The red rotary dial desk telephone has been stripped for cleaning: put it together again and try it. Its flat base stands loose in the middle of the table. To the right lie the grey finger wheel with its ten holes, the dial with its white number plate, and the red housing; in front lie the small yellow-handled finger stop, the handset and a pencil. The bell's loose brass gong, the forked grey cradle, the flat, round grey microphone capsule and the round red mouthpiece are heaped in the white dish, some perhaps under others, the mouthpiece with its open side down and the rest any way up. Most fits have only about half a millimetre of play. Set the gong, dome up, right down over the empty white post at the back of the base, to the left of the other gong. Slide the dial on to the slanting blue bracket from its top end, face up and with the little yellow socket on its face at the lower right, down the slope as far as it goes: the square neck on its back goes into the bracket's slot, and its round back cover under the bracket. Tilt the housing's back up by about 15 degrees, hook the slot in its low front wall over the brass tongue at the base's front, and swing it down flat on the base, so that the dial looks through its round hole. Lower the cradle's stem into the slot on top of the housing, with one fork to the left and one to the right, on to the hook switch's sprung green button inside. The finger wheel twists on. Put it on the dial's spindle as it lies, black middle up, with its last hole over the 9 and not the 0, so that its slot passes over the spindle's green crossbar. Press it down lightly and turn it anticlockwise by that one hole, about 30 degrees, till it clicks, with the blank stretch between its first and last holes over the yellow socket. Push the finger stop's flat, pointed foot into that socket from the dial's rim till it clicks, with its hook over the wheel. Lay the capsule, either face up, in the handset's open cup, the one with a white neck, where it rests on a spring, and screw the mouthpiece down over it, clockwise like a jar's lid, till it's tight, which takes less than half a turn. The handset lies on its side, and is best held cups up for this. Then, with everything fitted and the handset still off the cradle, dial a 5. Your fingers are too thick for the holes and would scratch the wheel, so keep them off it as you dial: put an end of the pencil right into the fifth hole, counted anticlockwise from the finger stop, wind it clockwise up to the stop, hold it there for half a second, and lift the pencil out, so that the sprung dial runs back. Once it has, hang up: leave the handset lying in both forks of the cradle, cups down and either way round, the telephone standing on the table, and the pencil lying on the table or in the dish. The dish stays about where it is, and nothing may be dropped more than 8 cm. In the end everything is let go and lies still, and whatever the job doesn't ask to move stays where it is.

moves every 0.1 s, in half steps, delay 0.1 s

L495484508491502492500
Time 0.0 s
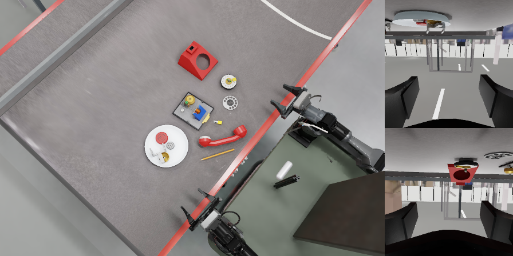C573 R590806382425520563436503423086 L496800271429506571429501429086

L490468515481504485500
L481448530472506477500
L471440538467506474500
L459450550463506472500
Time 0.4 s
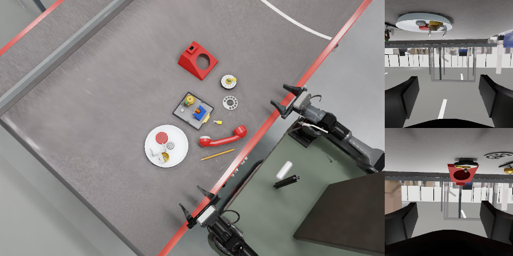C573 R590806382425520563436503423086 L494795274432520571428499431086

L453460555463506472500
L464476541475504479500
L465478544477506480500
L465478554475508479500
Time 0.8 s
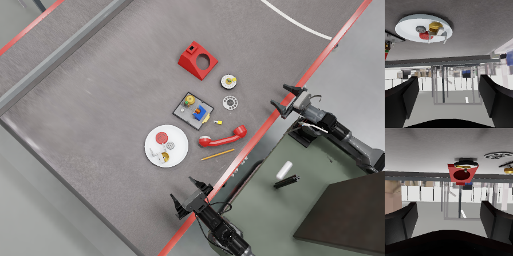C573 R590806382425520563436503423086 L487789281438542567426496433086

L471478548479508481500
L474482555479510481494
L472490563475512479494
L477486559479512481500
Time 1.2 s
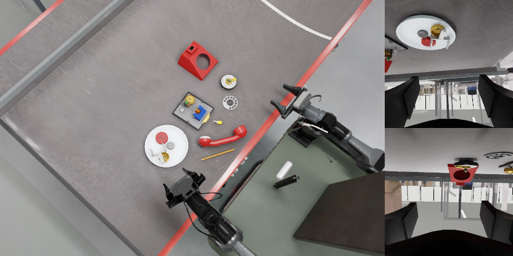C573 R590806382425520563436503423086 L481787290447558562422496437082

L481494564478512483500
L486500567476514485500
L487502565478514486500
L489508565476514485500
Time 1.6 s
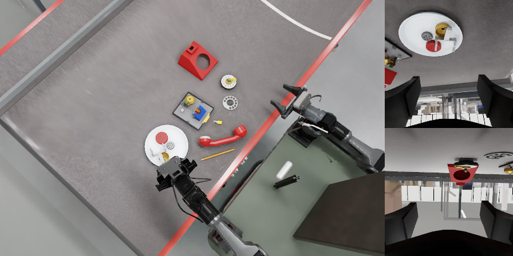C573 R590806382425520563436503423086 L475788302458571556417496444081

L493512567476514485500
L496514566476514485500
L500520562476514485500
L506522554477514488500
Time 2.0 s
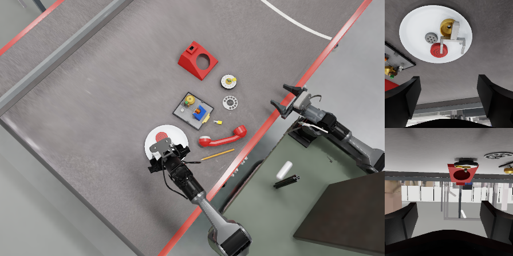C573 R590806382425520563436503423086 L471793315469582548413496450081

L510518544479512489500
L512508534482510491500
L516490513490506494500
L518484505492506497500
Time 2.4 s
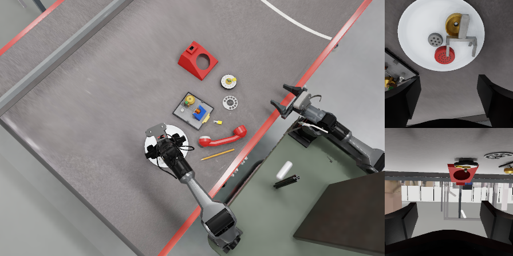C573 R590806382425520563436503423086 L469802325478589539410497456081

L519482500494506498500
L519482503492506497500
L520480499493506496500
L519476496495504497500
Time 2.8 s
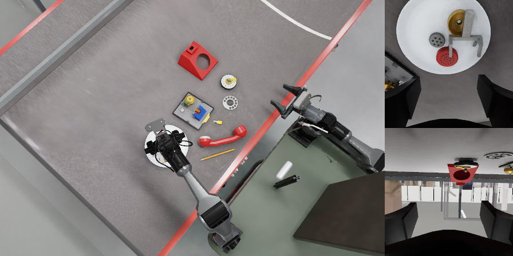C573 R590806382425520563436503423086 L469805328481591535409497458081

L520472491497504498500
L522472492496504500500
L522470492496504500500
L523468491
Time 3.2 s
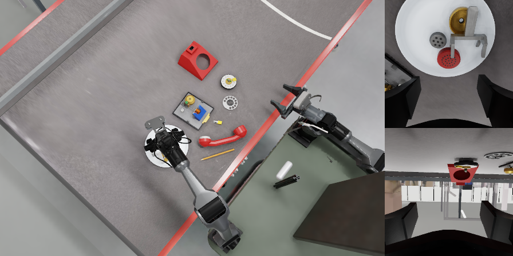C573 R590806382425520563436503423086 L469808331483593533409497459081

L521464485
L519458481
L519456481
L520456480
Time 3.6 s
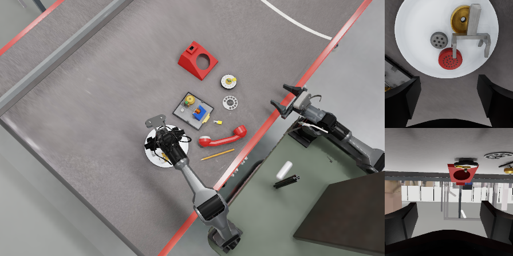C573 R590806382425520563436503423086 L469809332483593532408497460081

L516460482
L510468488
L504482493
L502494497
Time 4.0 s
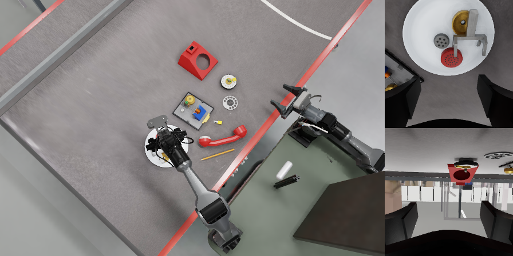C573 R590806382425520563436503423086 L471804329483593532408497461081

hold
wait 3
L493518488496500495500
L485534476494500491500
L476550463491500487500
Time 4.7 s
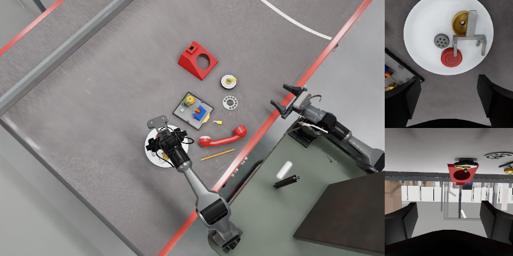C573 R590806382425520563436503423086 L471804329483593532408497461081

L474562455488502485500
L476568456488502482500
L478570457488502482500
L488554471493502486500
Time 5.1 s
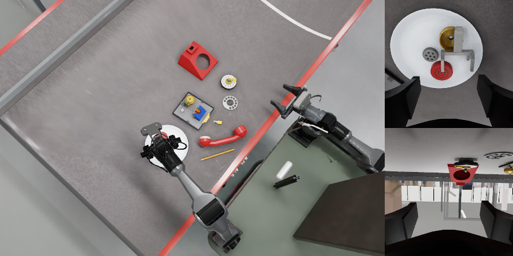C573 R590806382425520563436503423086 L466811322488595527408500460081

L494554480493502486500
L499552487491500487500
L498554492490500486500
L500544493493500488500
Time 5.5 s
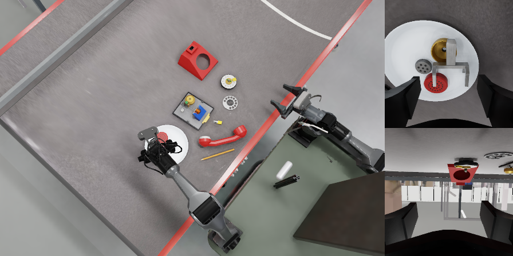C573 R590806382425520563436503423086 L464817319492597523408502460081

L500538496497500491500
L500530500497500493500
L501532503499500494500
L502530501
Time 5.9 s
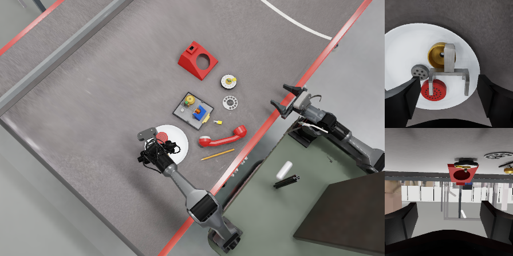C573 R590806382425520563436503423086 L464821319494598521408503460081

L501530503
L501530503
L501532503
L502528501
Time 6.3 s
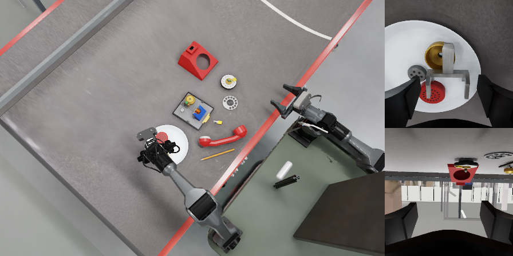C573 R590806382425520563436503423086 L463823320494598521408503460081

L503524499
L504518498
L505516496
L505516496
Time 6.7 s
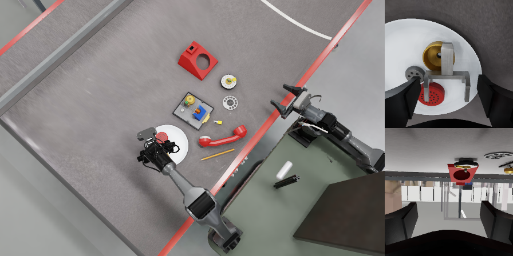C573 R590806382425520563436503423086 L463825320494598521408503460081

L505516496
L504512498
L503508499501500498471
L503504499500500500471
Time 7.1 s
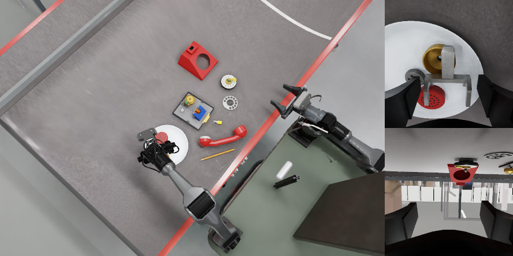C573 R590806382425520563436503423086 L463826320496598521408505460074

L501500498500500500484
L501500498500500500488
L501500498500500500488
L501500498500500500488
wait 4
L501478498502500501490
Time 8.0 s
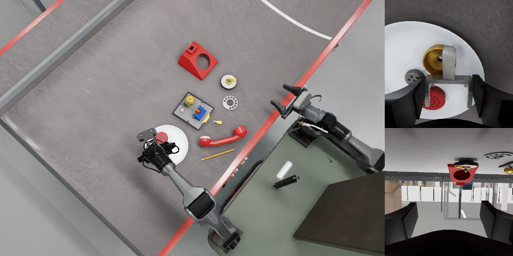C573 R590806382425520563436503423086 L463827320496598521408505460064

L501458498502500504490
L522432495508508505490
L541412491513516509490
L564422486515526507490
L582446484511534505490
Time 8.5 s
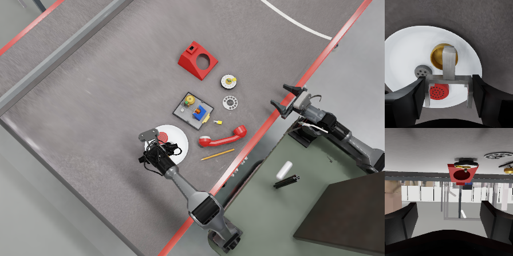C573 R590806382425520563436503423086 L466818318494597525407504464064

L581468485508532503490
L581482485509532501490
L579490484511532502490
L574494488511532502490
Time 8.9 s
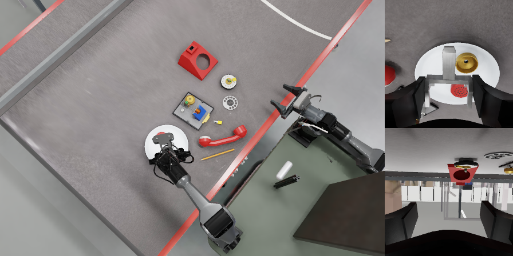C573 R590806382425520563436503423086 L480813313498595530402504481064

L572506487511530502490
L574516485511530502490
L573524483511528502490
L570532481511528502490
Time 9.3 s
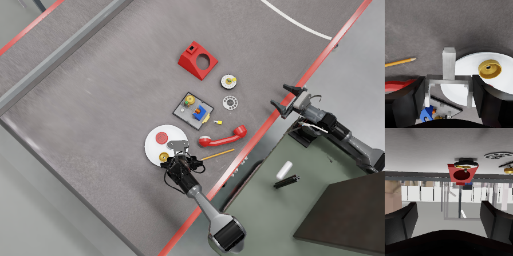C573 R590806382425520563436503423086 L492814308503594534400504498064

L565538480509524504490
L557540482509522504490
L538528493506514502490
L526530500506510499490
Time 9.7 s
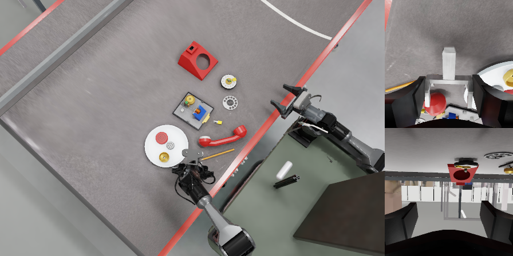C573 R590806382425520563436503423086 L502820302505593537401501512064

L518532505504506498490
L516538505503506499490
L513534506
L508528510
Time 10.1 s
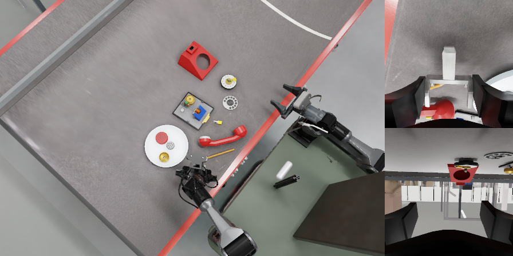C573 R590806382425520563436503423086 L505825300506592538401500515064

L504524512
L503524514
L504526512
L502528511
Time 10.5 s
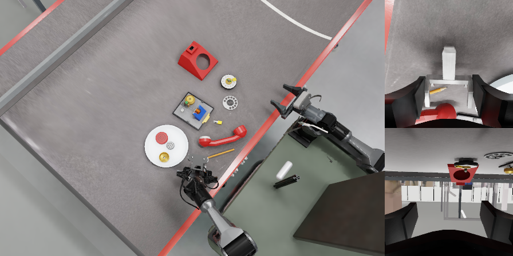C573 R590806382425520563436503423086 L505827300505592540401499516064

L503526509
L502520511
L502516511
L503514509497500493490
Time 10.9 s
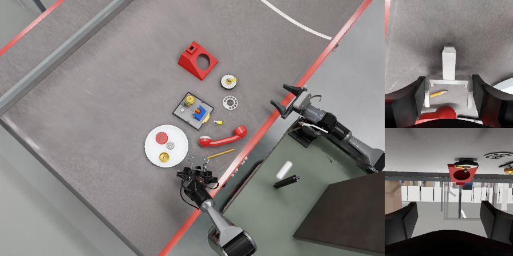C573 R590806382425520563436503423086 L506829300505591540401498517064

L503512509497500493490
L503514509
L502512508
L500508507
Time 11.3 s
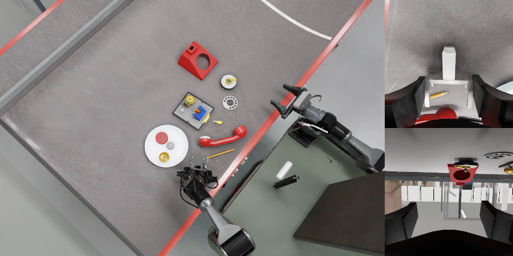C573 R590806382425520563436503423086 L506830301507592540401501516064

L501508503
L499508502
L500508500
L500508500
L500508500
L500506500
L501506498
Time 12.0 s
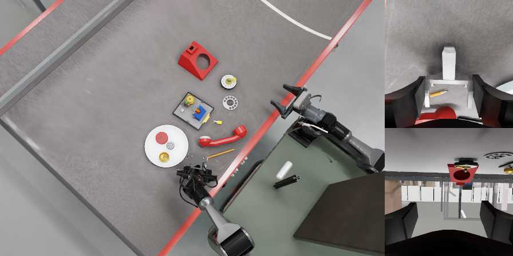C573 R590806382425520563436503423086 L506830302508591540401501516064

L499506497
L499506497
L501506498
L499506497
L499506497
L501504498499500502514
hold
L501500498498500499511
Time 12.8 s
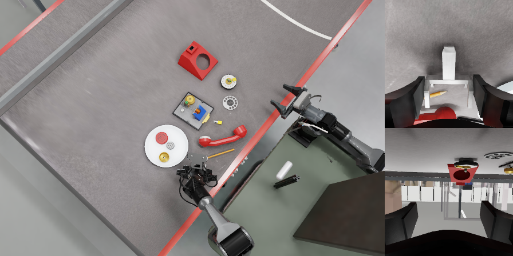C573 R590806382425520563436503423086 L506831302508592540401501516071

L501492498
L500490500
L503490499
L500472493
L498456484
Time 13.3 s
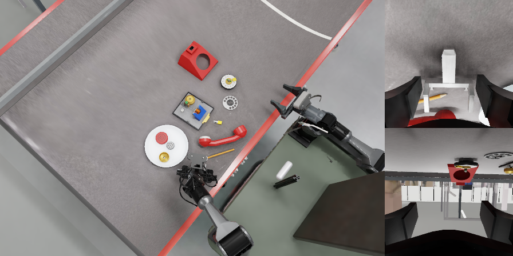C573 R590806382425520563436503423086 L506832302508592539401501517077

L495428475
L493410467
L490412472503484492500
L488424478503470485500
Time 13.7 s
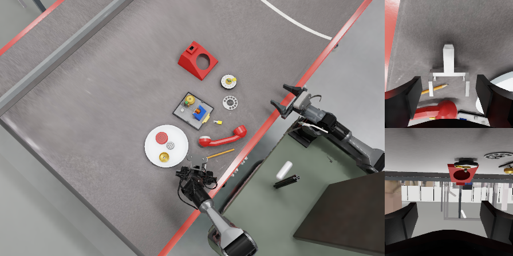C573 R590806382425520563436503423086 L505823299508592539402502517077

L487446491501458479500
L487460501501454477500
L488468507499452476496
L489474510500452474500
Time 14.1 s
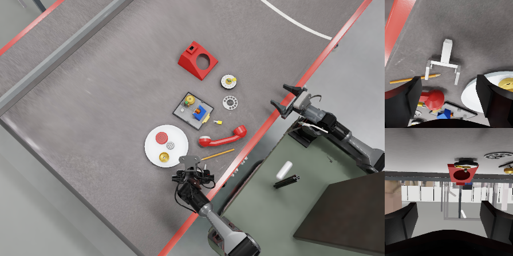C573 R590806382425520563436503423086 L502816297508591540401510497077

L488478511501452472495
L488478511501452472500
L487476513501450472495
L489476514501450472500
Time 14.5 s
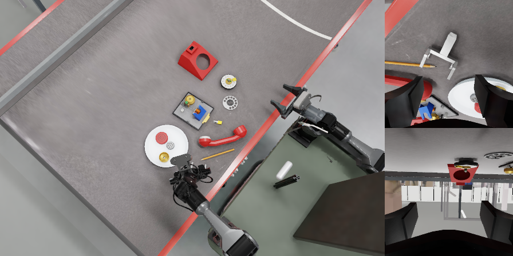C573 R590806382425520563436503423086 L500815299509591541406522472071

L489476514501450472491
L490476512501452472493
L488474511501452472500
L488474511501452472500
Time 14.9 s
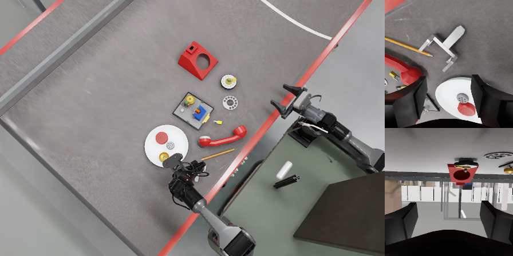C573 R590806382425520563436503423086 L497813301509590542420532449062

L488474511502452471500
L488476511502452471500
L488476511502454471500
L486476510502454471500
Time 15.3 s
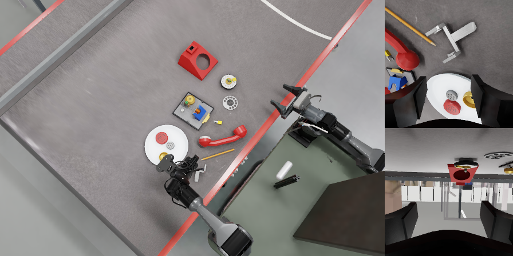C573 R590806382425520563436503423086 L494812303510589544441541431062

L486476510502454471500
L488476511501452472500
L488476511501452472500
L488478511502452471500
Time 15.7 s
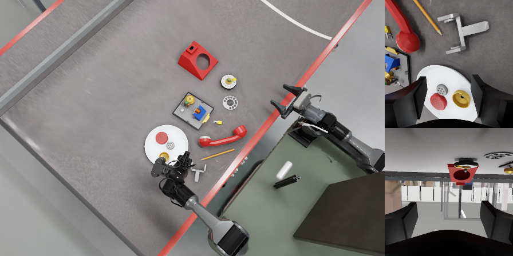C573 R590806382425520563436503423086 L491812304511589545466546418062

L486480510502454471500
L486480510502454471500
L485480509502454471500
L486480510502454471500
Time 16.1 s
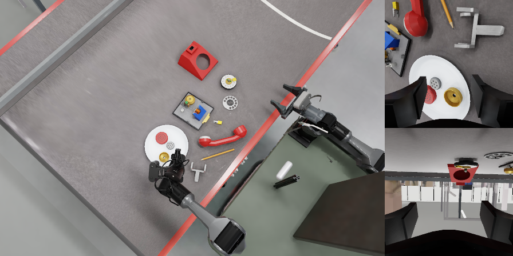C573 R590806382425520563436503423086 L488812306511588547494548412062

L486482510502454471500
L486482510502454471500
L485482509504454472500
L484482511504454472500
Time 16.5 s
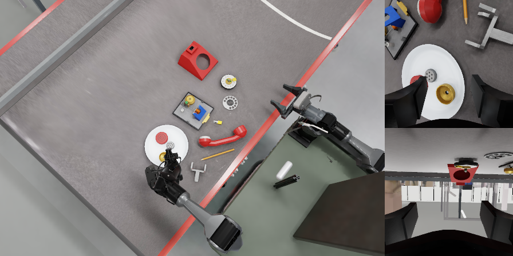C573 R590806382425520563436503423086 L485813308512587548523544413062

L481484511504454472500
L478484512506452473500
L479484510506452473500
L479482510506452473500
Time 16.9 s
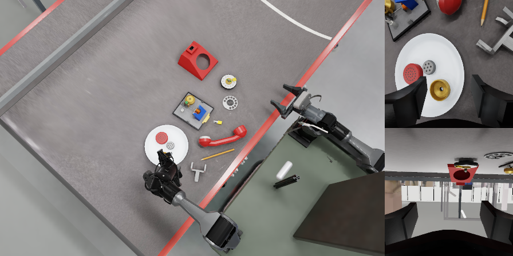C573 R590806382425520563436503423086 L481815309513586550549538422062

L479482510504454472500
L477480509504454472500
L477480509504454472500
L477482509505452470500
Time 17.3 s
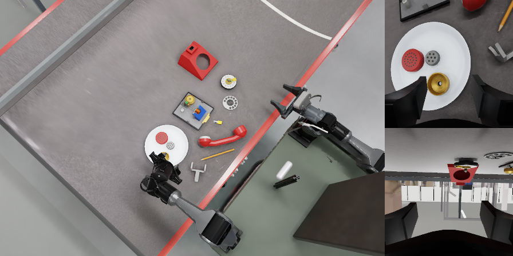C573 R590806382425520563436503423086 L478817310513585551572528436062

L477482509505452470500
L480480509507454471500
L487476506506468480500
L488474507506472483500
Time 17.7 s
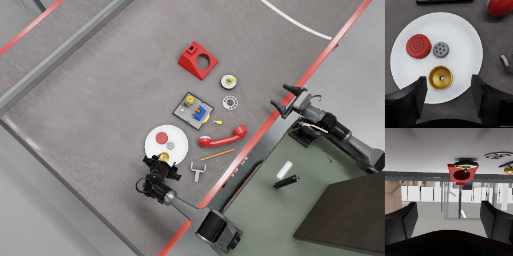C573 R590806382425520563436503423086 L474819311512584553588515455062

L488472507506472483500
L488474507507470481500
L488474507506470480500
L488474507506470480500
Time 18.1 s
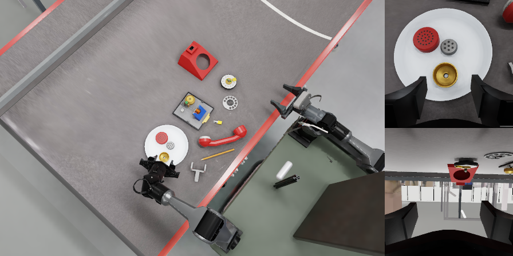C573 R590806382425520563436503423086 L471821312511583554595508469062

L490472505506472483500
L495468504508480488500
L500466504507488493500
L504464505507494497500
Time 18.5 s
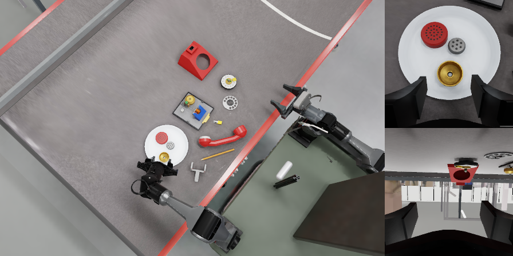C573 R590806382425520563436503423086 L469822312511583555598501480062

L505464503507496497500
L505464503508498498500
L505464503508498498500
L506468502506498499500
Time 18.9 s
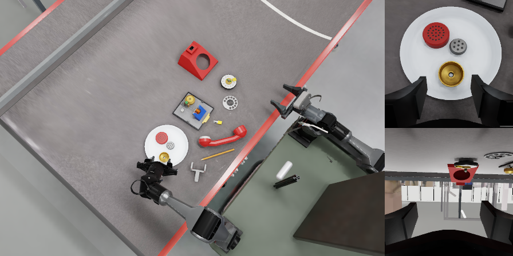C573 R590806382425520563436503423086 L468821312510582556598500482062

L508474503
L507484500
L504494500
hold
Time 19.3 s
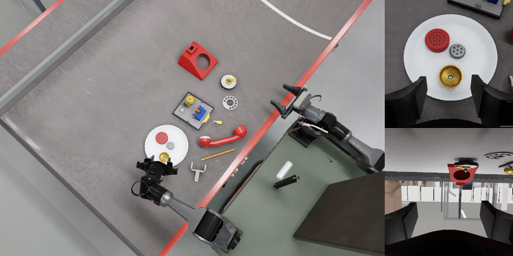C573 R590806382425520563436503423086 L469818313510581558598500483062

hold
hold
L503520507500504500500
L507536512500506500500
L506542513500508500500
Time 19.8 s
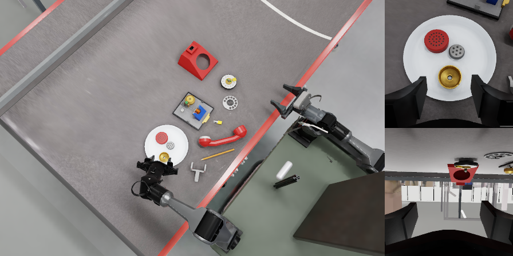C573 R590806382425520563436503423086 L469818313511581558598500482062

L507548514498508499500
L506544513498506499500
L506540513
L505536510
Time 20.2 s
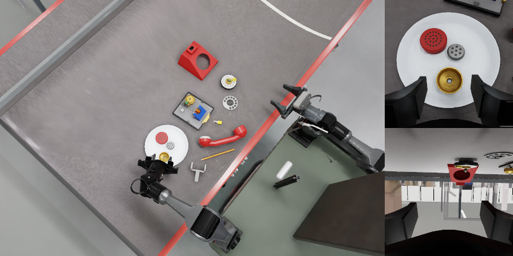C573 R590806382425520563436503423086 L470822315513580558598500479062

L505528508
L505528508
L506528509
L505530510
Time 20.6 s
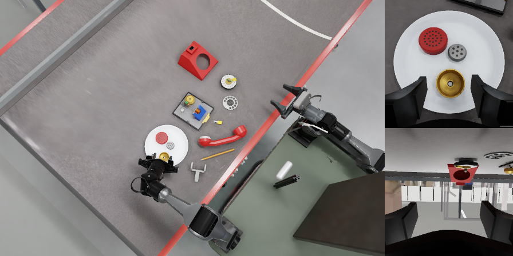C573 R590806382425520563436503423086 L470825316513580558598500479062

L506528509
L506524506
L506520502
L506516499
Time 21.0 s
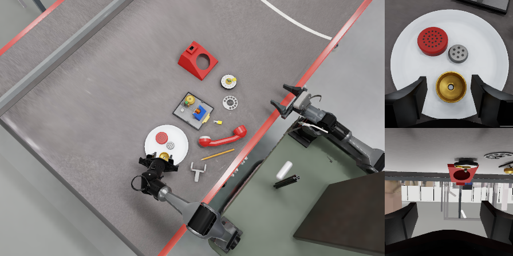C573 R590806382425520563436503423086 L470827318513580558598500479062

L506516499
L506516499
L506516499
L504512500497502501471
L503508499497502501471
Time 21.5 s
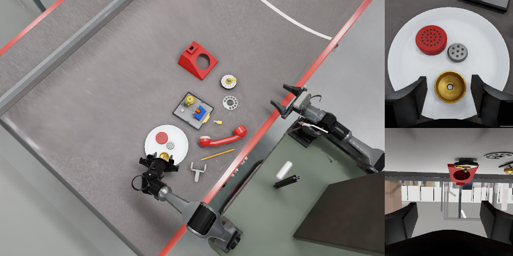C573 R590806382425520563436503423086 L470828318513581558598500478056

L501504498499500502484
L501502498499500502489
L500502500499500502489
L498502499500500500489
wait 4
R493490496488498500500 L498478499499500502490
R484478492476496497500 L497454498498502503490
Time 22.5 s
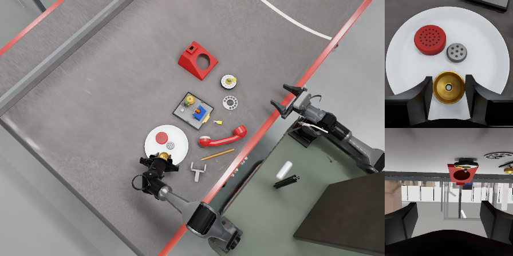C573 R590806382425520563436503423086 L470828318513581558598500478046

R468464487462494497488 L483452496497508519490
R456448484454492497488 L470450495496514533490
R441442484451490499493 L461456498495518544490
R433444483449488498500 L450462501496520550490
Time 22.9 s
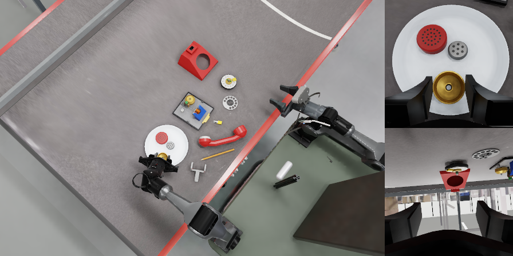C573 R586802380424534555438490422075 L469826316509584553596506473046

R423446484451486499500 L446462503497520553490
R419450486452486500500 L442458505499520554490
R437462488464488501500 L451458506501516543490
R436462485467486503500 L451454506501516543490
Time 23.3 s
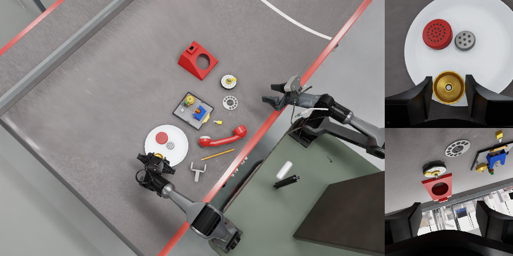C573 R575794377421547540443469424074 L464825316497587549589525461046

R430458483466484504500 L450452508501516543490
R434460481469484504500 L451450509502514542490
R429458478466484504500 L447444511501514546490
R425460473462482504500 L445440512500516548490
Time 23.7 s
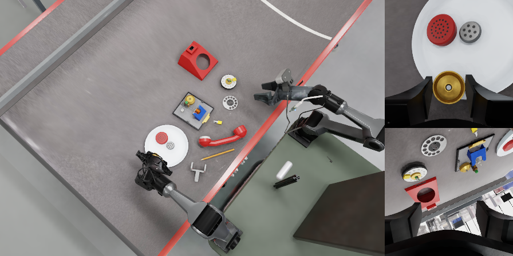C573 R565789376419551527448456427074 L460824316489587548580536453046

R431464470465482503500 L447440511501514546490
R428462461463478505500 L445434512503514547490
R422464455462476507500 L443430515502516549490
R429462455465476506500 L445430515502516549490
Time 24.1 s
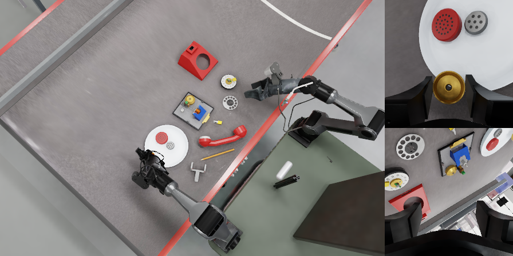C573 R554786375417555513452444433074 L456822316480586547569546445046

R428460449464474508495 L446424518503516552490
R424458444462472507495 L447418520503516552490
R430458443464472508500 L449418520504516550490
R427456439463472509492 L448414521504516553490
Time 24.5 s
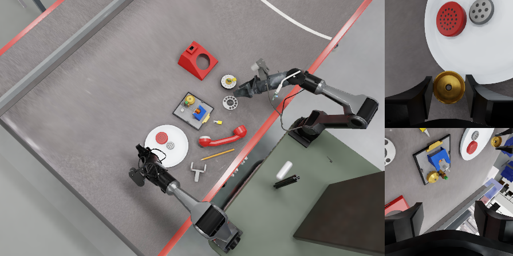C573 R542783372416555498458432440070 L453819317471584546556554437046

R426454434460470510492 L447408523505518555490
R433452433462472511500 L450408522504516553490
R434448429462470511500 L452406524505518555490
R433444426459468512500 L450402525505518558490
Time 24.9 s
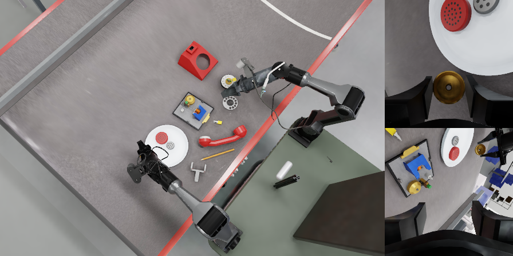C573 R529782369416552483463423449062 L450816319463580547541560431046

R442444427461468513500 L452402526508518555490
R446442425460468515500 L454398527505520558490
R447438423461466516500 L454394530505522563490
R469436430470470517500 L457386534503526569490
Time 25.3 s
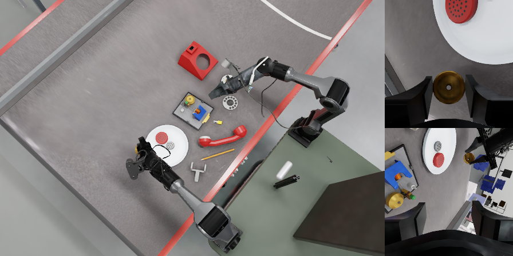C573 R517782366418547469467415460062 L446811321455574550523563426046

R495436437479476515500 L459380538504528572490
R512434444486480515500 L465378539504530572490
R517430444489480514500 L470376543506530573490
R517430447489480514500 L476376544507530574490
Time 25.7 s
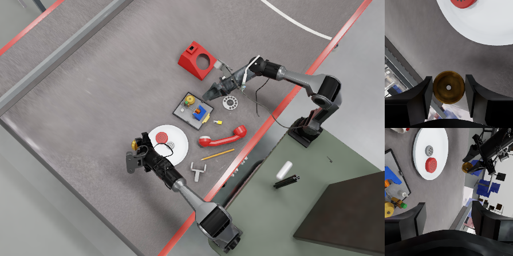C573 R512783364418545464468412464062 L443805325446565553498562422046

R517432447489480514500 L481374547508532572490
R519442453490482512500 L490372553509534570490
R516458460494484510500 L498372556511536569490
R513476473497488505500 L508374558512538570490
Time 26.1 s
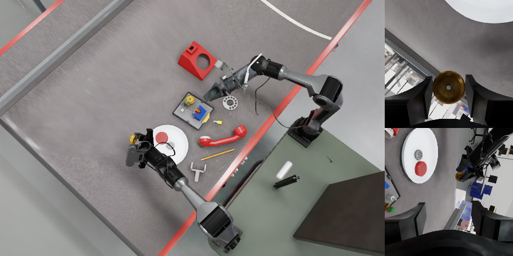C573 R513776360418539459474410466062 L441800330440554560472555422046

R509490482499492502500 L516376560512540570490
R505500492 L529380562513542568490
R502502497 L542382565513544565490
L557388567514548564490
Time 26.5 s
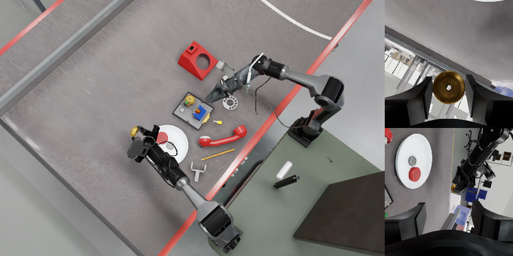C573 R514774358419537455477409466062 L443795336441542569447544428046

L567392567514550559490
L579398565515552557490
L588404563516554553490
L597410560516556549490
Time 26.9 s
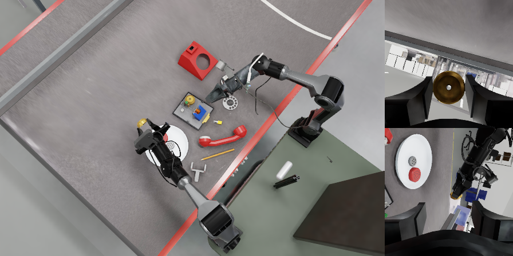C573 R514774358419537455477409466062 L451791344450532580424528441046

L603414554517556547490
L609424549518558542490
L613430542517556537490
L589430531517544530490
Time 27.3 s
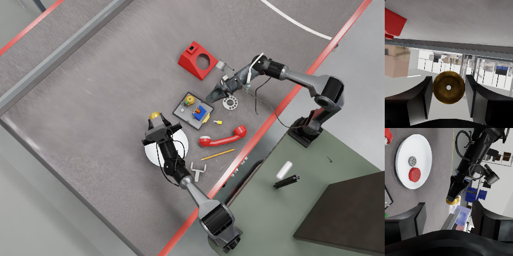C573 R514774357419537455477409466062 L464790351467526591408514462046

L591436525516544527490
L596440521516546527490
L585440519516542522490
L593444515516544522490
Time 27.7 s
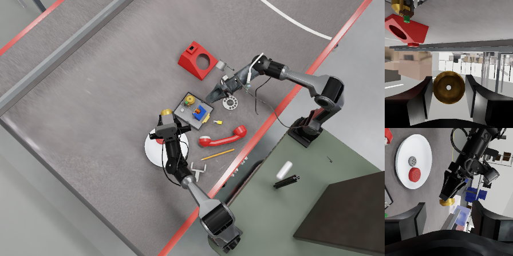C573 R514774357419537455477409466062 L475791354482525595402504481046

L599448512515546521490
L590452508514540519490
L590454504515542517490
L584456499515540514490
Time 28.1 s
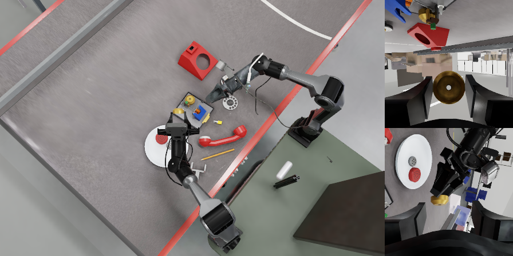C573 R514774357419537455477409466062 L487792356499525597400497499046

L580456497515538514490
L570454498514532511490
L560454496513526509490
L553452496515524507490
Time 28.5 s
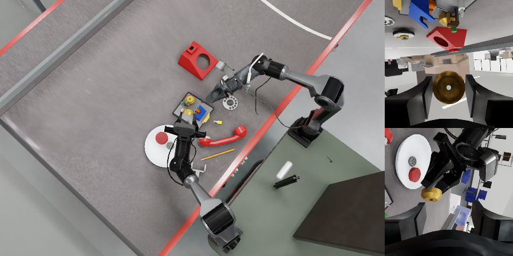C573 R514774357419537455477409466062 L496794355512526596401492515046

L545452496516522505490
L541450495517520504490
L538450496515518503490
L537452498515516503490
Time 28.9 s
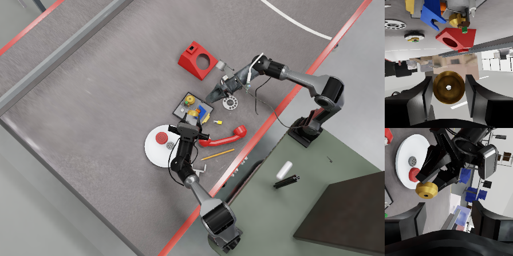C573 R514774357419537455477409466062 L501795354518527595403490522046

L537450498515516503490
L535450497515516503490
L530448498515514503490
L524446499514512500490
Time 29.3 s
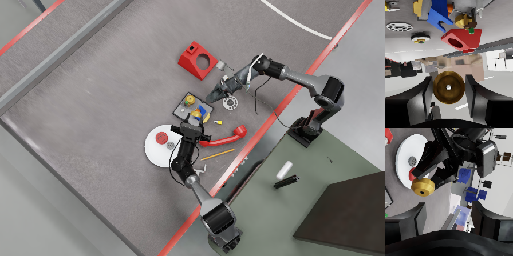C573 R514774357419537455477409466062 L504796354522528593404489526046

L519446500514510500490
L518444502516508498490
L516442501517508499490
L516442501517508499490
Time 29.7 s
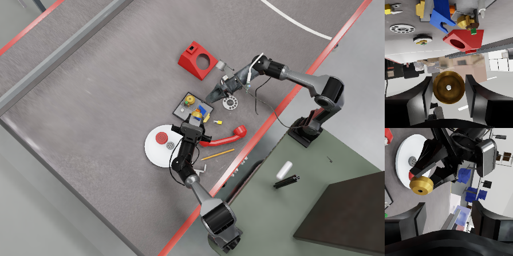C573 R514774357419537455477409466062 L505796353523528593405488528046

L512450503514506500490
L505464503510504499490
L501480503506500499490
L499492502
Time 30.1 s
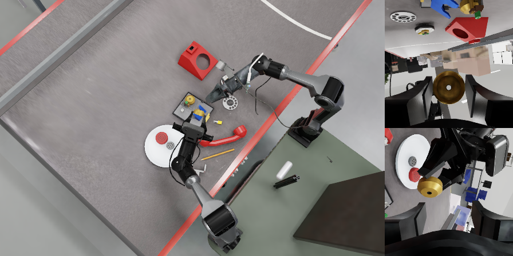C573 R514774357419537455477409466062 L507790354527523594406486531046

L496498502
hold
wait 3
R496522495
R493542488
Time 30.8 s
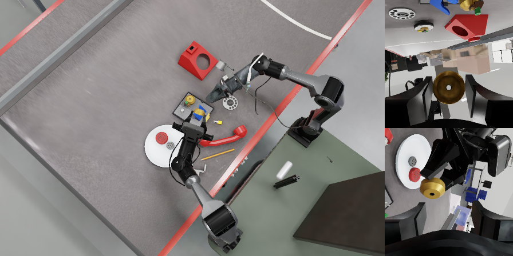C573 R514774357419538455477409466062 L507789354527522594406486530046

R484552485500498500500
R475548487
R476538489
R475524491
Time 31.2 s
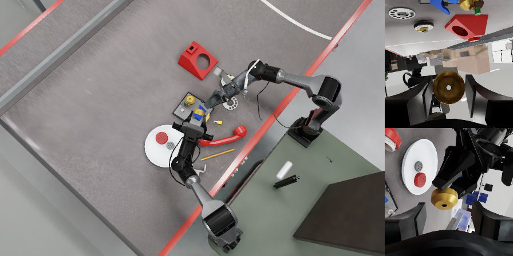C573 R512782354420539453477409465062 L507789354527522594406486530046

R475514491
R477506492499502502500
R480502494
R481496497
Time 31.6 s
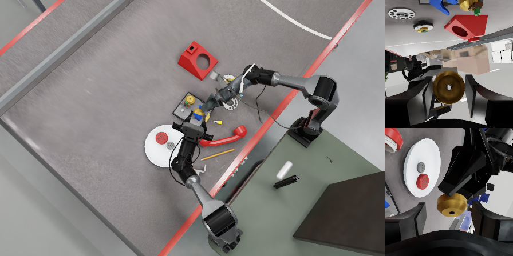C573 R509786353420539454476409465062 L507789354526522594406486530046

R481494497500502504500
R481494497
R482494498
R487492499
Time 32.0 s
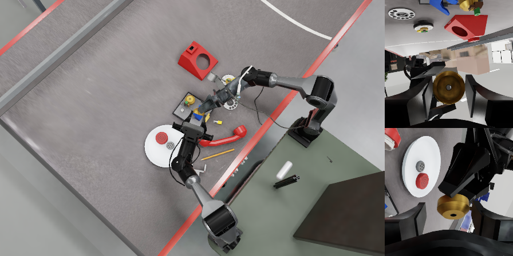C573 R507788352420539455476409466062 L507789354526522594406486530046

R491488499
R496486500
R497486498
R497486498
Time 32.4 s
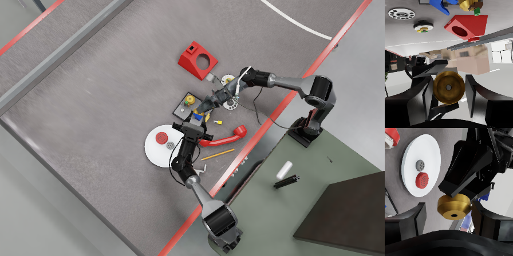C573 R506788352419539455476409466062 L507789354526522594406486530046

R498486499
R498488499501500503472
R498492499499502502472
R500496500499502502485
R502498501500500500489
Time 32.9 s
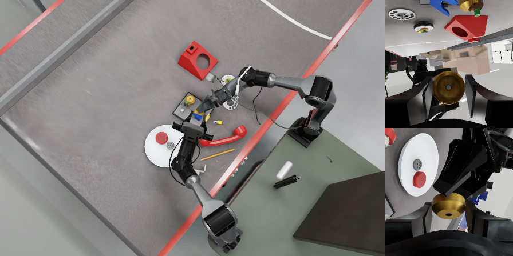C573 R505787352419538455477409466046 L507790354526522594406486530046

R502498501500500500489
R500498500500502500489
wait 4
L501500498500500500514
hold
L499500497500500500509
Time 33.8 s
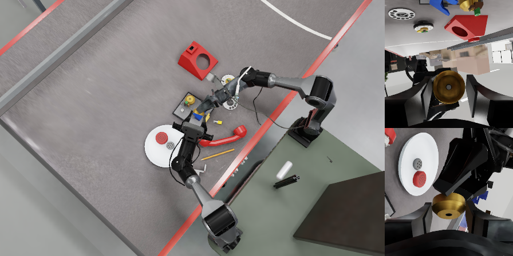C573 R505787352419538456476409466046 L507789354526522594406486530053

L501502498
R502496497
R502496497 L501504498
R501496498
R502498497
R502498497
R502498497 L494500477
R502498497 L486494455
L469488442500494504500
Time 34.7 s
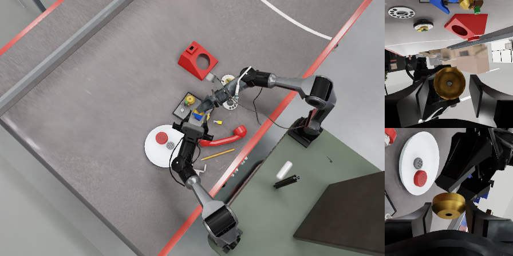C573 R505787352419538456476409466046 L506788353526521594406486530058

L451486440502488508500
L455492455502488508500
L443494478501480513500
L431494493503474518500
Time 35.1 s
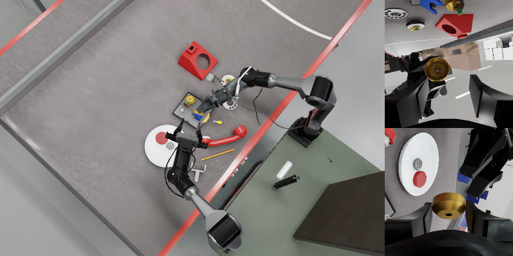C573 R505787352419538456476409466046 L499784344519520596404482523058

L435498501501474517500
R493500500509492504490 L421496504499468516500
R487500499520486506490 L411492505500464519500
R487500499520486506490 L424492503499468516500
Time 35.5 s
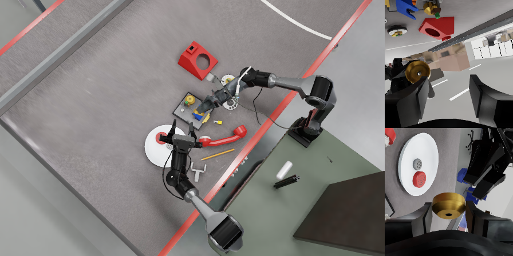C573 R505786352419538455478409464046 L489782344505519598404473510058

R483508501525484506490 L418490497498466518500
R479514503529482507490 L412488493497464519500
R481512504526484507490 L424490492496470517500
R481514504529484507490 L419492486495466516500
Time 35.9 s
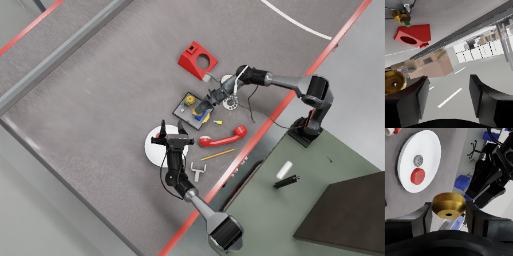C573 R503786351422540452486414451046 L477781343486519597407465494058

R480512506532482509490 L415492481490462515500
R481510507526486507490 L428494482491470513500
R480512509528484508490 L428496475489468514500
R479514510532482509490 L425496469486466515500
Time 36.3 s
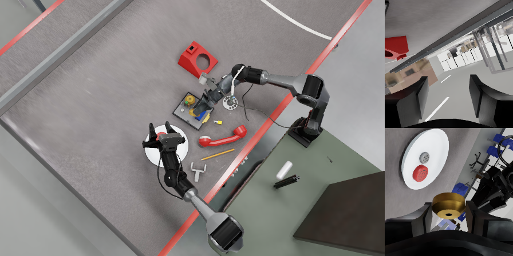C573 R501787351425544450496422438046 L466780340468521592411459478058

R482512510528486508490 L436498473487472513500
R480514513531486508490 L436500466482470512500
R477514514532484509490 L434504458479468510500
R479510515526488507490 L449502465482474510500
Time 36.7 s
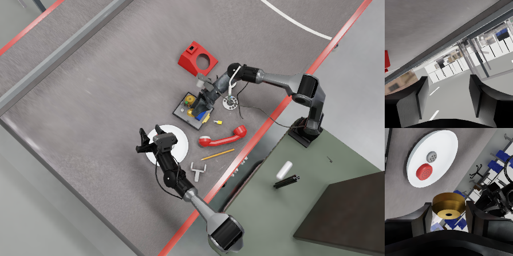C573 R499789352429548448507432427046 L455781335451526583418454466058

R479512515530486509490 L452508457477474506500
R476512518533484512490 L450512449472472506500
R473516523541482514490 L450520437466470502500
R472518525543480514490 L456526431461470498500
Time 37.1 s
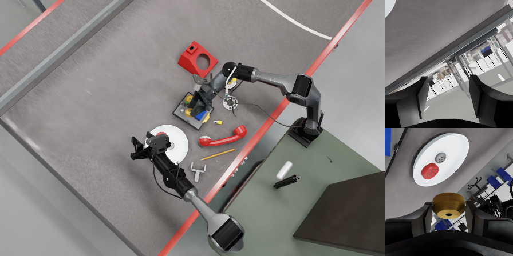C573 R496792353433553448519445419046 L447784327438535570424451458058

R473518528543480514490 L472536429457476494500
R472518529543480514490 L486540429455482488500
R471518534543480514490 L503542433456488484500
R470516535543482514490 L513544435455492481500
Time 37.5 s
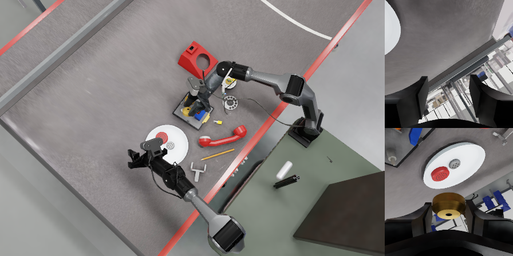C573 R494796355438561450536465414046 L444791315433554551425449457058

R471516538543482514490 L526542441455500478500
R470516540545482515490 L536542444456504476500
R470516543545482515490 L547538449460510474500
R469514544545482515490 L554536454462514473500
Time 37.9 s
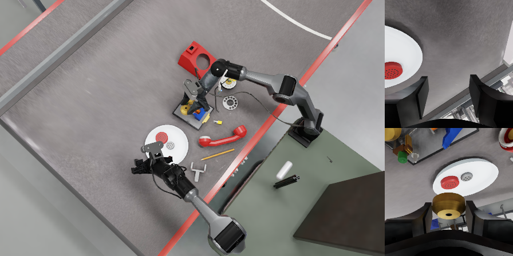C573 R492801359444569454551485415046 L451799306444574537417456464058

R475504536532490513490 L536522466472512484500
R476506534528492511490 L533518471476514485500
R476508534527494510490 L532516473476514485500
R473508535527494510490 L533518474476516485500
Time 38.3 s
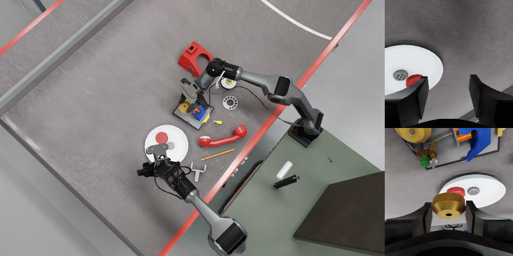C573 R490805363447574459561500421046 L460802303458585532410466474058

R475502531522498510490 L523516475479512489500
R478502526518502509490 L520514477481510493500
R480502523513506509490 L514512478484510495500
R480500520509506508490 L514512478484510495500
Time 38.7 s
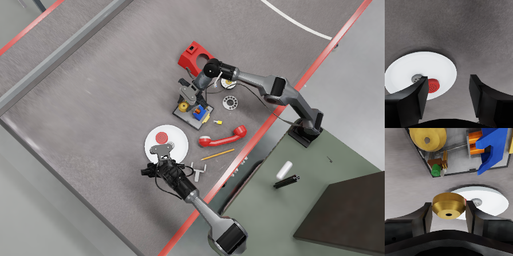C573 R490809365450578462566506425046 L466803301468590530406473481058

R477502521509508508490 L513510480484510495500
R477502521509508508490 L511512479484508495500
R477500521508508510490 L509512479484508495500
R478496524508508510490 L509512479483508496500
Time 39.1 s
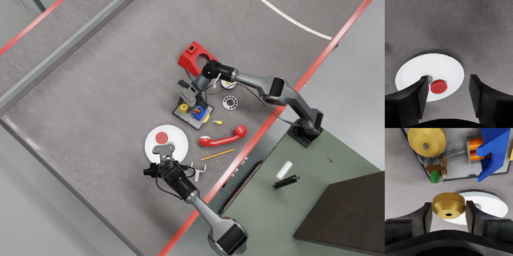C573 R490812365452579462568505426046 L469803301474592529404477485058

R476494523508508510490 L506512480485508497500
R477492521508510510490 L500514481486506500500
R477486521507510512490 L497514482487504501500
R477480521509510513490 L495512482487502501500
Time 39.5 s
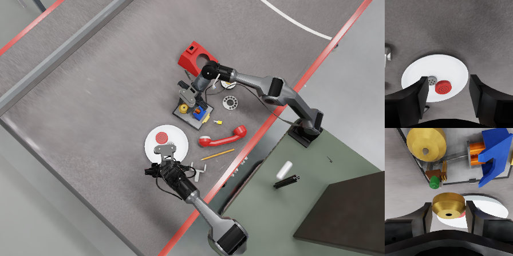C573 R490814365453579461568505427046 L471803300476593529403479487058

R478480519509510513490 L495514482487502501500
R478480519507510512490 L495514482487502501500
R477480521507510512490 L495514482487502501500
R479478518507510512490 L494512484487502501500
R484480514505508510490 L493510488490502501500
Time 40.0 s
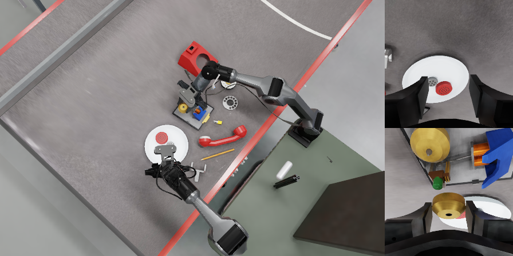C573 R489814366451579463567507426046 L471804299476593527403479487058

R489484510503506507490 L495508492494502501500
R495492504 L497506498
L498504499
hold
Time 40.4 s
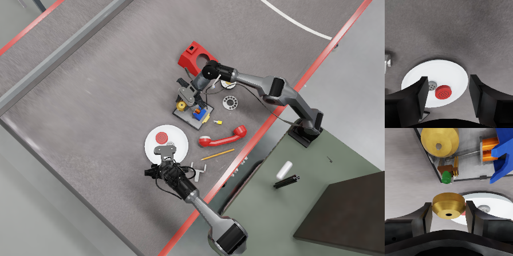C573 R487812367448578466565511424046 L470804298476594525403478489058

hold
hold
R497514501
R497528501499498502490
R497540501
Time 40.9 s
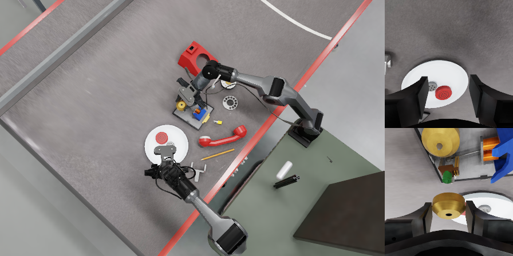C573 R487812368447578467564511424046 L470804298476594524403478489058

R498546499496498502490
R499534497
R499520497
R500510500
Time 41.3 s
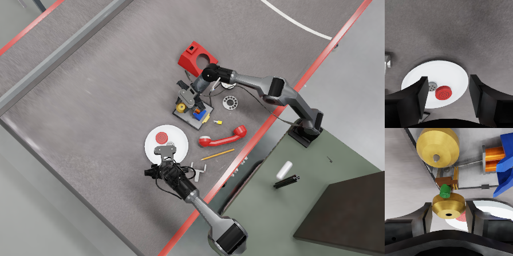C573 R487818367447577466565511425046 L470805298476594525403478489058

R502506501
R503506499
R503508499
R502514501
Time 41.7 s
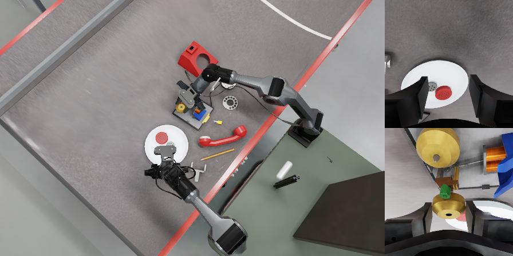C573 R487818367446577465565511425046 L470805298476594525403478489058

R503518502
R501522503
R501524503
R500524504
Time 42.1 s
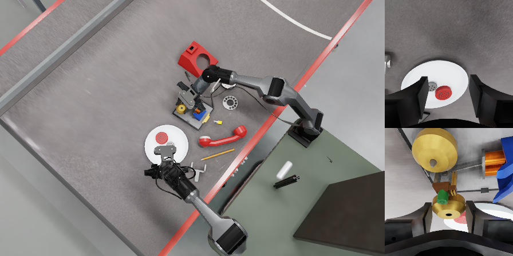C573 R487820367446577465565511425046 L470805298476594525403478489058

R501526503
R502520504
R503520502
R501520503
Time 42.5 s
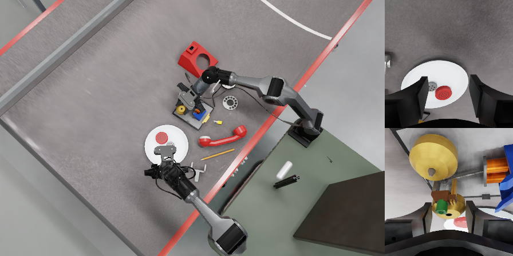C573 R487823367446577465565511425046 L470805298476594525403478489058

R501518503
R501520503
R502526501
R502526501
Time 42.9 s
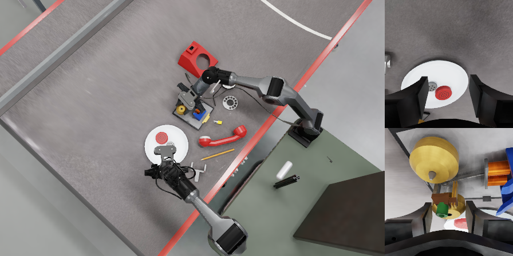C573 R486823367446576465565512425046 L470805298476594525403478489058

R503526499
R503524499
R503524499
R503524499
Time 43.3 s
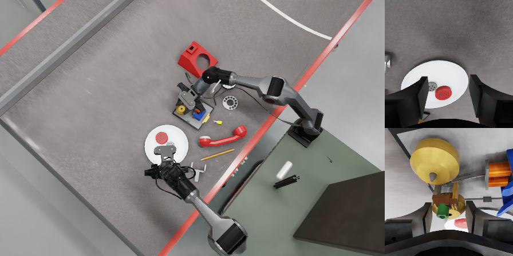C573 R486824367445576465565512425046 L470805298476594525403478489058

R503524499
R503522499
R503522499
R501520498
R501520498
R503520499
R502520501
R502520501
R503520499
R501520498
R501520498
R503520499
R503512499
R504502500
R504494500
R506486499
R506488499
R504484498
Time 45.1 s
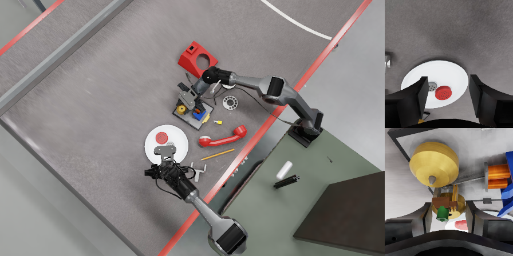C573 R487824368446576465564511424046 L470805298476594525403478489058

R502482497
R502482497
R502482497
R502482497
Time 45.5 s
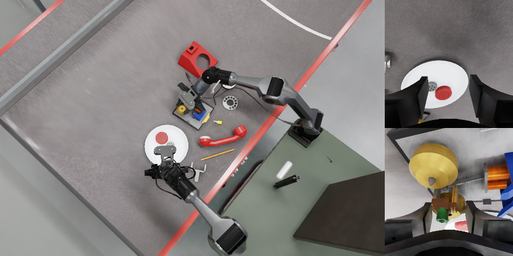C573 R487824368446577465564511424046 L470805298476594525403478489058

R502488497
R502494497
R501498498
R499500502
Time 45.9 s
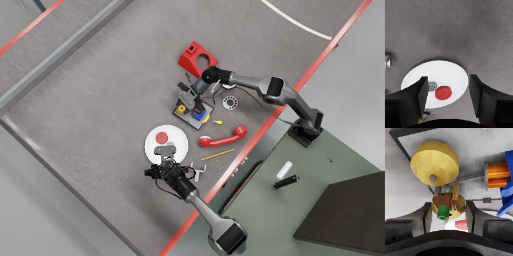C573 R487824368446577465564511424046 L470805298476594525403478489058

R499500497
R500502493
R502502494
R506504494
R507506497
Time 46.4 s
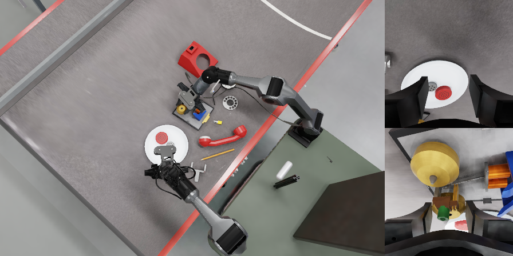C573 R487824368447577465565510424046 L470805298476594525403478489058

R504502500
R503500502
R502498504
R499500502
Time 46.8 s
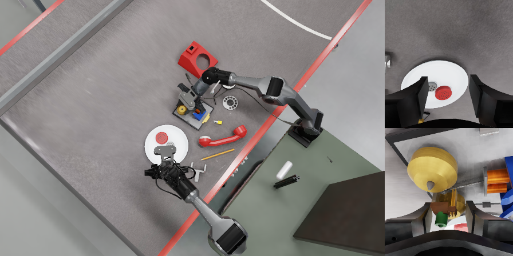C573 R487826367447577465565511425046 L470805298476594525403478489058

R496500502
R497502498
R496502495
R499504497
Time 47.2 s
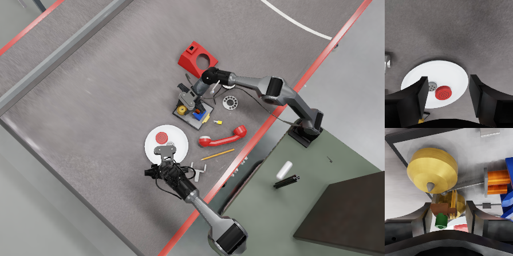C573 R487826367447577465565510425046 L470805298476594525403478489058

R501506498
R500506500
R501506498
R501506498
R501504498
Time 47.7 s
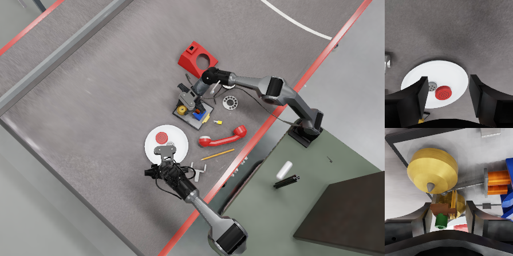C573 R487826367447577465565511425046 L470805298476594525403478489058

R500506500
R501506498
R501504498
R501504498
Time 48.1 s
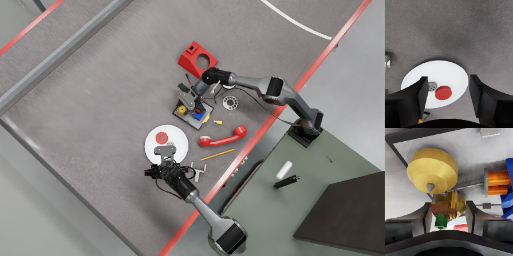C573 R487826367446577465565511425046 L470805298476594525403478489058

R501504498
R500504500
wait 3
R500504500500500500508
R500502500
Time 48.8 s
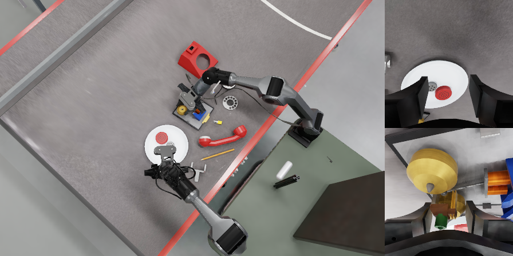C573 R487826367446577465565511424046 L470805298476594525403478489058

R500502500500500500514
R499500502500500500507
hold
R499494502
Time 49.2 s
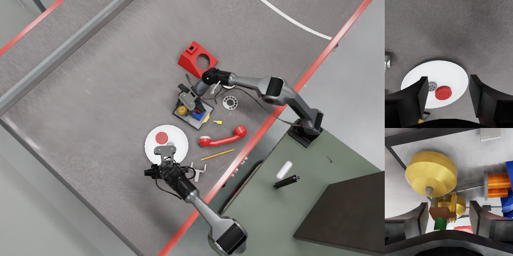C573 R487827367446577465565511425055 L470805298476594525403478489058

R509478508
R519464515
R536444525
R549424534
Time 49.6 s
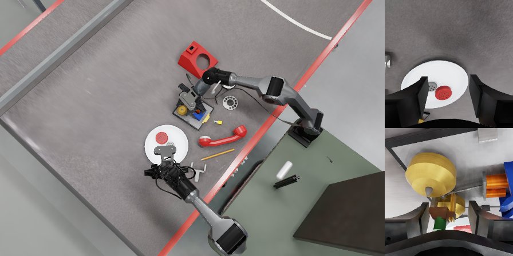C573 R488826368446577465565511424053 L470805298476594525403478489058

R560426543500506496500
R566436549500514493500
R562454547499516490500
R564468553497524486516
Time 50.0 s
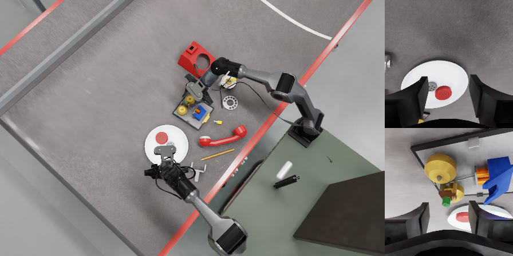C573 R496815375445577468561511422053 L470805298476594525403478489058

R569476559496530483516
R567482555496530483508
R571482555498532484518
R574482555499534483517
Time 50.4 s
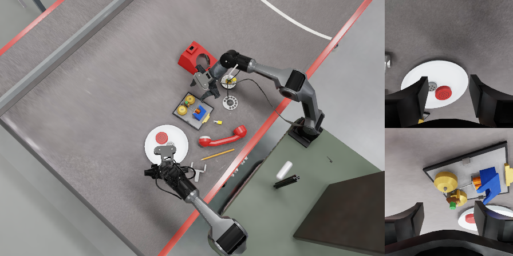C573 R505810383445580475550507413073 L470805298476594525403478489058

R569486552498532484509
R572490551498534484500
R579494551498536484500
R572498547498534484500
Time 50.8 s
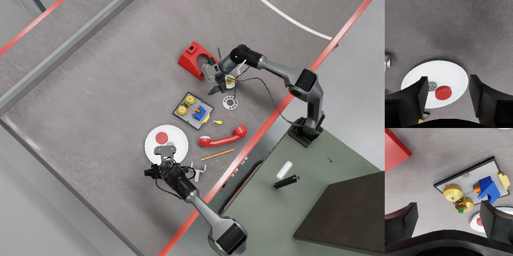C573 R515806390447583484534503406085 L470805298476594525403478489058

R574506548500534486500
R579514551500538486500
R571520548499534487500
R567534548502534489500
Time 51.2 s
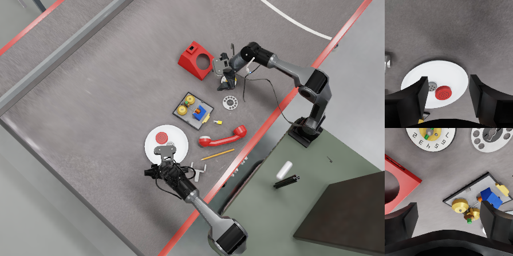C573 R527806395451587492517500401085 L470805298476594525403478489058

R562546544502530489500
R557550541502528489500
R551546540503524492500
R532532532504518493500
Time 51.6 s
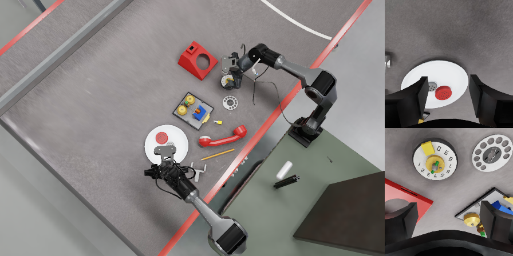C573 R536810399453588498502499400085 L470805298476594525403478489058

R526532526504512493500
R524532522504510493500
R525534523503510495500
R524534522503508495500
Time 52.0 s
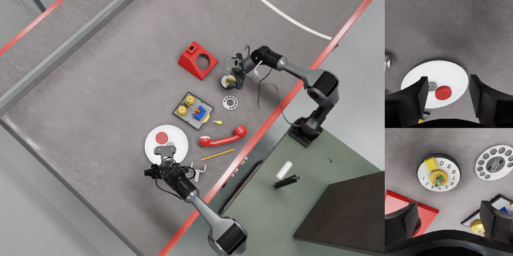C573 R540814401454589501496499400085 L470805298476594525403478489058

R521530523503508495500
R519528519503508495500
R517526518503506495500
R517526518502506494500
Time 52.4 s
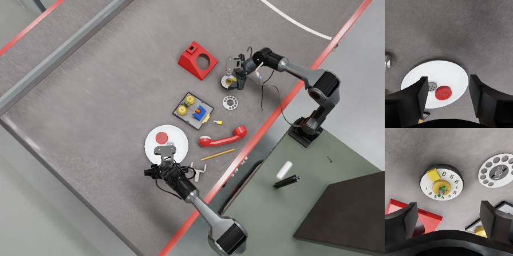C573 R542817402455589503492500400085 L470805298476594525403478489058

R515524517502506494500
R512520518502504494500
R509518515503504495500
R509516515503504495500
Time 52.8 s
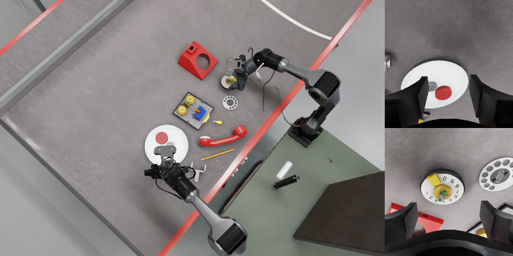C573 R543818402455589503491499400085 L470805298476594525403478489058

R509516515503502495500
R509514515
R509514513
R506512509
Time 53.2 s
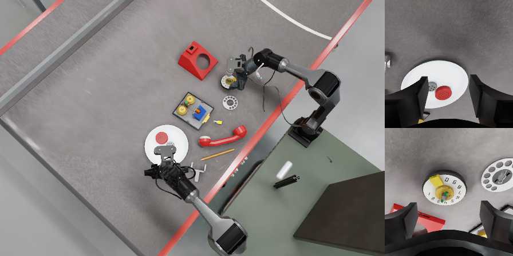C573 R544818403456590505490501400085 L470805298476594525403478489058

R504510505
R502508501
R502504501
hold
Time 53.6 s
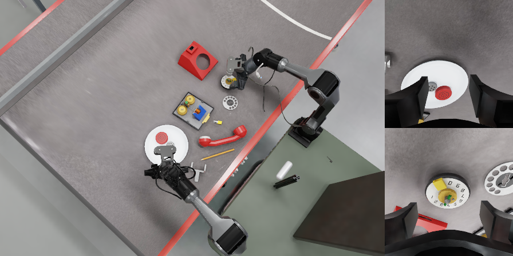C573 R544819404457590505490501400085 L470805298476594525403478489058

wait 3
R493514500
R490524501498502499500
R488528500
R486524496
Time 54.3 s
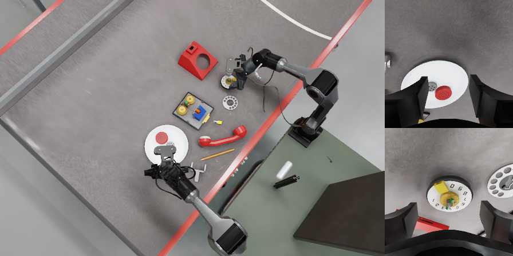C573 R544822405458591506489501401085 L470805298476594525403478489058

R484518495
R484516495
R485510493
R485508493
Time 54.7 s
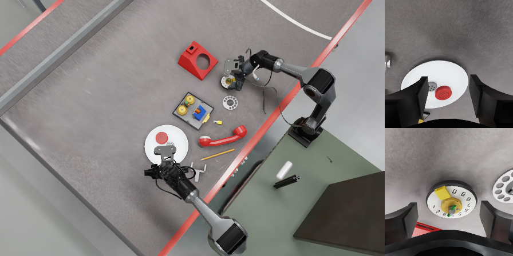C573 R543826405459591506488501401085 L470805298476594525403478489058

R485508493
R485510493
R487506494
R490502494
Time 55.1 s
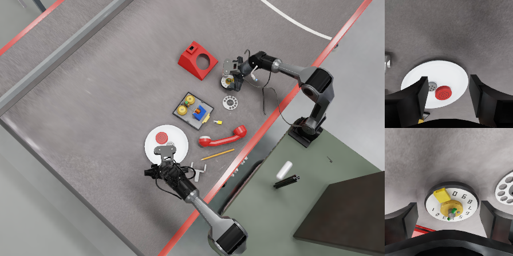C573 R542828406459591506488501401085 L470805298476594525403478489058

R493498493
R493496493
R494496491
R492496490
R493496493501498503479
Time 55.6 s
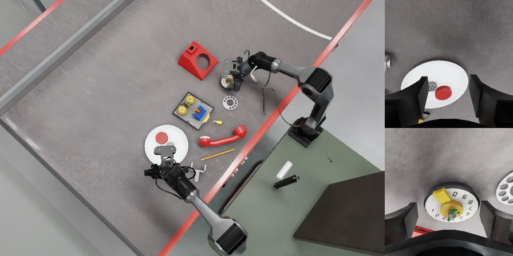C573 R541828405458591506488501401085 L470805298476594525403478489058

R496496495501500503479
R498496499502500501489
R500496500502500501489
R500498500500500500489
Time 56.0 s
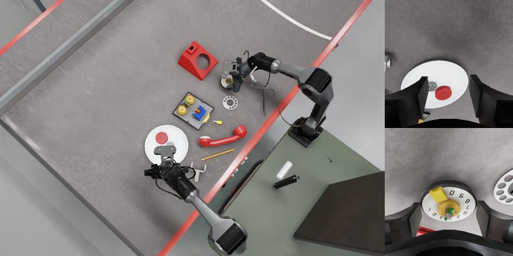C573 R541828405458591505488501401076 L470805298476594525403478489058

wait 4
R498474499
R498452499
R468424484503496514490
R432400473509492527490
R403394459510490540490
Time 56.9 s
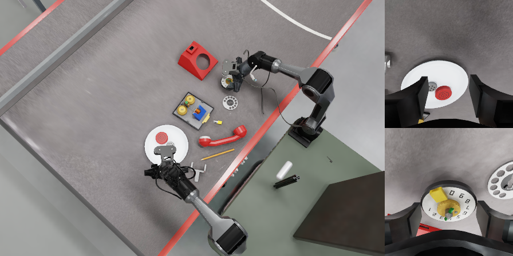C573 R539824403457590504489500401076 L470805298476594525403478489058

R389396447510490547490
R395406452510492547490
R406414461511496545490
R416418465511498543490
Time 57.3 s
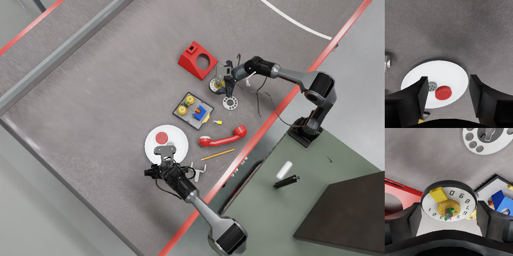C573 R524814392441581503497501400076 L470805298476594525403478489058

R440432483510500533490
R441432481510502533490
R437430476511504535490
R430422469512506541490
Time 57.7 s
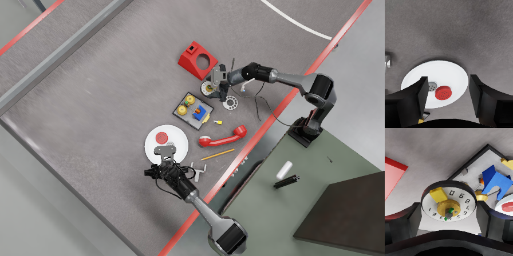C573 R515808386431572503499503400076 L470805298476594525403478489058

R445430479509506534490
R445428479509508534490
R441426474511510538490
R440426475511512538490
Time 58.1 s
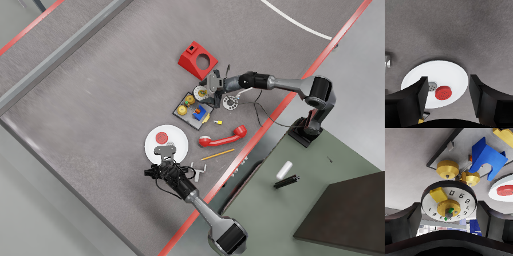C573 R506804379421562505498505400076 L470805298476594525403478489058

R451440466514522533490
R463458462516532527490
R488484471517536514490
R506496483515534503490
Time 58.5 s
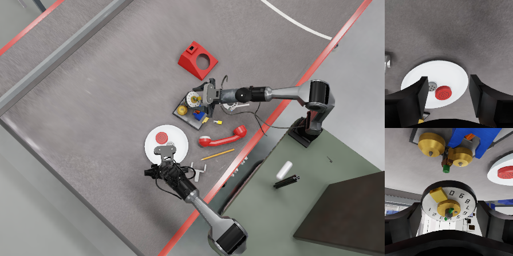C573 R499801370414549515488510401076 L470805298476594525403478489058

R519502496513528494490
R518498502512522496490
R506494502513510499490
R494490498511504502490
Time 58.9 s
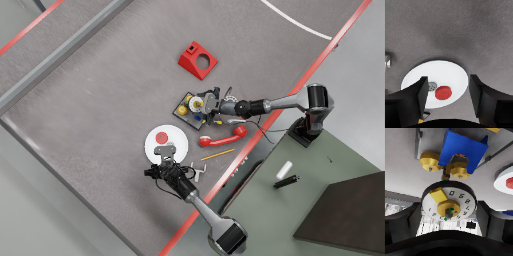C573 R502806368421552533471516405076 L470805298476594525403478489058

R488488497509498504490
R485486497508496505490
R484482499508496505490
R484482499508496505490
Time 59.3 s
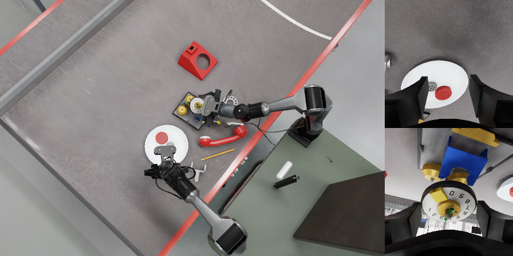C573 R503810369424554536468517407076 L470805298476594525403478489058

R484480499508494505490
R484474499510494506490
R484468499510494506490
R484464499509494508490
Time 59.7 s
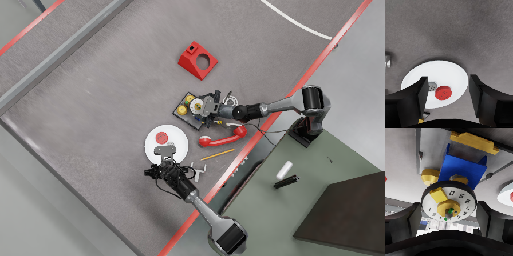C573 R503812369425555536468517407076 L470805298476594525403478489058

R484464499509492508490
R483464501509494508490
R484464499509492508490
R487466499507494507490
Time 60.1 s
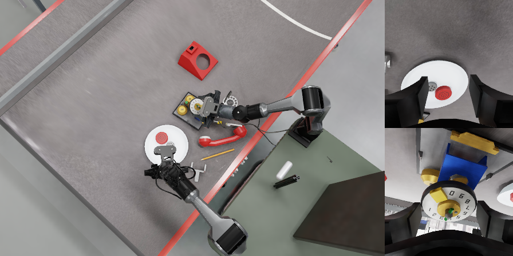C573 R503812369425555537468518407076 L470805298476594525403478489058

R488472500506496506490
R492478497504496505490
R497486498
R498490499
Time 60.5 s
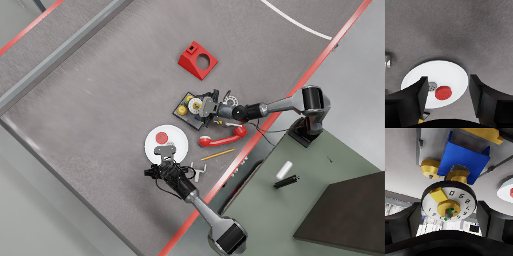C573 R501809368423552536470521407076 L470805298476594525403478489058

R498496499
R501498498
R501500498
hold
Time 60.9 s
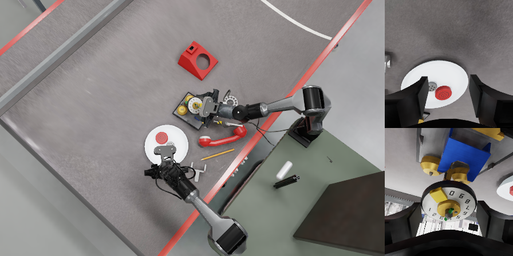C573 R501808368422551536471521407076 L470805298476594525403478489058

hold
hold
R499510502
R499518502498502499490
R498524503
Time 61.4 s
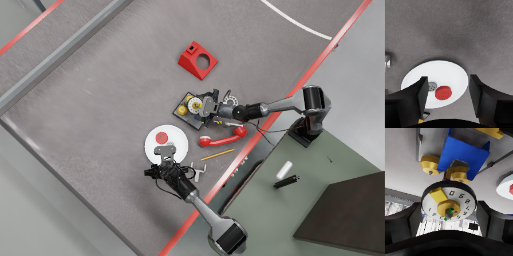C573 R501808368422551536470520407076 L470805298476594525403478489058

R498534506
R501532506
R504526505
R505520508
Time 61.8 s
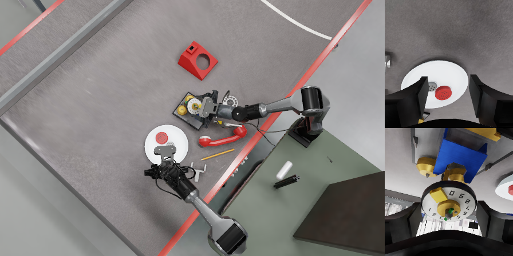C573 R500810368421551535470519406076 L470805298476594525403478489058

R503516509
R503516509
R505516510
R502518511
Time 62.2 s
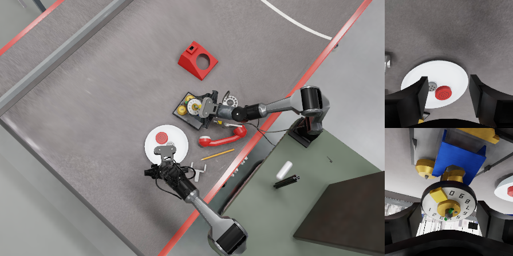C573 R500811367421551535471519406076 L470805298476594525403478489058

R500518512
R494518513
R494516513
R496510509
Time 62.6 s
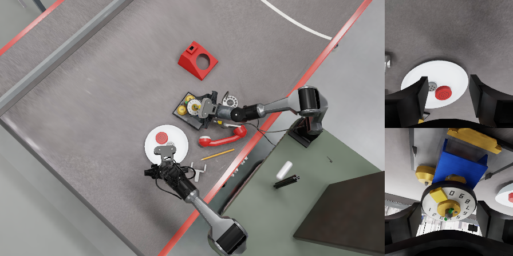C573 R500814368422552535471520406076 L470805298476594525403478489058

R497502508
R505508508502504501490
R511512505
R515516503502506501490
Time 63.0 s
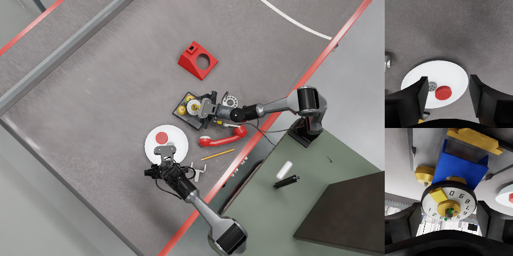C573 R500814368422551535471520406076 L470805298476594525403478489058

R521520501503506499490
R522522500501506498490
R523522498
R521520497
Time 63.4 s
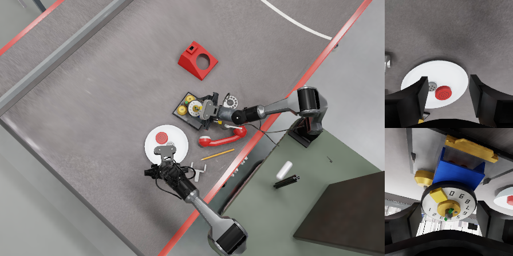C573 R501816367421551535471520407076 L470805298476594525403478489058

R519518496
R517516499
R517516499
R518516495501502498490
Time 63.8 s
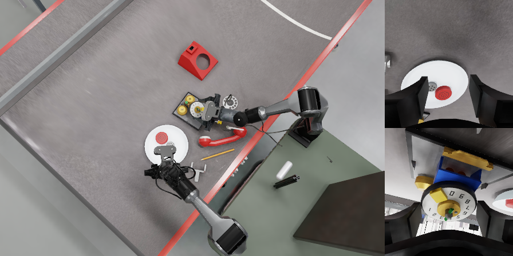C573 R503817367422551536470520407076 L470805298476594525403478489058

R516516494
R512514496
R508508498
R507508500
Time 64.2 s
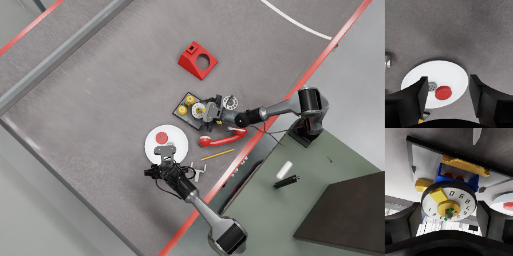C573 R505818366422551536470520407076 L470805298476594525403478489058

R507508500
R507508500
R504506500
R503504502
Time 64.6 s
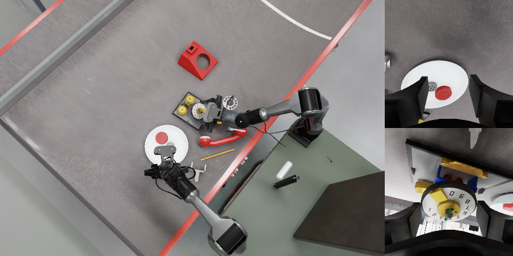C573 R505818366422551536470520407076 L470805298476594525403478489058

R501504503
R501504503
hold
hold
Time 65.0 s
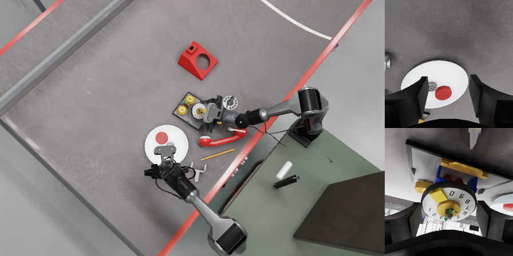C573 R505818366422551537469520407076 L470805298476594525403478489058

hold
hold
R502502501500500500514
hold
R500502500500500500508
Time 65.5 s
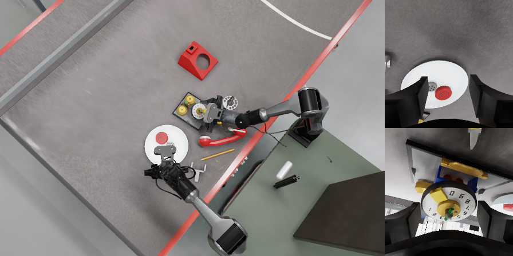C573 R505819366422551537469520407081 L470805298476594525403478489058

hold
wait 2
R513492491
R527484484
R548470476
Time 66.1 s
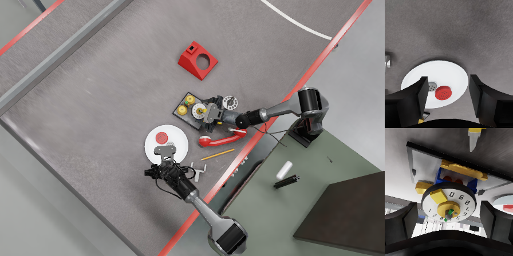C573 R506819365422551537470521407085 L470805298476594525403478489058

R562456473
R547464483
R512462510487496501493
R484458532475492503493
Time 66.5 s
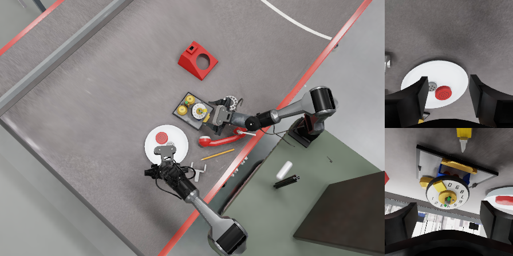C573 R514813361422551536470520407084 L470805298476594525403478489058

R469454552471488505483
R462450556471484508487
R463454554474482507493
R473468530482484505500
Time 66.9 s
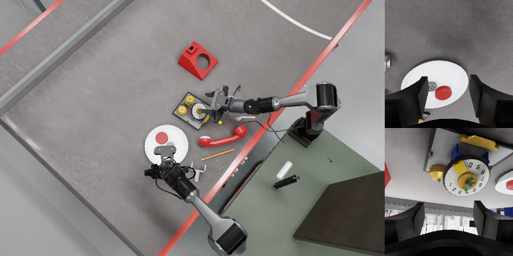C573 R510806372420552528471506405066 L470805298476594525403478489058

R479470529485482505500
R481468537483482504500
R479460551481480504500
R486468534482484503500
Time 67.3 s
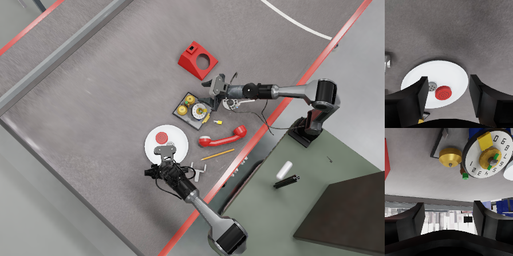C573 R507800381416551521476500403066 L470805298476594525403478489058

R486474534481486497500
R484474544479486496500
R481470559477488495500
R488478540482490495500
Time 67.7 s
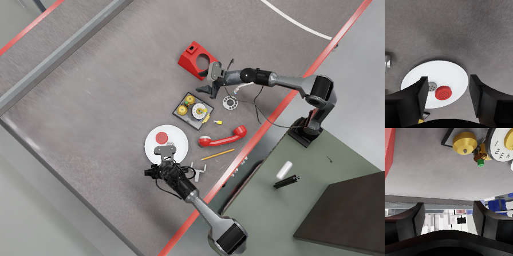C573 R504796391416553513483496402066 L470805298476594525403478489058

R487484542481496493500
R485488550480502487500
R483486567480506483500
R491488547484506487500
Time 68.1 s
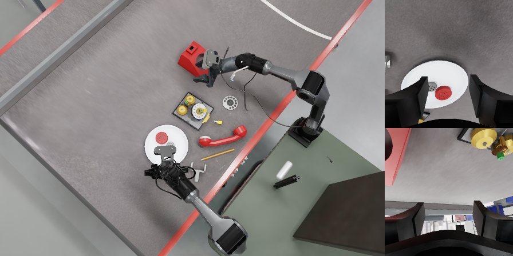C573 R501795401420560509483492402066 L470805298476594525403478489058

R493494548485512486500
R487496553486516484500
R486494555486520484500
R497496564491528485500
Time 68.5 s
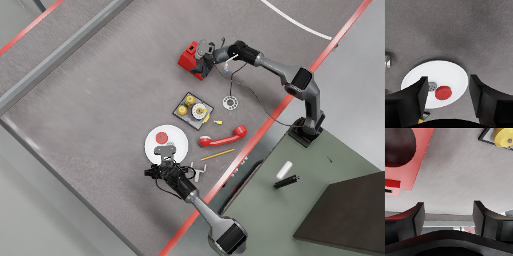C573 R499797412429569512476492403066 L470805298476594525403478489058

R503494569494534487500
R505486551497528493500
R509480546499526497500
R509474541500524500500
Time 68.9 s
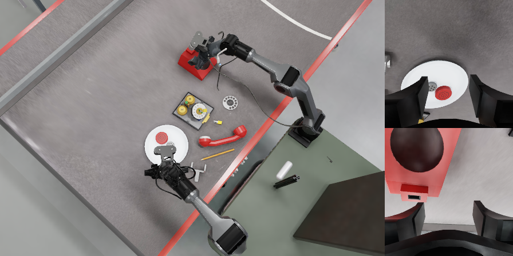C573 R499801423440576523459496409066 L470805298476594525403478489058

R507472540502524501500
R508470531501522503500
R510470525501518503500
R507468519501514506500
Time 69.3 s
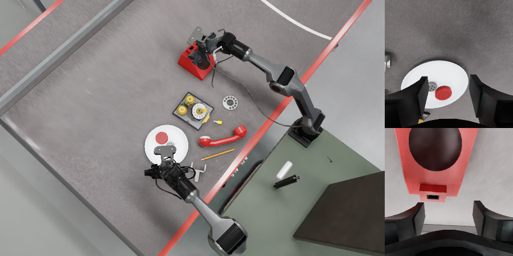C573 R500802431446578532448499415066 L470805298476594525403478489058

R506466513501512506500
R504464512501510506500
R505464510501510506500
R505464510501510506500
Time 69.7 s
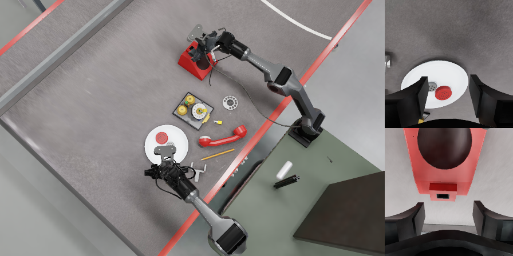C573 R501802434449578537442501419066 L470805298476594525403478489058

R506464509501510506500
R505464503500506507500
R502466497500502507500
R502466494500500507500
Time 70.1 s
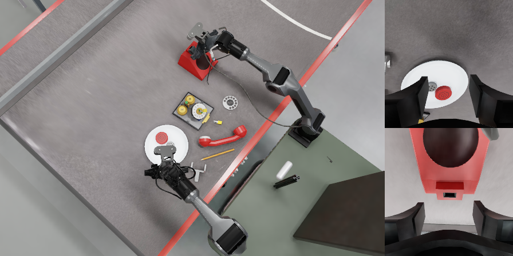C573 R502802437452578540438502421066 L470805298476594525403478489058

R500466493500500507500
R502466494500500507500
R502464494500500507500
R502466494501498506500
R500472496
R500482496
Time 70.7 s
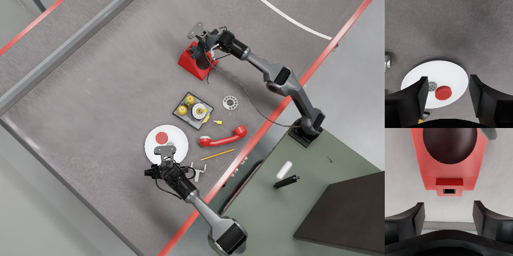C573 R502800436450577541438502422066 L470805298476594525403478489058

R501492498
R500496500
hold
hold
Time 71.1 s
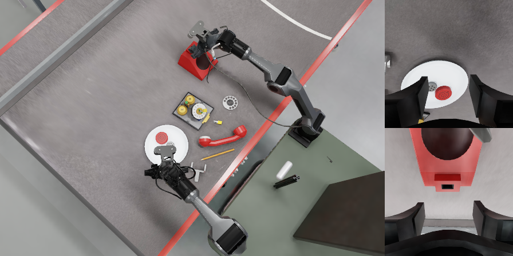C573 R502798436449576540438501421066 L470805298476594525403478489058

hold
R501504503
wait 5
R497522501
R496540502
R490548508
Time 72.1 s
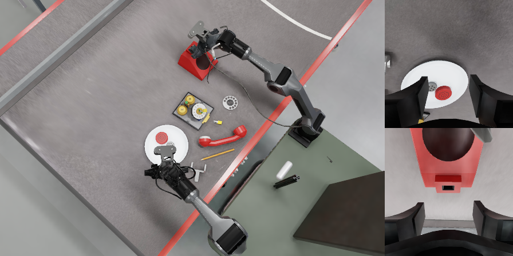C573 R502800436450577540438501421066 L470805298476594525403478489058

R485536512
R482524512
R487518509
R487518509
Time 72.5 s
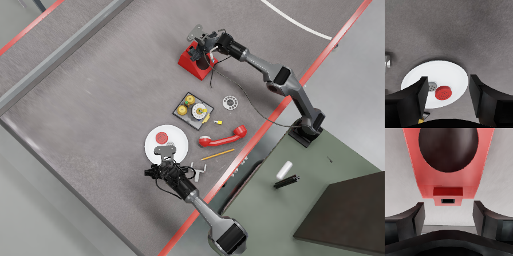C573 R501806437450577540439501421066 L470805298476594525403478489058

R486512510
R485510512
R489504510
R490504508
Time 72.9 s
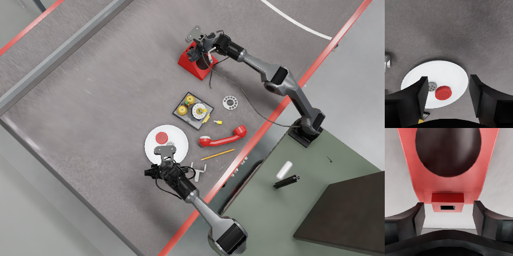C573 R499810438450577540439501421066 L470805298476594525403478489058

R489504510
R486504510501502506500
R490502508
R492498505
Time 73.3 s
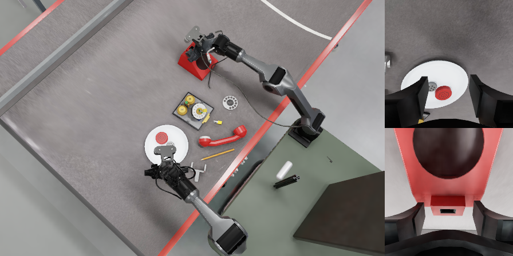C573 R498811439450577540439501421066 L470805298476594525403478489058

R495498504
R496498502
R496498502
R496498502
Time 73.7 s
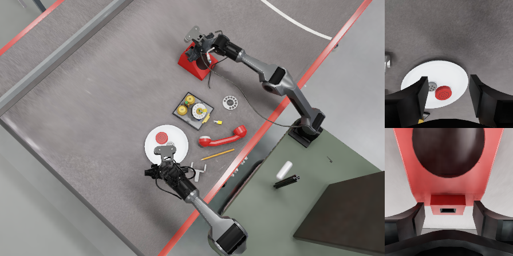C573 R498811439450577540439501421066 L470805298476594525403478489058

hold
R499500502500500500466
R500500500500500500466
R500500500500500500480
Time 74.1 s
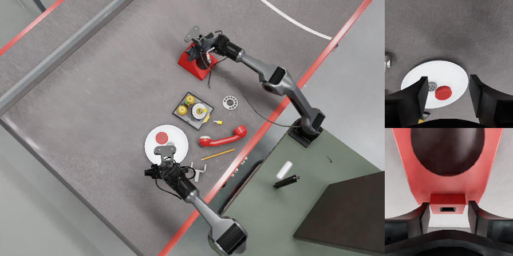C573 R497811440449576540438500421048 L470805298476594525403478489058

R498498499500500500489
R500498500500500500489
R500498500500500500489
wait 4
R501476498
R502454497
R500426474503500502490
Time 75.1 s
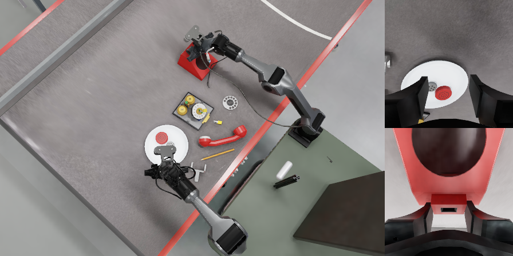C573 R497811440450577540438500422044 L470805298476594525403478489058

R498402451506502506490
R494396417508502505490
R490390394510502506490
R495402392510502506490
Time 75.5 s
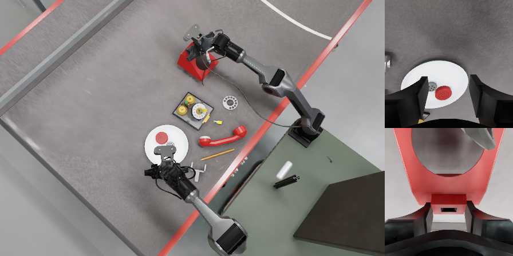C573 R497800433450576542436501423044 L470805298476594525403478489058

R504422405510502506490
R510438418509504504490
R508456455509504504490
R504458453510502506490
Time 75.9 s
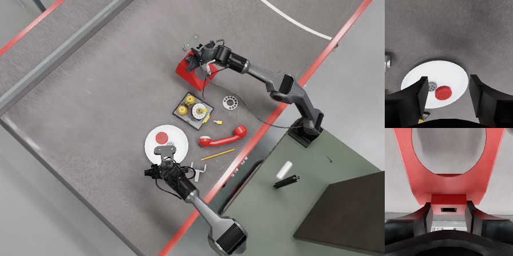C573 R497789416449574544436501423044 L470805298476594525403478489058

R508460443513502506490
R508458429513502509490
R500460448513500509490
R498466444512500510490
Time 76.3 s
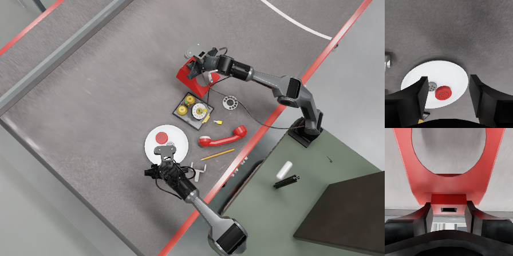C573 R498785406449572547434502425044 L470805298476594525403478489058

R498476440513500509490
R502480427515500510490
R497482446513498509490
R497488446514494511490
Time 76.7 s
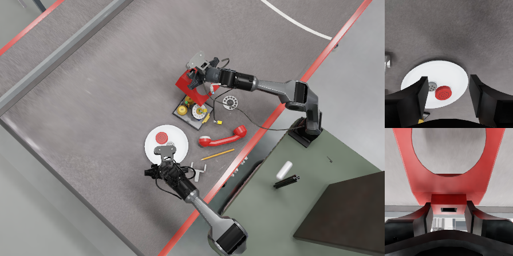C573 R499783394446569549434501425044 L470805298476594525403478489058

R497496441514492511490
R499502431516490513490
R496498447513492509490
R495502449513490509490
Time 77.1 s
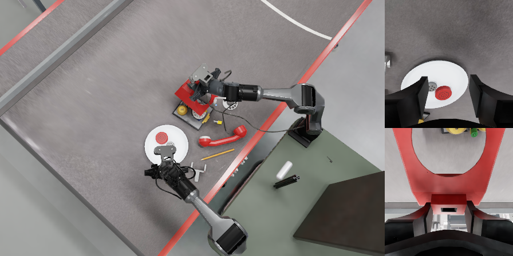C573 R499784384441564549436499423044 L470805298476594525403478489058

R500506452513488506490
R503510454513488506490
R501510458513490506490
R499506468511492505490
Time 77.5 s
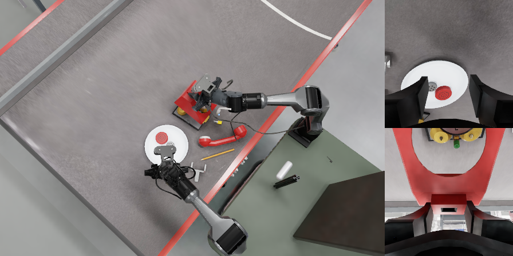C573 R500785375436561546440497420044 L470805298476594525403478489058

R496510483512494503490
R497514493512494500490
R497516501513496499490
R499516502513496499490
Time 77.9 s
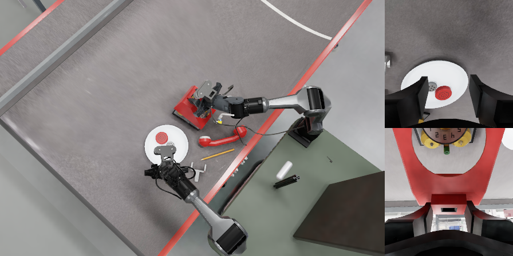C573 R500788371433559545442495419044 L470805298476594525403478489058

R498516503513498499490
R498516503513498499490
R497516501511496498490
R497512501512496496490
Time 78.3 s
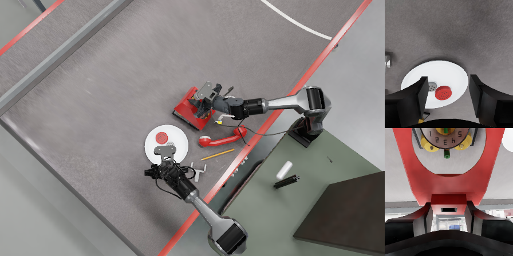C573 R500790371432558545442495419044 L470805298476594525403478489058

R499508502512498496490
R500506504512498496490
R498506506512498496490
R500506507512498496490
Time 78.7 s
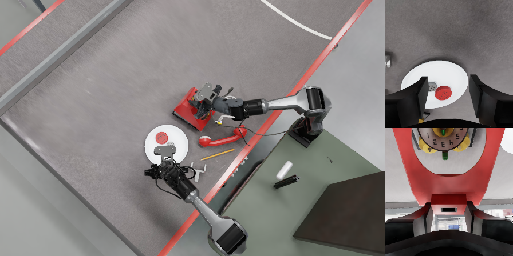C573 R500791370432558544442495419044 L470805298476594525403478489058

R500506507512498496490
R500506504510498495490
R501506503507500497490
R501506503
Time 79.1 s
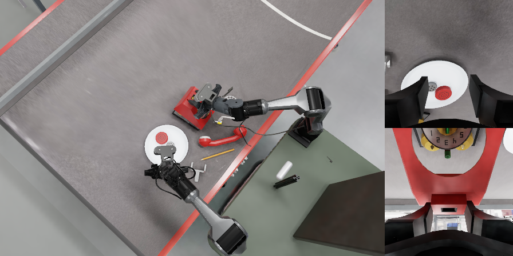C573 R499790371432557546443498418044 L470805298476594525403478489058

R502506504
R502504504
R502504504
R502502504
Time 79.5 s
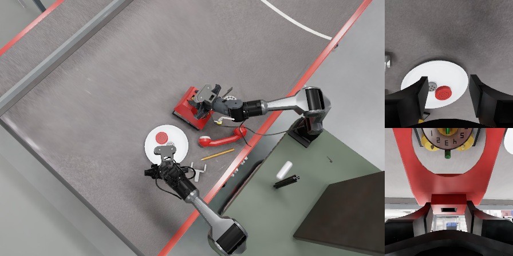C573 R499791371432556546444499417044 L470805298476594525403478489058

R502500504
hold
hold
hold
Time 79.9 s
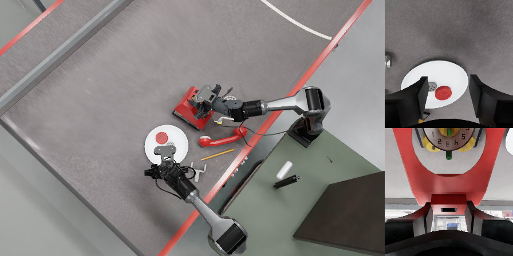C573 R499791371432557547443500418044 L470805298476594525403478489058

hold
R498510499
R498522499
R499532497
R496538495
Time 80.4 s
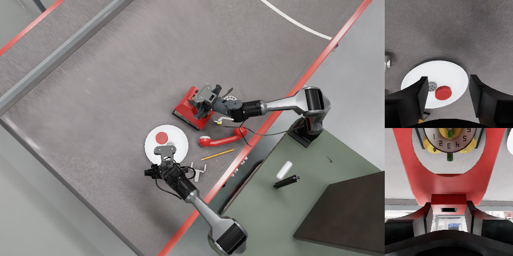C573 R500793371433557548442500419044 L470805298476594525403478489058

R494536494502496501490
R493534493
R494522494
R496512495
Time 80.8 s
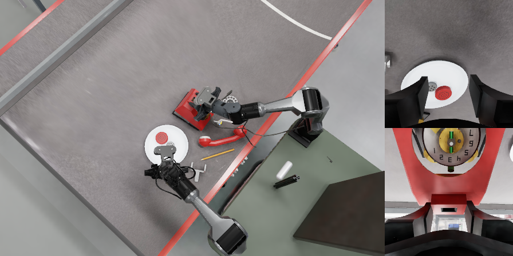C573 R500799371433557548442501418044 L470805298476594525403478489058

R498504496
hold
hold
hold
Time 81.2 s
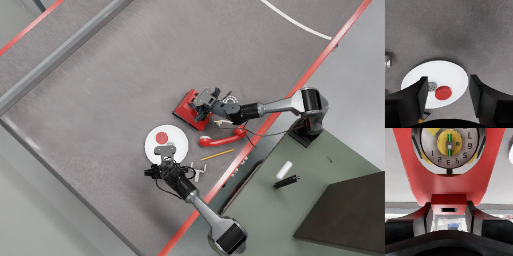C573 R499799371432556547443500418044 L470805298476594525403478489058

R501512498
R500522500
R500520500
R500512500
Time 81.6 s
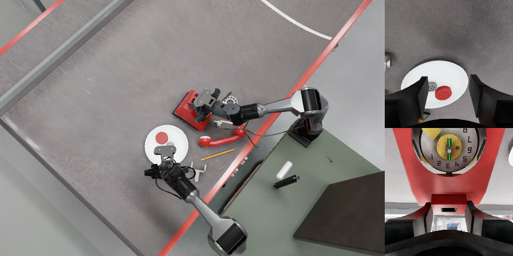C573 R499801371432556547443500418044 L470805298476594525403478489058

hold
hold
R497500505
R493500507
R489498510
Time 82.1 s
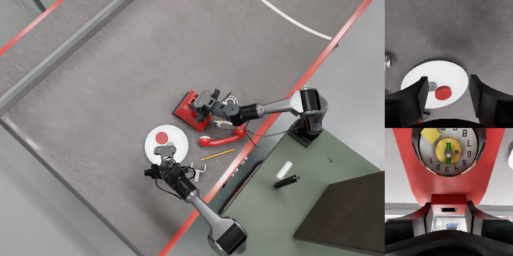C573 R499802371432556547444500417044 L470805298476594525403478489058

R486498510
R484500514
R486500517
R490500515
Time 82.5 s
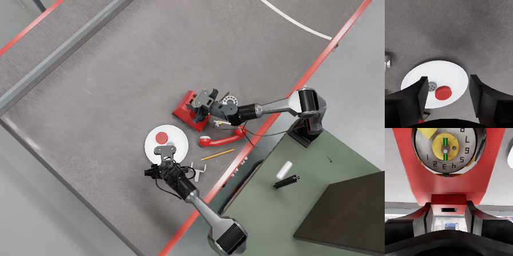C573 R497802370431556546445501417044 L470805298476594525403478489058

R492498516
R487502520494504494490
R480508523489504488490
R478512524485504483490
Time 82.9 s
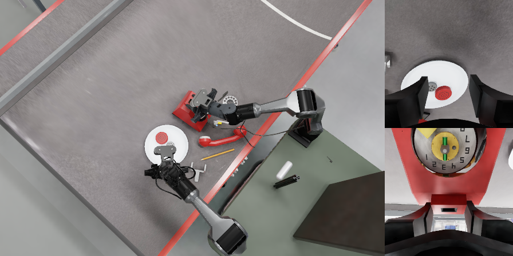C573 R496803371433559546444501417044 L470805298476594525403478489058

R479512522485502483490
R484508518489500488490
R486506515491498492490
R485506512491498492490
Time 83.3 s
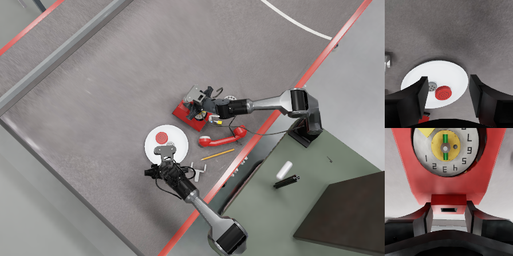C573 R494806374441568542443501418044 L470805298476594525403478489058

R486506510493498493490
R487508509491498492490
R488510507490500494490
R492510505490500494490
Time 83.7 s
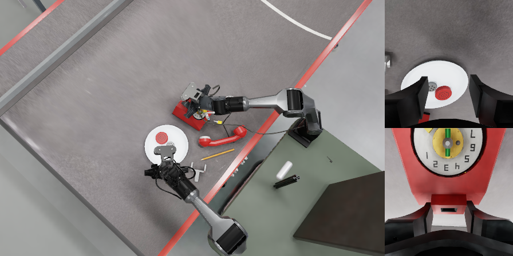C573 R492808375444573540443502418044 L470805298476594525403478489058

R494508501492500497490
R498504499
R497504498
R498504499
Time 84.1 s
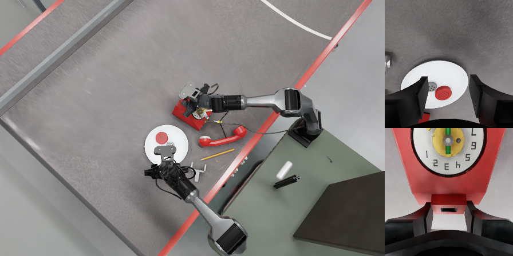C573 R492808376446575539443502418044 L470805298476594525403478489058

R497504498
R497502498
R497502498
R498502496
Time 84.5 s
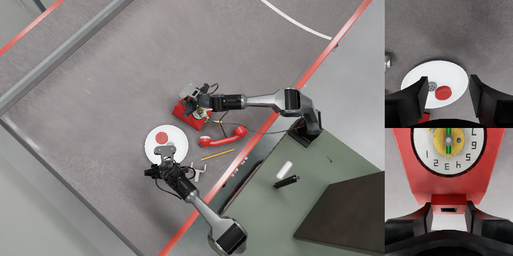C573 R492808376446575538443501418044 L470805298476594525403478489058

R498502496
hold
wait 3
R499502497500500500514 L525506506498504496507
R501502498 L546510513497510493507
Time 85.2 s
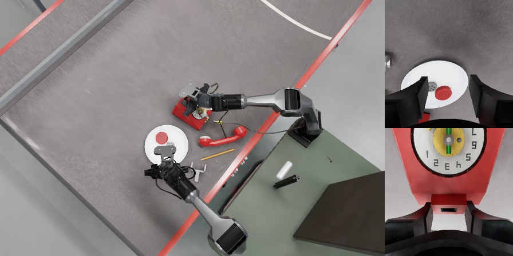C573 R492808376446575538443501418045 L470805298476594525403478489059

R500502500500500500511 L573516516495514490515
R503502502 L587518516493516488512
R505502503 L585516512493514488506
R505502503 L588516507494516487511
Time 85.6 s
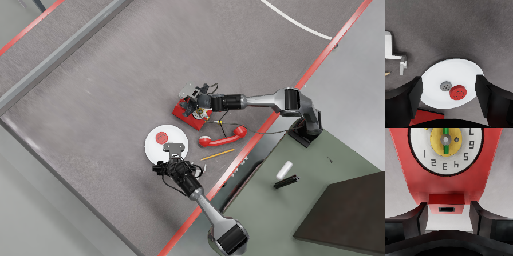C573 R491808375446575537443500418057 L480807301481595524402481498075

R505502503 L592516502493516486510
R505502503 L589516498491516487505
R511492498 L591524495488514485500
R519482493 L590534489485514483500
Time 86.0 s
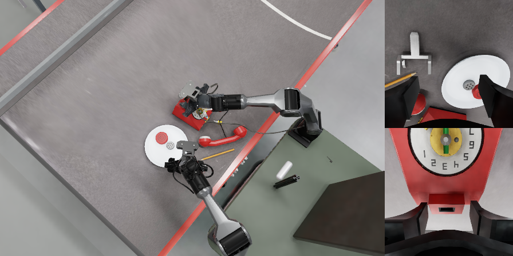C573 R491808375446575537444500417057 L492810303488597522401486508084

R523478491 L581536488484512485500
R537458486 L561544487481508485500
R551436480499502497500 L542554487478506486500
R541440484 L528546487480502487500
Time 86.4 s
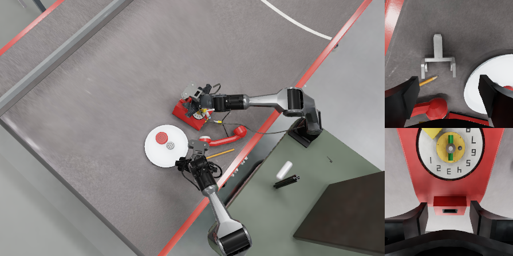C573 R495807374447576537443501418057 L502815302494598516401492515084

R547456511500502496500 L522532488485500490500
R557476537501504491500 L518516490491500492500
R566486552501504487500 L516510489493500493500
R573490564500506486500 L516510489493500493500
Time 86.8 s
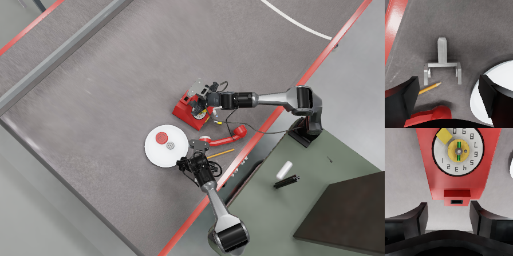C573 R502801375449578537442501418057 L504818302497599512401495516084

R575492565499506487500 L515510488492500495500
R576496563497504486500 L512508489493500496500
R555498545498502489500 L508506491495500497500
R556500538498502489500 L506504494
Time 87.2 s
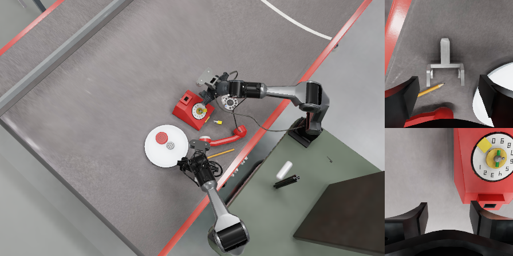C573 R514800385455581537440504420057 L505819301498599511401497516084

R563502538496502488500 L504502498
R575504546495504485500
R558504535498504489500
R562506530495502490500
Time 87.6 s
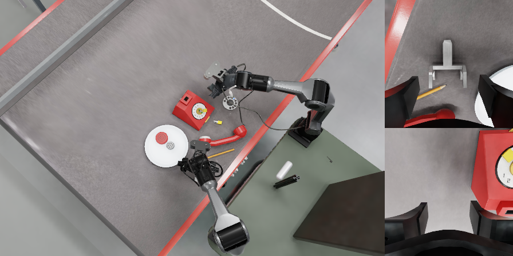C573 R523800391460584536439506421057 L505820301499600509401497516084

R569510530493502488500
R580510535491502487500
R560510525492502490500
R562512518492500490500
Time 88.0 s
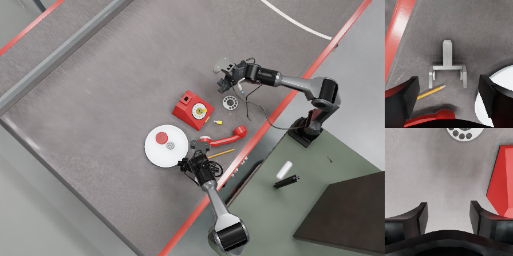C573 R534800397465587535438506422057 L505820301499600509401498516084

R571516515490500489500
R584518518489502488500
R562516511489502491500
R563518505489500491500
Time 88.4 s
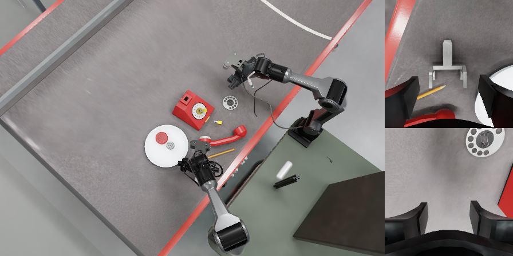C573 R545801400468589532438506422057 L505820301499600509401498516084

R565520502487500491500
R569522499487500491500
R559520497487500491500
R539518494490500494500
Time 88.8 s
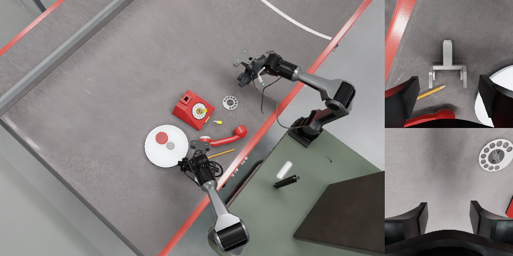C573 R556802401470591529437505422057 L505820301499600509401498516084

R530518493489500495500
R529520492489500495500
R527520491488500497500
R523520491489500495500
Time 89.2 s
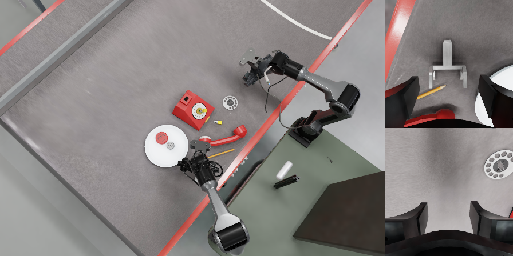C573 R561802402471591528437504422057 L505820301499600509401498516084

R519520489489500495500
R518520490487500494500
R518522490486500496500
R516522489488500497500
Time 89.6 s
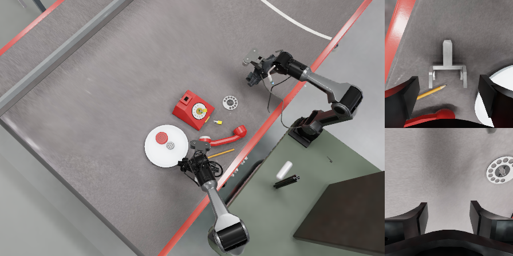C573 R565802401471592527437503422057 L505820301499600509401498516084

R510520488489500495500
R504518491491500496500
R500516493491500496500
R500516493491500496500
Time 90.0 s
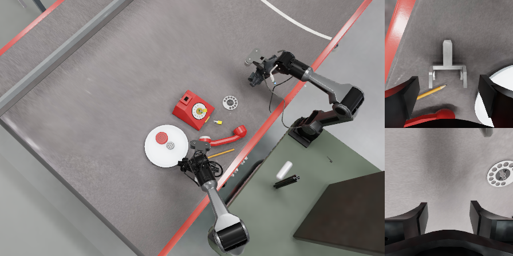C573 R567803401471592526437502422057 L505820301499600509401498516084

R498518492491500496500
R498518492491500496500
R500516493491500496500
R499512494492500497500
R499508497
hold
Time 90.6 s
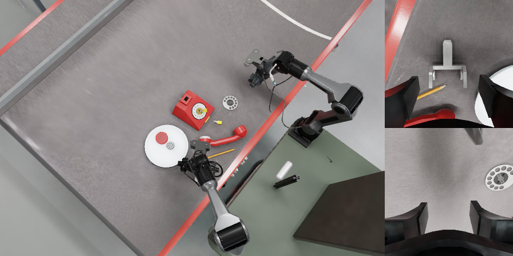C573 R567805400473594522437500422057 L505820301499600509401498516084

hold
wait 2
L500520500498500499500
L500536500
L501540498497500498500
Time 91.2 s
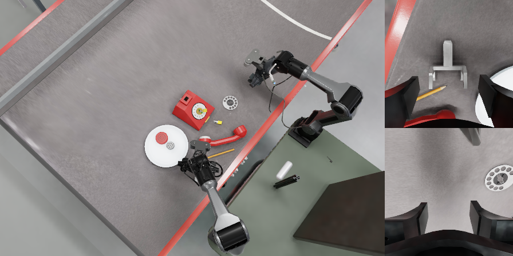C573 R567805400473594522437500422057 L506821301500600508401498516084

L500538504
L498530506
L498528506
L498524506
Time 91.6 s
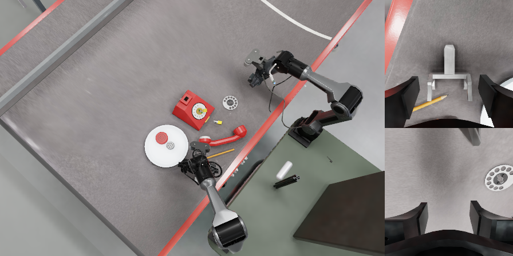C573 R567805400473594522437500422057 L506827300500600506401499516084

L500516504
L500514504
L500516504
L498518506
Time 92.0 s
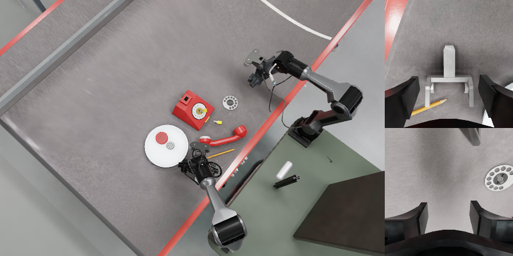C573 R567805400473594522437500422057 L506829301500600507401499516084

L498518506
L500512504
L501506503
hold
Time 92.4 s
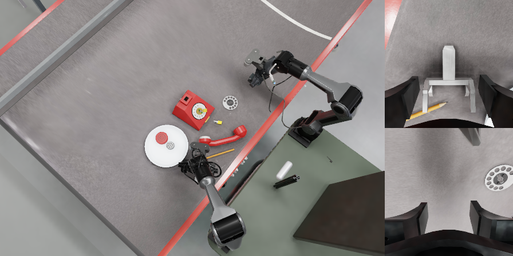C573 R567805400473594522437500422057 L506832301500600506401499516084

hold
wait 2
L501500503501500498467
L499500502500500500467
L499500502500500500480
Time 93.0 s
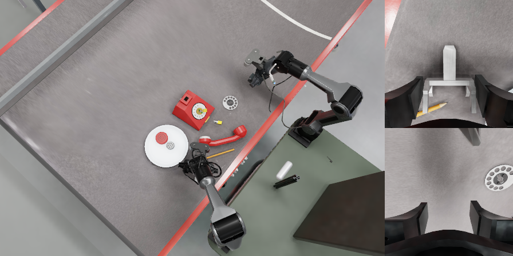C573 R567805400473594522437500422057 L506832301501600507401500516068

L497500501500500500489
L497500501500500500489
L497500501500500500489
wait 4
L499474502
L500450500
L501414513514502504490
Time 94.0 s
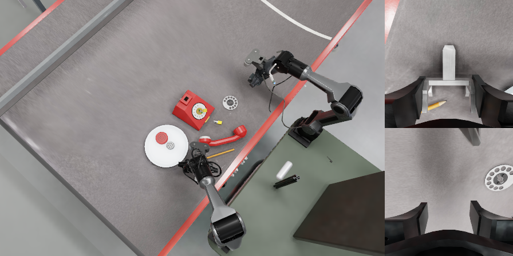C573 R567805400473594522437500422057 L506831302500600508401499516064

L505388518526502507490
L514386552540506504490
L522398581547508501490
L528410604552510500490
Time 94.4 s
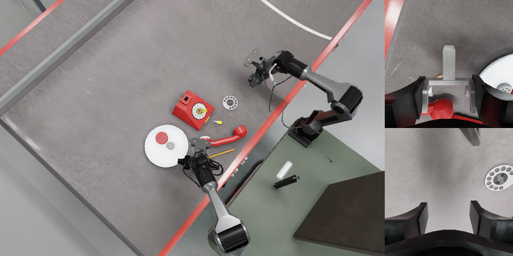C573 R567805400473594522437500422057 L506817307499598520401495516064

L530412619557510501490
L528406627561508501490
L527402632562506500490
L524402632562504500490
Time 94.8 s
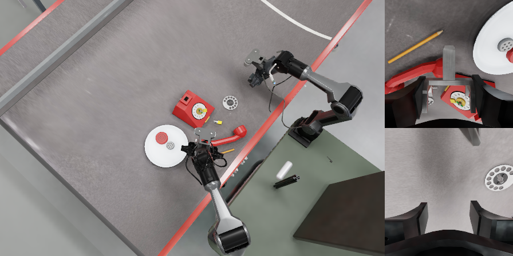C573 R567805400473594522437500422057 L510806323501590544402492519064

L523398634563502498490
L521392634565500499490
L518386635567500500490
L514380633569496499490
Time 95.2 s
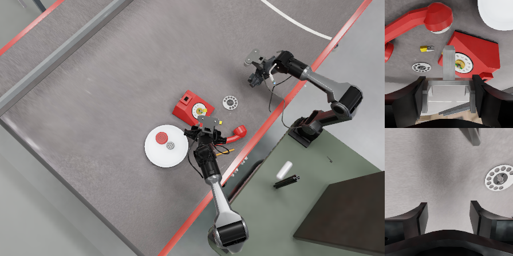C573 R567805400473594522437500422057 L513797343504575566402489519064

L511372631571494500490
L503364621571490500490
L497356612571486500490
L487350598569478499490
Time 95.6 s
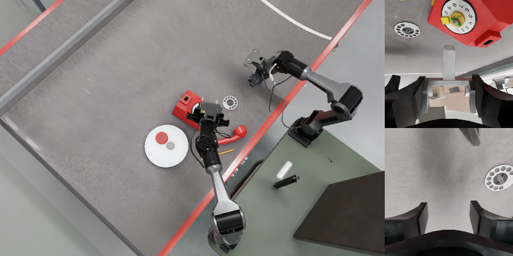C573 R567805400473594522437500422057 L516787363505555584402486515064

L475346586568472498490
L465346570566466497490
L458346558563462498490
L450354541559458497490
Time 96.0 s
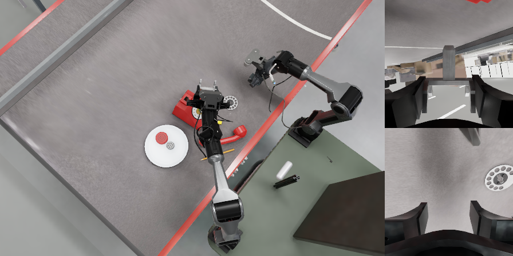C573 R567805400473594522437500422057 L514776379495532595401486500064

L444362531556454498490
L440374516549450498490
L437384502544448498490
L437400488537446498490
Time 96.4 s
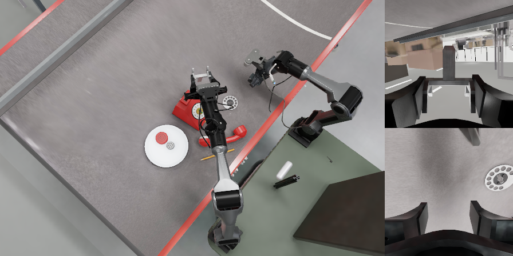C573 R567805400473594522437500422057 L506768388475513596403491476064

L439412477533446497490
L444430469524446496490
L451442461519446496490
L461456453512448496490
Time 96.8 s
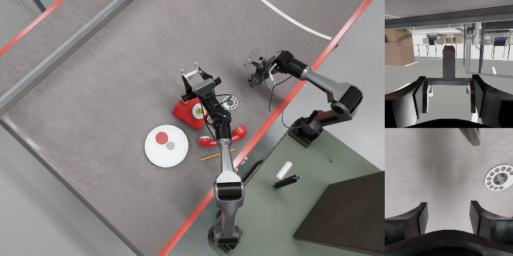C573 R567805400473594522437500422057 L496769388448509585415500448064

L469466449508450495490
L479470448502458497490
L488466452502466501490
L495458456502474504490
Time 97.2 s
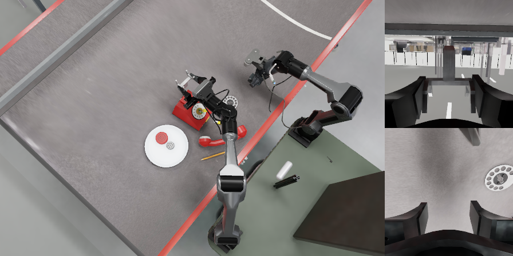C573 R567805400473594522437500422057 L490779382427518566433503426064

L500444467505482508490
L503436476508490510490
L504430483511496512490
L505428489512500515490
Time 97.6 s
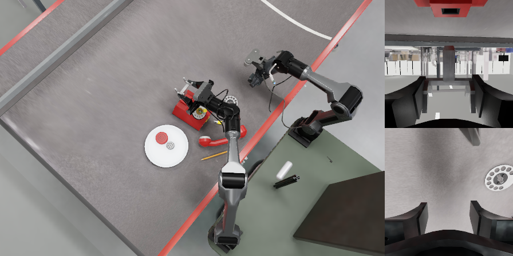C573 R567805400473594522437500422057 L489785378420524555443501418064

L505428492514502516490
L505430492512502515490
L507432493512502515490
L507432493512502515490
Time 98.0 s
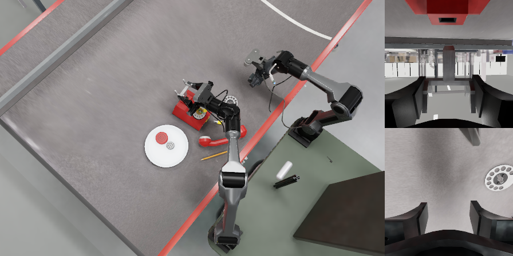C573 R567805400473594522437500422057 L489787377419525554445500417064

L507430493514502516490
L507424493514504516490
L506418494514504516490
L505414496514504516490
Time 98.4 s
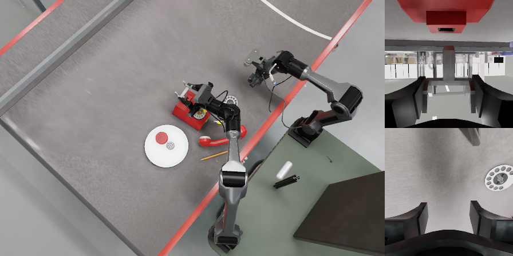C573 R567805400473594522437500422057 L489790377419526552446500416064

L507410497515506517490
L505410496515506517490
L505416496514504516490
L502434497510504514490
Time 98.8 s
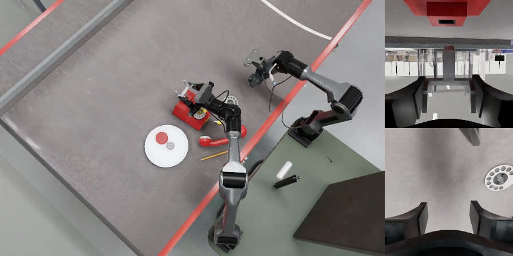C573 R567805400473594522437500422057 L490786376419523554445501417064

L501462498506502509490
L499482502
L499496502
hold
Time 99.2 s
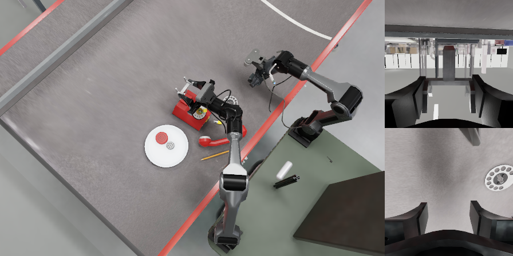C573 R567805400473594522437500422057 L490779376419517556444501417064

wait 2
L500516500
L500528500
L502542501
L502550501
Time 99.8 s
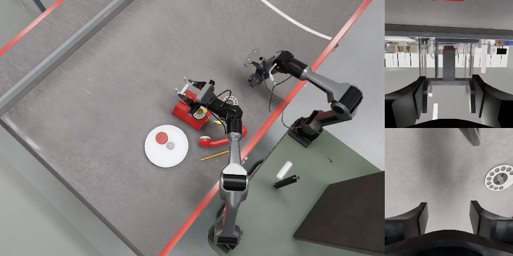C573 R567805400473594522437500422057 L490780376419517556444503417064

L503554502
L504558505
L506558506494500498490
L505558503
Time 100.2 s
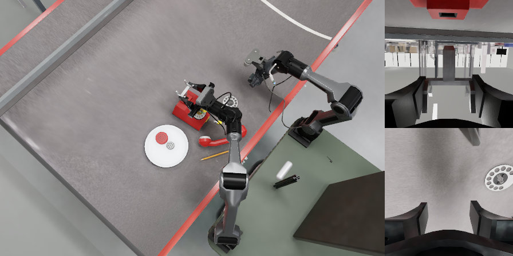C573 R567805400473594522437500422057 L490786376419516556444503417064

L504542500
L503528499
L501518498
L501514498
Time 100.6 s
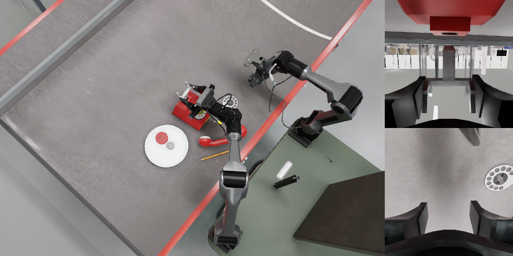C573 R567805400473594522437500422057 L490791377419518556444502417064

L501516498
L501516498
L498520499
L498524499
L497518501
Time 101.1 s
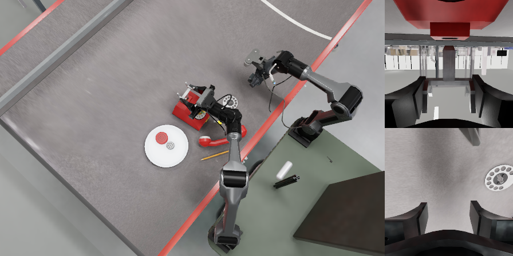C573 R567805400473594522437500422057 L491793377419518556444501417064

L493514503
L494508498
L493506493
L497506491
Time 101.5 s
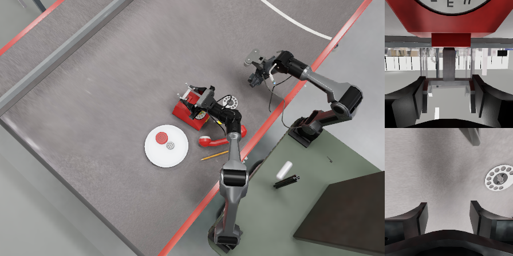C573 R567805400473594522437500422057 L491795377419518556443501418064

L499504490
L500502496
L503504499
L500504500
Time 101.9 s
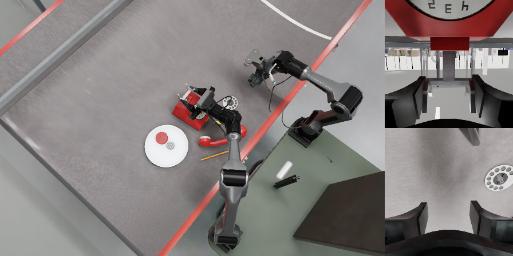C573 R567805400473594522437500422057 L491796377419518556443501418064

L498506503
L494508501
L493510500
L493510496
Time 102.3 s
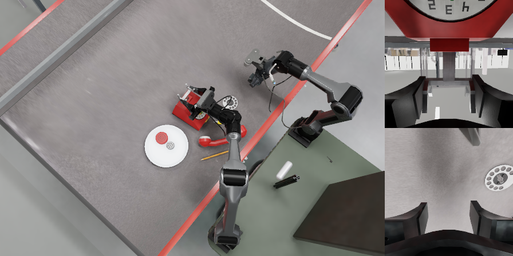C573 R567805400473594522437500422057 L491796377419518556443500418064

L493512493
L494520494
L495524497
L497526498
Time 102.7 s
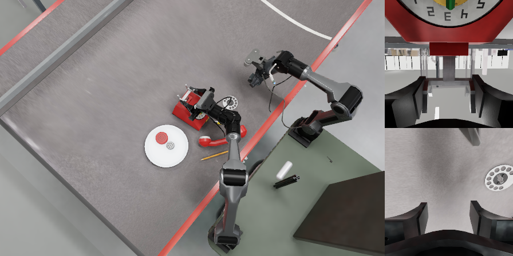C573 R567805400473594522437500422057 L491798377419518556443501418064

L497528498
L498522496
L498520496
L499520497
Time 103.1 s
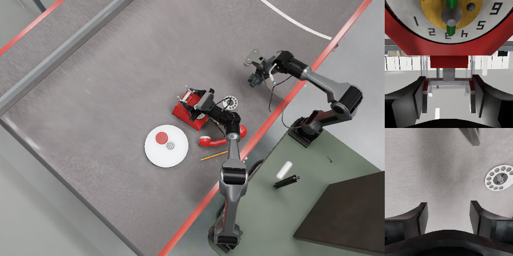C573 R567805400473594522437500422057 L491801377419518556443501418064

L499520497
L498514496
L498506496
L498502496
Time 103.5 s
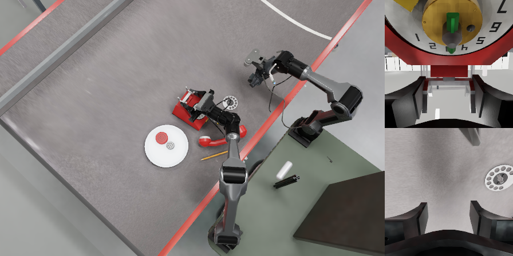C573 R567805400473594522437500422057 L491804377419518556443501418064

L498502496
L498502496
L498502496
L498502496
L498502496
L498502496
hold
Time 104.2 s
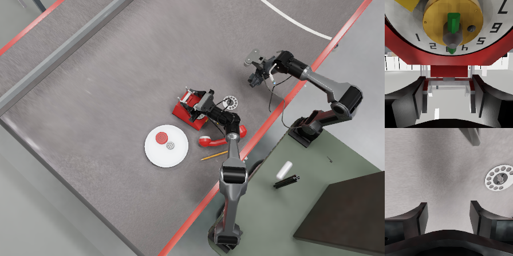C573 R567805400473594522437500422057 L491804377419518556443501418064

R491504496494512501500 L498502499500498500514
R484508492489524502500
R475514487482536503505 L500502500500500500513
R471516482479540503505 L499496502
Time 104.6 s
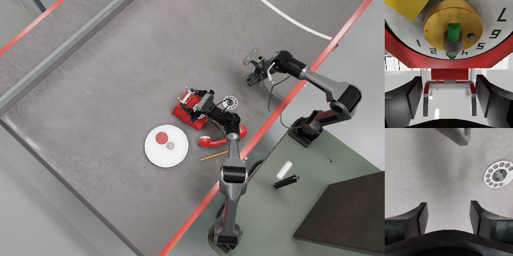C573 R565805400473594521432497427058 L491805377419519556444501417076

R471518479479542503506 L497494501
R472518477479544503500 L497494501
R473518475480544501500 L514492490
R475518477479544499500 L527490480
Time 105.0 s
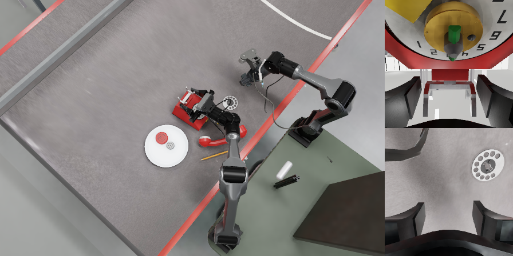C573 R560808397476596516416488446065 L491805377419519556443501418079

R476518475479544499505 L549486465500502496500
R477516473482544498505 L562480455503504492500
R487510480488530497500 L545482463503502492500
R487510480488530497500 L544478462503502492500
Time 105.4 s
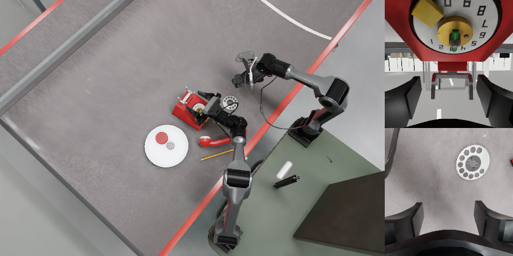C573 R555811394479597512406483470069 L499803373421520558441502419079

R487512480488532497500 L547474457500502493500
R490510482491528496500 L538478463500500493500
R491512480491528496506 L515460488506508494500
R491512477490528494506 L491446511509516497500
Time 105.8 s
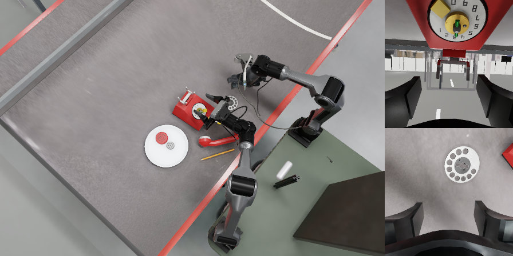C573 R552813391481598509402482488071 L507798368423521560440506420079

R492510478492528495500 L483446520509518497500
R492512476490532494500 L478442534512528496500
R488514474488538492500 L475442543513536494500
R488516471488542492511 L475442546514546493500
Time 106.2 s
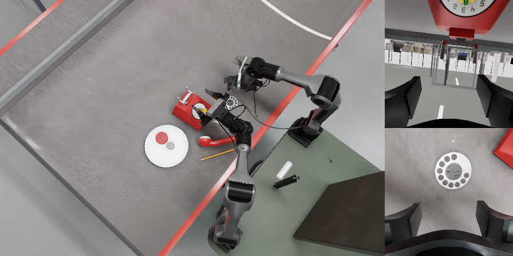C573 R549815388484598506402484506075 L505788371430519569433513427079

R487518468489546491511 L475444543513550491500
R490518467489546491506 L476454534508550491500
R491518466490546489500 L477462525504550491500
R494516468490544489500 L478484500491546487500
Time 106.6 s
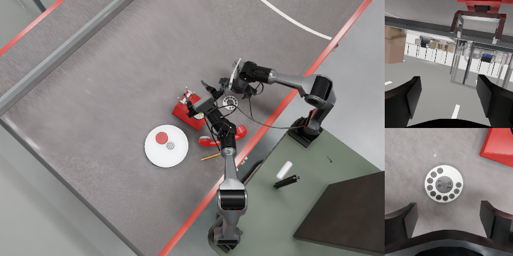C573 R545819384488599504406487532085 L499779378450515585417521448079

R496514469493540488500 L476504478481544485500
R504506479495526490500 L471526453470534483500
R510500488498512492500 L465538437467526481500
R516496494500502493500 L473532449475514484500
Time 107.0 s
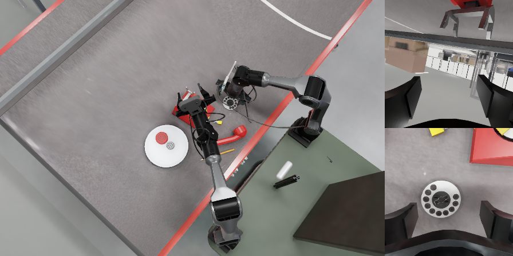C573 R541822380491600501414492551085 L495779374473527592408521467079

R518494495 L472532447475506484500
R518494495 L471536441473500483500
R518494495 L467538436473498483500
R515494495 L465538432474494481500
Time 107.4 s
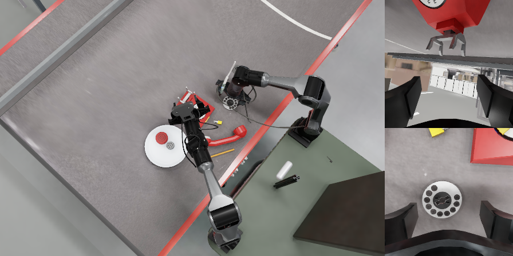C573 R542822380492600501415493552085 L492786364480544588406517470079

R511494498 L463536431475492479500
R506494499 L466536431475490479500
R504496498 L467536429475488479500
L468536427477486480500
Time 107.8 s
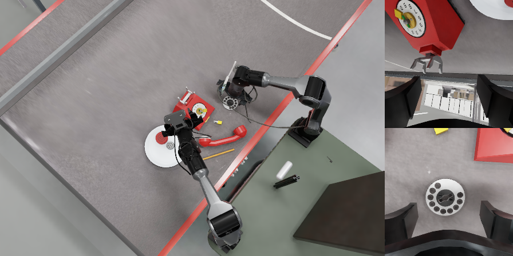C573 R543821380494600502414494551085 L486792351481560578407515466079

L471536427477484480500
L481526452486488481500
L484526451486486481500
L484528444483484482500
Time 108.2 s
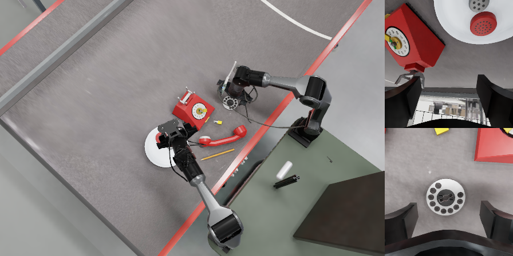C573 R543821380494600502414494551085 L480796339478571567410511459079

L481532430480482480500
L488526452486486481500
L492528450486484481500
L492530442484482480500
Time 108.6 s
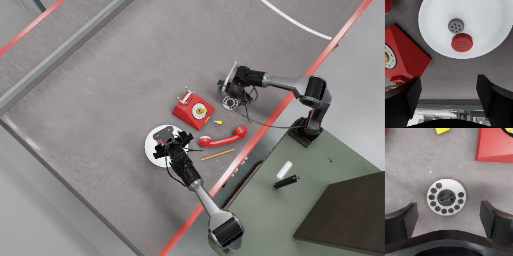C573 R544821380494600502414494551085 L476799329476579556413508452079

L489532429480480480500
L496528450486484481500
L496530447486484481500
L498530444486482481500
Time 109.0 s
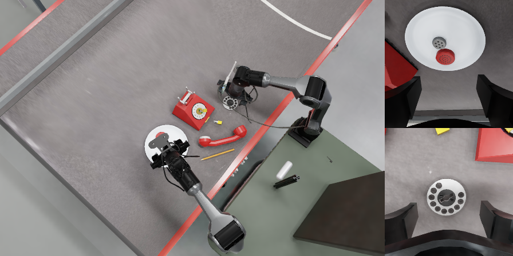C573 R544821380494600502414494551085 L473800318473585546417504444079

L500532438483480482500
L501530446486482481500
L505528456488484482500
L508528465490486482500
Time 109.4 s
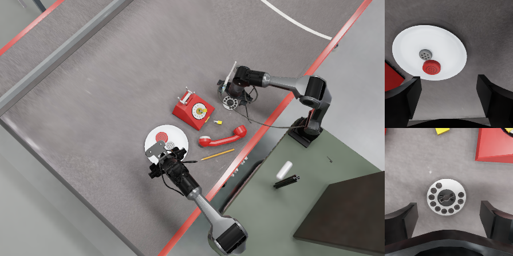C573 R544821380494600502414494551085 L470802308471589536422500437079

L509528470490488482500
L511528476493490481500
L513526480495490482500
L513524484496490483500
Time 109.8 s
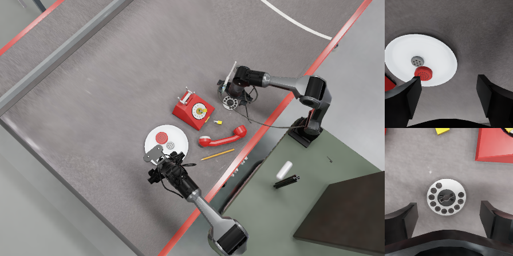C573 R544821380494600502414494551085 L469802302471591530425497434079

L514526485495490482500
L514528485495492482500
L514528485495492482500
L514526493496494483500
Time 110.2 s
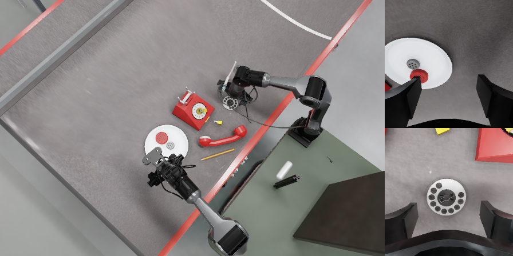C573 R544821380494600502414494551085 L469802299470592526427496432079

L517526496498494484500
L518526502499494483500
L518526502501496484500
L518526505501496484500
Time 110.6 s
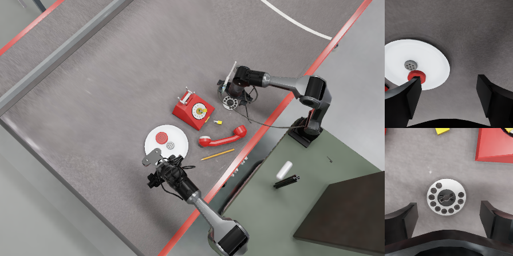C573 R544821380494600502414494551085 L469802298470592525428495431079

L518526505501496484500
L516522505500496486500
L513520506499498487500
L508514503498498492500
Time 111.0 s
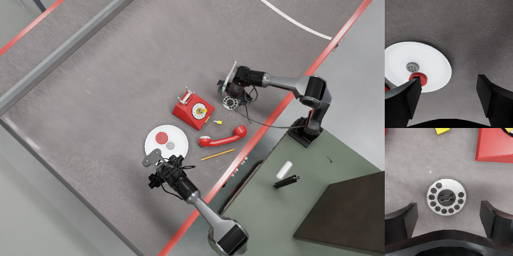C573 R544821380494600502414494551085 L470804298474593525428498430079

L503506502
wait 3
R500518500498500496500
R503534499498500492500
R504540498497500491500
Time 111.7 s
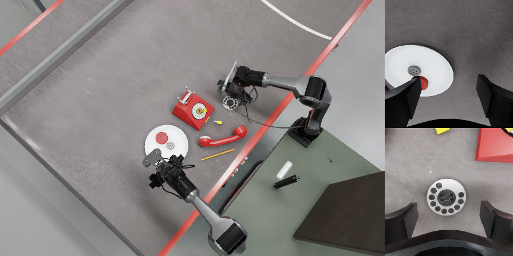C573 R544822380495600501414495551085 L471805298476594524429500430079

R501542498497502491500
R498538499499502494500
R497532501
R496528502
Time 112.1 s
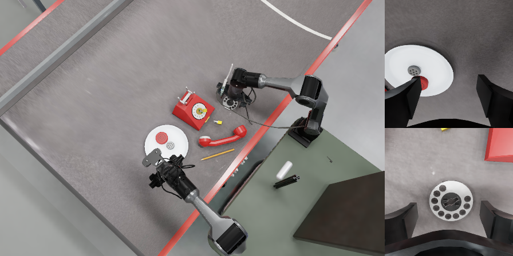C573 R545827379499600500414500551085 L471805298476594524429500430079

R496526502
R496526502
R494526501
R494522501
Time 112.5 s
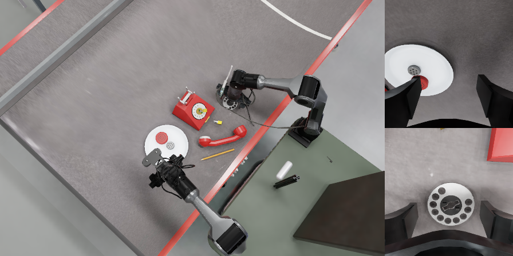C573 R545830379499600500415500552085 L471805298476594524429500430079

R496518502
R498512503
R499510502
R499508502
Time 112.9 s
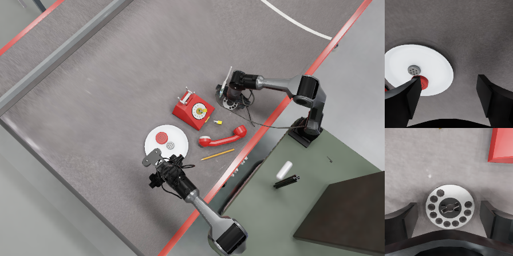C573 R544832379499600500414500552085 L471805298476594524429500430079

R499508502
R499508502
R497506501498500499473
R500504500498500499473
R497504501500500500485
R497504501500498500489
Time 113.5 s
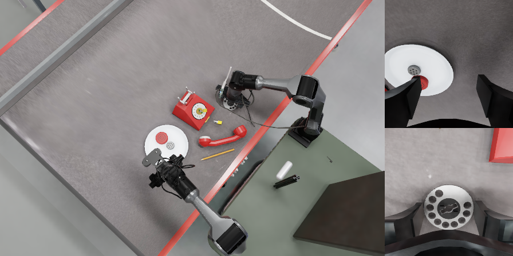C573 R544832379500600500414500552069 L471805298476594524429500430079

R497502501500500500489
R497502501500500500489
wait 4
R498478499502498501490
R500454500502496504490
R496446500507482504490
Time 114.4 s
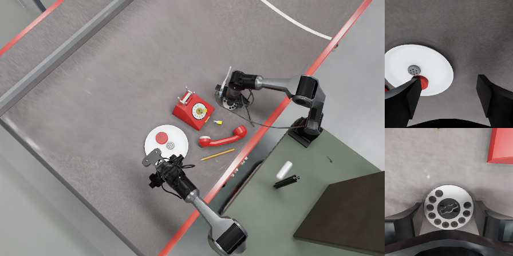C573 R544832380499600500414499552069 L471805298476594524429500430079

R492440497510466506490
R492444495513454506490
R490450494514450504490
R490454494515450503490
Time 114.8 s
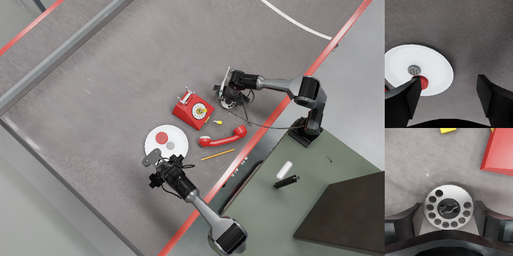C573 R541827379496600504407495536069 L471805298476594524429500430079

R489454495515450503490
R488454497517450504490
R486452496517450504490
R486452496517450504490
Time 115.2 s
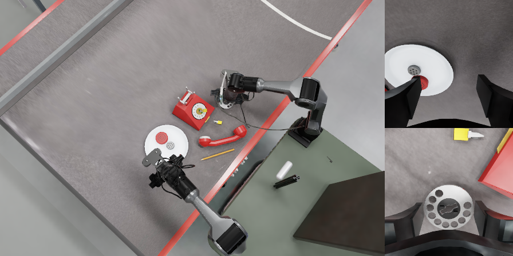C573 R538824378494599509401493508069 L471805298476594524429500430079

R484450495518450505490
R486450496518452505490
R486448496518452505490
R483448496518452505490
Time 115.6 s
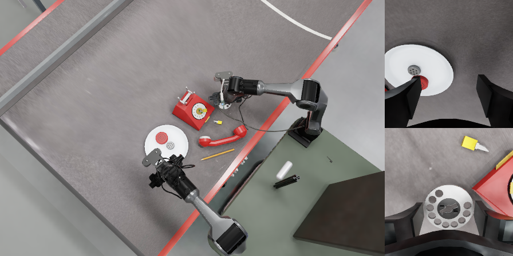C573 R535821377491599514402494481069 L471805298476594524429500430079

R483448496521450504490
R482448495521450504490
R482448495521450504490
R482450495523452505490
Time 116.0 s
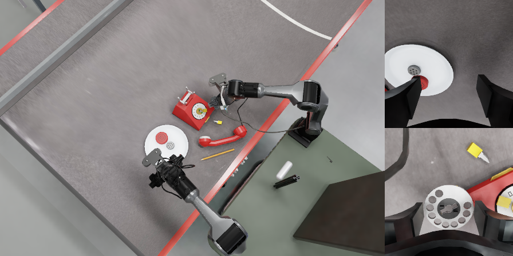C573 R533818375488598518411497454069 L471805298476594524429500430079

R481450497523452505490
R477450495523452505490
R474448495523452508490
R470448495523450508490
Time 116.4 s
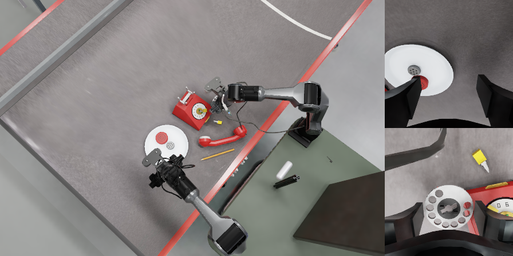C573 R531816373485596523426504433069 L471805298476594524429500430079

R470450495522450510490
R470450495524450511490
R468450494524452511490
R471452493525452509490
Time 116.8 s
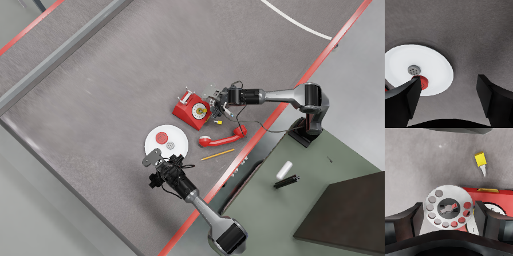C573 R527814371479594526447511416069 L471805298476594524429500430079

R472456492526452507490
R472456492526452507490
R473456490526452507490
R473454487525452509490
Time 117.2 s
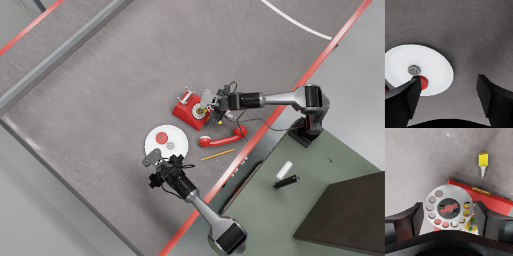C573 R524813369473592529471522407069 L471805298476594524429500430079

R473454487525452509490
R471452486525452509490
R471450486528452508490
R470450483528452508490
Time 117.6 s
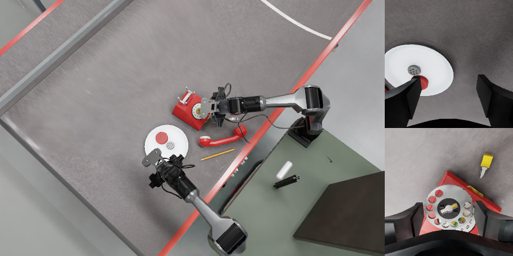C573 R521812366467589531497532405069 L471805298476594524429500430079

R471450482528452508490
R469454482527452510490
R466458483527454510490
R472460492519468512490
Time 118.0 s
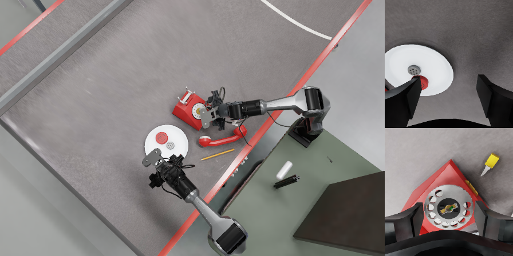C573 R517811362461586532522542412069 L471805298476594524429500430079

R475466498513480513490
R478472505509488513490
R477476506507492512490
R478480508505492510490
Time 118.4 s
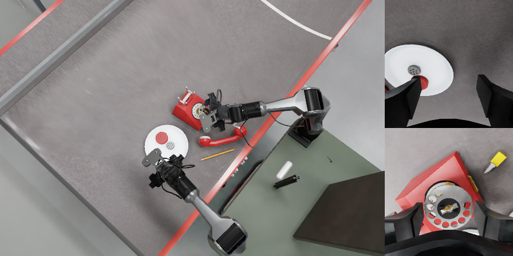C573 R515811361457584532531547417069 L471805298476594524429500430079

R477480509505494510490
R476478511506494513490
R478474512504496512490
R481468511503496514490
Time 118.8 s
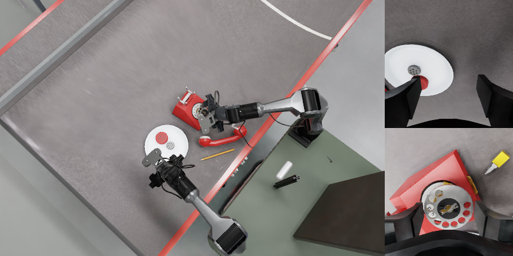C573 R513814361457584532534548419069 L471805298476594524429500430079

R486466510503498514490
R486462510503498514490
R487462509503498514490
R487462509503498514490
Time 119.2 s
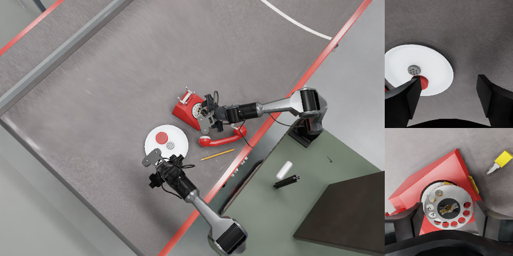C573 R513814361456584532534548420069 L471805298476594524429500430079

R490464508502498511490
R494472506502500508490
R498484503
R497492501
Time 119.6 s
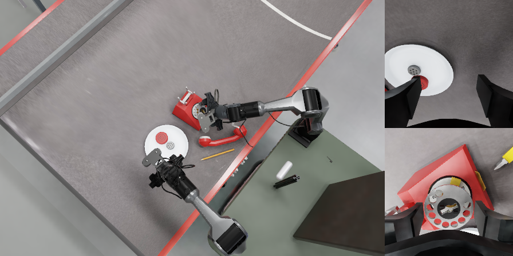C573 R511811362453582533533551420069 L471805298476594524429500430079

R498496499
hold
hold
R497512501
R496524502
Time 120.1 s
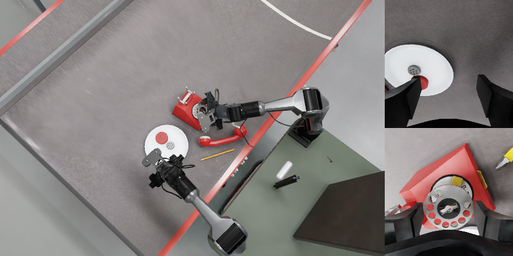C573 R511810363452581533532551420069 L471805298476594524429500430079

R498528503
R501526506
R502520504
R503518502
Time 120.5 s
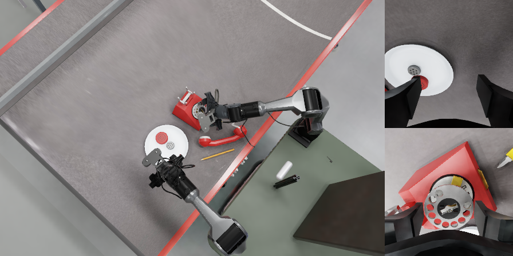C573 R510811363450580533532552420069 L471805298476594524429500430079

R502516501
R502516501
R502516501
R501518503
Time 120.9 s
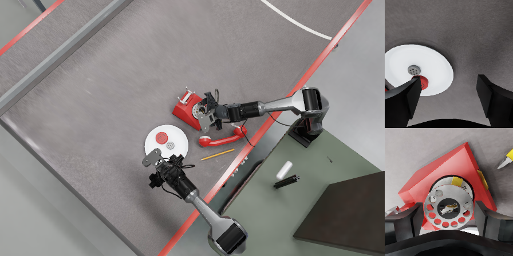C573 R510812363451581533532552420069 L471805298476594524429500430079

R497518505
R494516506
R494514506
R492512505
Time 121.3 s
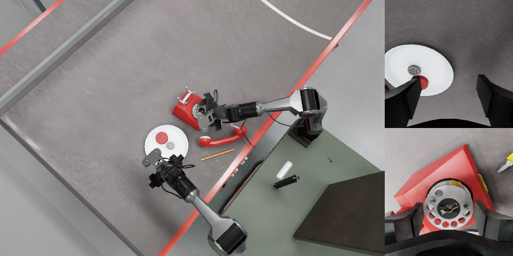C573 R510815364452581533532551421069 L471805298476594524429500430079

R492512505
R492512505
R491512506
R493506503
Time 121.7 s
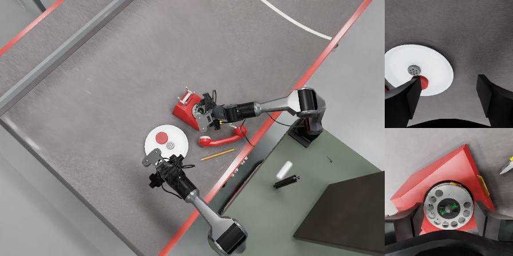C573 R509817364452581533533551421069 L471805298476594524429500430079

R496502502
R496502502
R496502502
R496502502
R496502502
R496502502
R496502502
R496502502
R496502502
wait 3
R499502502505492496490
R499502502510486492490
R499502502514480490490
R499502502515476488490
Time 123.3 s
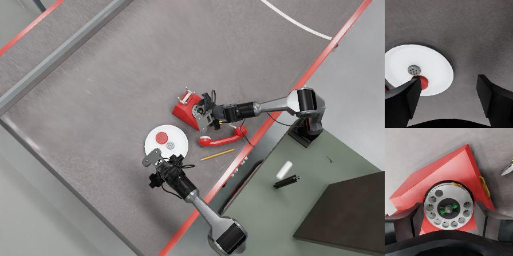C573 R509817364452581533536552423069 L471805298476594524429500430079

R499502502515476488490
R499502502516476489490
R499504502515476491490
R500504500514476490490
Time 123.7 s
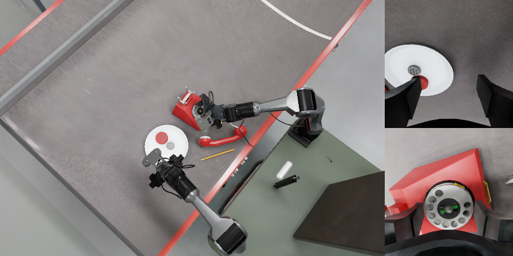C573 R509817365452582533548555432069 L471805298476594524429500430079

R499504502516474489490
R499502502516474489490
R499502502516474489490
R497502501516474489490
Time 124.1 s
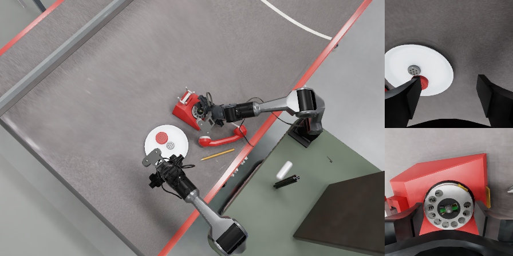C573 R509817365452582533559557443069 L471805298476594524429500430079

R497502501515474491490
R497502501515474491490
R497502501512482493490
R497502501507490497490
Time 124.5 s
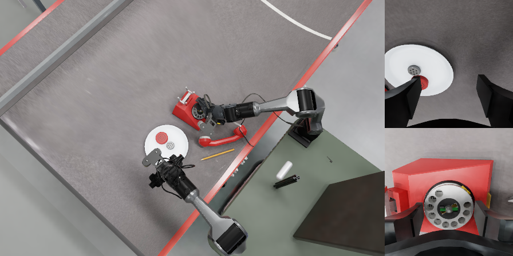C573 R509817365452582533569558456069 L471805298476594524429500430079

hold
hold
hold
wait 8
R497502501500498500514
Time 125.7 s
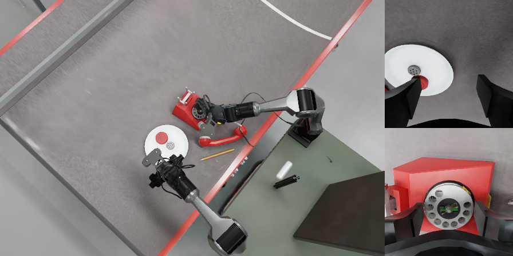C573 R509817365452582533570558458069 L471805298476594524429500430079

R497502501
R500500500500500500506
R507490497
R508492495
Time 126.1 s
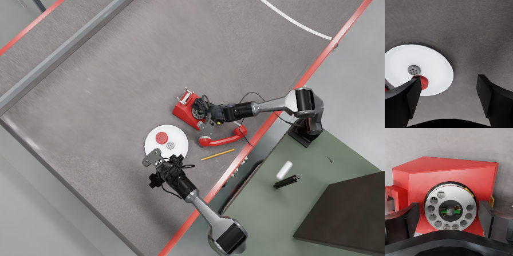C573 R507818365452581533571558460080 L471805298476594524429500430079

R508492495
R516478489
R526464486
R540448478496506500500
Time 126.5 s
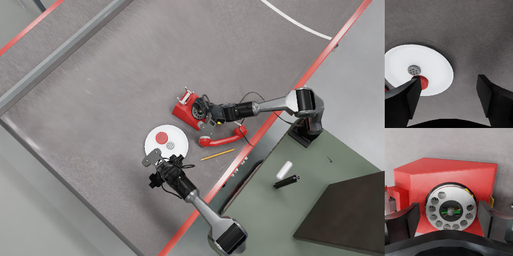C573 R508816366452581533570559460079 L471805298476594524429500430079

R550442470492510497500
R551468476482522495500
R547496483473532494500
R538520489468540494495
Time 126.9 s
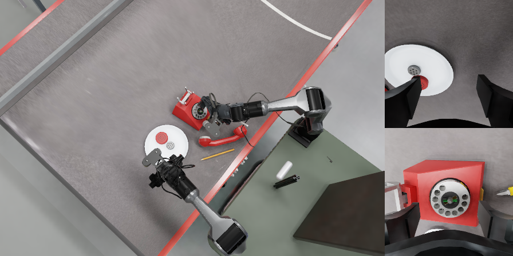C573 R515808362454583532567556452079 L471805298476594524429500430079

R534530496468544494495
R532532499468546494492
R532534499468546494494
R531536496468546491492
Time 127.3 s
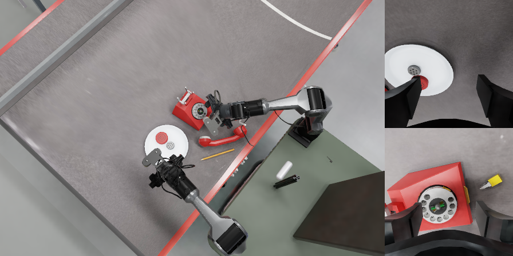C573 R519811361462588528554546430071 L471805298476594524429500430079

R530540493469546489494
R531540492469546489491
R531540492469546489494
R531538489470546488492
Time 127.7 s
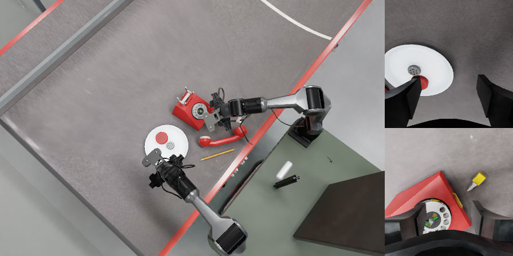C573 R523814360469592523536533413060 L471805298476594524429500430079

R535540487469546485494
R534538484469548485491
R532536483471546486494
R526528486477534488500
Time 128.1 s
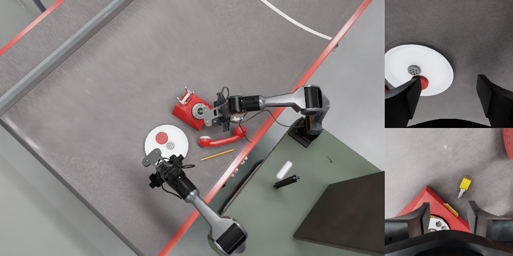C573 R527818359478596516514519403050 L471805298476594524429500430079

R524526485480530487490
R525524483480528487490
R526524481480530487495
R522522484484522487500
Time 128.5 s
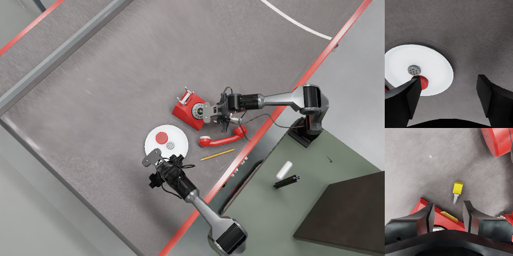C573 R529820358482598511498510401039 L471805298476594524429500430079

R522524484483522486500
R525524483481524485500
R525524483481526485500
R522520484485518486500
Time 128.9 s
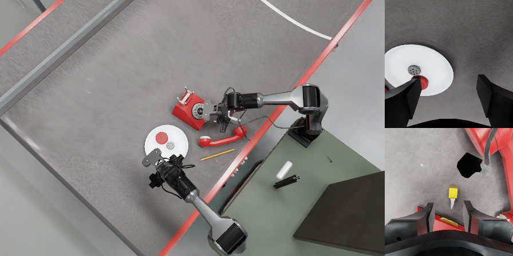C573 R531821357485599506486504401039 L471805298476594524429500430079

R519516486489510488500
R515514488492504490500
R515514488492504490500
R515514488494504491500
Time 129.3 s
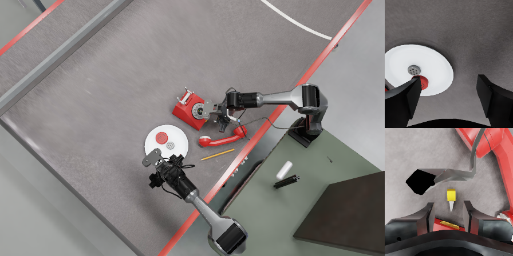C573 R531822356487599505481502402039 L471805298476594524429500430079

R515514488494502491500
R513514491495502492500
R509510494497502493500
R507506497
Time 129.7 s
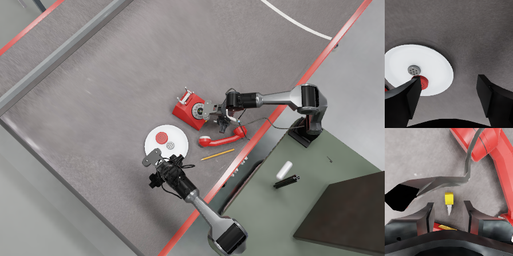C573 R532823355489599503480501402039 L471805298476594524429500430079

R504504498
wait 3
R500514500
R497524501
R497530501
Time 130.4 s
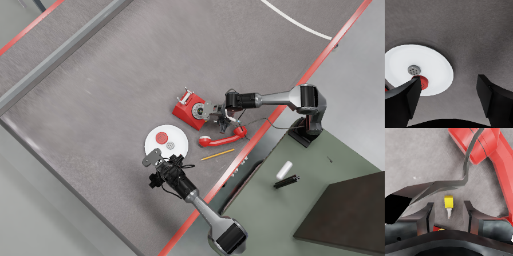C573 R533824355492600502480501402039 L471805298476594524429500430079

R493528500
R493524500
R493522500
R493516500
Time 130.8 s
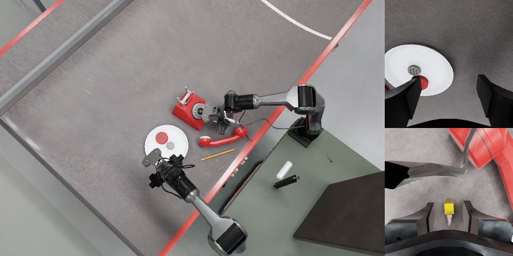C573 R533828355493600502480501402039 L471805298476594524429500430079

R493516500
R493516500
R493518500
R493514500
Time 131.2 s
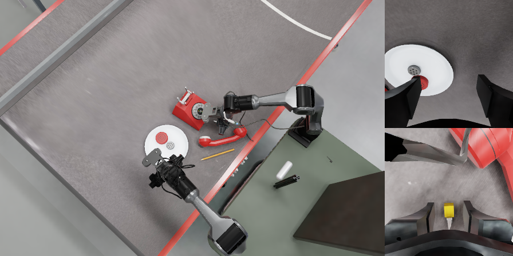C573 R533831355492600502480501402039 L471805298476594524429500430079

R494508501
R496504500
R496502500
R496502500
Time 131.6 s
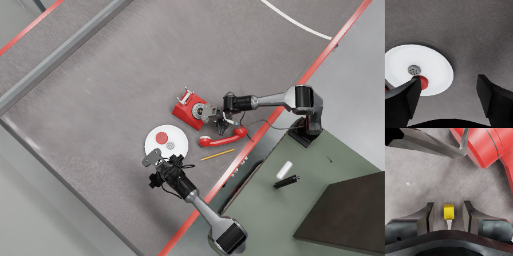C573 R533832355493600502480501402039 L471805298476594524429500430079

R496502500
R496502500500500504467
R497500501498500503467
R498498499499500502481
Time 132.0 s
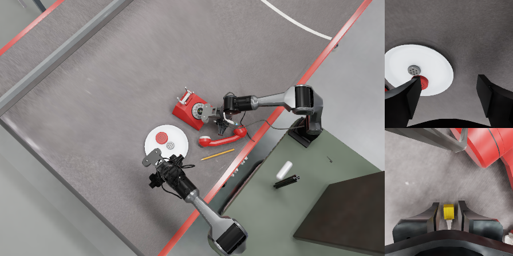C573 R532832355491600502480500402019 L471805298476594524429500430079

R500500500500500500494
R500500500500500500494
R500498500500500500494
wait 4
R501476503501500503490
R501452503502498504490
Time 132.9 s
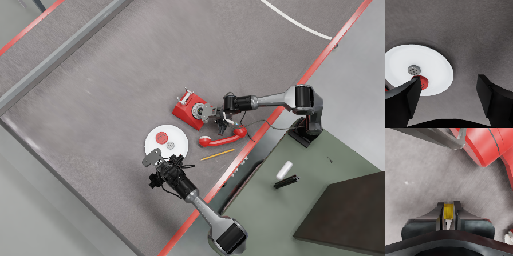C573 R532832355491600502479500402013 L471805298476594524429500430079

R499448516513492513490
R498450529524484522490
R496466536532478528490
R491476537534474532490
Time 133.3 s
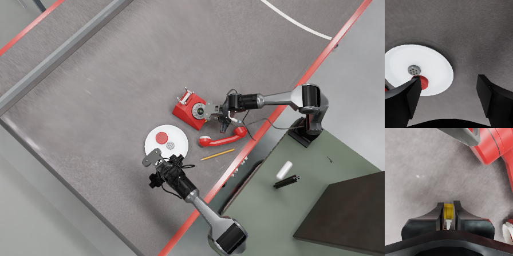C573 R533826358484598508482505402013 L471805298476594524429500430079

R484480535535472534490
R481478537537472535490
R477476540537474538490
R475474539536474537490
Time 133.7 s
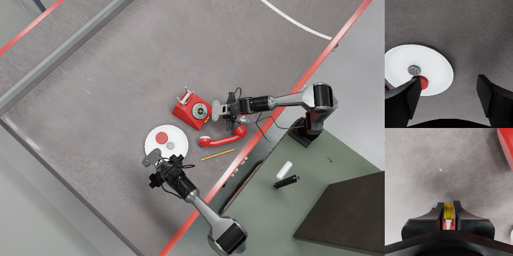C573 R533824364467592521493520402013 L471805298476594524429500430079

R477478525525480528490
R474482512523476527490
R472486503522470528490
R468494501517472525490
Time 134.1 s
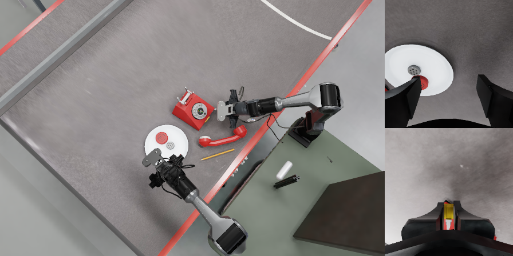C573 R532823369453583530500533406013 L471805298476594524429500430079

R466496497511478519490
R467498500507486512490
R471504500505490508490
R473510502504492505490
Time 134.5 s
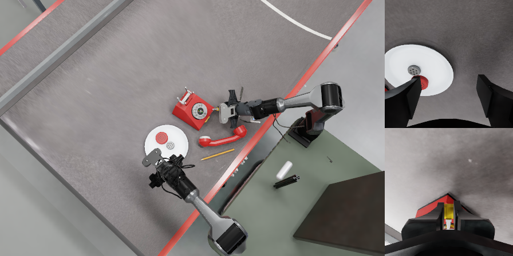C573 R529823369443577529505539408013 L471805298476594524429500430079

R473512502504492505490
R477508499504492505490
R481504500502494504490
R487502499
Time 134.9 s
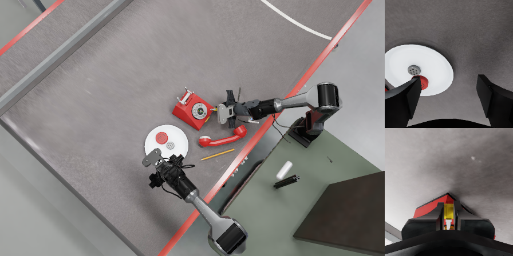C573 R527824369441575529507540409013 L471805298476594524429500430079

R488502500
R488502500
R488500500
R491500499
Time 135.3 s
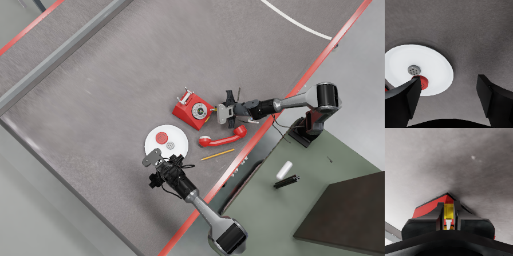C573 R527825369441575529507540409013 L471805298476594524429500430079

R493496500
R493494500
R496496500
R497496501
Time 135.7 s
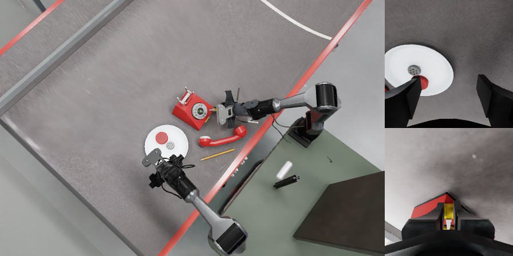C573 R526825369440575528508541409013 L471805298476594524429500430079

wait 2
R496502502
R493506503503498499490
R493506503
R496504502
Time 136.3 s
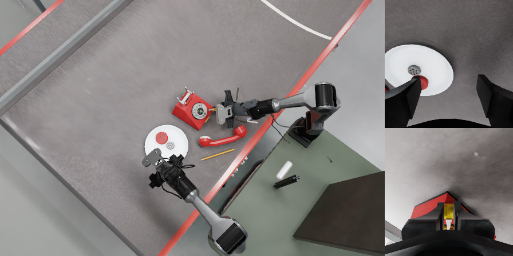C573 R525825369440575528509541409013 L471805298476594524429500430079

hold
hold
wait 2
R499502502
R496504502
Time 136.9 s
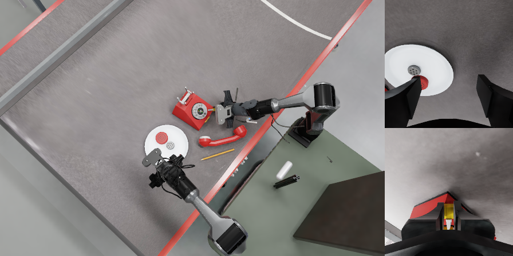C573 R525825370440574528509542410013 L471805298476594524429500430079

R496506502
R496506502
R496504502
R499506502
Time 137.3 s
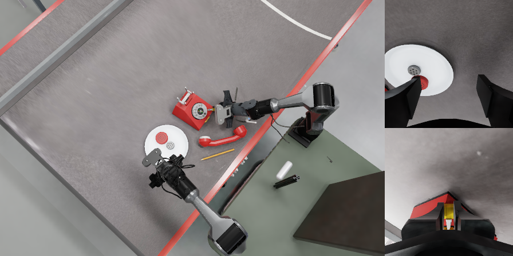C573 R524826370439574529509542410013 L471805298476594524429500430079

R499506502
R499506502
R496504500
R491502499
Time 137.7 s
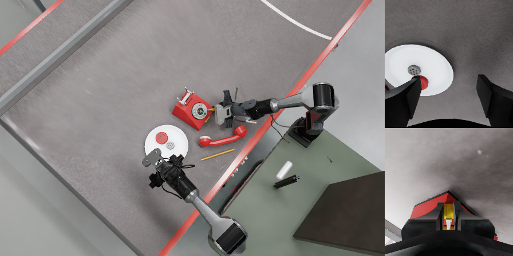C573 R524826370439574529509542410013 L471805298476594524429500430079

R489500498
R491500496
R491498496
R489496495500500496490
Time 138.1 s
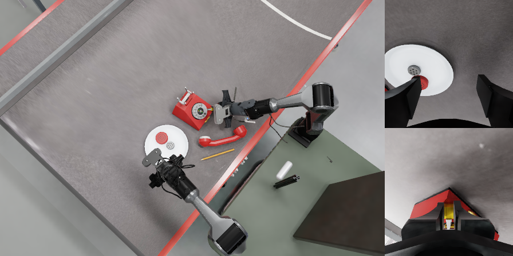C573 R523825370439574529508542410013 L471805298476594524429500430079

R488492492500502493490
R487490491500502493490
R485490490
R483488489499502497490
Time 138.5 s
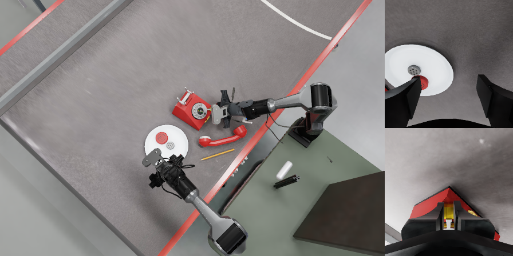C573 R522825370443577530509542410013 L471805298476594524429500430079

R479488489
R475486487
R479488489
R491494492
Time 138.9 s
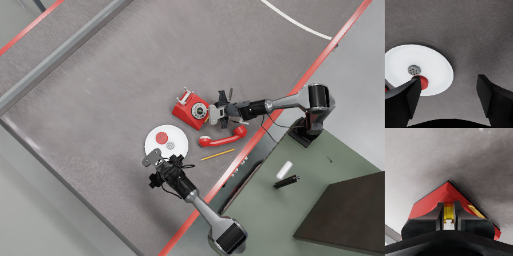C573 R520824369445577531508542409013 L471805298476594524429500430079

R494494494
R494496494
R494496494
R494496494
R496496495
R496496495
R496496495
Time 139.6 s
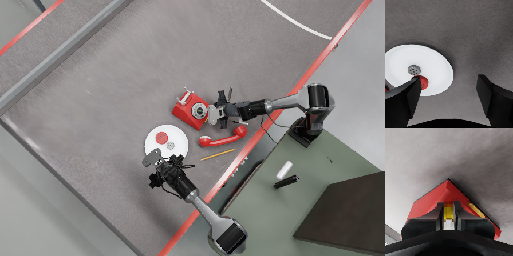C573 R519823369445577531508542410013 L471805298476594524429500430079

R498496496
R498498496
R498498496
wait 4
R498498499500500500514 L493506529502510501500
R500500500 L487512558503518502500
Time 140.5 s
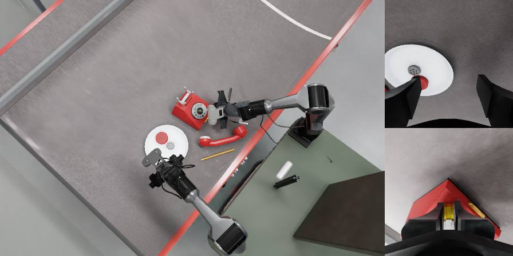C573 R519823369445577531508542409014 L471805298476594524429500430079

R500500500500500500496 L489510555503516502500
R507506504 L489512565505520503491
R508508505500502496505 L488512573507522504491
R510508506500502496510 L486516588508526505495
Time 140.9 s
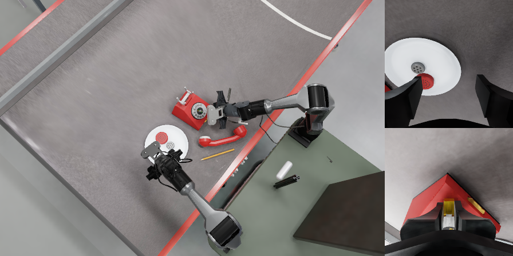C573 R518822368443577530508541409016 L468808306478594526423500436074

R510508506500502496506 L491510570507522504500
R510508506 L494510572508520503500
R510508506 L495512578509522504500
R508506505 L495516589510526506500
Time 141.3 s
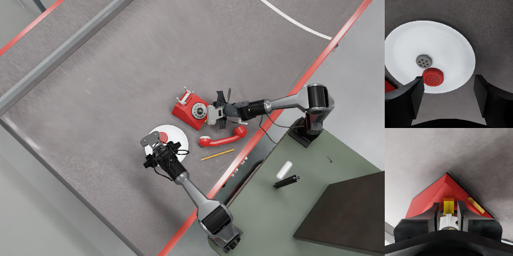C573 R517822368443577530508541409024 L466813318481594529416500446071

R508506505 L497508567508520505500
R519492500 L499508568510520506500
R528476494 L499508575511520505500
R524476492 L500500562511516505500
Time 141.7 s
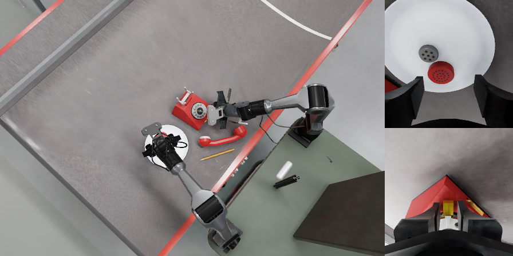C573 R519823368445578530508541409024 L466819329484593532410500456071

R532458487 L503490540509510504500
R542444482 L503478518509504504500
R537452486 L500470514511502505500
R545464512497508498500 L501470513509502504500
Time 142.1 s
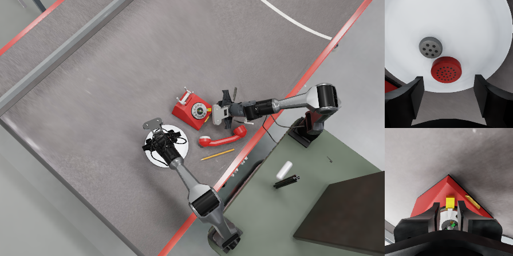C573 R524816366445578530508541409024 L466822334486593533408500461071

R552476538494514494500 L502470511509502504500
R561480553491520492500 L502472508508502503500
R565484561489522491500 L501478506507500504500
R567490562487524491500 L500486504
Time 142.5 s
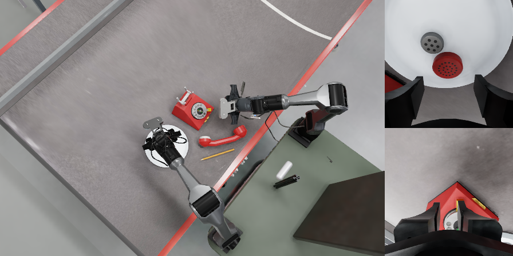C573 R532811371449580532502538407024 L466820335485592536408500461071

R569494563485522490500 L499494502
R551498547488516492500
R550498544488516492500 L500504496
R555498547485520493500 L500504496
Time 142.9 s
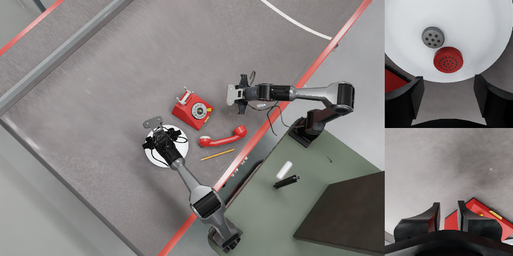C573 R542809380457585531492531405024 L466818336484591538408500461071

R563496557484522492500 L499504497
R547496545487518494500
R546494544487516494500
R545492545487518494500
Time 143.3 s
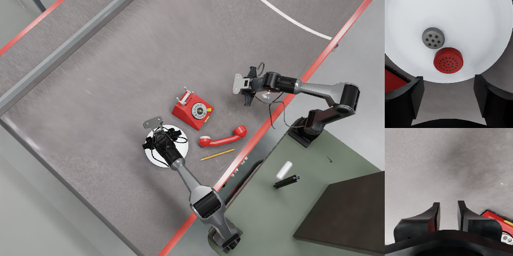C573 R552808388464589529483524405024 L466818335484591538408500461071

R546492546487518494500
R541494540488516497500
R527496529489512498500
R522496521491510499500
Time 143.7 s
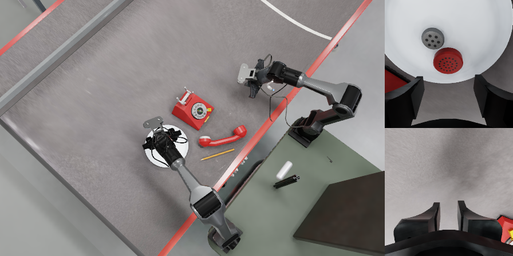C573 R560806395470591527474519405024 L466818335484591538408500461071

R518496516491508499500
R516498515491508499500
R513498513492506502500
R511498512492506502500
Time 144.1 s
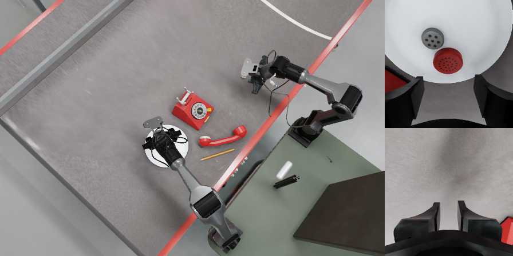C573 R564805398472593525470517406024 L466818335484591538408500461071

R511500509493506500500
R511500509493506500500
R509500508493506500500
R506500506494504501500
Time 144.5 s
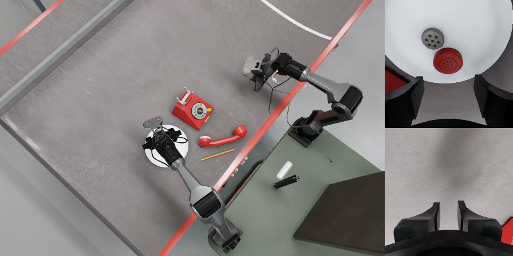C573 R566805400473593524468515407024 L466818335484591538408500461071

R501500503494502501500
hold
R496502500
R496504500
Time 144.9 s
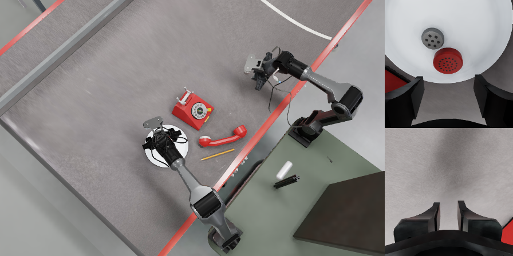C573 R567804400474594524467514407024 L466818335484591538408500461071

R496504500
R496504500
R496504500
R497506501
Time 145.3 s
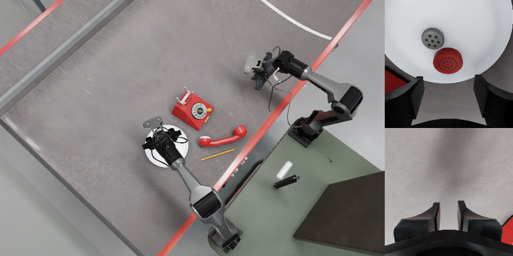C573 R567804400473593523467513407024 L466818335484591538408500461071

R500506500
hold
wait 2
L499520502501492498500
L498536506501486498500
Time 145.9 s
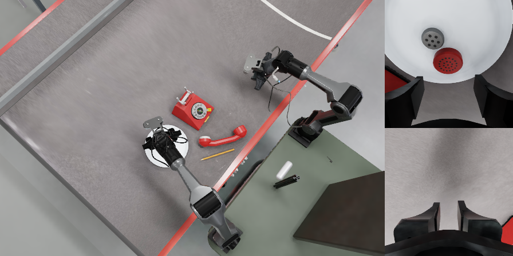C573 R567804400473594522466512407024 L466818335484591538408500461071

L498540506501486498500
L499540509500488500500
L496534509500492500500
L496528509500492500500
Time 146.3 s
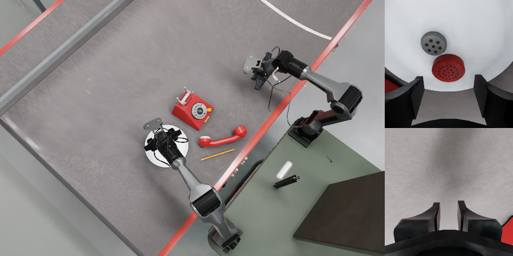C573 R567804400473594522467512407024 L466824336482591537411501454071

L496524507
L498516503
L498514506
L498514506
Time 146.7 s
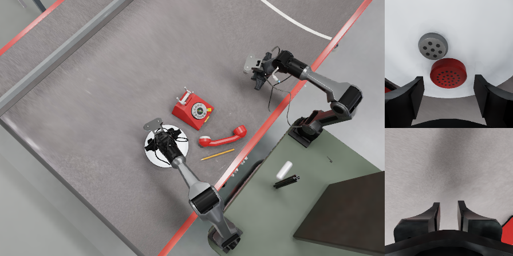C573 R567804400473594522467512407024 L465828337481591536413501451071

L497516508
L497514508
L497510505
L498504503
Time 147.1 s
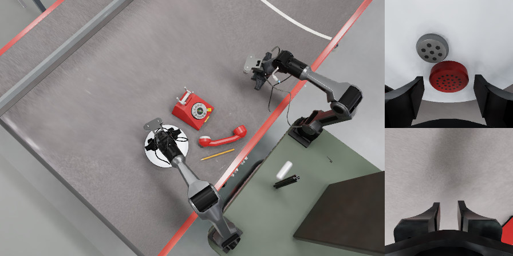C573 R567804400473594522467512407024 L465831338481591536413501451071

hold
hold
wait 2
L499500502502500501472
L499500502502500501472
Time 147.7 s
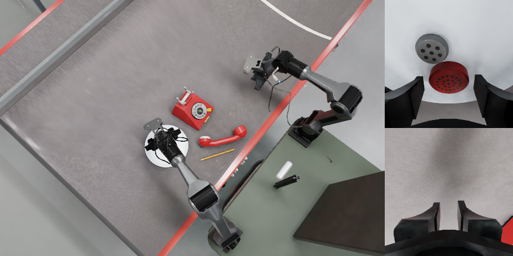C573 R567805400473594522467512407024 L465831338481591536413501451065

L502500501501500498484
L503500499501500498488
L501500498500500500488
L501500498500500500488
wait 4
L501478498
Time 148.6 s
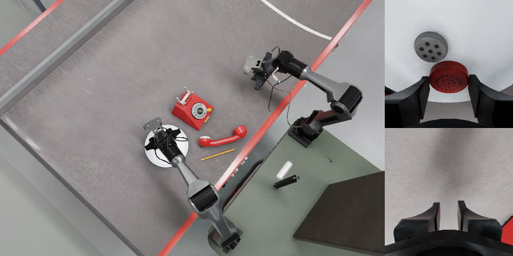C573 R567805400473594522467512407024 L464831338480591537413501451055

L502456497
L526434481498502499490
L548414469500504500490
L563428457502506501490
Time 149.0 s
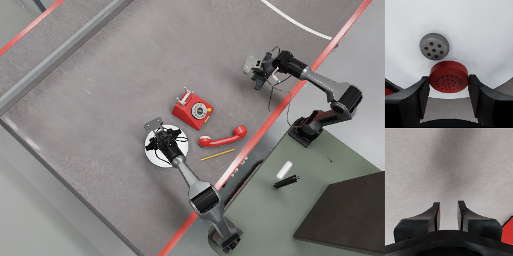C573 R567805400473594522467512407024 L467826337481591536412501452055

L571460448500506500490
L572484444498506499490
L546492465
L541494467502504501490
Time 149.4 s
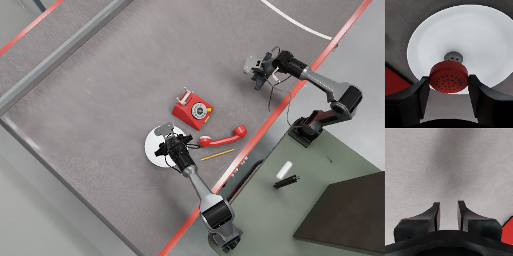C573 R567805400473594522467512407024 L478819328483591537410501456055

L545496460502506501490
L559502450500506500490
L539502468
L538506467499506502490
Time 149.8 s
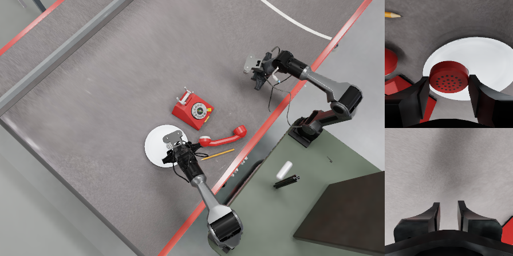C573 R567805400473594522467512407024 L487818320484591538409501458055

L543512459
L553516446499506502490
L535514463
L533518464498504499490
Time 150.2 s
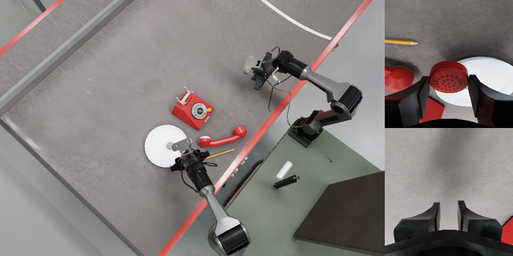C573 R567805400473594522467512407024 L495818313485591539408501461055

L537524457498506499490
L545530448497506501490
L534526462497506501490
L522534476
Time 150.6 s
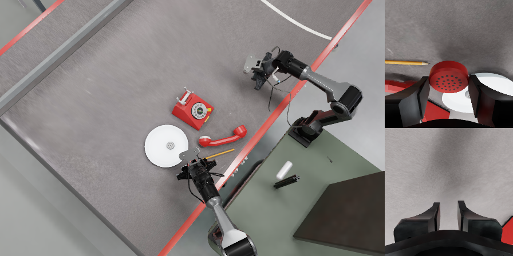C573 R567805400473594522467512407024 L501820304485591540407501464055

L513540484
L511544486496502500490
L510540488
L505536496
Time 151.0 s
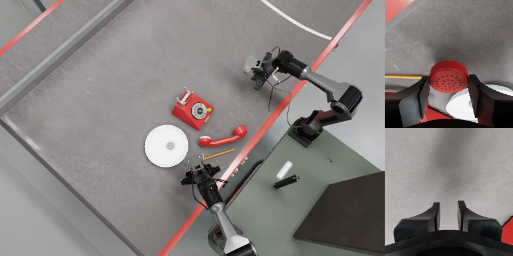C573 R567805400473594522467512407024 L505824300486590540406501465055

L500534500
L498532503
L498534503
L498536503494500498490
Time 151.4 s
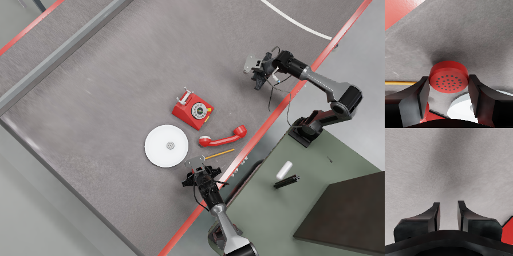C573 R567805400473594522467512407024 L505827300485590541406501465055

L498534503494500498490
L498530503492500497490
L498524503492500497490
L498522503492500497490
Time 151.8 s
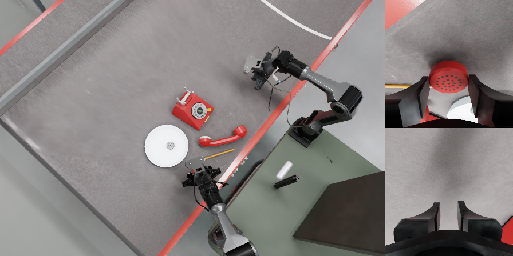C573 R567805400473594522467512407024 L505829300485590542406501465055

L498520503494500498490
L498522503494502498490
L498520503
L499512502
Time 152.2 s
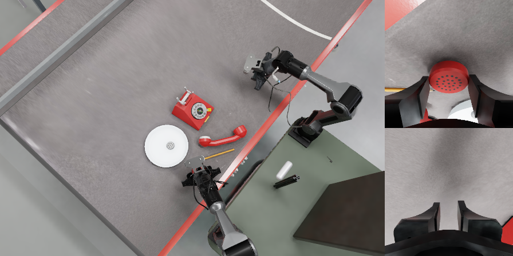C573 R567805400473594522467512407024 L505831300486591540406501465055

L498506499
L498504499
hold
L499504497
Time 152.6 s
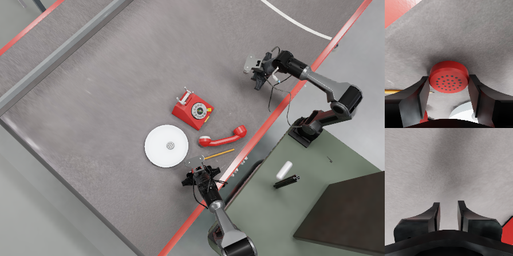C573 R567805400473594522467512407024 L505832300486591539406500466055

hold
hold
R478502483497494501500 L498502499498500499514
R458504466496488500500 L500500500
R442504446494482498507 L500500500500500500510
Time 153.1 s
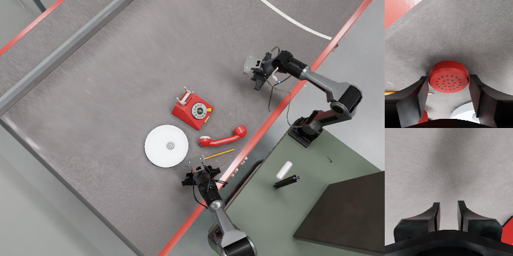C573 R566805399473594521468512406024 L505832300486591539406500466063

R434500436494480498507
R436500433494480498500
R441502429493482496505
R445502427493482496505
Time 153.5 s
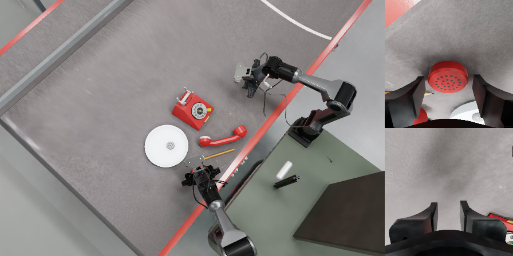C573 R555806390472595515479510403031 L505832300486591539406500466068

R449502424493482496500
R454500423493480496500 L502488497
R457500420494480494500 L505478492
R462500419496482495500 L506470487
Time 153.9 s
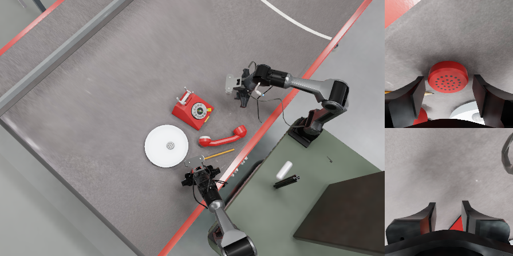C573 R547808378473596509491507401035 L505832300486591539406500466068

R466500416496482495508 L501454487500498500500
R470500414496482495508 L497442486
R473500416496482495500 L494436484500494500500
R477500414497482493500 L471438493498486499500
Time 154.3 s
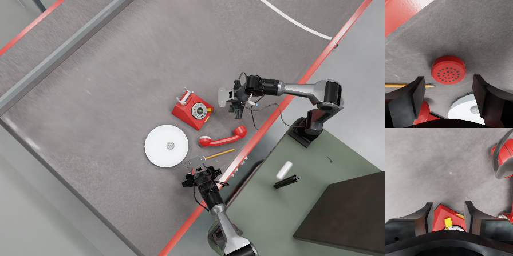C573 R540810365475597503502504400042 L506825298486591539406500466068

R482500413497482493500 L448442503497480498500
R485498412497482493500 L435446508497476498500
R490498413499482494510 L428452508495474497500
R494498410499482494510 L424456503493472496500
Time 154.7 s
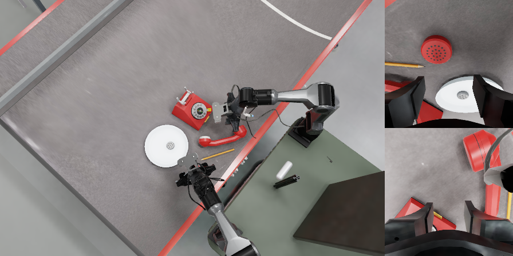C573 R536812351478597499512502401044 L498816299483591538410501457068

R497498412499482494505 L423458501493472496500
R501496425499484494500 L424460496493472496500
R506492439500488496500 L431462493495474497500
R507490452499492497500 L438466489494476498500
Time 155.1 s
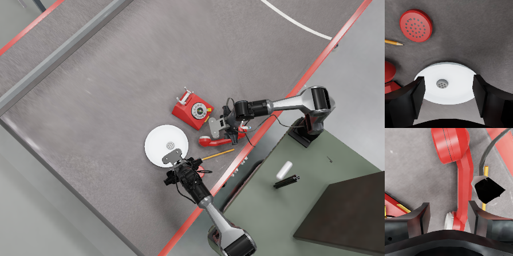C573 R534814338481598496522500402051 L485810301480592532417502444068

R508488462501494498500 L450470489494480498500
R509488475 L467478488496486500500
R509486487 L473480487498488499500
R508484495 L475482487498490499500
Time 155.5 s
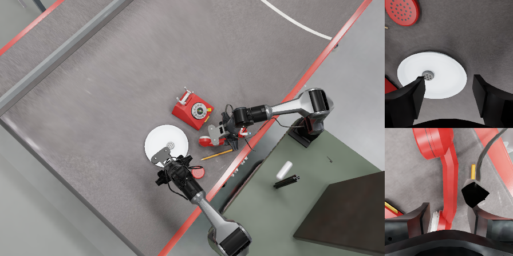C573 R534815332482598495525500403051 L478807300478593528423501436068

R508484498 L477480488498490499500
R508484498 L481480488498490499500
R510484499 L483482489498492499500
R507486500 L485482490498492499500
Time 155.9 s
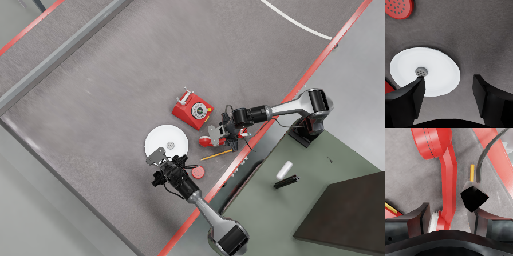C573 R534815332482598495525500403051 L474805300477594527426501433068

R506486499 L486482489497492501500
R503488499 L488482490497492501500
R500492500 L491484487499494502500
L496486488
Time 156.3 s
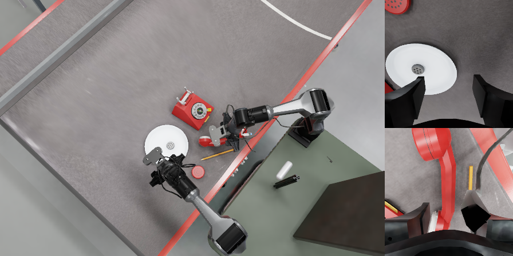C573 R535813332482598496526500403051 L471804299477594525427501431068

L498488489
L499486490
L499486490
L499488490
L500488493
L500488496
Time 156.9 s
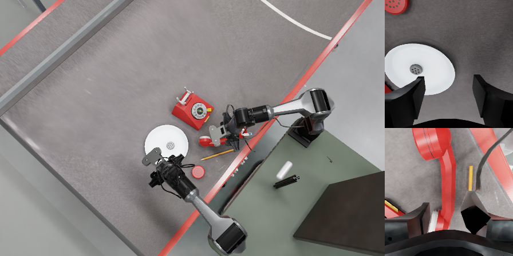C573 R535813332482598496526500403051 L471804299477594525428501430068

L500490496
L501494498
hold
hold
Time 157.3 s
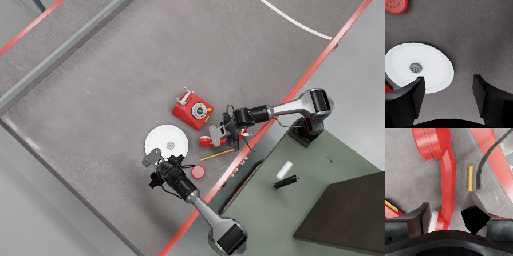C573 R535813332482598496526500403051 L471803298476594525429500430068

hold
R498520499
R497538498
R494552498
R489558498
R491554496
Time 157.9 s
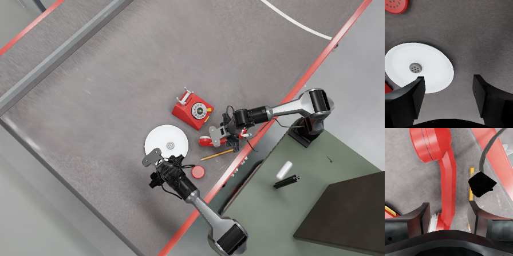C573 R534817332482598496525500403051 L471803298476594525429500430068

R492538497
R494532498
R494530498
R495532497
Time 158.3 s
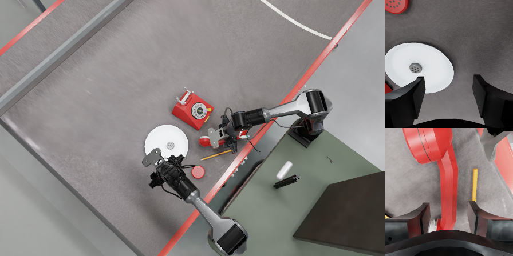C573 R534822332482598496525500403051 L471803298476594525429500430068

R495528497
R495526497
R495526497
R495528497
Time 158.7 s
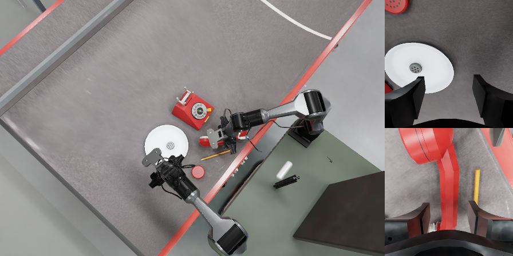C573 R533824331482598496525501403051 L471803298476594525429500430068

R495524497
R498518496
R499514497
R499512497
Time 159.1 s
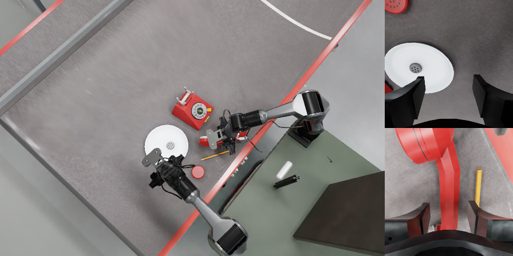C573 R532826331482598496525501403051 L471803298476594525429500430068

R499512497
R499512497
R499510497
R501506498498498499461
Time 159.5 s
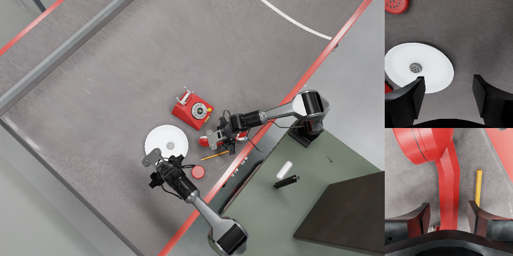C573 R532827331482598496525501403051 L471803298476594525429500430068

R500502500500498500461
R500500500500500500475
R500500500500500500489
R500500500498500499489
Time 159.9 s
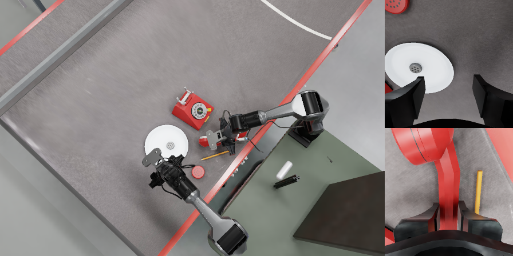C573 R532828331482598496526501403024 L471803298476594525429500430068

R500500500500500500489
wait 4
R500476500 L501504506504488493500
R502452501 L503508514509476487500
R506426499493510500490 L506512520513466480500
R511404498486518500490 L505516525513462475500
R509418497486518503490 L505514522511472479500
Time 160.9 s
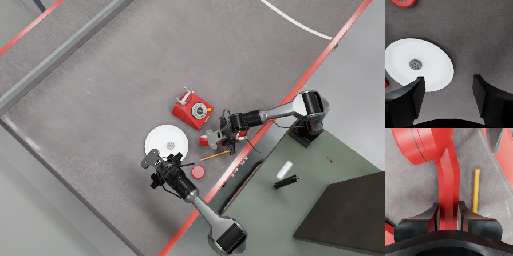C573 R533823331483598495525499403024 L471804299478594525438507422068

R513430499482528503490 L505514522511470479500
R514438500477536502490 L504516524512464477500
R517442499471542500490 L503518525513458473500
R517442496469544499490 L503518528514456471500
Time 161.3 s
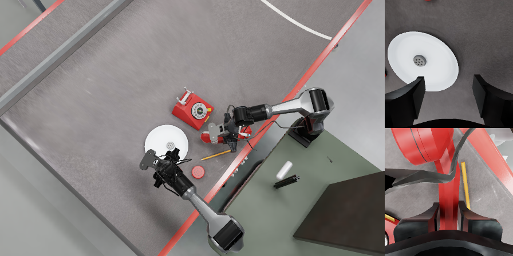C573 R534814330481598488510490401024 L473806303483595527454517413068

R518452495469544497490 L503516528514454471500
R519460493470544495490 L504514527514454471500
R519466493469546492490 L504514527514454471500
R517470492469546492490 L503514528514454471500
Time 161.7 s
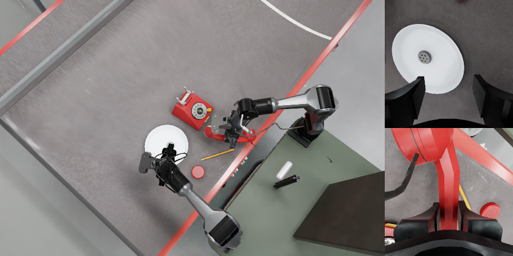C573 R536808330479596479486476404024 L474809306489595529480527406068

R515476491469546489490 L502512530512454470492
R513480491469546489490 L502512530513454468492
R510484492470546488490 L503512528513454468495
R508486491469544485490 L505512529512454467500
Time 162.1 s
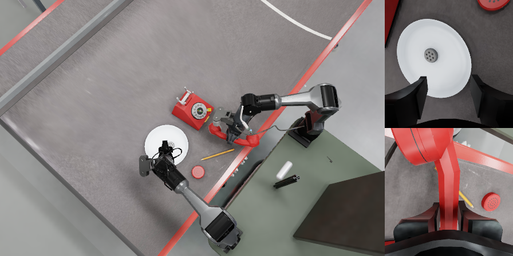C573 R539807329479594472461465414024 L474811310495595532508532406061

R504486491469544485490 L505510529511454469500
R504484491469544485490 L505508529511454469500
R505484489468546484490 L505508529511454469500
R505484489468546484490 L505506529510454466500
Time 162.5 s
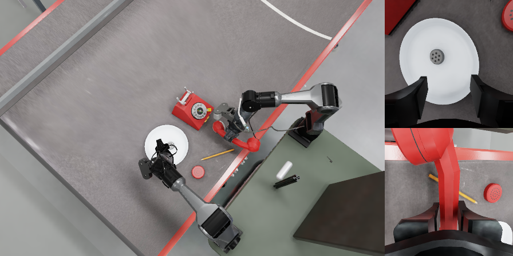C573 R539807329479591465439460431024 L475814314501594535535533412060

R503484488468544484490 L505506529510454466500
R501482487468544484490 L506506528508454465500
R500480488468544484490 L506506528508454465500
R499480487468544484490 L506504528508454465500
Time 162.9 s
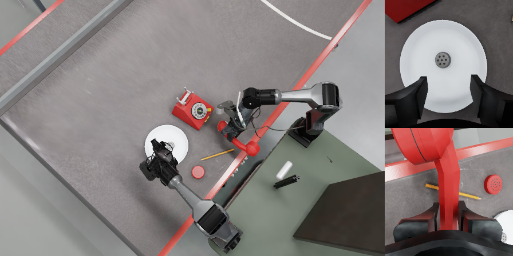C573 R540807329479589459422459453024 L475816318506592538560527425060

R498478489466544483490 L506504528507454464500
R498478489466544483490 L506502528507454464500
R498476489466544483490 L506502528508454462500
R496476488465544480490 L509502527508456462500
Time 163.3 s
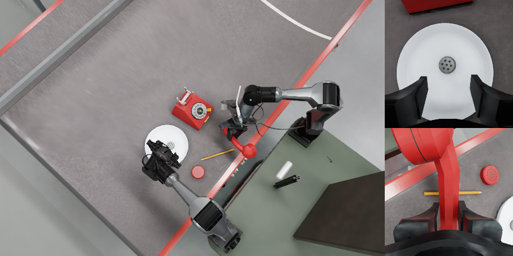C573 R540807329477585453410463478024 L475818322510591541580517443060

R496476488465544480490 L507500526507458464500
R496474488463544481490 L507498526506460466500
R496474488463542481490 L507494519505472474500
R494472487463542481490 L509490513506484483500
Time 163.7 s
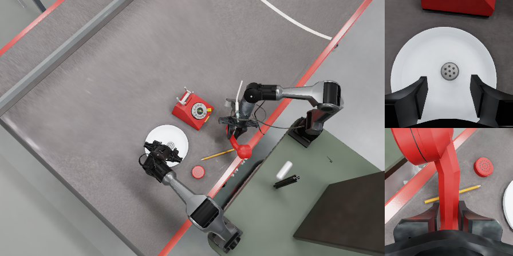C573 R540806329474581448404472505024 L475820325514589544592505461060

R494470487461542480490 L509486508506492487500
R494470487461542480490 L509486508506496490500
R495470490461540480490 L510488506506496490500
R493468488459540478490 L511488505506496490500
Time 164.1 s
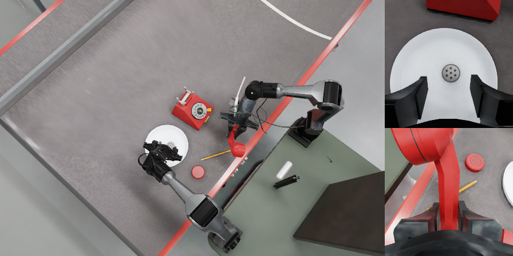C573 R539805329470577443406485530024 L475820326514588545594503465060

R492466490459540478490 L509490504504498493500
R493466488458540480490 L509494501
R492464490456538479490 L506496499
R492464490456538479490 L506496499
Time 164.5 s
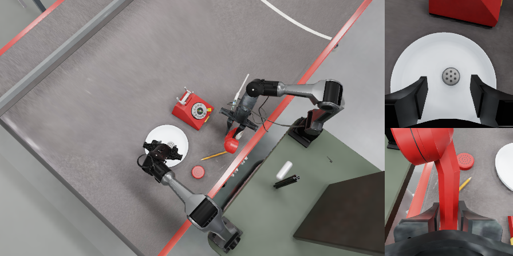C573 R538804331465572440414501551024 L475819327515587547594501467060

R491462492456538479490 L504496498
R491462492455538478490 L504498498
R490462494454538480490 L504498498
R490460494454536480490
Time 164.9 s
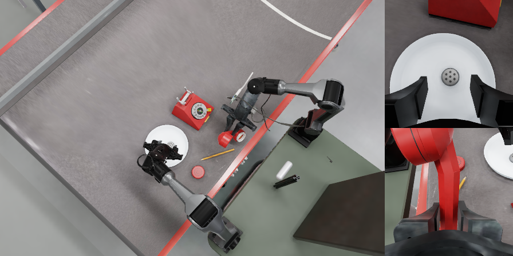C573 R537802332460567437428519567024 L475819327516587548594501467060

R489462495451536480490
R489462495451536480490
R488466497450536482490
R487470499450534482490
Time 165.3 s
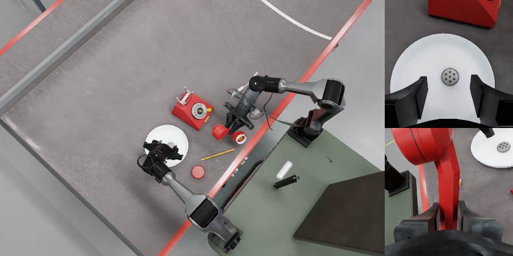C573 R535801334454561436446539575024 L475819327516586548594501467060

R486476500449534484490
R486480500449534484490
R483490504449534484490
R482496505447534483490
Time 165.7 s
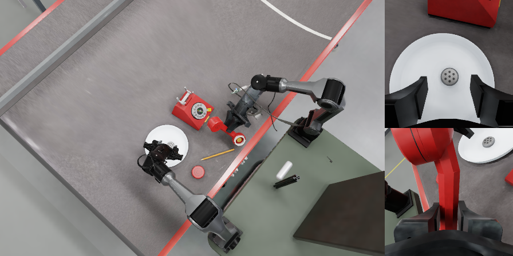C573 R534802337446555436467556576024 L476819327516587548594501467060

R484498506449532486490
R487496506454528490490
R488490504459524493490
R491482496464516496490
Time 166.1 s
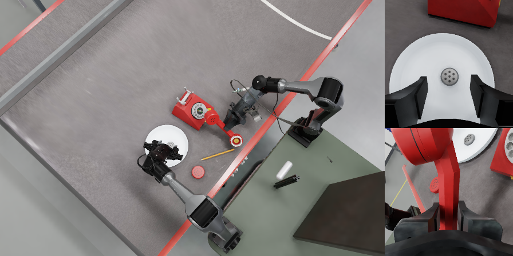C573 R532807340439551439486569571024 L476819327516587548594501467060

R490478494468512498490
R491476492468510498490
R493478493468510498490
R494480494467510500490
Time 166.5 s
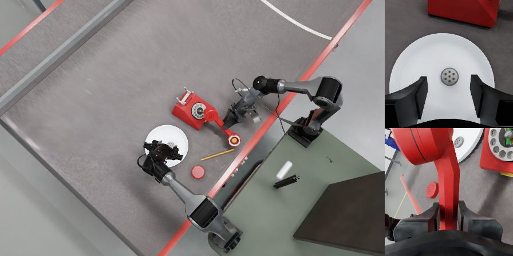C573 R531810343436550442495573568024 L476819327516587548594501467060

R494478491468510501490
R493474488472506503490
R494468484475502505490
R495464482477498506490
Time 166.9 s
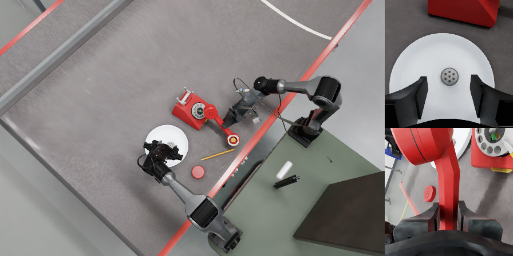C573 R531812344433549444502577564024 L476819327516587548594501467060

R496464481477498506490
R496464481477498506490
R496464481477496506490
R497466479480496506490
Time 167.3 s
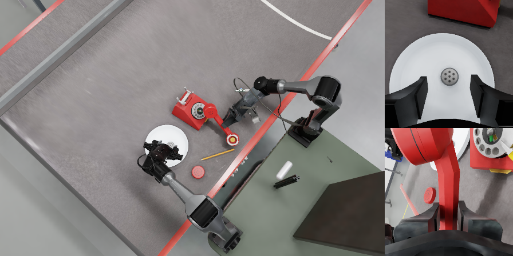C573 R531811345432548444503578563024 L476819327516587548594501467060

R501470477484494506490
R503476481490492505490
R503482485494494506490
R501490491498494503490
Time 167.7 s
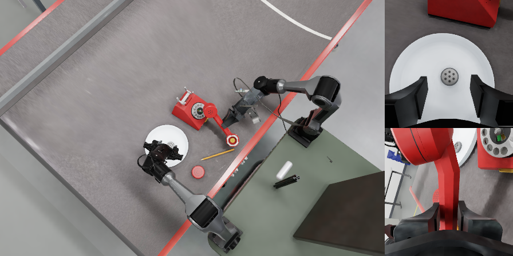C573 R530809343432543440501582557024 L476819327516587548594501467060

R500494496
hold
hold
hold
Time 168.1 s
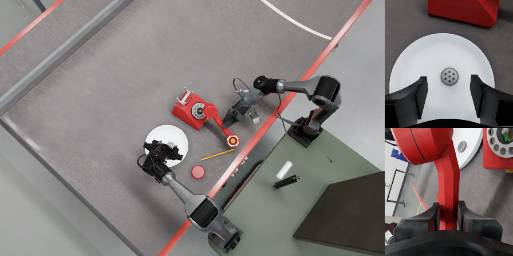C573 R530807342432541439500583556024 L476819327516587548594501467060

hold
L501518506
L503534509498498499500
L502538511
L502540516
L502536516
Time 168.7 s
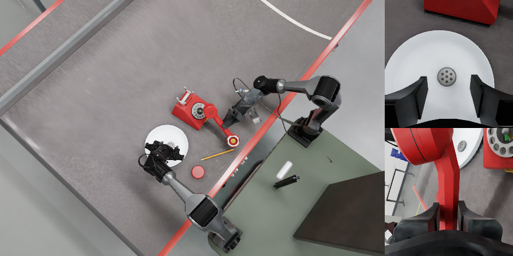C573 R531808342433541439500583556024 L477822327517587546594499467060

L502532516
L500528514
L498520511
L497520512
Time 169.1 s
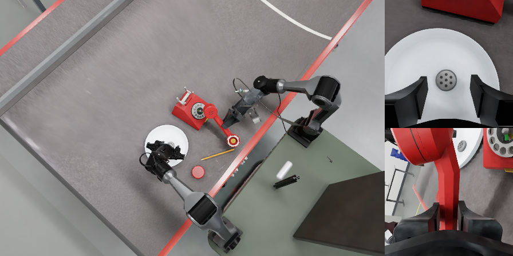C573 R531808342433541439500582557024 L477826329517587546595499468060

L499520513
L500522514
L500520514
L498516511
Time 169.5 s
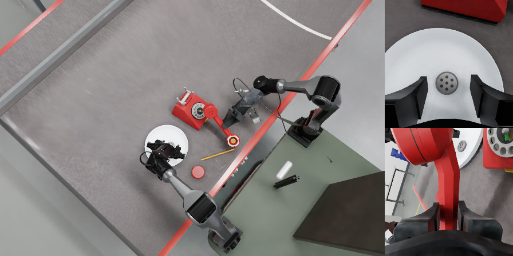C573 R531808342433541439499582557024 L478828330517587547595499468060

L498512506
L498508506
L498508506
L497506505
L497506505
L498506503502500501463
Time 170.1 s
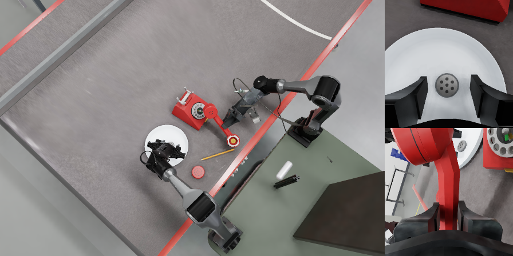C573 R531808342433541439499582557024 L478830330517587546595499467060

L498502503502500501463
L499500502502500501477
L500500500500500500490
L501500498500500500490
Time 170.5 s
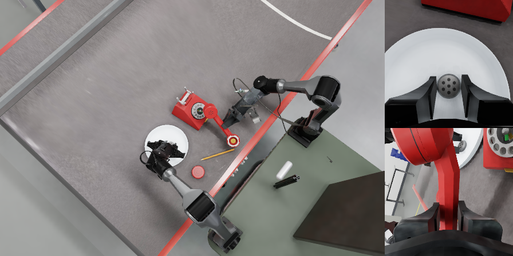C573 R531808342433541439499582557024 L477830331516587547595500468035

L503500499500500500490
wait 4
L503476499
L504452500
L541430507507512500490
L576414511513526501490
L592422512516532501490
L596440510514532500490
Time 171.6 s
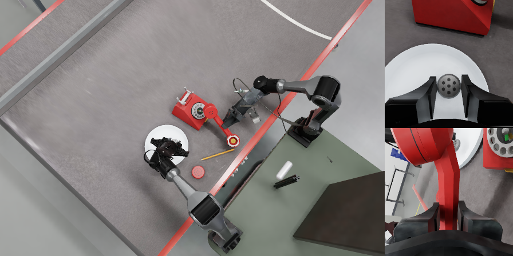C573 R531808342433541439499582557024 L484821332519585549592502461035

L589452505514530500490
L563466502510522499490
L564466501513522499490
L569464499514524497490
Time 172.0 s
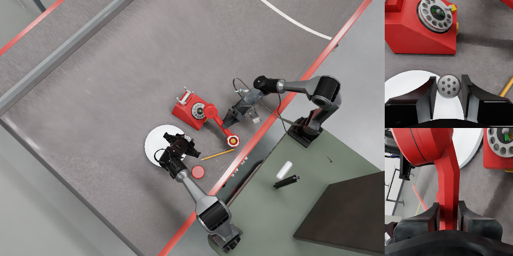C573 R531808342433541439499582557024 L498815333526582551585506447035

L582458498516526498490
L565466499511522498490
L565466494512522496490
L570466491514524497490
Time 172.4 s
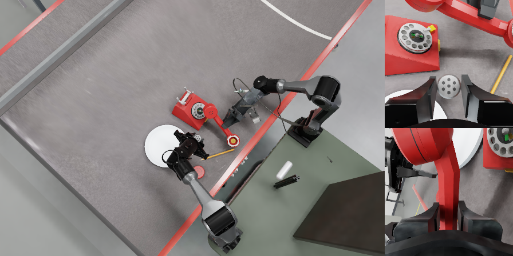C573 R531808342433541439499582557024 L509810333533578553578510438035

L583462489517526496490
L566468493512522496490
L566468490513522494490
L571468486513524494490
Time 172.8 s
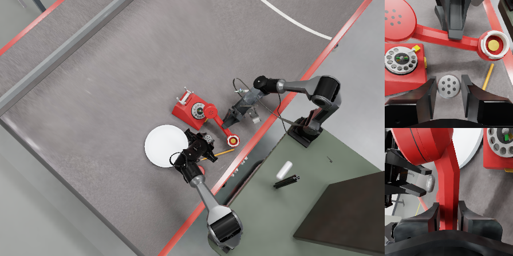C573 R531808342433541439499582557024 L520805331539574554569515429035

L583464482516528494490
L564472486513522494490
L562474485513520494490
L560474484513520494490
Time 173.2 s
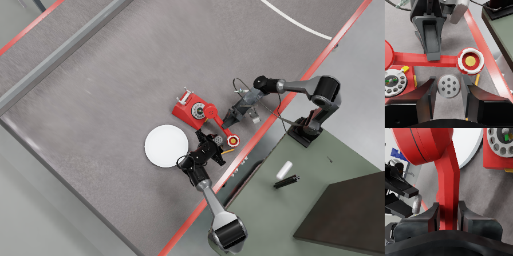C573 R531808342433541439499582557024 L530801328546570554560520423035

L560474484513520494490
L554476487512518493490
L544482490507514493490
L535494497504510493490
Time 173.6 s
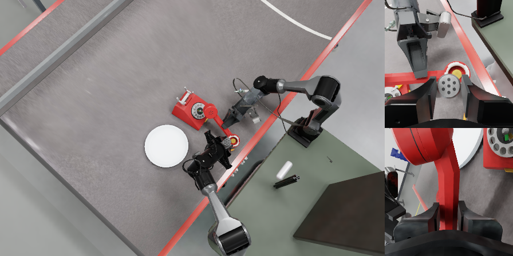C573 R531808342433541439499582557024 L539797325552566554552526419035

L527504503503508492490
L521510509502506494490
L514510511502504494490
L513514513502502494490
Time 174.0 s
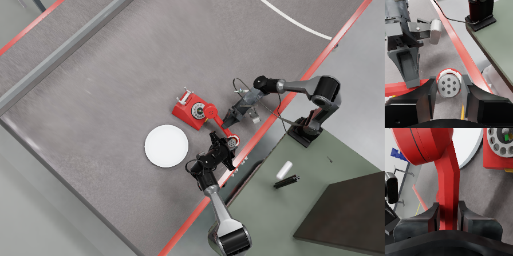C573 R531808342433541439499582557024 L543798324555565553548528417035

L512516515502502494490
L512518515502502494490
L507512514500500493490
L504508512499500494490
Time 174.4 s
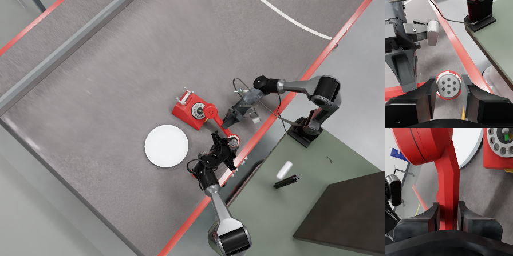C573 R531808342433541439499582557024 L545800325555564553547529417035

L502504511497500493490
L502504511497500493490
L502504508497500493490
L502502508497500493490
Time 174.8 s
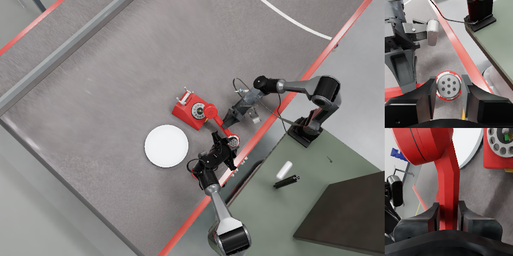C573 R531808342433541439499582557024 L545800325556564553547529417035

L502500508
L501496506
L501494503
L501496498
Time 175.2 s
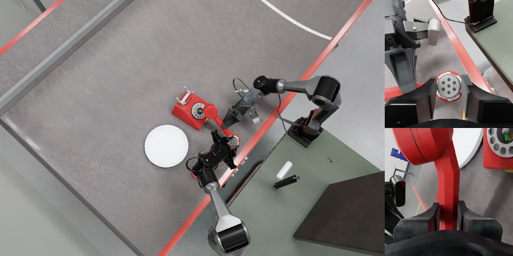C573 R531808342433541439499582557024 L545801326557563553548527416035

hold
hold
hold
hold
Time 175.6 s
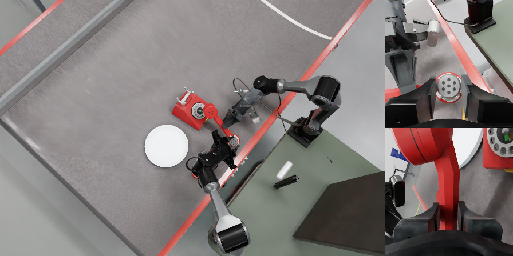C573 R531808342433541439499582557024 L545800326557563553548527416035

L498508503
L498514506
L498514506
L498512503
L499508502
L497508501
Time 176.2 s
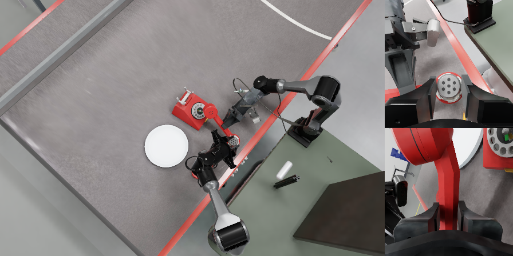C573 R531808342433541439499582557024 L545801327558563552547527416035

L497508501
L497508501
L497506501
L501510503
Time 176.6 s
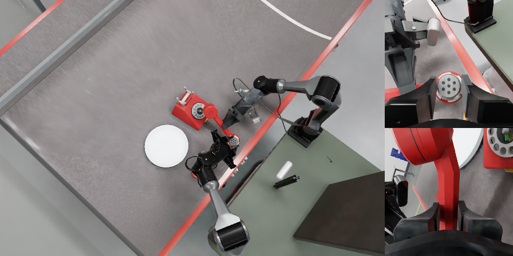C573 R531808342433541439499582557024 L545802327558563553547527416035

L502514504
L502512504
L504512505
L507512504
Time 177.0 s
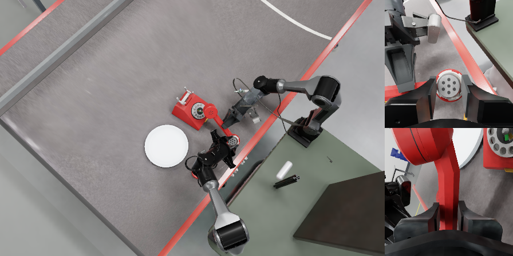C573 R531808342433541439499582557024 L544804328557563553548527417035

L507510504
L508506503
L507504500
L506502499
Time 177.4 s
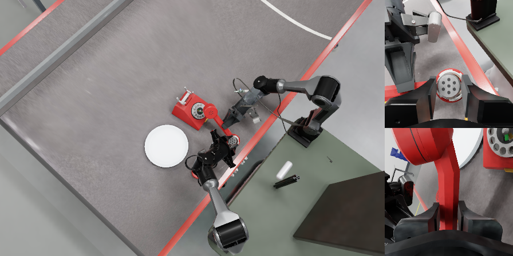C573 R531808342433542439499582557024 L545805328557563553548527417035

L506502499
L506502499
L506502499
L506502499
L504502498
L504502498
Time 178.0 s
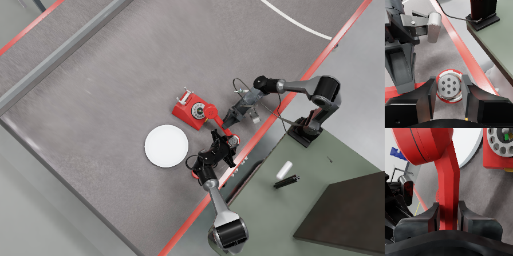C573 R531808342433542439499582557024 L545805328557563553548527417035

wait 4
L501500498500500500514
hold
L500500500500500500506
L496498502
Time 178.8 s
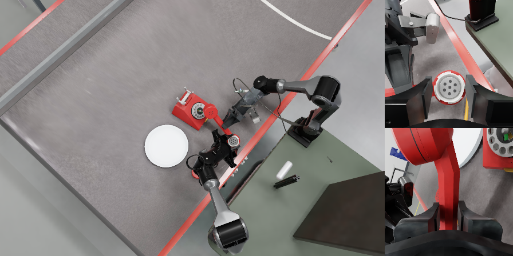C573 R531808342433542439499582557024 L546805328557563553547527416047

L493498503
L493496503
L484484492
L473474483
L457466463498502506500
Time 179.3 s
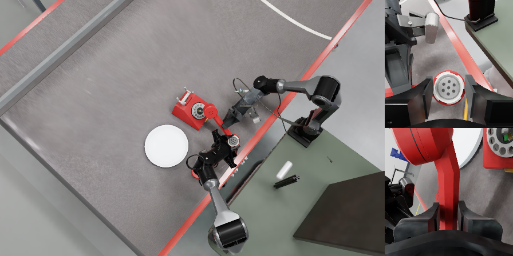C573 R531808342433542439500582557024 L545805328558563552548526416045

L446462447497506512500
L450494441491514525500
L457526444486520534500
L459550450481522540508
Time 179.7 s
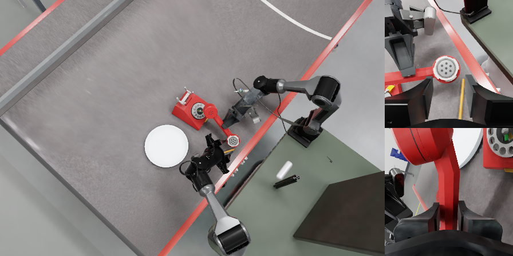C573 R531808342433542439500582557024 L538803320555569548542527413045

L457556453480524542508
L451554454481524545510
L448554455481526545507
L443552456481528545509
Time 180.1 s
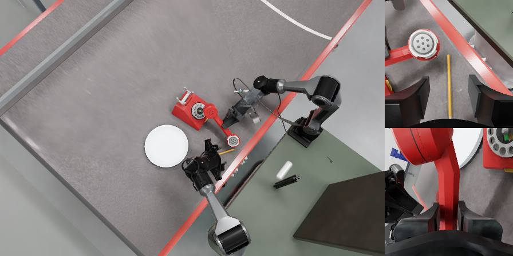C573 R531808342433542439500582557024 L531811312543584534525525407056

L437548457481528545506
L430542457480528546509
L428536461480528546506
L443526470484520535500
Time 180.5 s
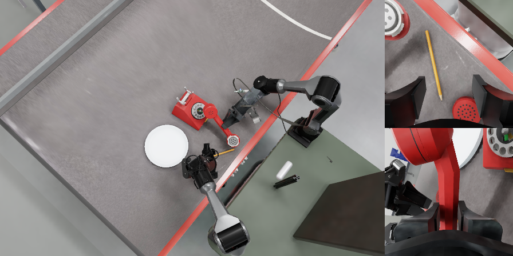C573 R531808342433542439500582557024 L523818305528594520507519402067

L446520477487518532510
L445516479488518530510
L445514479488518530506
L450510482489516528500
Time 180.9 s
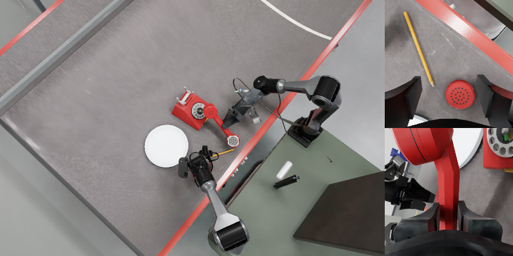C573 R531808342433542439500582557024 L517821302517598512497512401078

L455508485491514525500
L457506486492514523500
L457504489493512522500
L457504489493512522500
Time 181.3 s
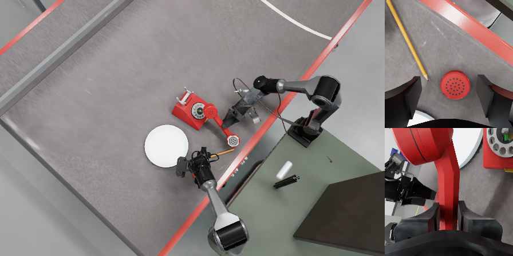C573 R531808342433542439500582557024 L513822300510599507491508401078

L459504490491512521500
L459504490491512521500
L463502491493510519500
L468500494495508516500
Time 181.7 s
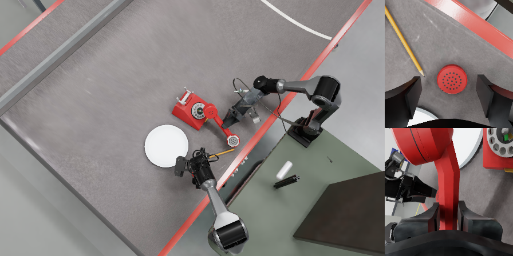C573 R531808342433542439500582557024 L510822299505600505487505401078

L472500496496506514500
L474500495497506512500
L474500495497506512500
L474500495497506512500
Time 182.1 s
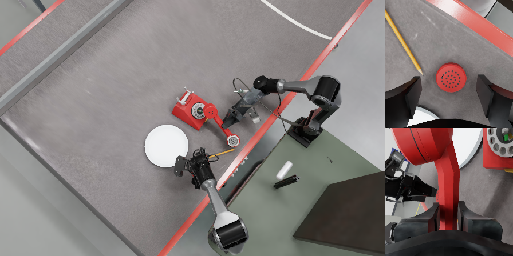C573 R531808342433542439500582557024 L509822298504600504486504401078

L478500498498506511500
L486500500499504509500
L492500502
L496500502
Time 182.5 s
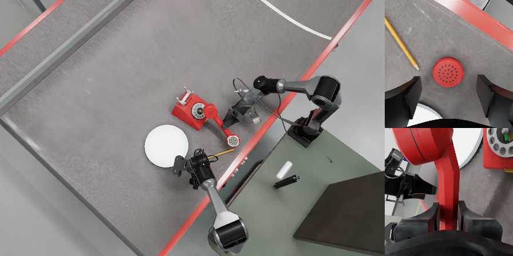C573 R531808342433542439500582557024 L507823298500600502483502401078

hold
hold
hold
L501514503501494498500
L501528503501490498500
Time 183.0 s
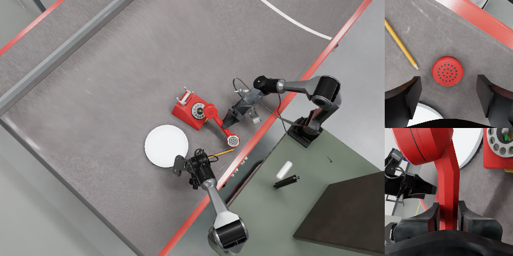C573 R531808342433542439500582557024 L507823298499600502482502402078

L502532504501488498500
L503534499499488497500
L504528498498490499500
L504526498498492499500
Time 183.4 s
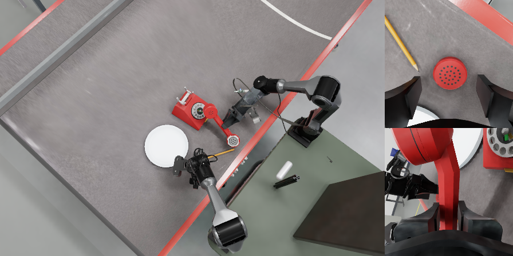C573 R531808342433542439500582557024 L506827299499600503486503401078

L503520495
L503520495
L503522495
L502524497
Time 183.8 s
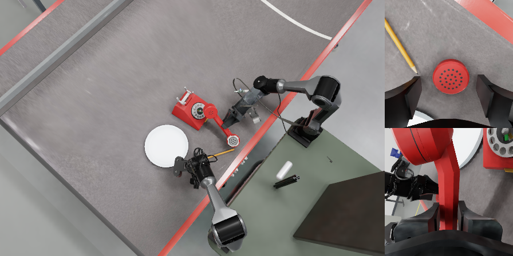C573 R531808342433542439500582557024 L507829299499600503488503401078

L500518496
L502512494
L503508492
L503506492
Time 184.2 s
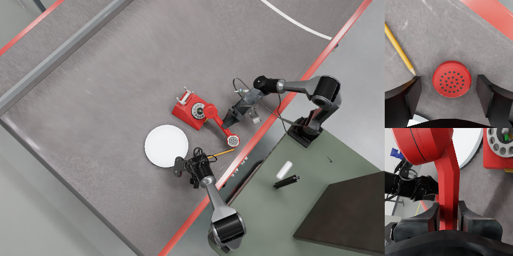C573 R531808342433542439500582557024 L507831299499600503488503401078

L503506492
L502504494
L502504494
L500502496500498500464
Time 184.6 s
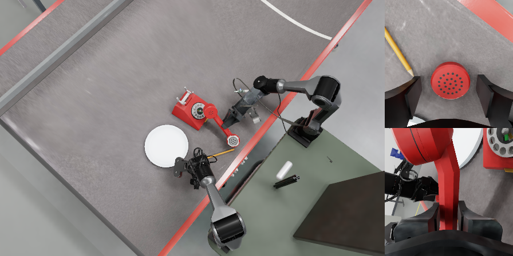C573 R531808342433542439499582557024 L507832299499600502489502401078

L501500498500500500464
L500498500500500500478
L499498502500500500488
L499498502502500501488
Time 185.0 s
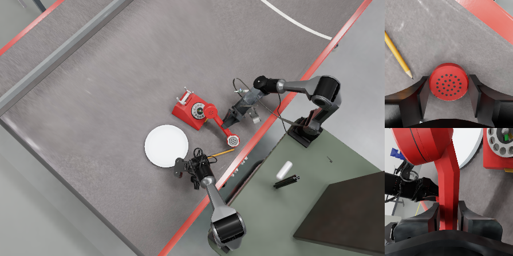C573 R531808342433542439499582557024 L507832298499600502489502401055

L499498502502500501488
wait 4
L500476500
L502452501
L517424525512508500490
L535406546522516500490
L555398562532526499490
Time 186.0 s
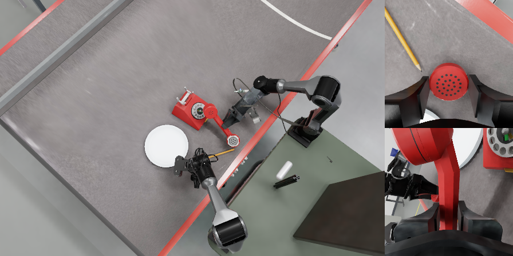C573 R531808342433542439499582557024 L507825301497600506488506401055

L571396567535530497490
L585398567535534497490
L593400567535536494490
L591418558529534492490
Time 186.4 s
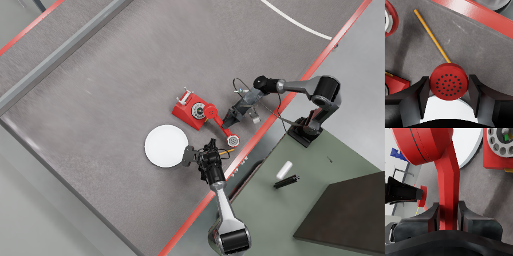C573 R531808342433542439499582557024 L518809311500597524473523407055

L586432551524532492490
L583442544519530493490
L559458533514522493490
L557472534513520494490
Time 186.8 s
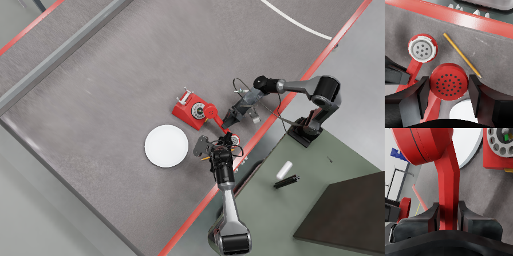C573 R531808342433542439499582557024 L530800317507594533459533415055

L555484533512518493490
L557488537512518493490
L552486538512516493490
L538486537513512494490
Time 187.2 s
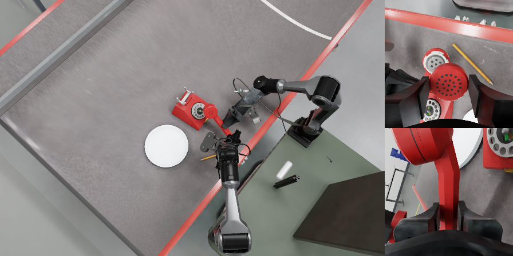C573 R531808342433542439499582557024 L537799319511593534452535420055

L526492533510508495490
L520500532510504495490
L517504532510504495490
L515504531510504495490
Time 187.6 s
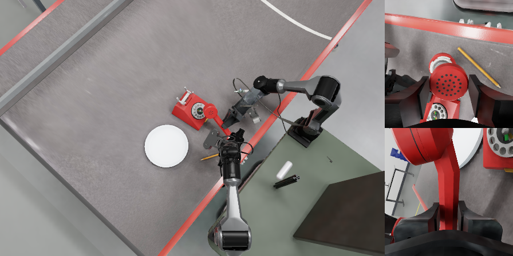C573 R531808342433542439499582557024 L540799322513593535450537422055

L516508527508502495490
L516510527508502495490
L515508524508502495490
L512504522508502495490
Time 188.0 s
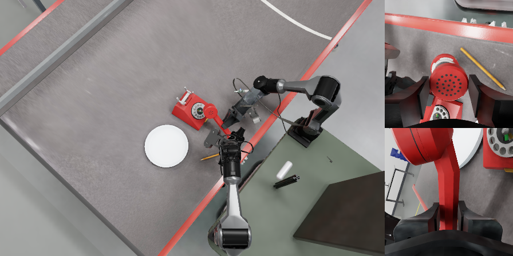C573 R531808342433542439499582557024 L541801323514592536449537422055

L513498520508502495490
L511494519508502495490
L511494519508502495490
L511494519508502495490
L511494519508502495490
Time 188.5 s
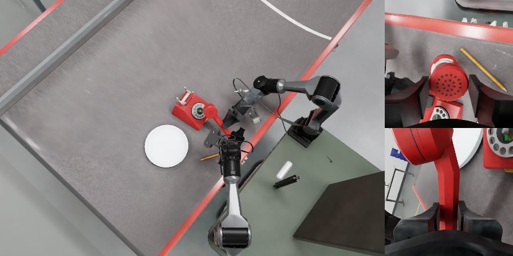C573 R531808342433542439499582557024 L541802324514592536450538422055

L509494515507502497490
L506494509
L504494505
L502496504
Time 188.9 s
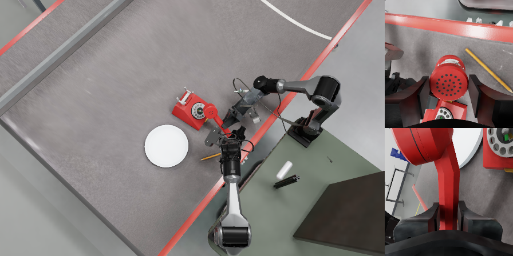C573 R531808342433542439499582557024 L542802326515591538449540424055

L501496503
L499496502
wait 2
L501512503
L502528504
L503528502
L501522498
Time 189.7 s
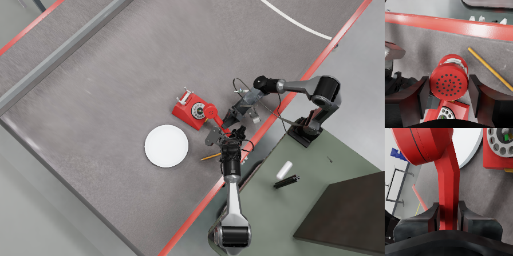C573 R531808342433542439499582557024 L543803327516591540449542424055

L500512496
L500508496
L500510496
L500510496
L500512496
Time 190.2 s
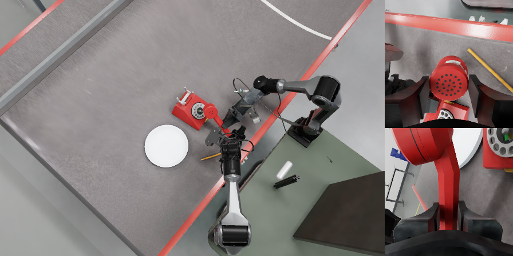C573 R531808342433542439499582557024 L543805327516591539449541424055

L502514497
L499510502
L496506507
L494506501
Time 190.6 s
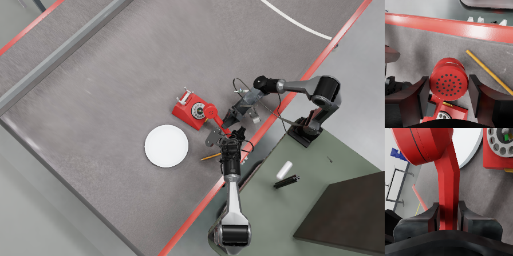C573 R531808342433542439499582557024 L543806327516591538449541424055

L493506496
L497506493
L501504491
L504500493
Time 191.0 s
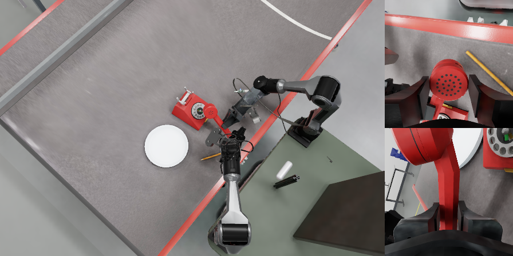C573 R531808342433542439499582557024 L543808327516591539449541425055

L508498495
L506496502
L500496507
R498500503 L495498508
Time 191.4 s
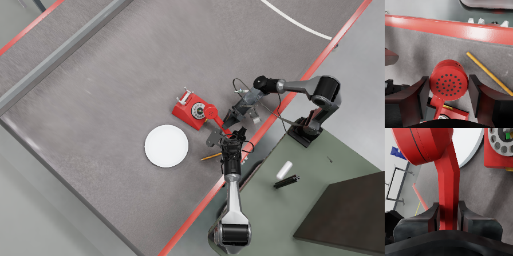C573 R531808342433542438499582557024 L544808327516591539449541425055

L490500505
L487502501
L488504497
L494506494
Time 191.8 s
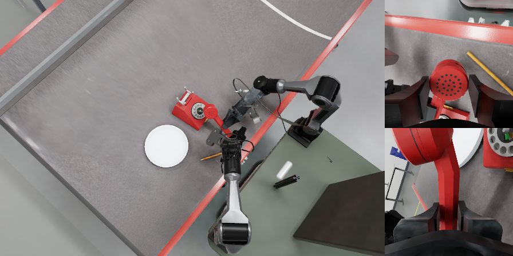C573 R531808342433542439499582557024 L544808327516591538448541425055

L501508491
L504506493
L507504497
L504502500
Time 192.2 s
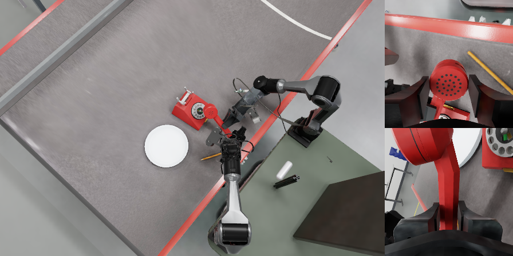C573 R531808342433542439499582557024 L544809327516590540449542425055

L503502507
L501506506499502502490
L500512507499506502490
L501514506499506502490
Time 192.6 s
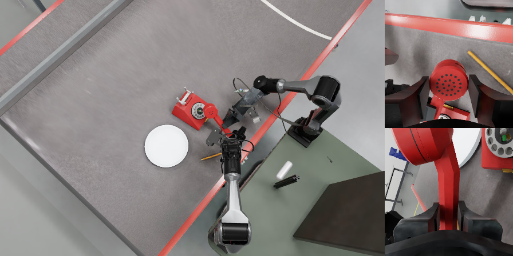C573 R531808342433542439499582558024 L544809328516591539448541425055

L500514504502518508490
R499498497 L501512506503530514490
R499496497 L502512504505540518490
R499496497 L502514504506544520490
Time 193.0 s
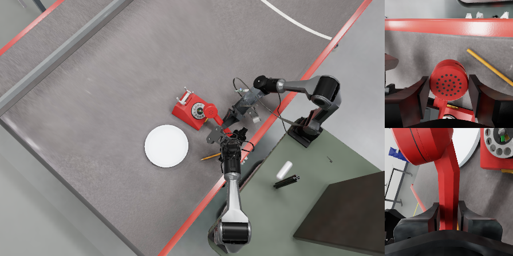C573 R531808343433543440500582558024 L543809328516591539439540432055

R499496497 L502514504508546522490
R499496497 L501514506508546522490
R499496497 L502514504508548522490
R500496496 L502514504508548522490
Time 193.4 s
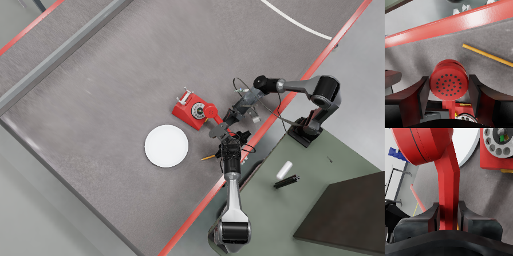C573 R531809343433543440500581558024 L543810328515591539420535451055

R500496496 L502512504508548522490
L502510504508546522490
L502510504508546522490
L502510504508546522490
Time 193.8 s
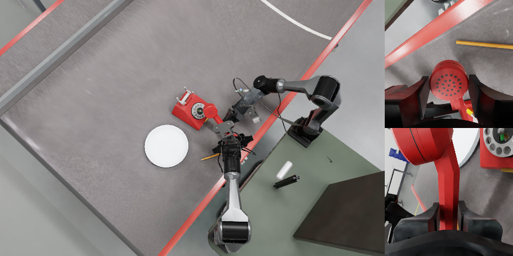C573 R531808343433542439500582557024 L543810328515591539407526476055

L502508504508548522490
L502508504508548522490
L502508504507546519490
L502508504507542519490
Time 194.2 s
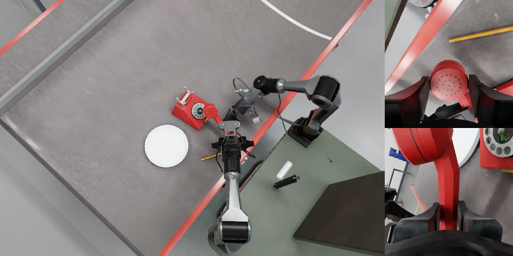C573 R531808343433542440500582557024 L543810328515591539401516502055

L502508504504528512490
L504508505501514506490
L502508504
L502508504
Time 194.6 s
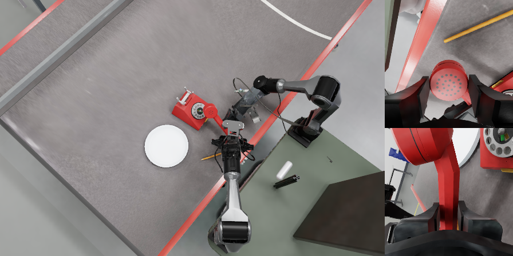C573 R531808343433542440500582557024 L543810329515591539402510517055

L502508504
L502508504
L502508504
L503506502
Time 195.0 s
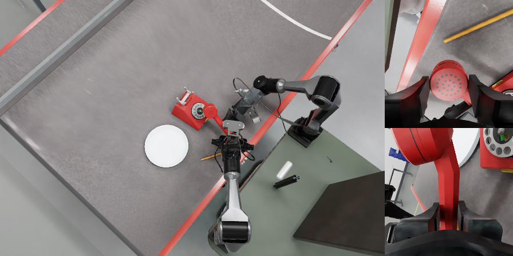C573 R531809343433543440500582558024 L543810329515591539402509517055

L503504502
L503504502
L503504502
L503504502
L503504502
L503504502
L503504502
L503504502
L503504502
L503504502
L503504502501508503509
L503504502503516507500
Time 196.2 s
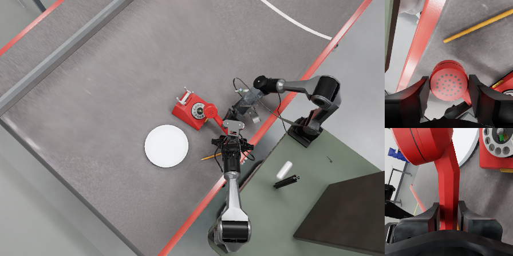C573 R531809343433543440500582558024 L543811329515591539402509518055

L503504502506530513500
L502502501506538516500
L502502501509544520500
L502502501509546520500
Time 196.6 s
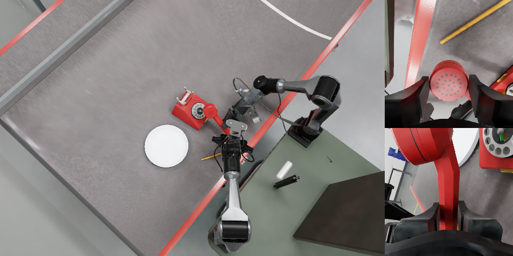C573 R531809343433543440500581558024 L543811329515591539406502533056

L502500501509546520500
L502500501509544520500
L502500501509544520500
L502498501509544520500
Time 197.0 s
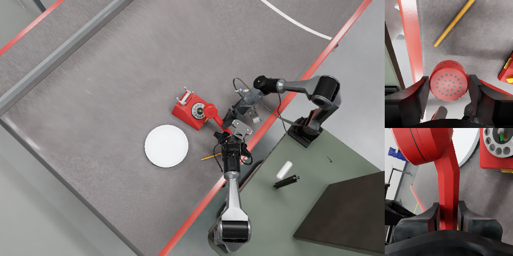C573 R531809343433543440500581558024 L542811329515591539417490556056

L503498499509546520500
L501496498509544520500
L501494498509544520500
L501492498509544520500
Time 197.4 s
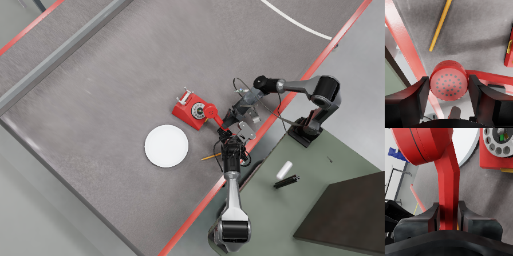C573 R531809343433543440500582558024 L542811329515591539435480573056

L501492498510550521500
L500492496508550522500
R501504503 L500492496509550523500
R501506503 L500490496508548522500
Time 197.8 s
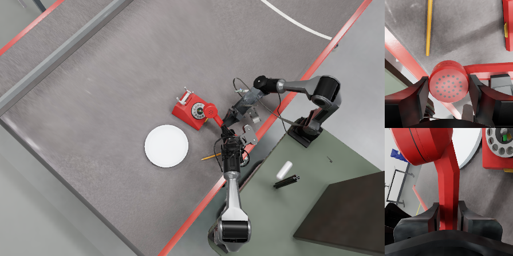C573 R530807342432541439500583556024 L543810329516591539457471586056

R501510506 L499490494509548523500
R501510506 L499490494509550523500
R501510506 L500490496509552523500
R501510506 L500490496509552523500
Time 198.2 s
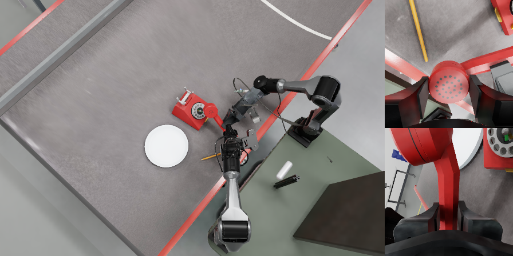C573 R530807342432541439500583555024 L542810329516591538482465592056

R501510506 L500490496509550523500
R500508504 L500488496510548521500
R500508504 L499482494509536515500
R501508506 L497474491507526512500
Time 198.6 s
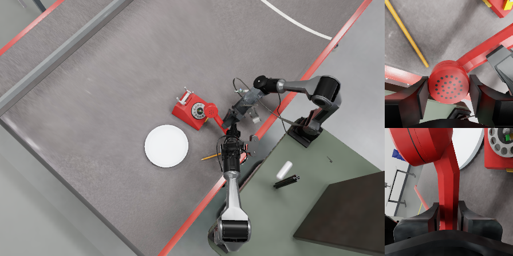C573 R530807342432541439500583555024 L543810329516591538509461592056

R501510506 L497474493506514506500
R501508506 L497476493504508505500
R501508506 L497476493503506502500
R500508504 L497476493503506502500
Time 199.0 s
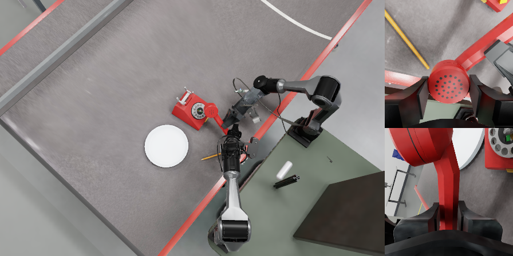C573 R530807342432540438500583555024 L543810329516591537516460590056

R500508504 L497476493
R500508504 L497476493
R500508504 L497478493
R501508506 L496480495
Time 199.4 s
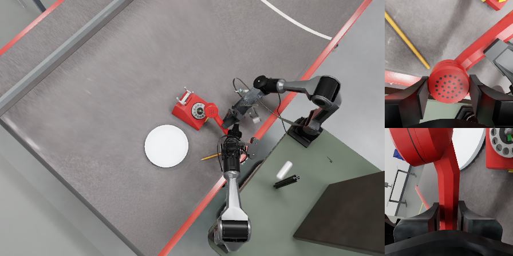C573 R530806341432540438499584555024 L543810329516592537518461590056

R501510506 L497482498
R500510507 L498486499
R500512507 L497488501
R500514507 L497490501
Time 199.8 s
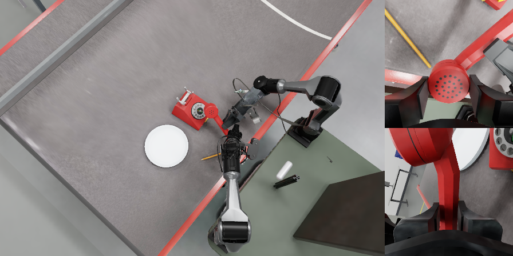C573 R530805341432539437498584554024 L543809328516592536519461590056

R502514508 L497492501
R501514510 L499492502
R502514508 L499494502
R500512507 L499494502
R502512508 L501494503
R501514510 L501496503
R501514510 L501496503
R502514508 L499496502
R501514510
R501516510
R501516510
R501516510 L501500503500498500514
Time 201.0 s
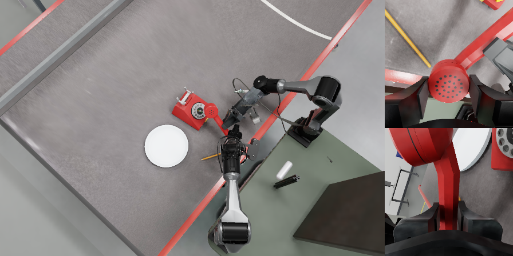C573 R530805340432538437497584554024 L543808328516591537520460590056

R501516510
R502510504 L499508502498498499511
R498486492490502501490 L499532497491498499500
R496472488488502504490 L499536494488498500500
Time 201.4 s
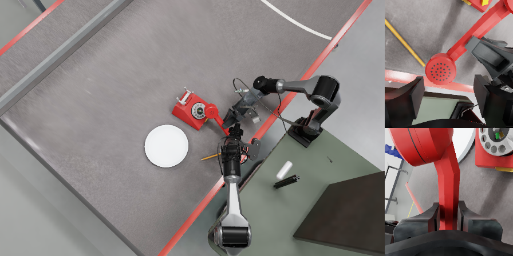C573 R531811343433545441500580561024 L542803329516589542520455587071

R496474488489500502490 L502534494488500500500
R498478489492500502490 L499510487491500499500
R499482490493498503490 L494482480
R499486494 L491450470500500500500
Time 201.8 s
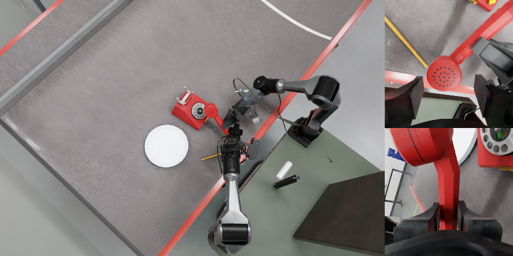C573 R531809343433543440501582557024 L542806329516591539520458589072

R498490496 L488424464506500499500
R498496499 L491434470
L465454477502492501500
L441470484499484502500
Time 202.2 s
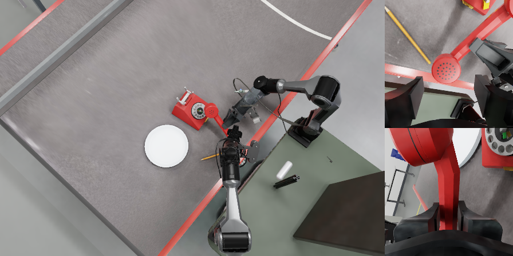C573 R531808342433541439500583556024 L540797325516590541519457588072

L436474485499480502500
R500492496507494504490 L428484487499476502500
R504484491510488506490 L422494488498474503500
R507478485513484509490 L414502490495472504500
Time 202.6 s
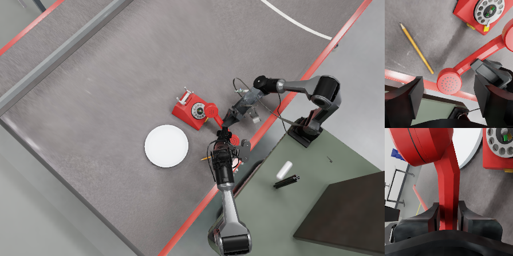C573 R530807342432541439499582557024 L529795323510590542509457590072

R510484485513486506490 L437500490496480502500
R513486484516484505490 L437502488496478502500
R513484484517482506490 L430506483496476502500
R514480483521478509490 L418510480493472503500
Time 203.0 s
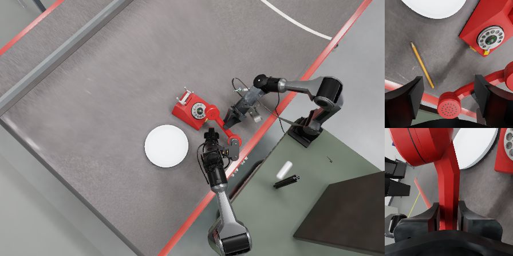C573 R531803340436542436489578562024 L517795322503591542497458591072

R510486488516484505490 L437510483493480503500
R511490490517484506490 L438512482493478503500
R510494492520484506490 L432512476493476503500
R512494493523484508490 L420514470493472503500
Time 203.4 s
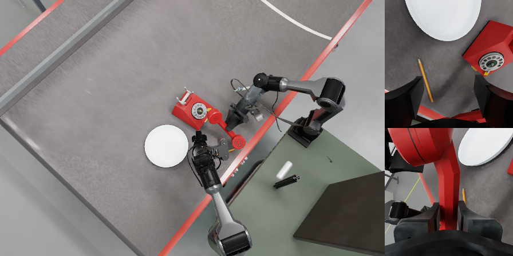C573 R534799337442545432478572566024 L506796319496591541486459590072

R508498495517488506490 L437512476494480501500
R507502497520488506490 L439514473494478501500
R506504499522486507490 L435514468493476503500
R508504498523484508490 L423516460493472503500
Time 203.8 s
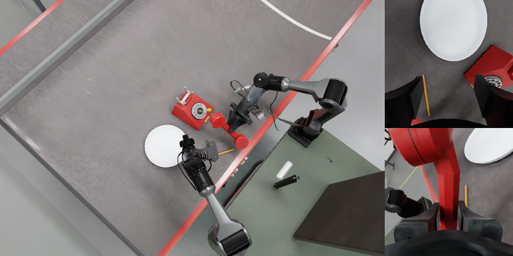C573 R536798335446549431469564570024 L495798315490592538474461588072

R506504499517488506490 L441514469493480503500
R508508498518488505490 L442514465494480501500
R508510498522486507490 L438514460493476503500
R508510498523482508490 L429516452493472503500
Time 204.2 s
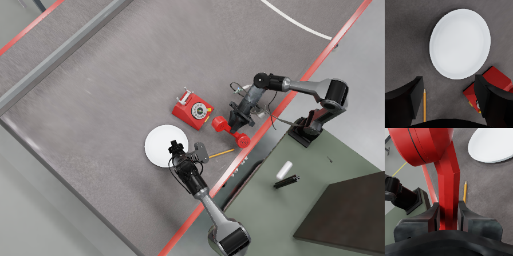C573 R537798334450554432460555573024 L485799309485593534463462585072

R504510500519486507490 L444514462493478503500
R506512502520486506490 L447514456494478501500
R506516502522486507490 L443514449493476503500
R509518501523482508490 L435516439492474502500
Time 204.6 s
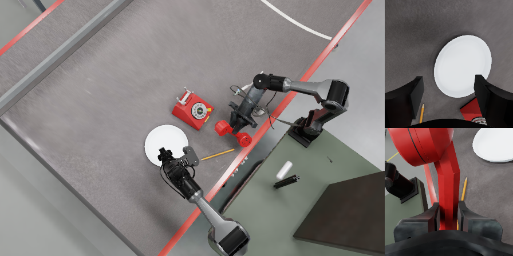C573 R539798333455559433451546574024 L475801302479593530451463579072

R505516503519486507490 L449512453493480503500
R506518506523484508490 L453512451494480501500
R507520507530478509490 L450512444494476501500
R505518508525482509490 L461512453494482501500
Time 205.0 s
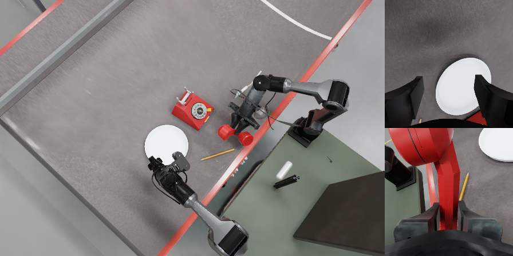C573 R541800333459564435441536572024 L466802294475593526442464573072

R505518510528480511490 L476510470494490501500
R506520513533476512490 L491506487494498501500
R504522517538470515490 L497504493
R503524521541468514490 L497504493
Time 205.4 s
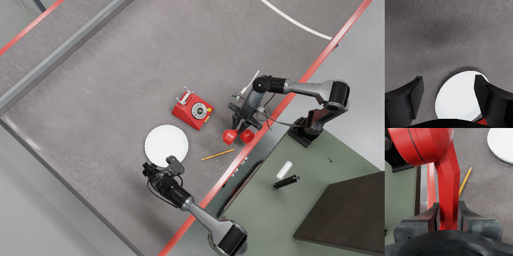C573 R544801333465571439430523567024 L462803290473594523437465570072

R504522524542468515490 L499504494
R503522525542468515490 L499504494
R500520529541468517490 L499502497
R497518531541468517490
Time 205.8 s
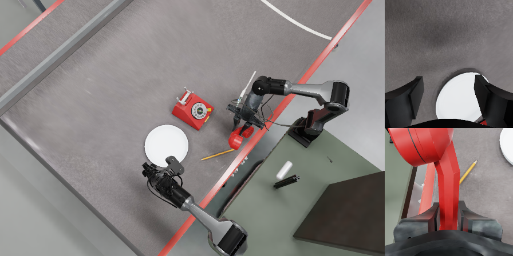C573 R546803334471580447416506554024 L462803289472594522437465570072

R493516536543468518490
R492514538545466519490
R490510541545466519490
R486508543545466519490
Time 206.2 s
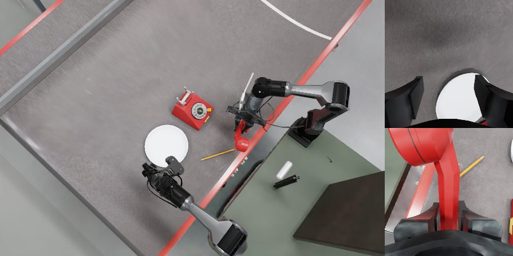C573 R548804336476586456407492536024 L462803289472594521437466570072

R482506546546466520490
R481504547546466520490
R479502551547466519490
R475498553548466521490
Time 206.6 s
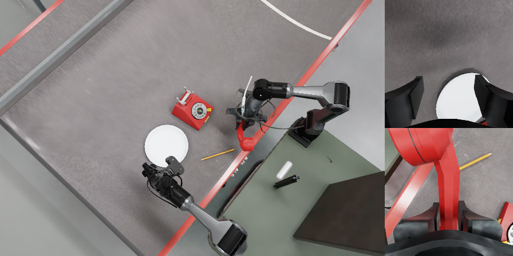C573 R549804340478592467403482513024 L462803289473594521437466570072

R474496555549464520490
R470494557549464520490
R467494559550464518490
R466498561551462516490
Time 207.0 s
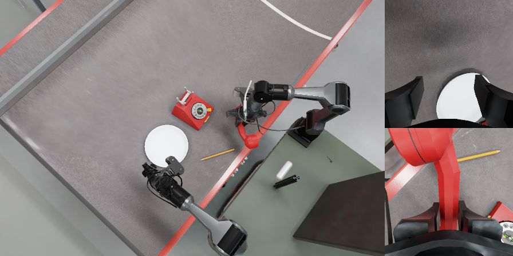C573 R548803344479596480403476490024 L462803289473594521437466570072

R464506563553462510490
R462514566553462506490
R459526567552462500490
R460534569553462496490
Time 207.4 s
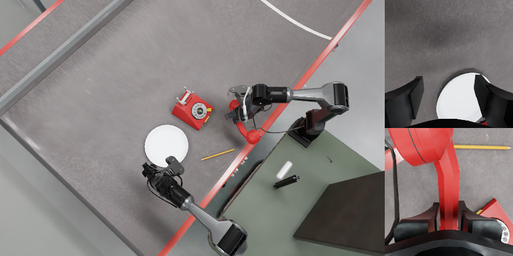C573 R546804348479598494408479466024 L462803289473594521437466570072

R461546565550464492490
R462554563549466491490
R465556554538474496490
R467554548529482502490
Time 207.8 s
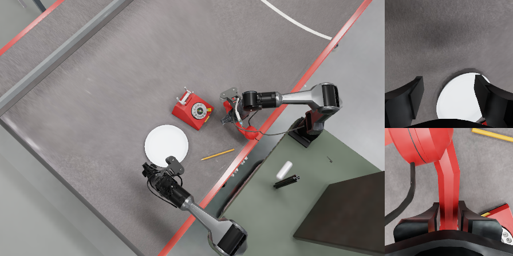C573 R544812353489599507414494449024 L462803289473594521437466570072

R465550539522486510490
R458546535519488515490
R454536535520488517490
R454520535519488519490
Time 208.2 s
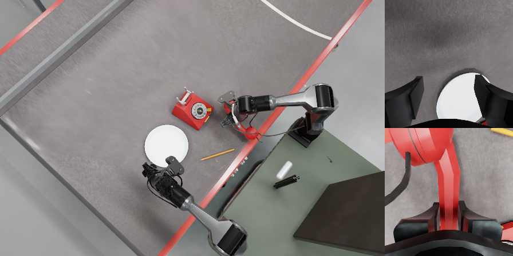C573 R546820354494599510416501447024 L462803289473594521437466570072

R455508533519490519490
R457502534519490519490
R457502534517490518490
R457508534517490518490
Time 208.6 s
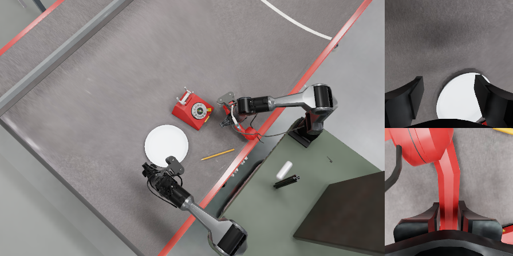C573 R546822354494599511416501446024 L462803289473594521437466570072

R457516534517490518490
R460518529515490517490
R462518526515490517490
R462512526515490517490
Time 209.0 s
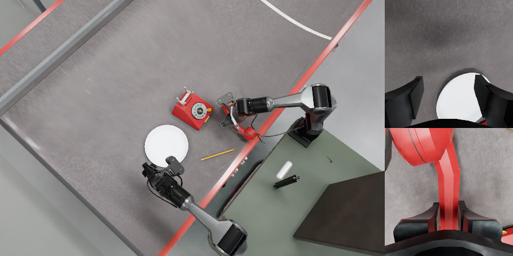C573 R545824355494599512416501446024 L462803289473594521437466570072

R462512526512492518490
R462512526512492518490
R463512524514490516490
R463506524514490516490
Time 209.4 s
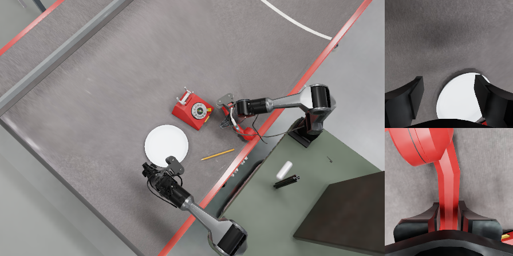C573 R545826355493599512416501446024 L462803289473594521437466570072

R465506525514490516490
R465506525512490515490
R463504524512490515490
R465504525512490515490
R465504525512490515490
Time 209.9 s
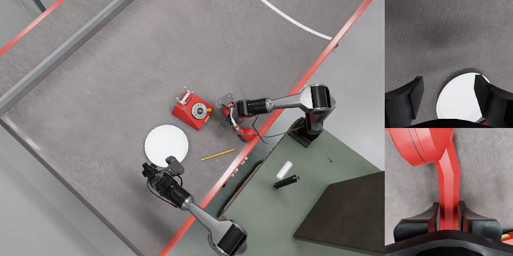C573 R544827355493599513416501446024 L462803289473594521437466570072

R467504522510490514490
R473502516509492513490
R479498510505494510490
R485496505503498507490
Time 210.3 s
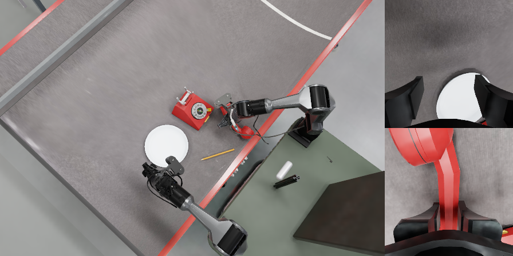C573 R542828358488598517418500443024 L462803289473594521437466570072

R489496502
R489496502
R491496503
R492496502
R492496502
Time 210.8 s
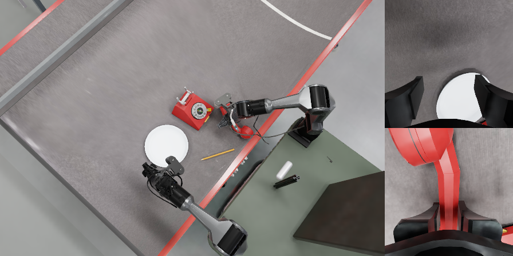C573 R541828358487598517418499442024 L462803289473594521437466570072

R496498500
hold
hold
R498500499500500500514
R500500500
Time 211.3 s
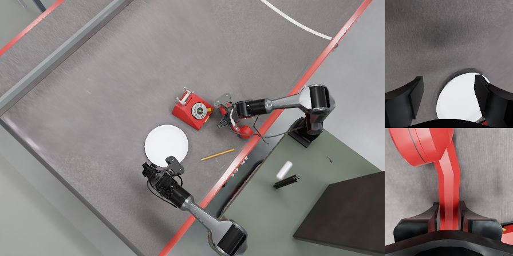C573 R541828358486597517419499442025 L462803289473594521437466570072

R504502498499500497515
R514506497499502494506
R515504495497502493500
R515504495497502493500
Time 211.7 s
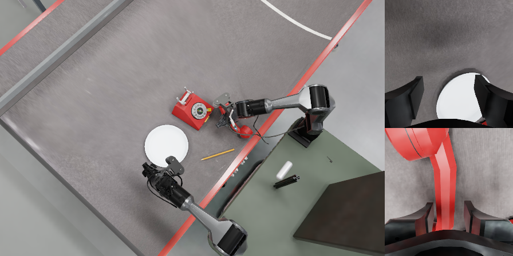C573 R539827359483597518419497441041 L462803289473594521437466570072

R519488493499502494500
R521468490497502493500
R522440481499498494500
R523418472498494496500
R511432457497476498494
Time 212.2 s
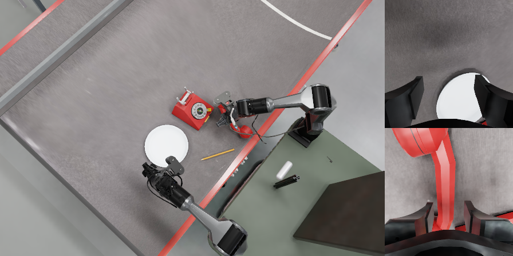C573 R539822358483597518419497442042 L462803289473594521437466570072

R500454445496462500494
R488476438497452501500
R483488437498448503500
R479490437498448506500
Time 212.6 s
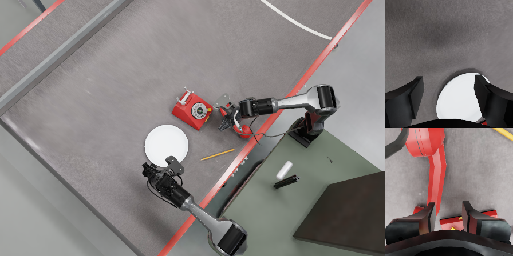C573 R538814352479597514431496427036 L462803289473594521437466570072

R476492434499448509500
R474494433500448512500
R472498432500448512500
R472502429501448513500
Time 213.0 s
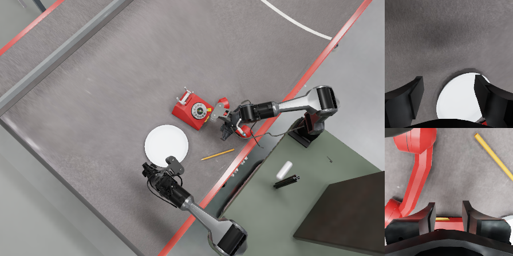C573 R533814343471595508454494411036 L462803289473594521437466570072

R474508429501448513500
R477514428501448513500
R477516428501448513500
R477518428500450514500
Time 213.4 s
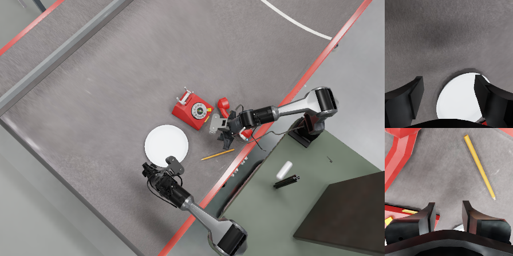C573 R529815335463593501482494402036 L462803289473594521437466570072

R477518428500452514500
R485514445500466512500
R488512449500470512500
R490510453500474512500
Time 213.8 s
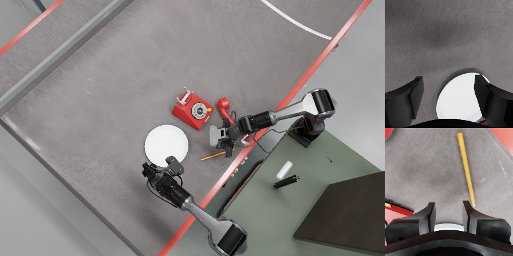C573 R526818327459591495506497400036 L462803289473594521437466570072

R490508453497474512500
R492506457496478509500
R493504460496482509500
R493502462496484509500
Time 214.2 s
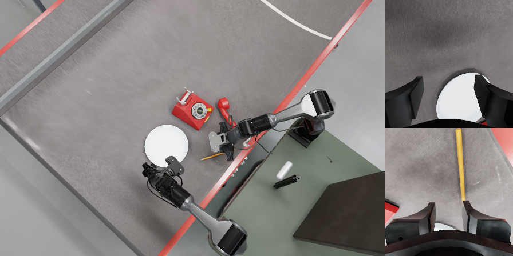C573 R524820323456589491519499402036 L462803289473594521437466570072

R494500465496486509500
R494500465496486509500
R494500465496486509500
R495498471495490508500
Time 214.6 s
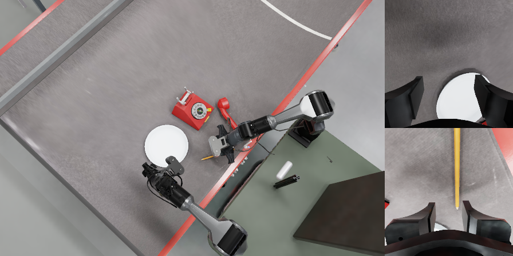C573 R523821320454588489527502404036 L462803289473594521437466570072

R496496476494494506500
R497492479492498505500
R499492480493500503500
R497492482492500505500
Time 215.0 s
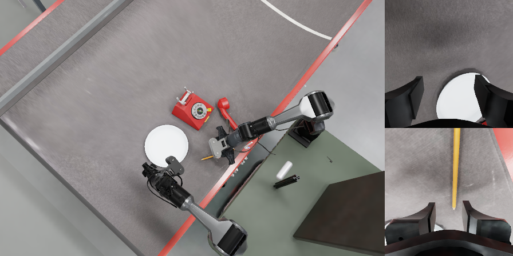C573 R523822319453588488530503405036 L462803289473594521437466570072

R497492482492500505500
R498492484493500503500
R499492490
R500494496
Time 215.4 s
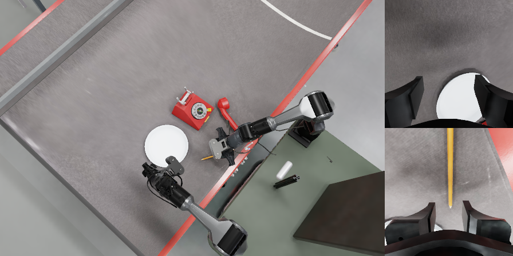C573 R523822317452587486530501405036 L462803289473594521437466570072

R498494499
R498494499
R498494499
R500496500
R500496500
hold
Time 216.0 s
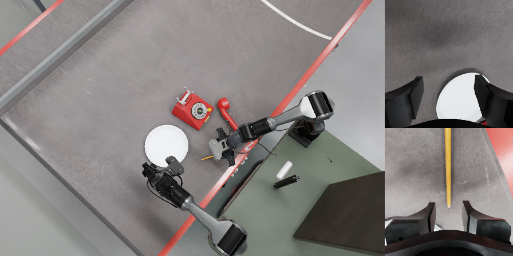C573 R523822316452587485530500405036 L462803289473594521437466570072

hold
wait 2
R494516498
R488530497
R488538497
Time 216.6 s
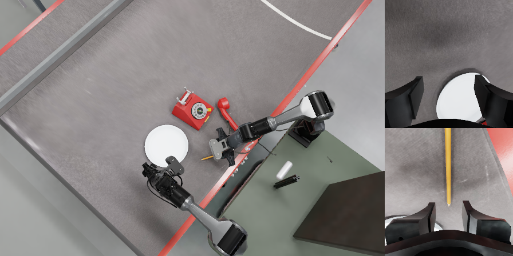C573 R522821316451586485530500405036 L462803289473594521437466570072

R489544498
R492540497
R492534497
R492528497
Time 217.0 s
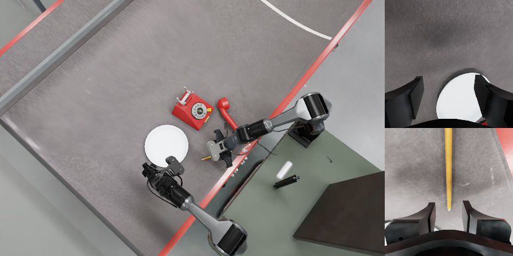C573 R520826316451586485530500405036 L462803289473594521437466570072

R492526497
R492524497
R491522496
R491516496
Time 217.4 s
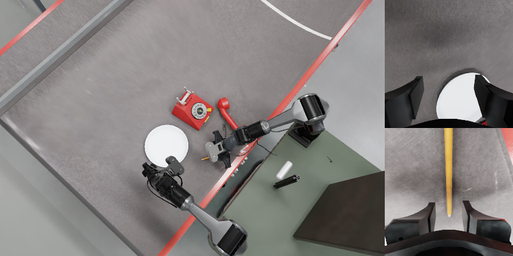C573 R520830315452586485530500405036 L462803289473594521437466570072

R492510497
R494506498
R496504500
R496502500
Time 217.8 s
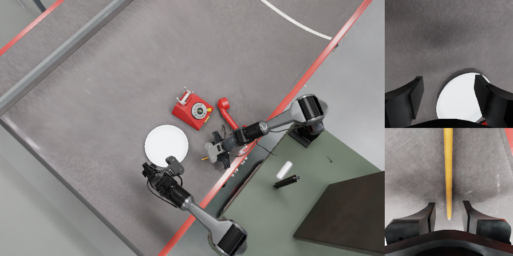C573 R519831315452586485530500405036 L462803289473594521437466570072

R496502500
R497504501
R500504500500500500464
R500502500500500500464
R502502501500500500479
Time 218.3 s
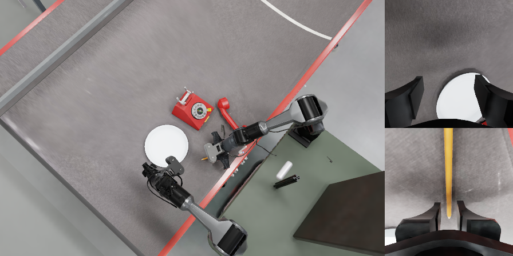C573 R518831315452586485531500405014 L462803289473594521437466570072

R502502501500500500495
R502502501500500500495
R502502501500500500495
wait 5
R502478501
R504454500
R503436514493512496495
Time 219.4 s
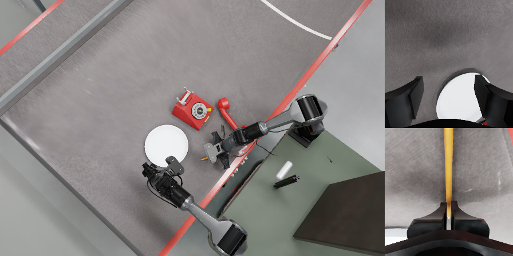C573 R518831315452586485531500405005 L462803289473594521437466570072

R495420526485524493495
R493430536478536490495
R494446543474542488495
R495458544471544486495
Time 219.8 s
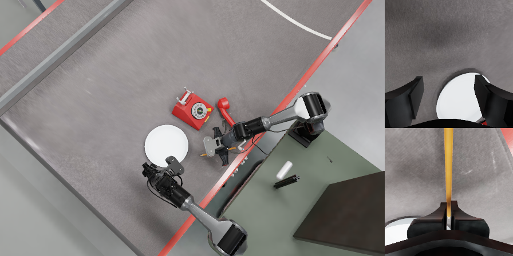C573 R518822318453587484519493402005 L462803289473594521437466570072

R496460543471542486495
R498458539470542488495
R500456538470540488495
R501456536468540487495
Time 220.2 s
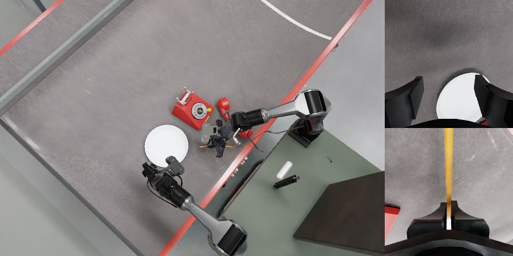C573 R517817325455588483494478403005 L462803289473594521437466570072

R501456536467540488495
R502458534465540487495
R503458533465540487495
R503460528465538487495
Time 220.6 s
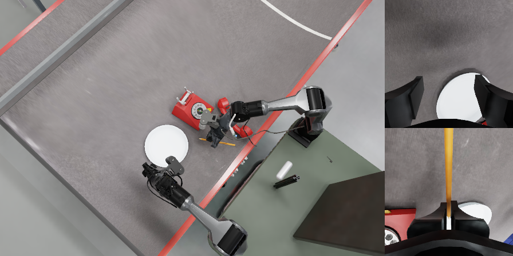C573 R516813331456587479471464411005 L462803289473594521437466570072

R503460528464538489495
R504462527464536489495
R504462527462536490495
R504464527462536490495
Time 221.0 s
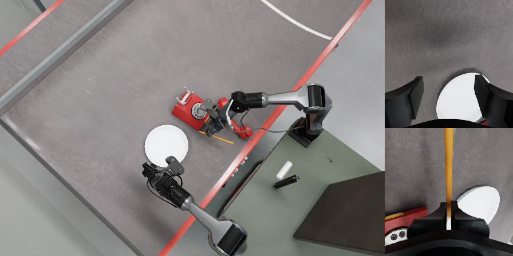C573 R516809337455586474451452427005 L462803289473594521437466570072

R504464524462536490495
R504464524460534488495
R503464521459534490495
R502462523458534492495
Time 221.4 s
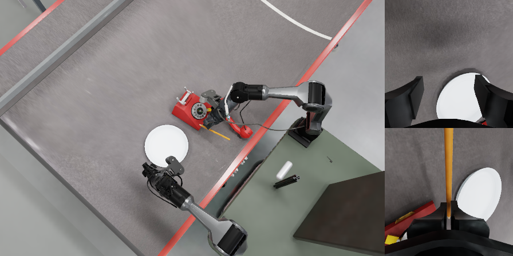C573 R515806343453583469435444449005 L462803289473594521437466570072

R501464520458532492495
R499466523458530492495
R495470523461526494495
R495476516467518496495
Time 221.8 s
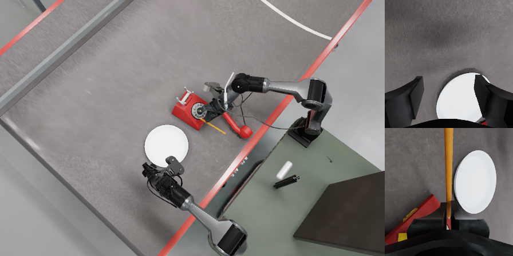C573 R514803349448578464425439474005 L462803289473594521437466570072

R493488507474510495495
R496496500482502495495
R495498497485500497495
R496496495487498499495
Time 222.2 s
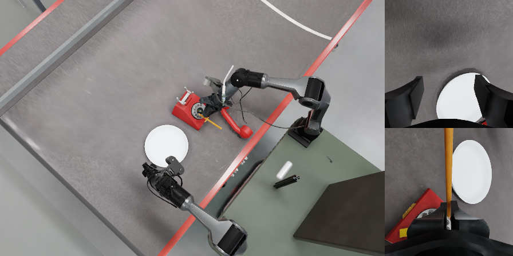C573 R512803353446575463423438486005 L462803289473594521437466570072

R494494494487496499495
R493494496488496500495
R494494494488496500495
R499490490489496498495
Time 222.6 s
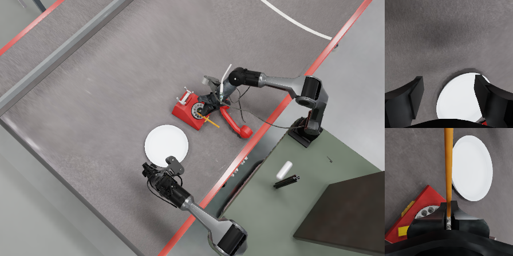C573 R510805355446575462422438488005 L462803289473594521437466570072

R501486487491496499495
R504482486490494501495
R505484484491494499495
R505484484491494499495
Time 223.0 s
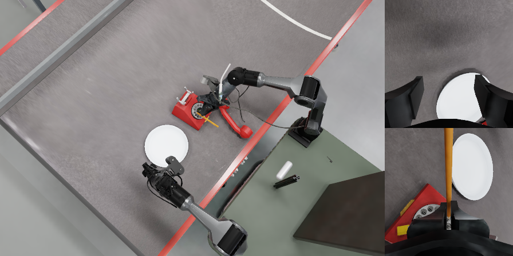C573 R509805356446575462422438489005 L462803289473594521437466570072

R506484483491494499495
R507488485491496499495
R504492491493498500495
R502494494
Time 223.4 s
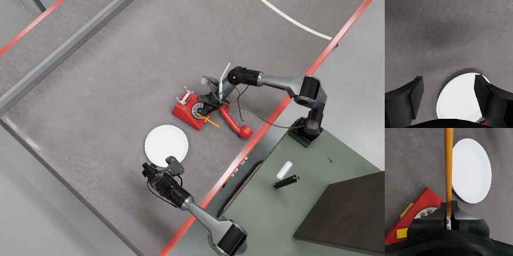C573 R510804354447574459422438489005 L462803289473594521437466570072

R502496497
hold
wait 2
R497510505
R496524509
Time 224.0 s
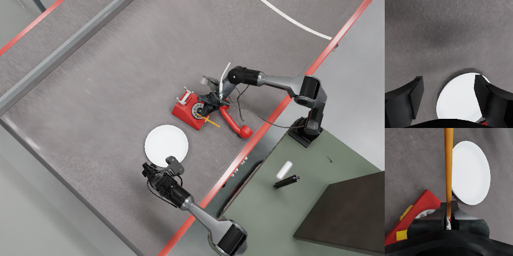C573 R510803354447573458422438490005 L462803289473594521437466570072

R496522509
R497520508
R497514505
R498512503
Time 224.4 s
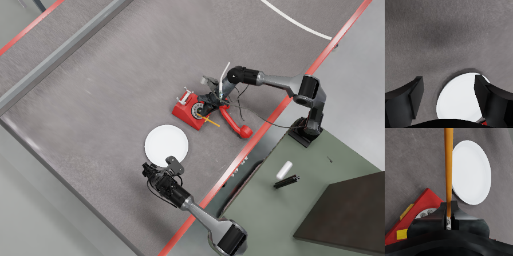C573 R510805354447573457423437489005 L462803289473594521437466570072

R498512503
R498510503
R493510507
R489512510
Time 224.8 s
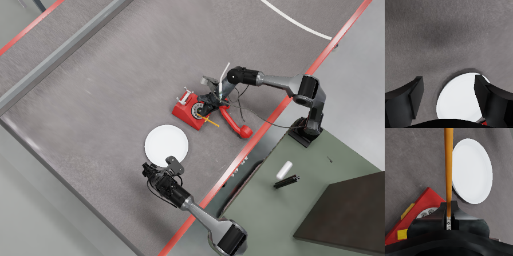C573 R510806355447573458423438490005 L462803289473594521437466570072

R487512513
R484508514
R483502515
R483508520
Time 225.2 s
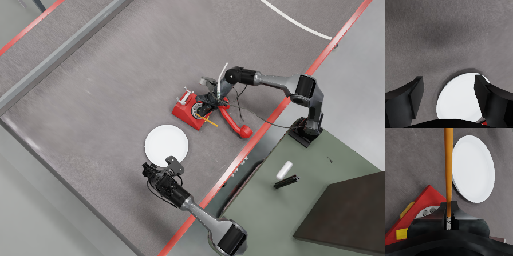C573 R508808356447573457422438490005 L462803289473594521437466570072

R488504526
R491500532
R497500538
R502502542
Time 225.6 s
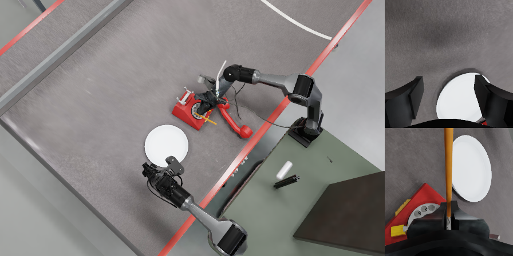C573 R507807357447572456423437490005 L462803289473594521437466570072

R509508541
R513510539
R518516535
R523520534
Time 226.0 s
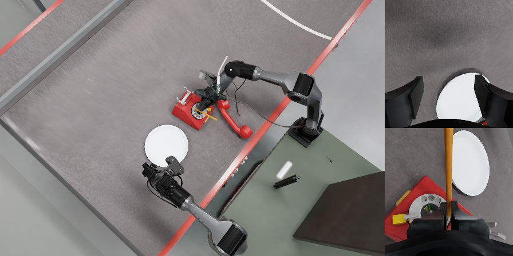C573 R507806361446572456424436490005 L462803289473594521437466570072

R528526530
R530530527502502494495
R531532518502502494495
R529520507
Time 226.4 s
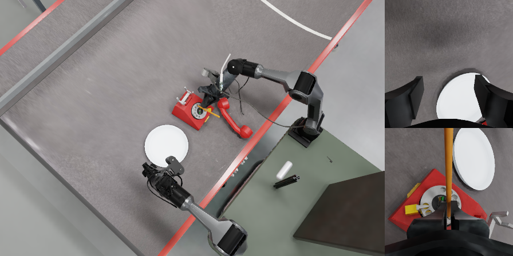C573 R511809365446572457423437491005 L462803289473594521437466570072

R529520500
R528522494
R522518492
R518518490499498494495
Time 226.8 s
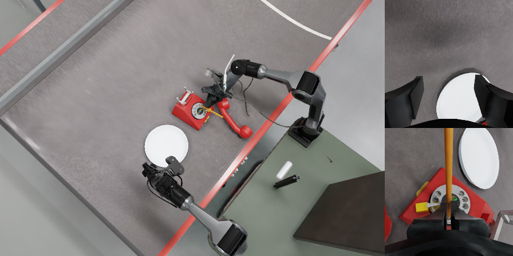C573 R514810366445572458423436490005 L462803289473594521437466570072

R518518488499498494495
R519520486499498494495
R516518486499496494495
R513518484499498497495
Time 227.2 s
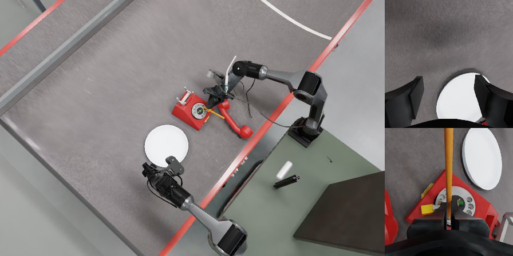C573 R516812365446573458423437490005 L462803289473594521437466570072

R512520481
R511518483
R509516487
R508514488
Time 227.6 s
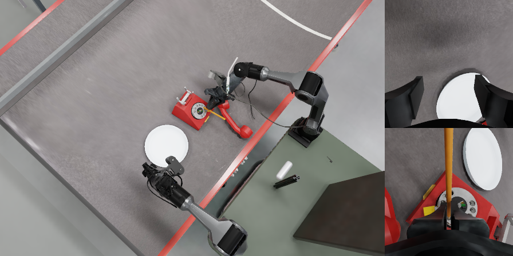C573 R517812365444572459424436491005 L462803289473594521437466570072

R508514488
R508514488
R508514488
R505512492
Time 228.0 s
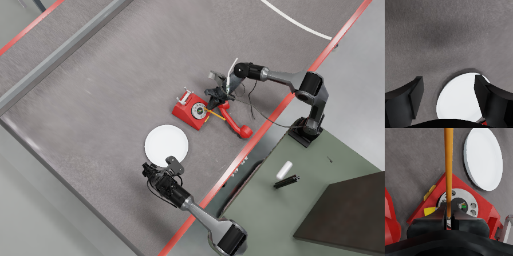C573 R517813364445572458423436491005 L462803289473594521437466570072

R504510493
R504508498
R504506498
R502506497
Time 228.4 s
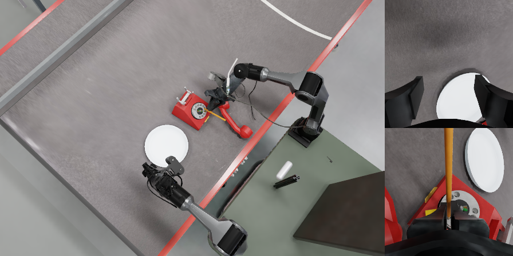C573 R517813363445573458423437491005 L462803289473594521437466570072

R502506497
R502506497
R502504497
R501504498
R501504498
R501504498
R501504498
R501504498
hold
R503504499
R503504499
hold
R505498496
R508492495
R519480486
R530468476
R543458478507496500495
R551446483516492501495
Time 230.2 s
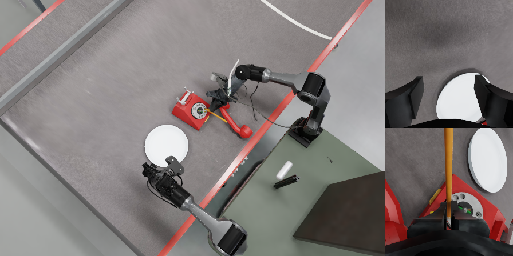C573 R520813362447574460422439491005 L462803289473594521437466570072

R552452515531490501495
R546456544539490502495
R538460567547490501495
R536462578548492503495
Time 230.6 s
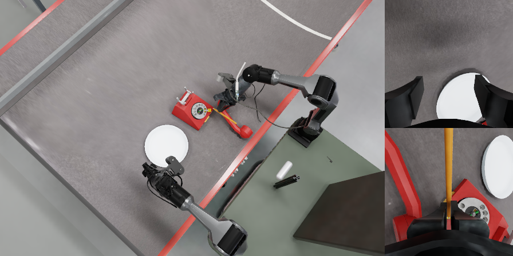C573 R529810362453582468420445476005 L462803289473594521437466570072

R534464588551492502495
R532462594553494503495
R530468598553492503495
R528474601554492504495
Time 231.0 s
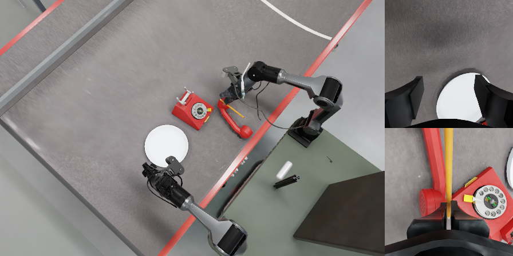C573 R537810372459590485420457458005 L462803289473594521437466570072

R527484603556492505495
R524490603556490505495
R522496602556488505495
R521498601558486506495
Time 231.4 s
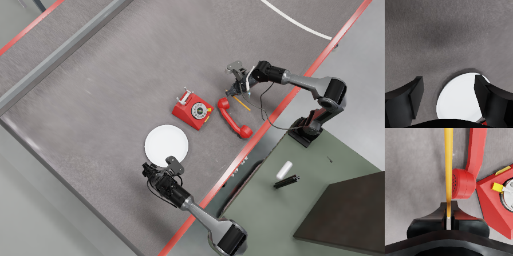C573 R544813384464593504422472443005 L462803289473594521437466570072

R518498595558482506495
R514496592557478503495
R507502581552478505495
R501510572546478506495
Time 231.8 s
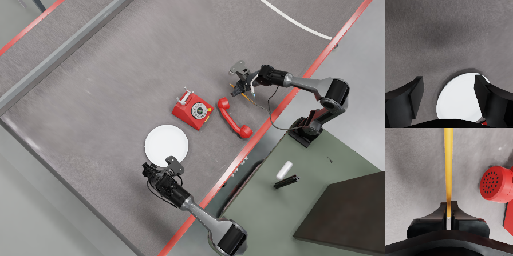C573 R550820393466592521429490431005 L462803289473594521437466570072

R492496557534484510495
R484496544526490512495
R478498538519496512495
R477498535516498513495
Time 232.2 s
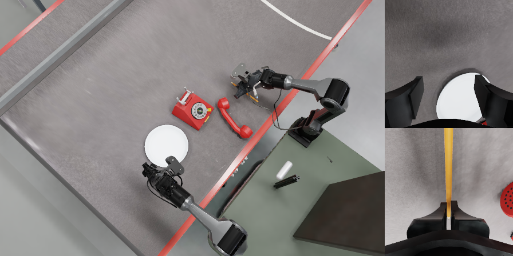C573 R553825397466590528434499424005 L462803289473594521437466570072

R477498533513498513495
R475494531513498513495
R475492531513498513495
R476490530511498512495
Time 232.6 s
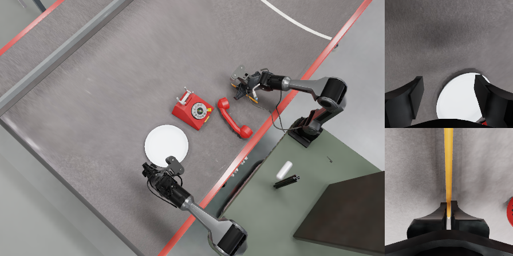C573 R553830398466589529435500424005 L462803289473594521437466570072

R476486530511498512495
R476480530511498512495
R479480529511498512495
R482480529511498509495
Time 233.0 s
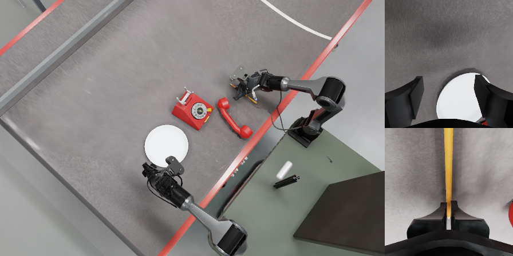C573 R552831398464589530435499424005 L462803289473594521437466570072

R483480527511498509495
R483486527511500509495
R483492527511500509495
R485496524509500508495
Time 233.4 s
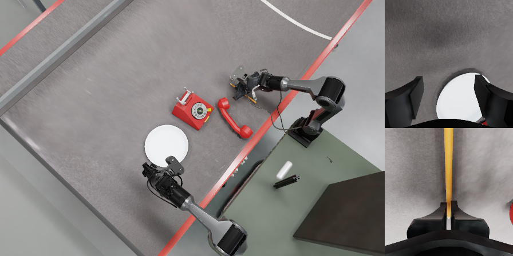C573 R551831399463588531435500424005 L462803289473594521437466570072

R488496519506498506495
R491494518504498505495
R492494516505498503495
R492494516505500503495
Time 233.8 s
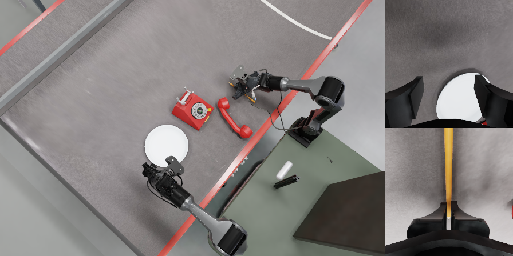C573 R550831400462587532435499424005 L462803289473594521437466570072

R493494515505500503495
R493494515505500503495
R493494515
R492494512
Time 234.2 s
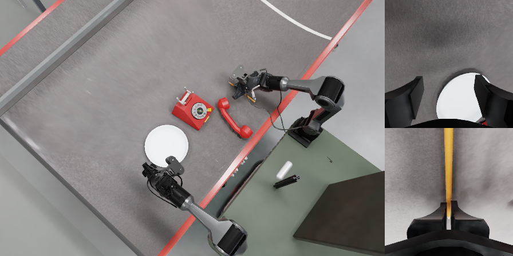C573 R550831400462587532435500424005 L462803289473594521437466570072

R495496508
R497496505
R496496502
R496496502
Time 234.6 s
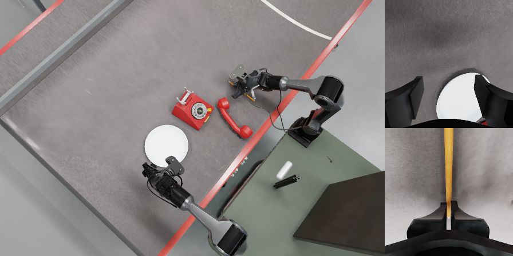C573 R550831401461586533435500424005 L462803289473594521437466570072

R497496501
R497496501
R497496501
R497496501
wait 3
R500498500500500500514 L513504520507492493500
R500500500500500500506 L526510541514486485500
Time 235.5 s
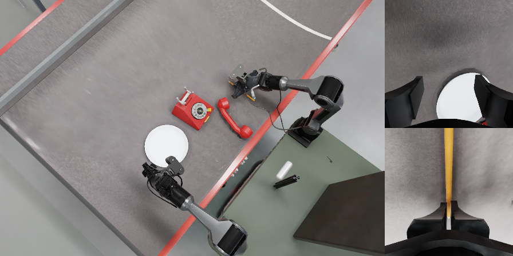C573 R550831402461586533435500424007 L462803289473594521437466570072

R500500500500500500514 L541514562521478478500
R501502498500500500508 L548514576525476473500
R501502498500500500506 L538510563521480478500
L538508563521478478493
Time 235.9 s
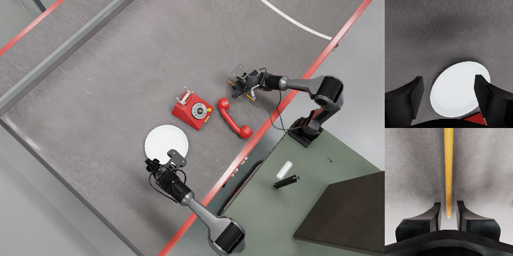C573 R550831402461586533435500424021 L468806297481595526427468561072

L545508567523476475493
L539506558519480479500
R508486491 L545506560519478474500
R516470486 L552506564518474471500
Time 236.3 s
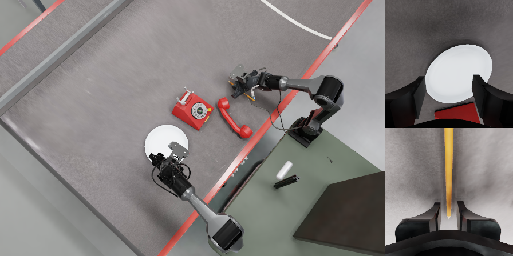C573 R550831402461586534435500424022 L474808306488594533417473549066

R516472486 L541502555518478476500
R527454484498500496500 L545500555516478475495
R537440483497500493500 L549500557517476473495
R535442487497500493500 L545498553516480475500
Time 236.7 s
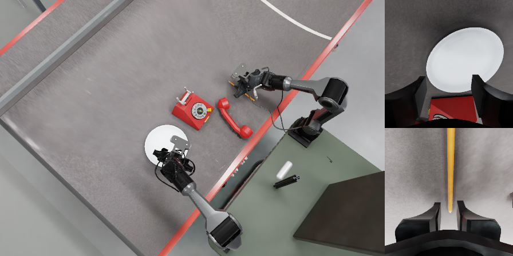C573 R552826400462586534435501424022 L481810313496593537409481538063

R534444498495502492512 L551498557517476470500
R535448508495502490512 L561498561516474465500
R527462506494502491506 L548498547513478473500
R527464503494500491518 L552496548511478469494
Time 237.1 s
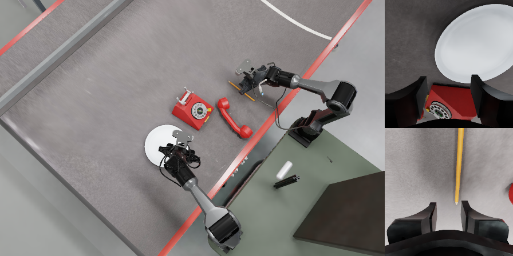C573 R557818401466588533434502425033 L489811321504591542404493525062

R531462501492498490518 L559494552510474466494
R534454498489496491527 L574494559510470459494
R537452495488496490518 L579492563512468455500
R536452488487494491526 L578488560510468454500
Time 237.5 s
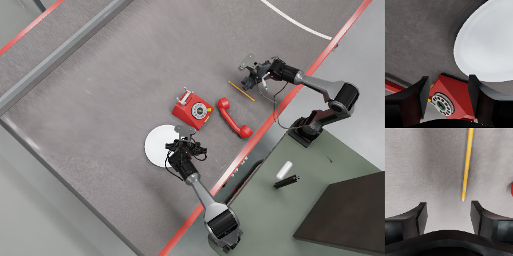C573 R562812402470591529435503424064 L498813328514588545401509512054

R535452482487492491518 L579488558508468455500
R525466483489494495509 L580490554504468453495
R515482484492496497500 L581488552503468452495
R507494485494498498500 L580486549501468453495
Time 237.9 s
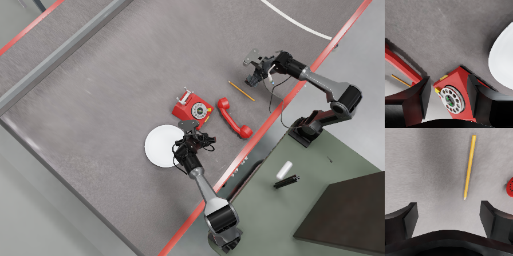C573 R566805402472593525437501423085 L510814336525584549405531496050

R503496488 L580482546500468452500
R503498488 L579482544498470451492
R502496489 L577480540497472453493
R501498491 L557480530498478466500
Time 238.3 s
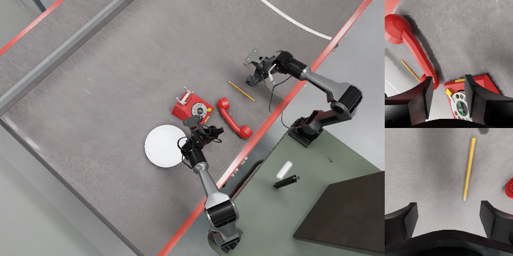C573 R567805401473593524437501422085 L522815342535579550416550479043

R502498494 L552476526501480469500
L547476523500482471500
L548476521500484471500
L543478518500486474500
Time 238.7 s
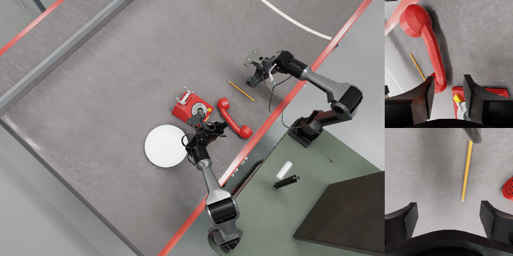C573 R567805400473593522437500422085 L529815345540576551426560469041

L537478517501488477500
L532478513501490479500
L530478512500492481500
L531476511502492482500
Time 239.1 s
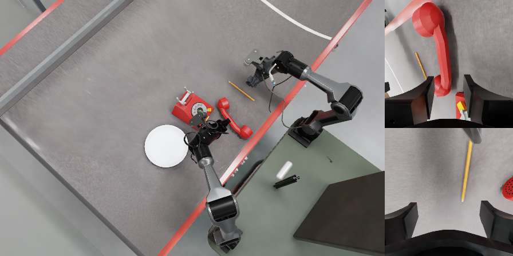C573 R567805400473594522437500422085 L533815347543574552434565462041

L531476511502492482500
L528474511502492482500
L522476507503494485500
L516476505503496488500
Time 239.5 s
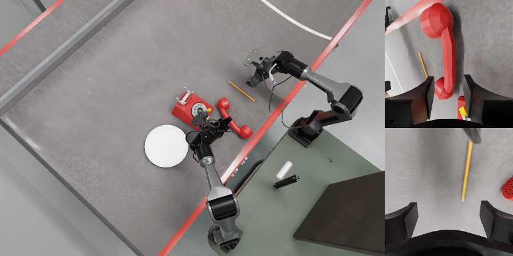C573 R567805400473594522437500422085 L536815348545573552439567459041

L514476504505498492500
L514476504505498492500
L514476504505498492500
L511478502504500493500
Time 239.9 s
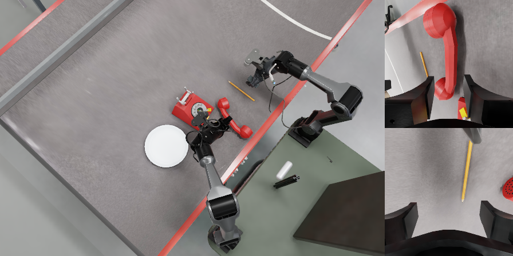C573 R567805400473594522437500422085 L537815349546572553441569458041

L507482500
L504486498
L503490499
L501494498
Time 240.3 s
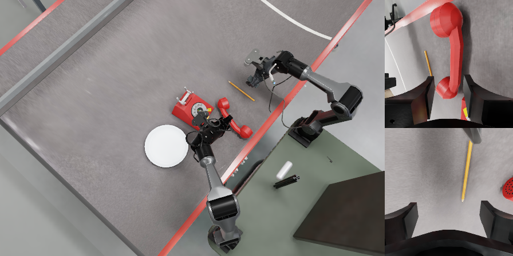C573 R567805400473594522437500422085 L537813350547570554443571459041

hold
hold
hold
hold
L502524497501498498500
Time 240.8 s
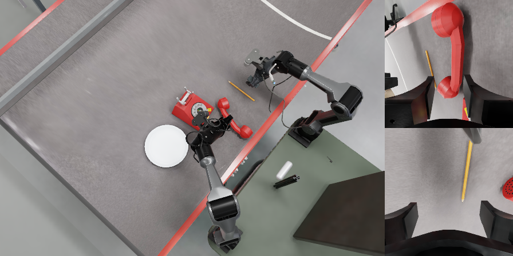C573 R567805400473594522437500422085 L537812349547570554442571459041

L505548496
L513562506
L519562519
L521556523498498499500
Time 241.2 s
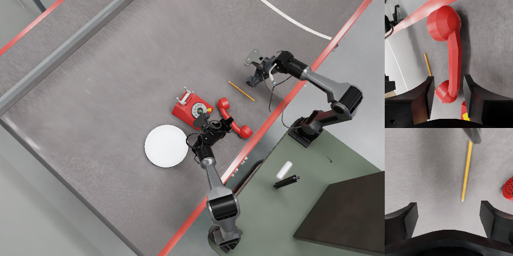C573 R567805400473594522437500422085 L539816350548568555443572461041

L520550520
L515544517
L513538513
L511530512
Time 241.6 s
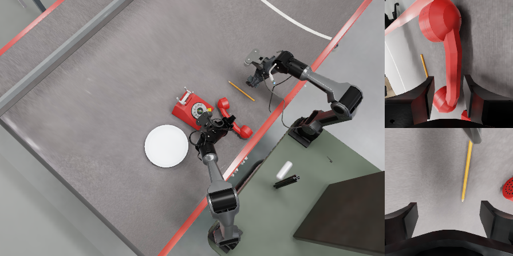C573 R567805400473594522437500422085 L542822353548568556444573461041

L506522509
L505518510499498502500
L504518512
L506520513
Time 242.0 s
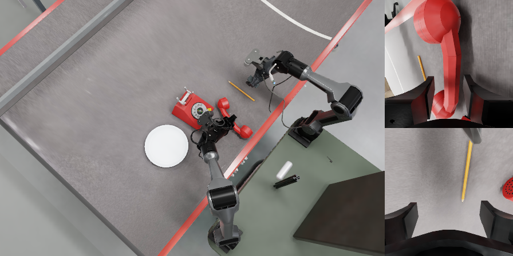C573 R567805400473594522437500422085 L543825355548568556444572460041

L506520513
L503516509
L502512504
L502510501
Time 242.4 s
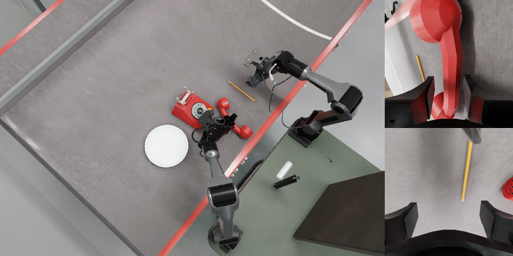C573 R567805400473594522437500422085 L544826357547568556444572460041

L500508500
L500510500
L500510500
L500508500499500502471
L500504500500500500471
L500502500500500500484
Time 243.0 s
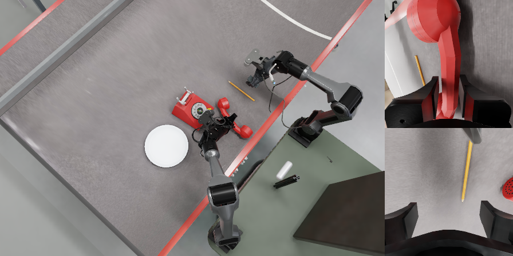C573 R567805400473594522437500422085 L544827357547568556444572459026

L501502498500500500488
L501502498500500500488
L501502498500500500488
hold
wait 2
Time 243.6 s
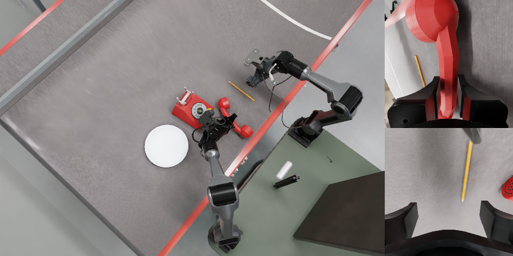C573 R567805400473594522437500422085 L544827357547568556444572459024

hold
L498476499
L498452499
L502410504503500499490
L505370510505502496490
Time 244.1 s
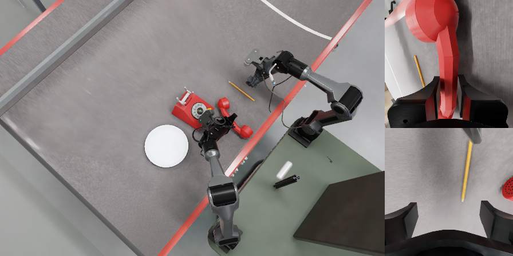C573 R567805400473594522437500422085 L544826357546569555443571458024

L510336514508504495490
L510324511508504495490
L493330507509502508490
L478336505513502520490
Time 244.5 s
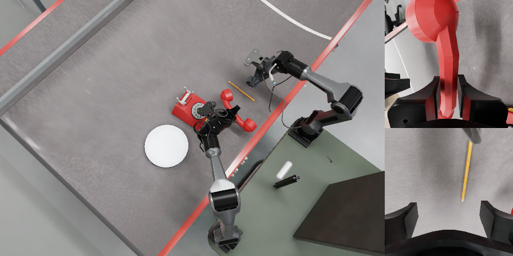C573 R567805400473594522437500422085 L545806359549568554442572461024

L457362511519500534490
L447384516522500540490
L443408523524500544490
L439422528525500547490
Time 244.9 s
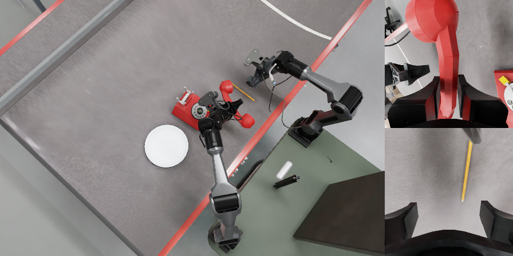C573 R567805400473594522437500422085 L540789360539573555428562469024

L440436535526502548490
L437442538528502549490
L436442540530504550490
L435440542531504551490
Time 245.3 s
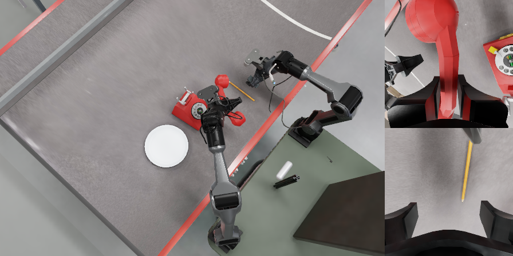C573 R567805400473594522437500422085 L532784362524577558413544477024

L432434542533504552490
L432430542535504553490
L430420546536502554490
L429412547538502555490
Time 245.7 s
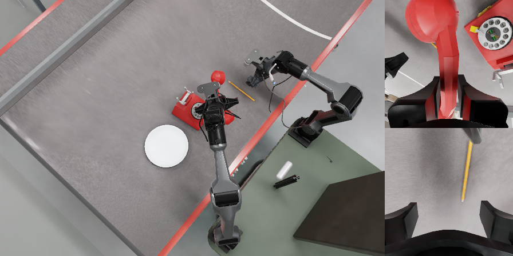C573 R567805400473594522437500422085 L524782366510578561403523487024

L428404546537502557490
L427398543537502557490
L426392541538502560490
L427388539538502560490
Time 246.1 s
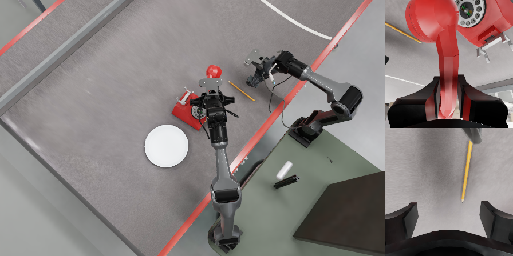C573 R567805400473594522437500422085 L517778370495575566400498495024

L428380537537502562490
L431374534538502563490
L432368528537500562490
L434364524535500563490
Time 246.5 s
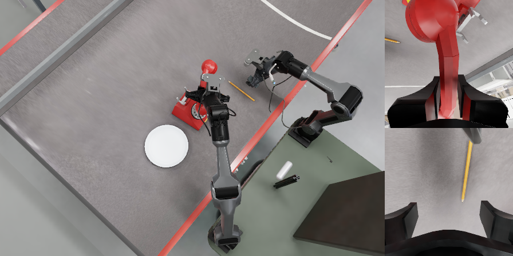C573 R567805400473594522437500422085 L509772373480569570404471502024

L437360521534498565490
L437358517533498567490
L439360513531498567490
L439362510528500568490
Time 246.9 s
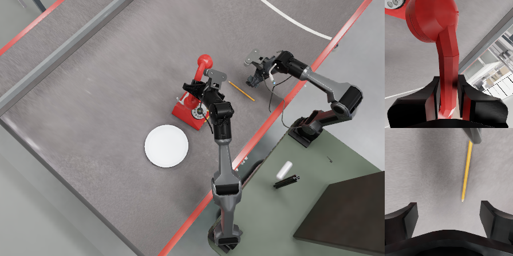C573 R567805400473594522437500422085 L502765376466560572416447505024

L440370509523500567490
L442378505521500568490
L446414503510500559490
L450446504500500552490
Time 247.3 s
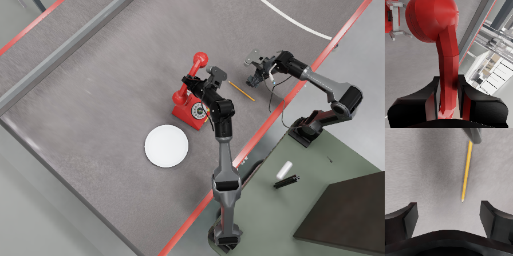C573 R567805400473594522437500422085 L496760378454552572433427511024

L463476502496500536490
L468492498495500523490
L473498494495498516490
L472478496503496514490
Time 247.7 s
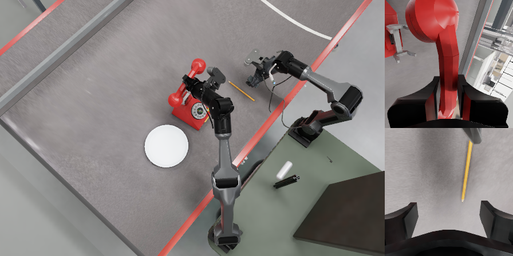C573 R567805400473594522437500422085 L494770378452558565442423526024

L472478496504496512490
L472478496505496510490
L470478495505496510490
L467474496505496510490
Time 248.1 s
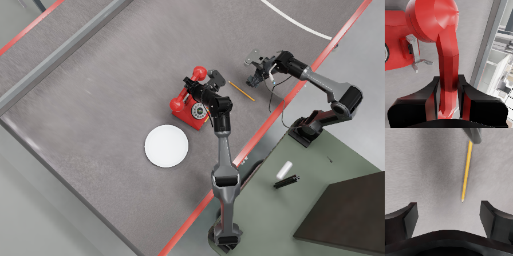C573 R567805400473594522437500422085 L495779377454567559440428535024

L465462499510494511490
L464456501513494513490
L463446502517494514490
L463440502517494514490
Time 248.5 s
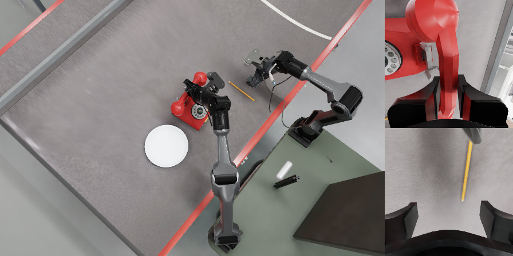C573 R567805400473594522437500422085 L496787376456572553439432541024

L462440504517494514490
L463440505517494514490
L463442502517494514490
L462442500517492514490
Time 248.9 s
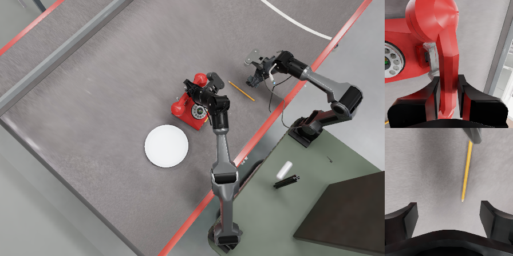C573 R567805400473594522437500422085 L496789377457574552439434543024

L461438498517492514490
L462432500519492515490
L461428501520492513490
L462428500520492513490
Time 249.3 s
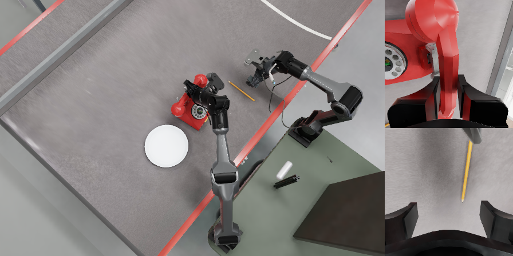C573 R567805400473594522437500422085 L496791376457574551439434544024

L462428500519492515490
L461426498519492515490
L463430498519492515490
L471444498516494513490
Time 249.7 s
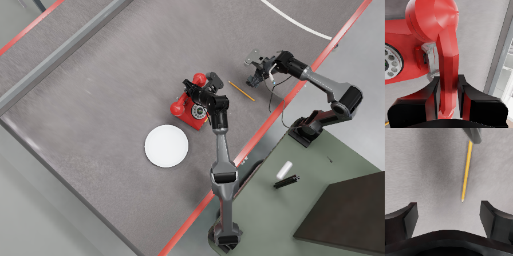C573 R567805400473594522437500422085 L494788376455573552439432542024

L483460501512498508490
L494482506507500504490
L500500507
L501504506
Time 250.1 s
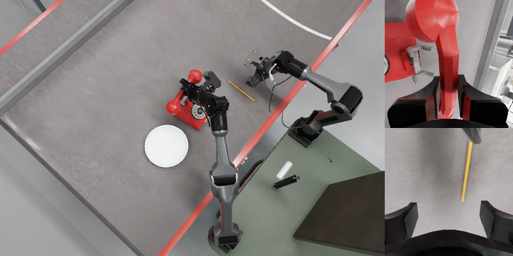C573 R567805400473594522437500422085 L491782376451568555441428536024

L503506507
L504506505
L502506504
L503506502
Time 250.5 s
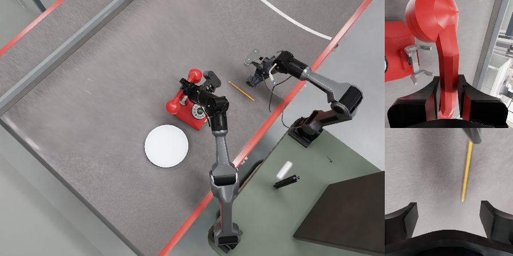C573 R567805400473594522437500422085 L491781376451567556441427536024

L502504501
hold
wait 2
L503512499
L503526499497502498490
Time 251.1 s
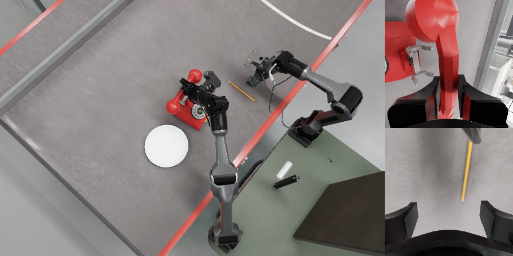C573 R567805400473594522437500422085 L491783376451567555441428536024

L503538499
L503538499495502497490
L501536498495502497490
L498534496
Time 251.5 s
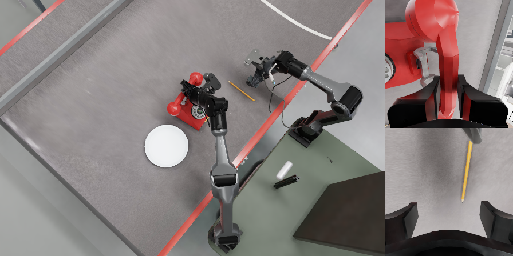C573 R567805400473594522437500422085 L492789377452570554441429540024

L497524493
L494510494
L493496493
L493490493
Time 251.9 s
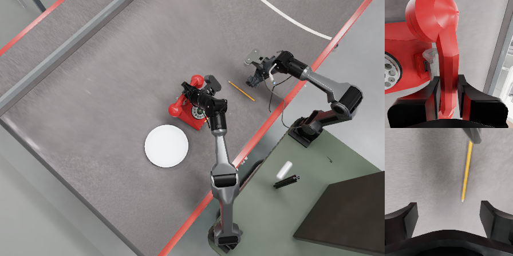C573 R567805400473594522437500422085 L493794377454571553441430541024

L491490492
L491492492
L493502493
L494516494
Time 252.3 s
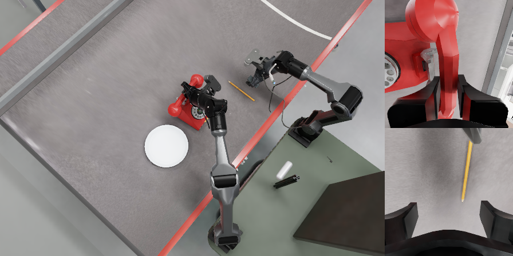C573 R567805400473594522437500422085 L492793377453570554441430540024

L497526498
L499528502
L499526502
L499522502
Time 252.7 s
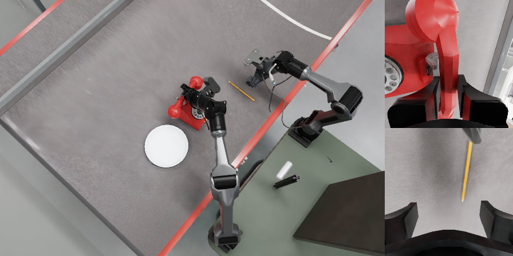C573 R567805400473594522437500422085 L492797376453571553441430540024

L498516499
L498516499
L498516499
L500518500
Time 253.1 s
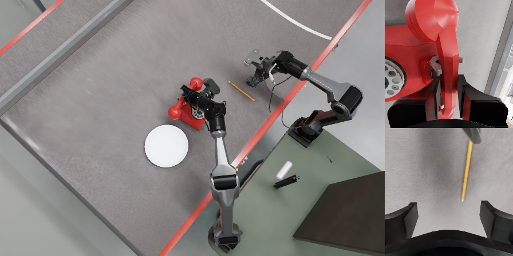C573 R567805400473594522437500422085 L492799376453570554441430540024

L498514499
L498512499
L498508499
L499508497
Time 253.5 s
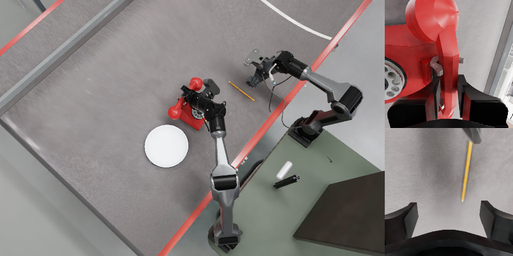C573 R567805400473594522437500422085 L492800376453570554441430540024

L499508497
L499508497
L499508497
L499508497
L498506499
L498504499
L498504499
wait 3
L500504500498500499514
L501504498
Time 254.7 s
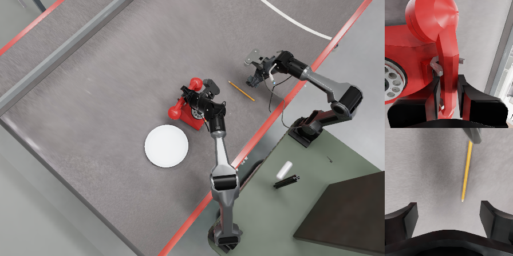C573 R567805400473594522437500422085 L492801376453570554441430540025

L503504499498500499509
L506506499
L506506499
L504508498
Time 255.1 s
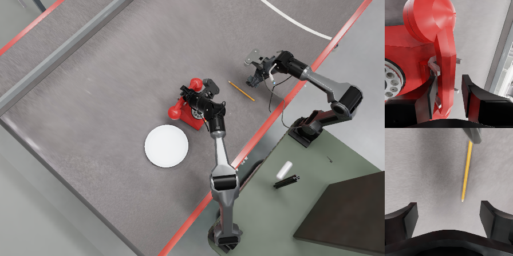C573 R567805400473594522437500422085 L491800377453569554441429539036

L512498489
L520486480
L534468465
L545454455
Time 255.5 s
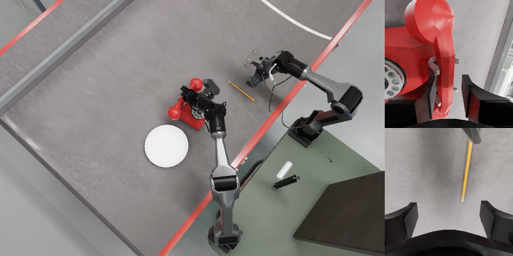C573 R567805400473594522437500422085 L492798375453570554441429539036

L532456440496496495500
L510466425495490492500
L498488444495490492500
L479512448493488488507
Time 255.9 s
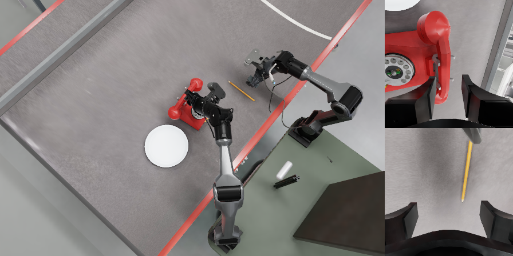C573 R567805400473594522437500422085 L496788366453570554440430538036

L461532446491484485507
L448542436488482482500
L443542430489480481507
L447540428489480481507
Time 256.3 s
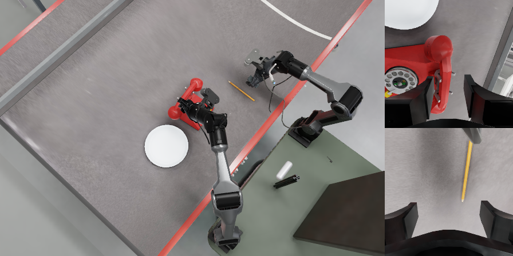C573 R567805400473594522437500422085 L489789357453574548432435534044

L452540426489480481500
L459542426490482479508
L463544424491482477508
L464546422491482477500
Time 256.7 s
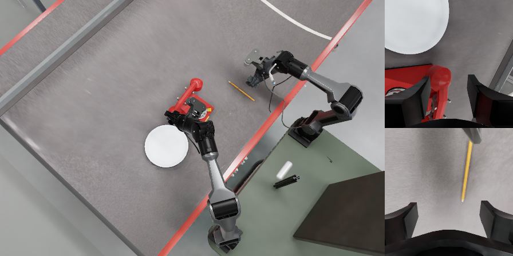C573 R567805400473594522437500422085 L480791345454579541423442527054

L468548420491480477508
L474548419490480475508
L478550417491480473500
L485552416492480471509
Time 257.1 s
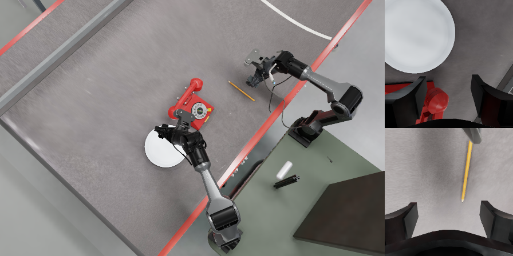C573 R567805400473594522437500422085 L473794331458584535416450518063

L489552417494478472509
L494554417494478472505
L500554419495478471509
L505554425495480471509
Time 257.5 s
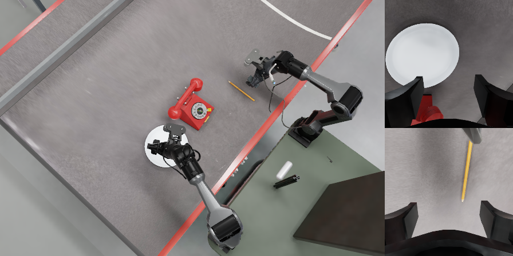C573 R567805400473594522437500422085 L469796317462588530409458507074

L510550437497482472505
L513548451496486473500
L516546468495490478500
L518546476495492478505
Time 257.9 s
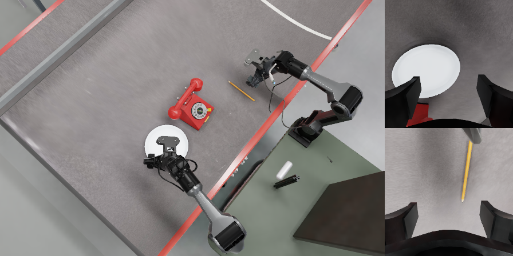C573 R567805400473594522437500422085 L468798306466590527406466497080

L519546479497494479505
L517544480497494479500
L518542483496494481500
L519542486496494481500
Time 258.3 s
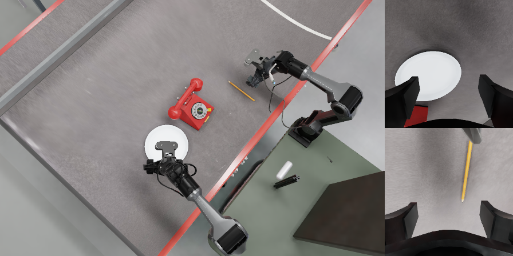C573 R567805400473594522437500422085 L468799301468591527405469493084

L520544487496494481500
L520544487497494479500
L520542491496496481500
L518540497495498482500
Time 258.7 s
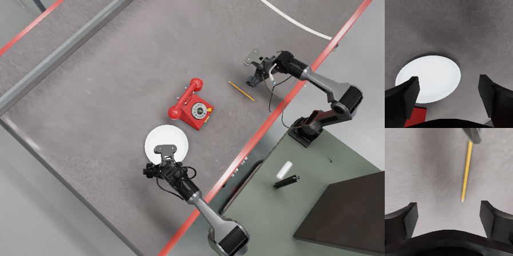C573 R567805400473594522437500422085 L468800298469591527405471490084

L519540500495500482500
L518540502495500482500
L518540505495500485500
L518540505495500485500
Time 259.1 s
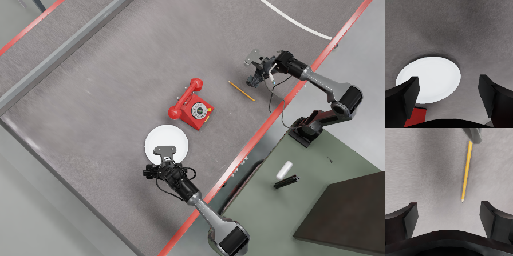C573 R567805400473594522437500422085 L468800298470592527405472489084

L516536505494500487500
L511526505497500491500
L508516503497500493500
L504506500
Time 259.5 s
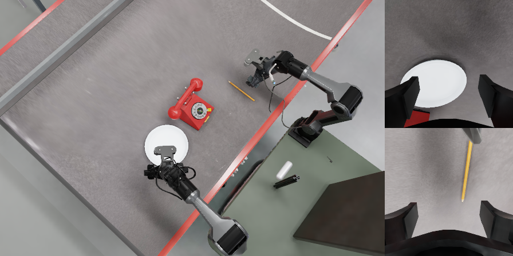C573 R567805400473594522437500422085 L470804298475594525403477489084

hold
hold
hold
hold
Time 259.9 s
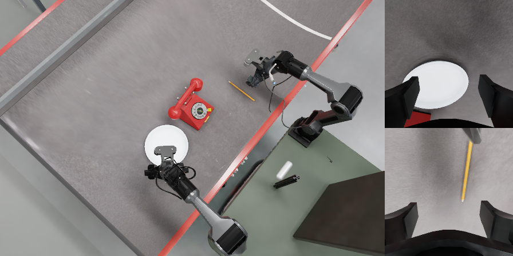C573 R567805400473594522437500422085 L470805298476594524403478489084

hold
hold
hold
hold
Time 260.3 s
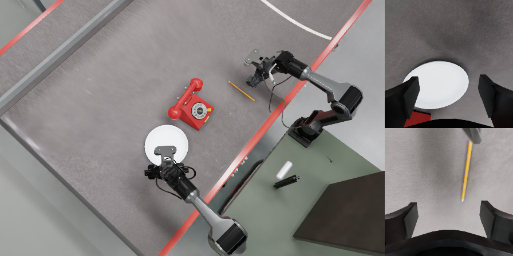C573 R567805400473594522437500422085 L471805298476594524403478489084

hold
hold
hold
hold
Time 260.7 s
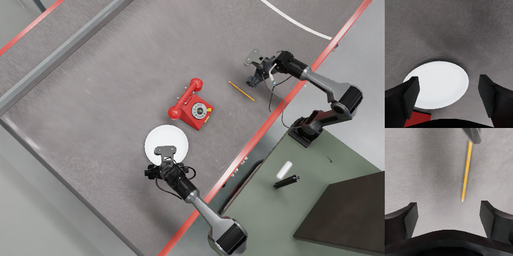C573 R567805400473594522437500422085 L471805298476594524403478489084

hold
hold
hold
hold
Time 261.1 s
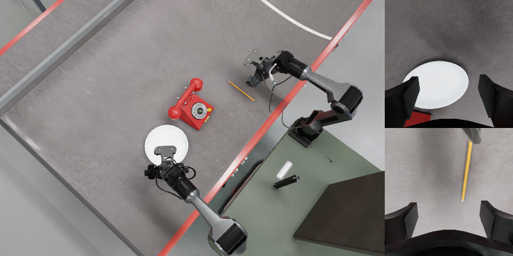C573 R567805400473594522437500422085 L470805298476594524403478489084

done
